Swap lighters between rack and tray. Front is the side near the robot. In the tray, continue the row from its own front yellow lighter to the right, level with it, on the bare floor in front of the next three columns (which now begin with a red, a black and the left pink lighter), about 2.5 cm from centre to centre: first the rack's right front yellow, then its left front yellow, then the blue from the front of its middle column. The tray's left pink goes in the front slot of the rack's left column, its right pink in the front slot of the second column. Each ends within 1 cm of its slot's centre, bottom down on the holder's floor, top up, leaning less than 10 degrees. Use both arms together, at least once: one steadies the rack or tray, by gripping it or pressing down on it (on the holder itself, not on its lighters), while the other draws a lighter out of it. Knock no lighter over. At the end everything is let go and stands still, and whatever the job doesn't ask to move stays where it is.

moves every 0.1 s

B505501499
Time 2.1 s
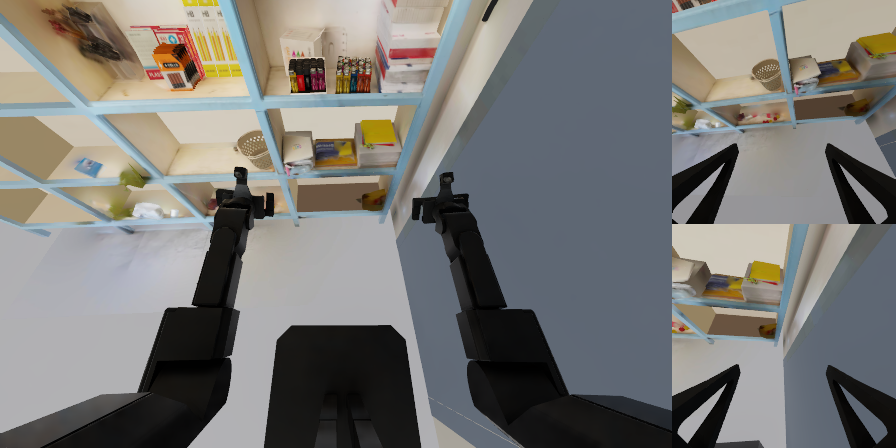C560 R573632350508556583599485501099e580605233 L436628350488553584599517504099e432605233

B510501500
B515502500
B518503500
B520504500
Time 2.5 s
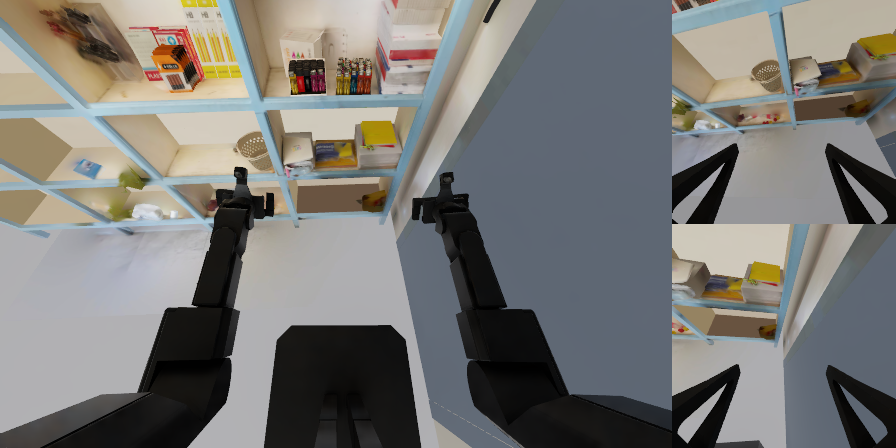C560 R572631350508556583599485500099e578605233 L434627351489553584599517503099e430605234

B520504500
B520504500
B520504500
B520504500
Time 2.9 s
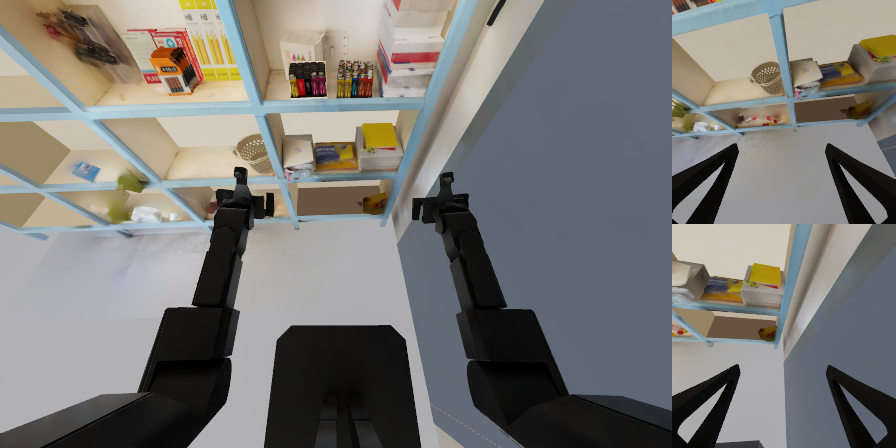C560 R571634349509556583599485499099e576608232 L434630352489553584599517502099e428608235

B520504500
B520504500
B520504500
B520504500
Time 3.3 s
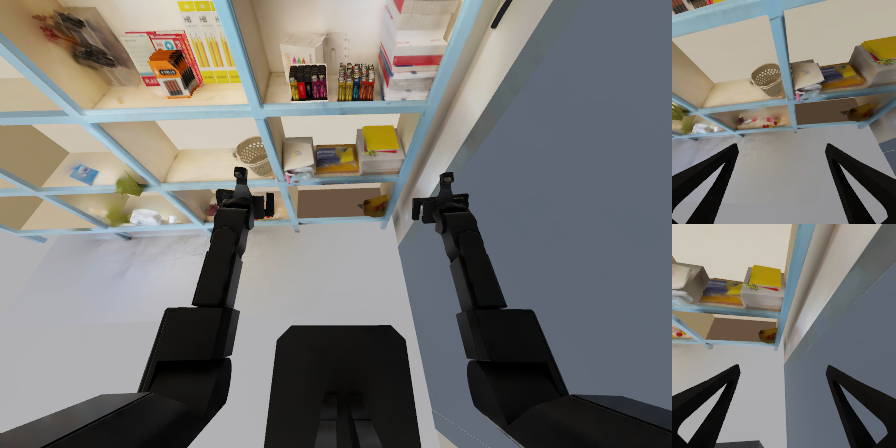C560 R572633349509556583599485500099e578607232 L435629351489553584599517503099e430606234

B520504500
B521504500
B521504500
B521504500
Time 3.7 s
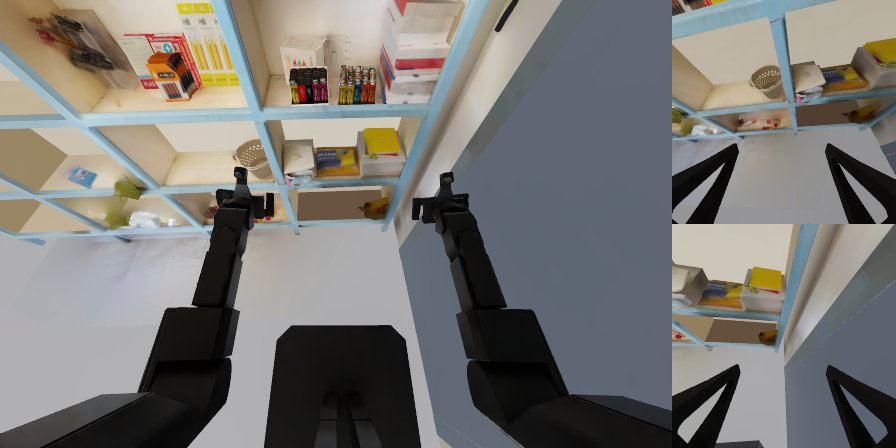C560 R575630347508556583599485500099e582604230 L438626348488553584599517503099e433604230

B520504500
B520504500
B520504500
B520504500
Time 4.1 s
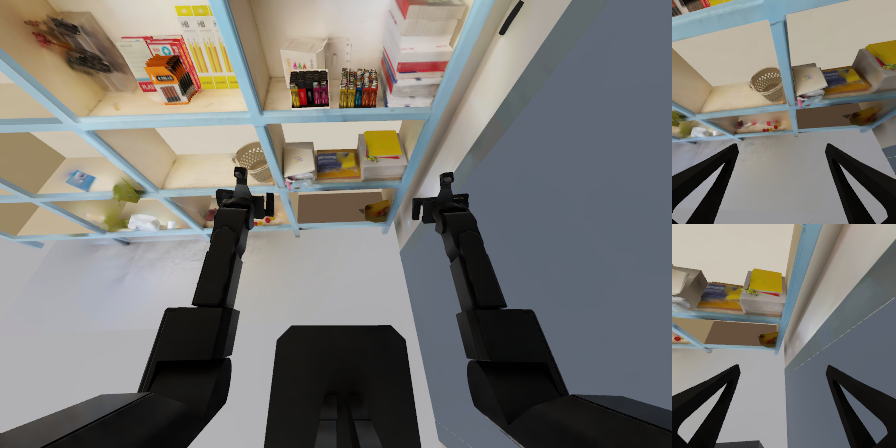C561 R576633347509556583599485499099e581607230 L438629350489553584599517502099e433607232

B520505500
B520505500
B520504500
B520504500
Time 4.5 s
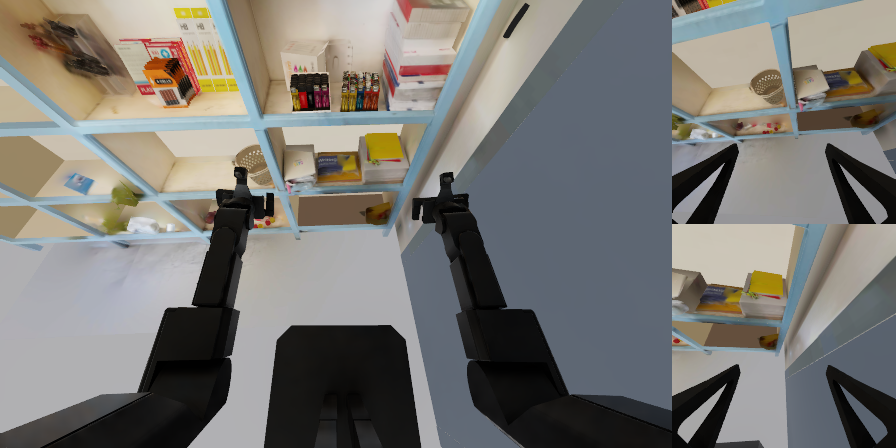C560 R578631351508556583599485500099e585604234 L441627352488553584599517503099e436604235

B520504500
B520504500
B520504500
B520504500
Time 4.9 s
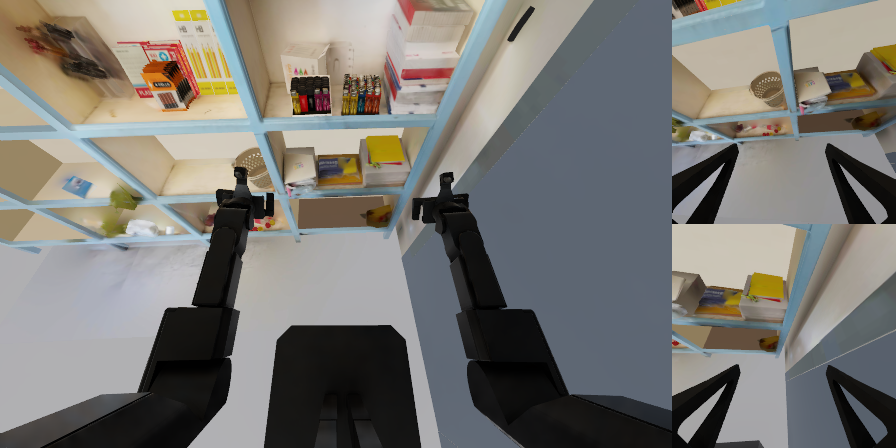C560 R574634348508556583599485501099e581607231 L436629348488553584599517504099e433607231

B520504500
B521504500
B521504500
B521504500
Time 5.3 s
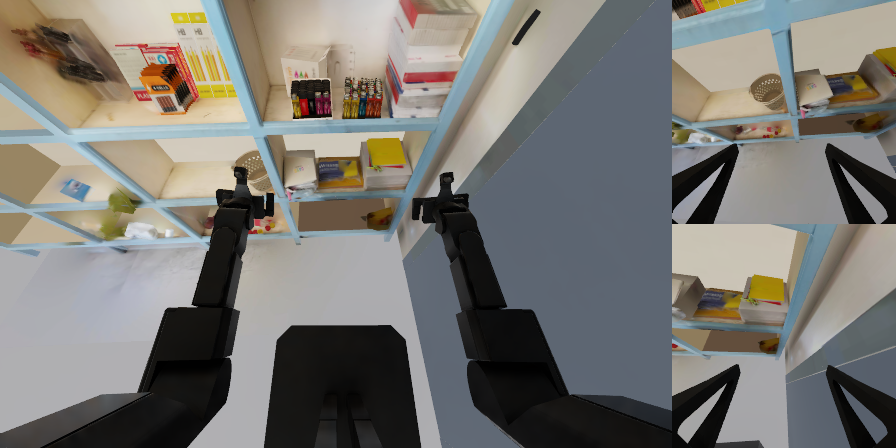C561 R575634348508556583599485501099e582607231 L437630349488553584599517504099e434607231

B520504500
B520504500
B520504500
B520504500
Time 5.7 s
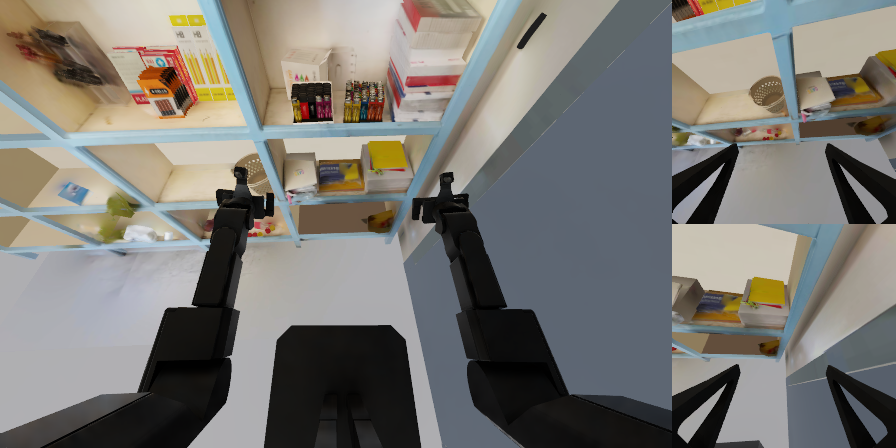C560 R577632350507556583599485502099e585606233 L439628350487553584599517505099e437606232

B520504500
B520504500
B520505500
B520505500
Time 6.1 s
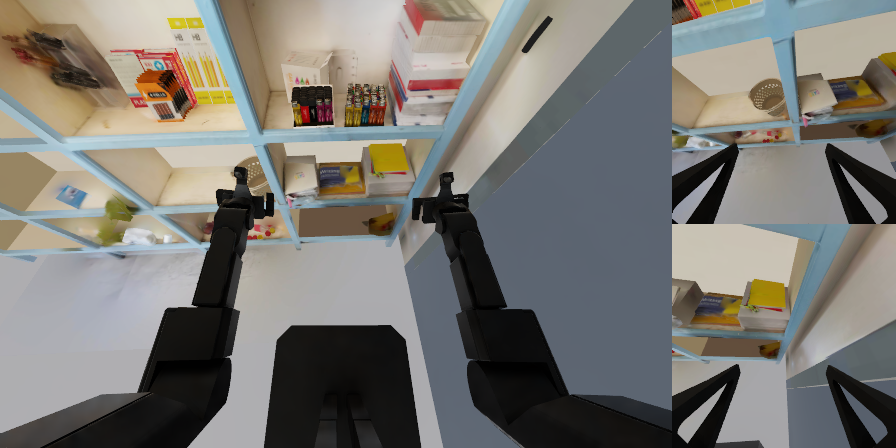C560 R574631347508556583599485500099e581605230 L437627349488553584599517503099e433605231

B520505500
B520504500
B520504500
B520504500
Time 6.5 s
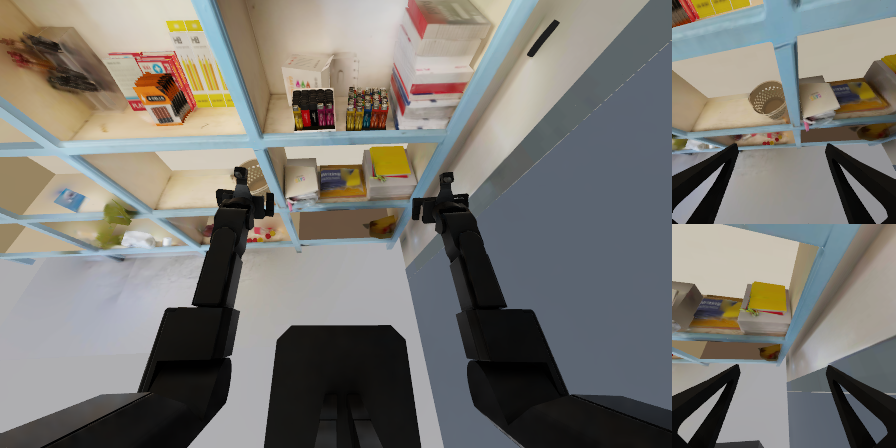C560 R571638349509556583599485500099e577611232 L434634351489553584599517503099e429611234

B520504500
B520504500
B521504500
B521504500
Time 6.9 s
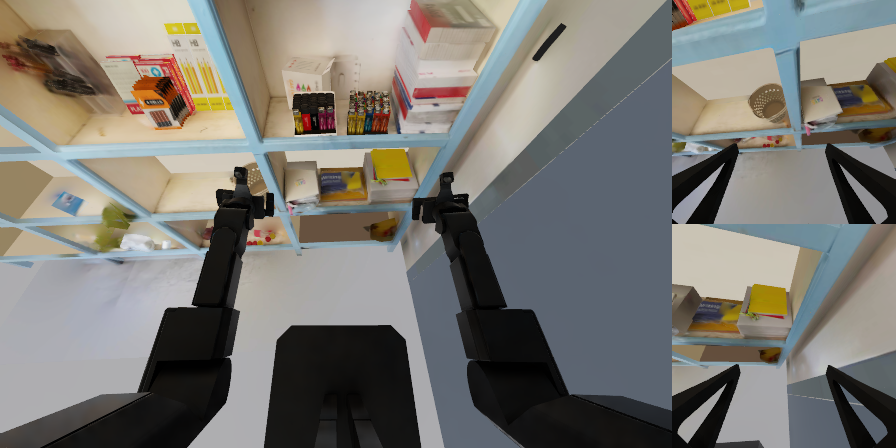C560 R576630345509556583599485500099e582604228 L439626347489553584599517503099e434604230

B521504500
B520504500
B520504500
B520504500
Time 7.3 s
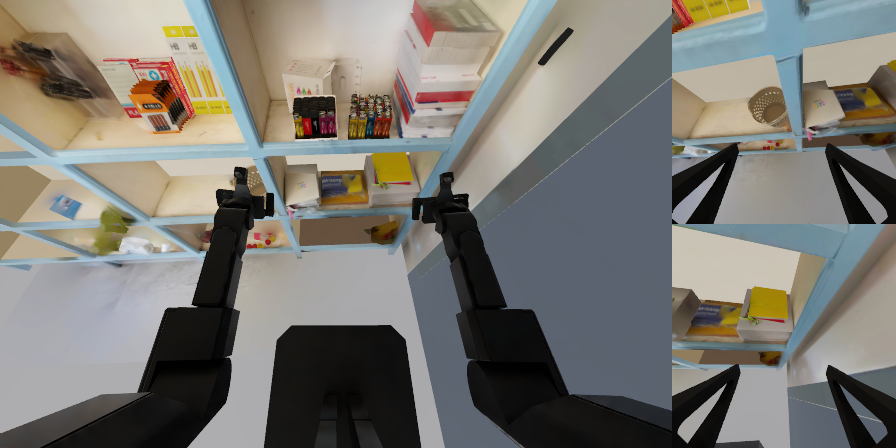C560 R572631349508556583599485500099e578604232 L435627351488553584599517503099e430604233

B520504500
B520504500
B520504500
B520504500
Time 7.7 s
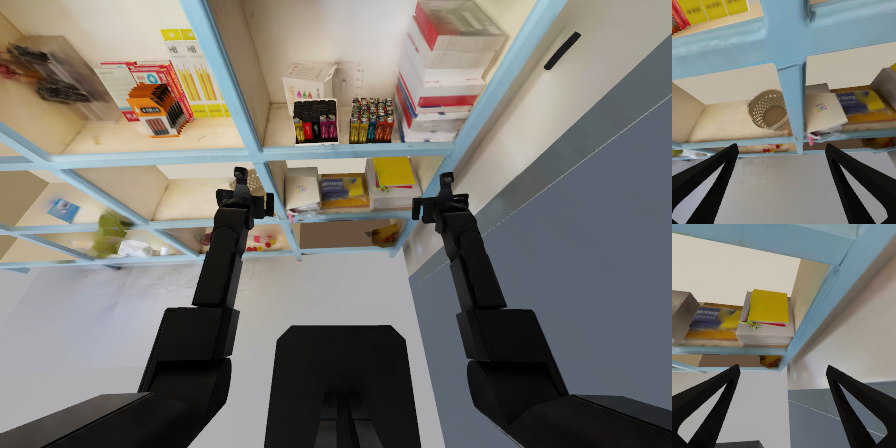C560 R573635349509556583599485500099e579609232 L435631351489553584599517503099e431609233

B520504500
B520504500
B520504500
B520504500
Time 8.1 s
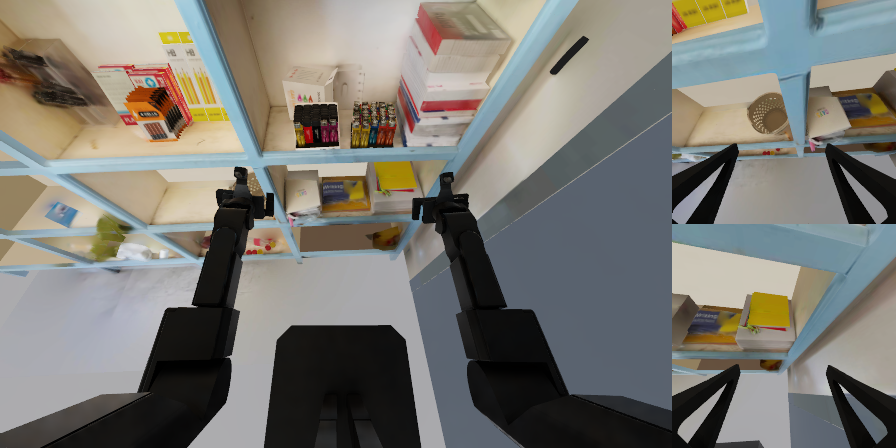C560 R571634352508556583599485501099e578608235 L433630353488553584599517504099e430607235

B520504500
B520504500
B521504500
B521505500
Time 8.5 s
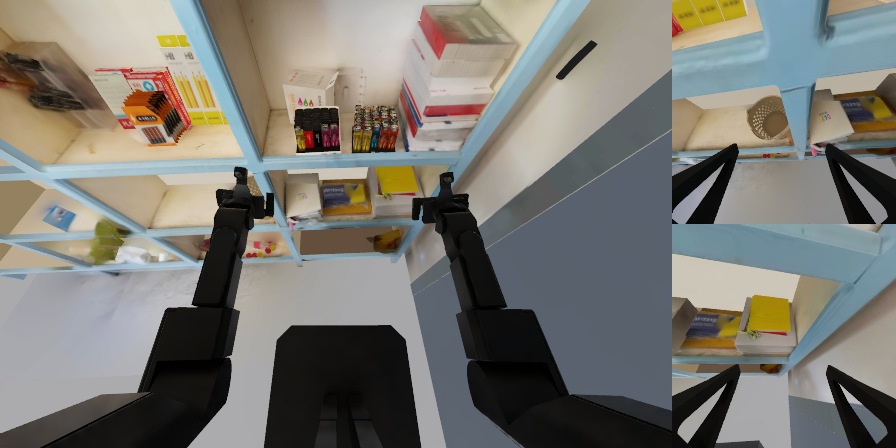C560 R575633350509556583599485499099e580607233 L437629353489553584599517502099e432607235

B521505500
B515504500
B510503500
B505502500
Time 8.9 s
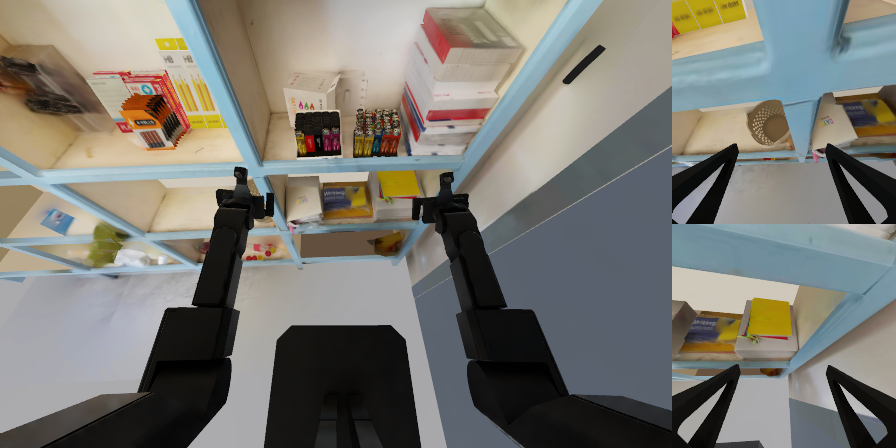C560 R574633348508556583599485500099e581607231 L437629350488553584599517503099e433607232

hold
hold
hold
L509492500500500499460
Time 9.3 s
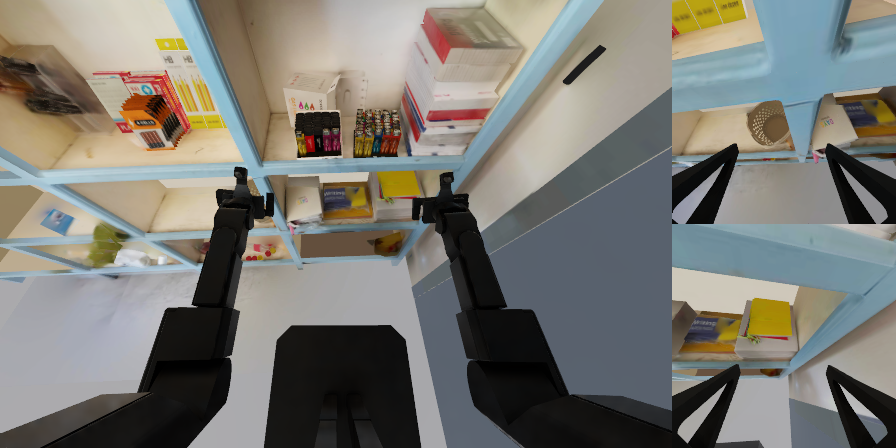C560 R574633348508556583599485500099e581607231 L437629350488553584599517503099e433607232

L518483500501501498460
L534466503504502496460
L545458503504503496469
L550452504506504495485
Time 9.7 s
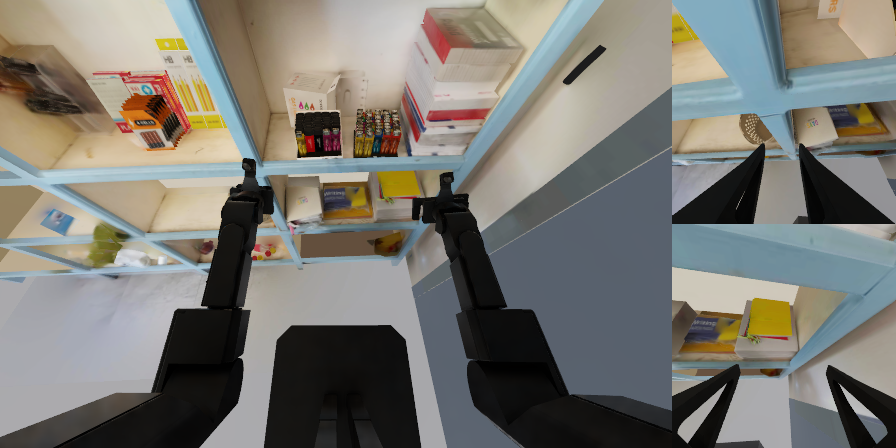C560 R574633348508556583599485500099e581607231 L448620348492555583599512501036e438608233

L548448506507504495500
L547450507506503496500
L551453508506503495500
L548463509505503495500
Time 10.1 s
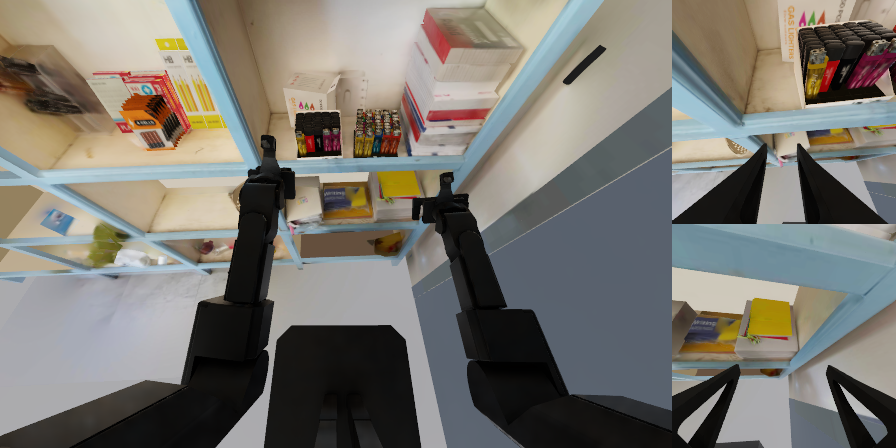C560 R574633348508556583599485500099e581607231 L464607350497552586600507499033e447609237

L542472509504502497500e516498520
L536478509503501498500e511496521
L525485506502502500500
L526490507502501499500
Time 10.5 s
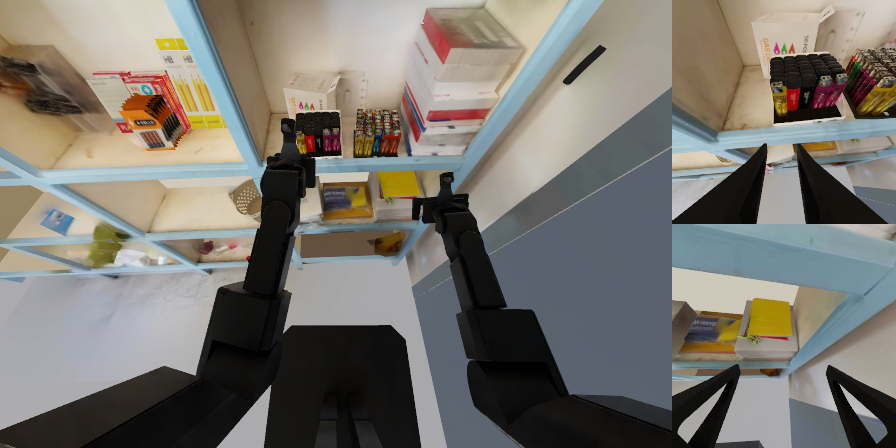C560 R574633348508556583599485500099e581607231 L477598352500549587600504498033e453608244

L532493509
L544493512500503498500e512494524
L544493513500503498500e508492527
L540495513501503500500
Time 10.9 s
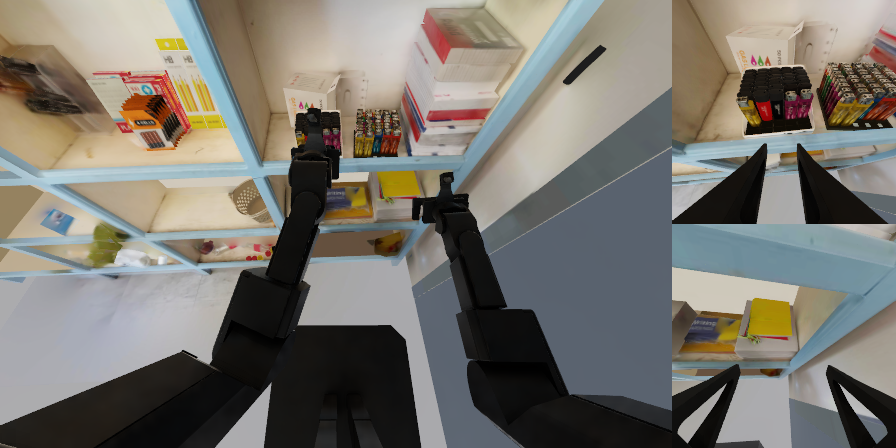C560 R574633348508556583599485500099e581607231 L491595356502547588600502497033e459606252

L536499512
L529501507e505493518
L527498507e499492522
L522498509501502502500
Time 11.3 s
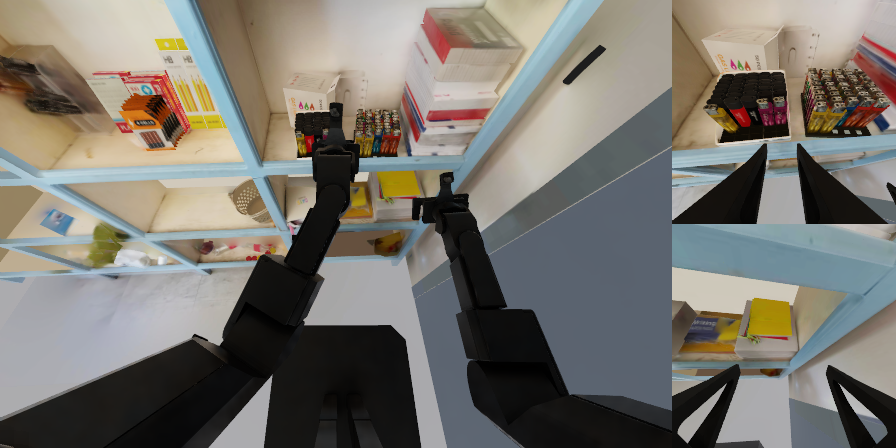C560 R574633348508556583599485500099e581607231 L502594359503547588600500497033e462603258

L523500509
L523499507e504491518
L522497506e499490520
L517496506501503501500
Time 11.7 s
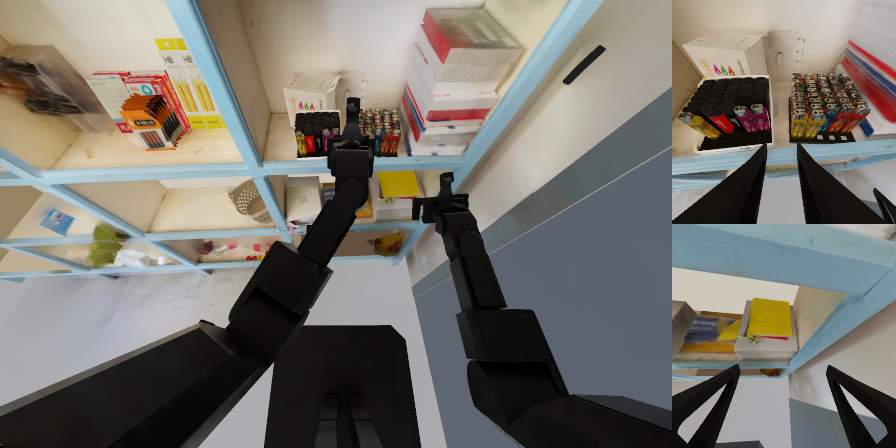C560 R574633348508556583599485500099e581607231 L510592361504546589600499496033e464600264

L508502505
L507504503
L509501504e493492516
L511497504e492490519
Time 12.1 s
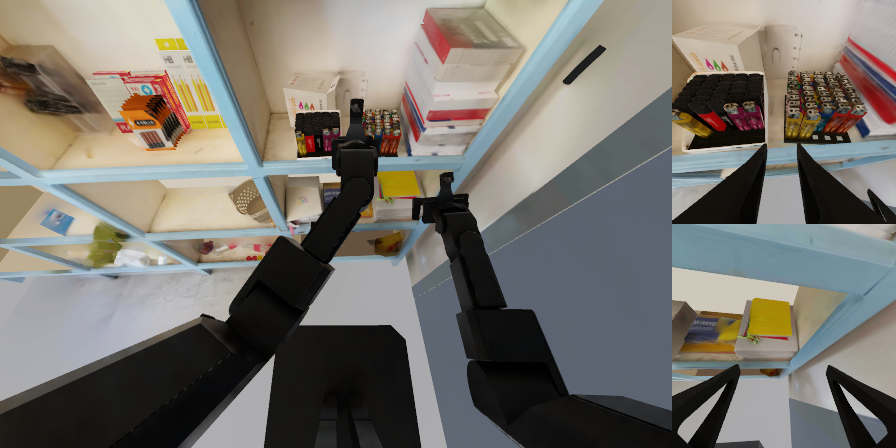C560 R574633348508556583599485500099e581607231 L513593362505547588600498496033e464599267

L509495506502502503500
L502501504
L501504502
L502502501e495496507
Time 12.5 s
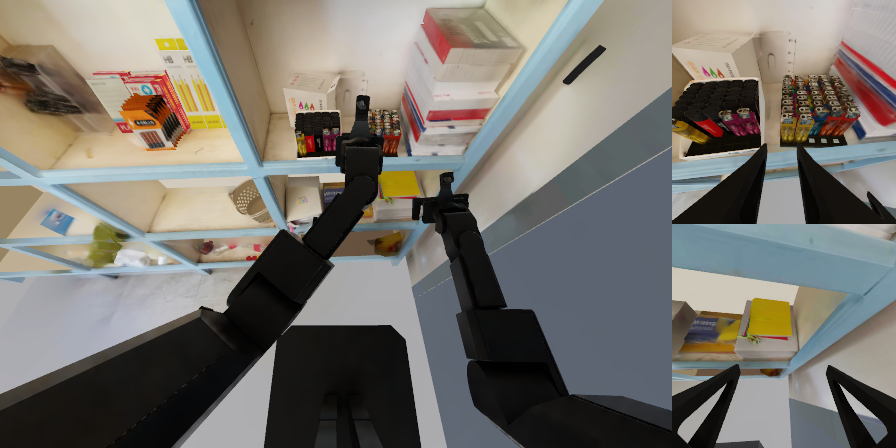C560 R574633348508556583599485500099e581607231 L515593363505547588600499495033e463597269

L502501501e495496507
L500499503
L497501503
L497501503
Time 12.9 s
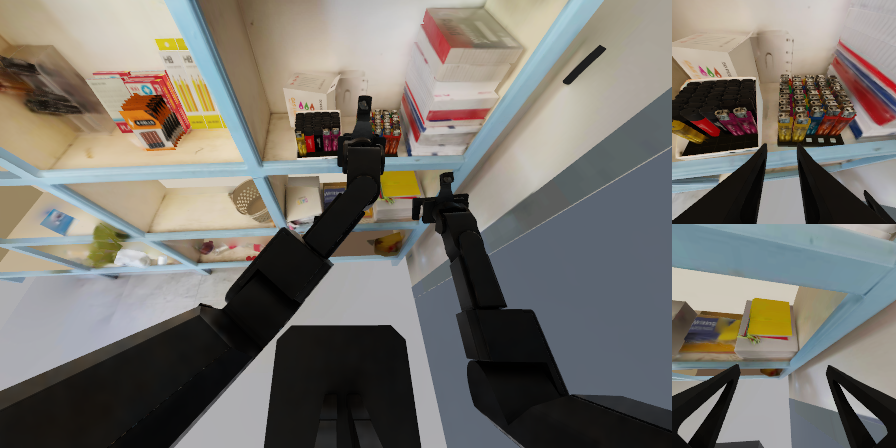C560 R574633348508556583599485500099e581607231 L515593363505546588600499495033e463597271

L497501502
hold
hold
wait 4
L507502502
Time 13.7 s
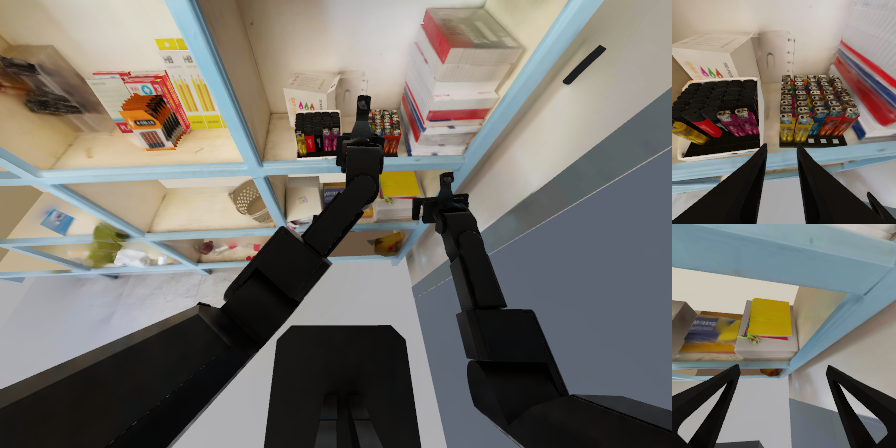C560 R574633348508556583599485500099e581607231 L515593363504546589600500495033e462596271

L515504503
L514504501
L518502500e504493511
L516501502500502499500e501491514
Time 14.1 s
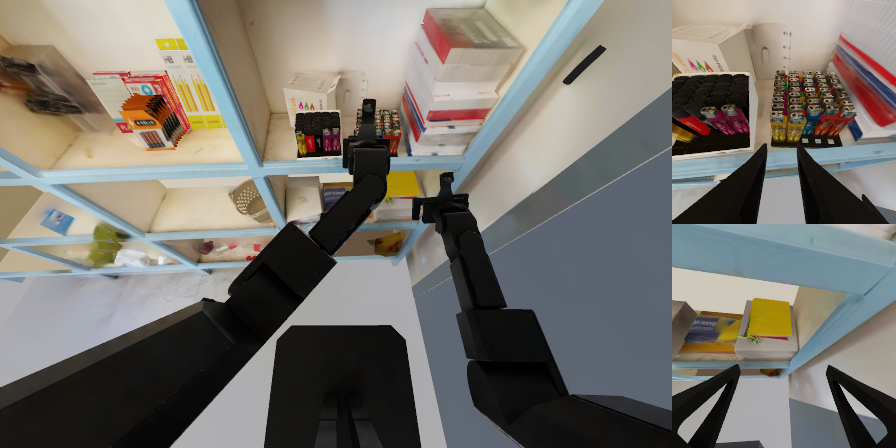C560 R574633348508556583599485500099e581607231 L520595364505547588600499495033e464595273

L514499505502503502500
L507504504
L506506500
L506503501e499493510
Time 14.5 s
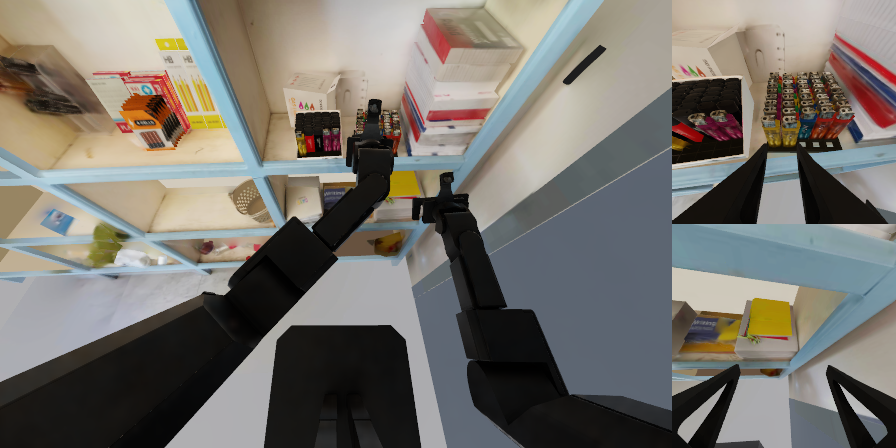C560 R574633348508556583599485500099e581607231 L520596366505546589600501494033e464593276

L509501503e499491512
L506498507
L501504506
L501505503
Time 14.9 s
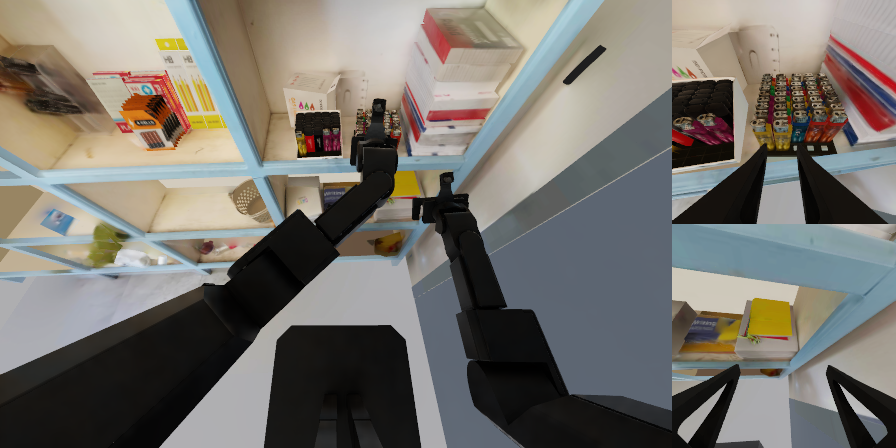C560 R574633348508556583599485500099e581607231 L523597367506546589600500493033e464590279

L502502501e501497504
L502498500e500497504
L502496500
hold
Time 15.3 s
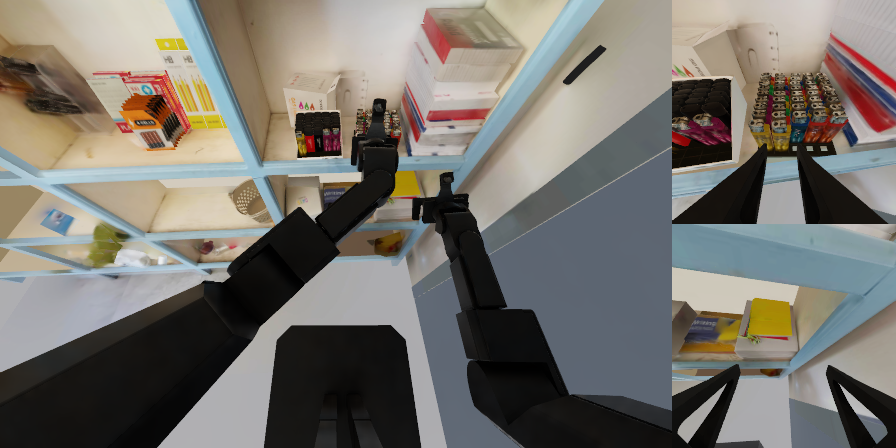C560 R574633348508556583599485500099e581607231 L524597368506546588600500493033e464590280

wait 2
L500500503
L500501506
L500502508
L500501508
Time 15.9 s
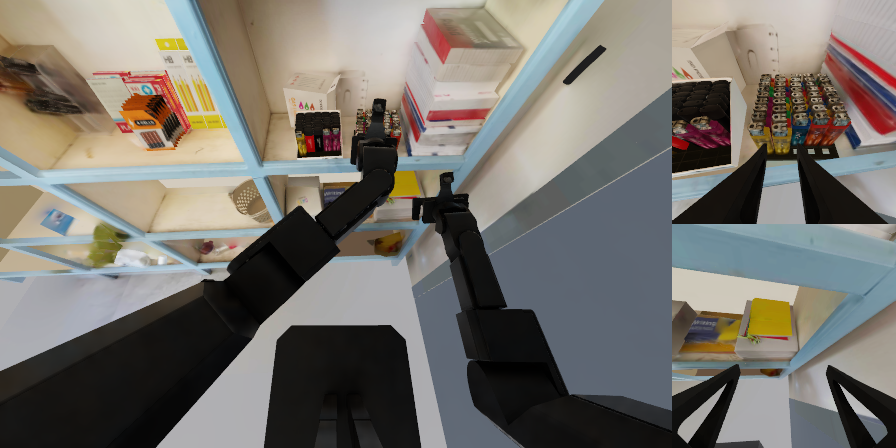C560 R574633348508556583599485500099e581607231 L523597369506546589600501493033e464589281

L500500508e499490512
L501500507e498489513
L501498508
L500503504
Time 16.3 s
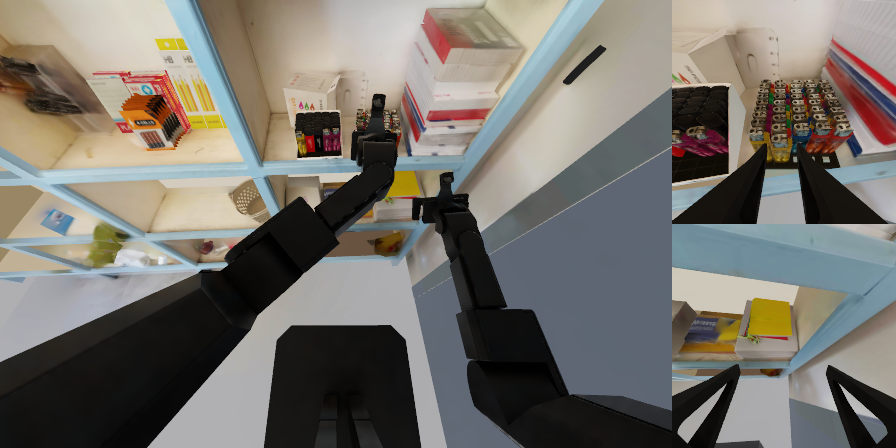C560 R574633348508556583599485500099e581607231 L524597372506545589600499493033e464586284

L500504501
hold
hold
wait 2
L501501501499500500477
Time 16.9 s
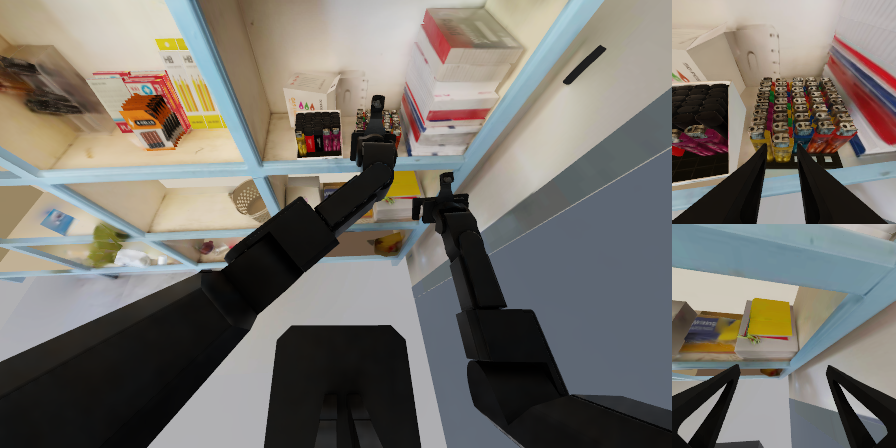C560 R574633348508556583599485500099e581607231 L524597372506546589600500494033e464586284

L501500500500500500477
L501499500500500500488
L502500499500500500491
L502499500500500500491
L501500500500500500491
L500498501
L500496502
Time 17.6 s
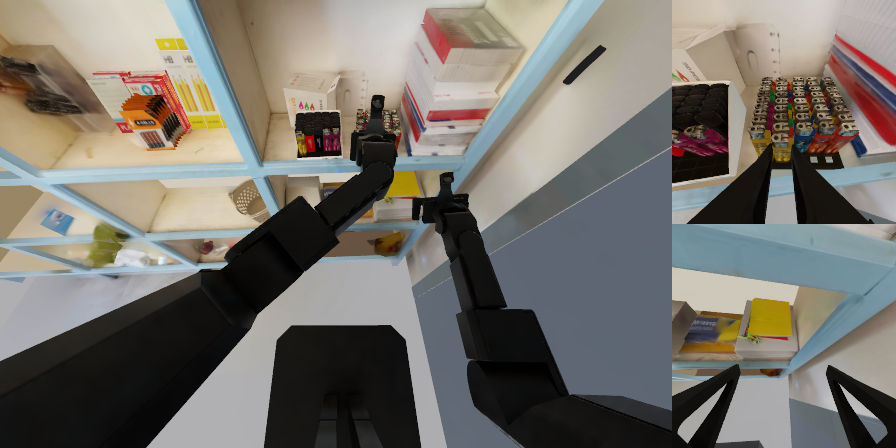C560 R574633348508556583599485500099e581607231 L523597372506546588600500494021e464586285

L501492503
L500490503
R493490500501500501460 L501487502e496490511
R485480500501500502460 L501483500e494489512
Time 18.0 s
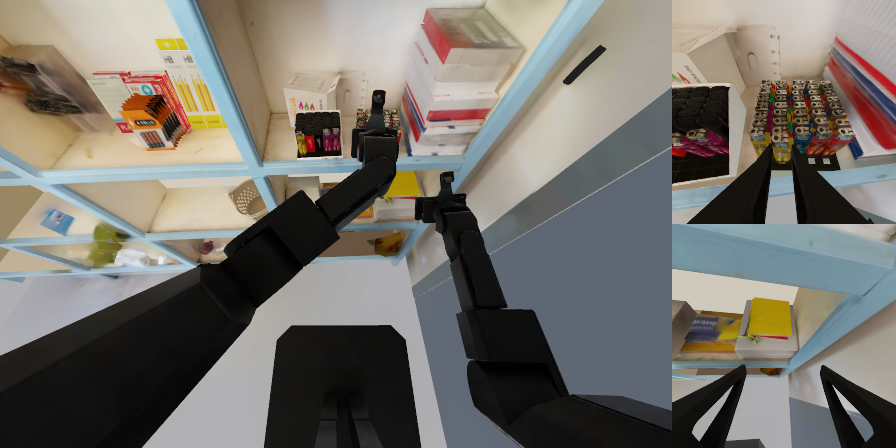C560 R574631348509556582599485500075e580607231 L524595373505548587600500494021e464584287

R478469502503500503460 L501480500
R472466503504499503469 L498482499
R470466503504499503485 L498485497
R471465504504499504500 L498486491
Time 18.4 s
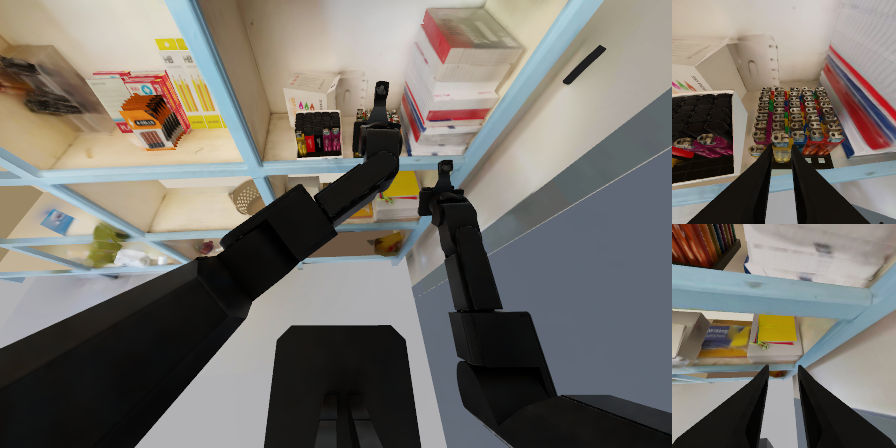C560 R567621347508555583599488499033e576608232 L524591372505548587600500494021e462582289

R470463505504499504500 L497487486
R471460506505499503500 L499491482e489500501
R479470506505498502500 L500495488e491498502
R477474507504499503500 L490498492501501500490
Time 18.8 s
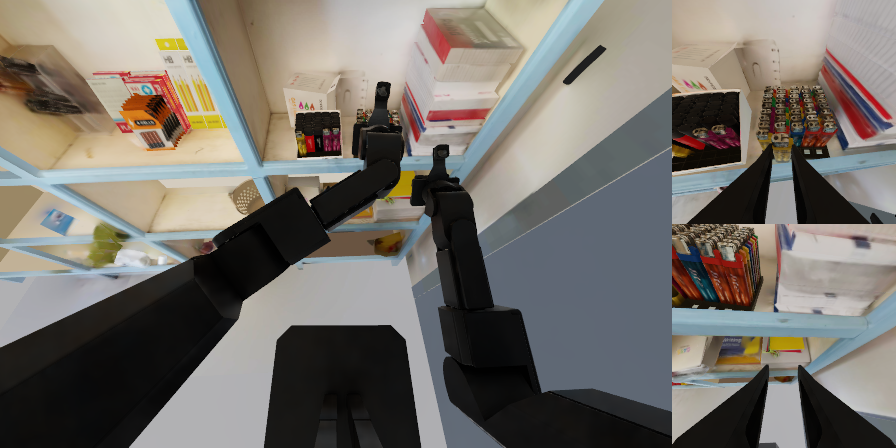C560 R559611348506553585600491499033e571609234 L523589367505547588600501494021e459581290

R474475507503500503500 L479495494501498499490
R463467510505498504500 L472495492501497499490
R474475508504498503500 L484497494
R476480509503499502500e495498516 L484498495
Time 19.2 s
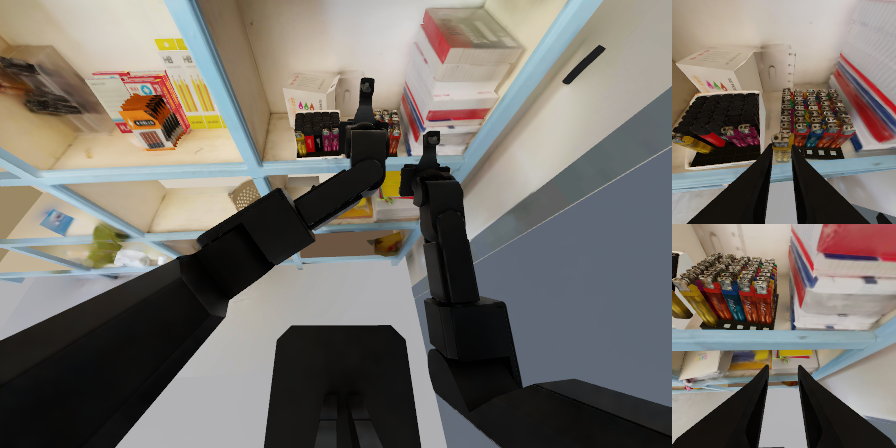C560 R550603350503551586600495499033e565609238 L515586367502546589600500497021e452581289

R471483510e493497520 L477501495500499499490
R461479514503497501500 L467502496500497499490
R460482516503498503500 L466503496500496499490
R458491515 L467501496500496499490
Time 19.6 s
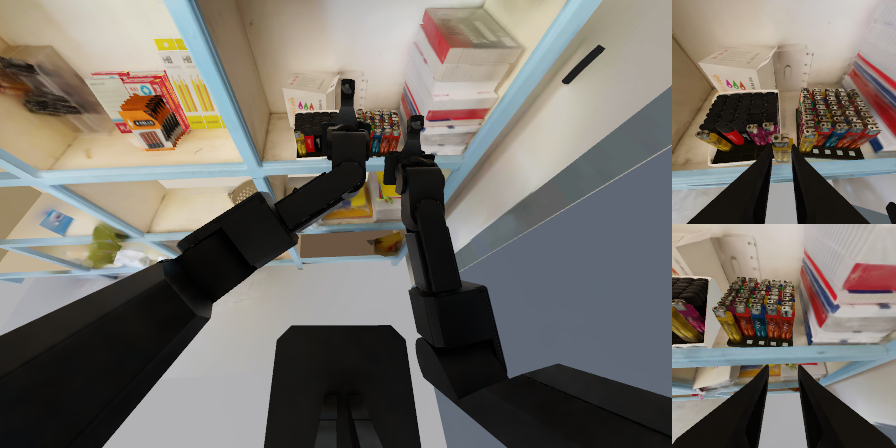C560 R540597353503548588600496499033e561608244 L506587366500546589600501500021e446582288

R458494516e486493526 L468500496500497498490
R461494516501499502500e493492528 L469500497500497498490
R466494515 L473502497500497498490
R474499511 L479502497
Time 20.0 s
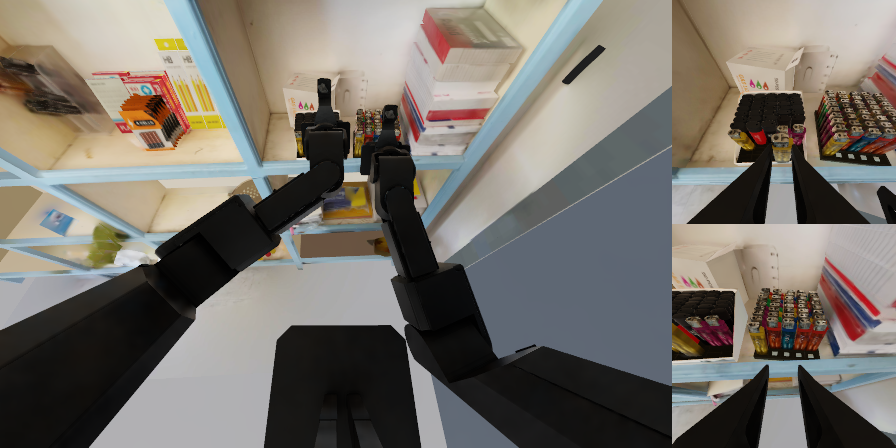C560 R526595359502547588600498499033e556605254 L494587367496545589600501505021e437582286

R475499509 L483503496499498499490
R478496509e502492520 L486501497
R482495508501499501500e509492521 L489502498
R487495508502497498500 L489502499
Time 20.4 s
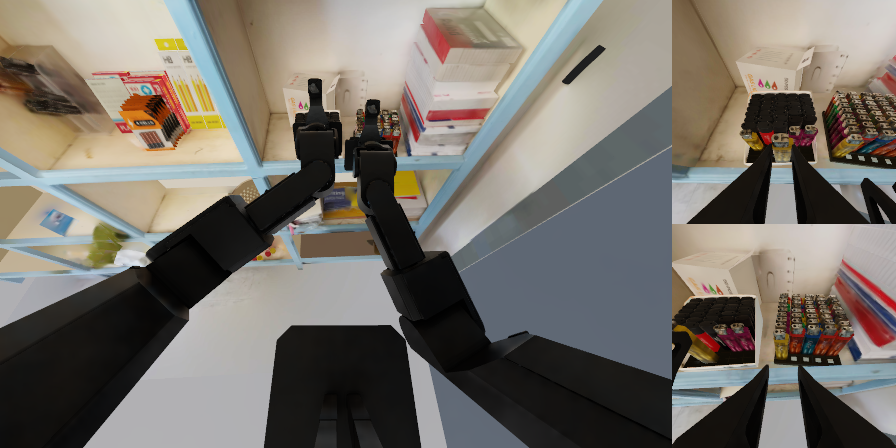C560 R518594361500547588600501500033e554603259 L490587367494546589600501506021e435582285

R496500506 L490505499
R495502505 L491505499
R493499506e508493516 L492505499
R491497506e509492518 L490505499
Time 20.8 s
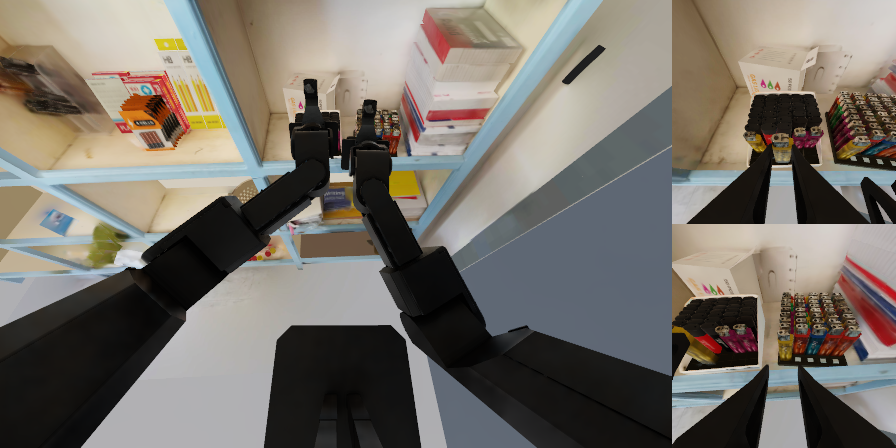C560 R516594362500548588600503499033e554602261 L488587368495545589600501506021e433583284

R494495506501499497500 L490506499
R500499504 L493505498
R500501502 L495505497
R499500502e505497505 L496504497
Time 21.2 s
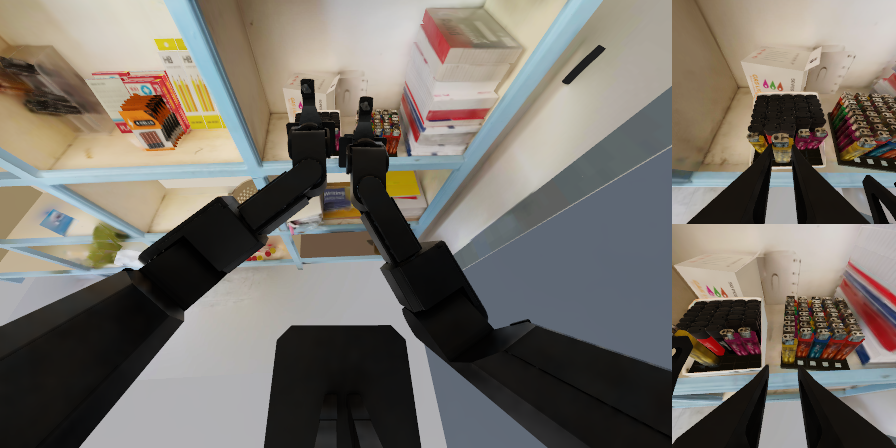C560 R515593363500547588600501499033e556601264 L486588368495545589600501506021e432583284

R500500502e505497505 L496505497
R501499503 L496504497
R503499504 L496505497
R502499503 L497503498
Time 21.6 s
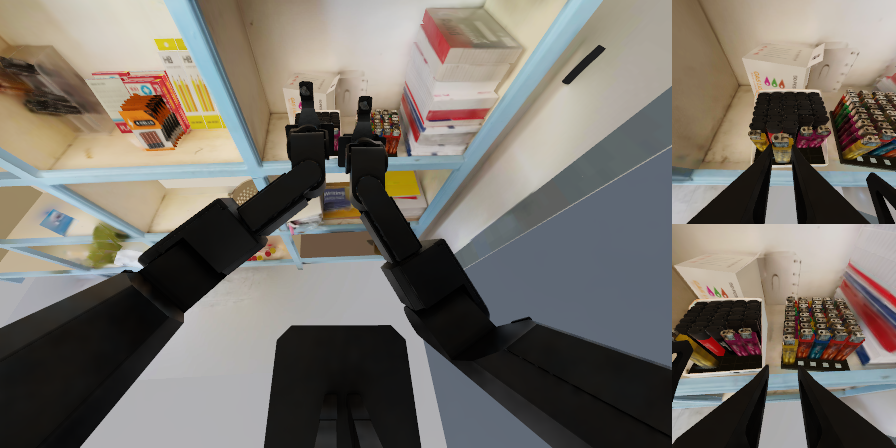C560 R514593363500547588600501500033e556600264 L485589368494546589600500506021e432583283

hold
hold
hold
hold
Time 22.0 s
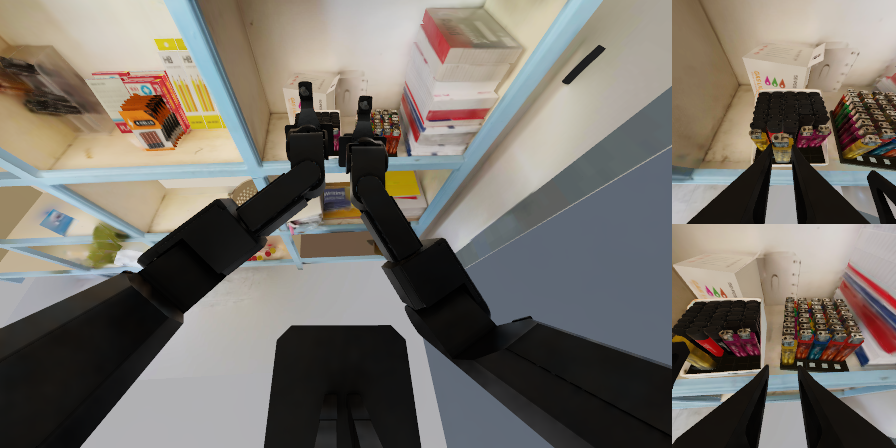C560 R515593363500547588600500500033e557600265 L485589368494546589600500506021e432583283

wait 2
L499504504
L497508508
L496514510
L496519509
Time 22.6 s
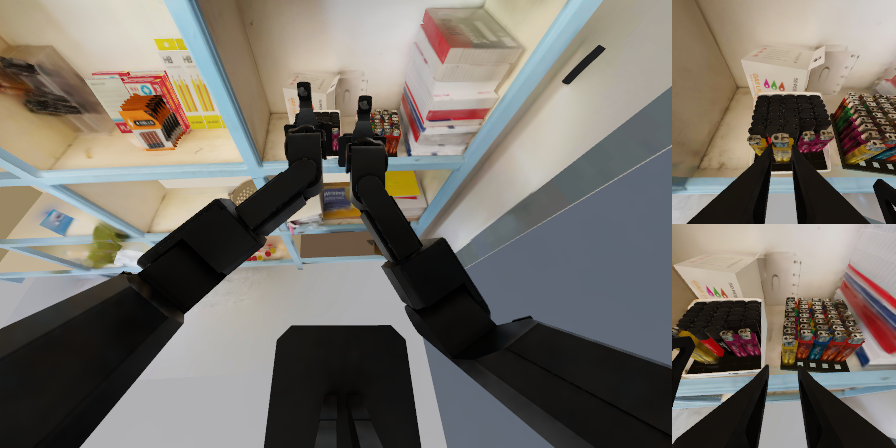C560 R514593363500547588600500500033e557600265 L484590370496544589600499505021e431584282

L498516505
L501513503
L503510504
L502511503
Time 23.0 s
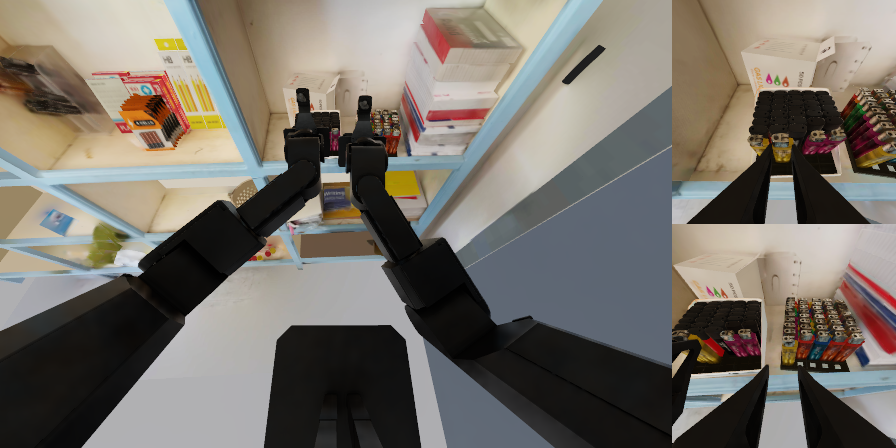C560 R514593363500547588600500500033e557600265 L483593372495545589600500506021e432584281

L500510502
L498509502
L498507501
L498508501
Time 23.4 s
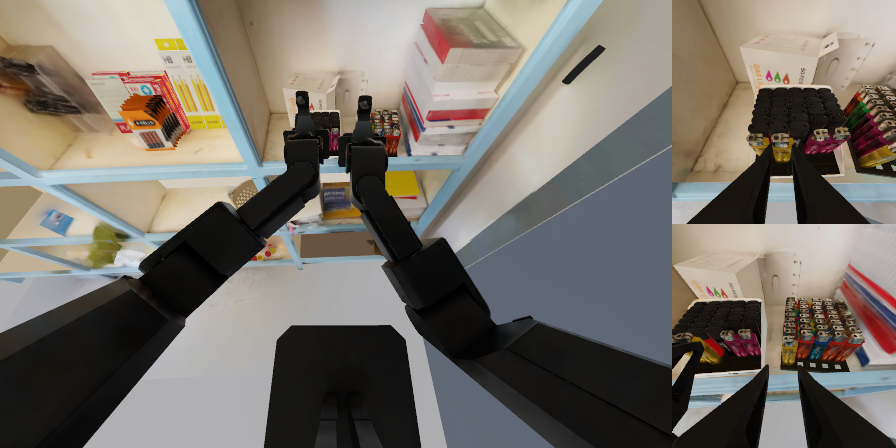C560 R514593363500547588600500500033e557600265 L483595372495545589600500506021e432585281

L499509501
L499508501
L499506501
L500505501
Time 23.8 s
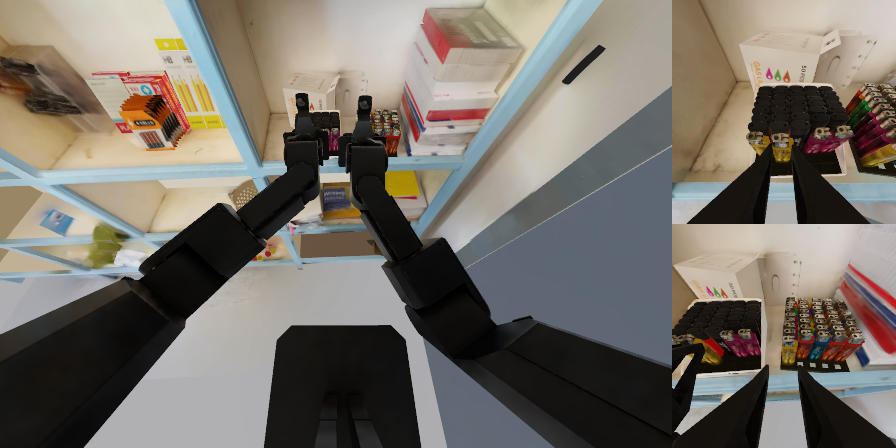C560 R514593363500547588600500500033e557600265 L483596372495545589600499506021e432585280

L500505501
L500505501
L500503501
hold
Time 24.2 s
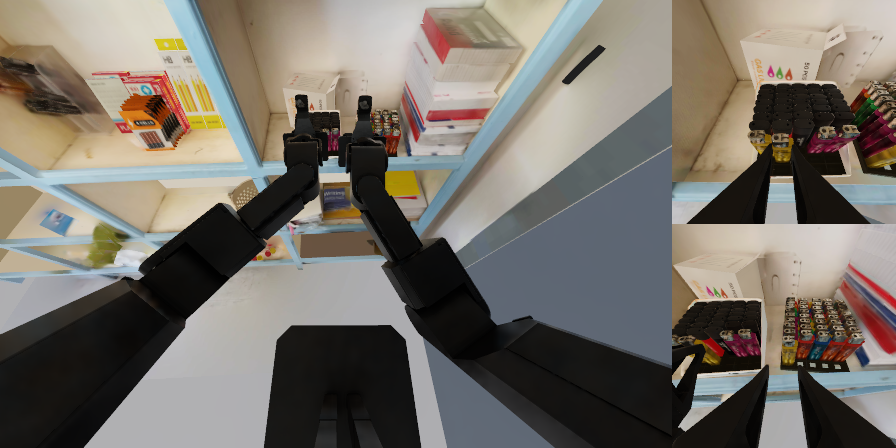C560 R515593363500547588600500500033e557600265 L482597372494546589600500506021e432585280

hold
hold
hold
L502499500500500499514
L502500500500500499507
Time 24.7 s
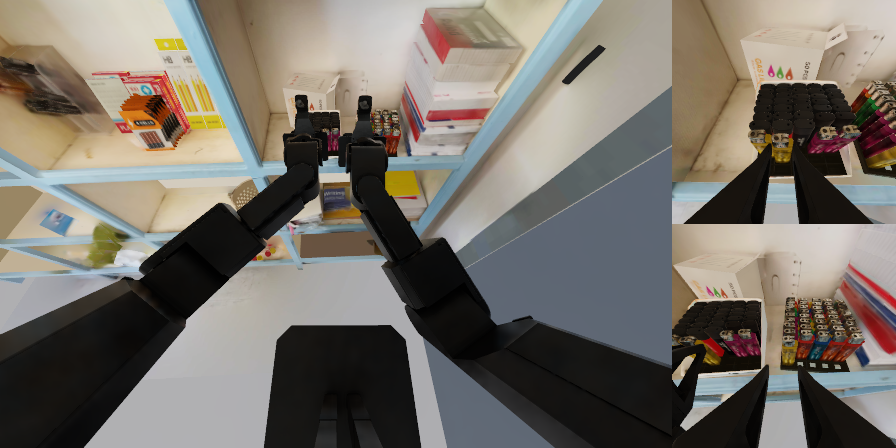C560 R515593363500547588600500500033e557600265 L482597372494546589600500506026e432585280

hold
hold
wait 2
L500499495
L500498491
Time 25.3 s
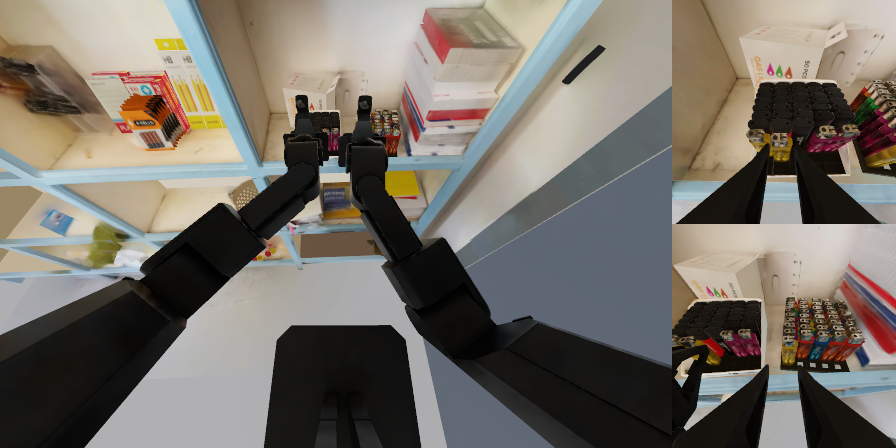C560 R515593363500547588600500500033e557600265 L482598372494547588600499507028e431586280

L500495483501502501500
Re510496507 L499491478502503501500
Re512495508 L496494484499510501500
R501498501 L494498493497515502500
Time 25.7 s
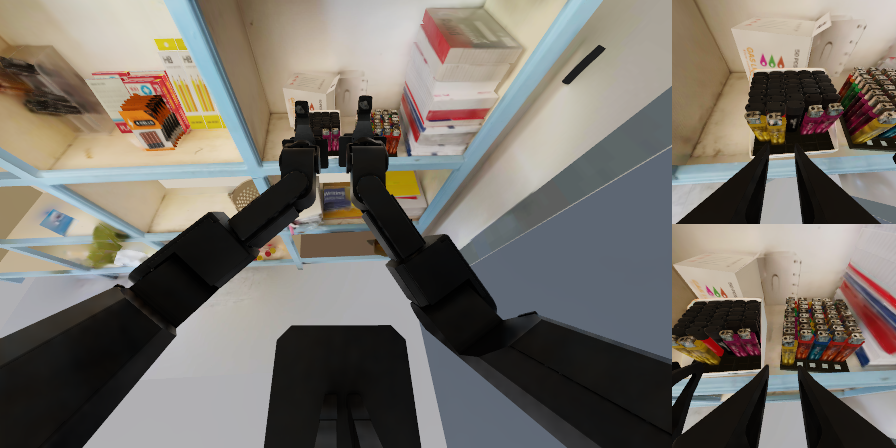C560 R515593364500547588600500500033e559599267 L483598366503550586600499497028e427586277

R489501501500499501500 L486497500497515503472
R477504501 L487497502497515502472
R465505501499497501500 L485494504498513502486
R454502502500496501500e481490517 L485491506499512502500
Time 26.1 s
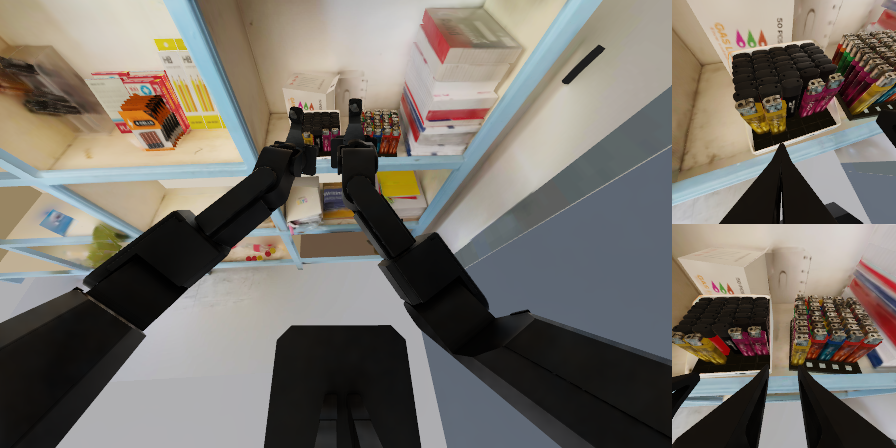C560 R508595364499547588600500501033e555598268 L481603364522558579597500474000e416582275

R462500502500497501500e488488519 L487489508500508502500
R470503507500497500500 L485493508499509502500
R472506511 L487498507497513502500
R477508513 L477500510497511504500
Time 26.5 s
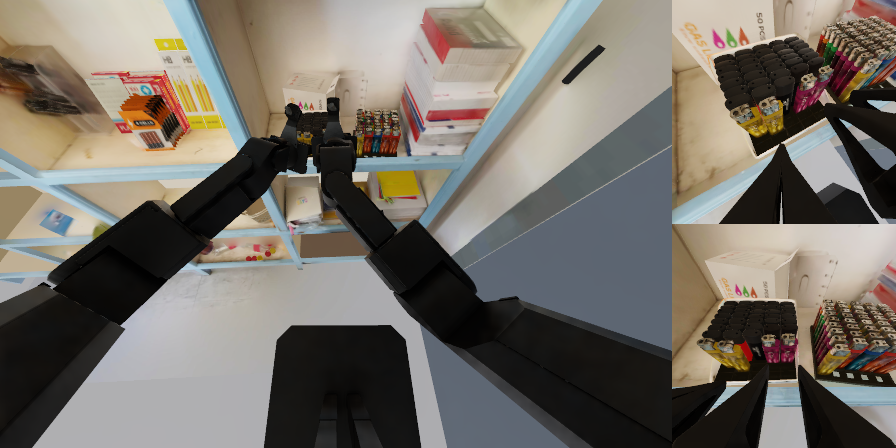C560 R498596368497546589600499504033e550595274 L480603364535562570590498456000e409576275

R484506515e495485520 L481500510498510503500
R494503510e505487518 L488503510500505502500e495493502
R498499504 L491508509
R503502500 L495508506
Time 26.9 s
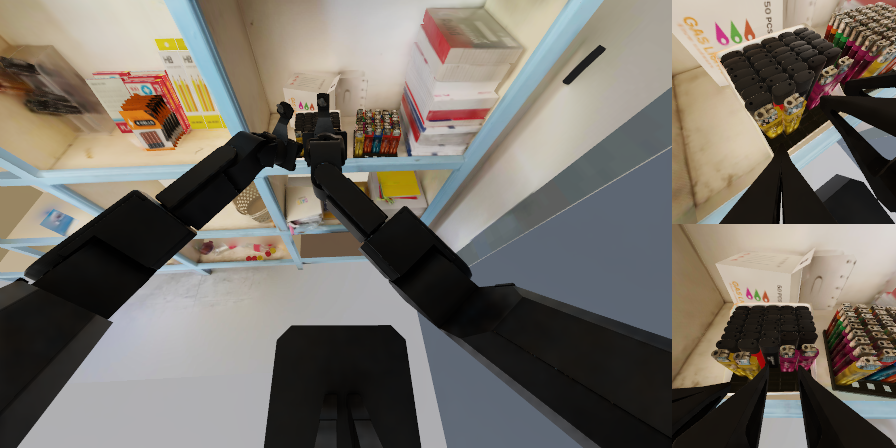C560 R493596371495546588600501505033e548591279 L475605367539563567587499451000e406573276

R505504499 L498507503
R504503499e511495508 L499507501
R503503499e512494510 L500509500
R503497502 L500511499
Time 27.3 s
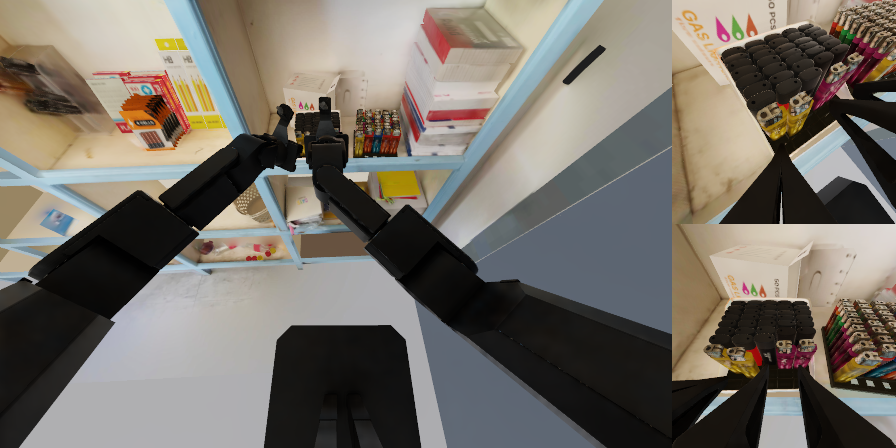C560 R494598371496547588600500505033e550590280 L475606368539563568587499451000e407573276

R501497501 L500511498
L499511498
L500511497
Re507494507 L499510497
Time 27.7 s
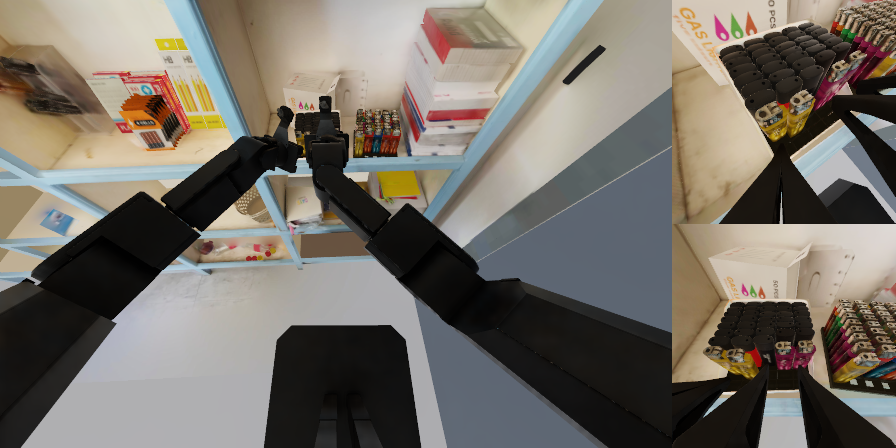C560 R494598371496548588600501504033e551589281 L475607369539561569587499451000e407574276

Re507495507 L499510497
R502497502 L499510497
L499510496
L499510497
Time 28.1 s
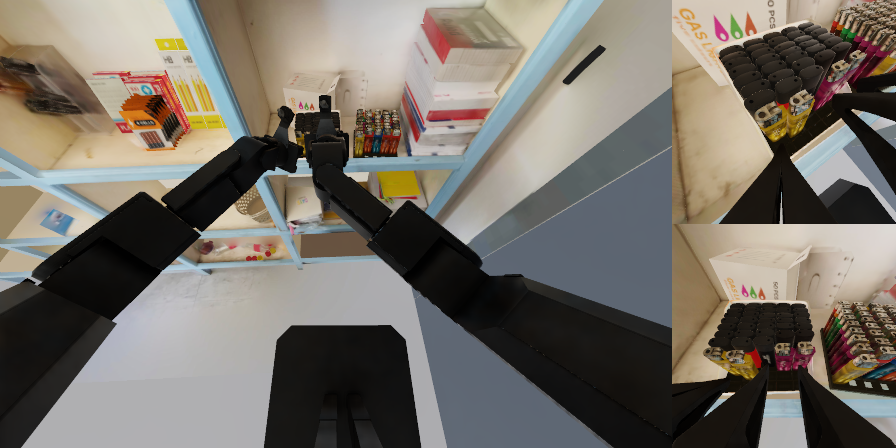C560 R494597371496547588600500505033e552588282 L475607369539561569587500451000e407574276

L499509496
L499509496
L499509496
L499509496
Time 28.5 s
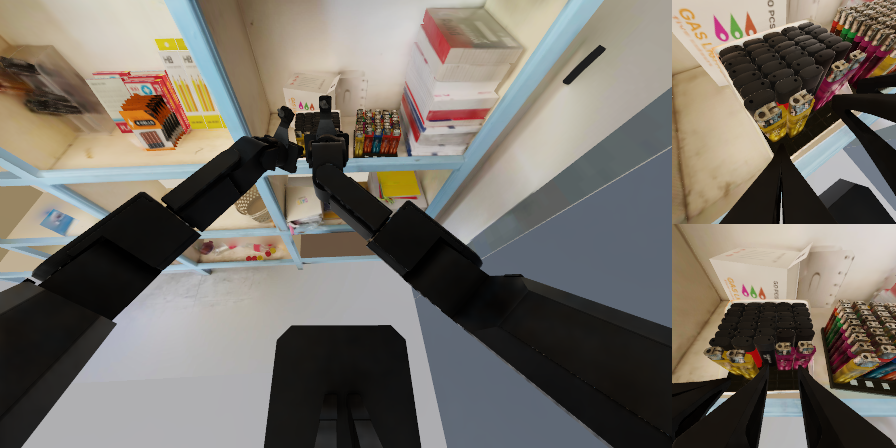C560 R494597371496547588600501505033e552588283 L475607369539561569587500451000e407574276

L499509496
L499509497
L499509496
L499509497
R500499504 L499509496
R500498507 L499509497
R502498508 L499509497
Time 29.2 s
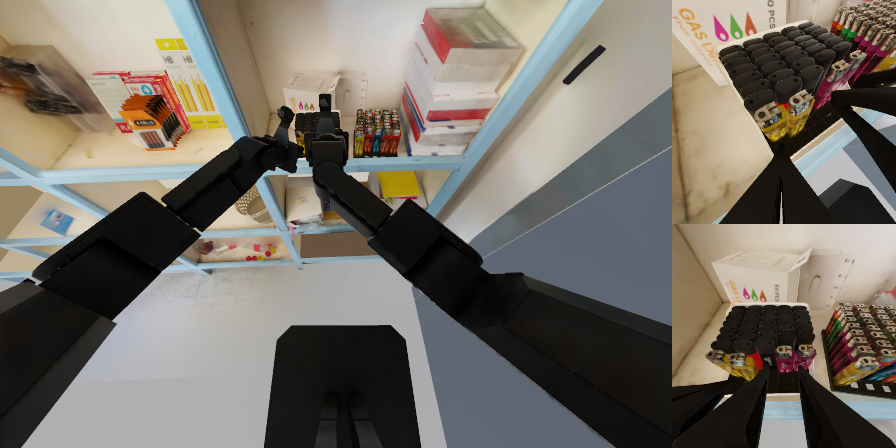C560 R494596372495546589600501505033e552587283 L475607369539561569587500451000e407574276

R502501508 L499509497
R501504507e502492509 L499509497
R500504508e502491510 L499509497
R502500509 L499509497
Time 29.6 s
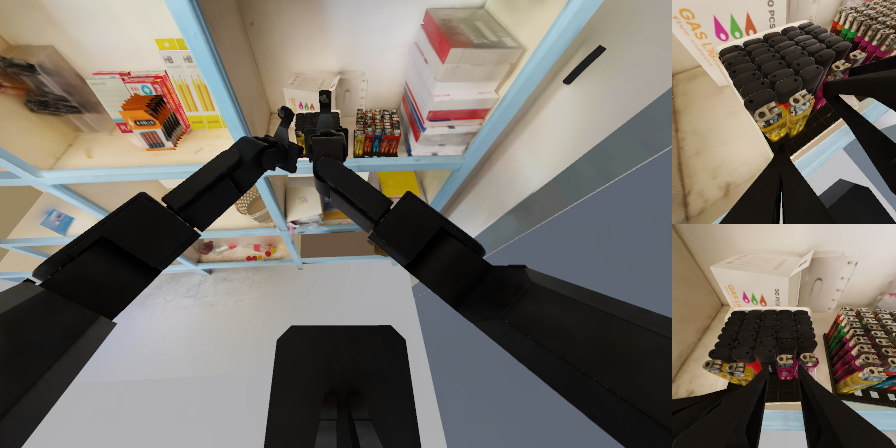C560 R494596375495546589600502505033e553585286 L475607369539561569587500451000e407574276

R502504505 L499509497
R501507501 L498509497
R501505500 L499509496
R500504500 L498509497
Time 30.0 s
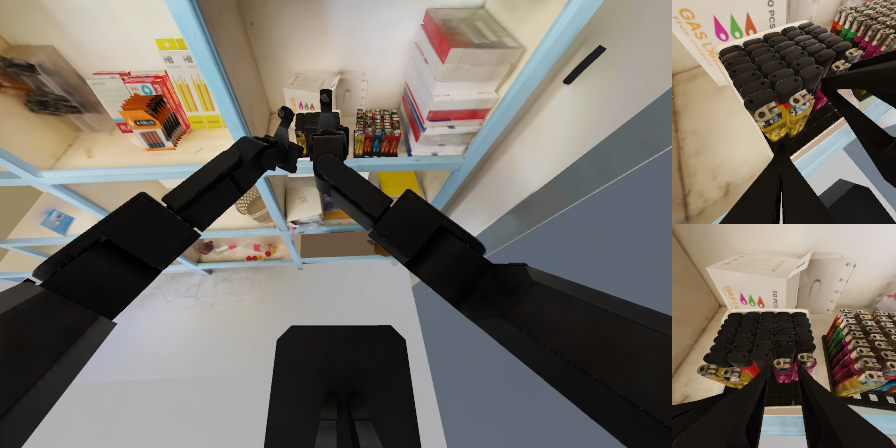C560 R494596376496546589600501505033e553584287 L475607369539561569587500451000e407574276

R500504500 L499509496
R500503500 L499509497
L499509497
L499509497
L498509496
L498509497
L498509497
L498509497
L499509497
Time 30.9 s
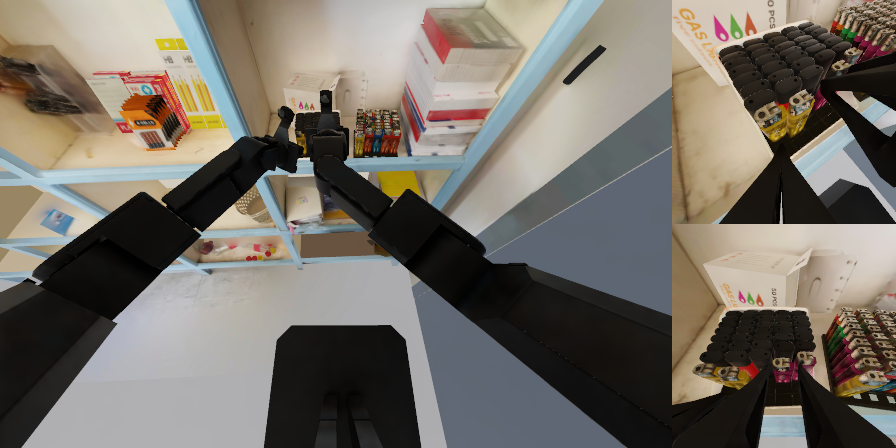C560 R495597376496547588600500504033e553584287 L475607369539561569587500451000e407574276

R500501500500500500478 L499509496
R500501500500500500478 L499509497
R500501500500500500488 L499509496
R500501500500500500490 L498509496
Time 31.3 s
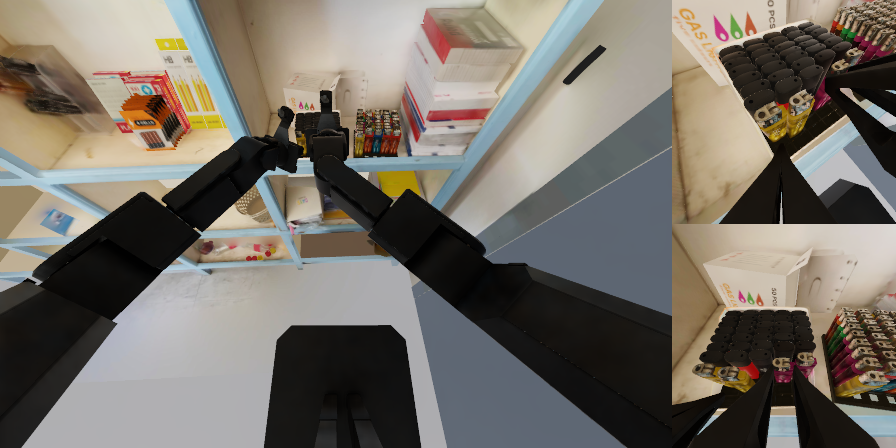C560 R495597376496547588600500505021e553584287 L475607369539561569587500451000e407574276

R500501499500500500491 L499509496
R500501499500500500491 L498509497
R499497499 L499509496
R499493500 L498509497
R498486498 L499509497
R499478497 L498509496
R496474487e509493507 L499509496
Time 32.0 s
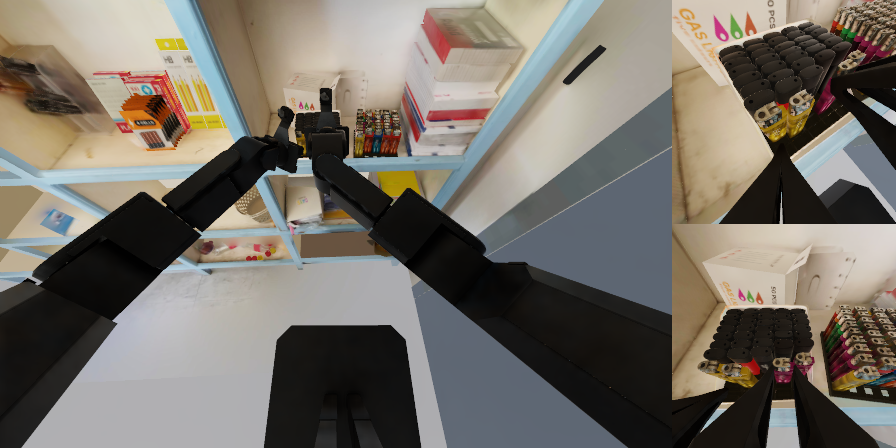C560 R494595374497550587600501503021e553584287 L475607369539561569587500451000e407574276

R497472480504499501490e512495505 L499509497
R509477478504499501490 L499509496
R519482478503502502490 L498509496
R530491485502505503490 L498509496
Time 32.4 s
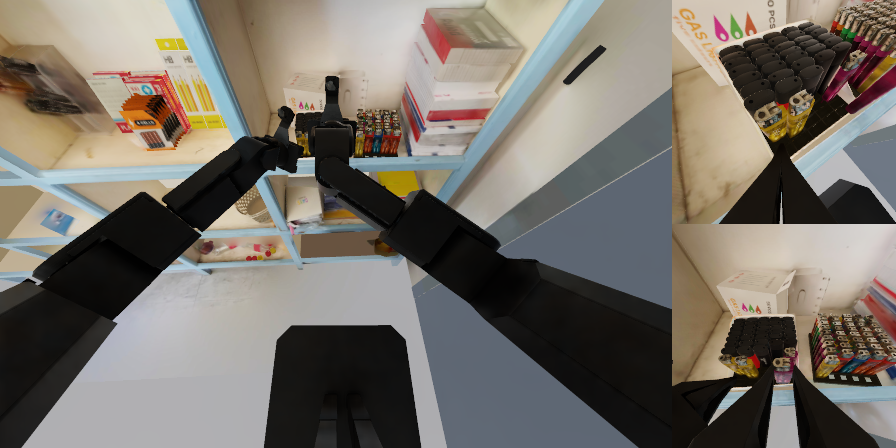C560 R499586367499546589600502500021e559583288 L475607369539561569587500451000e407574276

R533502489500505505490 L498509496
R537505493500506505490 L498509496
R541503495500507505490 L498509496
R541501496500508505490 L498509496
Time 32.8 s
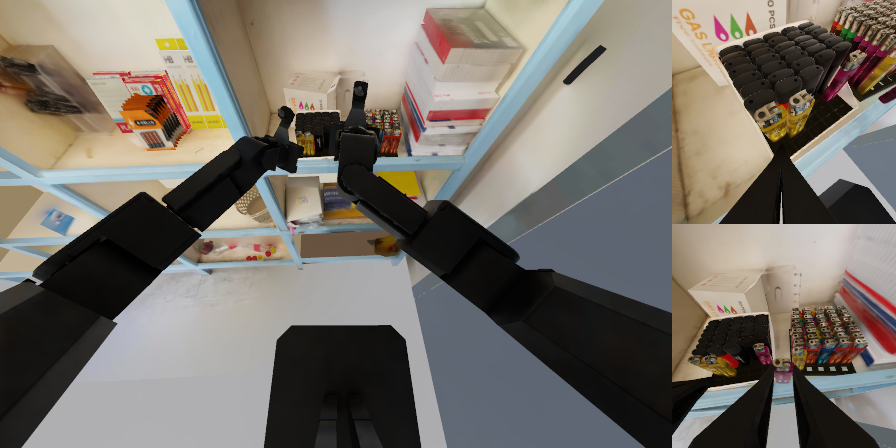C560 R512587365504546589599507492021e567586284 L475607369539561569587500451000e407574276

R539500496500508505490 L498509496
R538501495500507506490 L499503498
R540502495500507506490 L499497499
R542502495501508505490 L500492500
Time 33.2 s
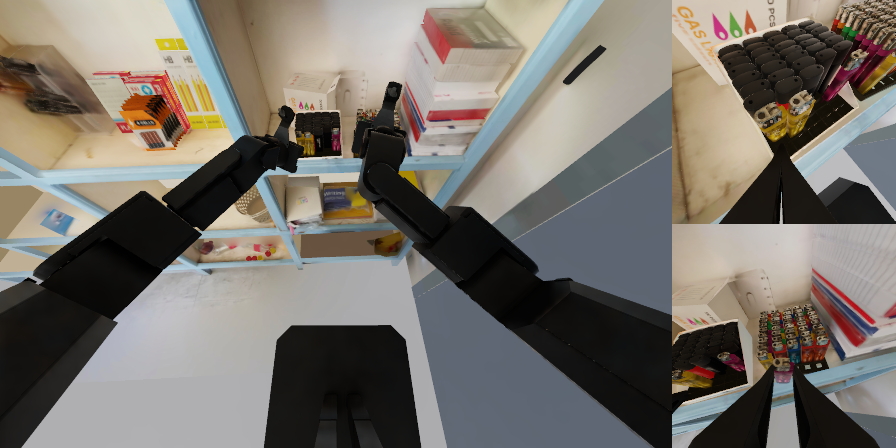C560 R527587364509546588597514482021e575588280 L475607369538563568587500451000e407574276

R541501495501508505490 L500487499500499501500
R540501495500508505490 L501482497503497499500
R538500495500507505490 L504478496504496498500
R535500496501506504490e513508484 L507473490507492497500
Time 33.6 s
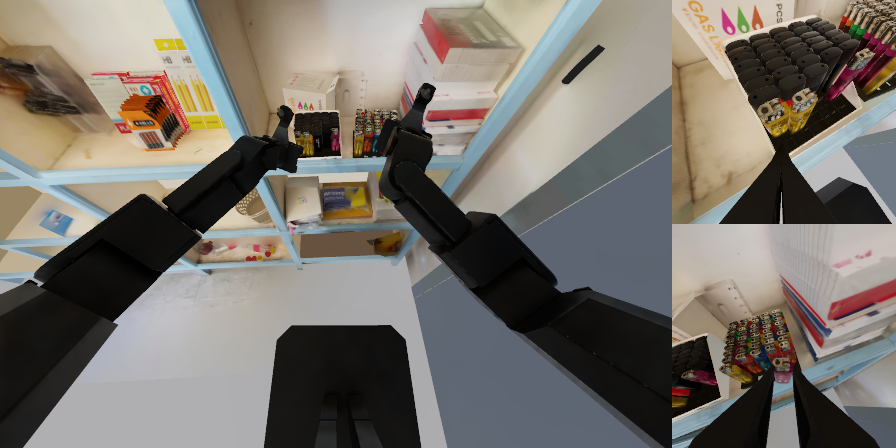C560 R541587364515547587594520473021e581590276 L473606368531564571591501459000e408576275

R533501495501506504490e511508483 L510468486510489496500
R520503495500504503490 L529470486510490494538
R509501496 L542470493510491495538
R503499497 L551472499508494495529
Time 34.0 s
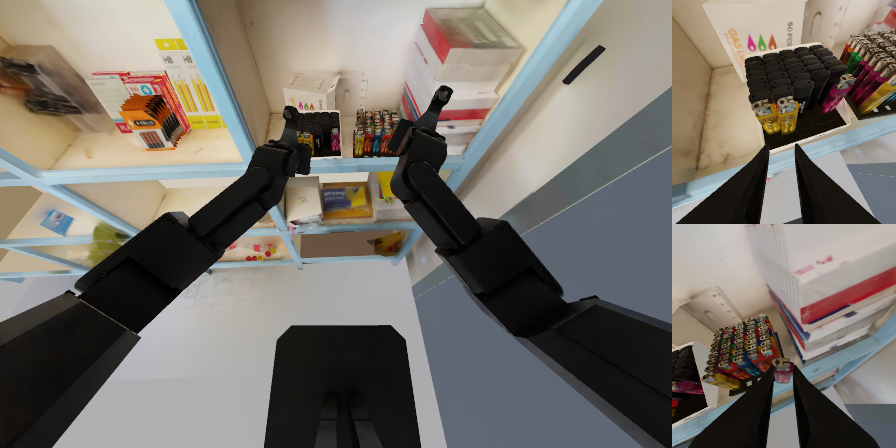C560 R547588363517547587592523469021e583591273 L480602364517556581597502478032e416583274

R503499497 L550479500506497496509
R503500497 L541481503506497497500
R503500497 L536484506505496498500e538508511
R503501498 L536485507505495498500e541507511
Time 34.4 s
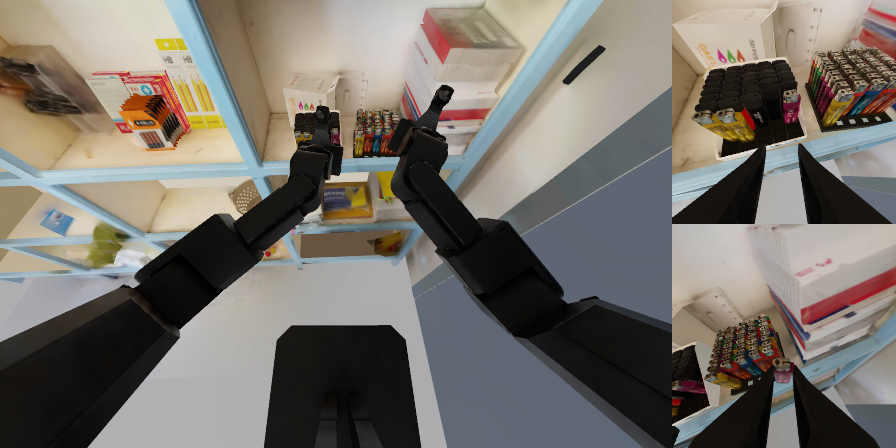C560 R547587363517546587592523470021e583591272 L497599363513552585599501484036e432587278

R503501499 L537485507504495497500
R502500499 L532486507505495499500
L525487507505495499500
L522484508504496498500
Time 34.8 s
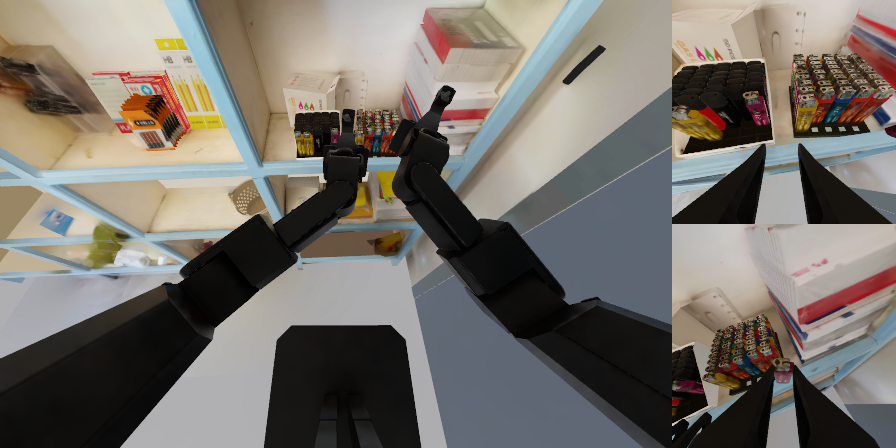C560 R547587363517546587592523469021e583591272 L509601363507550586600500491036e446590280

L517482509504497499500
L513481510505498499500
L508483512505499499500
L505486512503499499500
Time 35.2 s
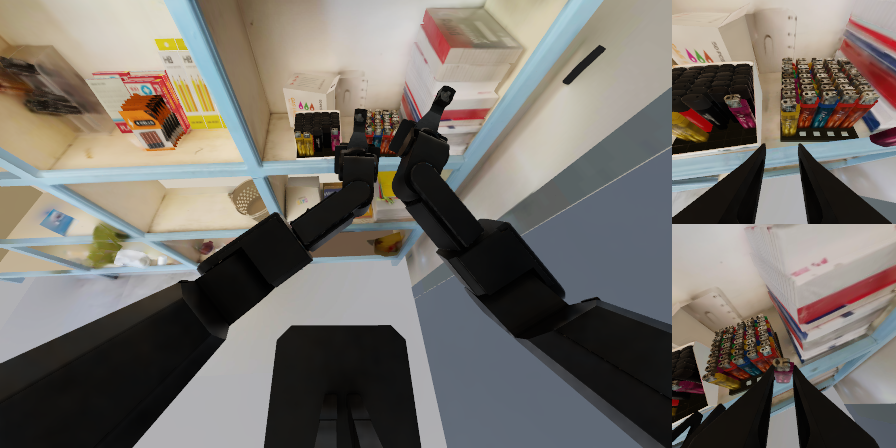C560 R547587363517546587592523469021e583591272 L514601364505549587600500494036e452590281

L504486513503499499500
L505484513504500499500
L505485513503500498500
L503486513502500498500
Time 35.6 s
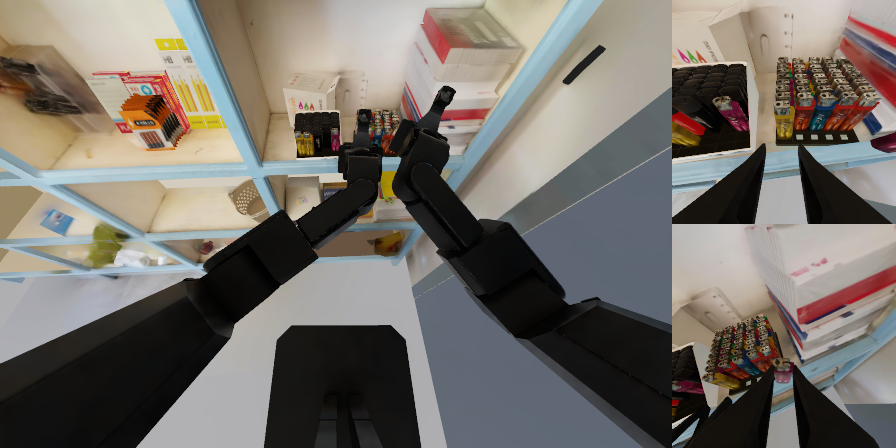C560 R547587363517546587592523469021e583591272 L516602365505549587600501494036e455589281

L502484512503500498500
L499482511503499498500
L498483509503499498500e498491510
L499481509503499498500
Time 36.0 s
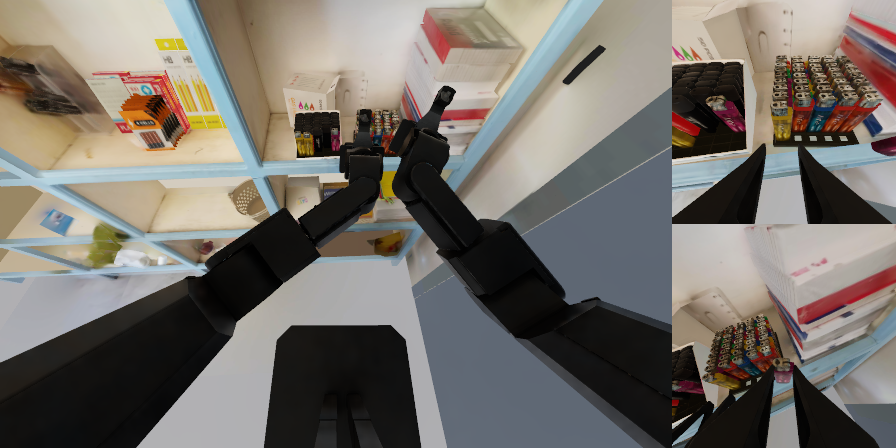C560 R547587363517546587592523469021e583591272 L517602366505549587600500494036e455588282

L499481509504500499500
L497483509504500499500
L497488505
L498491504
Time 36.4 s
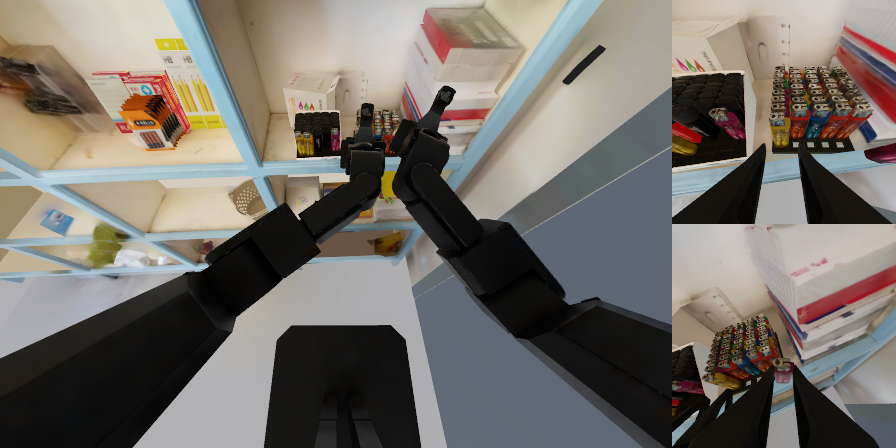C560 R547587363517546587592523469021e583591272 L517599367505547588600501494036e455587284

L498493502
L498496501
L498498501
hold
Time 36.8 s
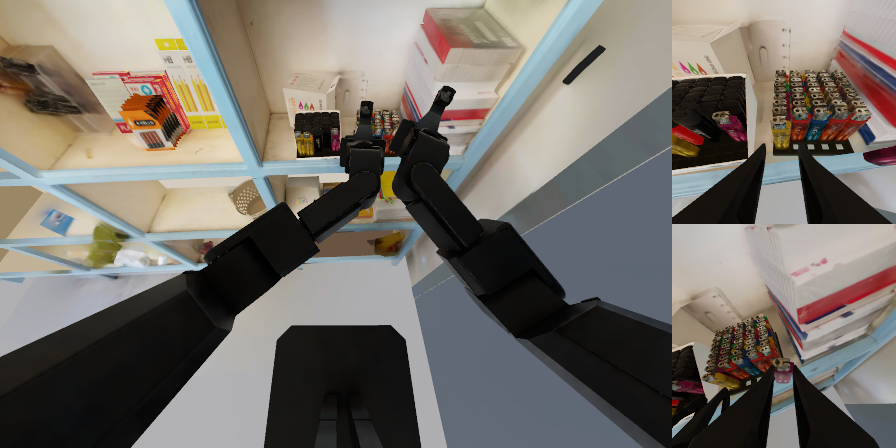C560 R547587363517546587592523469021e583591272 L517598368506546588600500494036e455587284

hold
hold
hold
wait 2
L500499504
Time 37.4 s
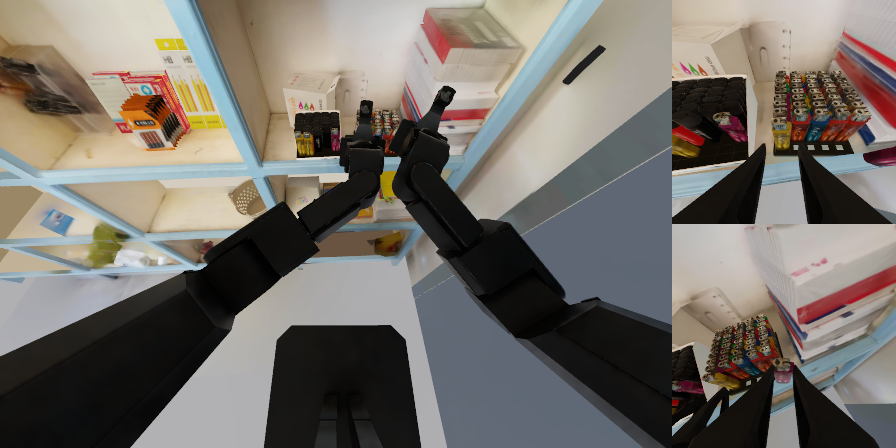C560 R547587363517546587592523469021e583591272 L517598368506546589600500493036e455586284

L500498508
L499498509
L499503509
L501507507
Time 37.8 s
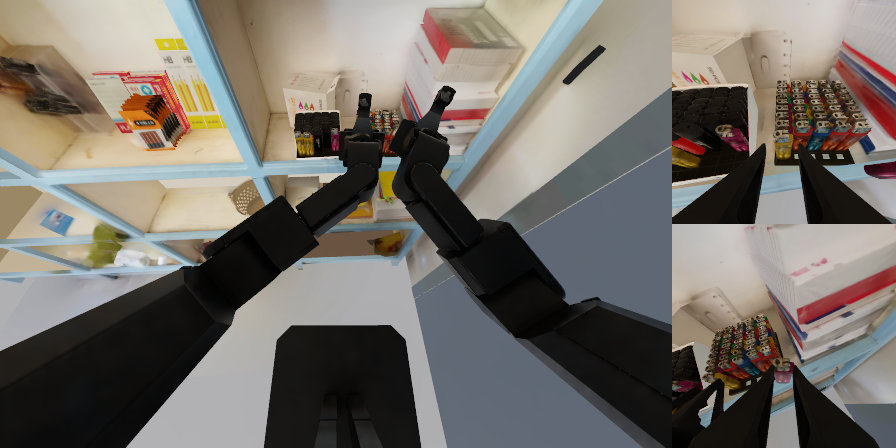C560 R547587363517546587592523469021e583591272 L516595371506545589600499493036e455585286

L500507505
L502505505
L503505505e504493507
L504505504e504494506
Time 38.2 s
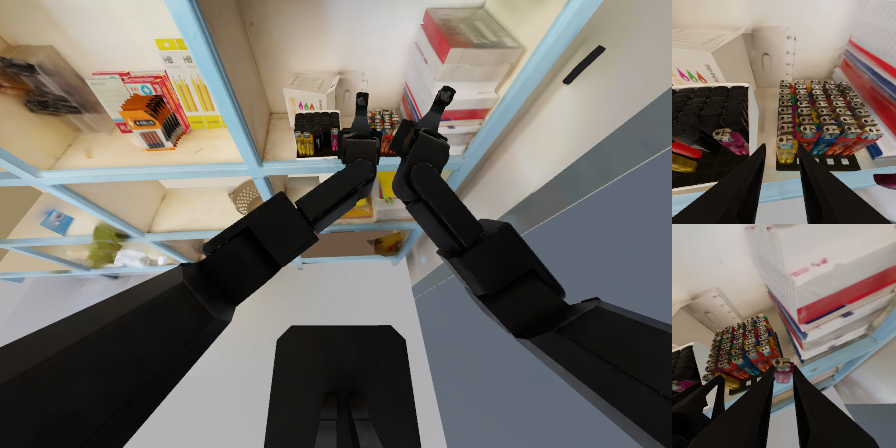C560 R547587363517546587592523469021e583591272 L516596373506546589600498494036e455584287

L503502502
L503507499
L502508498
L503507498
L503507498
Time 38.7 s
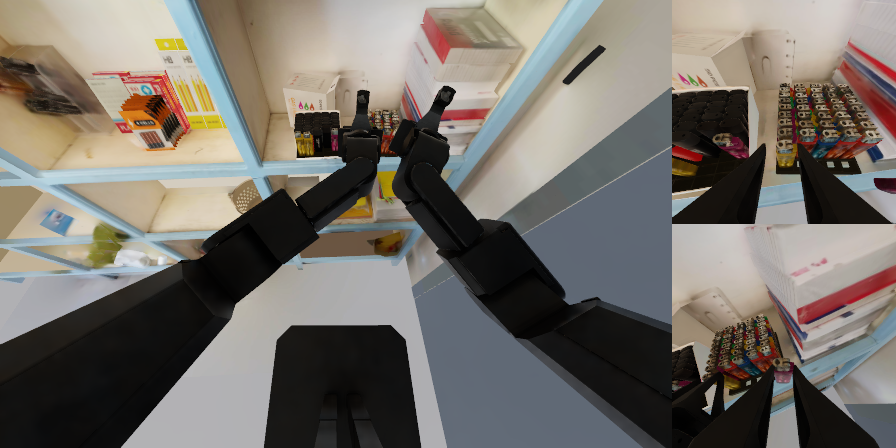C560 R547587363517546587592523469021e583591272 L516596374506545589600499494036e455583288

L503506498
L503503498
L503502498
L503500499
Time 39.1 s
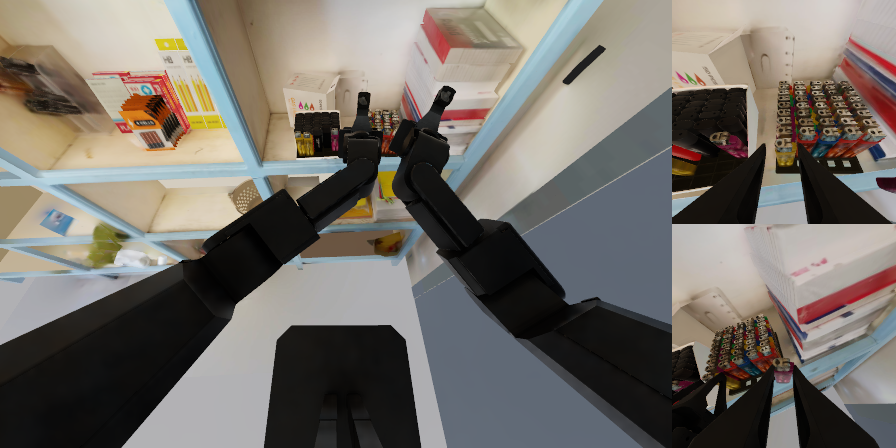C560 R547587363517546587592523469021e583591272 L516597374506546589600500494036e455583288

hold
hold
hold
hold
L500500500500499500474
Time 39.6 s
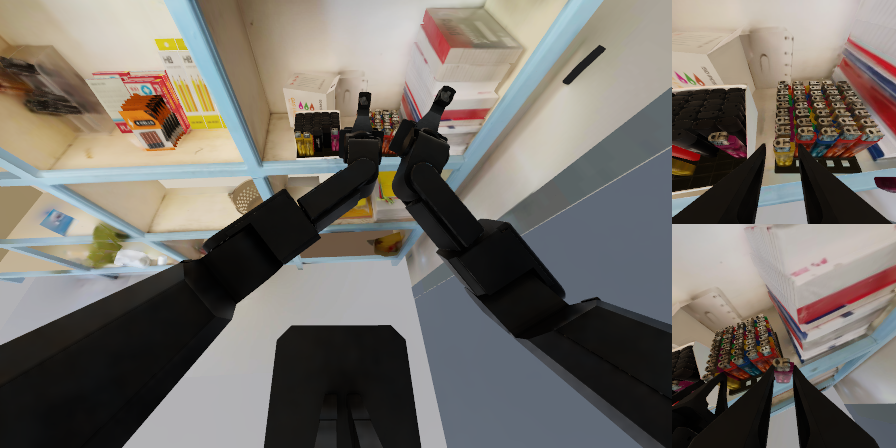C560 R547587363517546587592523469021e583591272 L516597374506546589600500494036e455583288

L500501500499499500474
L501501500499500500486
L499501500500500500490
L498502500500500500490
L498501500499500500490
L498498502
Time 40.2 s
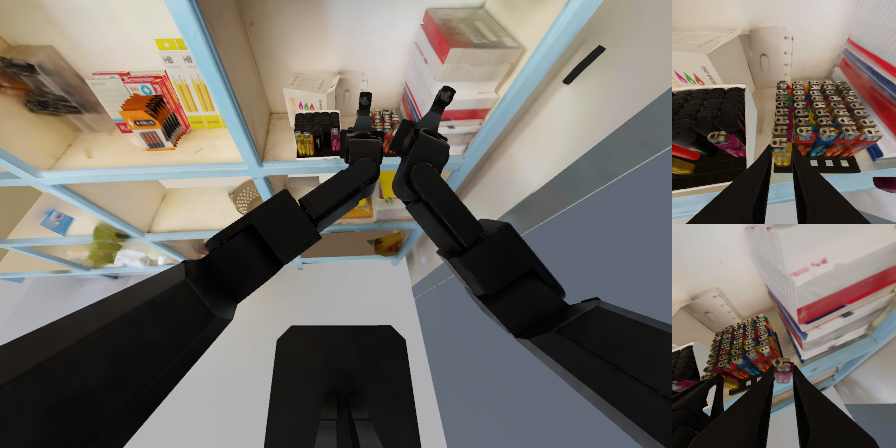C560 R547587363517546587592523469021e583591272 L517597374505546589600500494021e456583288

L499496503
L499494503
L498491504
L499485503
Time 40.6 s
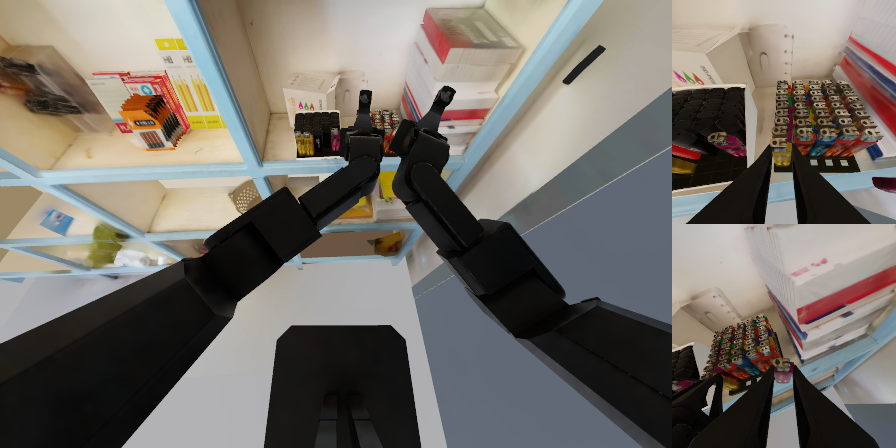C560 R547587363517546587592523469021e583591272 L517596374505548587600500494021e456582289

L500480502
L501476500503500499490
L501473498504501499490
L500478489503501499490e490493506
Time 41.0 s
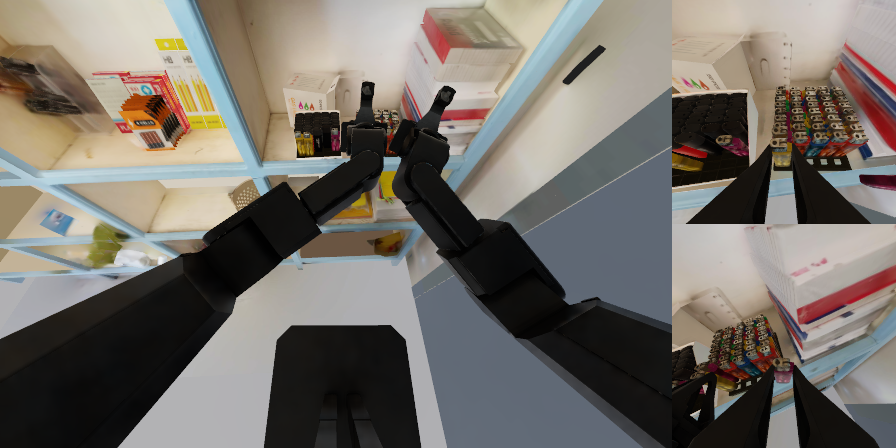C560 R547587363517546587592523469021e583591272 L517592373505549587600500495021e456581290

L497482482503501499490e487497502
R490501501499497497490 L489485481503501500490
R480501502499494495490 L480488481503498499490
R469499505500491492490 L470493488502497499490
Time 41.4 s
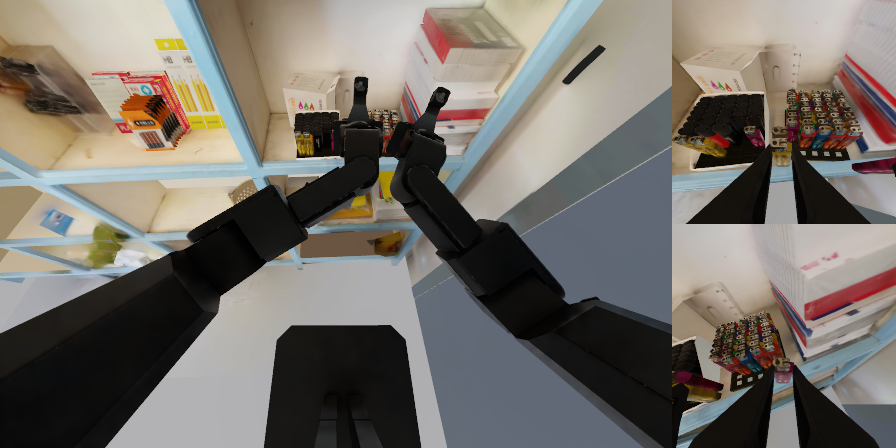C560 R544588362516547587594519473021e583591273 L511587367502547588600500498021e449580290

R462498507500489491490 L465499492501497499490
R469494508500491493490 L471499496501497499490
R466492508501491494490 L473498499501497499490
R462493508501490493490 L474497501501497498490
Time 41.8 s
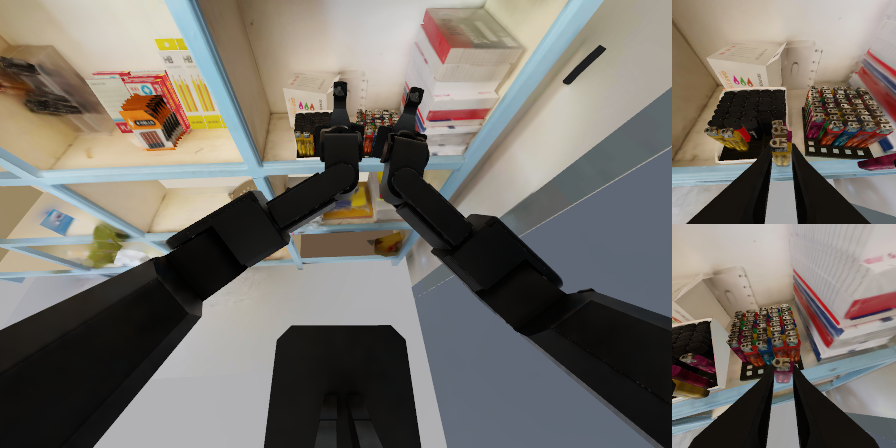C560 R535589363510547588598509484021e582589276 L501588366498546589600501502021e442581288

R463494506500491494490 L473498502501497499490
R469493507500493495490 L479501504
R474493507501494496490 L488502504
R475494507501494497490e486497509 L490501505
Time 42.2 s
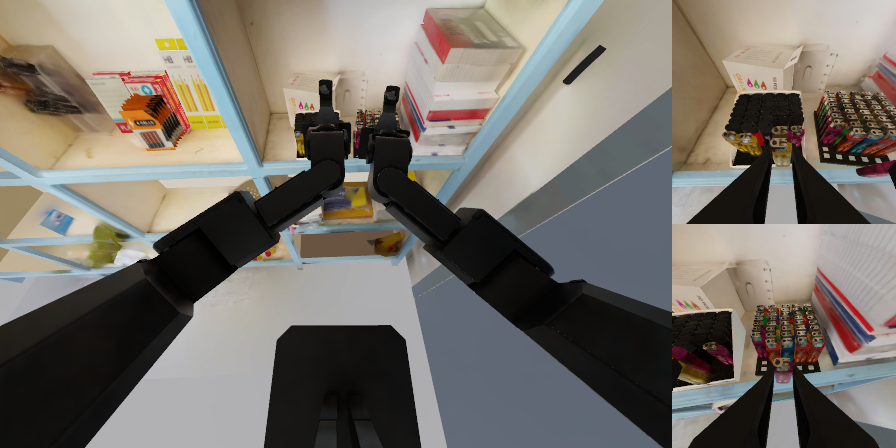C560 R526590364506548588600502492021e579587279 L495588368497545589600500503021e437581287

R479494505501495497490 L489503504
R482495506 L490503502
R485496507 L492504500
R483495507 L494503499
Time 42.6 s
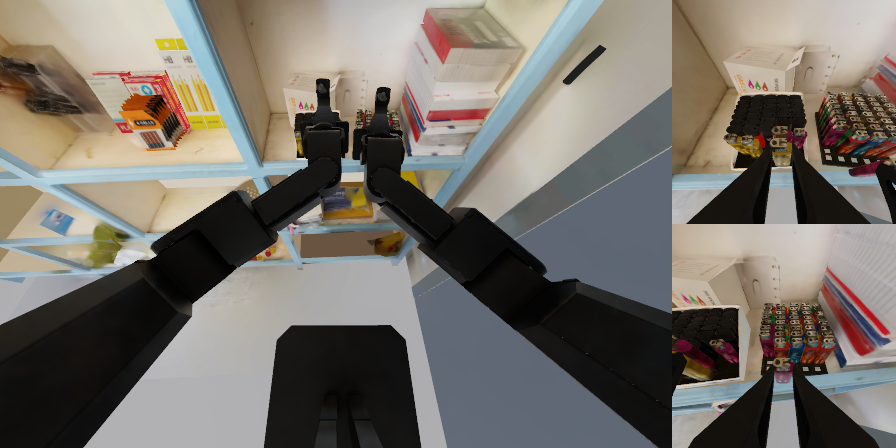C560 R523591365505548588600500494021e576588280 L494588369497545589600500504021e437581287

R484493505 L494503500
R487492505 L495501500
R489492504 L498500500
R489492504
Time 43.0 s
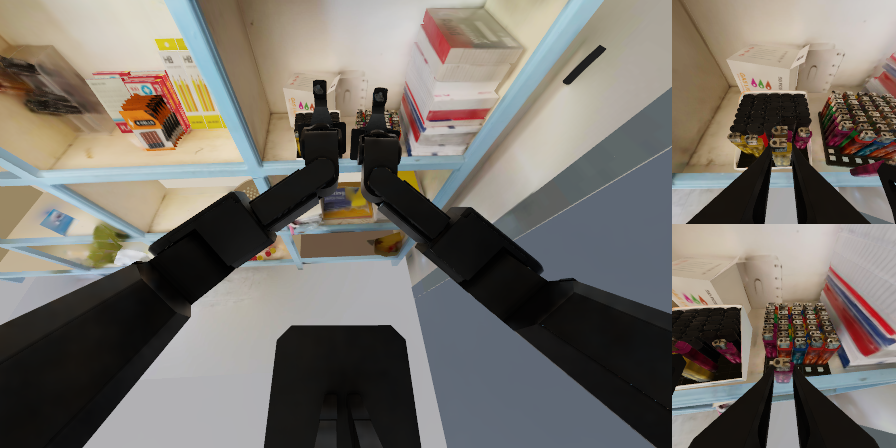C560 R523591365505548588600500494021e575588280 L492589369496546589600500504021e436581286

R489491504
R489492504
R492493503
R496498501
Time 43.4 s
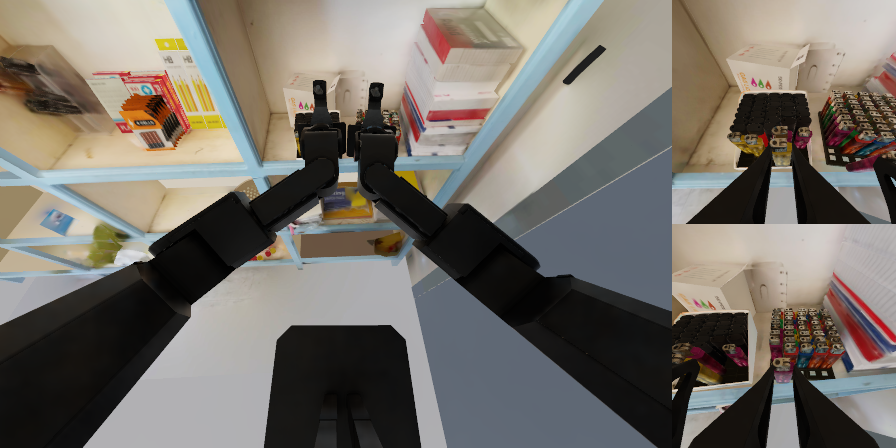C560 R520589366504547588600500495021e574587282 L492589369496546589600500504021e436581286

hold
hold
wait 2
R511498498500503503490
R523498497501506506490
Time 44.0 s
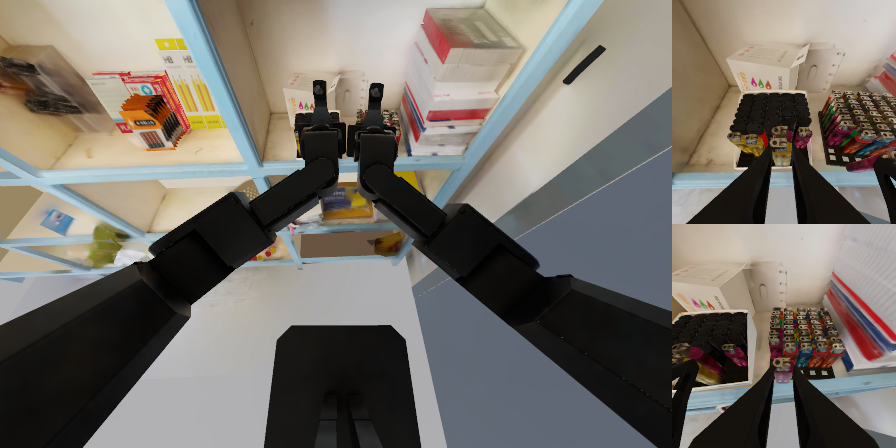C560 R521588366504546588600501494021e574587281 L492589369496546589600500504021e436581286

R535499495501509508490 L505498496
R544502492500511509490 L511496492
R543508491499510506490 L516493490
R543507491499510506490 L527493492501504499490
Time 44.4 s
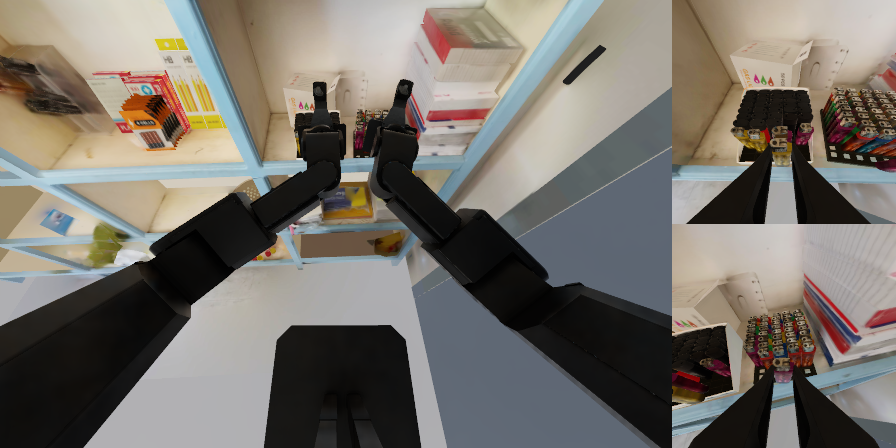C560 R532587365510546588598512483021e578589278 L493589367494547588600500506021e437581287

R544504491500511508490 L535493494502506499490
R541505491500510507490 L532494495502505499490
R536506491499508505490 L532496497501505500490
R530506492499507505490 L532496500501505501490
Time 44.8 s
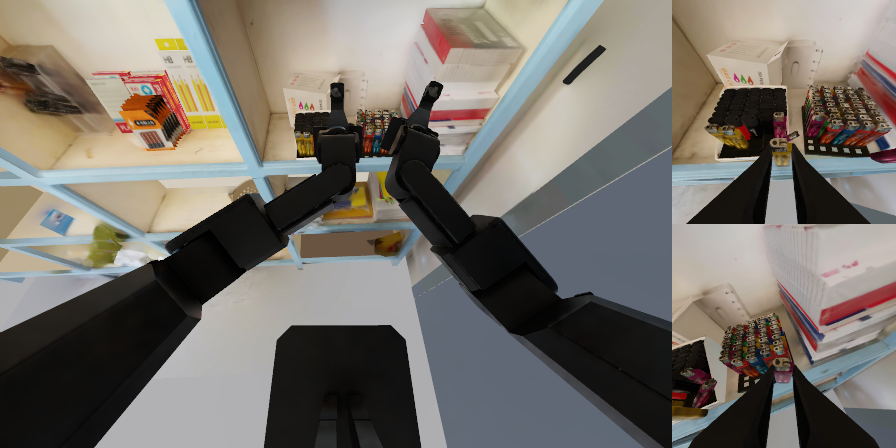C560 R543586364515546587594521473021e581591274 L503588365501547588600498500021e442582287

R525505494500505504490e507508485 L528497500501504501490
R518506494499503501490e505507487 L523497502501503501490
R512508493 L520497505501503501490
R508506495 L520496506501503501490
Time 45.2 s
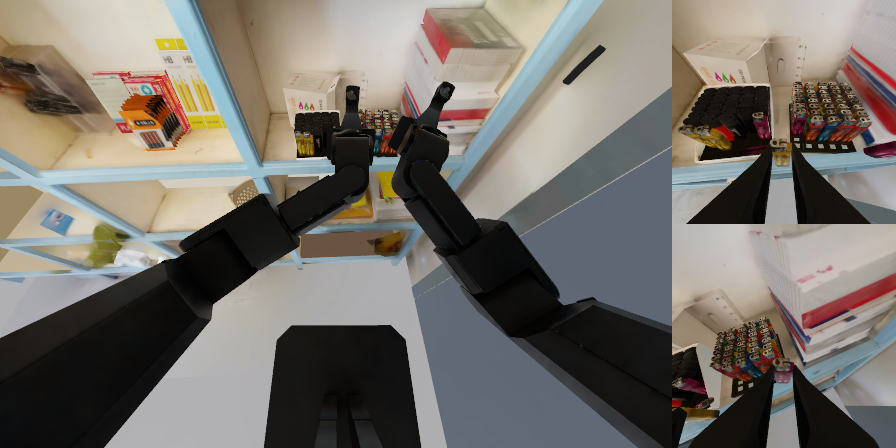C560 R547586364517546587593523470021e582592272 L510590365504547588600499496021e447582288

R507506495 L519495505
R508506495 L513495504
R507505496 L511496505
R506502498 L511497506
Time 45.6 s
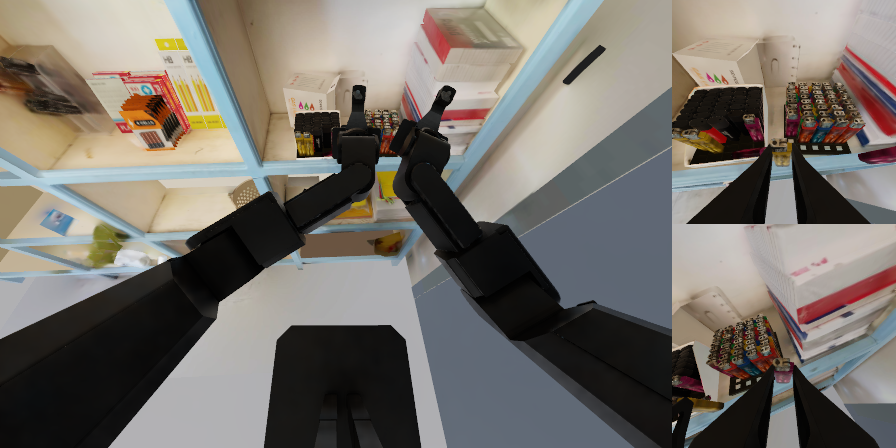C560 R548587363517547587592523469021e582593271 L513590366504547588600499496021e449582289

R504500500 L512497507
R502501500 L512496508
L511495508
L508494506
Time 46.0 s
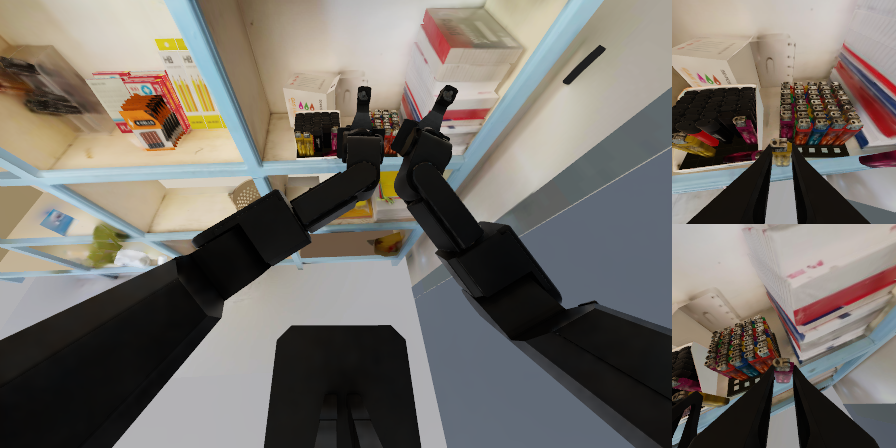C560 R548587363517547587592523469021e582593271 L515591367504548588600500495021e452581289

L506493505
L505493504
L505493504
L505492504
L505492504
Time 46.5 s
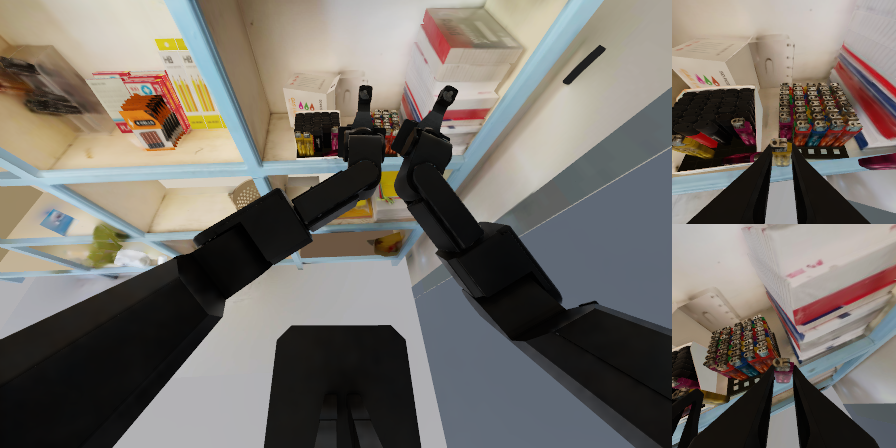C560 R549587363518547587592523469021e582593270 L516591368505547588600500495021e452581290

L504494502
L502498501
hold
hold
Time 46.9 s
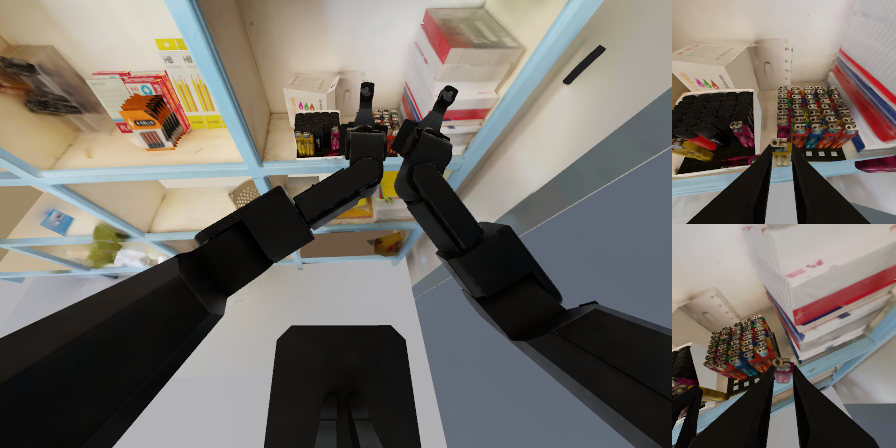C560 R549587363518547587592523469021e582593270 L516590368505547588600500495021e453581290

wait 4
L491496493
L483493487
L470491489503499500490
L462497492502496501490
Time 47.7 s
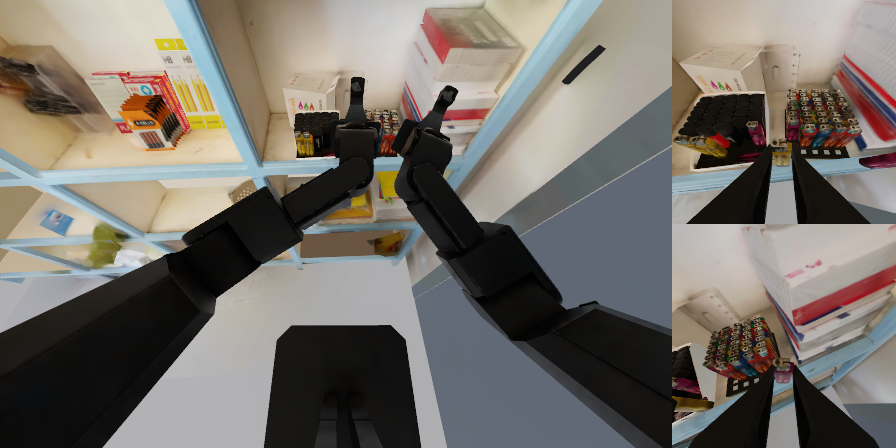C560 R549587363518547587592523469021e583593270 L509586367503546589600499497021e447580290

L468500494501496501490
L475503494500497500490
L476504495499497499490
L474503497500496500490
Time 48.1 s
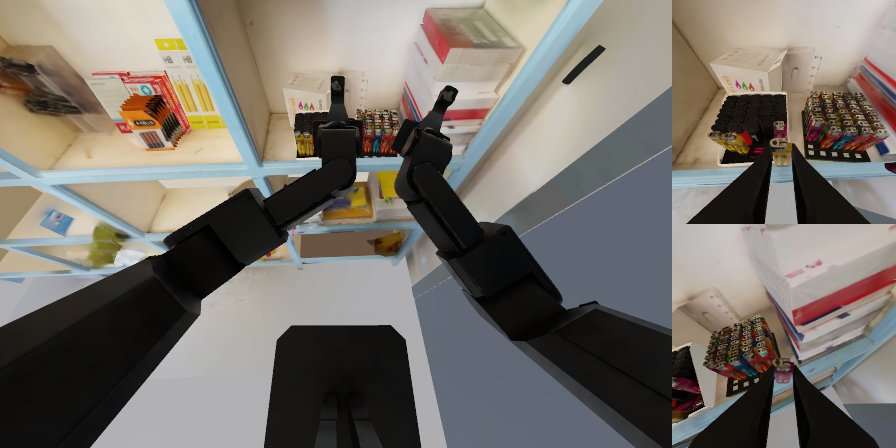C560 R549587363518547587592523469021e583593270 L501586366499546589600499501021e441580289

L477504497500496500490
L484504496
L488505498
L489506501
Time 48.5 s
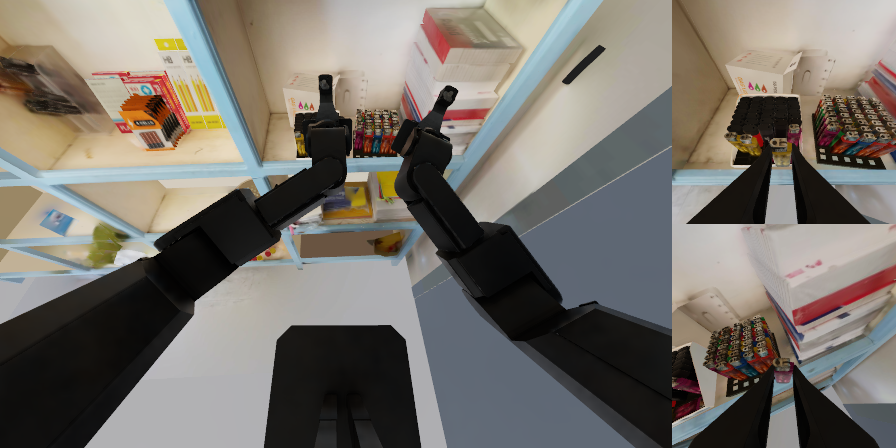C560 R549587363518547587592523469021e583593270 L495585367496545589600499505021e438580288

L490508501
L490509501
L488511502
L487512503
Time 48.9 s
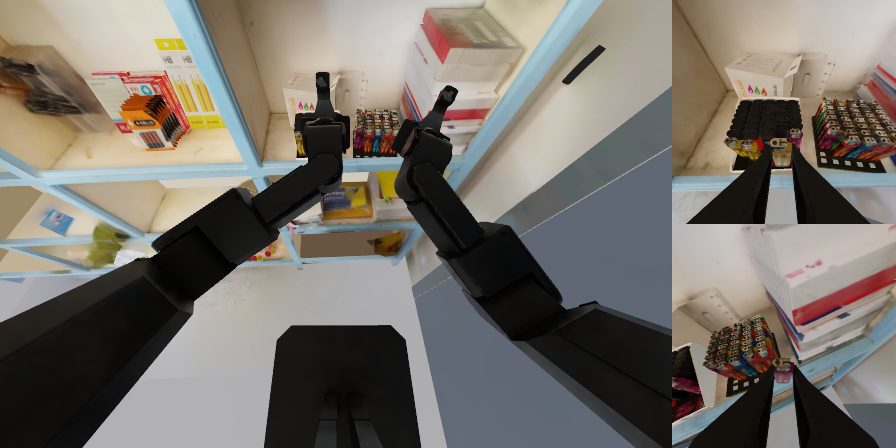C560 R549587363518547587592523469021e583593270 L494585369498544590600498504021e437580288

L488512501498498501490
L490511498
L493509497
L493509497
L494509497
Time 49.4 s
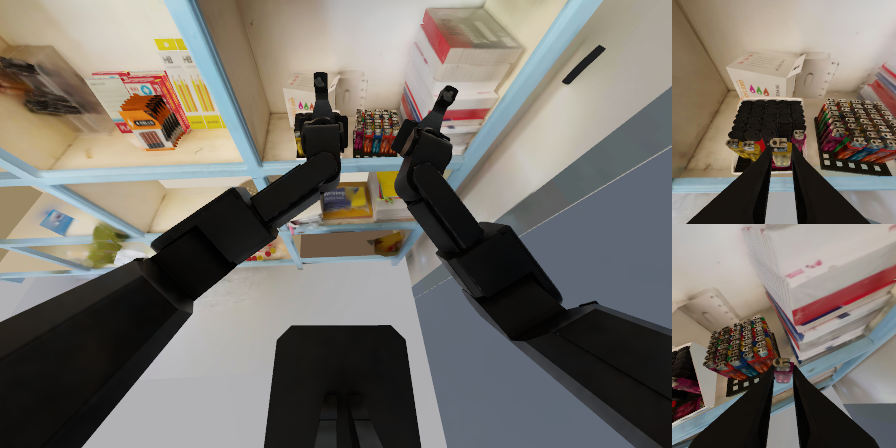C560 R549587363518547587592523469021e583593270 L493586370497544590600498504021e437580288

L493509497
L494507498
L496504499
hold
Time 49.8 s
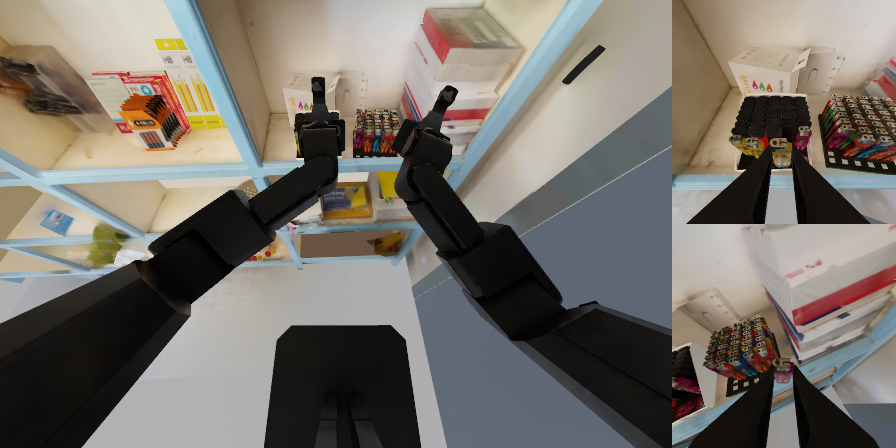C560 R549587363518547587592523469021e583593270 L492588369496545589600499505021e435581286

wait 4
L490499496
L479497493
L468496492
L467494494
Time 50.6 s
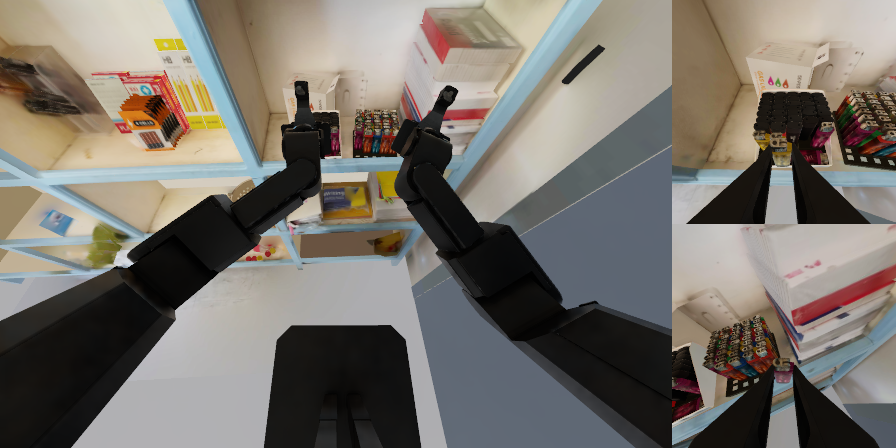C560 R549587363518547587592523469021e583593270 L481589368494547588600500507021e428581283

L474494495
L474495495
L473496495
L472496496
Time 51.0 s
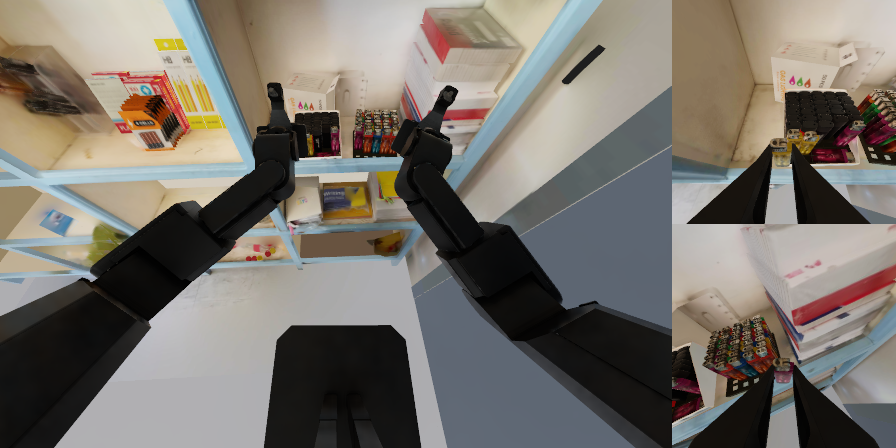C560 R549587363518547587592523469021e583593270 L469589367494547588600500506021e418580278

L478502502
L489506507
L493509506
L492513506
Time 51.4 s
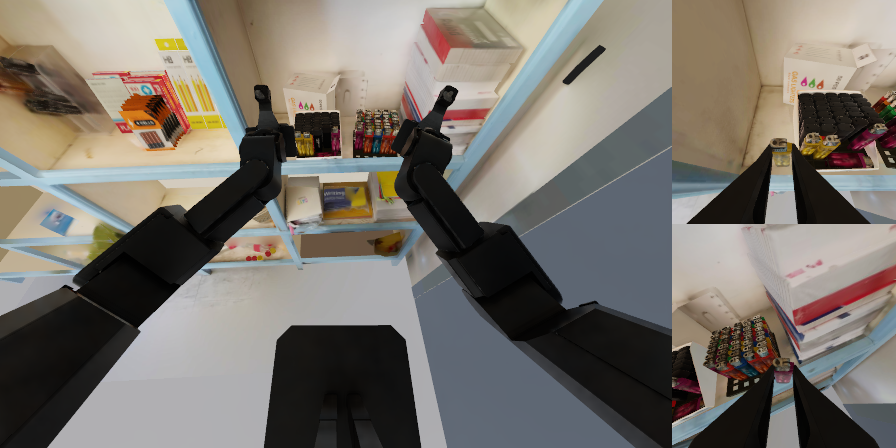C560 R549587363518547587592523469021e583593270 L464591369496545589600499505021e414581275

L495513506
L498513505
L500509504
L502507502
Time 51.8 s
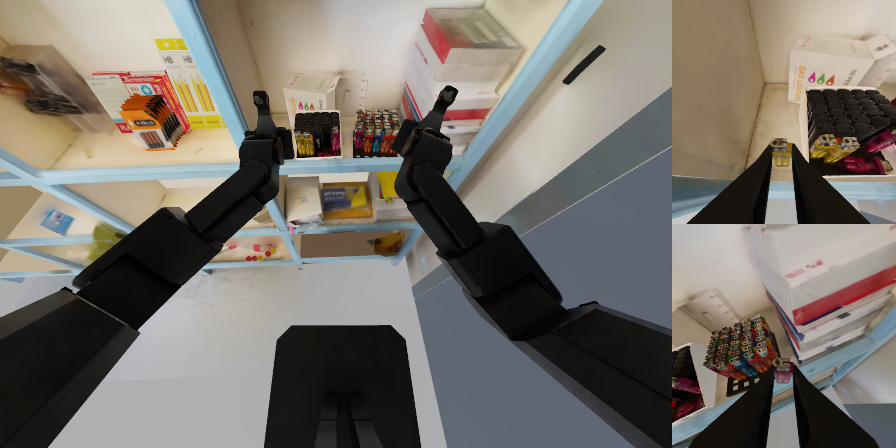C560 R549587363518547587592523469021e583593270 L462594370494545589600500506021e414581274

L504508501
L505510500
L506510500
L507509500
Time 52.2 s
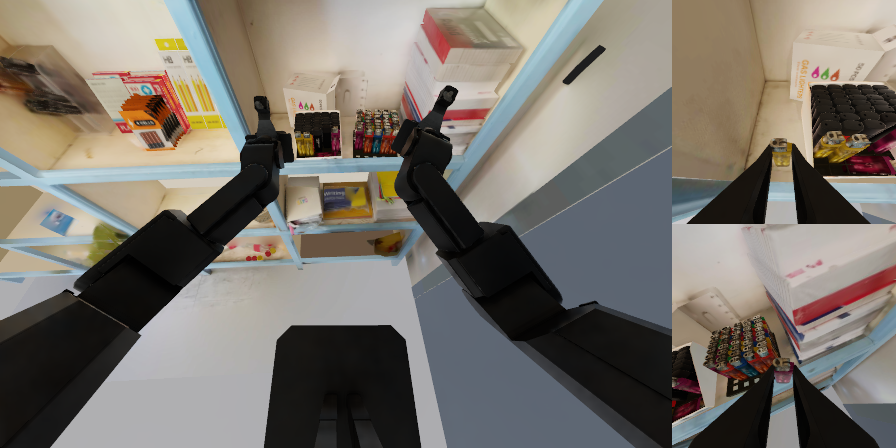C560 R549587363518547587592523469021e583593270 L461597371494545589600501506021e414582274

L507505500
L507504499
L507503500
L507503500
L507503499
L507503499
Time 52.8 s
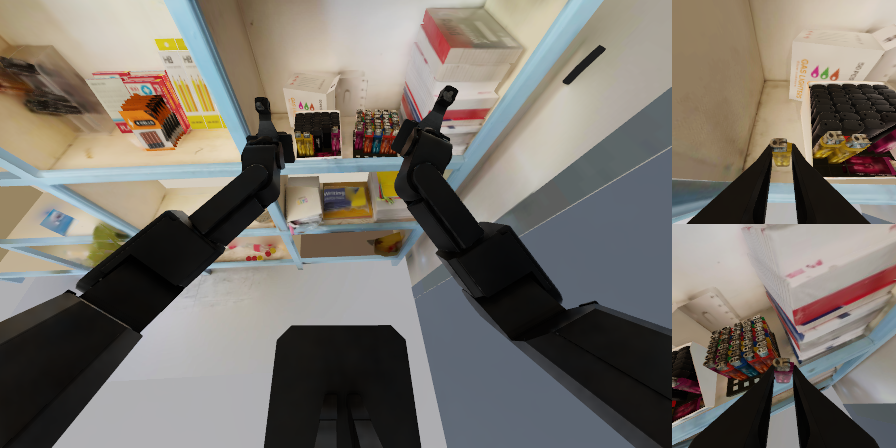C560 R549587363518547587592523469021e583593270 L462597371494545589600500506021e415582274

L505502499
L503502499
L502503499
L502502500
L501502500
L501502500
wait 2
L500502500
L500503500
L499504500
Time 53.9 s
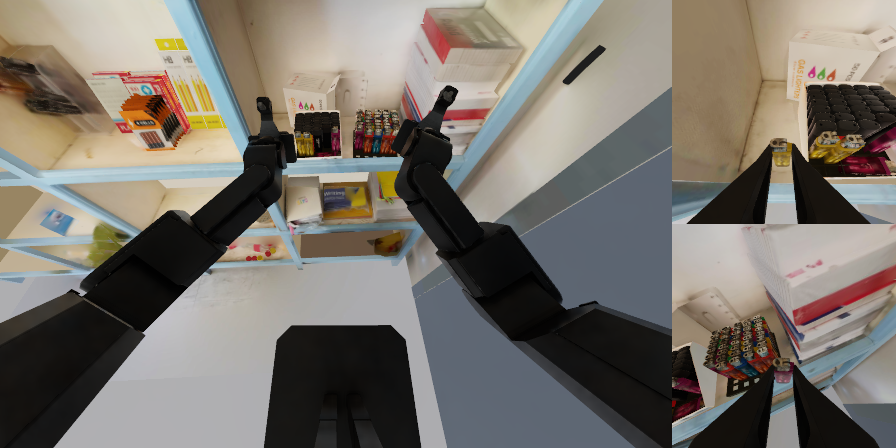C560 R549587363518547587592523469021e583593270 L463597371495545589600499506021e416583274

L499504499
L499504499499500501520
L499504499499500501520
L499502499500500501514
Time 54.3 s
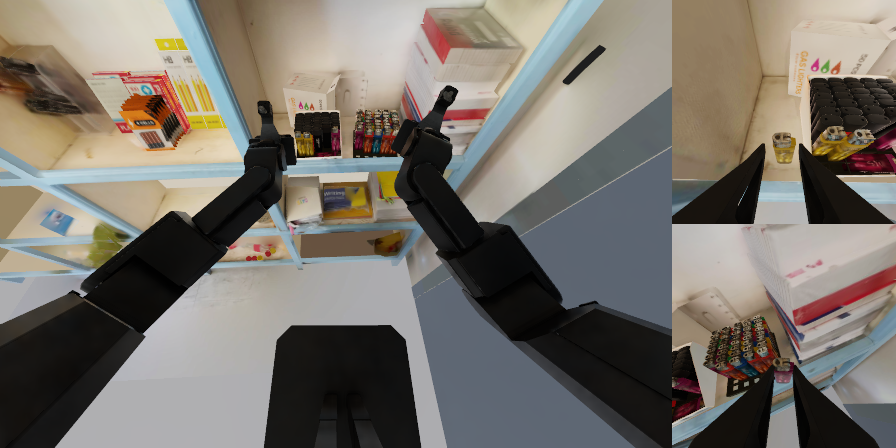C560 R549587363518547587592523469021e583593270 L462600371495547588600500506038e416583274

L501495500
L501494501
L501494501
L500495501
L500493496
L501493491
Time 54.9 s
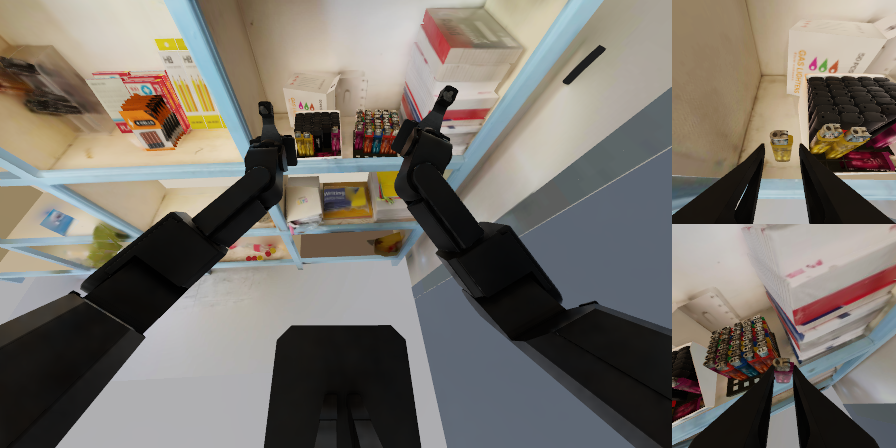C560 R549587363518547587592523469021e583593270 L463600370495547588600500506039e416583273

L502490485
L499491479
L503490479499503503500
L509487483497507505500
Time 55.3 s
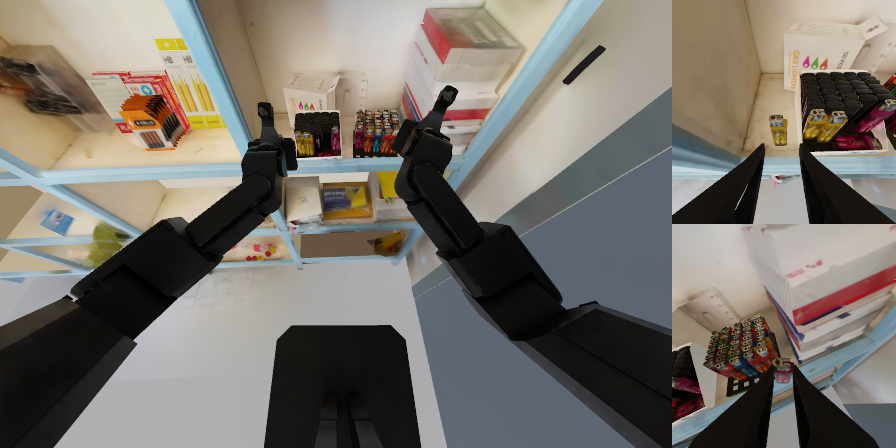C560 R549587363518547587592523469021e583593270 L465597362496550587600502503039e413582272

L513485490496510508500
L512482497497512510500
L513479502498513510469
L514482501496512510469
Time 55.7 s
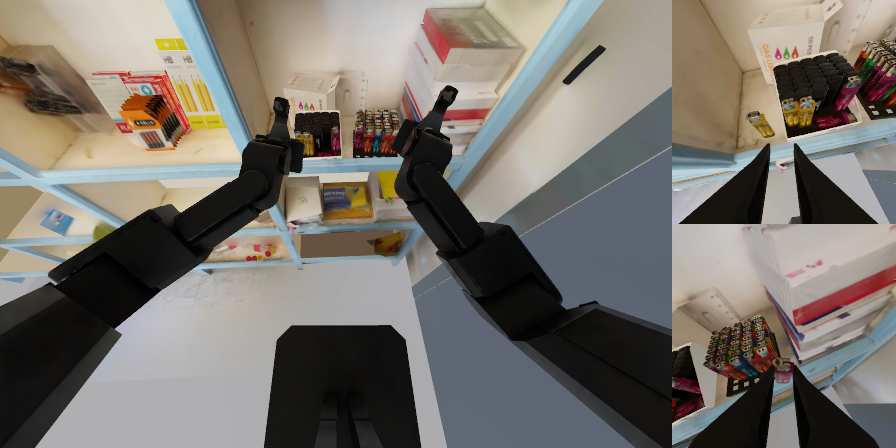C560 R549587363518547587592523469021e583593270 L472594359504558582598514485016e410576277

L516486500495512511482
L517484502496513510500
L513487503496512510500
L509490503496511510500e499483513
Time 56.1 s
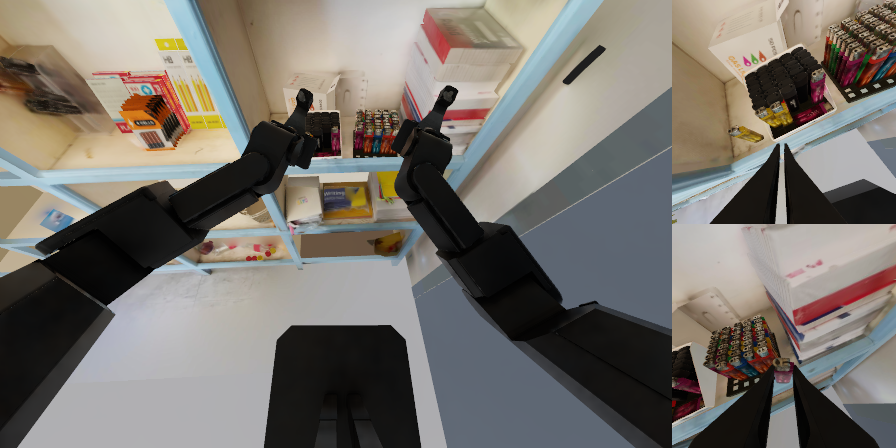C560 R549587363518547587592523469021e583593270 L480591358510565575590526465005e410569283

L506494504495511510500e498484512
L504497505494511510500
L501496508495510511500
L499496508495510511500
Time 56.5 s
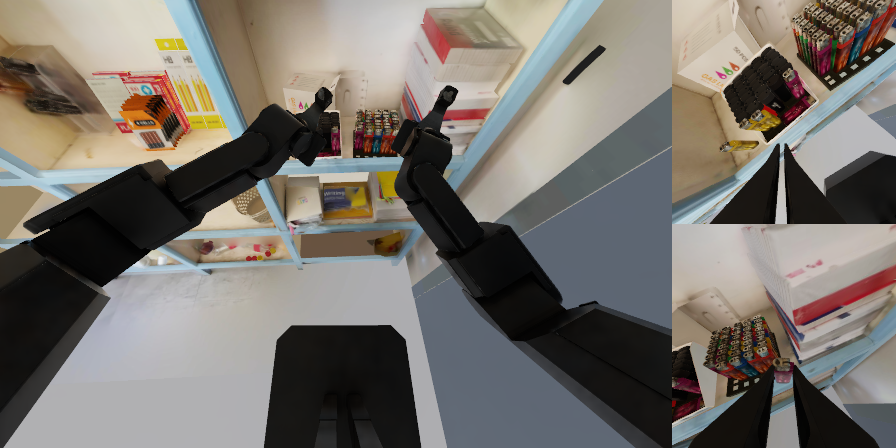C560 R549587363518547587592523469021e583593270 L485590358515573566577534445005e410562288

L499498508494510511500
L498499509494509512500
L500498510494509511500
L504498509494510510500
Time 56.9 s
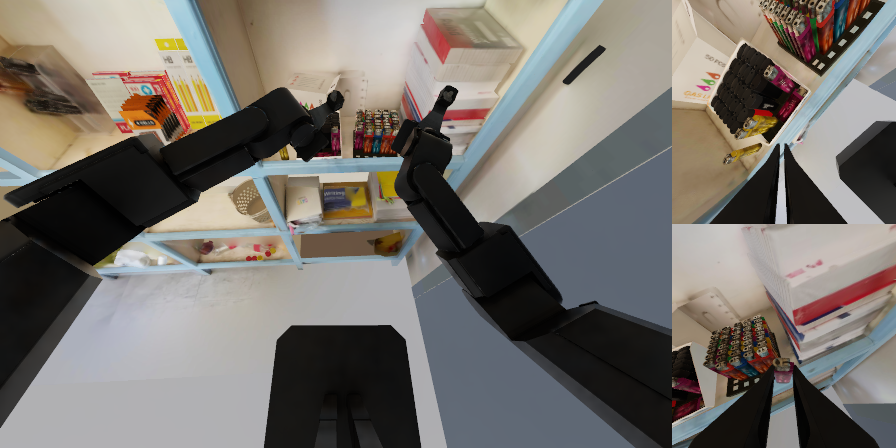C560 R549587363518547587592523469021e583593270 L486591358513582556560539430005e411554294

L508497509495511510500
L509498508494511510500
L507498508494510510500
L506497509495510511500e515471518
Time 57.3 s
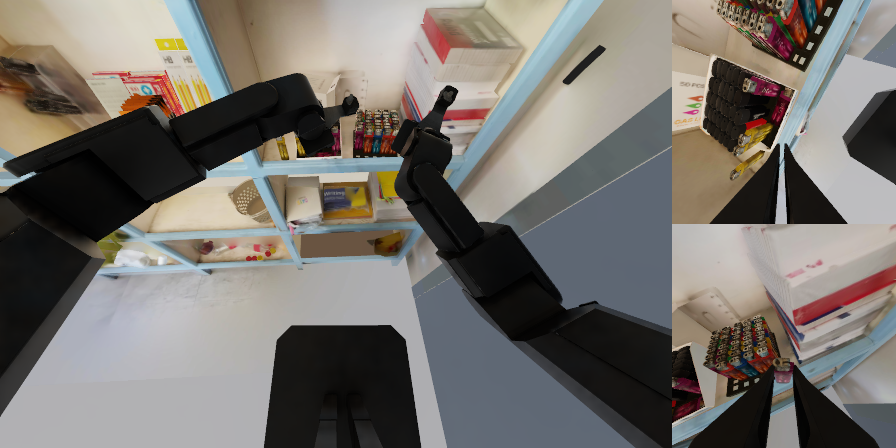C560 R549587363518547587592523469021e583593270 L491592358510589545540538417005e416547300

L506498509494510511500e516469518
L504496510495511511500
L504498510494510510500
L503501509494510511500
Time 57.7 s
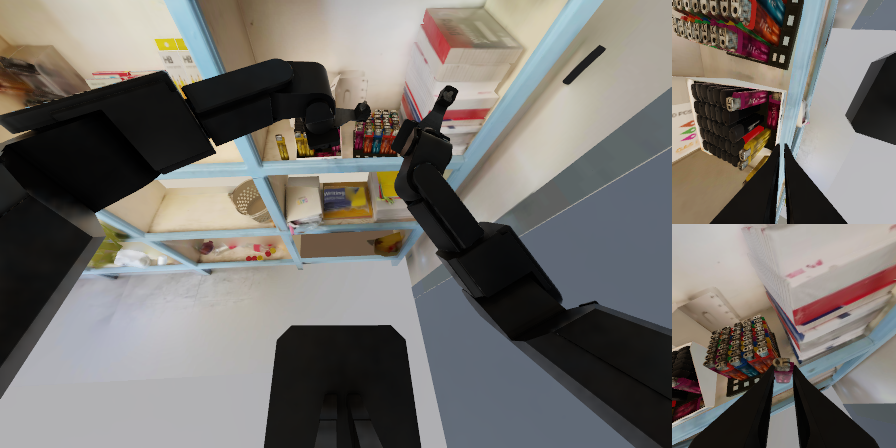C560 R549587363518547587592523469021e583593270 L493593359503594535517534408005e423538305

L506503512496508509500e525476514
L509506514497506507500e528478514
L504510516499502506500
L502513514
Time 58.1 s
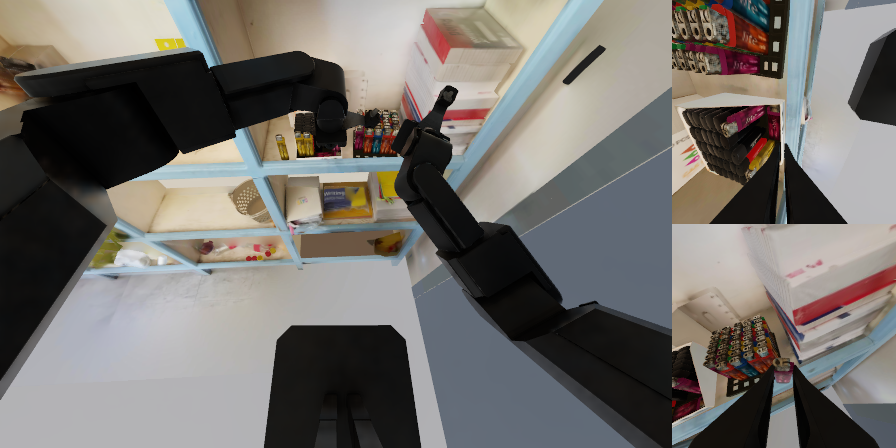C560 R549587362518547587592523469021e583593270 L497596363499595531506531405005e432532310

L499513511
L497510509
L499510506
L500510505
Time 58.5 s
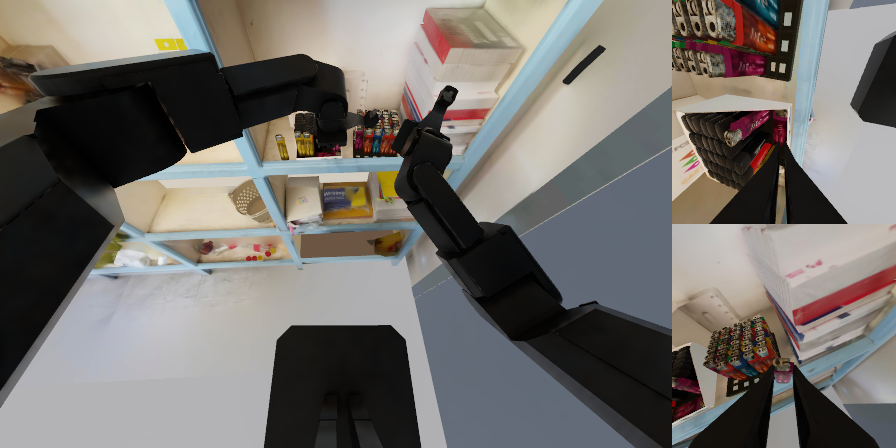C560 R549587363518547587592523469021e583593270 L497598366498595532507532406005e434533310

L499511504
L499511504
L499511504
L499510503
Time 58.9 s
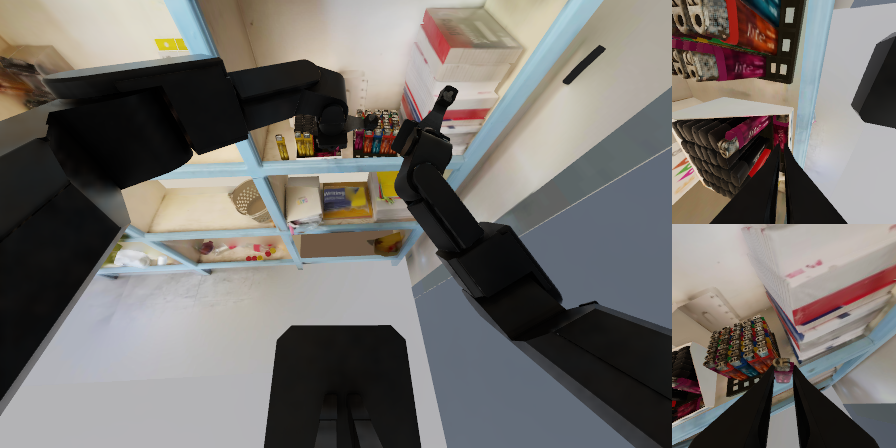C560 R549587363518547587592523469021e583593270 L498601367498595532507532406005e436533311

L499507502
L499505501
L499504501
L499504501
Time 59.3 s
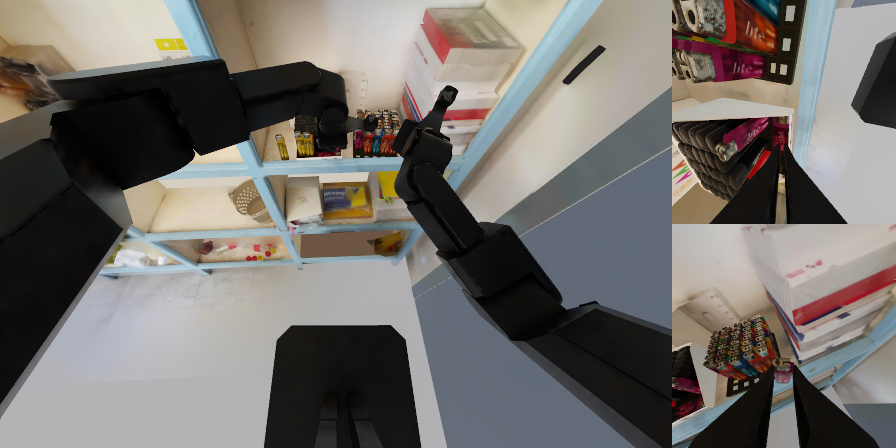C560 R549587363518547587592523469021e583593270 L498602367498595532508532406005e437534311

L499504501
L500503500
hold
hold
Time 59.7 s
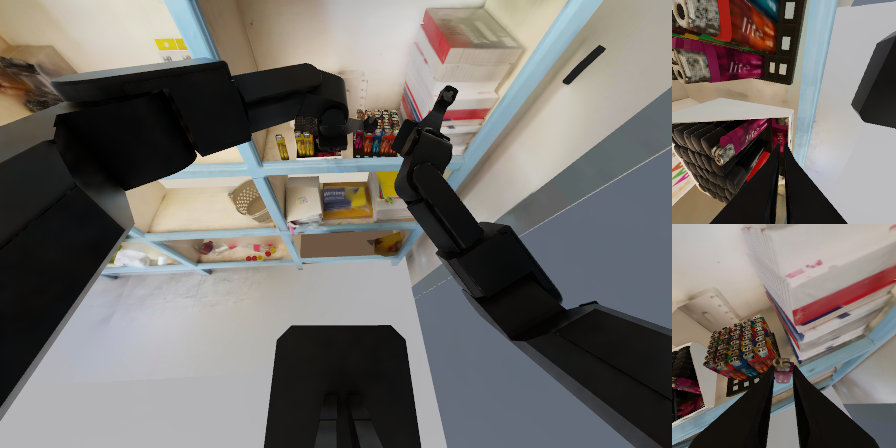C560 R549587363518547587592523469021e583593270 L498603367498595532508532405005e437534311

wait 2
L499505502
L499510504
L498512504
L498511503
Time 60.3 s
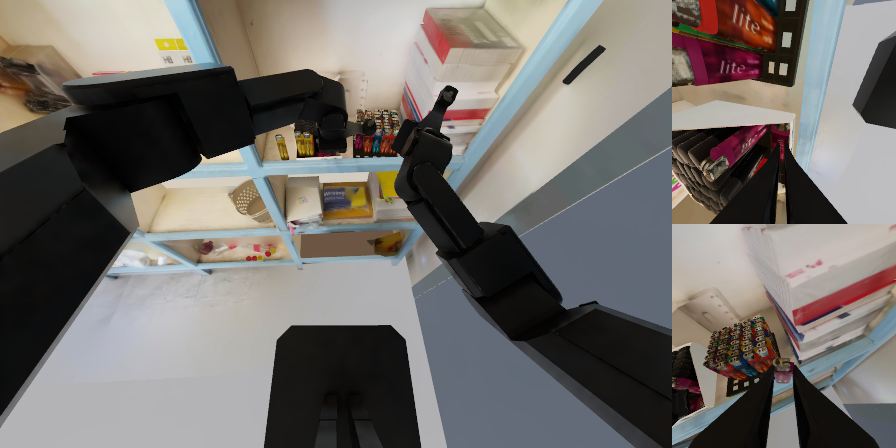C560 R549587363518547587592523469021e583593270 L497606369498595532507532405005e438535311

L498507503
L499505502
L500505502
L500505502
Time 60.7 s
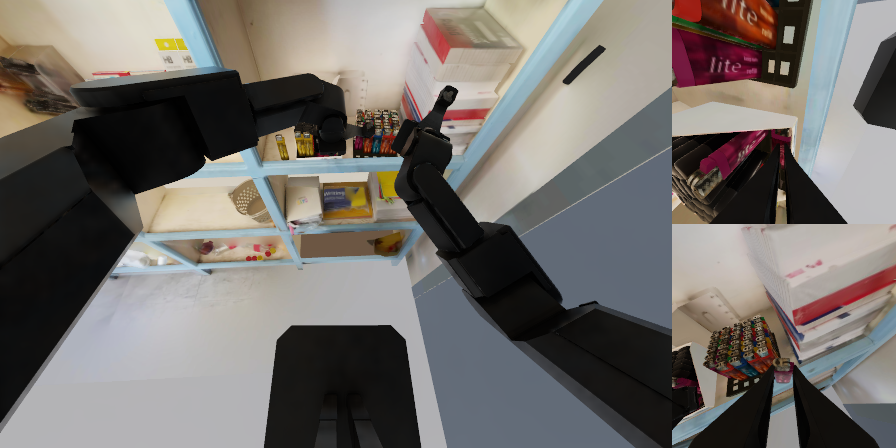C560 R549587363518547587592523469021e583593270 L497608370498595532508532406005e440536311

L499505501
L499504501
L499505502
L500503501
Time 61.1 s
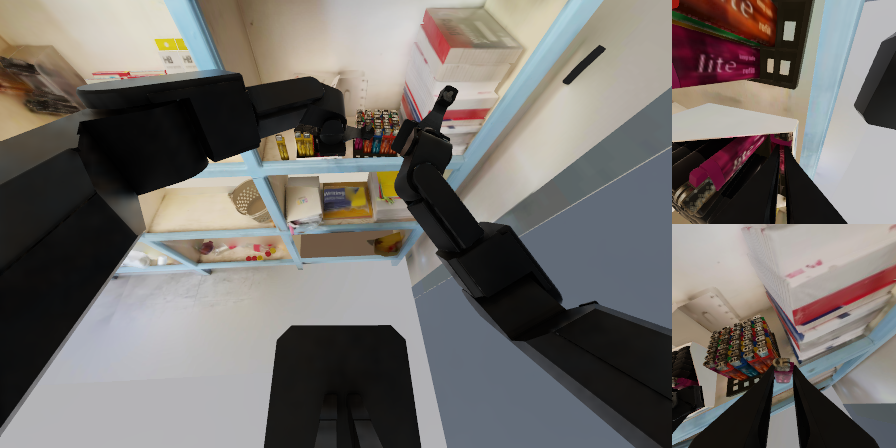C560 R549587363518547587592523469021e583593270 L497610370498595532508532406005e441537311

hold
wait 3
L499502500
L499504500
L499504502500498500500
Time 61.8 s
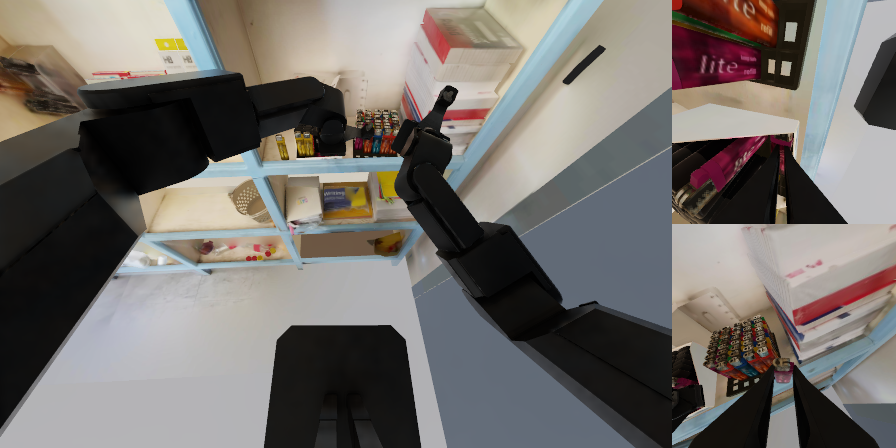C560 R549587363518547587592523469021e583593270 L497610371498595532508532406005e441537311

L499503503500496500500
L498504504499494500500
L497504504499493500500
L497504505499493499500
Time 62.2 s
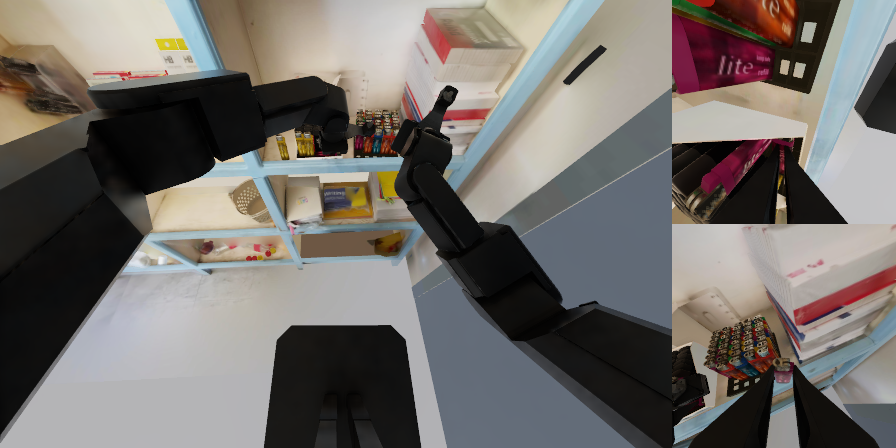C560 R549587363518547587592523469021e583593270 L497610373495594533513533407005e443537311

L497504504499493499500
L497504502499495499500
L498504500498498499500
L497504499
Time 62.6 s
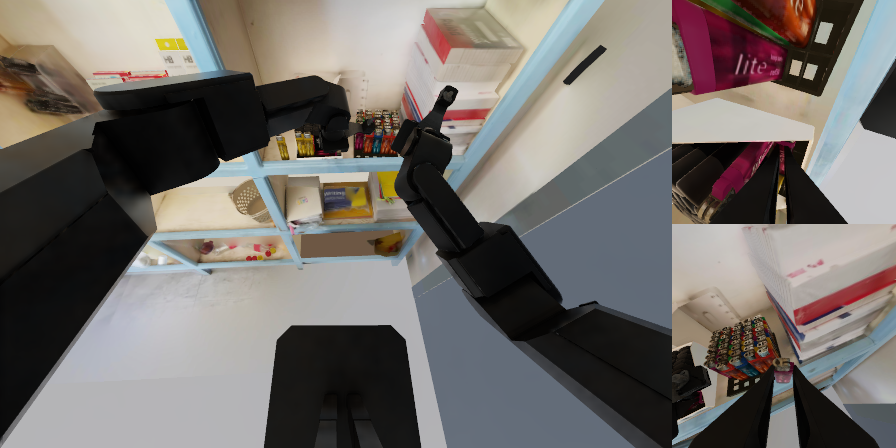C560 R549587363518547587592523469021e583593270 L497610374494594532517533407005e444537311

L497503499
L497503499
L498503499
L497503499
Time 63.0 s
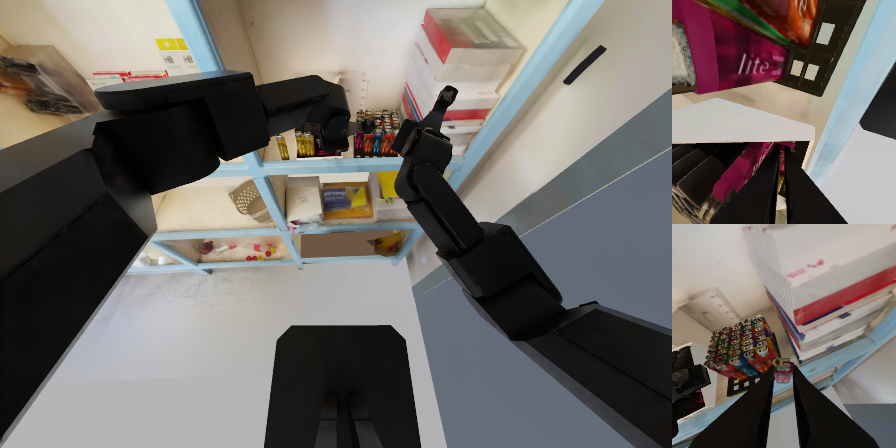C560 R549587363518547587592523469021e583593270 L497610374494595532518532407005e444537311

L497503499
L498503499
L499503499
L498503499
L498503499
L498503499
L498501499
L498499499
L499497498499501500500
L500495497499503500500
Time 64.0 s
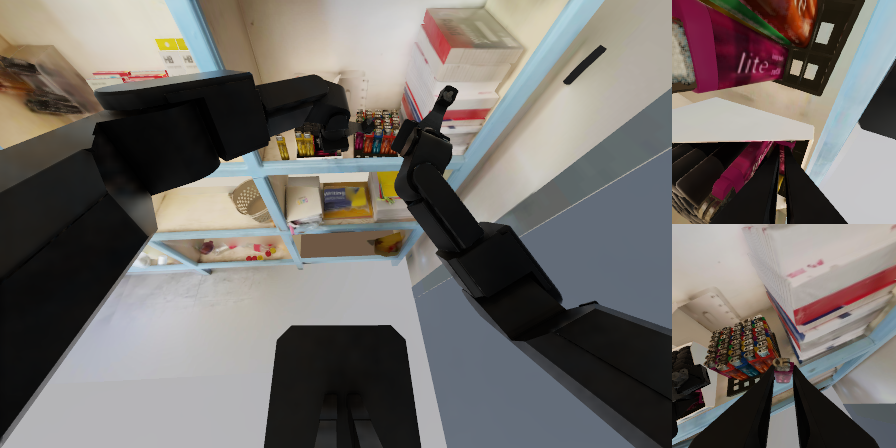C560 R549587363518547587592523469021e583593270 L497610373494595531518532407005e444537311

L500494497499505499500
L500492496499506499500
L499493498500504500520
L500493499501503500520
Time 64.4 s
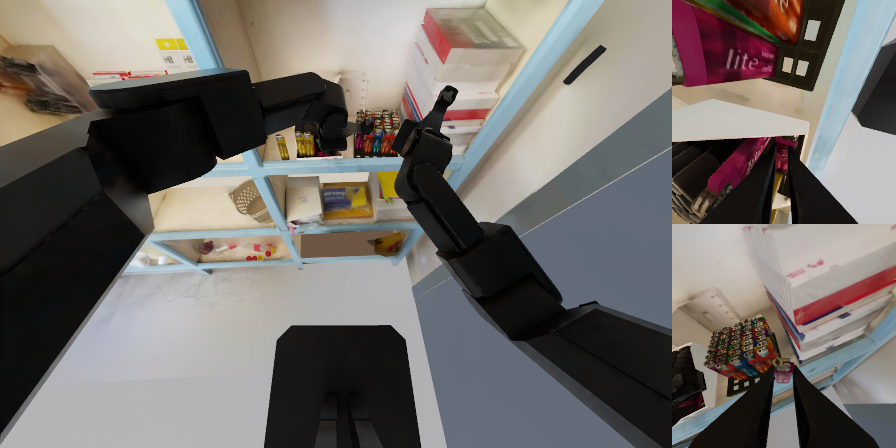C560 R549587363518547587592523469021e583593270 L497609373496595530514530406017e443537311

L500494499501502500513
L501495498
L502495499
L502496499
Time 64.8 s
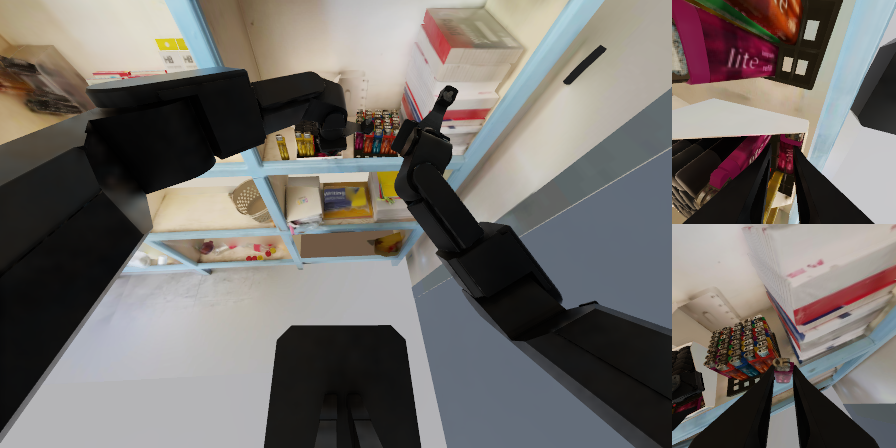C560 R549587363518547587592523469021e583593270 L497609372496595530514530406024e443537311

L501496500
L501497501
L500499502
L500501502
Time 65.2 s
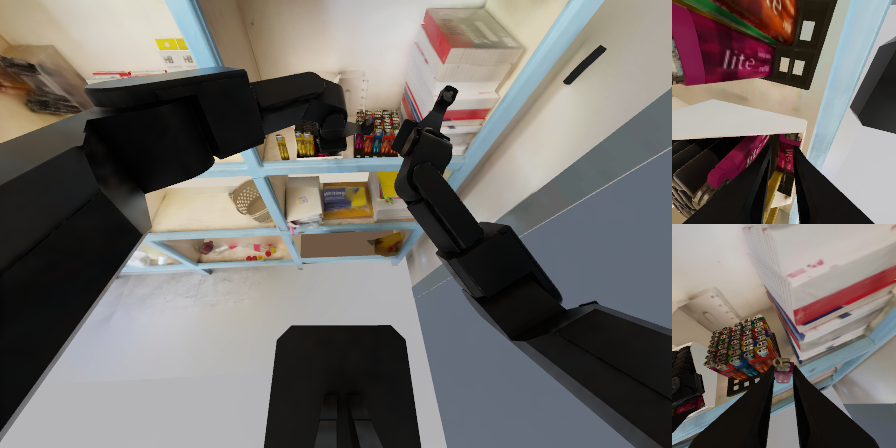C560 R549587363518547587592523469021e583593270 L497609372497595530513530405024e443536311

L500502502
L500504502
L500505503
L499506502
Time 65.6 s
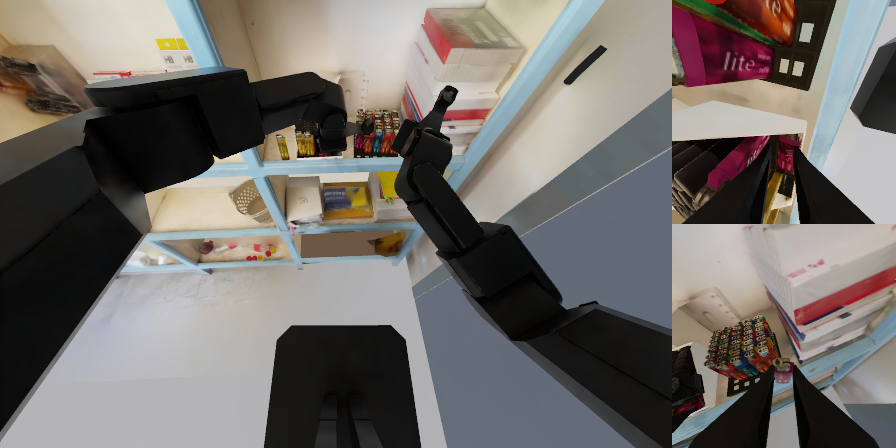C560 R549587363518547587592523469021e583593270 L497609372498595530512530405024e443536311

L497508503
L498509503
L497511503
L497511502
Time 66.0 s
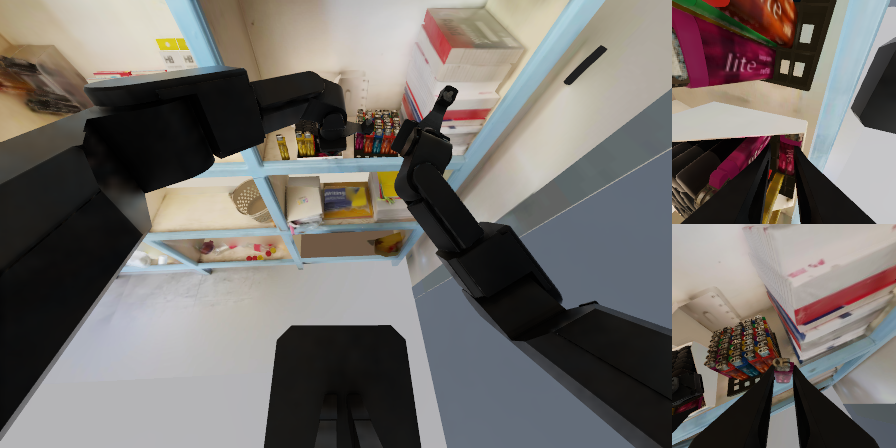C560 R549587363518547587592523469021e583593270 L497609373498595530511530405025e443536311

L497511501
L497511501
L497511501
L497511501
L497511501
L497511501
L497511501
L497511501
L497511501
L497511501
L496511501
L497511501
L497508500
L497505500
L497504500
L498504500
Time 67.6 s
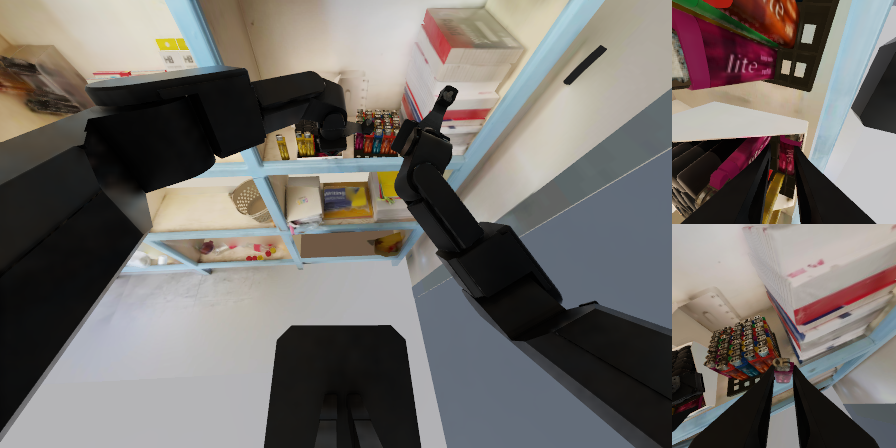C560 R549587362518547587592523469021e583593270 L497609373498595530511530405025e443536311

L498504500499498501496
L499504500499497501500
L499505501500496501492
L500505501500496500494
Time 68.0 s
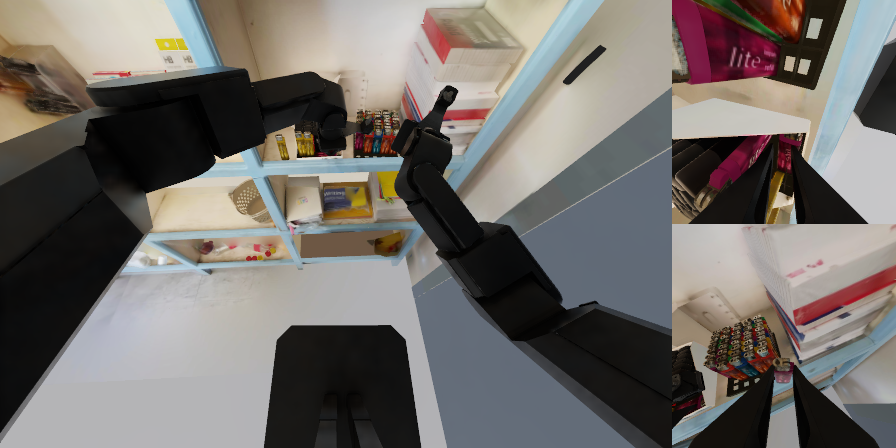C560 R549587363518547587592523469021e583593270 L496609373496595530514531406018e443536311

L501505500499497500491
L502505500499496500494
L502505500500495499494
L502505501499496499500
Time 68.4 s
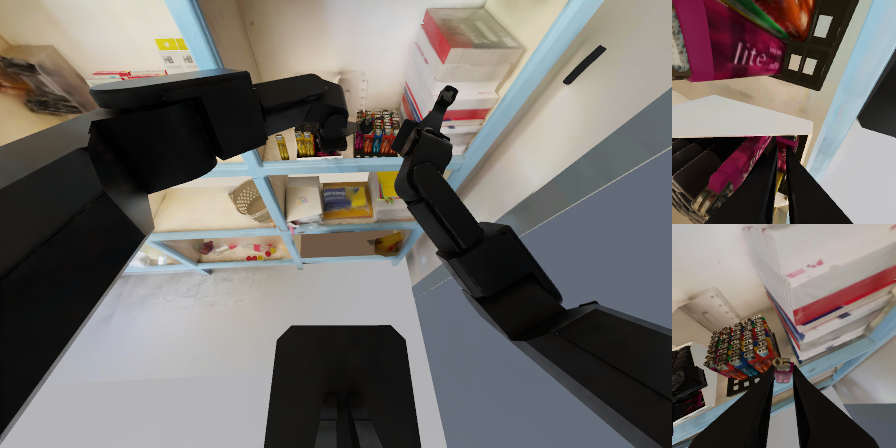C560 R549587363518547587592523469021e583593270 L496610373494595531517531407007e443537311

L502504499499497499500
L502504501499497499500
L502504500
L502504500
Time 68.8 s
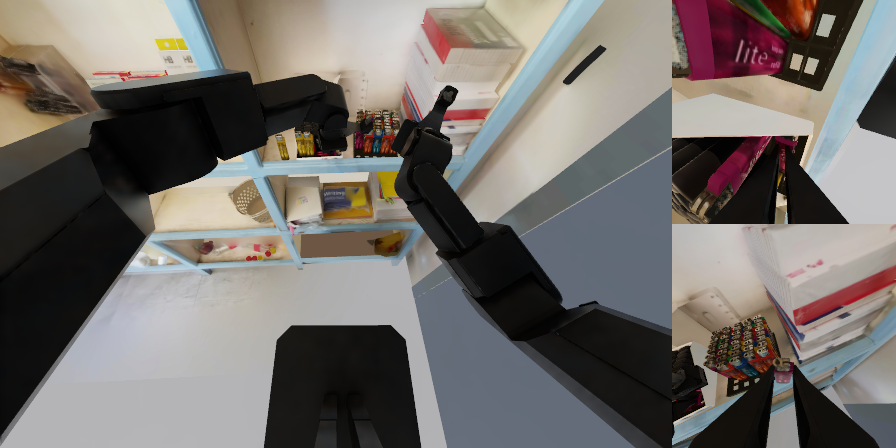C560 R549587363518547587592523469021e583593270 L496610373494595530519531407006e444537311

L502503500
L502501499
L502499499
L502497499
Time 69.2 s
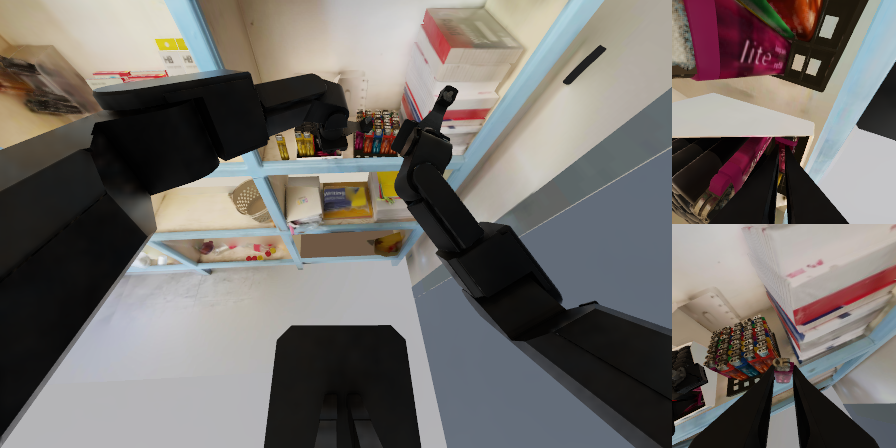C560 R549587363518547587592523469021e583593270 L496610373494595529520530407006e444537311

L502495499
L502493499500502500500
L502491499501504499500
L502489499501506499500
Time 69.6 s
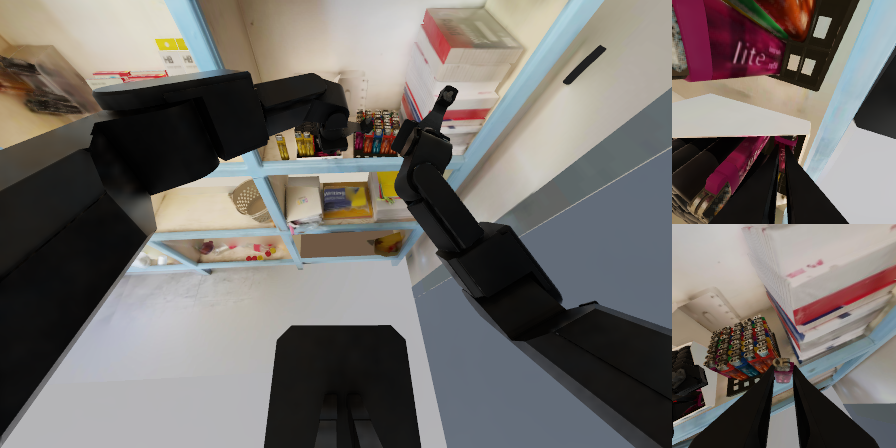C560 R549587363518547587592523469021e583593270 L497610372494596528518529406006e444537311

L503489500501506500500
L499489503502503500500
L498490503
L498491503
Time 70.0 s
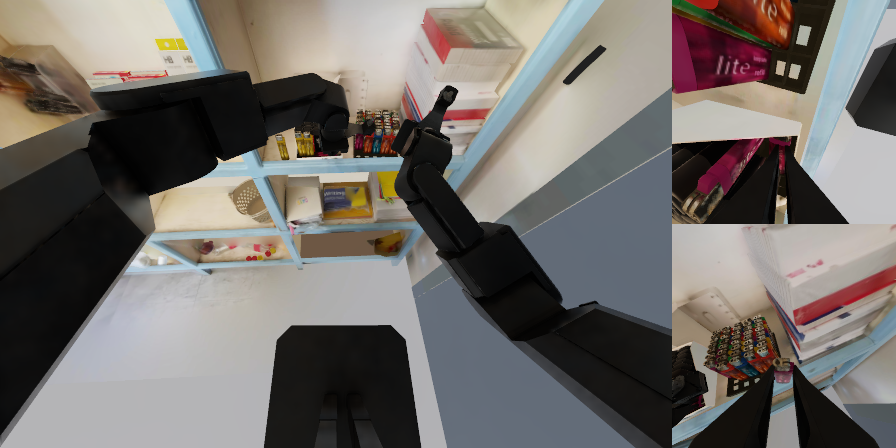C560 R549587363518547587592523469021e583593270 L498610371496596527515528405006e443537311

L498491504
L498491504
L498491504
L499493504
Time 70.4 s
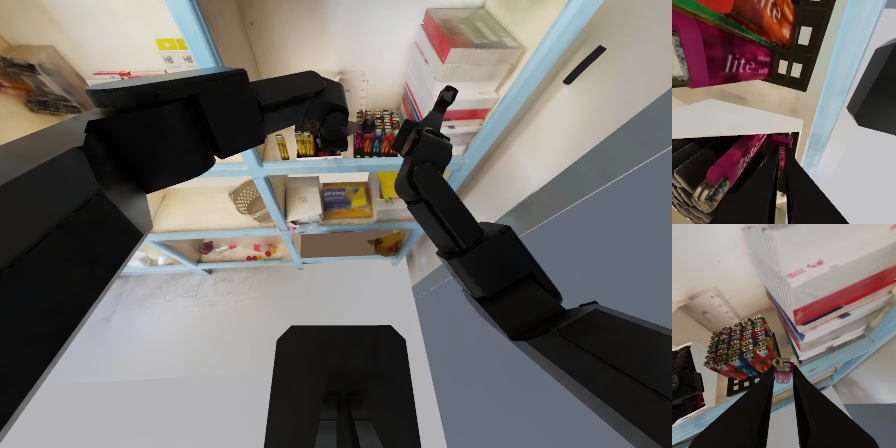C560 R549587363518547587592523469021e583593270 L497608371496596528515529405006e443537311

L500496502
hold
hold
hold
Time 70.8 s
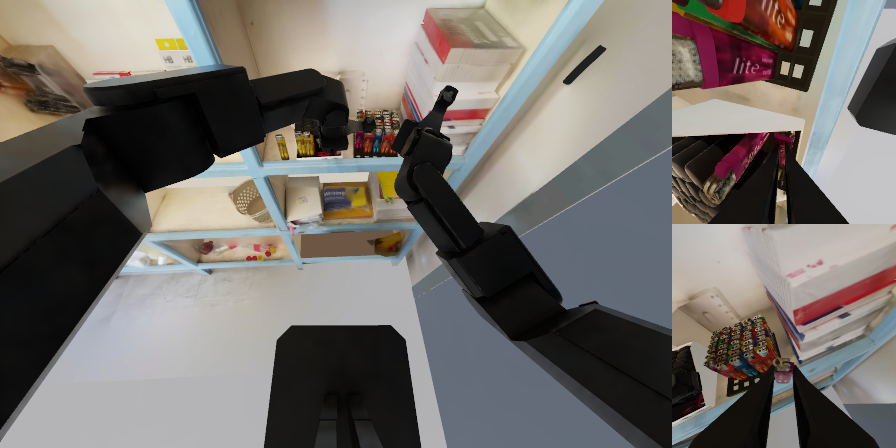C560 R549587363518547587592523469021e583593270 L498608372497596529514529405006e443536311

hold
L499499499498501500519
L499499497496502500519
L499500499495502499512
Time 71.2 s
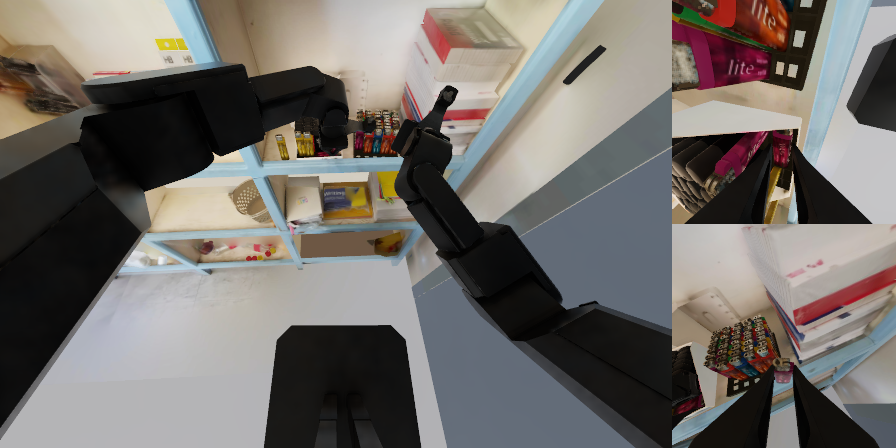C560 R549587363518547587592523469021e583593270 L498607371497596526511527404023e443535312

L499502500493502499500
L498505502492501499500
L501508502492501500500
L501509502495499500500
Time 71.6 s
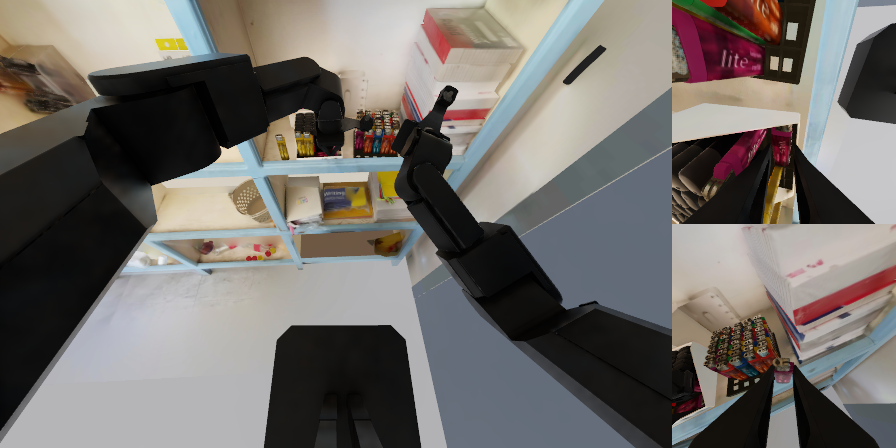C560 R549587363518547587592523469021e583593270 L496608371499598518508518402024e446534312

L501510501
L502507498
L503506497
L504505497
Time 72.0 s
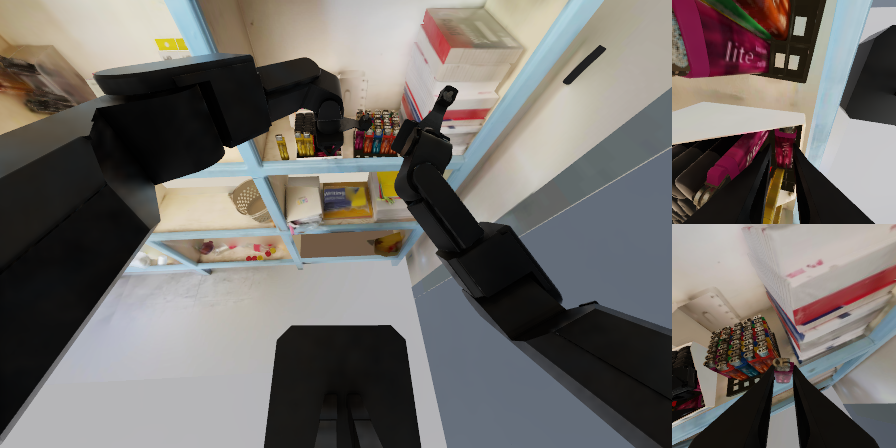C560 R549587363518547587592523469021e583593270 L496608372499598518509518402024e447534312

L504505497
L504505497
L505505496
L504503498
L502502498
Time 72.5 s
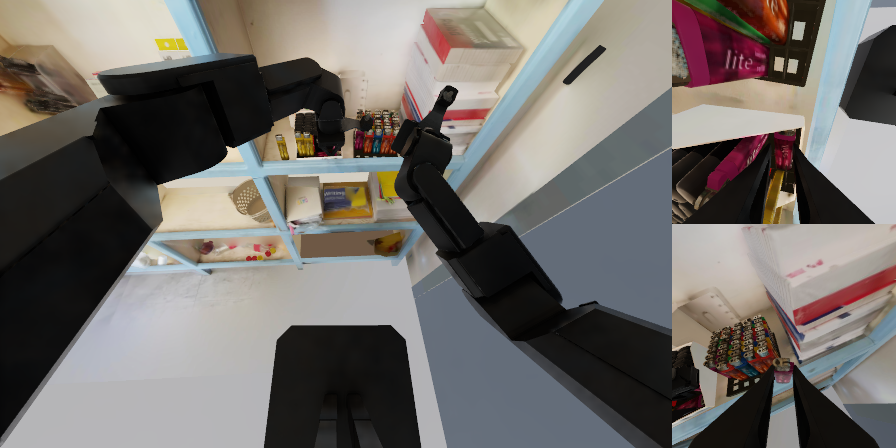C560 R549587363518547587592523469021e583593270 L497609372499598517509517402024e448534313

L501502498
L500502498
L501502498
L500502499
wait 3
L500502500
L501504500
L501504500
L501505500
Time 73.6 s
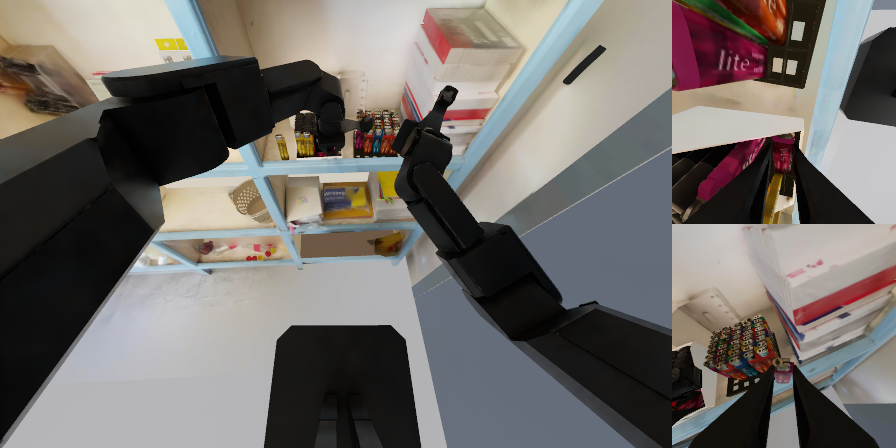C560 R549587363518547587592523469021e583593270 L497610372499599516509516402024e449534313

L500504500
L500504501502501501500
L500505501504501502500
L499505501505501502500
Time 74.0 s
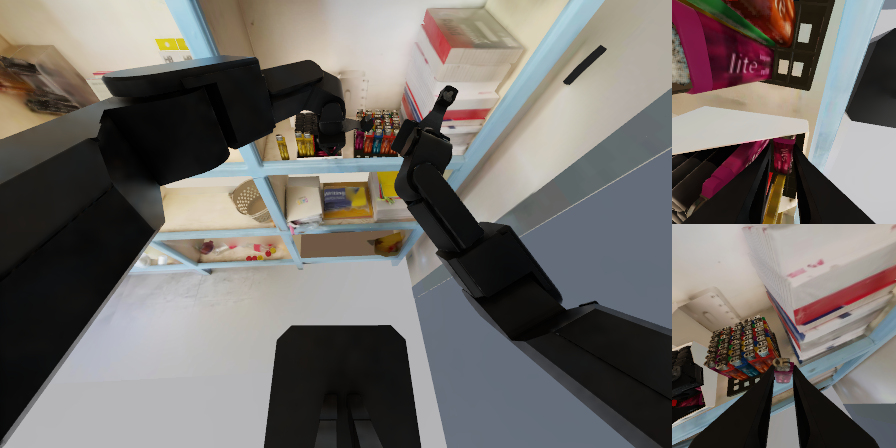C560 R549587363518547587592523469021e583593270 L497609373499598520509520402025e449534312

L498507499505501502500
L499508497505501501500
L498509496505502501500
L497510496505501501500
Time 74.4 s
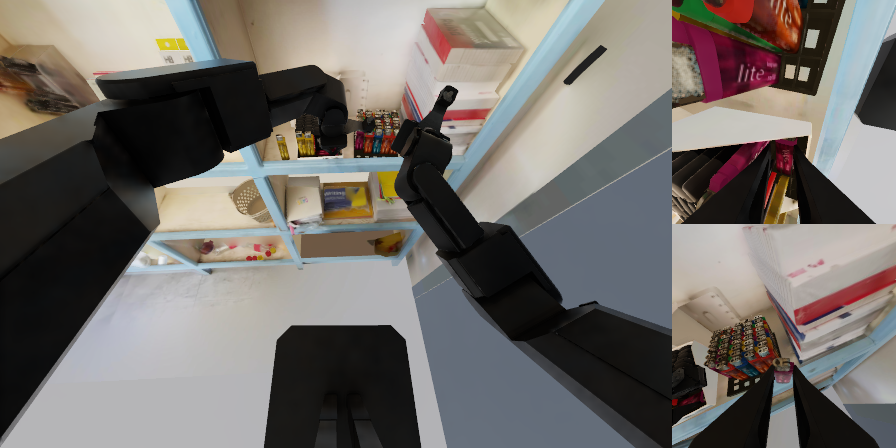C560 R549587363518547587592523469021e583593270 L498609374499596527509527404025e447535312

L497511495
L496512494
L496511494
L496511494
L496511494
L496511494
L496511494
L496511494
L496511494
L496511494
L496511494
L496511494
L496511494
L496511494
L496511494
L497509495
L497507496
L498505498
L499502499
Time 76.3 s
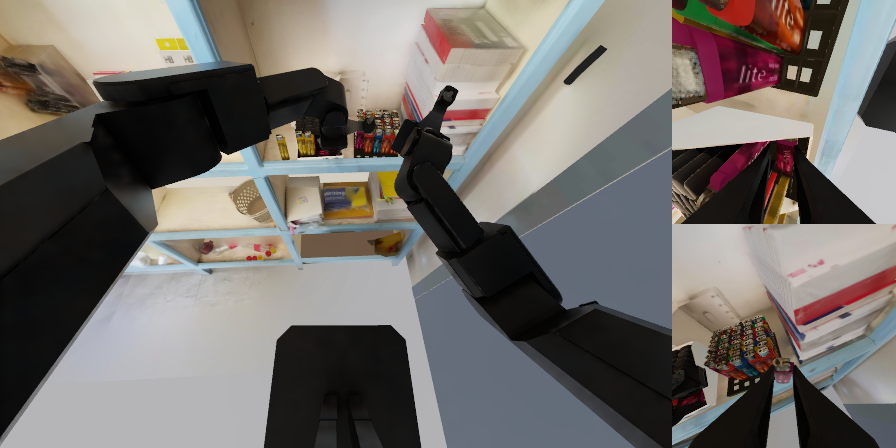C560 R549587362518547587592523469021e583593270 L498609375499595530509530405025e446535312

L497500500
L498499501
L498498502
L498496503
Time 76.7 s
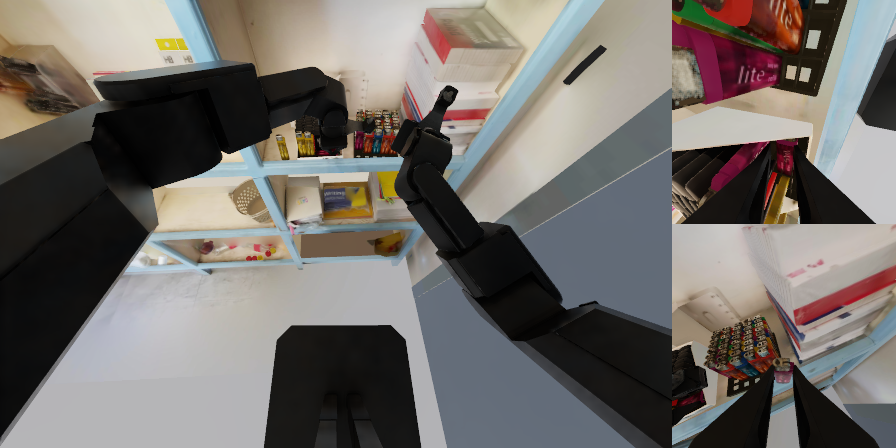C560 R549587363518547587592523469021e583593270 L498609375498596529509529405025e446535312

L498495503
L498493503
L498492503
L499491502
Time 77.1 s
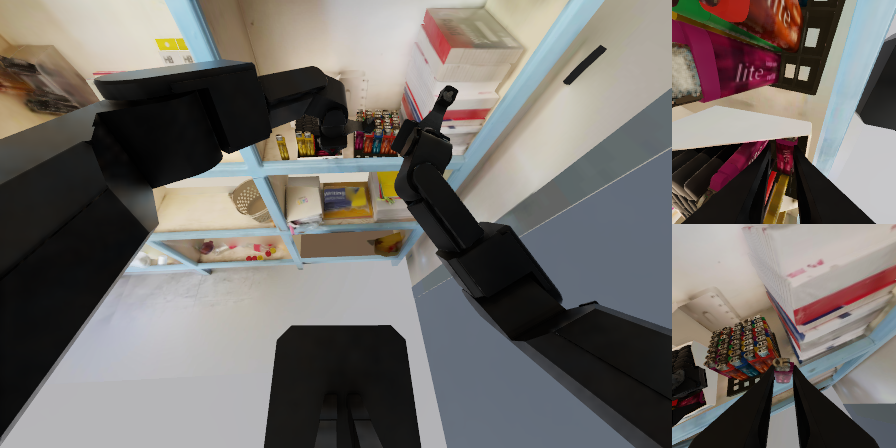C560 R549587363518547587592523469021e583593270 L498609374497596528509528405025e446535312

L499491501
L500490501
L502490500
L501491500
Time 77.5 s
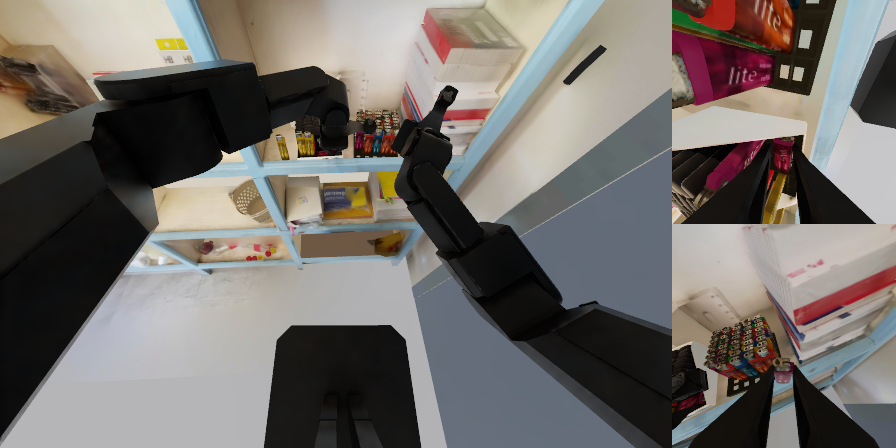C560 R549587363518547587592523469021e583593270 L498609373497596528508528404025e446535312

L498493500500501499500
L496494499498501499500
L496495500497500499500
L497496501496499499500
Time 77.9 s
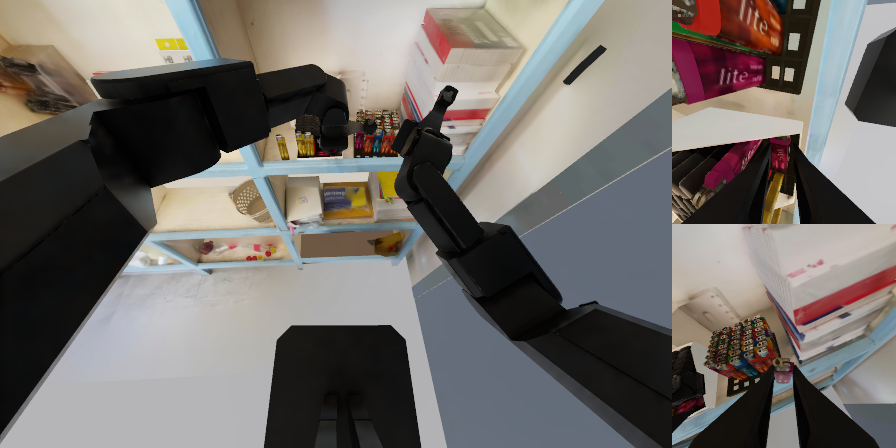C560 R549587363518547587592523469021e583593270 L499609371498597524507524403025e446535312

L497498503
L498499505499499500500
L501500504
L502500504
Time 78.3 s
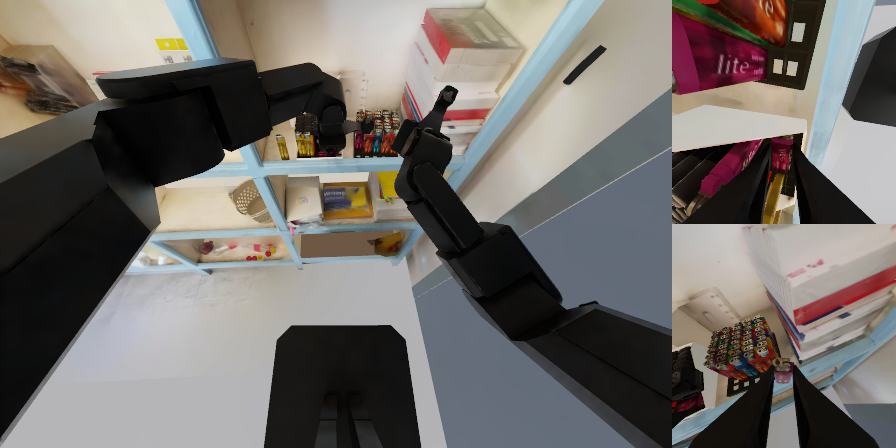C560 R549587363518547587592523469021e583593270 L497609372498598521509521403025e447534312

L501498503
L500497503
L500497503
L500497503
L500497502
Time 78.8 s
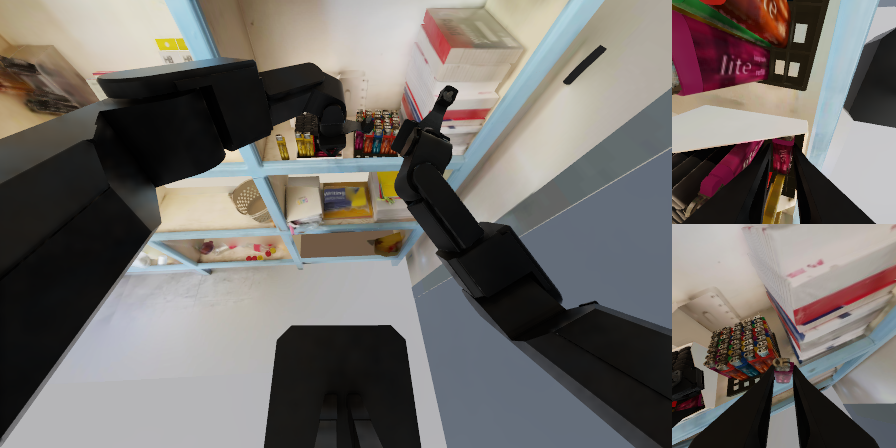C560 R549587363518547587592523469021e583593270 L497610372499598521509521403025e447534312

L500497502
L500497502
L500498502
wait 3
L500499500500500500505
L499499499500500500505
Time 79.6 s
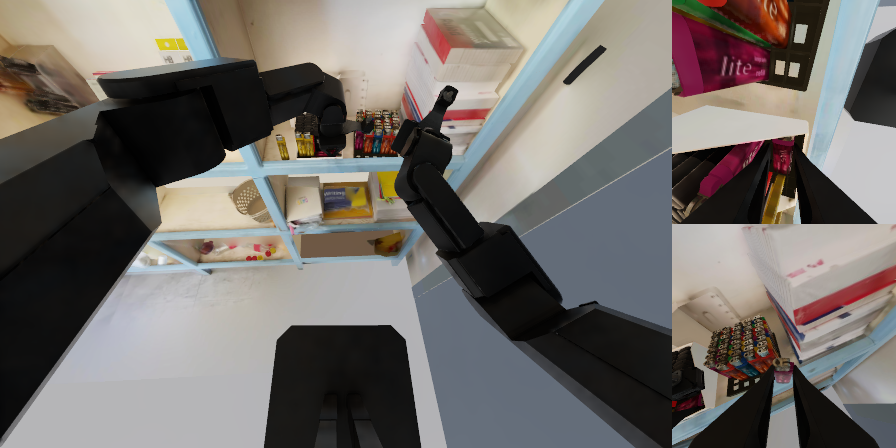C560 R549587362518547587592523469021e583593270 L497610372499598521509521403026e447534312

hold
hold
L499501498
L499503497
L501503498
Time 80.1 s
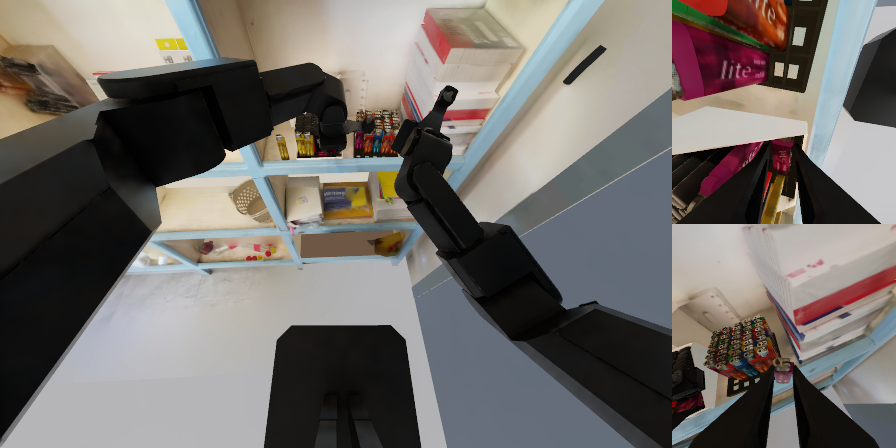C560 R549587362518547587592523469021e583593270 L498609372499598521509521403028e447534312

L499503499
L498505499
L498506499
L497506499
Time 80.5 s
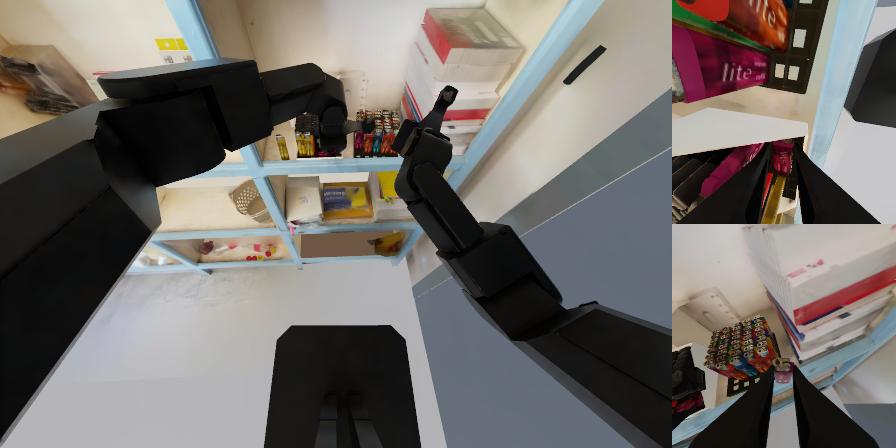C560 R549587362518547587592523469021e583593270 L498609372499598522508522403028e447535312

L496506499
L496506499
L497505498
L497505498
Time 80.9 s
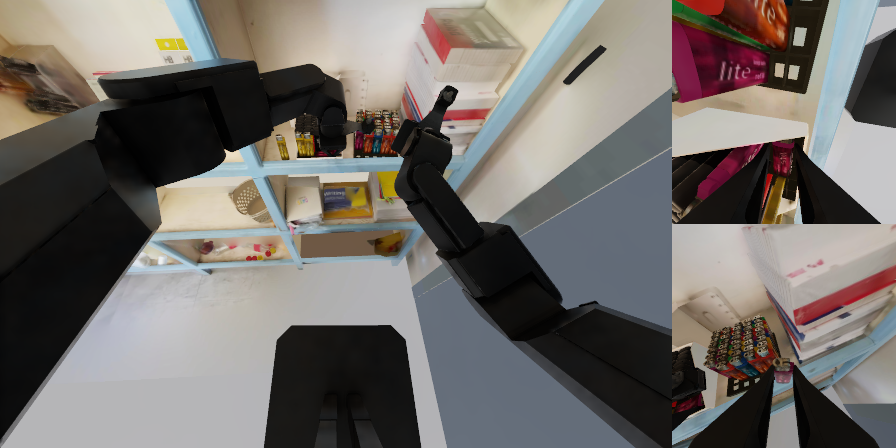C560 R549587362518547587592523469021e583593270 L498610372499598522508522403028e447535312

L498504499
L498503499
L498503499
L499502499
L500502499
L499502499
L499502499
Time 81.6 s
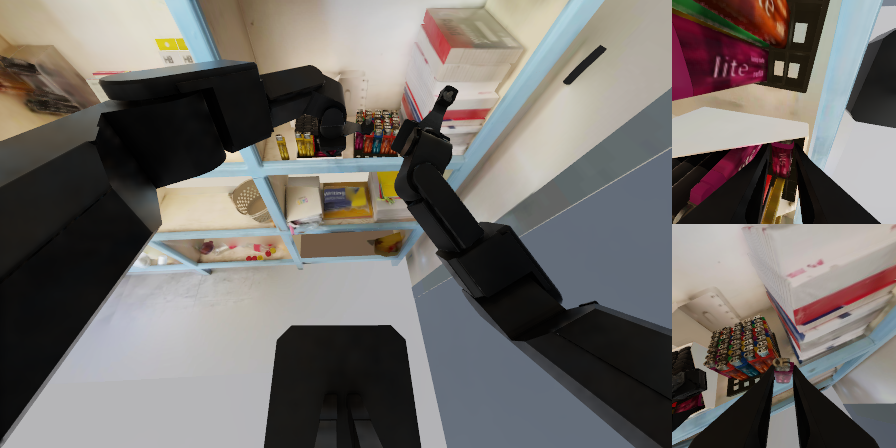C560 R549587362518547587592523469021e583593270 L498611372499598522509522403028e447535312

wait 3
L500501500
L499501501502501500500
L498502501503500501500
L501501499503500500500
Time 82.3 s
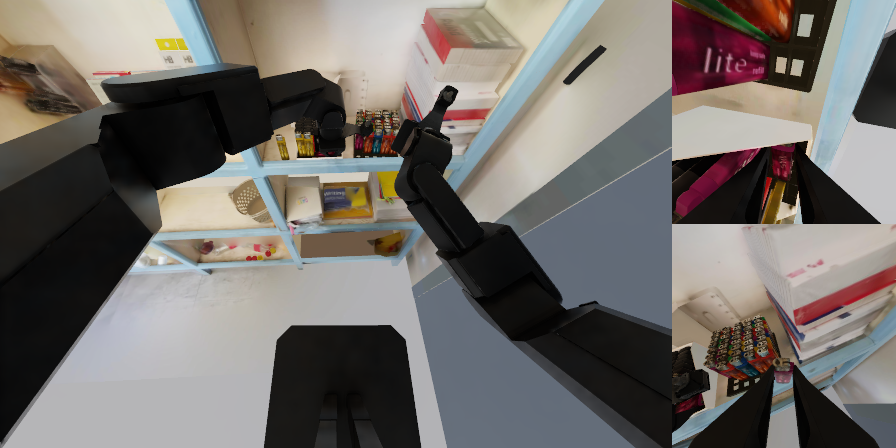C560 R549587362518547587592523469021e583593270 L497612373498597524509524403028e447536312

L502500499504501500496
L502501498504501500500
L501502498503501500500
L500502498502501499500
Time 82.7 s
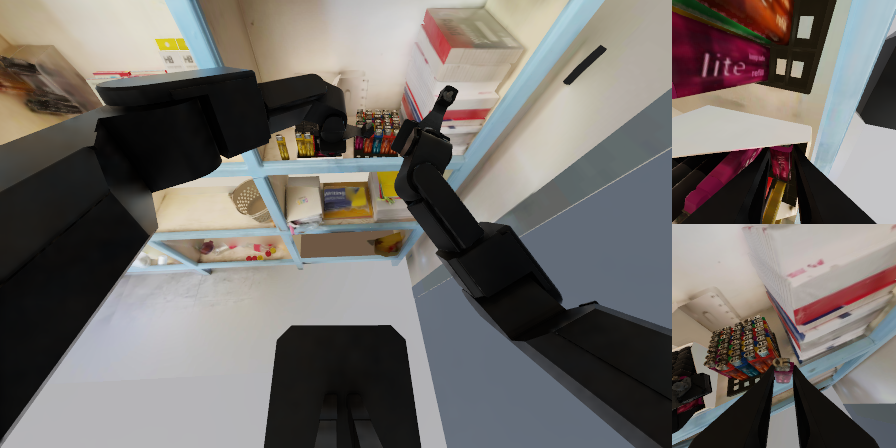C560 R549587362518547587592523469021e583593270 L497612373497596529508529405025e445536312

L500502498
L500502498
L500502498
L500502498
L500502498
L500502498
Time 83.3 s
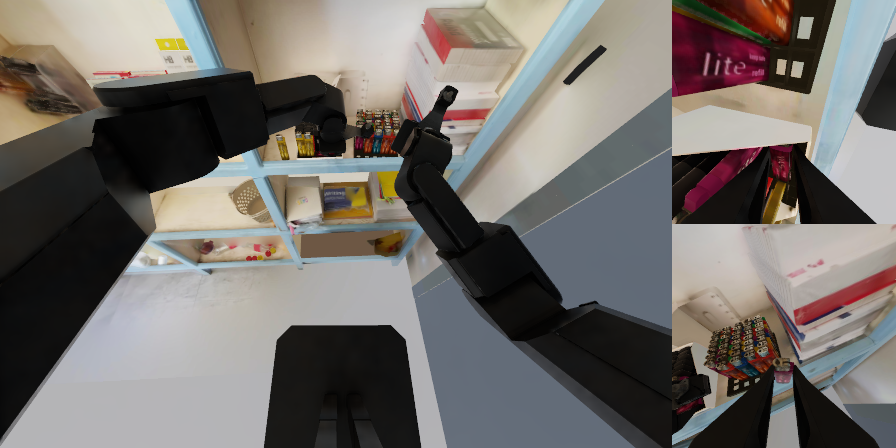C560 R549587363518547587592523469021e583593270 L497612373498595530509530405025e445537312

L500502498
L500502498
L500502499
L500502499
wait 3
L500502499500500501486
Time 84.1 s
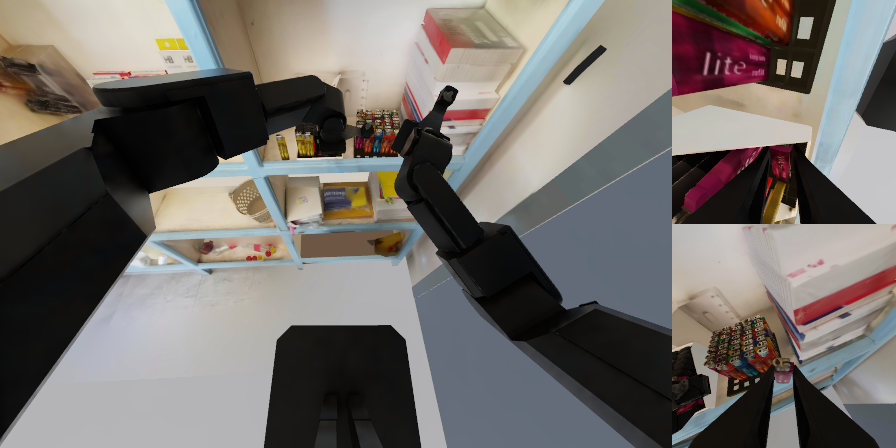C560 R549587363518547587592523469021e583593270 L497612373498595530509530405024e444537312

L500502499500500501486
L500502499500500500489
L500502499500500500489
L500502499500500500489
L500500500
L500498500
L500495500
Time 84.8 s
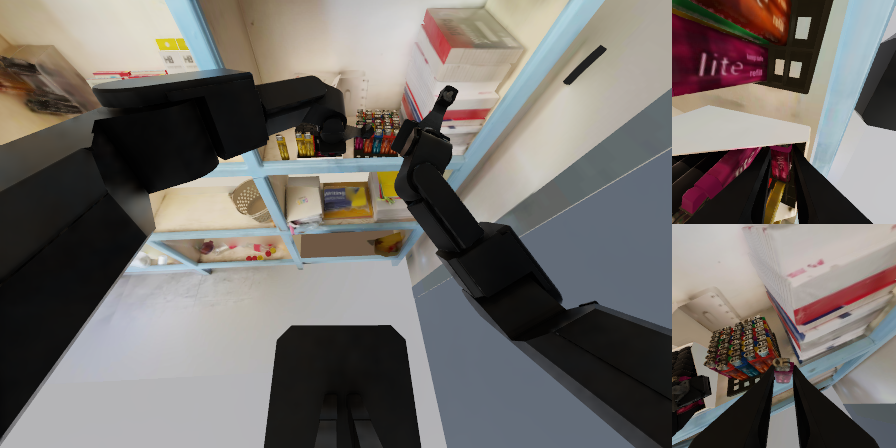C560 R549587362518547587592523469021e583593270 L497612373498595530508530405023e444537312

L500493500
L500489500
L500485500
L502481500
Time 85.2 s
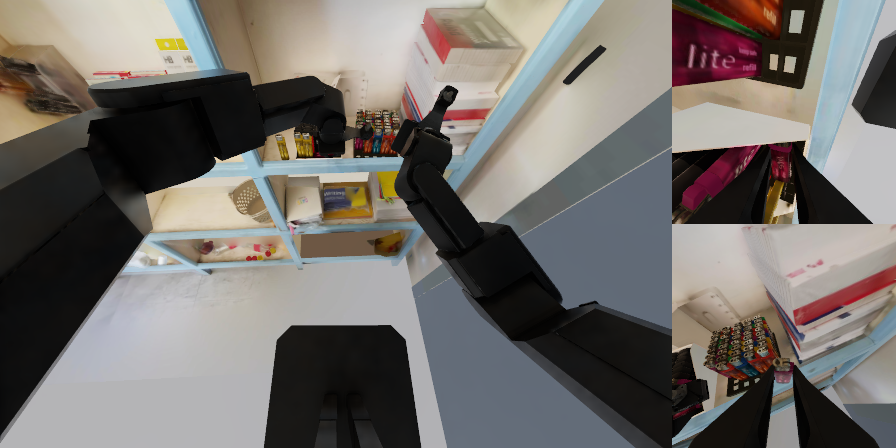C560 R549587362518547587592523469021e583593270 L496611371496596529508530405023e443537311

L504476500
L506473498
L509471496501502498490
L512471493501503497490
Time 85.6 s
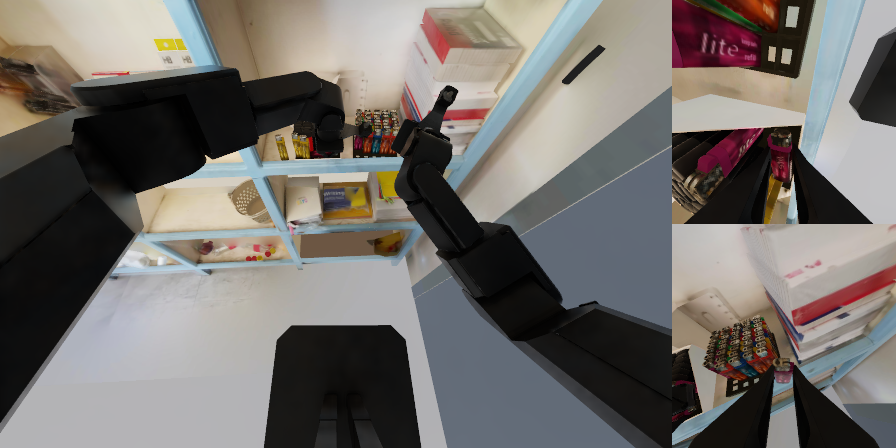C560 R549587362518547587592523469021e583593270 L495608369494596528510529405022e440536311

L514471491502503497490
L514472493502502497490
L511474497502501497490
L505479503502500497490
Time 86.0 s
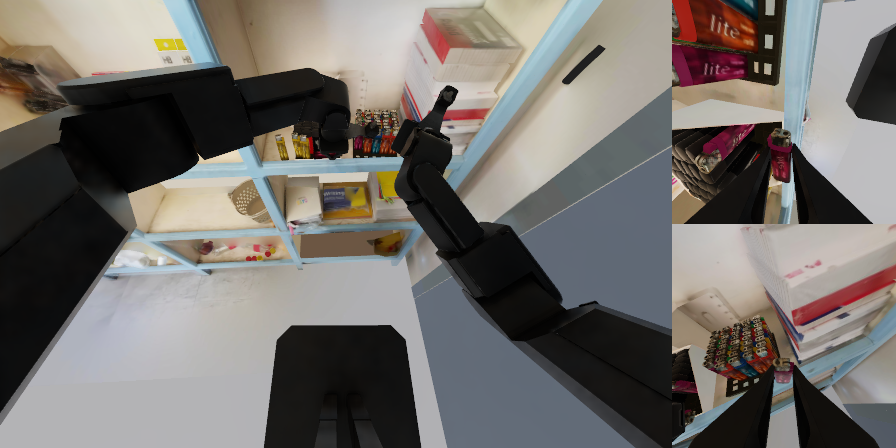C560 R549587362518547587592523469021e583593270 L498604364495596528507528404022e437535311

L503482506502500497490
L503483507502499498490
L503483507502499498490
L504483507502500497490
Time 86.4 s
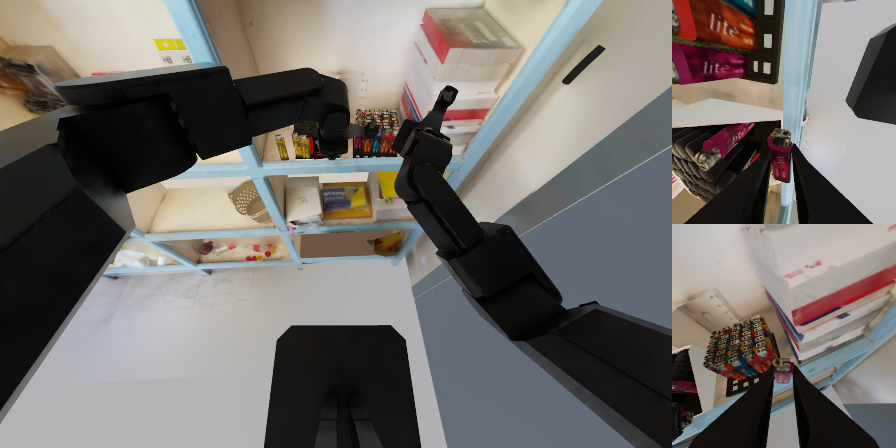C560 R549587362518547587592523469021e583593270 L498604364495596528507528404022e437535310

L504483507502500497490
L502485508
L501490505
L501496502
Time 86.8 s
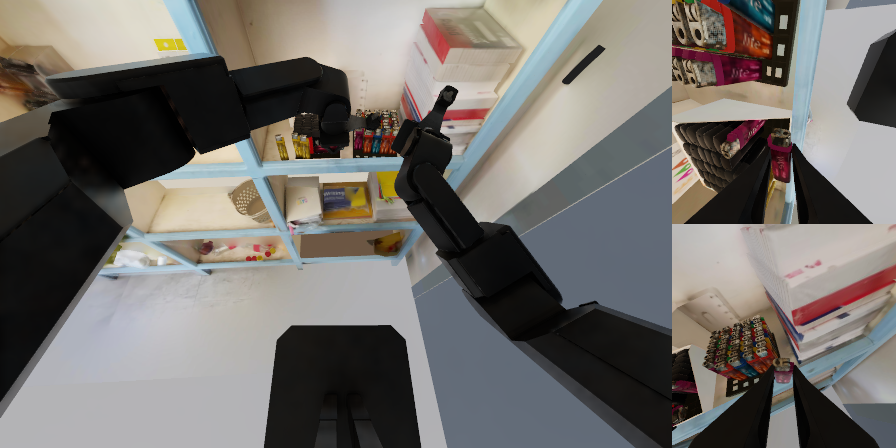C560 R549587362518547587592523469021e583593270 L499600365498596529508529405022e436533311

hold
hold
L501495498504497496490
L503491496507493492490
L505492491508494490490
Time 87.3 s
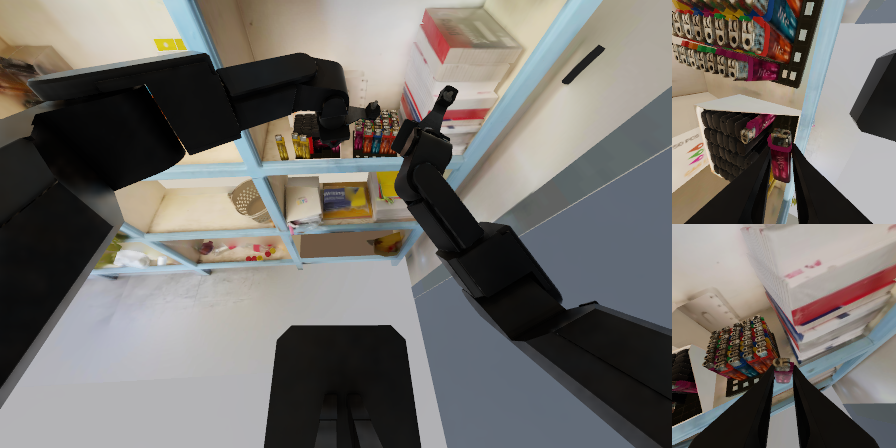C560 R549587362518547587592523469021e583593270 L499596367501594535516535408022e433533310

L509497487508495490490
L510503485508495489490
L508504488508494489490
L505505491508493489490
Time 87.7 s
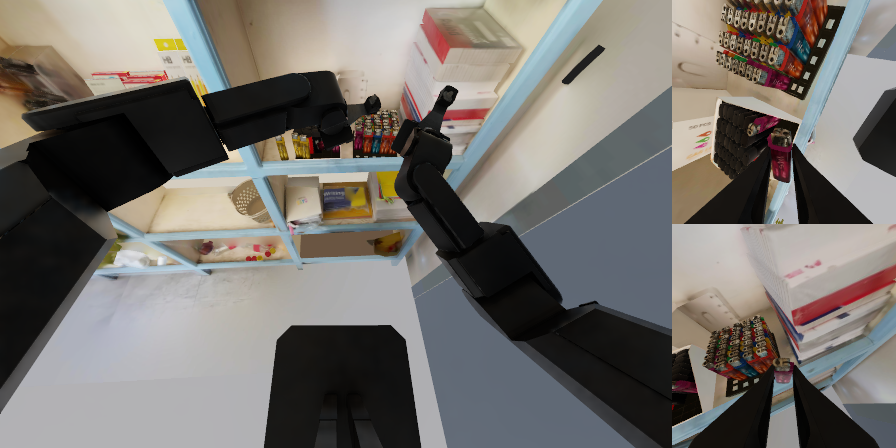C560 R549587363518547587592523469021e583593270 L501593365511587549533543416023e426539306

L505505492508494489490
L506506491508494489490
L506505492508493490490
L507506491507493490490
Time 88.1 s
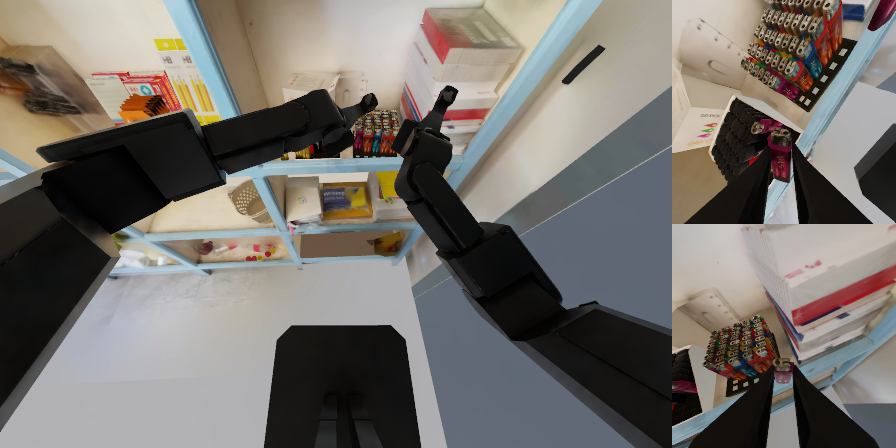C560 R549587363518547587592523469021e583593270 L503592365518575564552548429023e423549302

L508505492508493489490
L508505492508493489490
L508506491508493489490
L510505492508494489490
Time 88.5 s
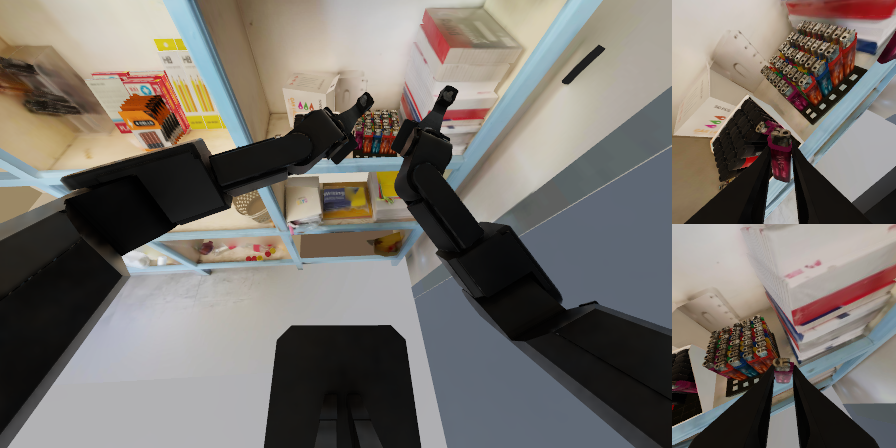C560 R549587363518547587592523469021e583593270 L503591365520561576567548444023e423557298

L512506492507494489490
L514504493508493488490
L516505492508494488490
L515506491508494489490
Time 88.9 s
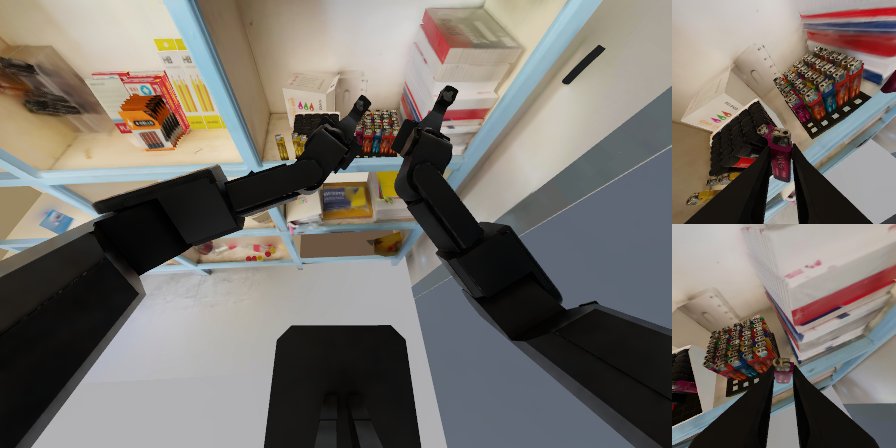C560 R549587363518547587592523469021e583593270 L505590364520546587581543459023e426567294

L514506493508493489490
L515507494507493488490
L513509496507492489490
L509512498507491490490
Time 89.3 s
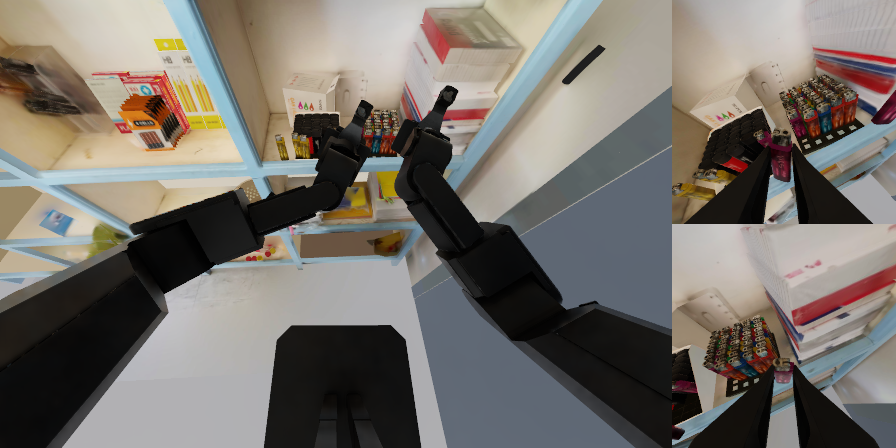C560 R549587363518547587592523469021e583593270 L509588363518531593590533472023e432575291

L509513499507492490490
L510512499507491490490
L510512499507491490490
L512512499507492490490
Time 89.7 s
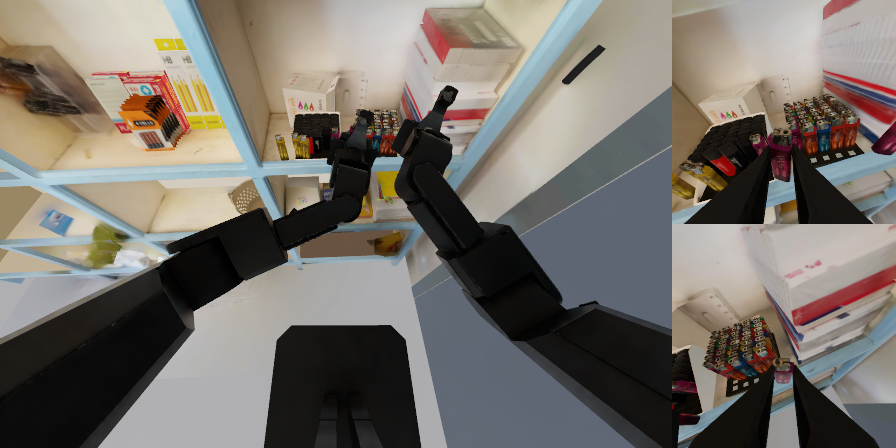C560 R549587363518547587592523469021e583593270 L512587364509512599598519489023e443584285

L509514499506491489490
L508515499505490489490e535523478
L508516498505490489490
L509517502503493492490
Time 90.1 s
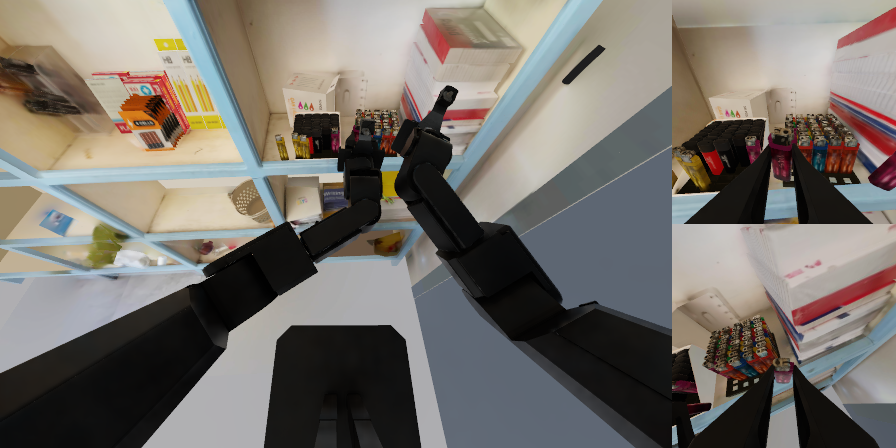C560 R549587363518547587592523469021e583593270 L515587365498498600600503502022e455591279

L509518506499496496490
L505515507499497499490
L505512506
L506511505
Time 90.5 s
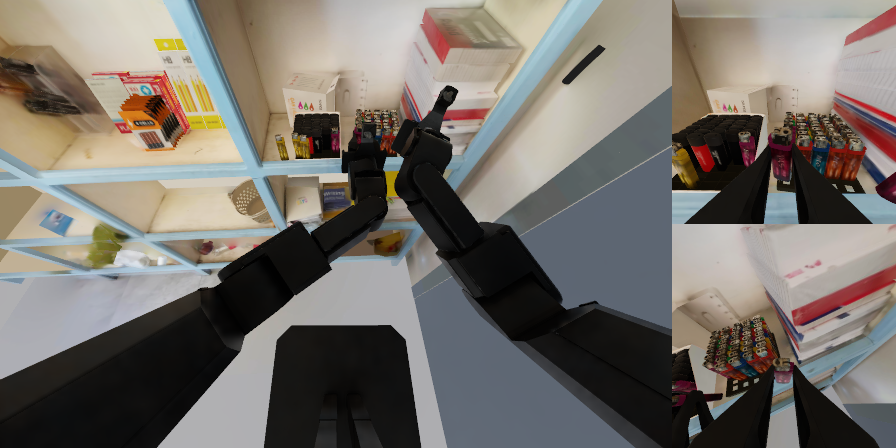C560 R549587363518547587592523469021e583593270 L515590368495498600600500505022e460592278

L506509505
L506508505e505494507
L506506506e505493509
L507499504
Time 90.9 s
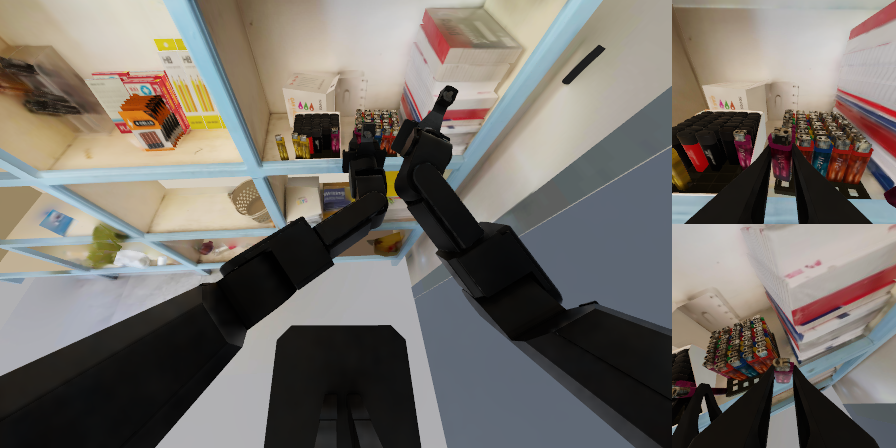C560 R549587363518547587592523469021e583593270 L516592370494499600600499506022e461590280

L505504500
L506506498
L506506498
L506505498
L506505498
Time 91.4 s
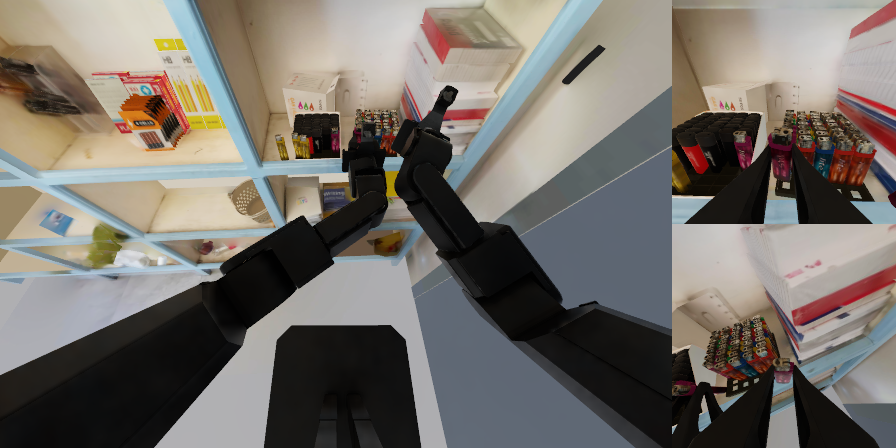C560 R549587363518547587592523469021e583593270 L516592371494499600600500506022e461590280

L506503498
L504502498
L502502499
hold
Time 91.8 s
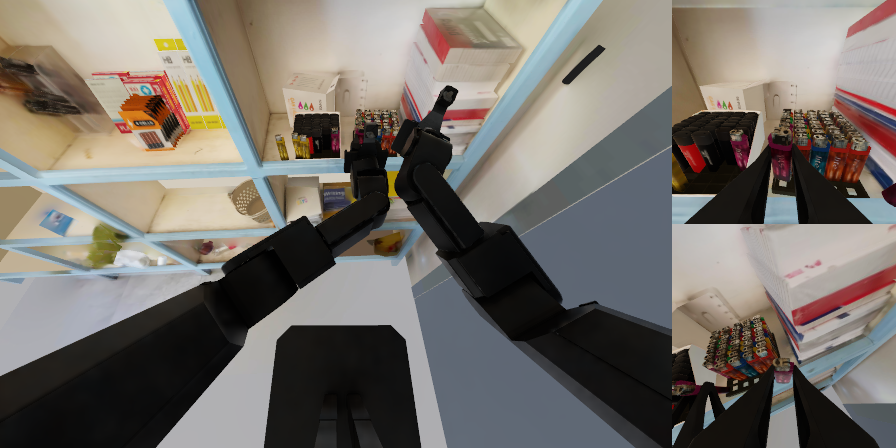C560 R549587363518547587592523469021e583593270 L517593370494499600600500506022e462590280

hold
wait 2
L500502505
L500504510
L498505512
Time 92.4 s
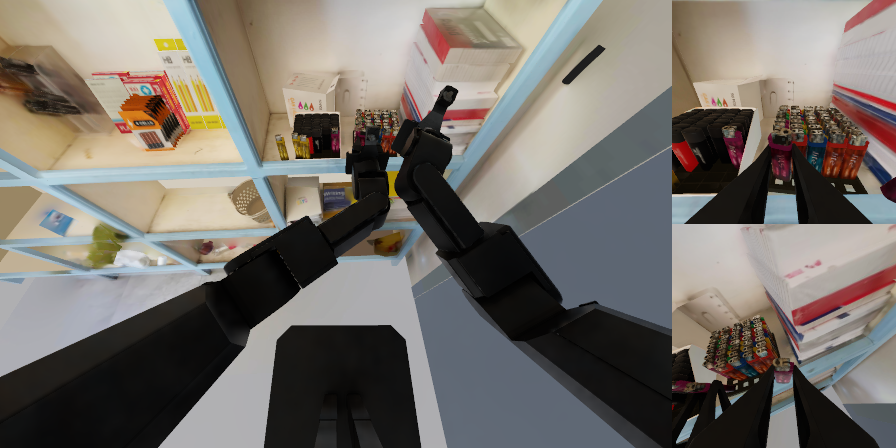C560 R549587363518547587592523469021e583593270 L518595371496500600600501504022e463590280

L495503513
L495503512
L496505510
L496505507e501494507
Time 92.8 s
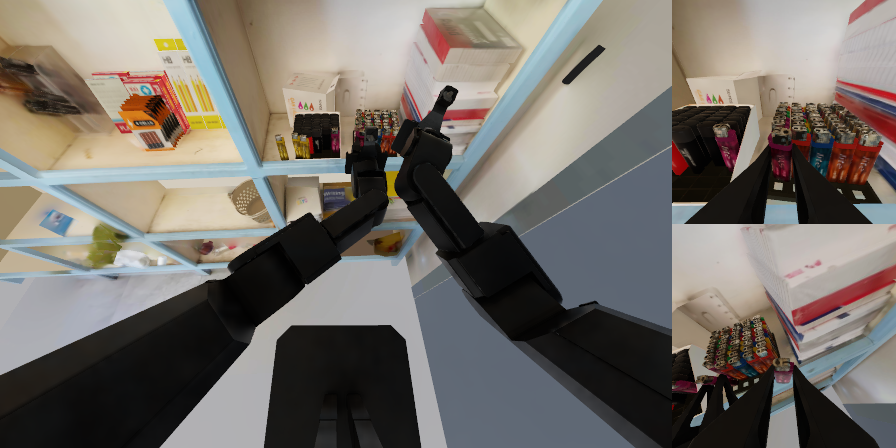C560 R549587363518547587592523469021e583593270 L518598374495500600600500505022e465589281

L496504506e499494507
L498499505
L496503504
L496505503
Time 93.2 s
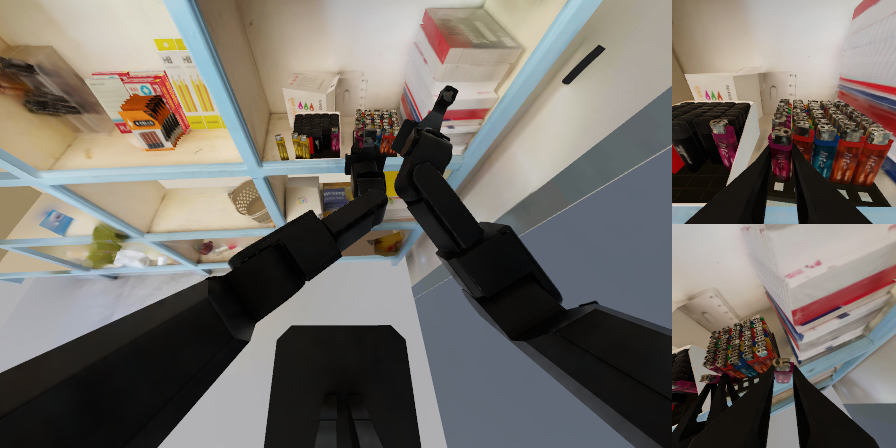C560 R549587363518547587592523469021e583593270 L518600375495499600600500505022e465588282

L497506503
L498504502
L498503502
L497503502
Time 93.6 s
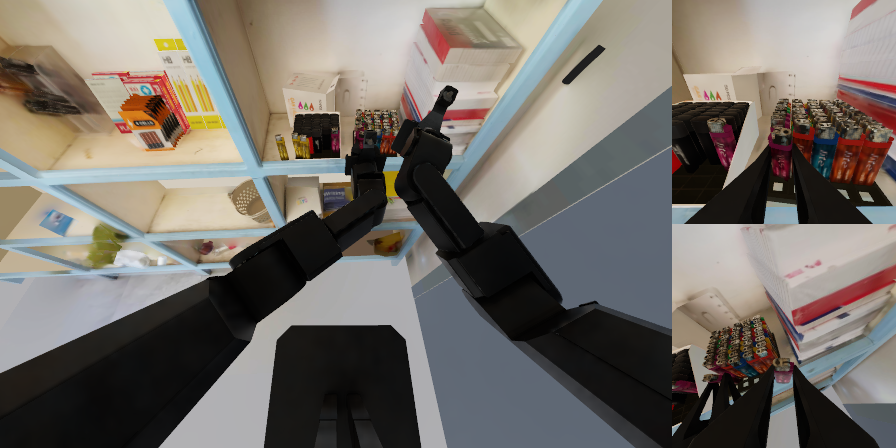C560 R549587363518547587592523469021e583593270 L518600375495498600600501505022e465588282

L497503502
L496503502
L497503501
L497503501
L497502501
L497502501
L497502501
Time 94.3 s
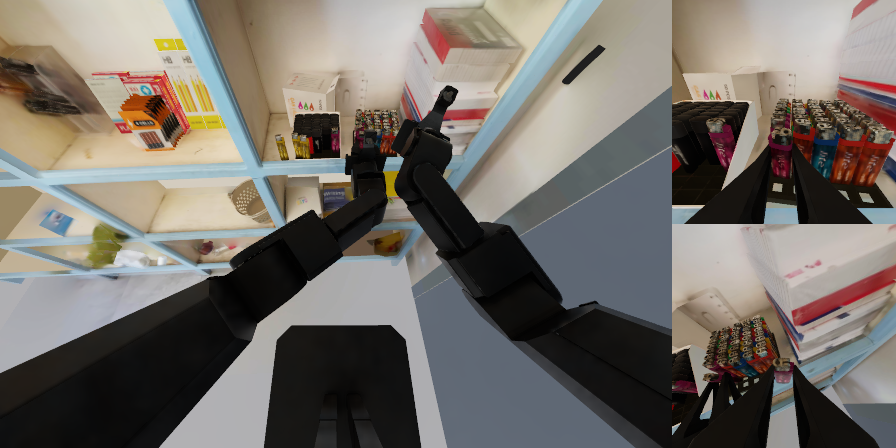C560 R549587363518547587592523469021e583593270 L518600376495498600600500505022e466588282

L497502501
L497502500
L498502500
hold
L499501500
L499502500
L499502500500500500514
L500501500500500500509
L500499500500500500506
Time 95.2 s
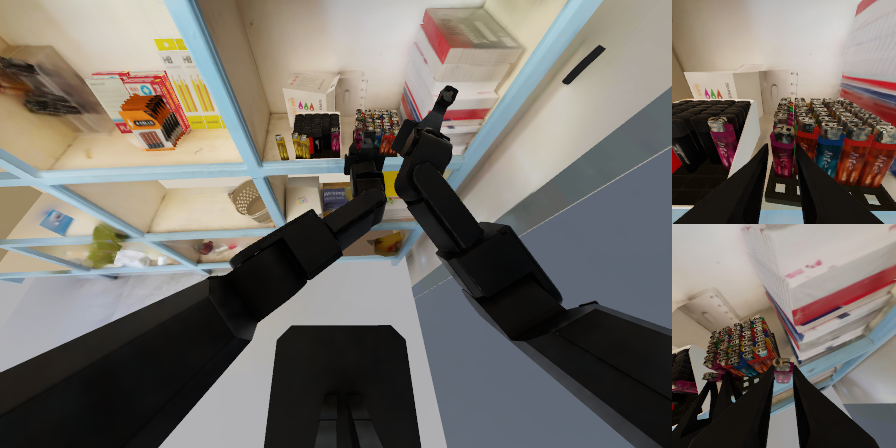C560 R549587363518547587592523469021e583593270 L517601376494499600600500506030e466588282

L502498500
L502498500
L502498500
L501498495
L502498491
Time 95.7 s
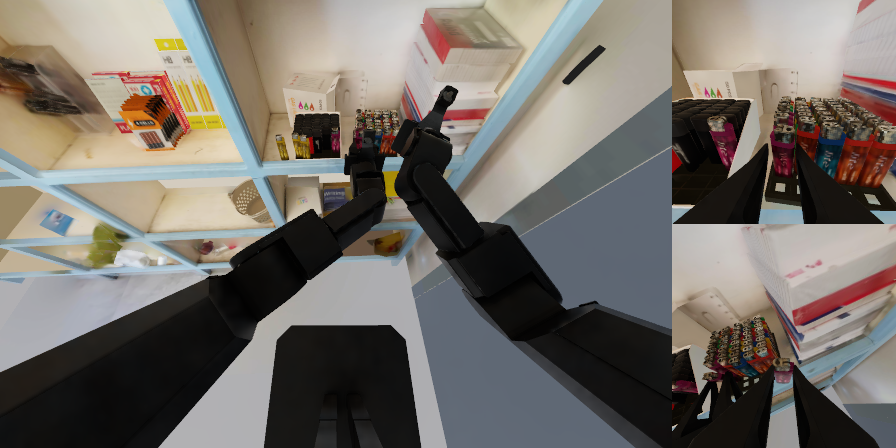C560 R549587363518547587592523469021e583593270 L517601376494500600600500506030e465588282

L503495486
L504494481
L501488474500502499500e481505496
L498480470498503498500e474502499
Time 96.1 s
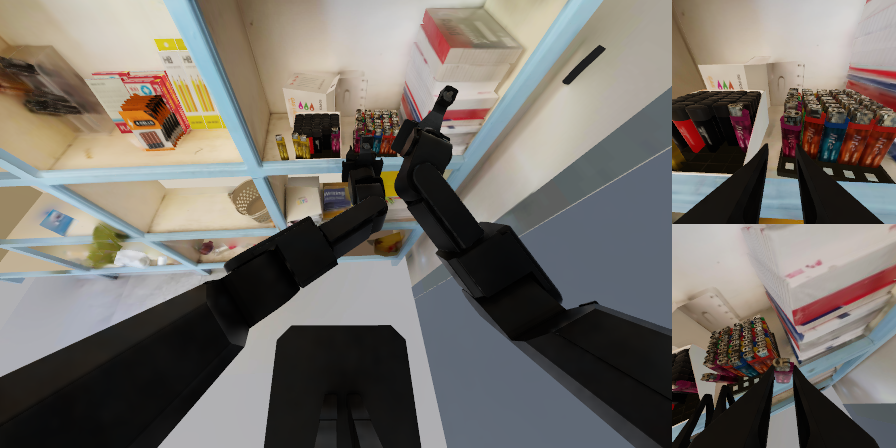C560 R549587363518547587592523469021e583593270 L514602370491506599600501509030e461589281

L489474477495505497507
L479474485491503497507
L486475493497503498505
L487468498500504498500
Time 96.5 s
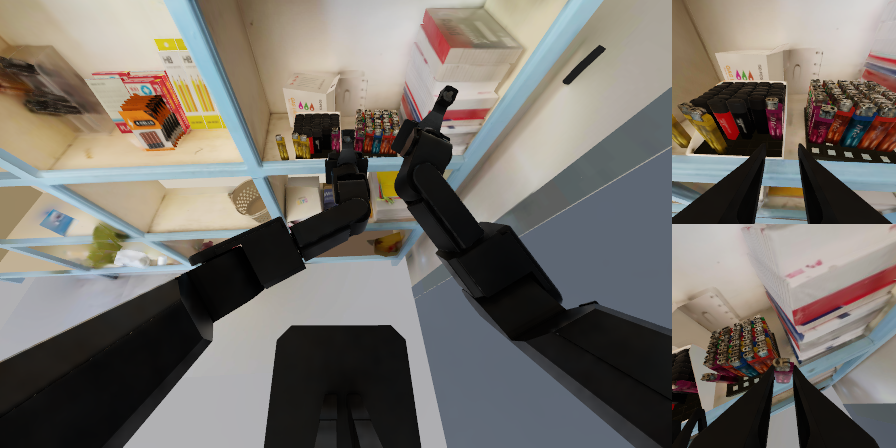C560 R549587363518547587592523469021e583593270 L504601365491523597600501509036e447587283

L482475493494503497500
L477473494496503499500
R493500500500498499490 L472475497497503499500
R486500501500496497490 L475478495497503498500e467491498
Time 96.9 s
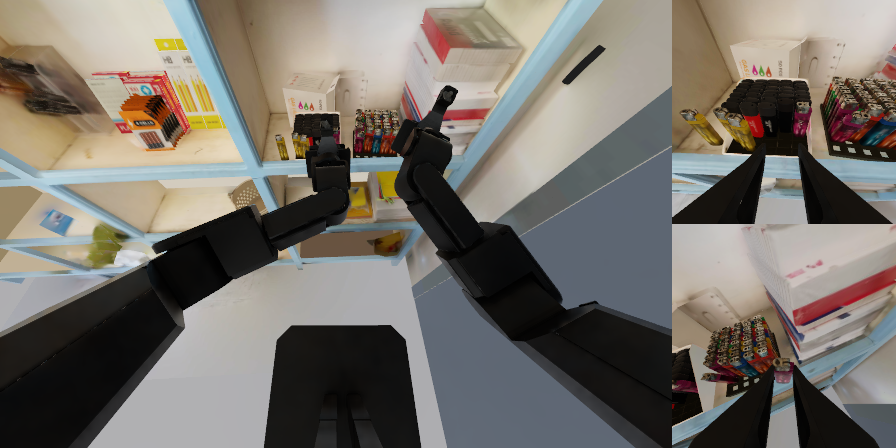C560 R548587363517547587593522470021e582593271 L493598363491536593600501509036e435581286

R483499502500495496490 L474482494497503498500e468493495
R476500503499493494490 L471485496499502498500
R471498506500492493490 L470491496498502498500
R468494508501492494490 L469492496499501498500
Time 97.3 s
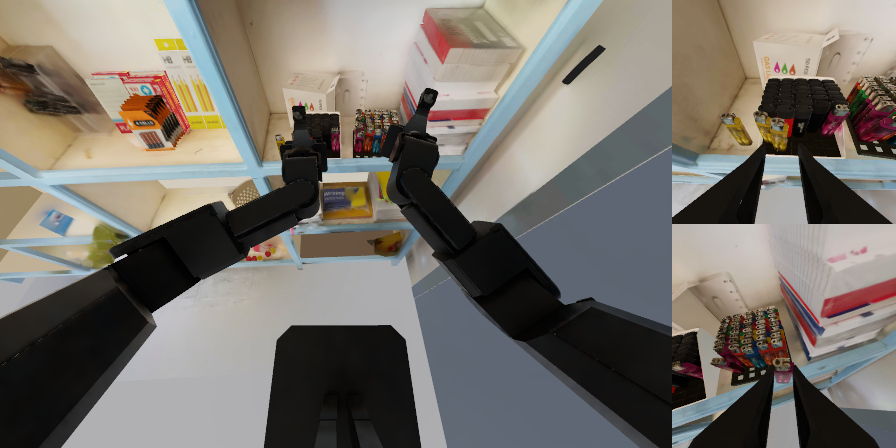C560 R541589363513547587596514478021e581592272 L479596364492542590600501509036e423578283

R465493507500491494490 L470492496499502498500
R465495506500491494490 L472496493498502498500
R469494507501492494490 L473496493498501499500
R478495505501495496490 L487495494
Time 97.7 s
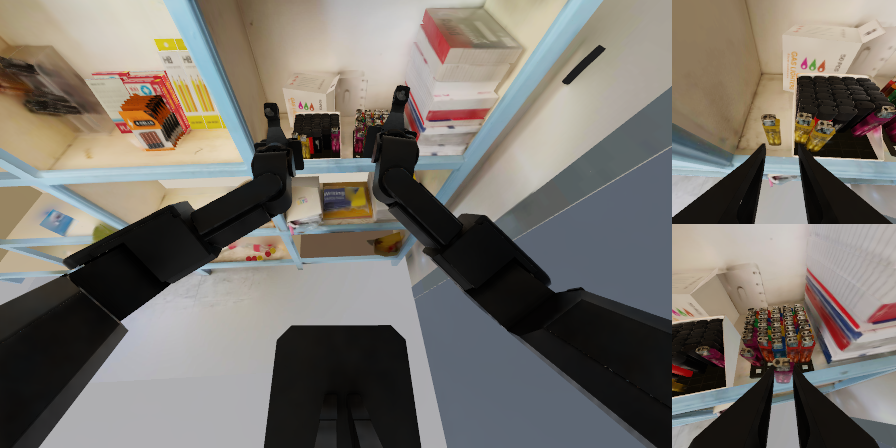C560 R530589364508547588599506488021e578590277 L466596363491547588600501510036e413576279

R481495505501495497490 L494496499502502499500e493503491
R480495505500495496490 L498500501501503499500
R479495505500495497490 L495504502
R481493506502495498490e489498507 L494502503
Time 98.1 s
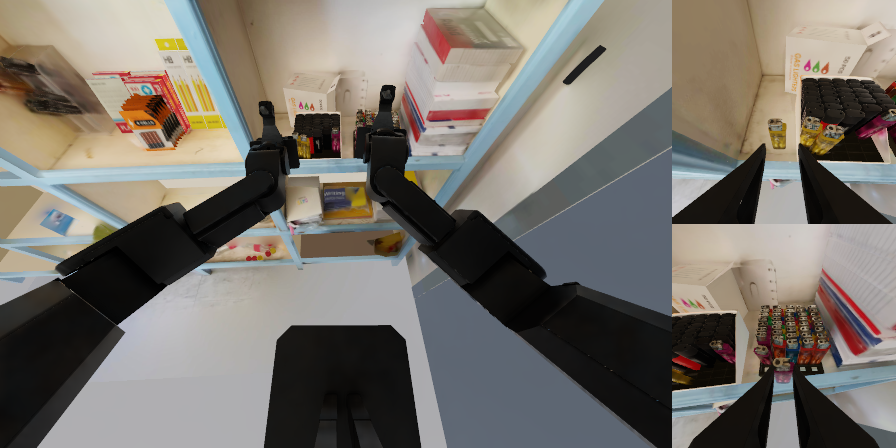C560 R525589365505547588600501494021e576589279 L464597365494547588600500507036e412576278

R486496505 L495501500
R489498505 L498500498
R489499504 L501499497
R489498505 L501499497
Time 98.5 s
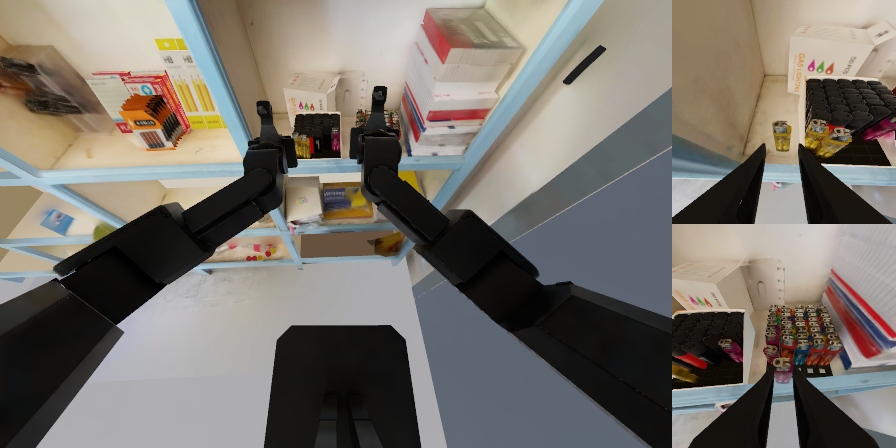C560 R521590366504547588600501495021e574589279 L463597366493547588600500508036e411576277

R488497505 L501499497
R490496505 L501499497
R492494505 L501499497
R495493504 L502498498
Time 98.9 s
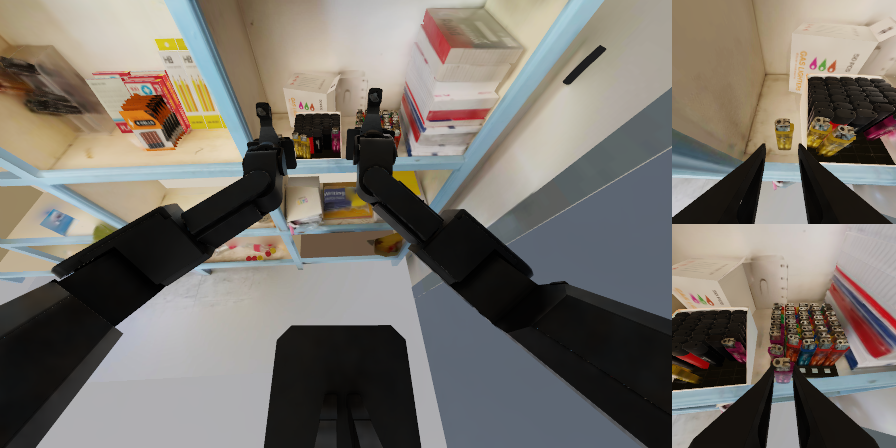C560 R520591366504548588600501495021e572589279 L463598365493547588600500508036e411576277

R495492504 L503497498
R495492504 L503497498
R495492504 L502499499
R496494503
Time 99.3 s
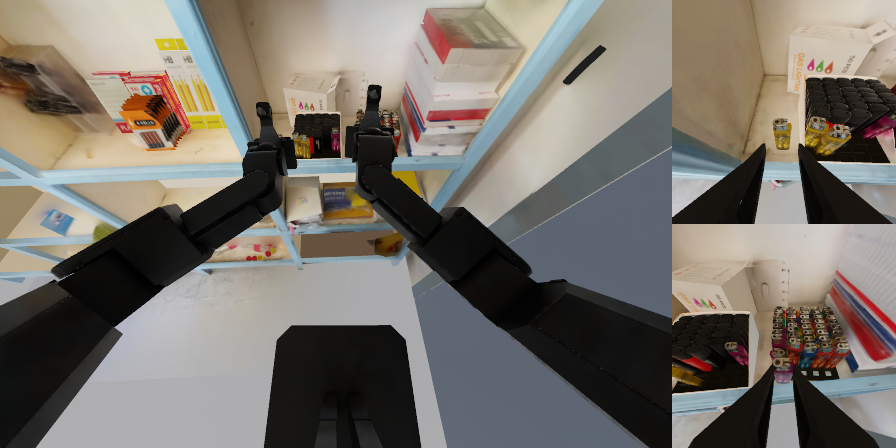C560 R519590367504547588600501496021e571589280 L463597365494547588600500507036e411576277

R498497501
hold
hold
R498503503500501499490 L511497493
R497507506 L521495486
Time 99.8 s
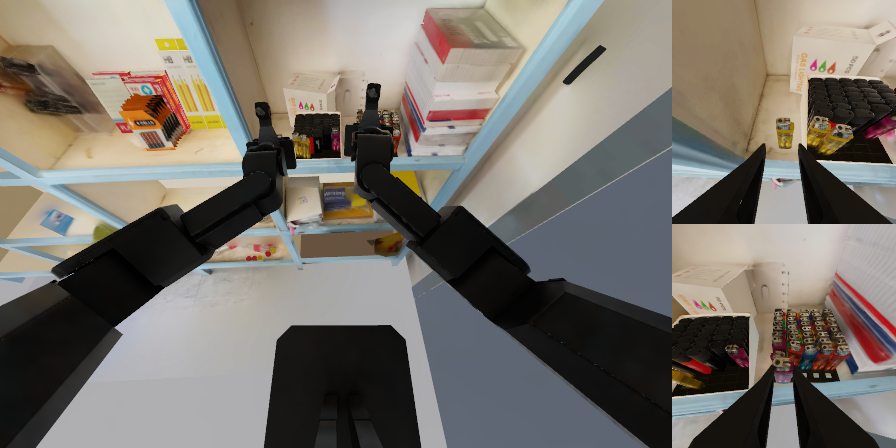C560 R519590368505546589600500495021e571589280 L463597363491547588600501510036e411577277

R497510507 L535494489501508499500
R500511506 L541494496501513498500
R502509506 L531495499500511498500
R501506503 L521496500501507499500
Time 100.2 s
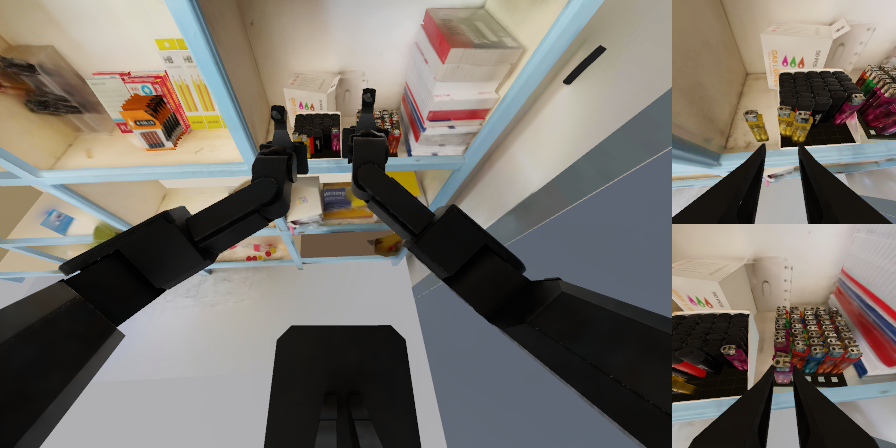C560 R518593370505546589600499495021e569589281 L473596361502547588600500497036e413577278

R500506502 L517499504501504499500
R500505502 L517501507
R501507501 L515502508
R501507501 L510503509
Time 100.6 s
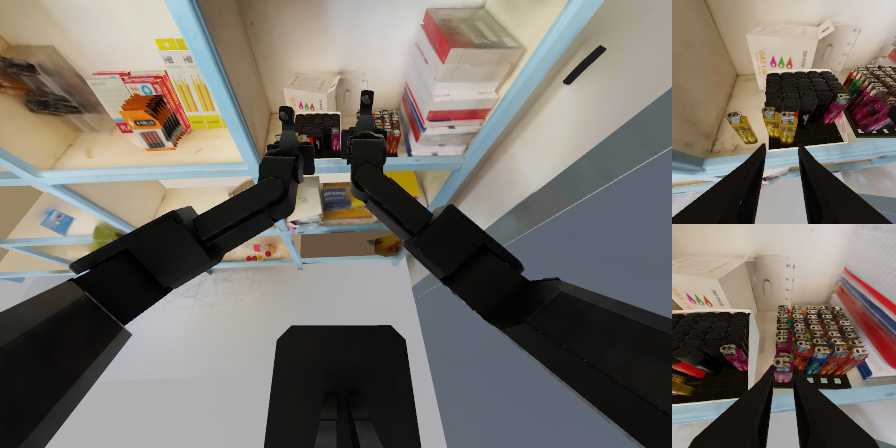C560 R517594371505546589600499496021e569589281 L477597361506546589600499494036e414578278

R502507500 L508501510500501501500
R501508500 L507500508
R500509500 L505498506
R500511499 L505498504
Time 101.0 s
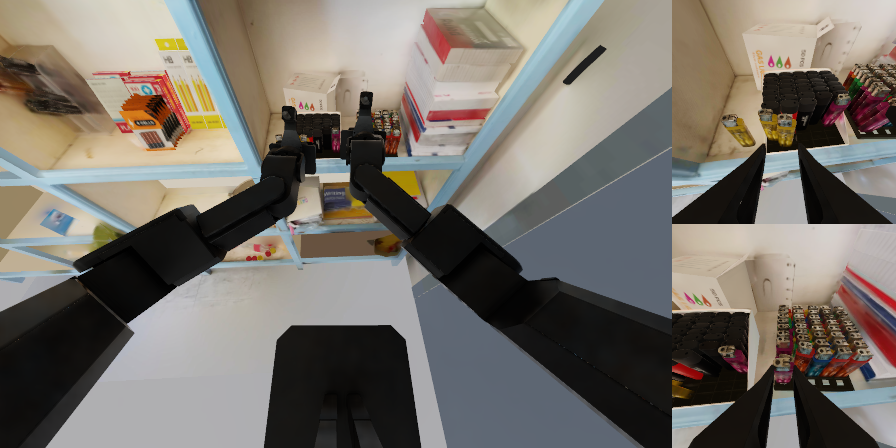C560 R517595372505545589600499495021e568589281 L478597363506546589600500493036e415578279

R500511499 L505498504
R501509498 L505498504
R501508498 L505498504
R501506497 L504498504
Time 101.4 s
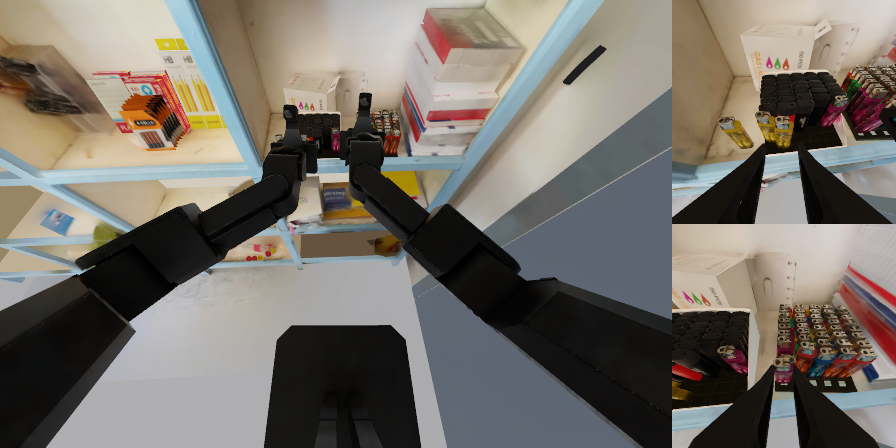C560 R517596372505545589600499495021e567589281 L479597363506546589600500493036e416578280

R501506497 L502499502
R501506497
R501506497
R501506497
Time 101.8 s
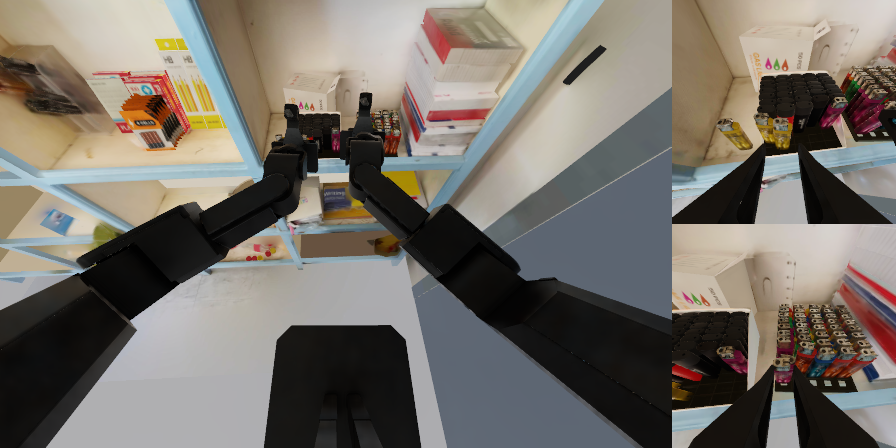C560 R517596372505545589600499495021e567589281 L479597364506546589600500493036e416577280

R501506497
R500504498
R500502499
hold
hold
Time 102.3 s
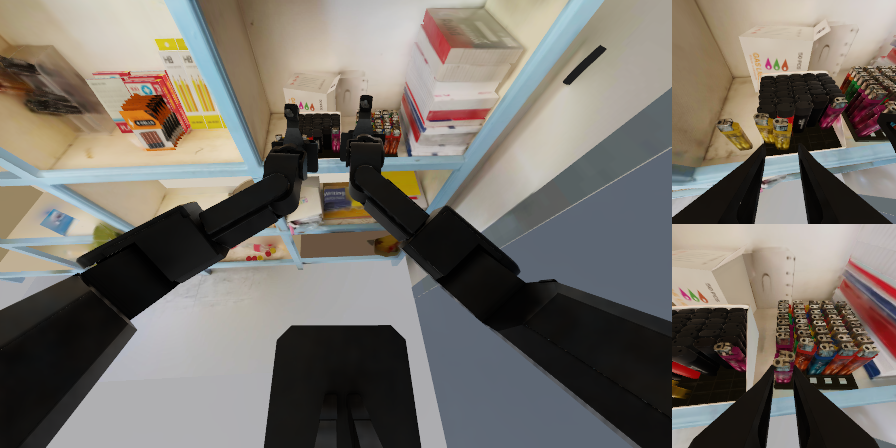C560 R517597372505546589600500495021e567589280 L479597364506546589600500493036e416577280

R500501499499500500516 L501501505
R500501499499500500516 L502501510
R500499496500500500511 L500501511
R500498491 L499500510
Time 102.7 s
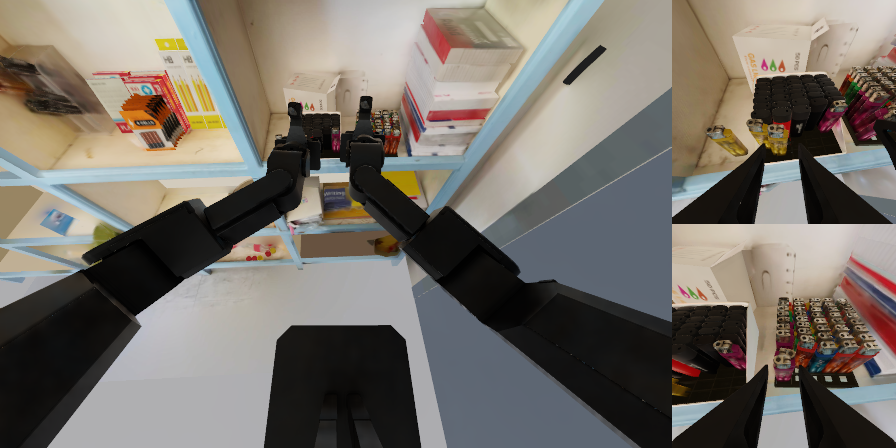C560 R517598371505547588600500495035e568590280 L481598366507546588600500492036e418577282

R506494484 L497501508
R513490480 L498499508
R523491489 L497498506
R529496499 L497498503
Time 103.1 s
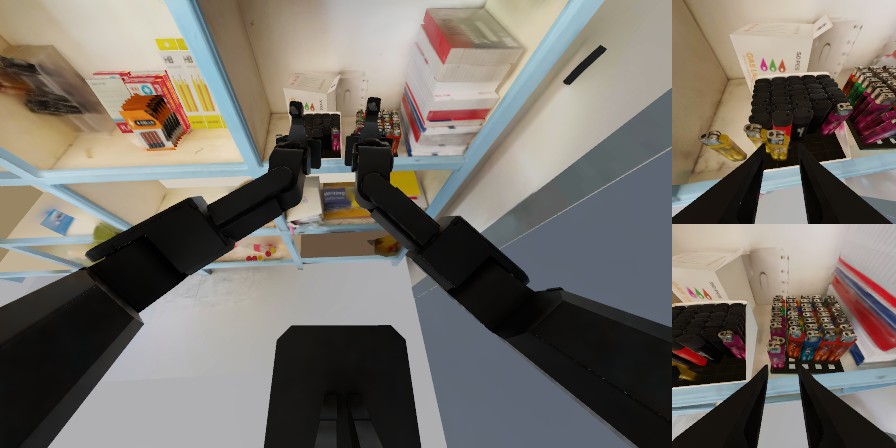C560 R520595365503547588600501495035e572591277 L481598368507546588600501492036e419577282

R527499503 L497498502
R523499502 L497498501
R520499502 L498498501
R516500504 L497498501
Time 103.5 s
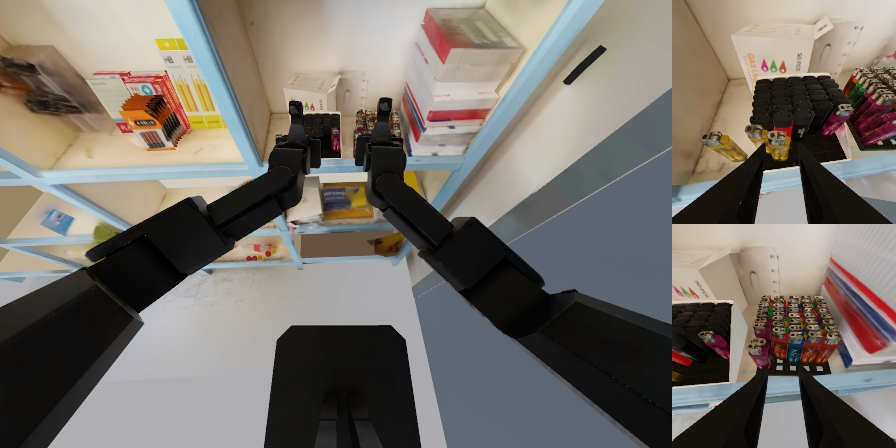C560 R526596366503547588600501496035e576591276 L480598368506546588600501492036e419577282

R513501506 L498499501
R511502508
R512502509
R513502510
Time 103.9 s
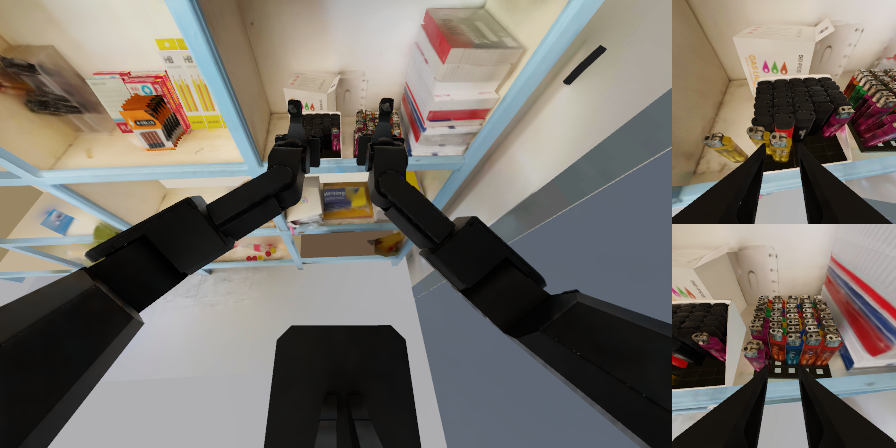C560 R526597367502547588600502496035e577591275 L480598369506546589600500493036e419577282

R512500510
R511498508
R510496506
R509495506
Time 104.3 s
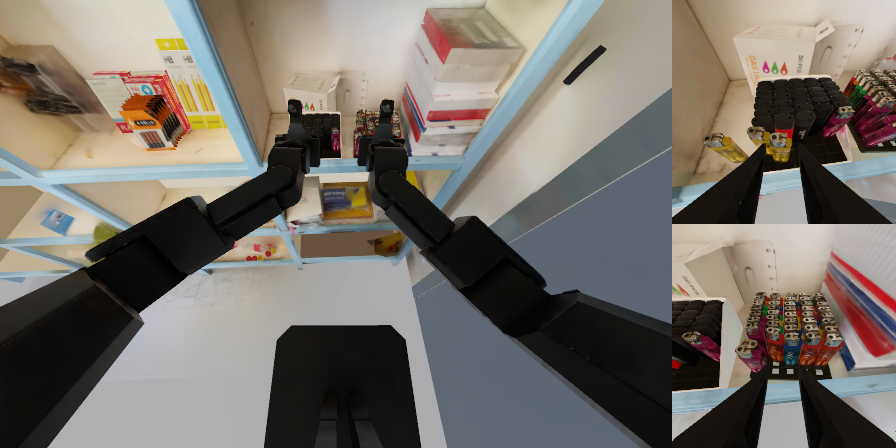C560 R527598368503548588600501496035e577591276 L480598369506546589600500493036e419577282

R508494506
R509494506
R509494506
R508494506
R505496504
R502498501
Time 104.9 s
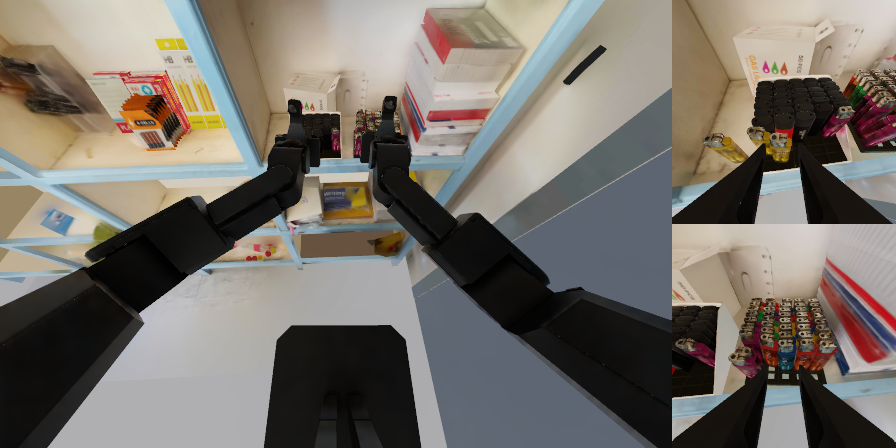C560 R529597370504547588600500495035e578590276 L480598369506546589600500493036e419577282

hold
hold
hold
hold
hold
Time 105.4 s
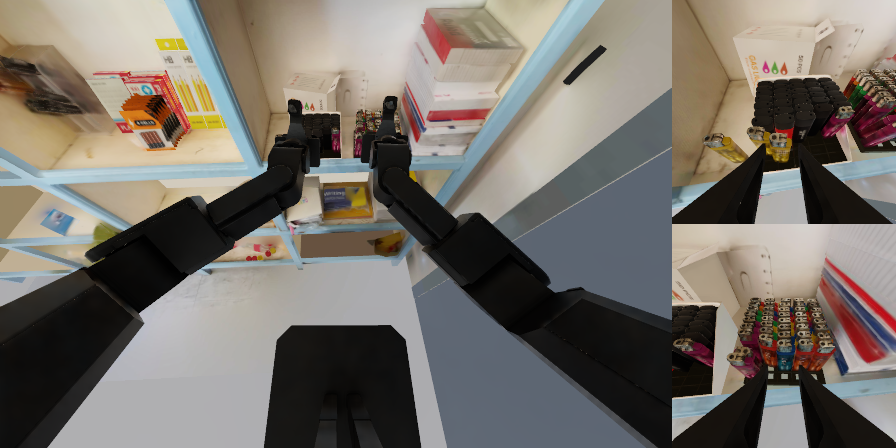C560 R529597370504547588600500495035e578590276 L480598369506546589600500493036e419577282

L500500500499500500474
L500500500499500500474
L500499500500500499485
L500500500500500499490
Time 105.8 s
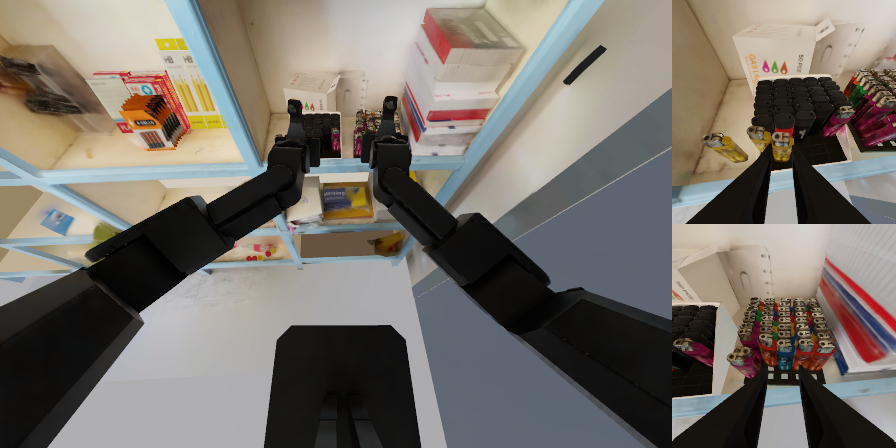C560 R529597370504547588600500495035e578590276 L480598369506546588600500493021e419577282

L500500500500500500490
L500500500500500500490
L500496500
L500493500
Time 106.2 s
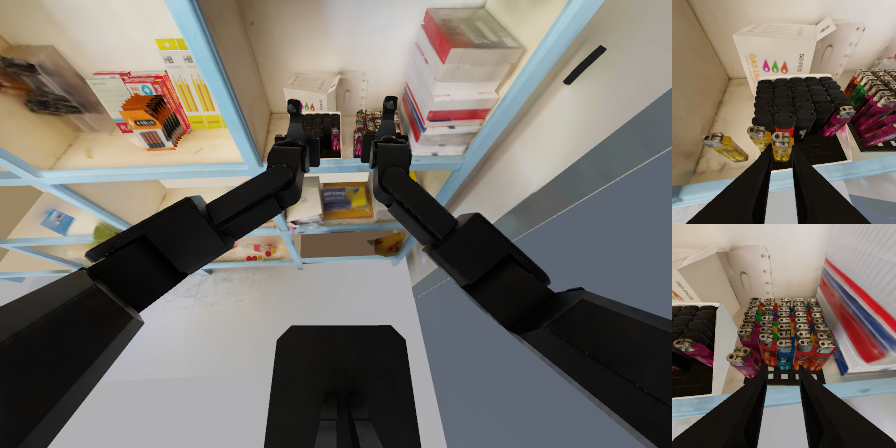C560 R529597370504547588600500495035e578590276 L480598369506547588600500493021e419577283

L505489501501498500490
L508488502501495500490
L513490503502495500490
L517494502502496500490
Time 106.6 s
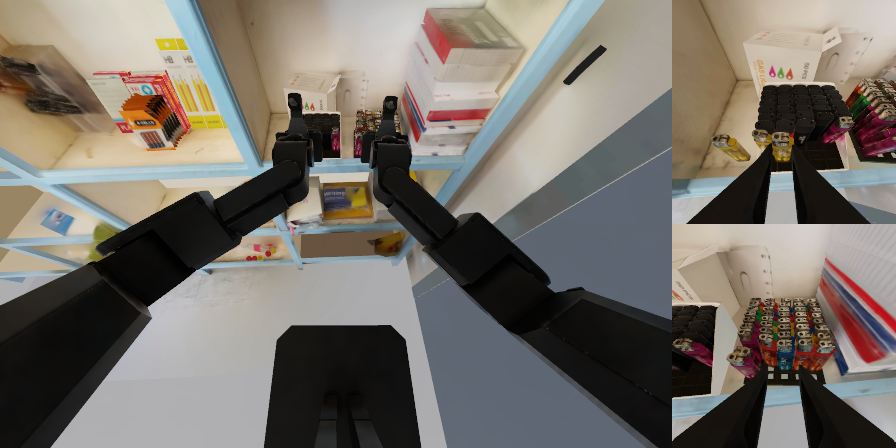C560 R529597370504547588600500495035e578590276 L481595369499547588600499501021e422576285

L510503502
L505505503
L501504502
L502505501
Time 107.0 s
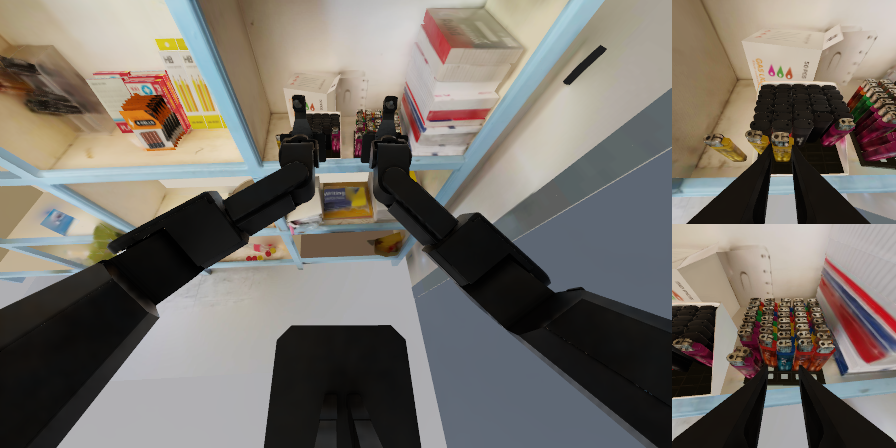C560 R529597370504547588600500495035e578590276 L481596370497546589600500503021e425577286

L503507501
L503507500
L503507499
L503508498
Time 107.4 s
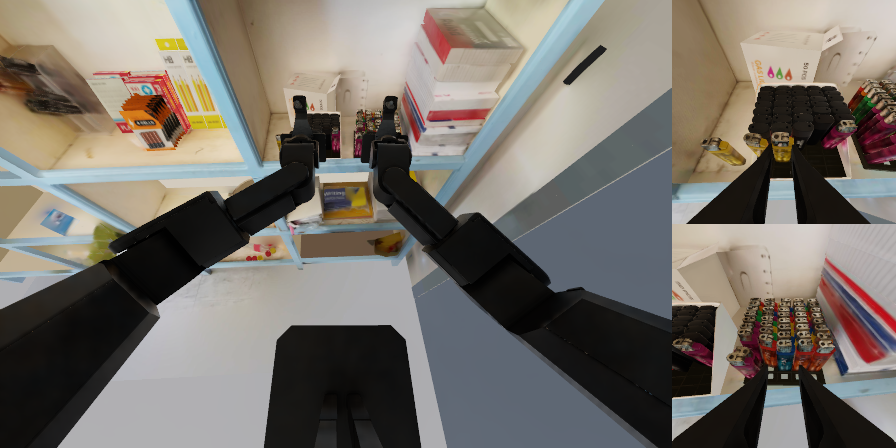C560 R529597370504547588600500495035e578590276 L481597371497545589600501503021e425577286

L503508498
L503506498
L503504498
L504503498
L504503498
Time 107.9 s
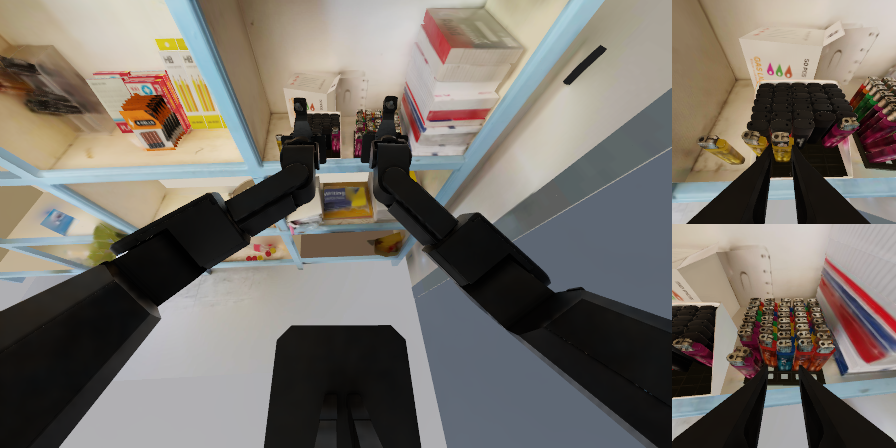C560 R529597370504547588600500495035e578590276 L481598371497545589600500503021e425578285

L503503498
L501503499
L500502499
L500502499
hold
hold
L500502499
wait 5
L500497500
L500493501
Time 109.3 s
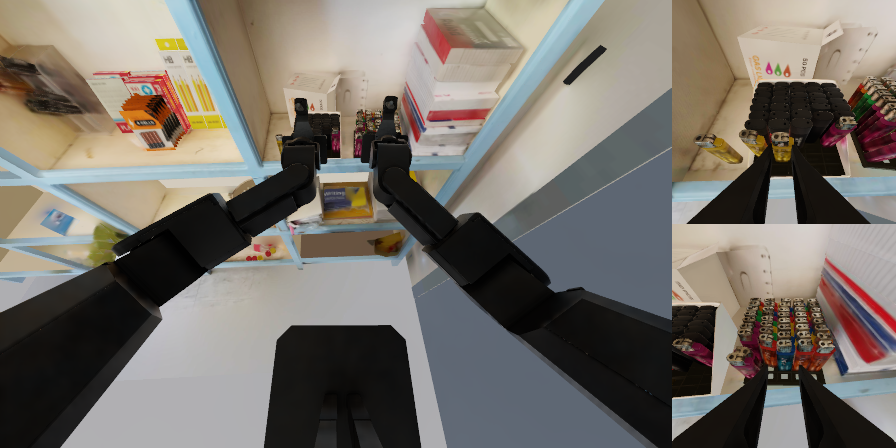C560 R529597370504547588600500495035e578590276 L482598371498546589600500503021e425578285

L499490502
L497489502
L497489502
L497489502
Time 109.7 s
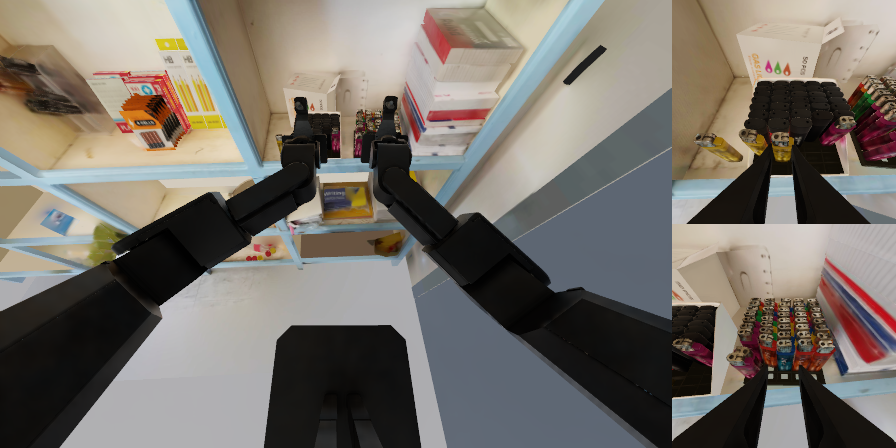C560 R529597370504547588600500495035e578590276 L482598371498547588600499503021e425578285

L496492502
L496495502
L496497502
L496499501
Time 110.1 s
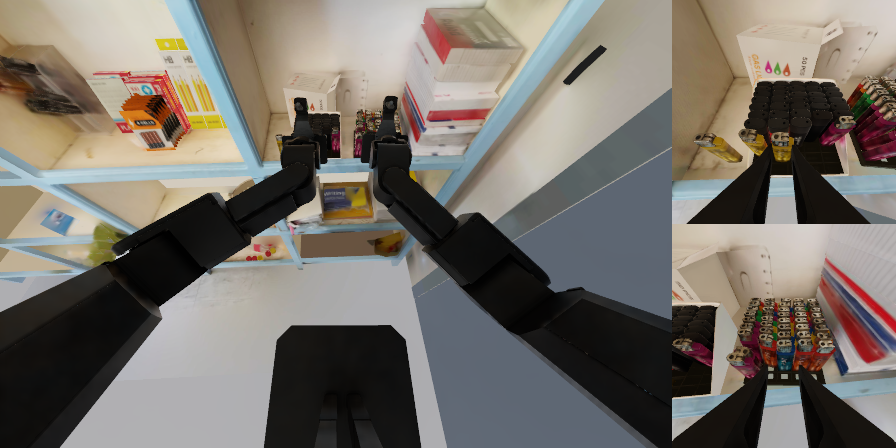C560 R529597370504547588600500495035e578590276 L482598371498546589600499503021e425578285

L496501500
L496501500
L496501500
L496501500
L496501500
L496501500
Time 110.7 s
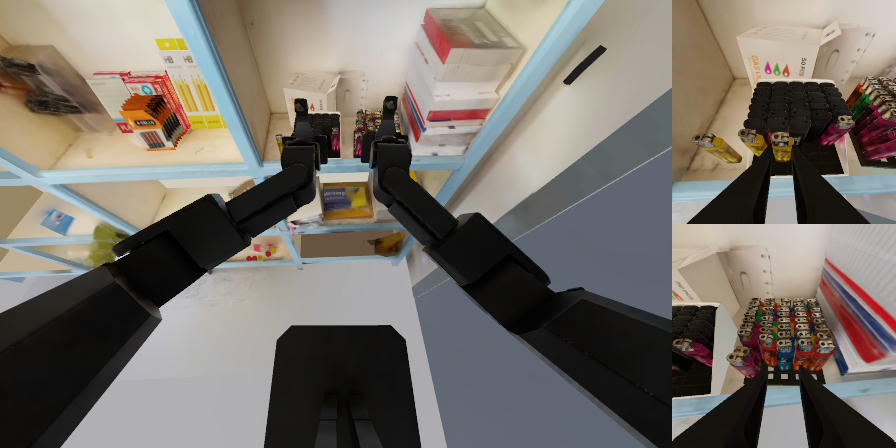C560 R529597370504547588600500495035e578590276 L482598371499546589600499502021e425578285

L496501500
L496501500
L497501500
L497501500
L498501500
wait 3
L499496501
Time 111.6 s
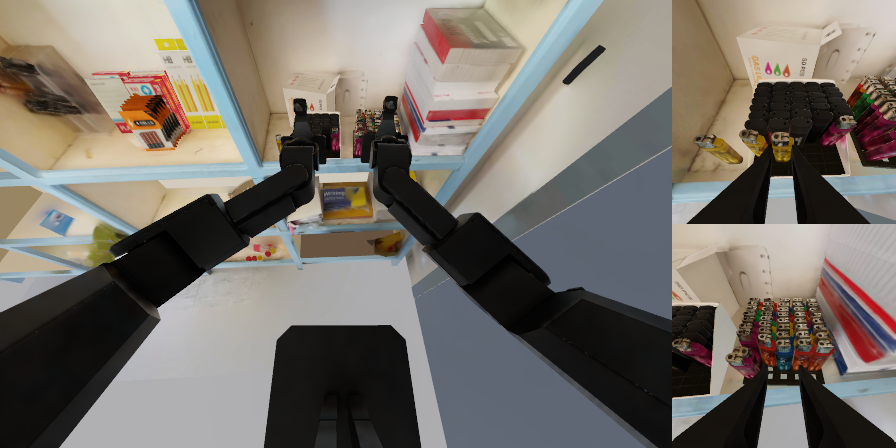C560 R529597370504547588600500495035e578590276 L482598371498546589600500502021e425578285

L499492501
L497490502
L498488503
L499488504
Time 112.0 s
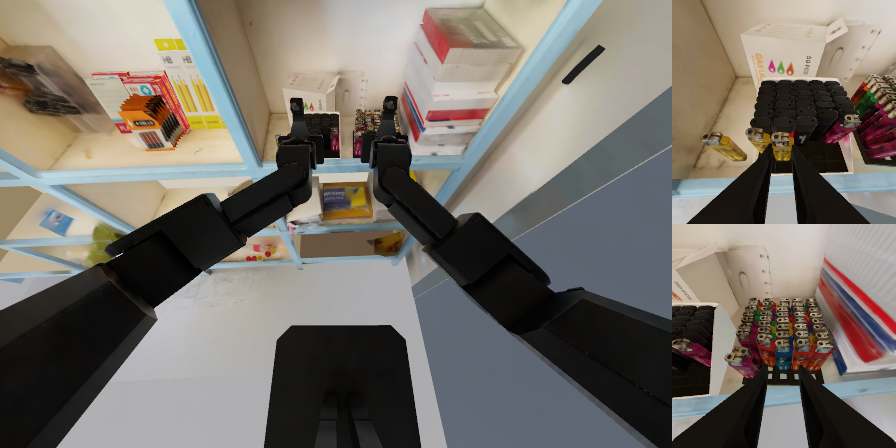C560 R529597370504547588600500495035e578590276 L480598370498547588600500503021e423578284

L502489504
L503491504
L503494504
L504496503
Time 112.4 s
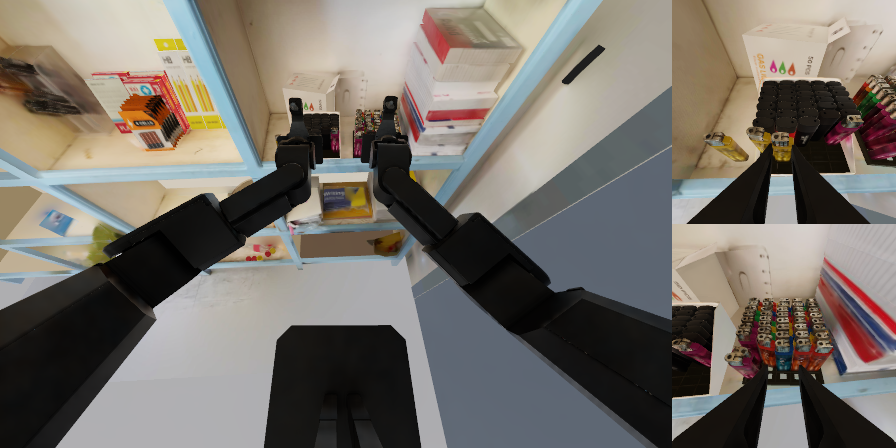C560 R529597370504547588600500495035e578590276 L479598370498547588600500503021e423577284

L503499503
L504501502
L504501502
L504501502
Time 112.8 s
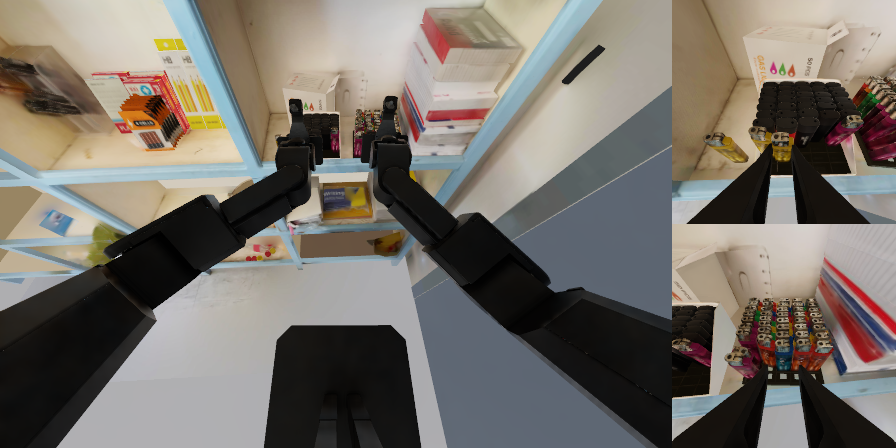C560 R529597370504547588600500495035e578590276 L479598370498545589600500503021e423578284

L504501502
L504501501
L504501501
L502501502
L502501502
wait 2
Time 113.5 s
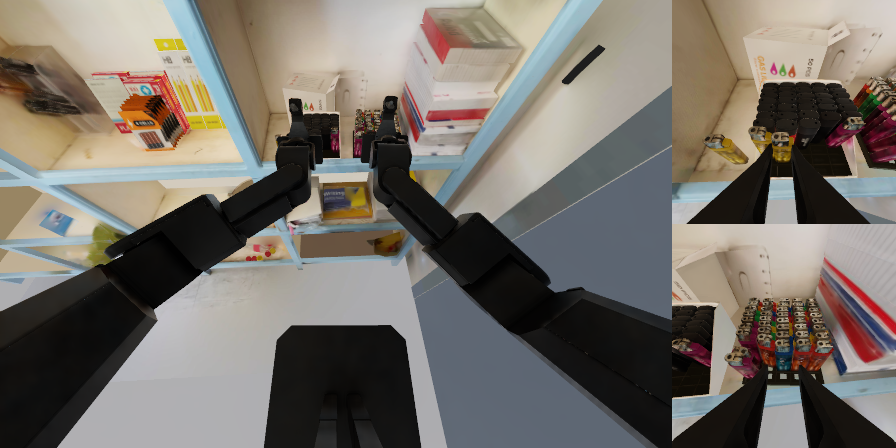C560 R529597370504547588600500495035e578590276 L479598371497545589600500503021e423578284

hold
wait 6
L502500500500500500514
L502500500500500500507
L503499500
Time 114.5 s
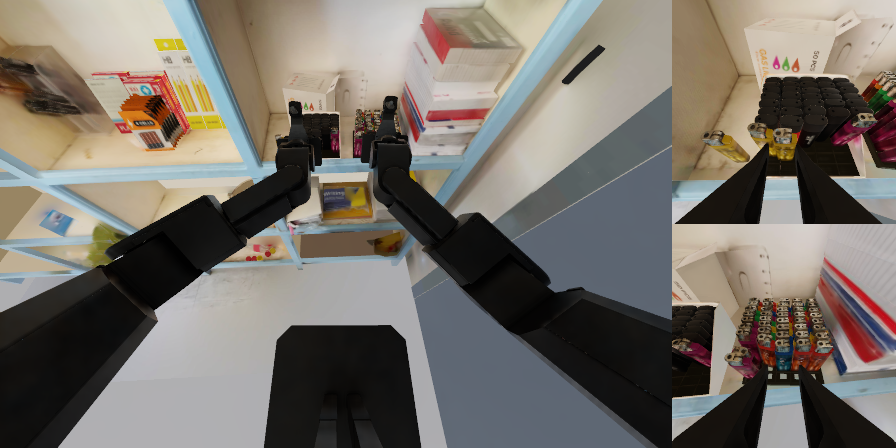C560 R529597370504547588600500495035e578590276 L478600371496547588600500504029e423578284

L506492500
L506491500
L505492501
L505491496
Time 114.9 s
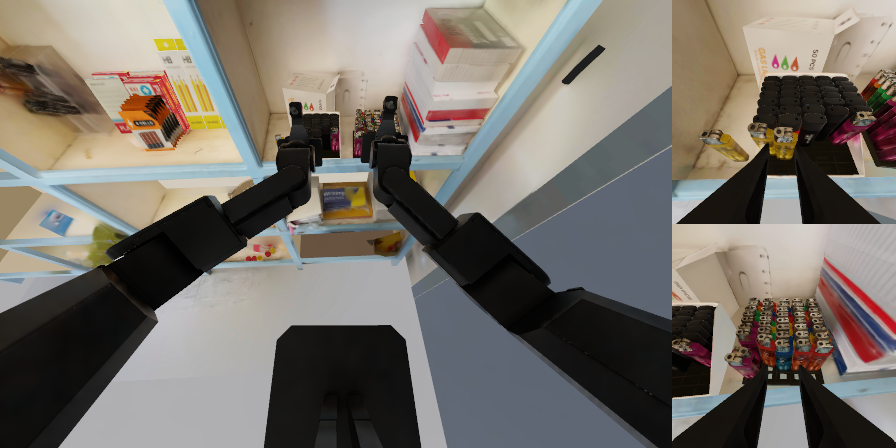C560 R529597370504547588600500495035e578590276 L479600371496547588600500504028e424578284

L504492491
L497489483
L488488478
L475493483
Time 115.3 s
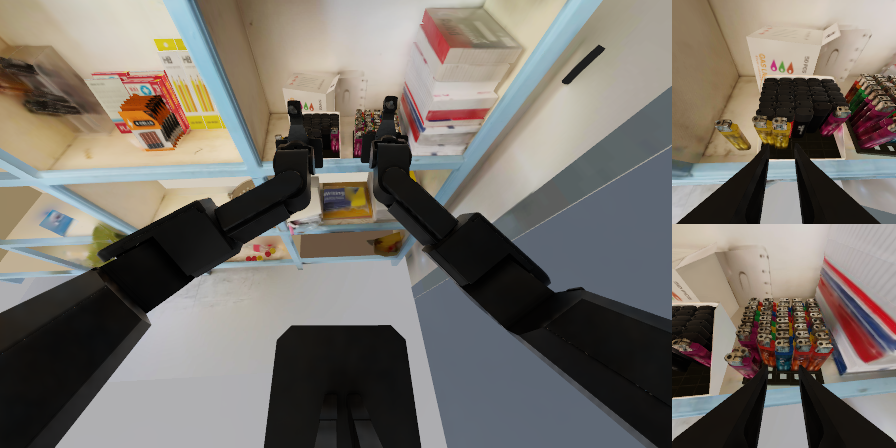C560 R529597370504547588600500495035e578590276 L480596365498546589600499503028e421578283

L469497491500499501500
L470498496
L475495498
L479497498501498500500
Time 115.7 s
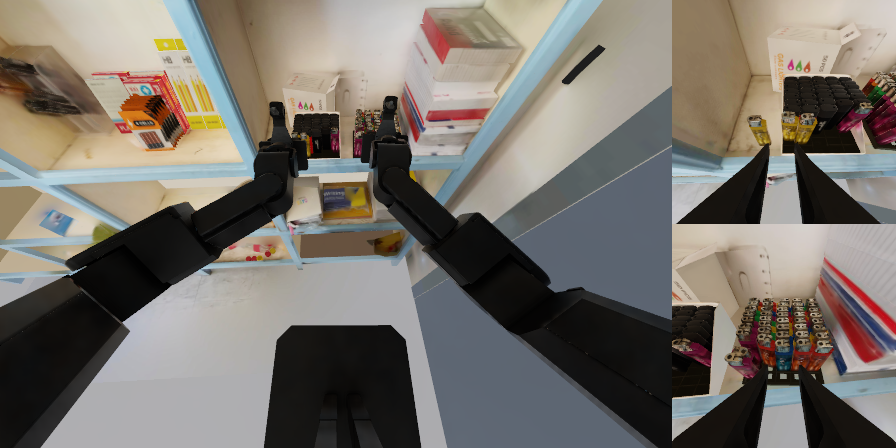C560 R529597370504547588600500495035e578590276 L470595363497546589600500503028e414577279

L484499498
L487501501500498500510
L488501503500499499510
L485502505500499500507
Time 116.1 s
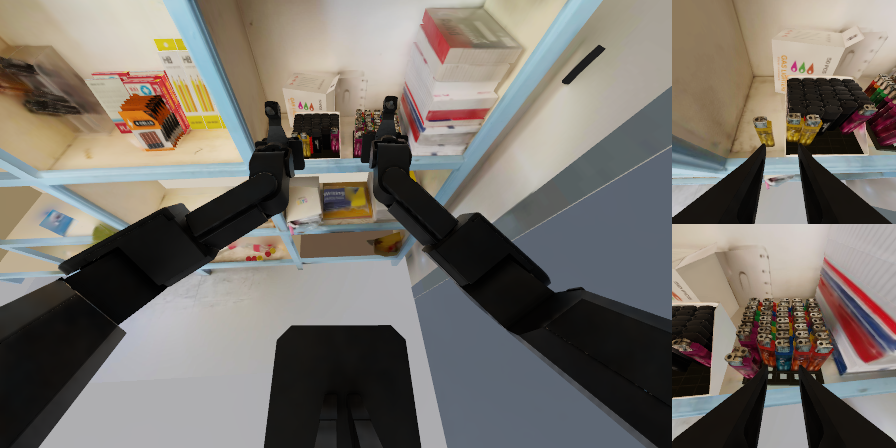C560 R529597370504547588600500495035e578590276 L469595363498546589600499503036e412577278

L482504505
L481505505499497501500
L481507505499497501500
L483506504499497501500
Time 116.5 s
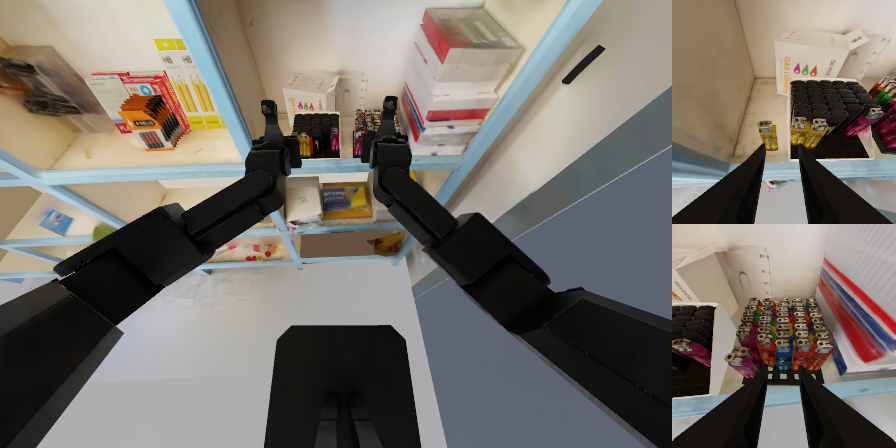C560 R529597370504547588600500495035e578590276 L467595365499545589600498502037e411576277

L485505502499497501500
L487504501
L487504501
L488504501
L488503501
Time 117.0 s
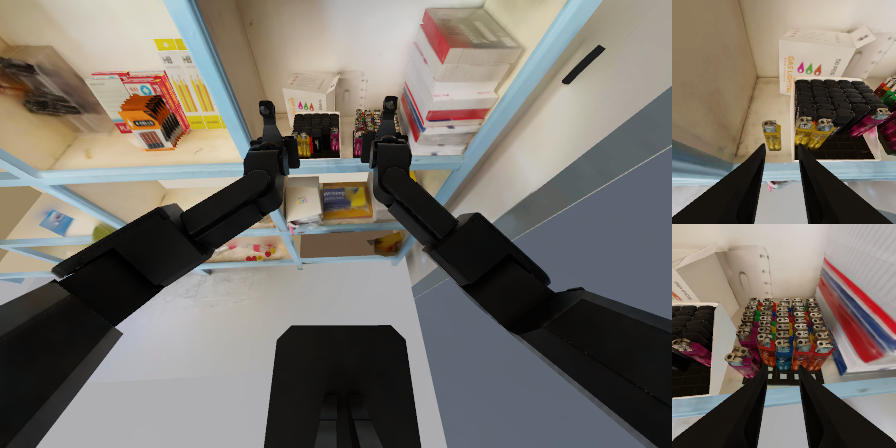C560 R529597370504547588600500495035e578590276 L465596365497546589600499504037e411576277

L490503501
L495502501
L498502500
hold
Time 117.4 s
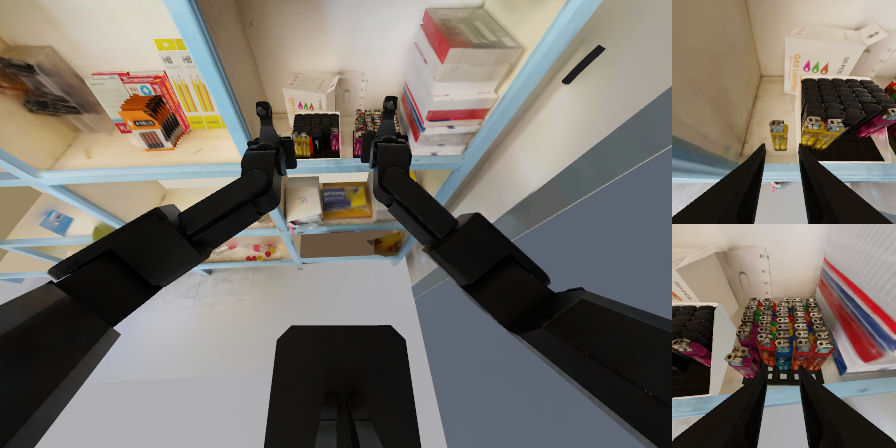C560 R529597370504547588600500495035e578590276 L464597365496546589600499505037e410576276

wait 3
L499501504
L498502507
L496501508
L498500509
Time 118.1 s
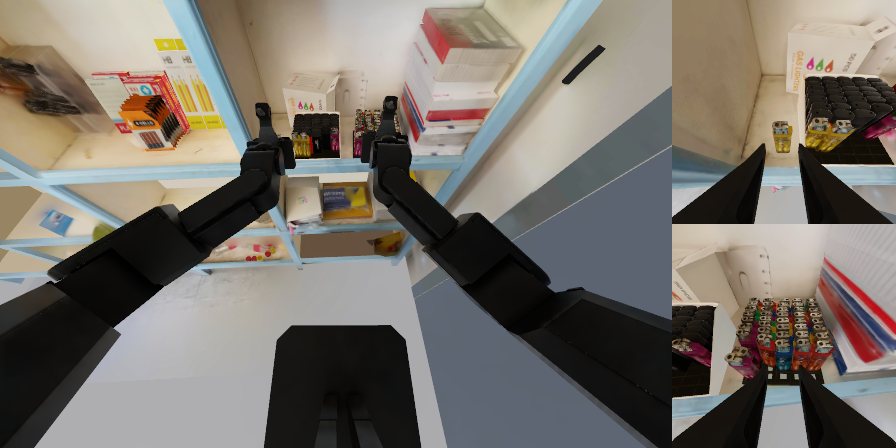C560 R529597370504547588600500495035e578590276 L463598367496547588600499505037e410576276

L500498510
L501498509
L502497509
L505494507
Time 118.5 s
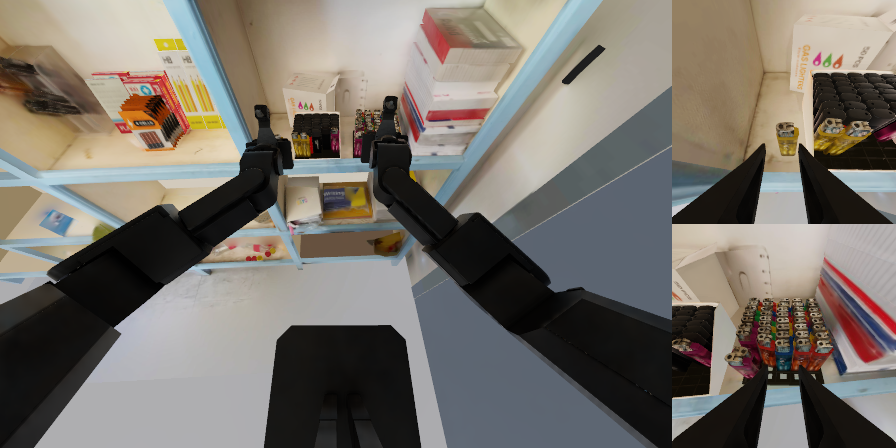C560 R529597370504547588600500495035e578590276 L460601368495548588600500506037e410576276

L506492506
L508491505
L507491505
L507492504
L507491505
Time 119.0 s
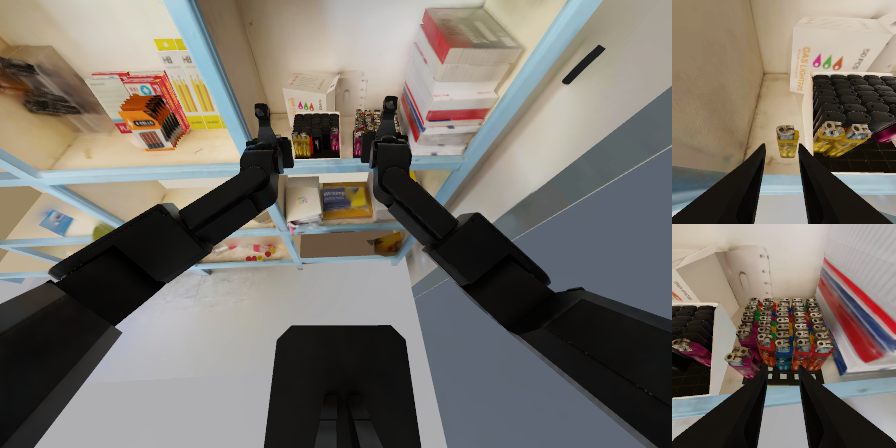C560 R529597370504547588600500495035e578590276 L461600369495547588600500505037e410576277

L506494503
L503497502
hold
hold
hold
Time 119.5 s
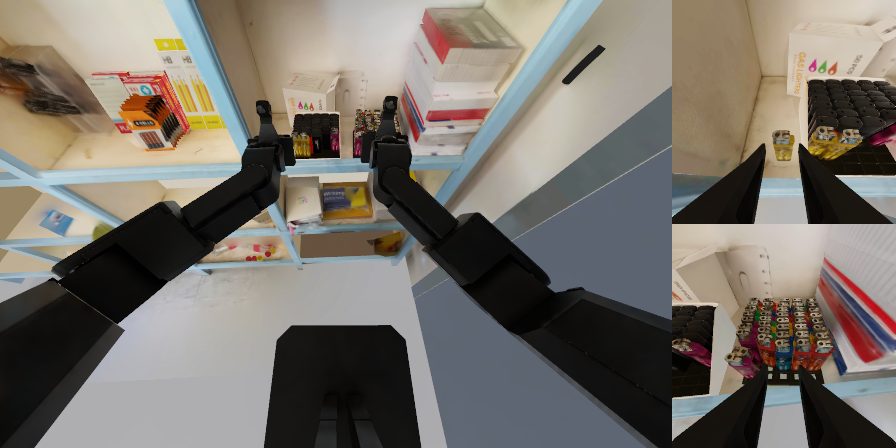C560 R529597370504547588600500495035e578590276 L462599370496547588600500505037e411576277

L500499500500499501474
L500499500500499501474
L502499500501500501485
L501501500500500500491
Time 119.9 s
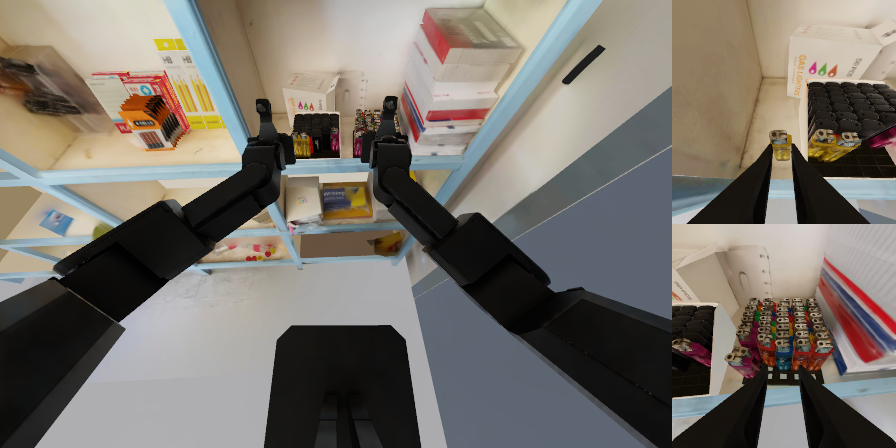C560 R529597370504547588600500495035e578590276 L462598370495546588600499506021e411576278

L500502499500500500491
L499502499500500500491
L499499499
L498495498
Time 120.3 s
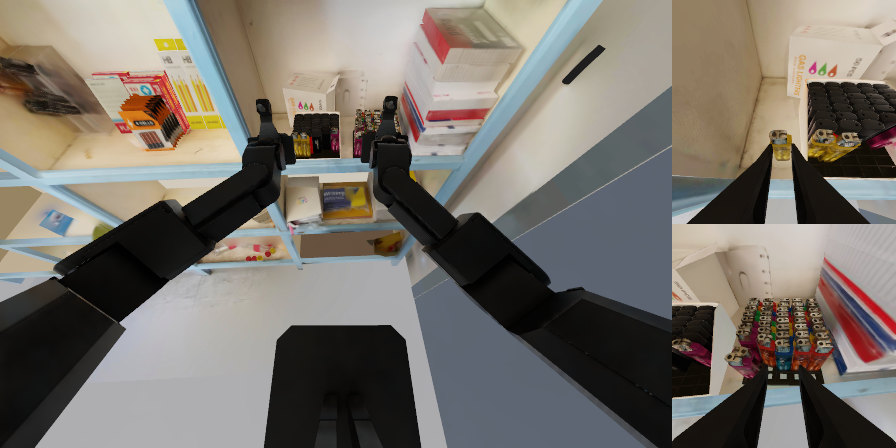C560 R529597370504547588600500495035e578590276 L462598370495547588600499506021e411576278

L498486497
L499477496
L501472491
L500475485
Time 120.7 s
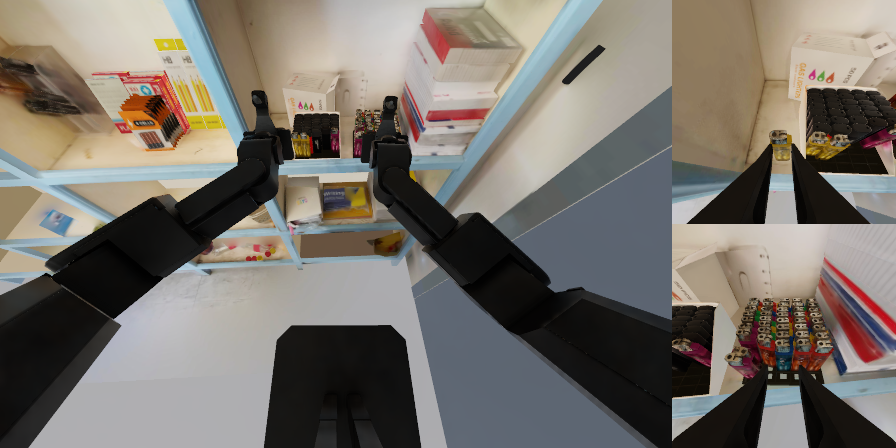C560 R529597370504547588600500495035e578590276 L462593368494548588600499507021e410574279

L516484485
L530488489501503501490
L543493495501504500490
L546494498502505498490
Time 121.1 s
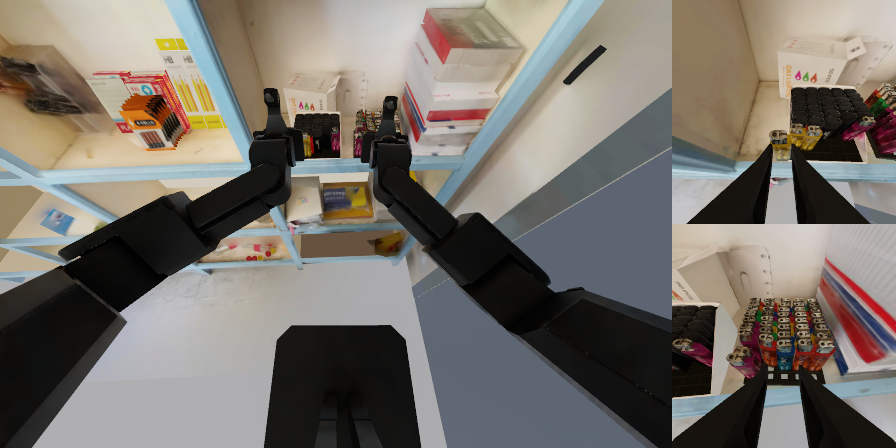C560 R529597370504547588600500495035e578590276 L471590364495547588600500506021e414574282

L532498499501503499490e521508507
L520501501
L516506501
L516505501499501500490
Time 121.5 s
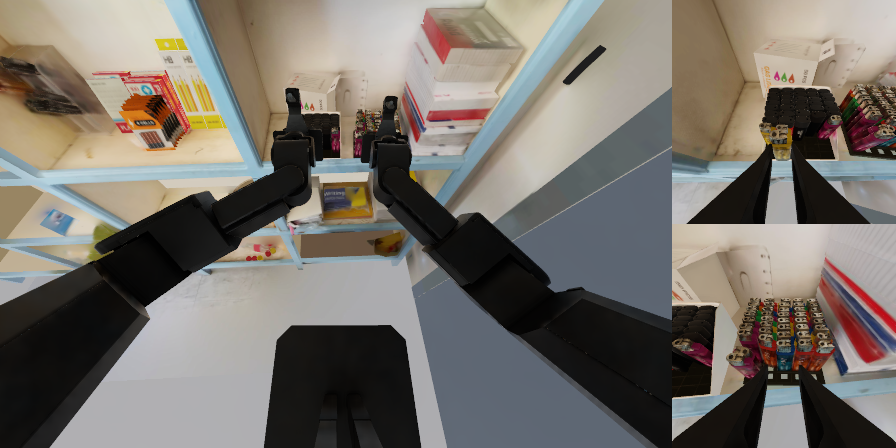C560 R529597370504547588600500495035e578590276 L480590364496546589600499504021e421576285

L515503500
L510500501
L509499503
L508500503
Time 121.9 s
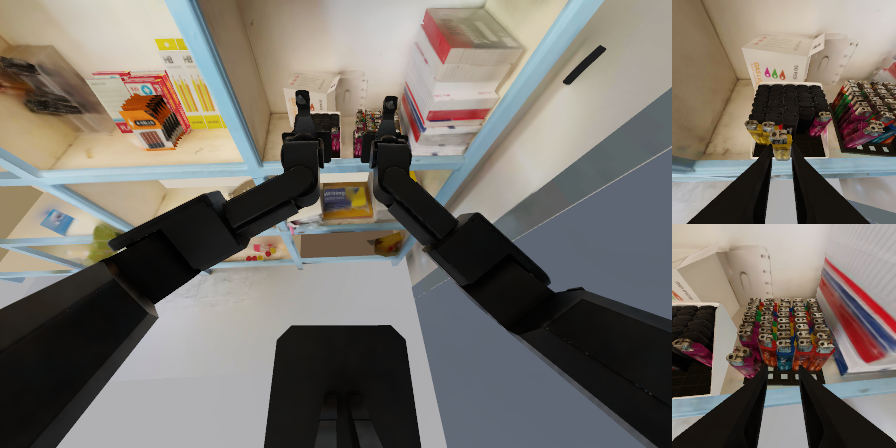C560 R529597370504547588600500495035e578590276 L485591364498548588600499503021e425577286

L507502503
L507501504
L507502504
L506500503
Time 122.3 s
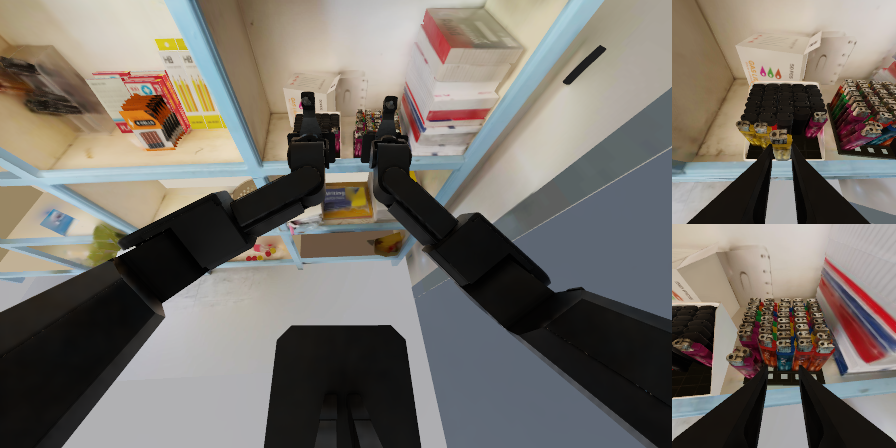C560 R529597370504547588600500495035e578590276 L487593365497547588600499504021e428577287

L503499501
L501498501
L501498501
L501498501
L501498501
hold
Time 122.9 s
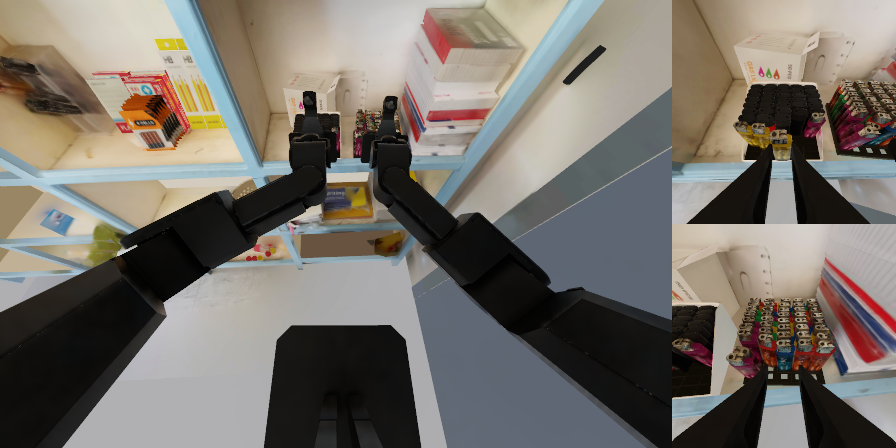C560 R529597370504547588600500495035e578590276 L488592365497547588600499503021e428577287

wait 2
L501502505501501500490
L501505509
L500512508
L498513507
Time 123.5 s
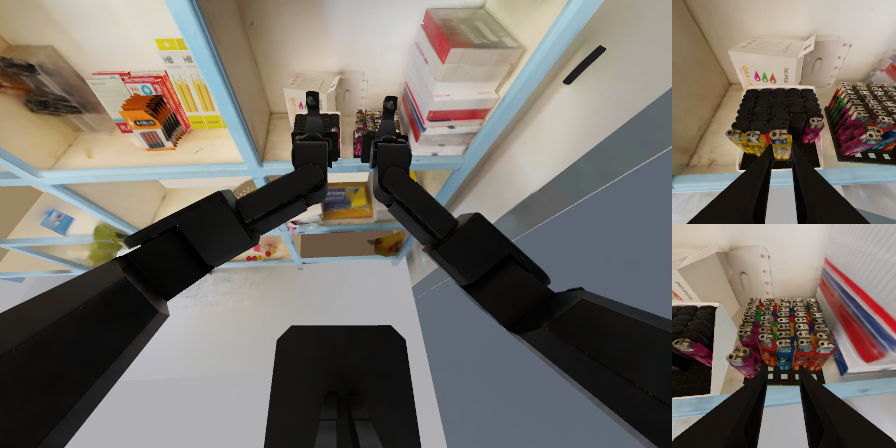C560 R529597370504547588600500495035e578590276 L489593369498544590600501501021e429577287

L497513504
L497512502
L497513500
L498514499
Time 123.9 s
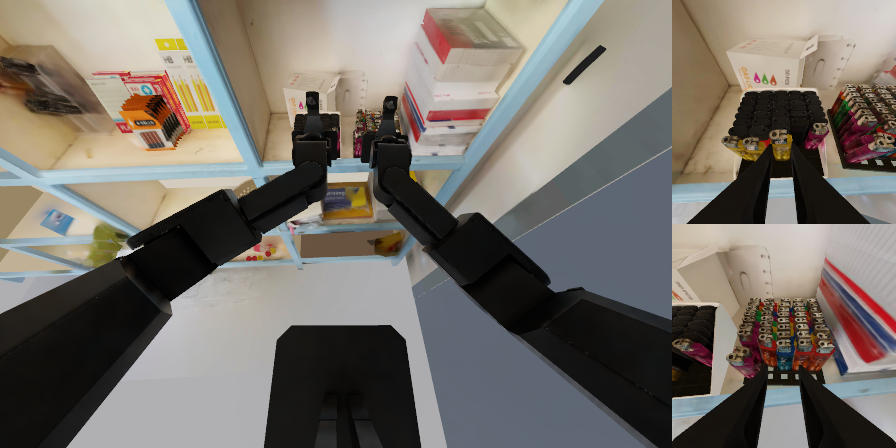C560 R529597370504547588600500495035e578590276 L488594371498543590600501502021e430578287

L497515498
L497513498
L497513497
L497513496
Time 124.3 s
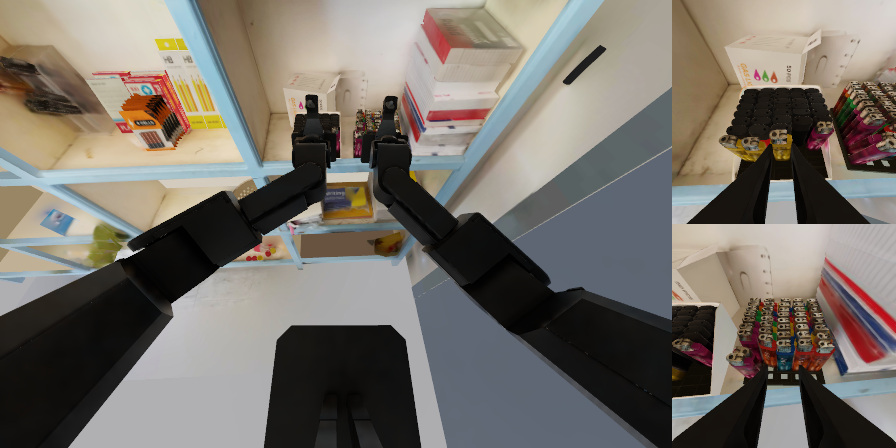C560 R529597370504547588600500495035e578590276 L488596372498544590600501502021e430578287

L497512496
L498510496
L498508497
L498508497
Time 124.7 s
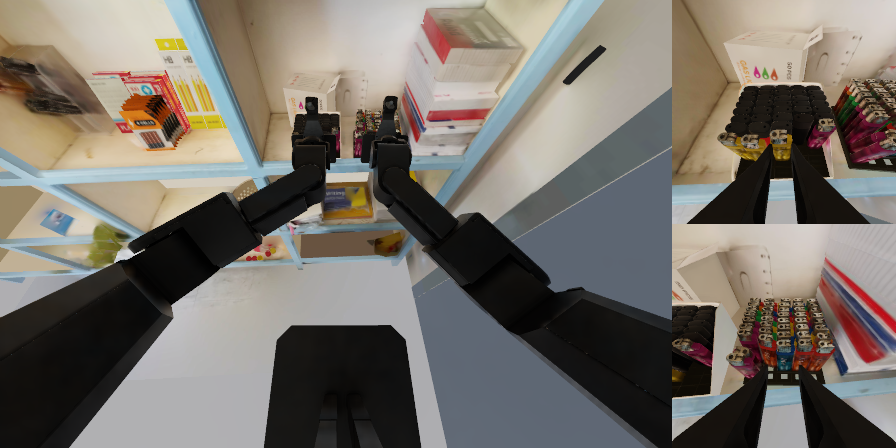C560 R529597370504547588600500495035e578590276 L487597371498544590600501502021e430579286

L498508497
L499506497
L499503498
L500503499
L500503499
L500503498
L500503498
L501503498
L500502499
L500502498
L500502499
L500502499
L500502499
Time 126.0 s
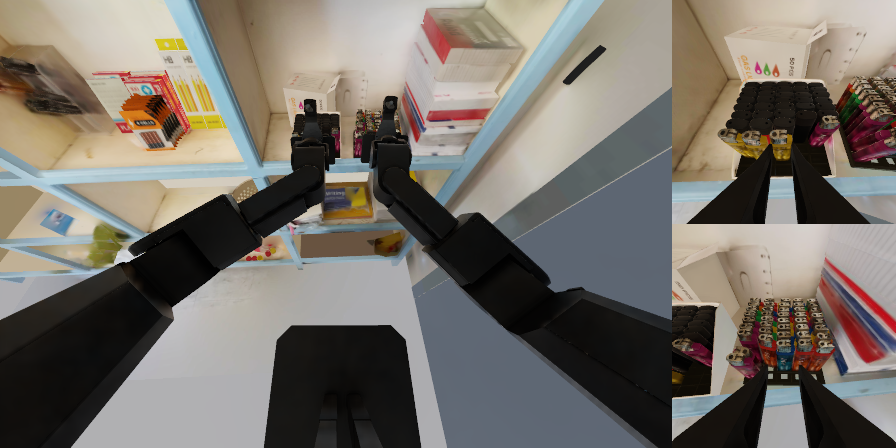C560 R529597370504547588600500495035e578590276 L487598371498545589600500503021e430580286

hold
hold
L500501499500501500514
L500501499500501500507
hold
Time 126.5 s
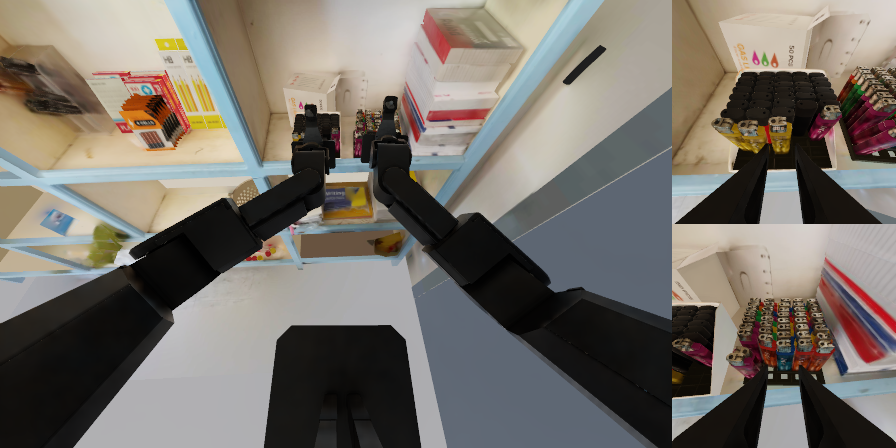C560 R529597370504547588600500495035e578590276 L487601370499547588600499502029e430581285

L500491505
L500489506
L500492504
L500492499
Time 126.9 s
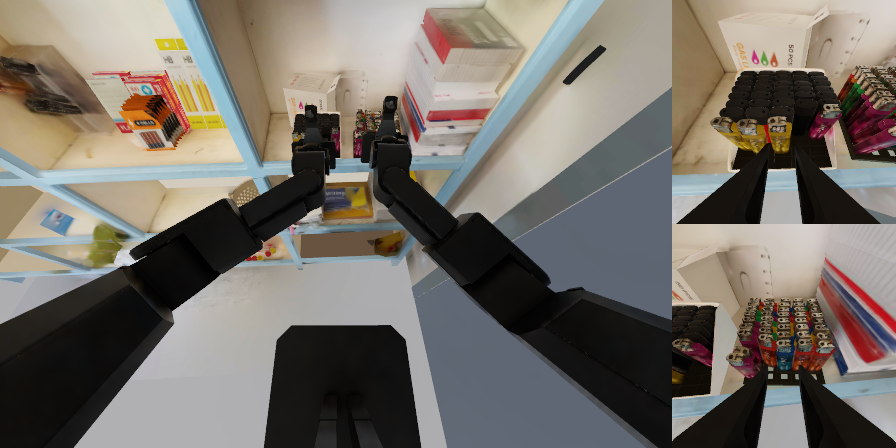C560 R529597370504547588600500495035e578590276 L487601369499547588600499502028e430581284

L500492495
L504489485
L507488478
L522490484
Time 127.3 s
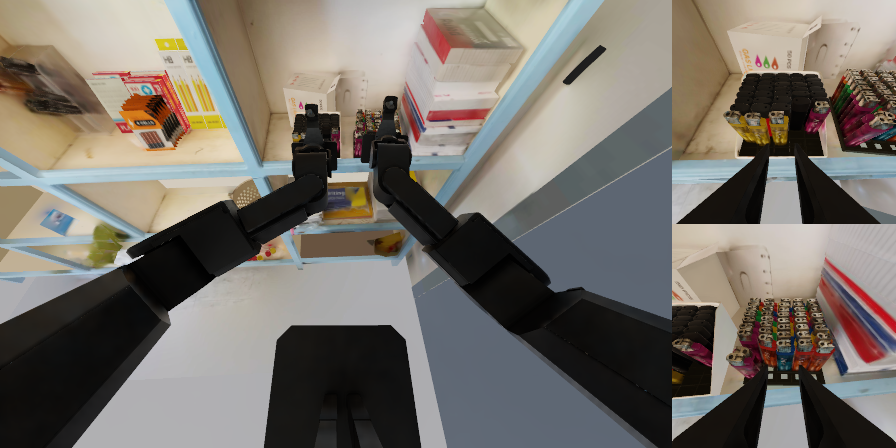C560 R529597370504547588600500495035e578590276 L488598364497547588600500503028e430580285

L531493494501503500500
L534494499500503500500
L523494502
L510498509501501501510
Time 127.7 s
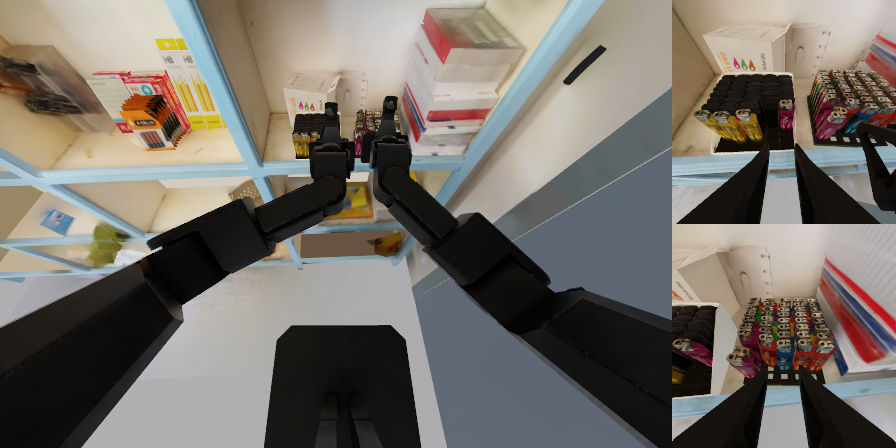C560 R529597370504547588600500495035e578590276 L499596363501546589600499499029e436580288

L504503514501500501510
L505503515500499500507
L505500511
L503499510
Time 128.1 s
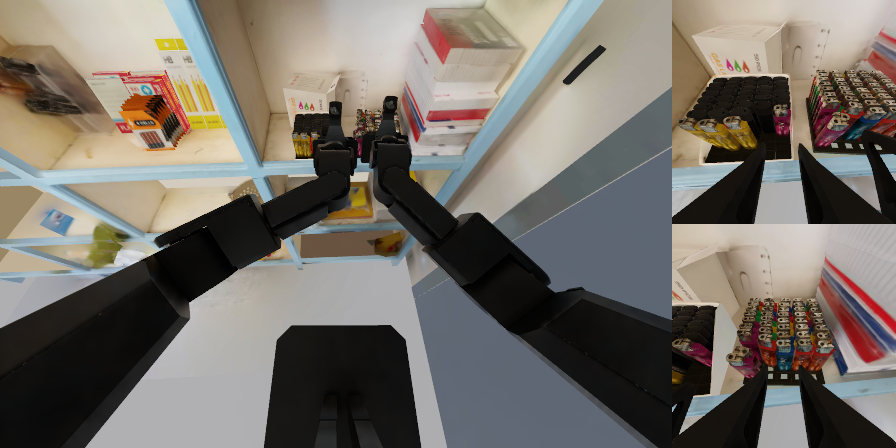C560 R529597370504547588600500495035e578590276 L500597367501546589600500499037e439580289

L501500510
L500501511
L501500511
L501499511
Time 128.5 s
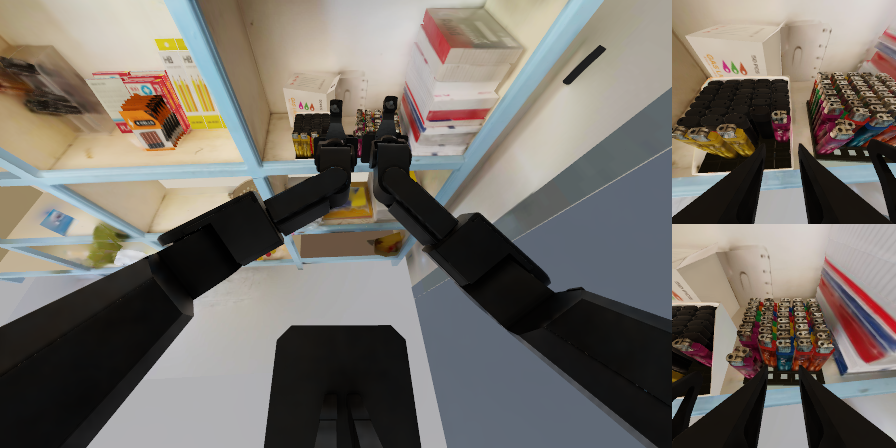C560 R529597370504547588600500495035e578590276 L501598369501546589600501499037e440579289

L501499508
L500499505
L500499503
L501498502
L501498502
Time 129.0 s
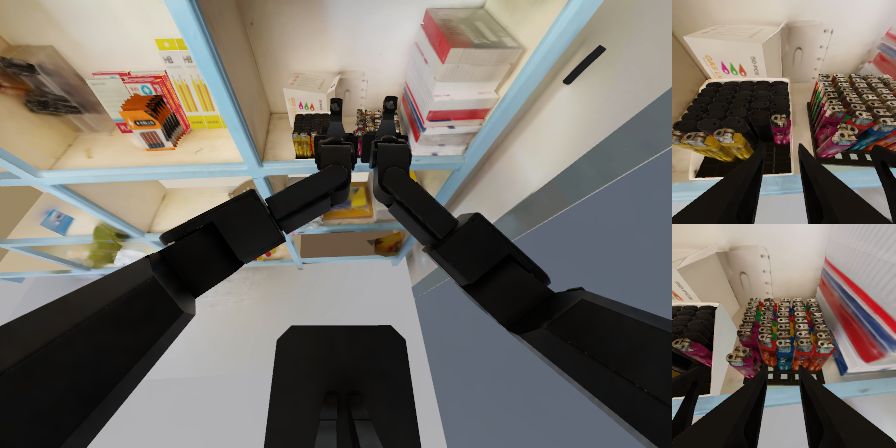C560 R529597370504547588600500495035e578590276 L501598371500546589600500499037e440579290

L501498502
hold
hold
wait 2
R501501504 L500499505
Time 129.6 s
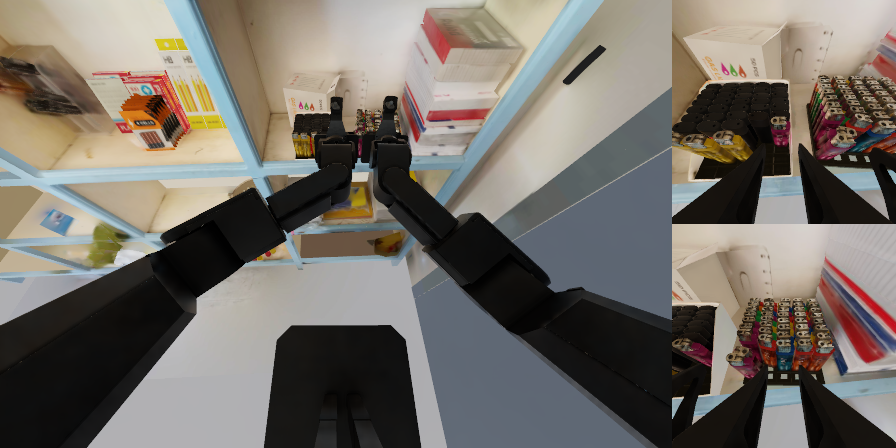C560 R529597370504547588600500495035e578590276 L501598372500546589600500500037e441579290

R502501508 L499498508
R503501509 L498497509
R504500509 L498499508
R502500508 L499501507
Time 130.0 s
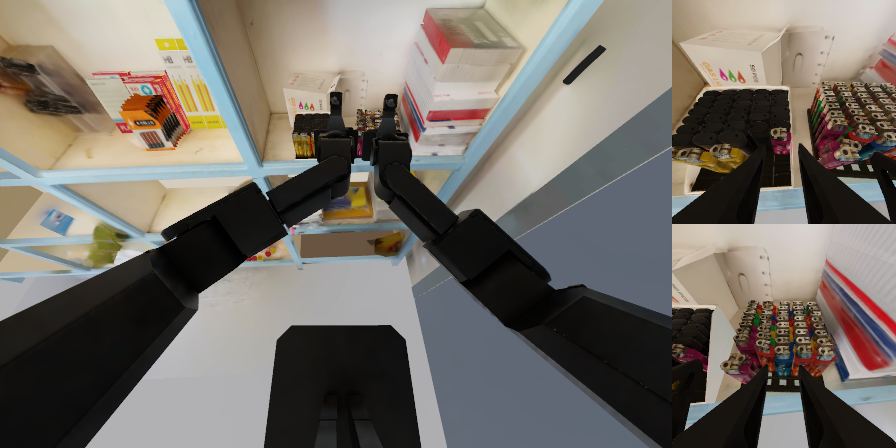C560 R530597372504547588600500496035e578589277 L501597374500546589600500500037e441578291

R501501506 L499501505
R500500506 L499501505
R499500507 L499501506
R499500506 L499501504
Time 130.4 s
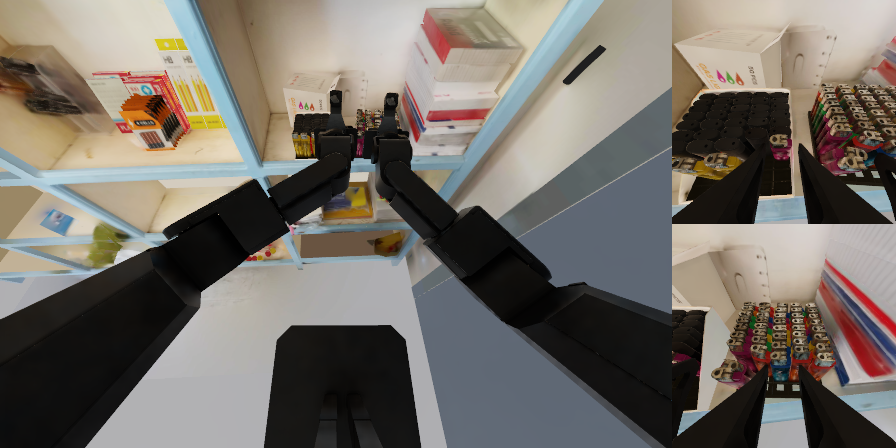C560 R531597374504547588600499495035e578588278 L501597377500546589600500500037e442577292

R499499503
R498500501
R498500501
R498500501
R497500501
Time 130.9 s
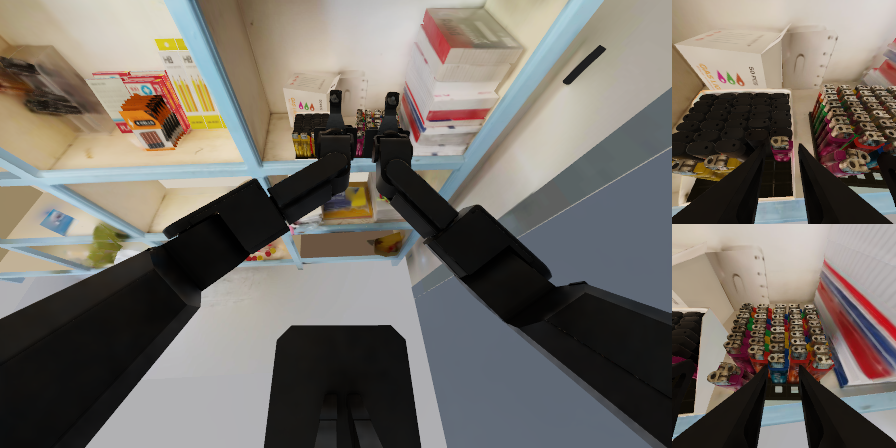C560 R531597375505547588600499495035e578588279 L500597377500546589600500500037e442577292

R497500501
R497500501
R497499500
R497498500
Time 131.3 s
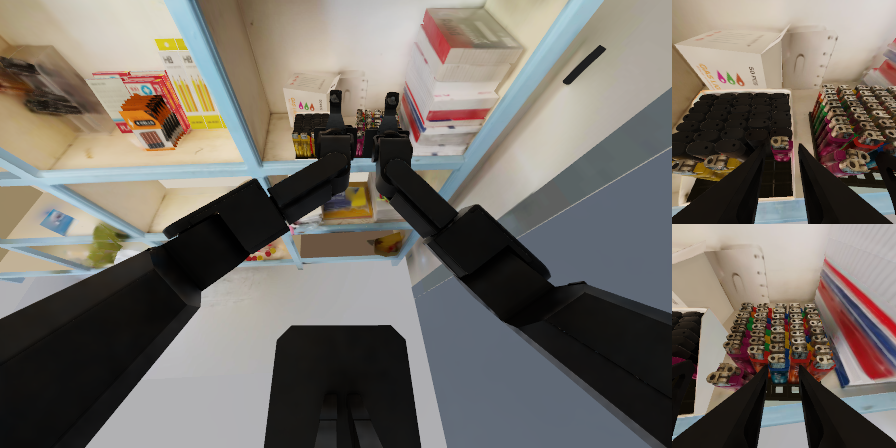C560 R531598375505547588600499495035e578588279 L500597377500546589600500500037e442577292

R498499500
R498499500
hold
hold
hold
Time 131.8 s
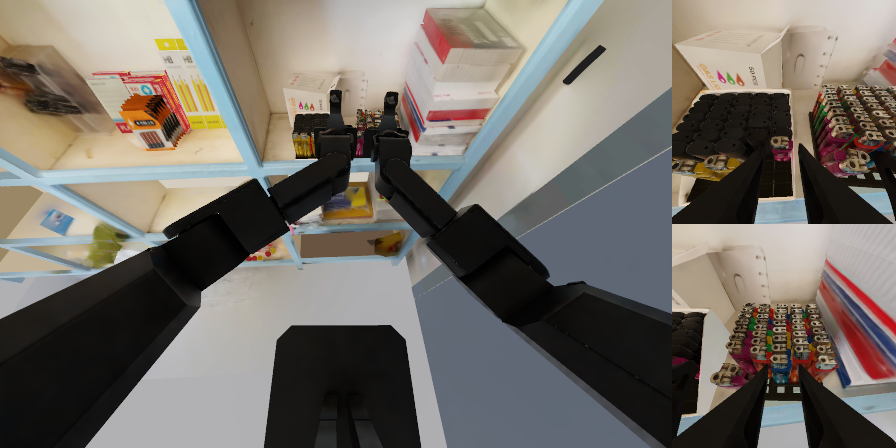C560 R531597375505547588600500495035e578588279 L500597377500546589600500500037e442577292

R500500500500500500476 L500500500500499500474
R500500500500500500476 L500500500500499500474
R500500500500500500488 L501500500500500500485
R500500500500500500490 L500500500500500500491
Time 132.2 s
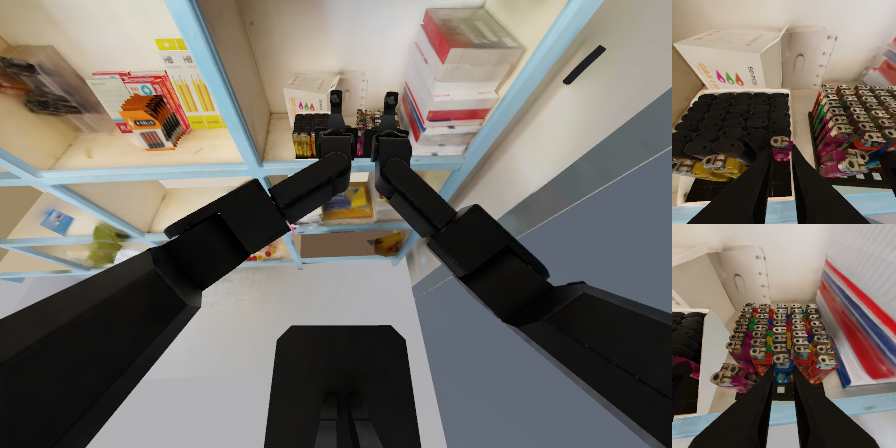C560 R531597375505547588600500495021e578588279 L501598377500546589600500500021e442577292

R500500500501500500490 L500500500500500500491
R500500500500500500491 L500500500500500500490
R500498499 L498496498
R500493500 L497493497
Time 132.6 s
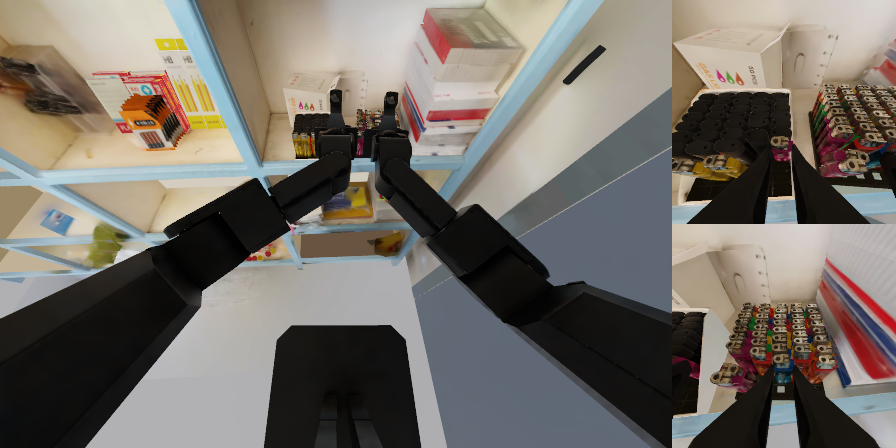C560 R531598375505548588600500495021e578588279 L501597377500547588600500500021e442577292

R500484499 L496486492
R500478497 L496477489
R498477488503499500490 L497477484503501501490
R500482479 L499481480503502500490
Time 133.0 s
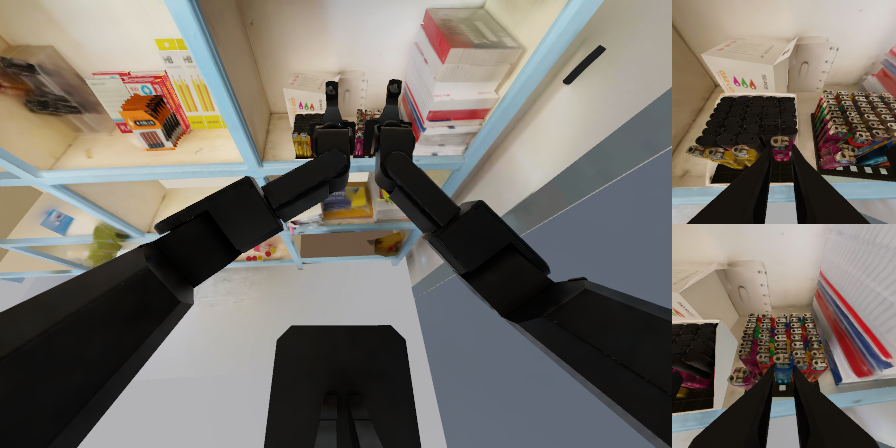C560 R530590373505547588600501494021e578587280 L499591373498547588600500502021e439575292

R493489473 L500487473501503500490
R489495471 L493487470
R475506478499496499490 L481493478501503500490
R465509488499495499490 L470496488501504500490
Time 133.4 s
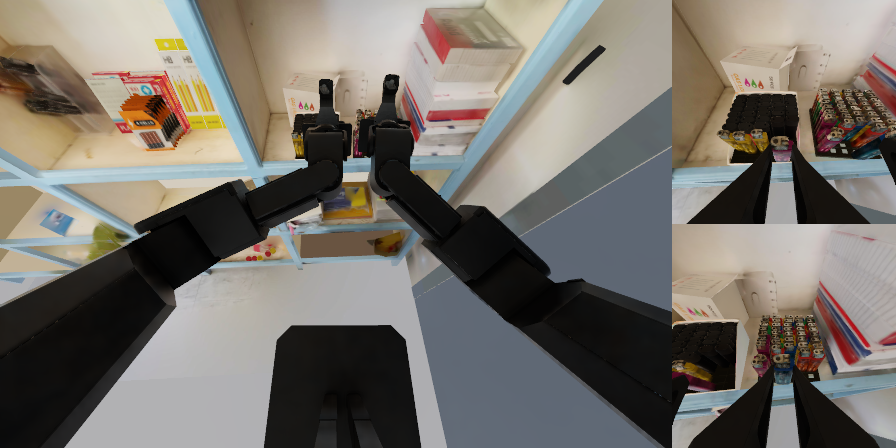C560 R525585366504545589600501495021e577588280 L494586365500546589600500500021e432574291

R467511493498496499490 L468501493
R465510495498496499490 L467504493e470507479
R466509497499497499490e473505500 L469504491499503499490e469508477
R470506498e475503501 L469504492
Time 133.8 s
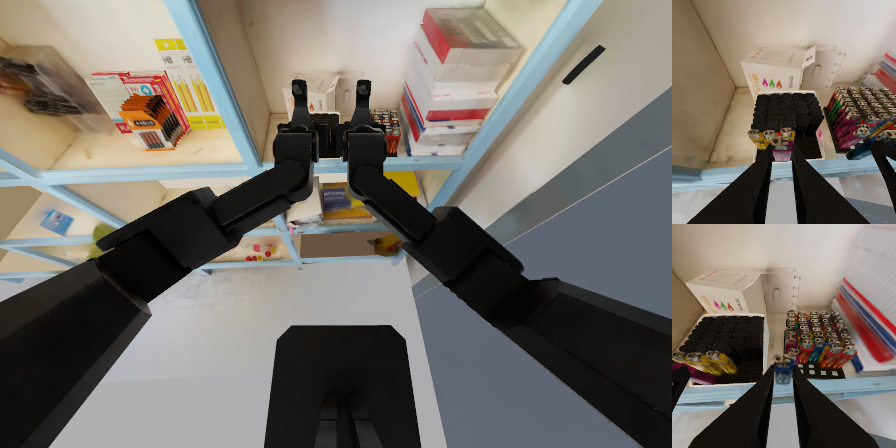C560 R511586365500546589600501499021e568589281 L482586364501546589600500498021e421575285

R472507498499498500490 L468502494
R479508500 L478501494
R480507500499498498490 L480503492
R481503500 L483504492499502500490
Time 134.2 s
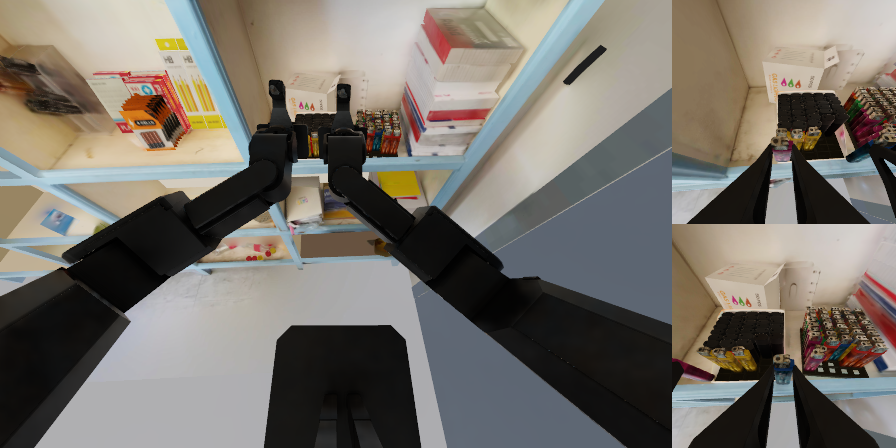C560 R503588364499547588600501501021e560589282 L473586364502546589600500498021e413574281

R487501501 L487503493
R489503501 L488502494
R490504502 L491503494
R491504503e498494507 L492503494
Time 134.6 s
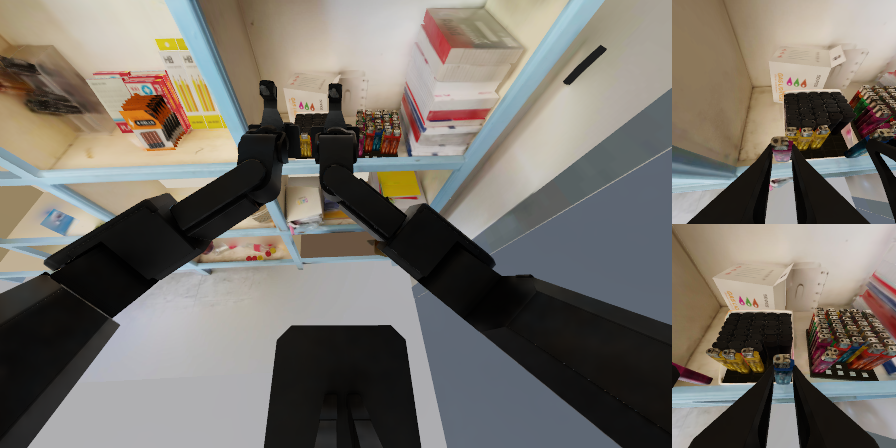C560 R500589365498547588600501501021e557588282 L470586364502546589600500497021e410574279

R492504503e499493508 L491503494
R492503503 L491503494
R494505502 L492504494
R494505500 L495503494
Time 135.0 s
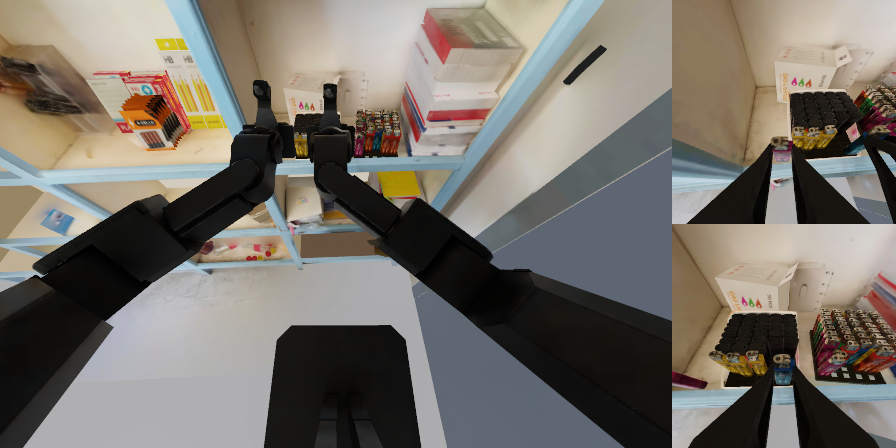C560 R497589367499547588600500501021e556586285 L467586364502546589600500497021e408573278

R496503499 L498503494
R498502499 L499503494
R498502499 L499503494
R498502499 L499504494
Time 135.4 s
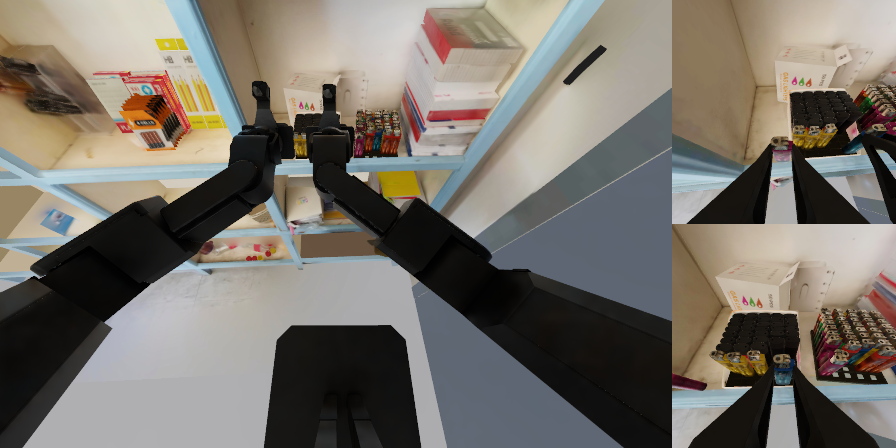C560 R497590367499547588600500501021e555586285 L466586363502546589600500497021e407573277

R498502499 L499503497
R499501499 L499501498
hold
hold
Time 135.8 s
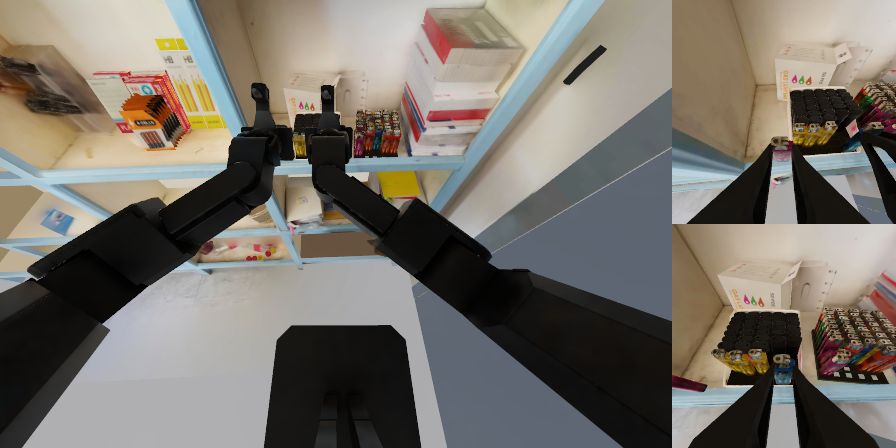C560 R496590366498547588600500502021e555586285 L466587362503546589600500497021e407573276

hold
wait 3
R500504505
R500508509
R500513510
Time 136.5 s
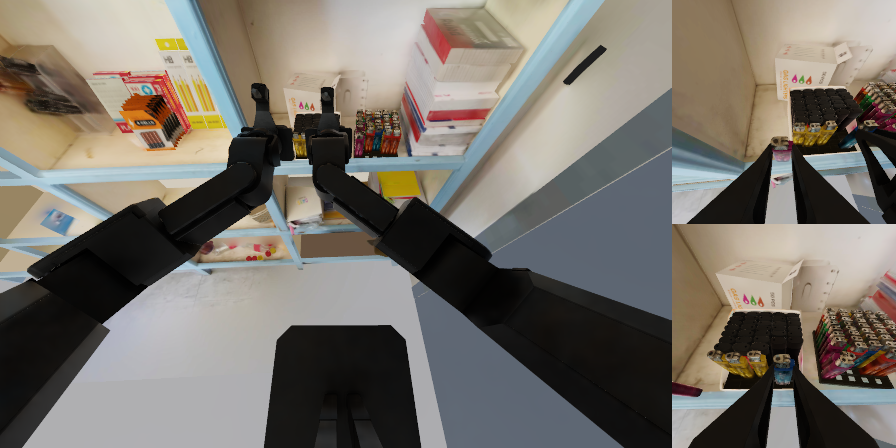C560 R496592368498546589600499503021e555586285 L466587362503546589600500497021e407573276

R498513507
R500509505
R501508503e502498503
R500509503e502497503
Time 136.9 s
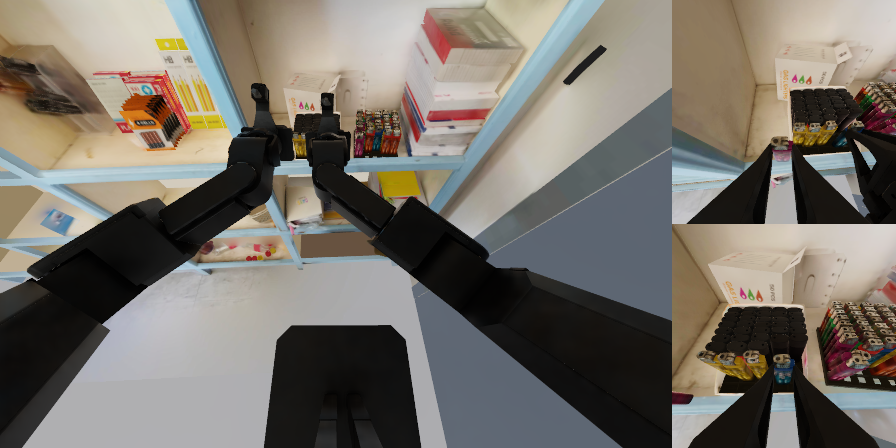C560 R495596370498547588600501502021e554586285 L466587362503546589600500497021e407573276

R501505504
R499506502
R497507501
R496505500
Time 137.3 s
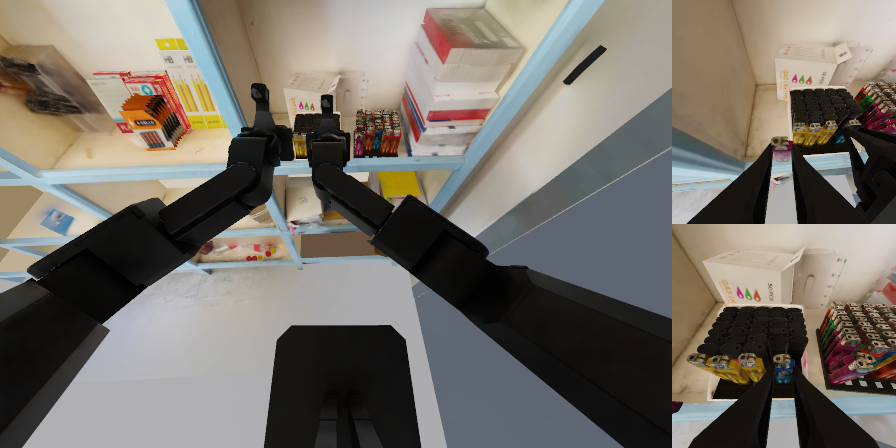C560 R496597372499547589600499501021e554585286 L466587362503546589600500497021e407573276

R494504499
R494505499e500497503
R495505498e501497503
R498503499
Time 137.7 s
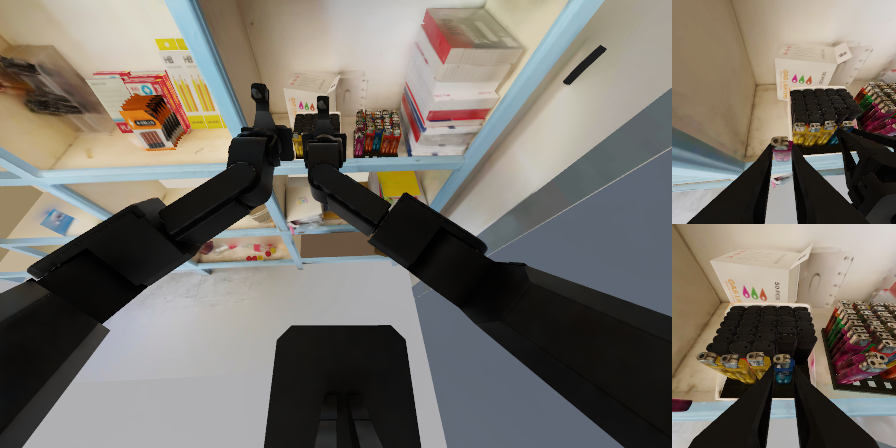C560 R493597371498546589600501503021e553584287 L466587362503546589600500497021e407573276

R502504499
R502503500
R502503500
R502503500
R502503500
R502503500
R502503499
R501503499
R501503499
R500502499
hold
R500501500500499501514
R501501500500499500508
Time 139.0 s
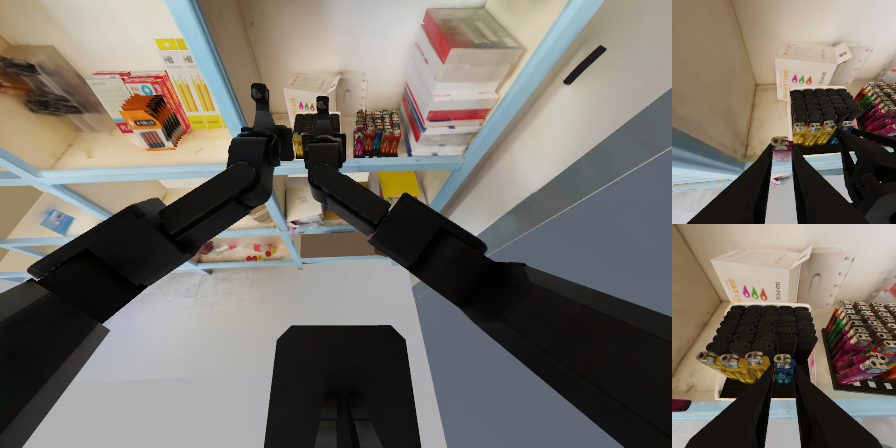C560 R493598371497546589600500503026e553584287 L466587362503546589600500497021e407573276

hold
hold
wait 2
R501500495
R501499491
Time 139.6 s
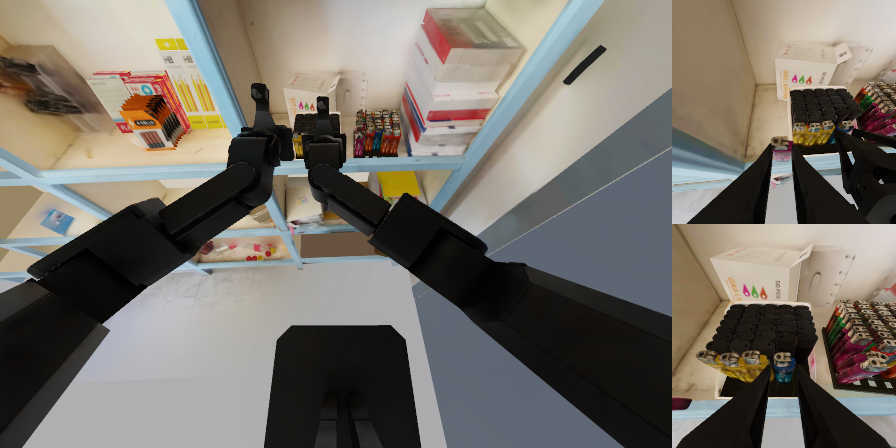C560 R493598371498547588600500503029e554584287 L466587362503546589600500497021e407573276

R504496481
R505493474
R517494481501502504500 L511501501
R529495491502506507500 L522501501
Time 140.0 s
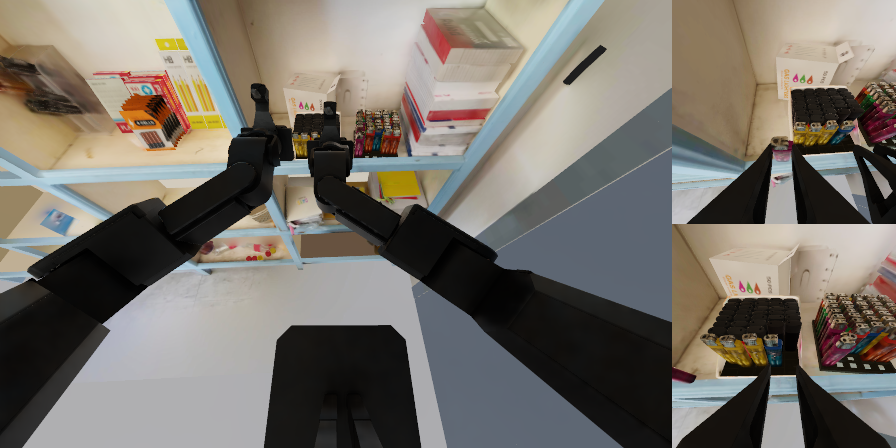C560 R497596364499547588600501501029e558587284 L466587362502547588600500497021e407573276

R527498496501506506500 L525500502
R530499497501506506511 L533502502
R533497497501507507511 L532499506
R535499496500507506507e521506490 L536499506501501501490
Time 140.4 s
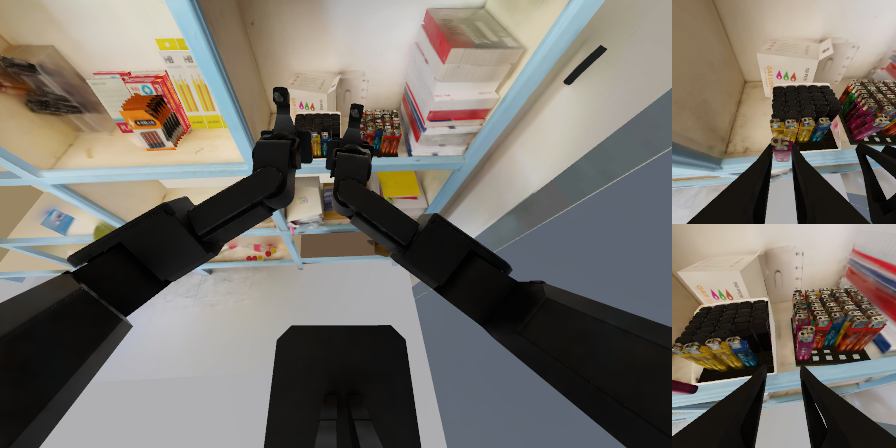C560 R510596363504546589599510491038e565590280 L478588361503547588600499497021e416576281

R536498497501507506500 L539499505
R537496498502507506500 L536500506
R535498497501507507500 L536499506e532505512
R536499497500507507500 L536499506501501501490e533505511
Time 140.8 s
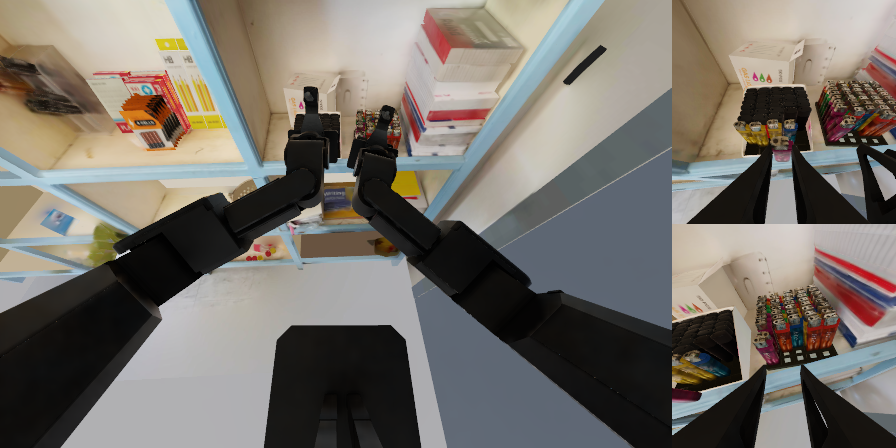C560 R524596362508546589597518482039e573592275 L491588362504547588600499496021e427578286

R537498496501507507500 L537501505
R536496497501507506500 L533501505
R537498496501507506500 L536499505
R537497497501507506500 L537498506
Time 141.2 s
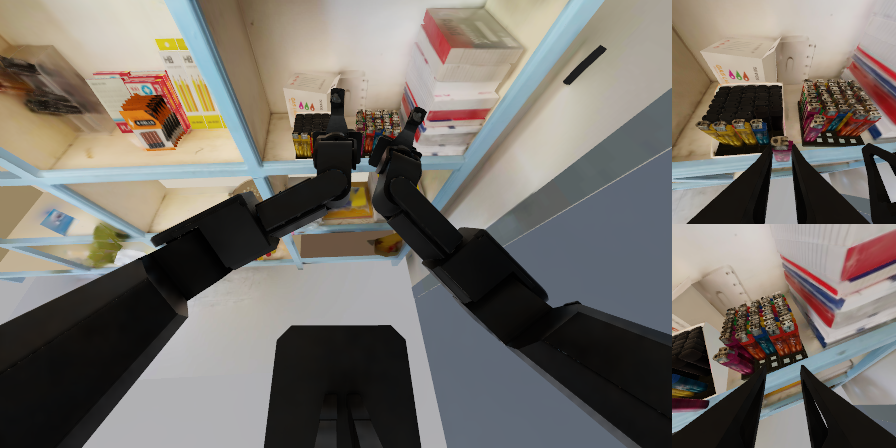C560 R538596361513546588593526473039e578594270 L504589362505547588600498496021e439579289

R536498496501507506500 L536498505
R533498497501507505500e508507484 L534498505501501502490
R529498497501506505500e505506486 L528498506
R524498497501505505500 L523498506
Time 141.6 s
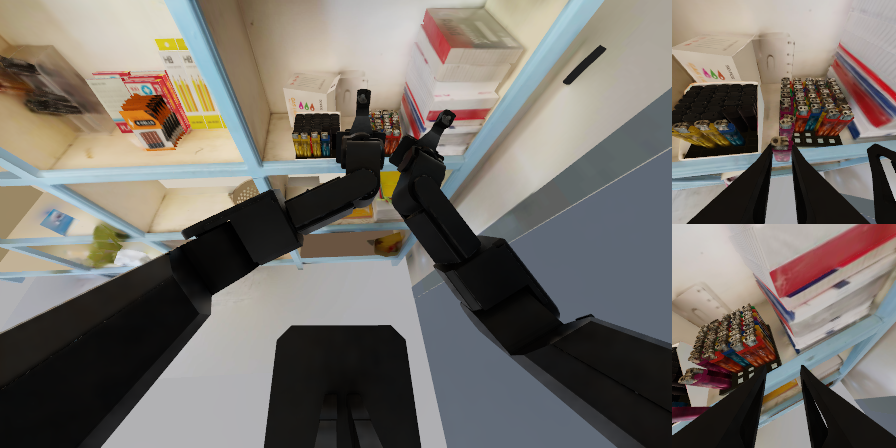C560 R549596360518546587588531465039e582596265 L515590362505548588600498495021e449579291

R520497498501504504500 L520497506e521499503
R517497499501503502500 L516496505e517499502
R514498498501502502500 L514500505
R511499498501502502500 L510501507
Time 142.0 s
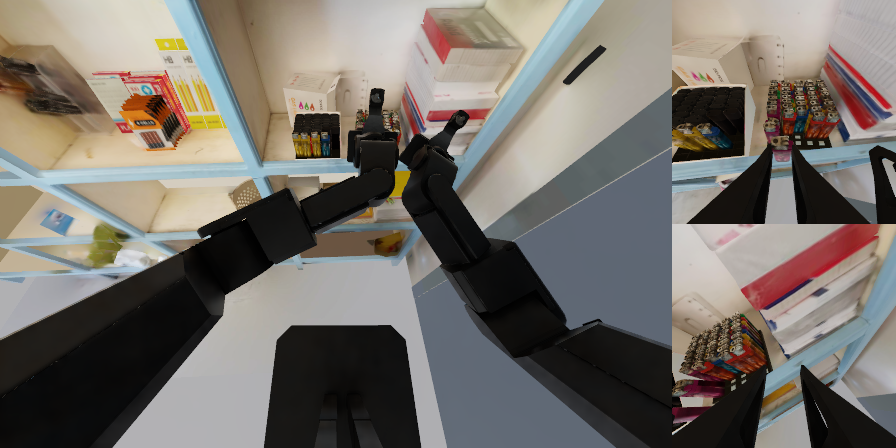C560 R556596360519547586586535462039e584596263 L521590363505547588600499495021e455579292

R511499498 L508502507
R509499499500502502500 L508501507
R511498498 L509502506
R511499498501502502500 L510501506
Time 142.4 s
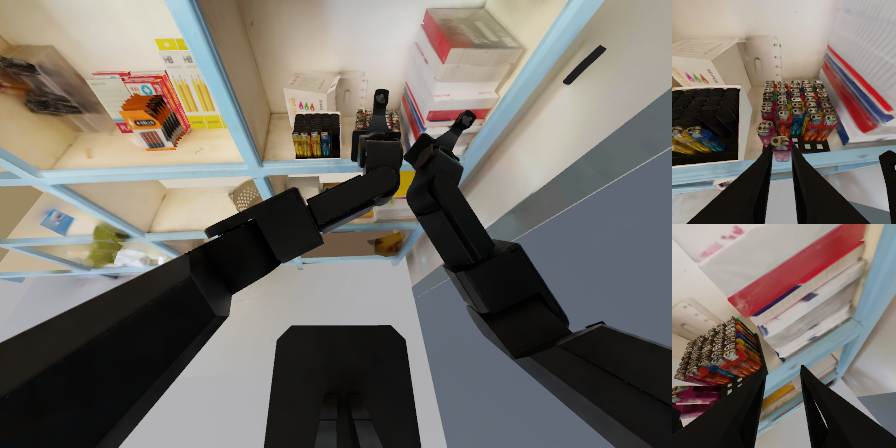C560 R558595360520547586584537460039e585597262 L523591365505546588600500495021e458579292

R509499498 L508500505
R505500498 L505499504
R502498499 L503498504e501494505
R502498499 L503498503e501494505
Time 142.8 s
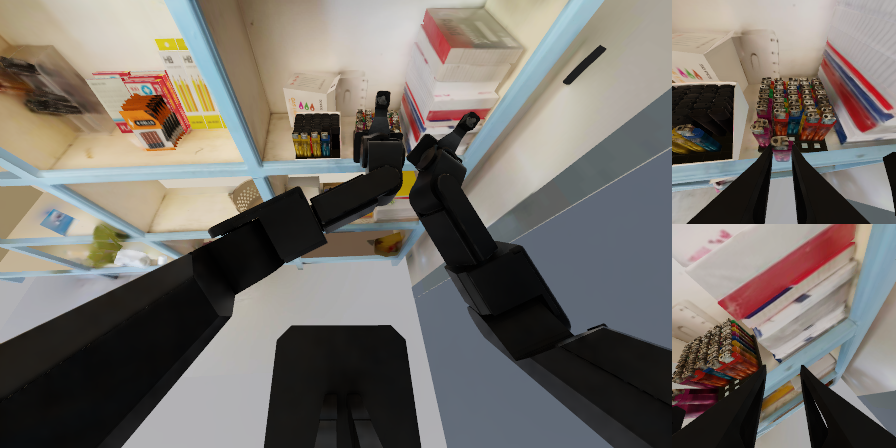C560 R560596360521547586583538460039e585597261 L524592365505548588600499495021e459579292

R502498499 L502494504
R502499499 L502497502
L502499501
L503499500
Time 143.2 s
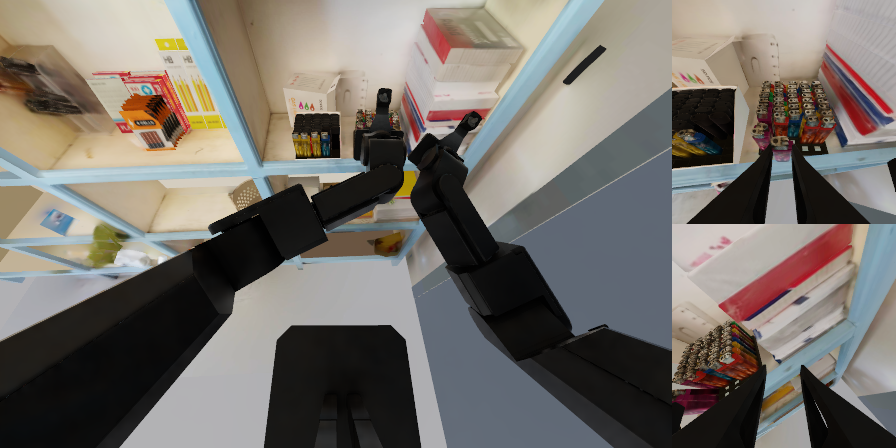C560 R560595359521546586583538460039e585597261 L525591366504547588600500495021e459578293

L502499500
hold
hold
hold
L500503506
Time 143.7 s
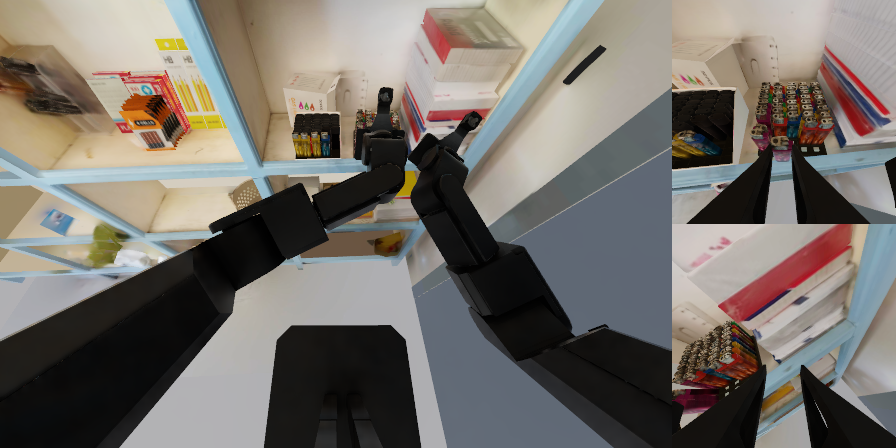C560 R560595359521546586583538460039e585597261 L525591366504546588600500495021e459577293

L500506511
L499510512
L497510511
L497509507
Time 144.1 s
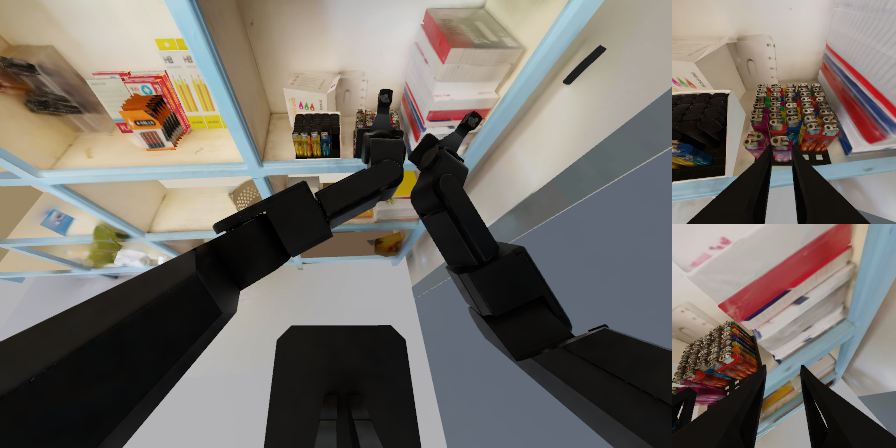C560 R560595359521546586583538460039e585597261 L526593370504545589600501495021e461577293

L497510503
L498510501
L498511501
L497510501
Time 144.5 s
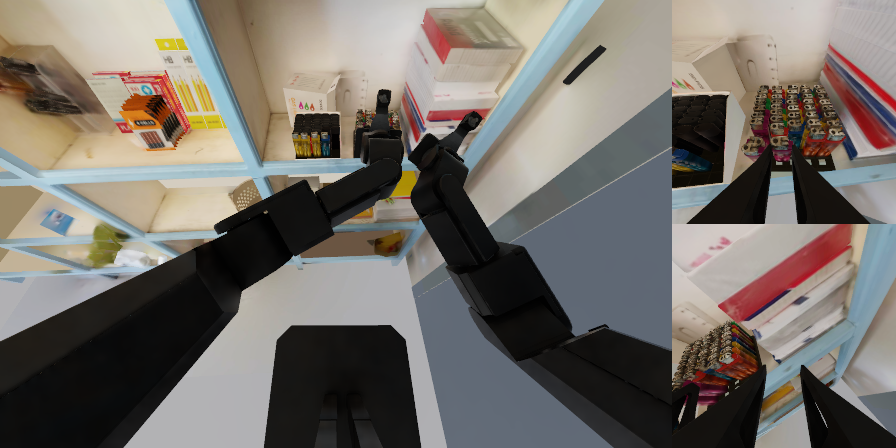C560 R560595359521546586583538460039e585597261 L525594372504544590600501495021e461577293

L495512499
L495513498e494502499
L494515498e494502499
L495509499
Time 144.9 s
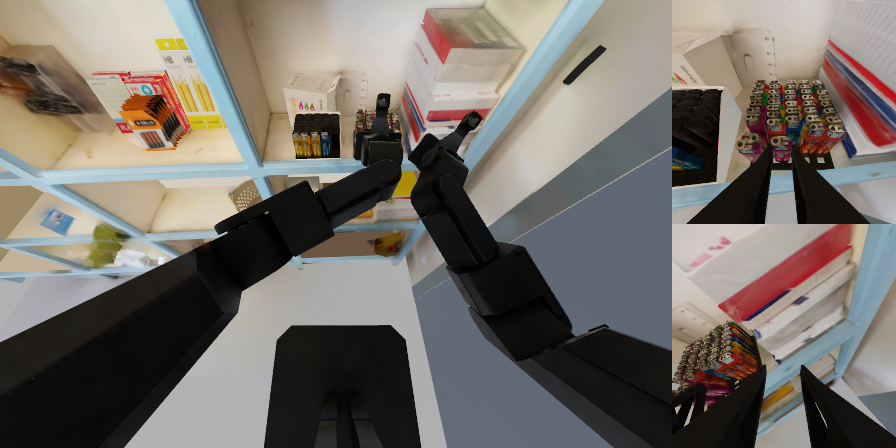C560 R560595359521546586583538460039e585597261 L526596372506545589600499494021e461578293

L493508500
L493507499
L493507499
L493507500
L494507499
L495505500
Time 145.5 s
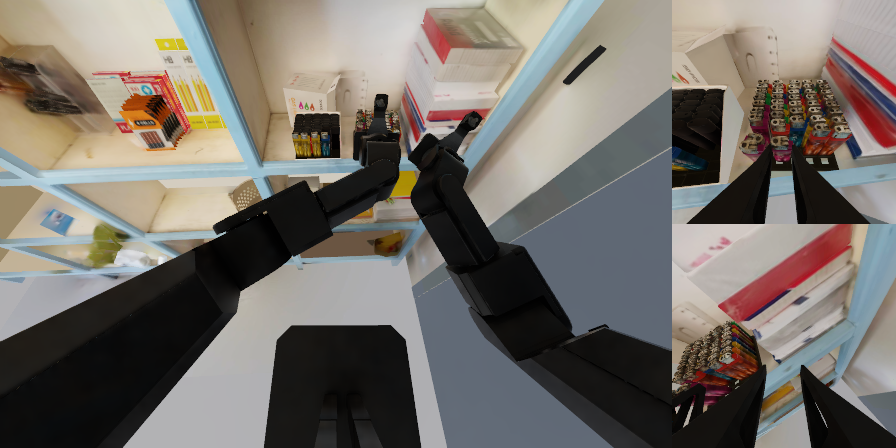C560 R560595359521546586583538460039e585597261 L525597372505545589600500495021e461578293

L497504499
L499503499
L499503499
L500502499
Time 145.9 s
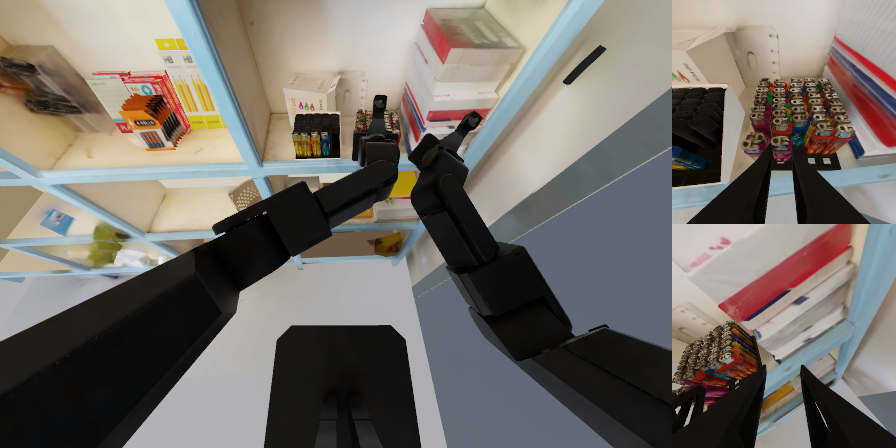C560 R560595359521546586583538460039e585597261 L524597372504546589600500495021e461578293

hold
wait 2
L500501500
L500502500
hold
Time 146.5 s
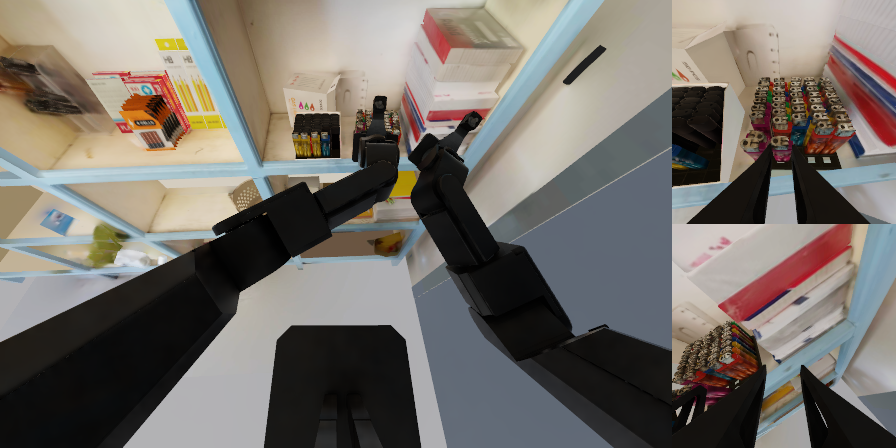C560 R560595359521546586583538460039e585597261 L524597372504546589600500495021e461578292

hold
L500502499500500499514
L500502500500500499510
L500502499500500500506
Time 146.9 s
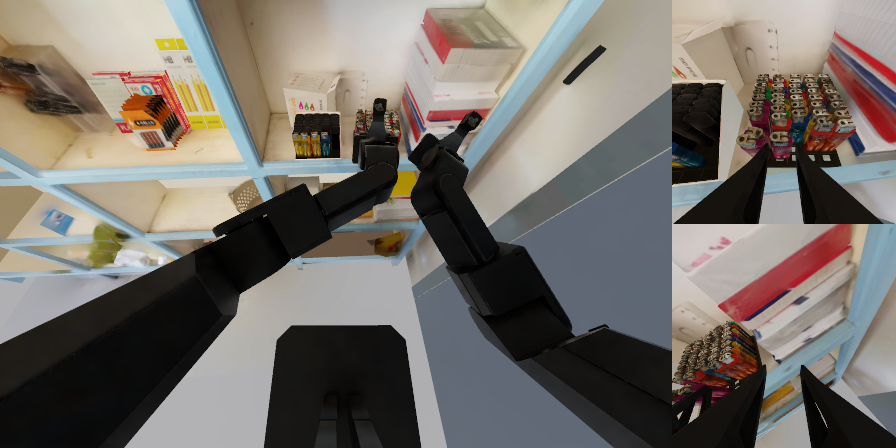C560 R560595359521546586583538460039e585597261 L525599371505546589600500495030e461579292

L499498501
L499497502
L499497502
L499493502
L499489503
L500481501
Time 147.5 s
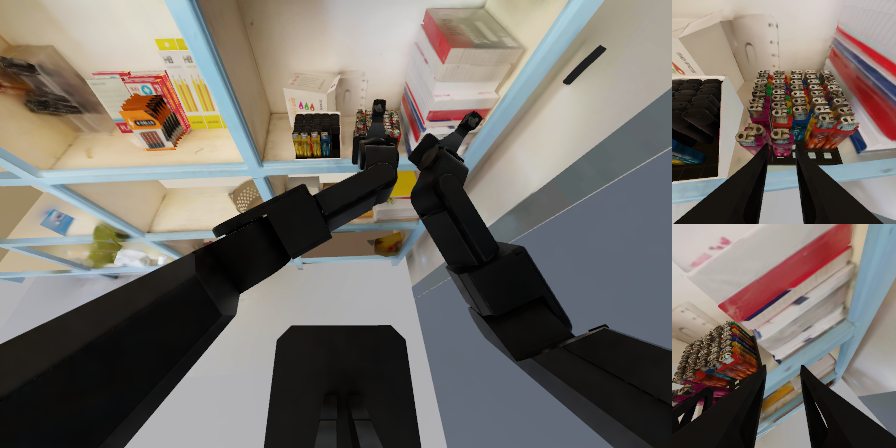C560 R560595359521546586583538460039e585597261 L524599371504549587600500496030e460578292

L501472500
L503468491504502499500
L506472480504503499500
L507484482502503500500e493494505
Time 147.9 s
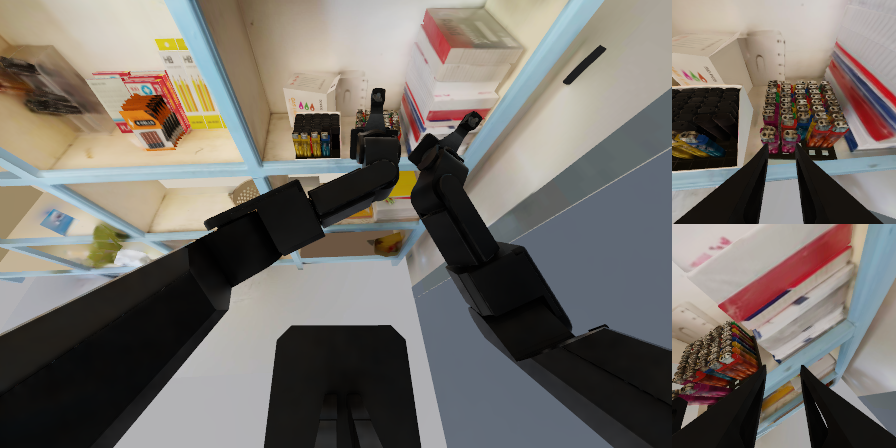C560 R560595359521546586583538460039e585597261 L522592367503548588600500497030e457576294

L502488485502503500515
L496488487502503500515
L492488488503502499509
L495490488503502499500
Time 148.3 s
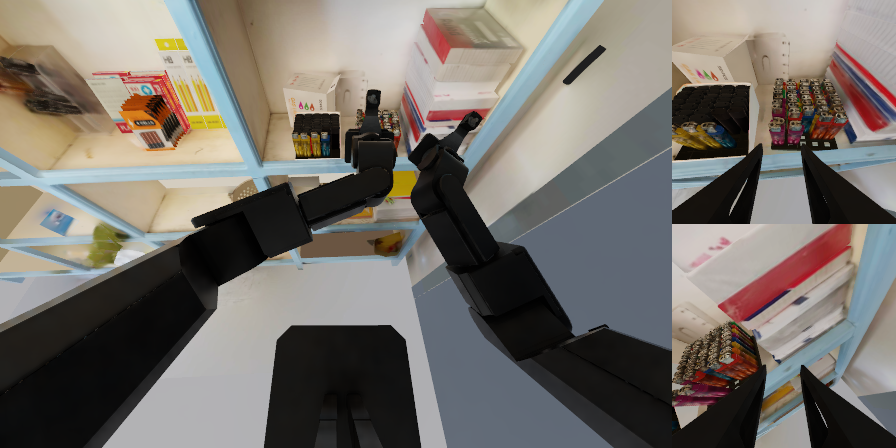C560 R560595359521546586583538460039e585597261 L519590363503547588600500497043e453576294

L502492490502503500500
L502493492
L499494492
L497494492
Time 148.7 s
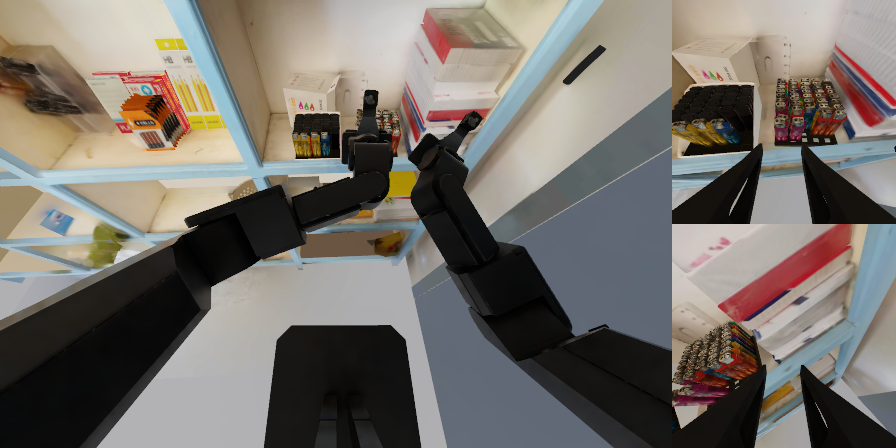C560 R560595359521546586583538460039e585597261 L517589361504547588600500496043e450575294

L498494492
L499494492
L500494493
L502495495
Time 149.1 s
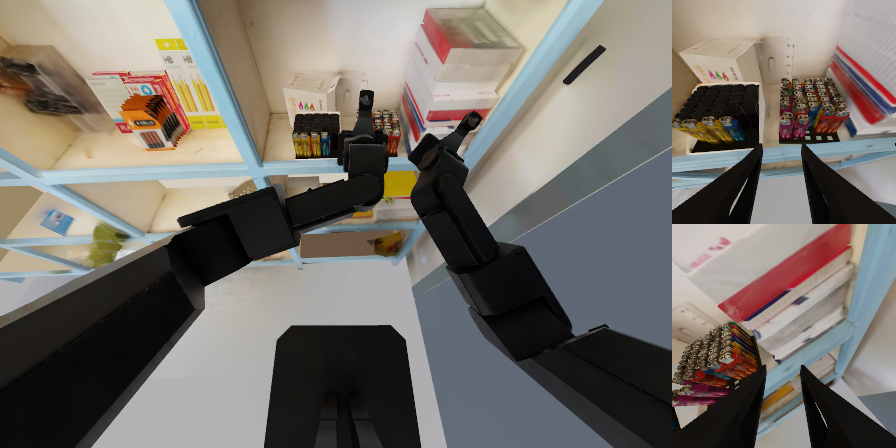C560 R560595359521546586583538460039e585597261 L515588359504547588600500496043e448575294

L504496496
L505496496
L505496496
L505496496
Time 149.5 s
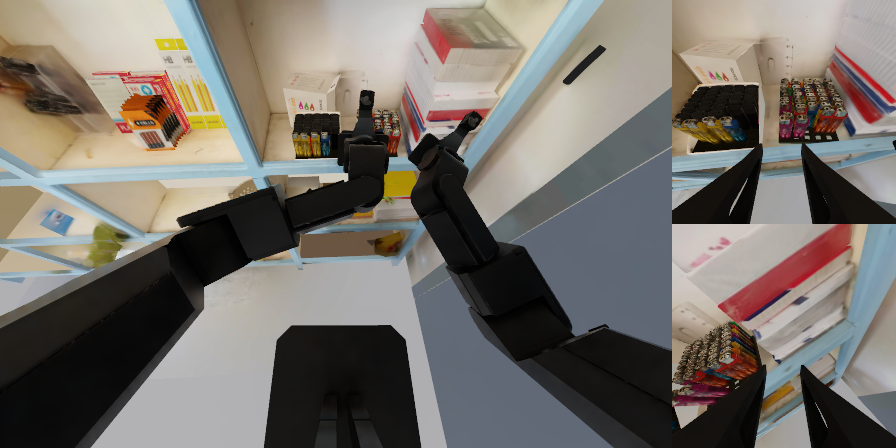C560 R560595359521546586583538460039e585597261 L515588359504546589600500495043e448575294

L503497498
L502498499
hold
hold
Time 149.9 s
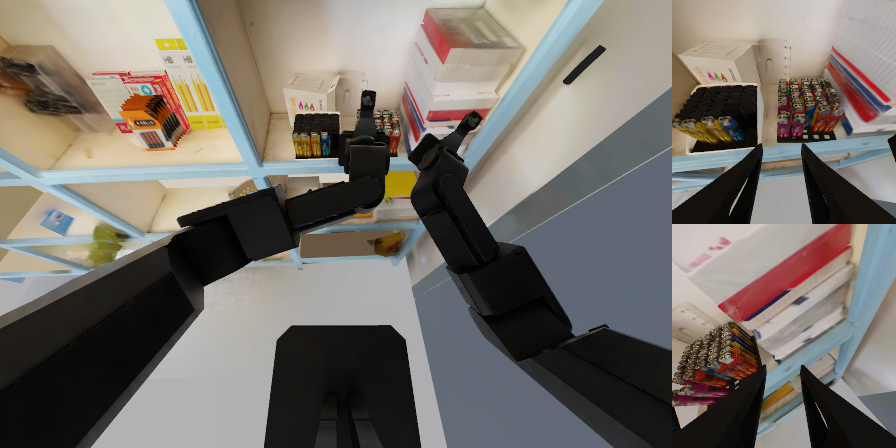C560 R560595359521546586583538460039e585597261 L516588358505546589600500494043e448575294

hold
hold
hold
hold
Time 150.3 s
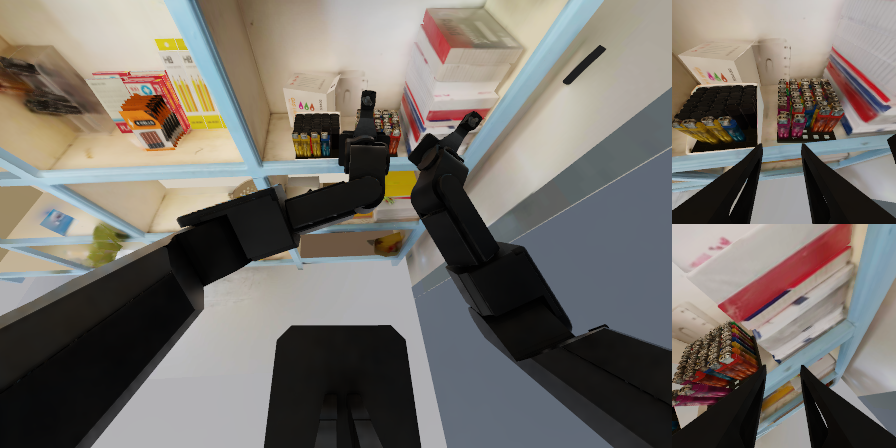C560 R560595359521546586583538460039e585597261 L516588358505546589600500494043e448575294

hold
hold
hold
hold
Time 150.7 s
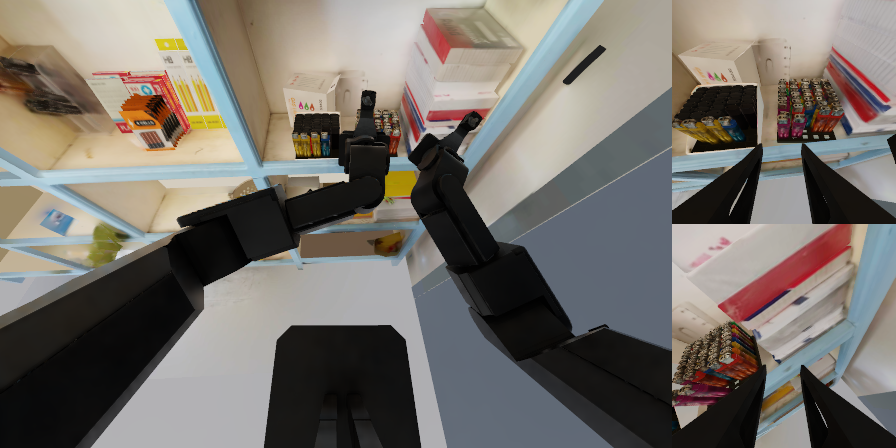C560 R560595359521546586583538460039e585597261 L516588358505546589600500494043e448575294

hold
hold
hold
hold
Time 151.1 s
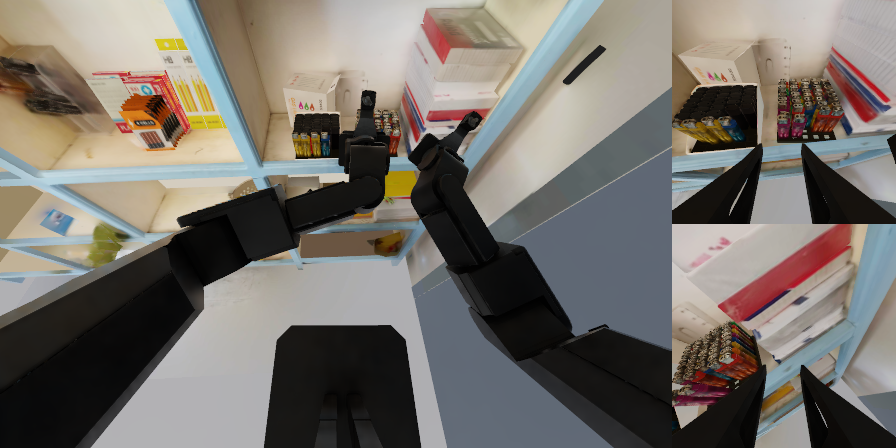C560 R560595359521546586583538460039e585597261 L516588358505546589600500494043e448575294

done
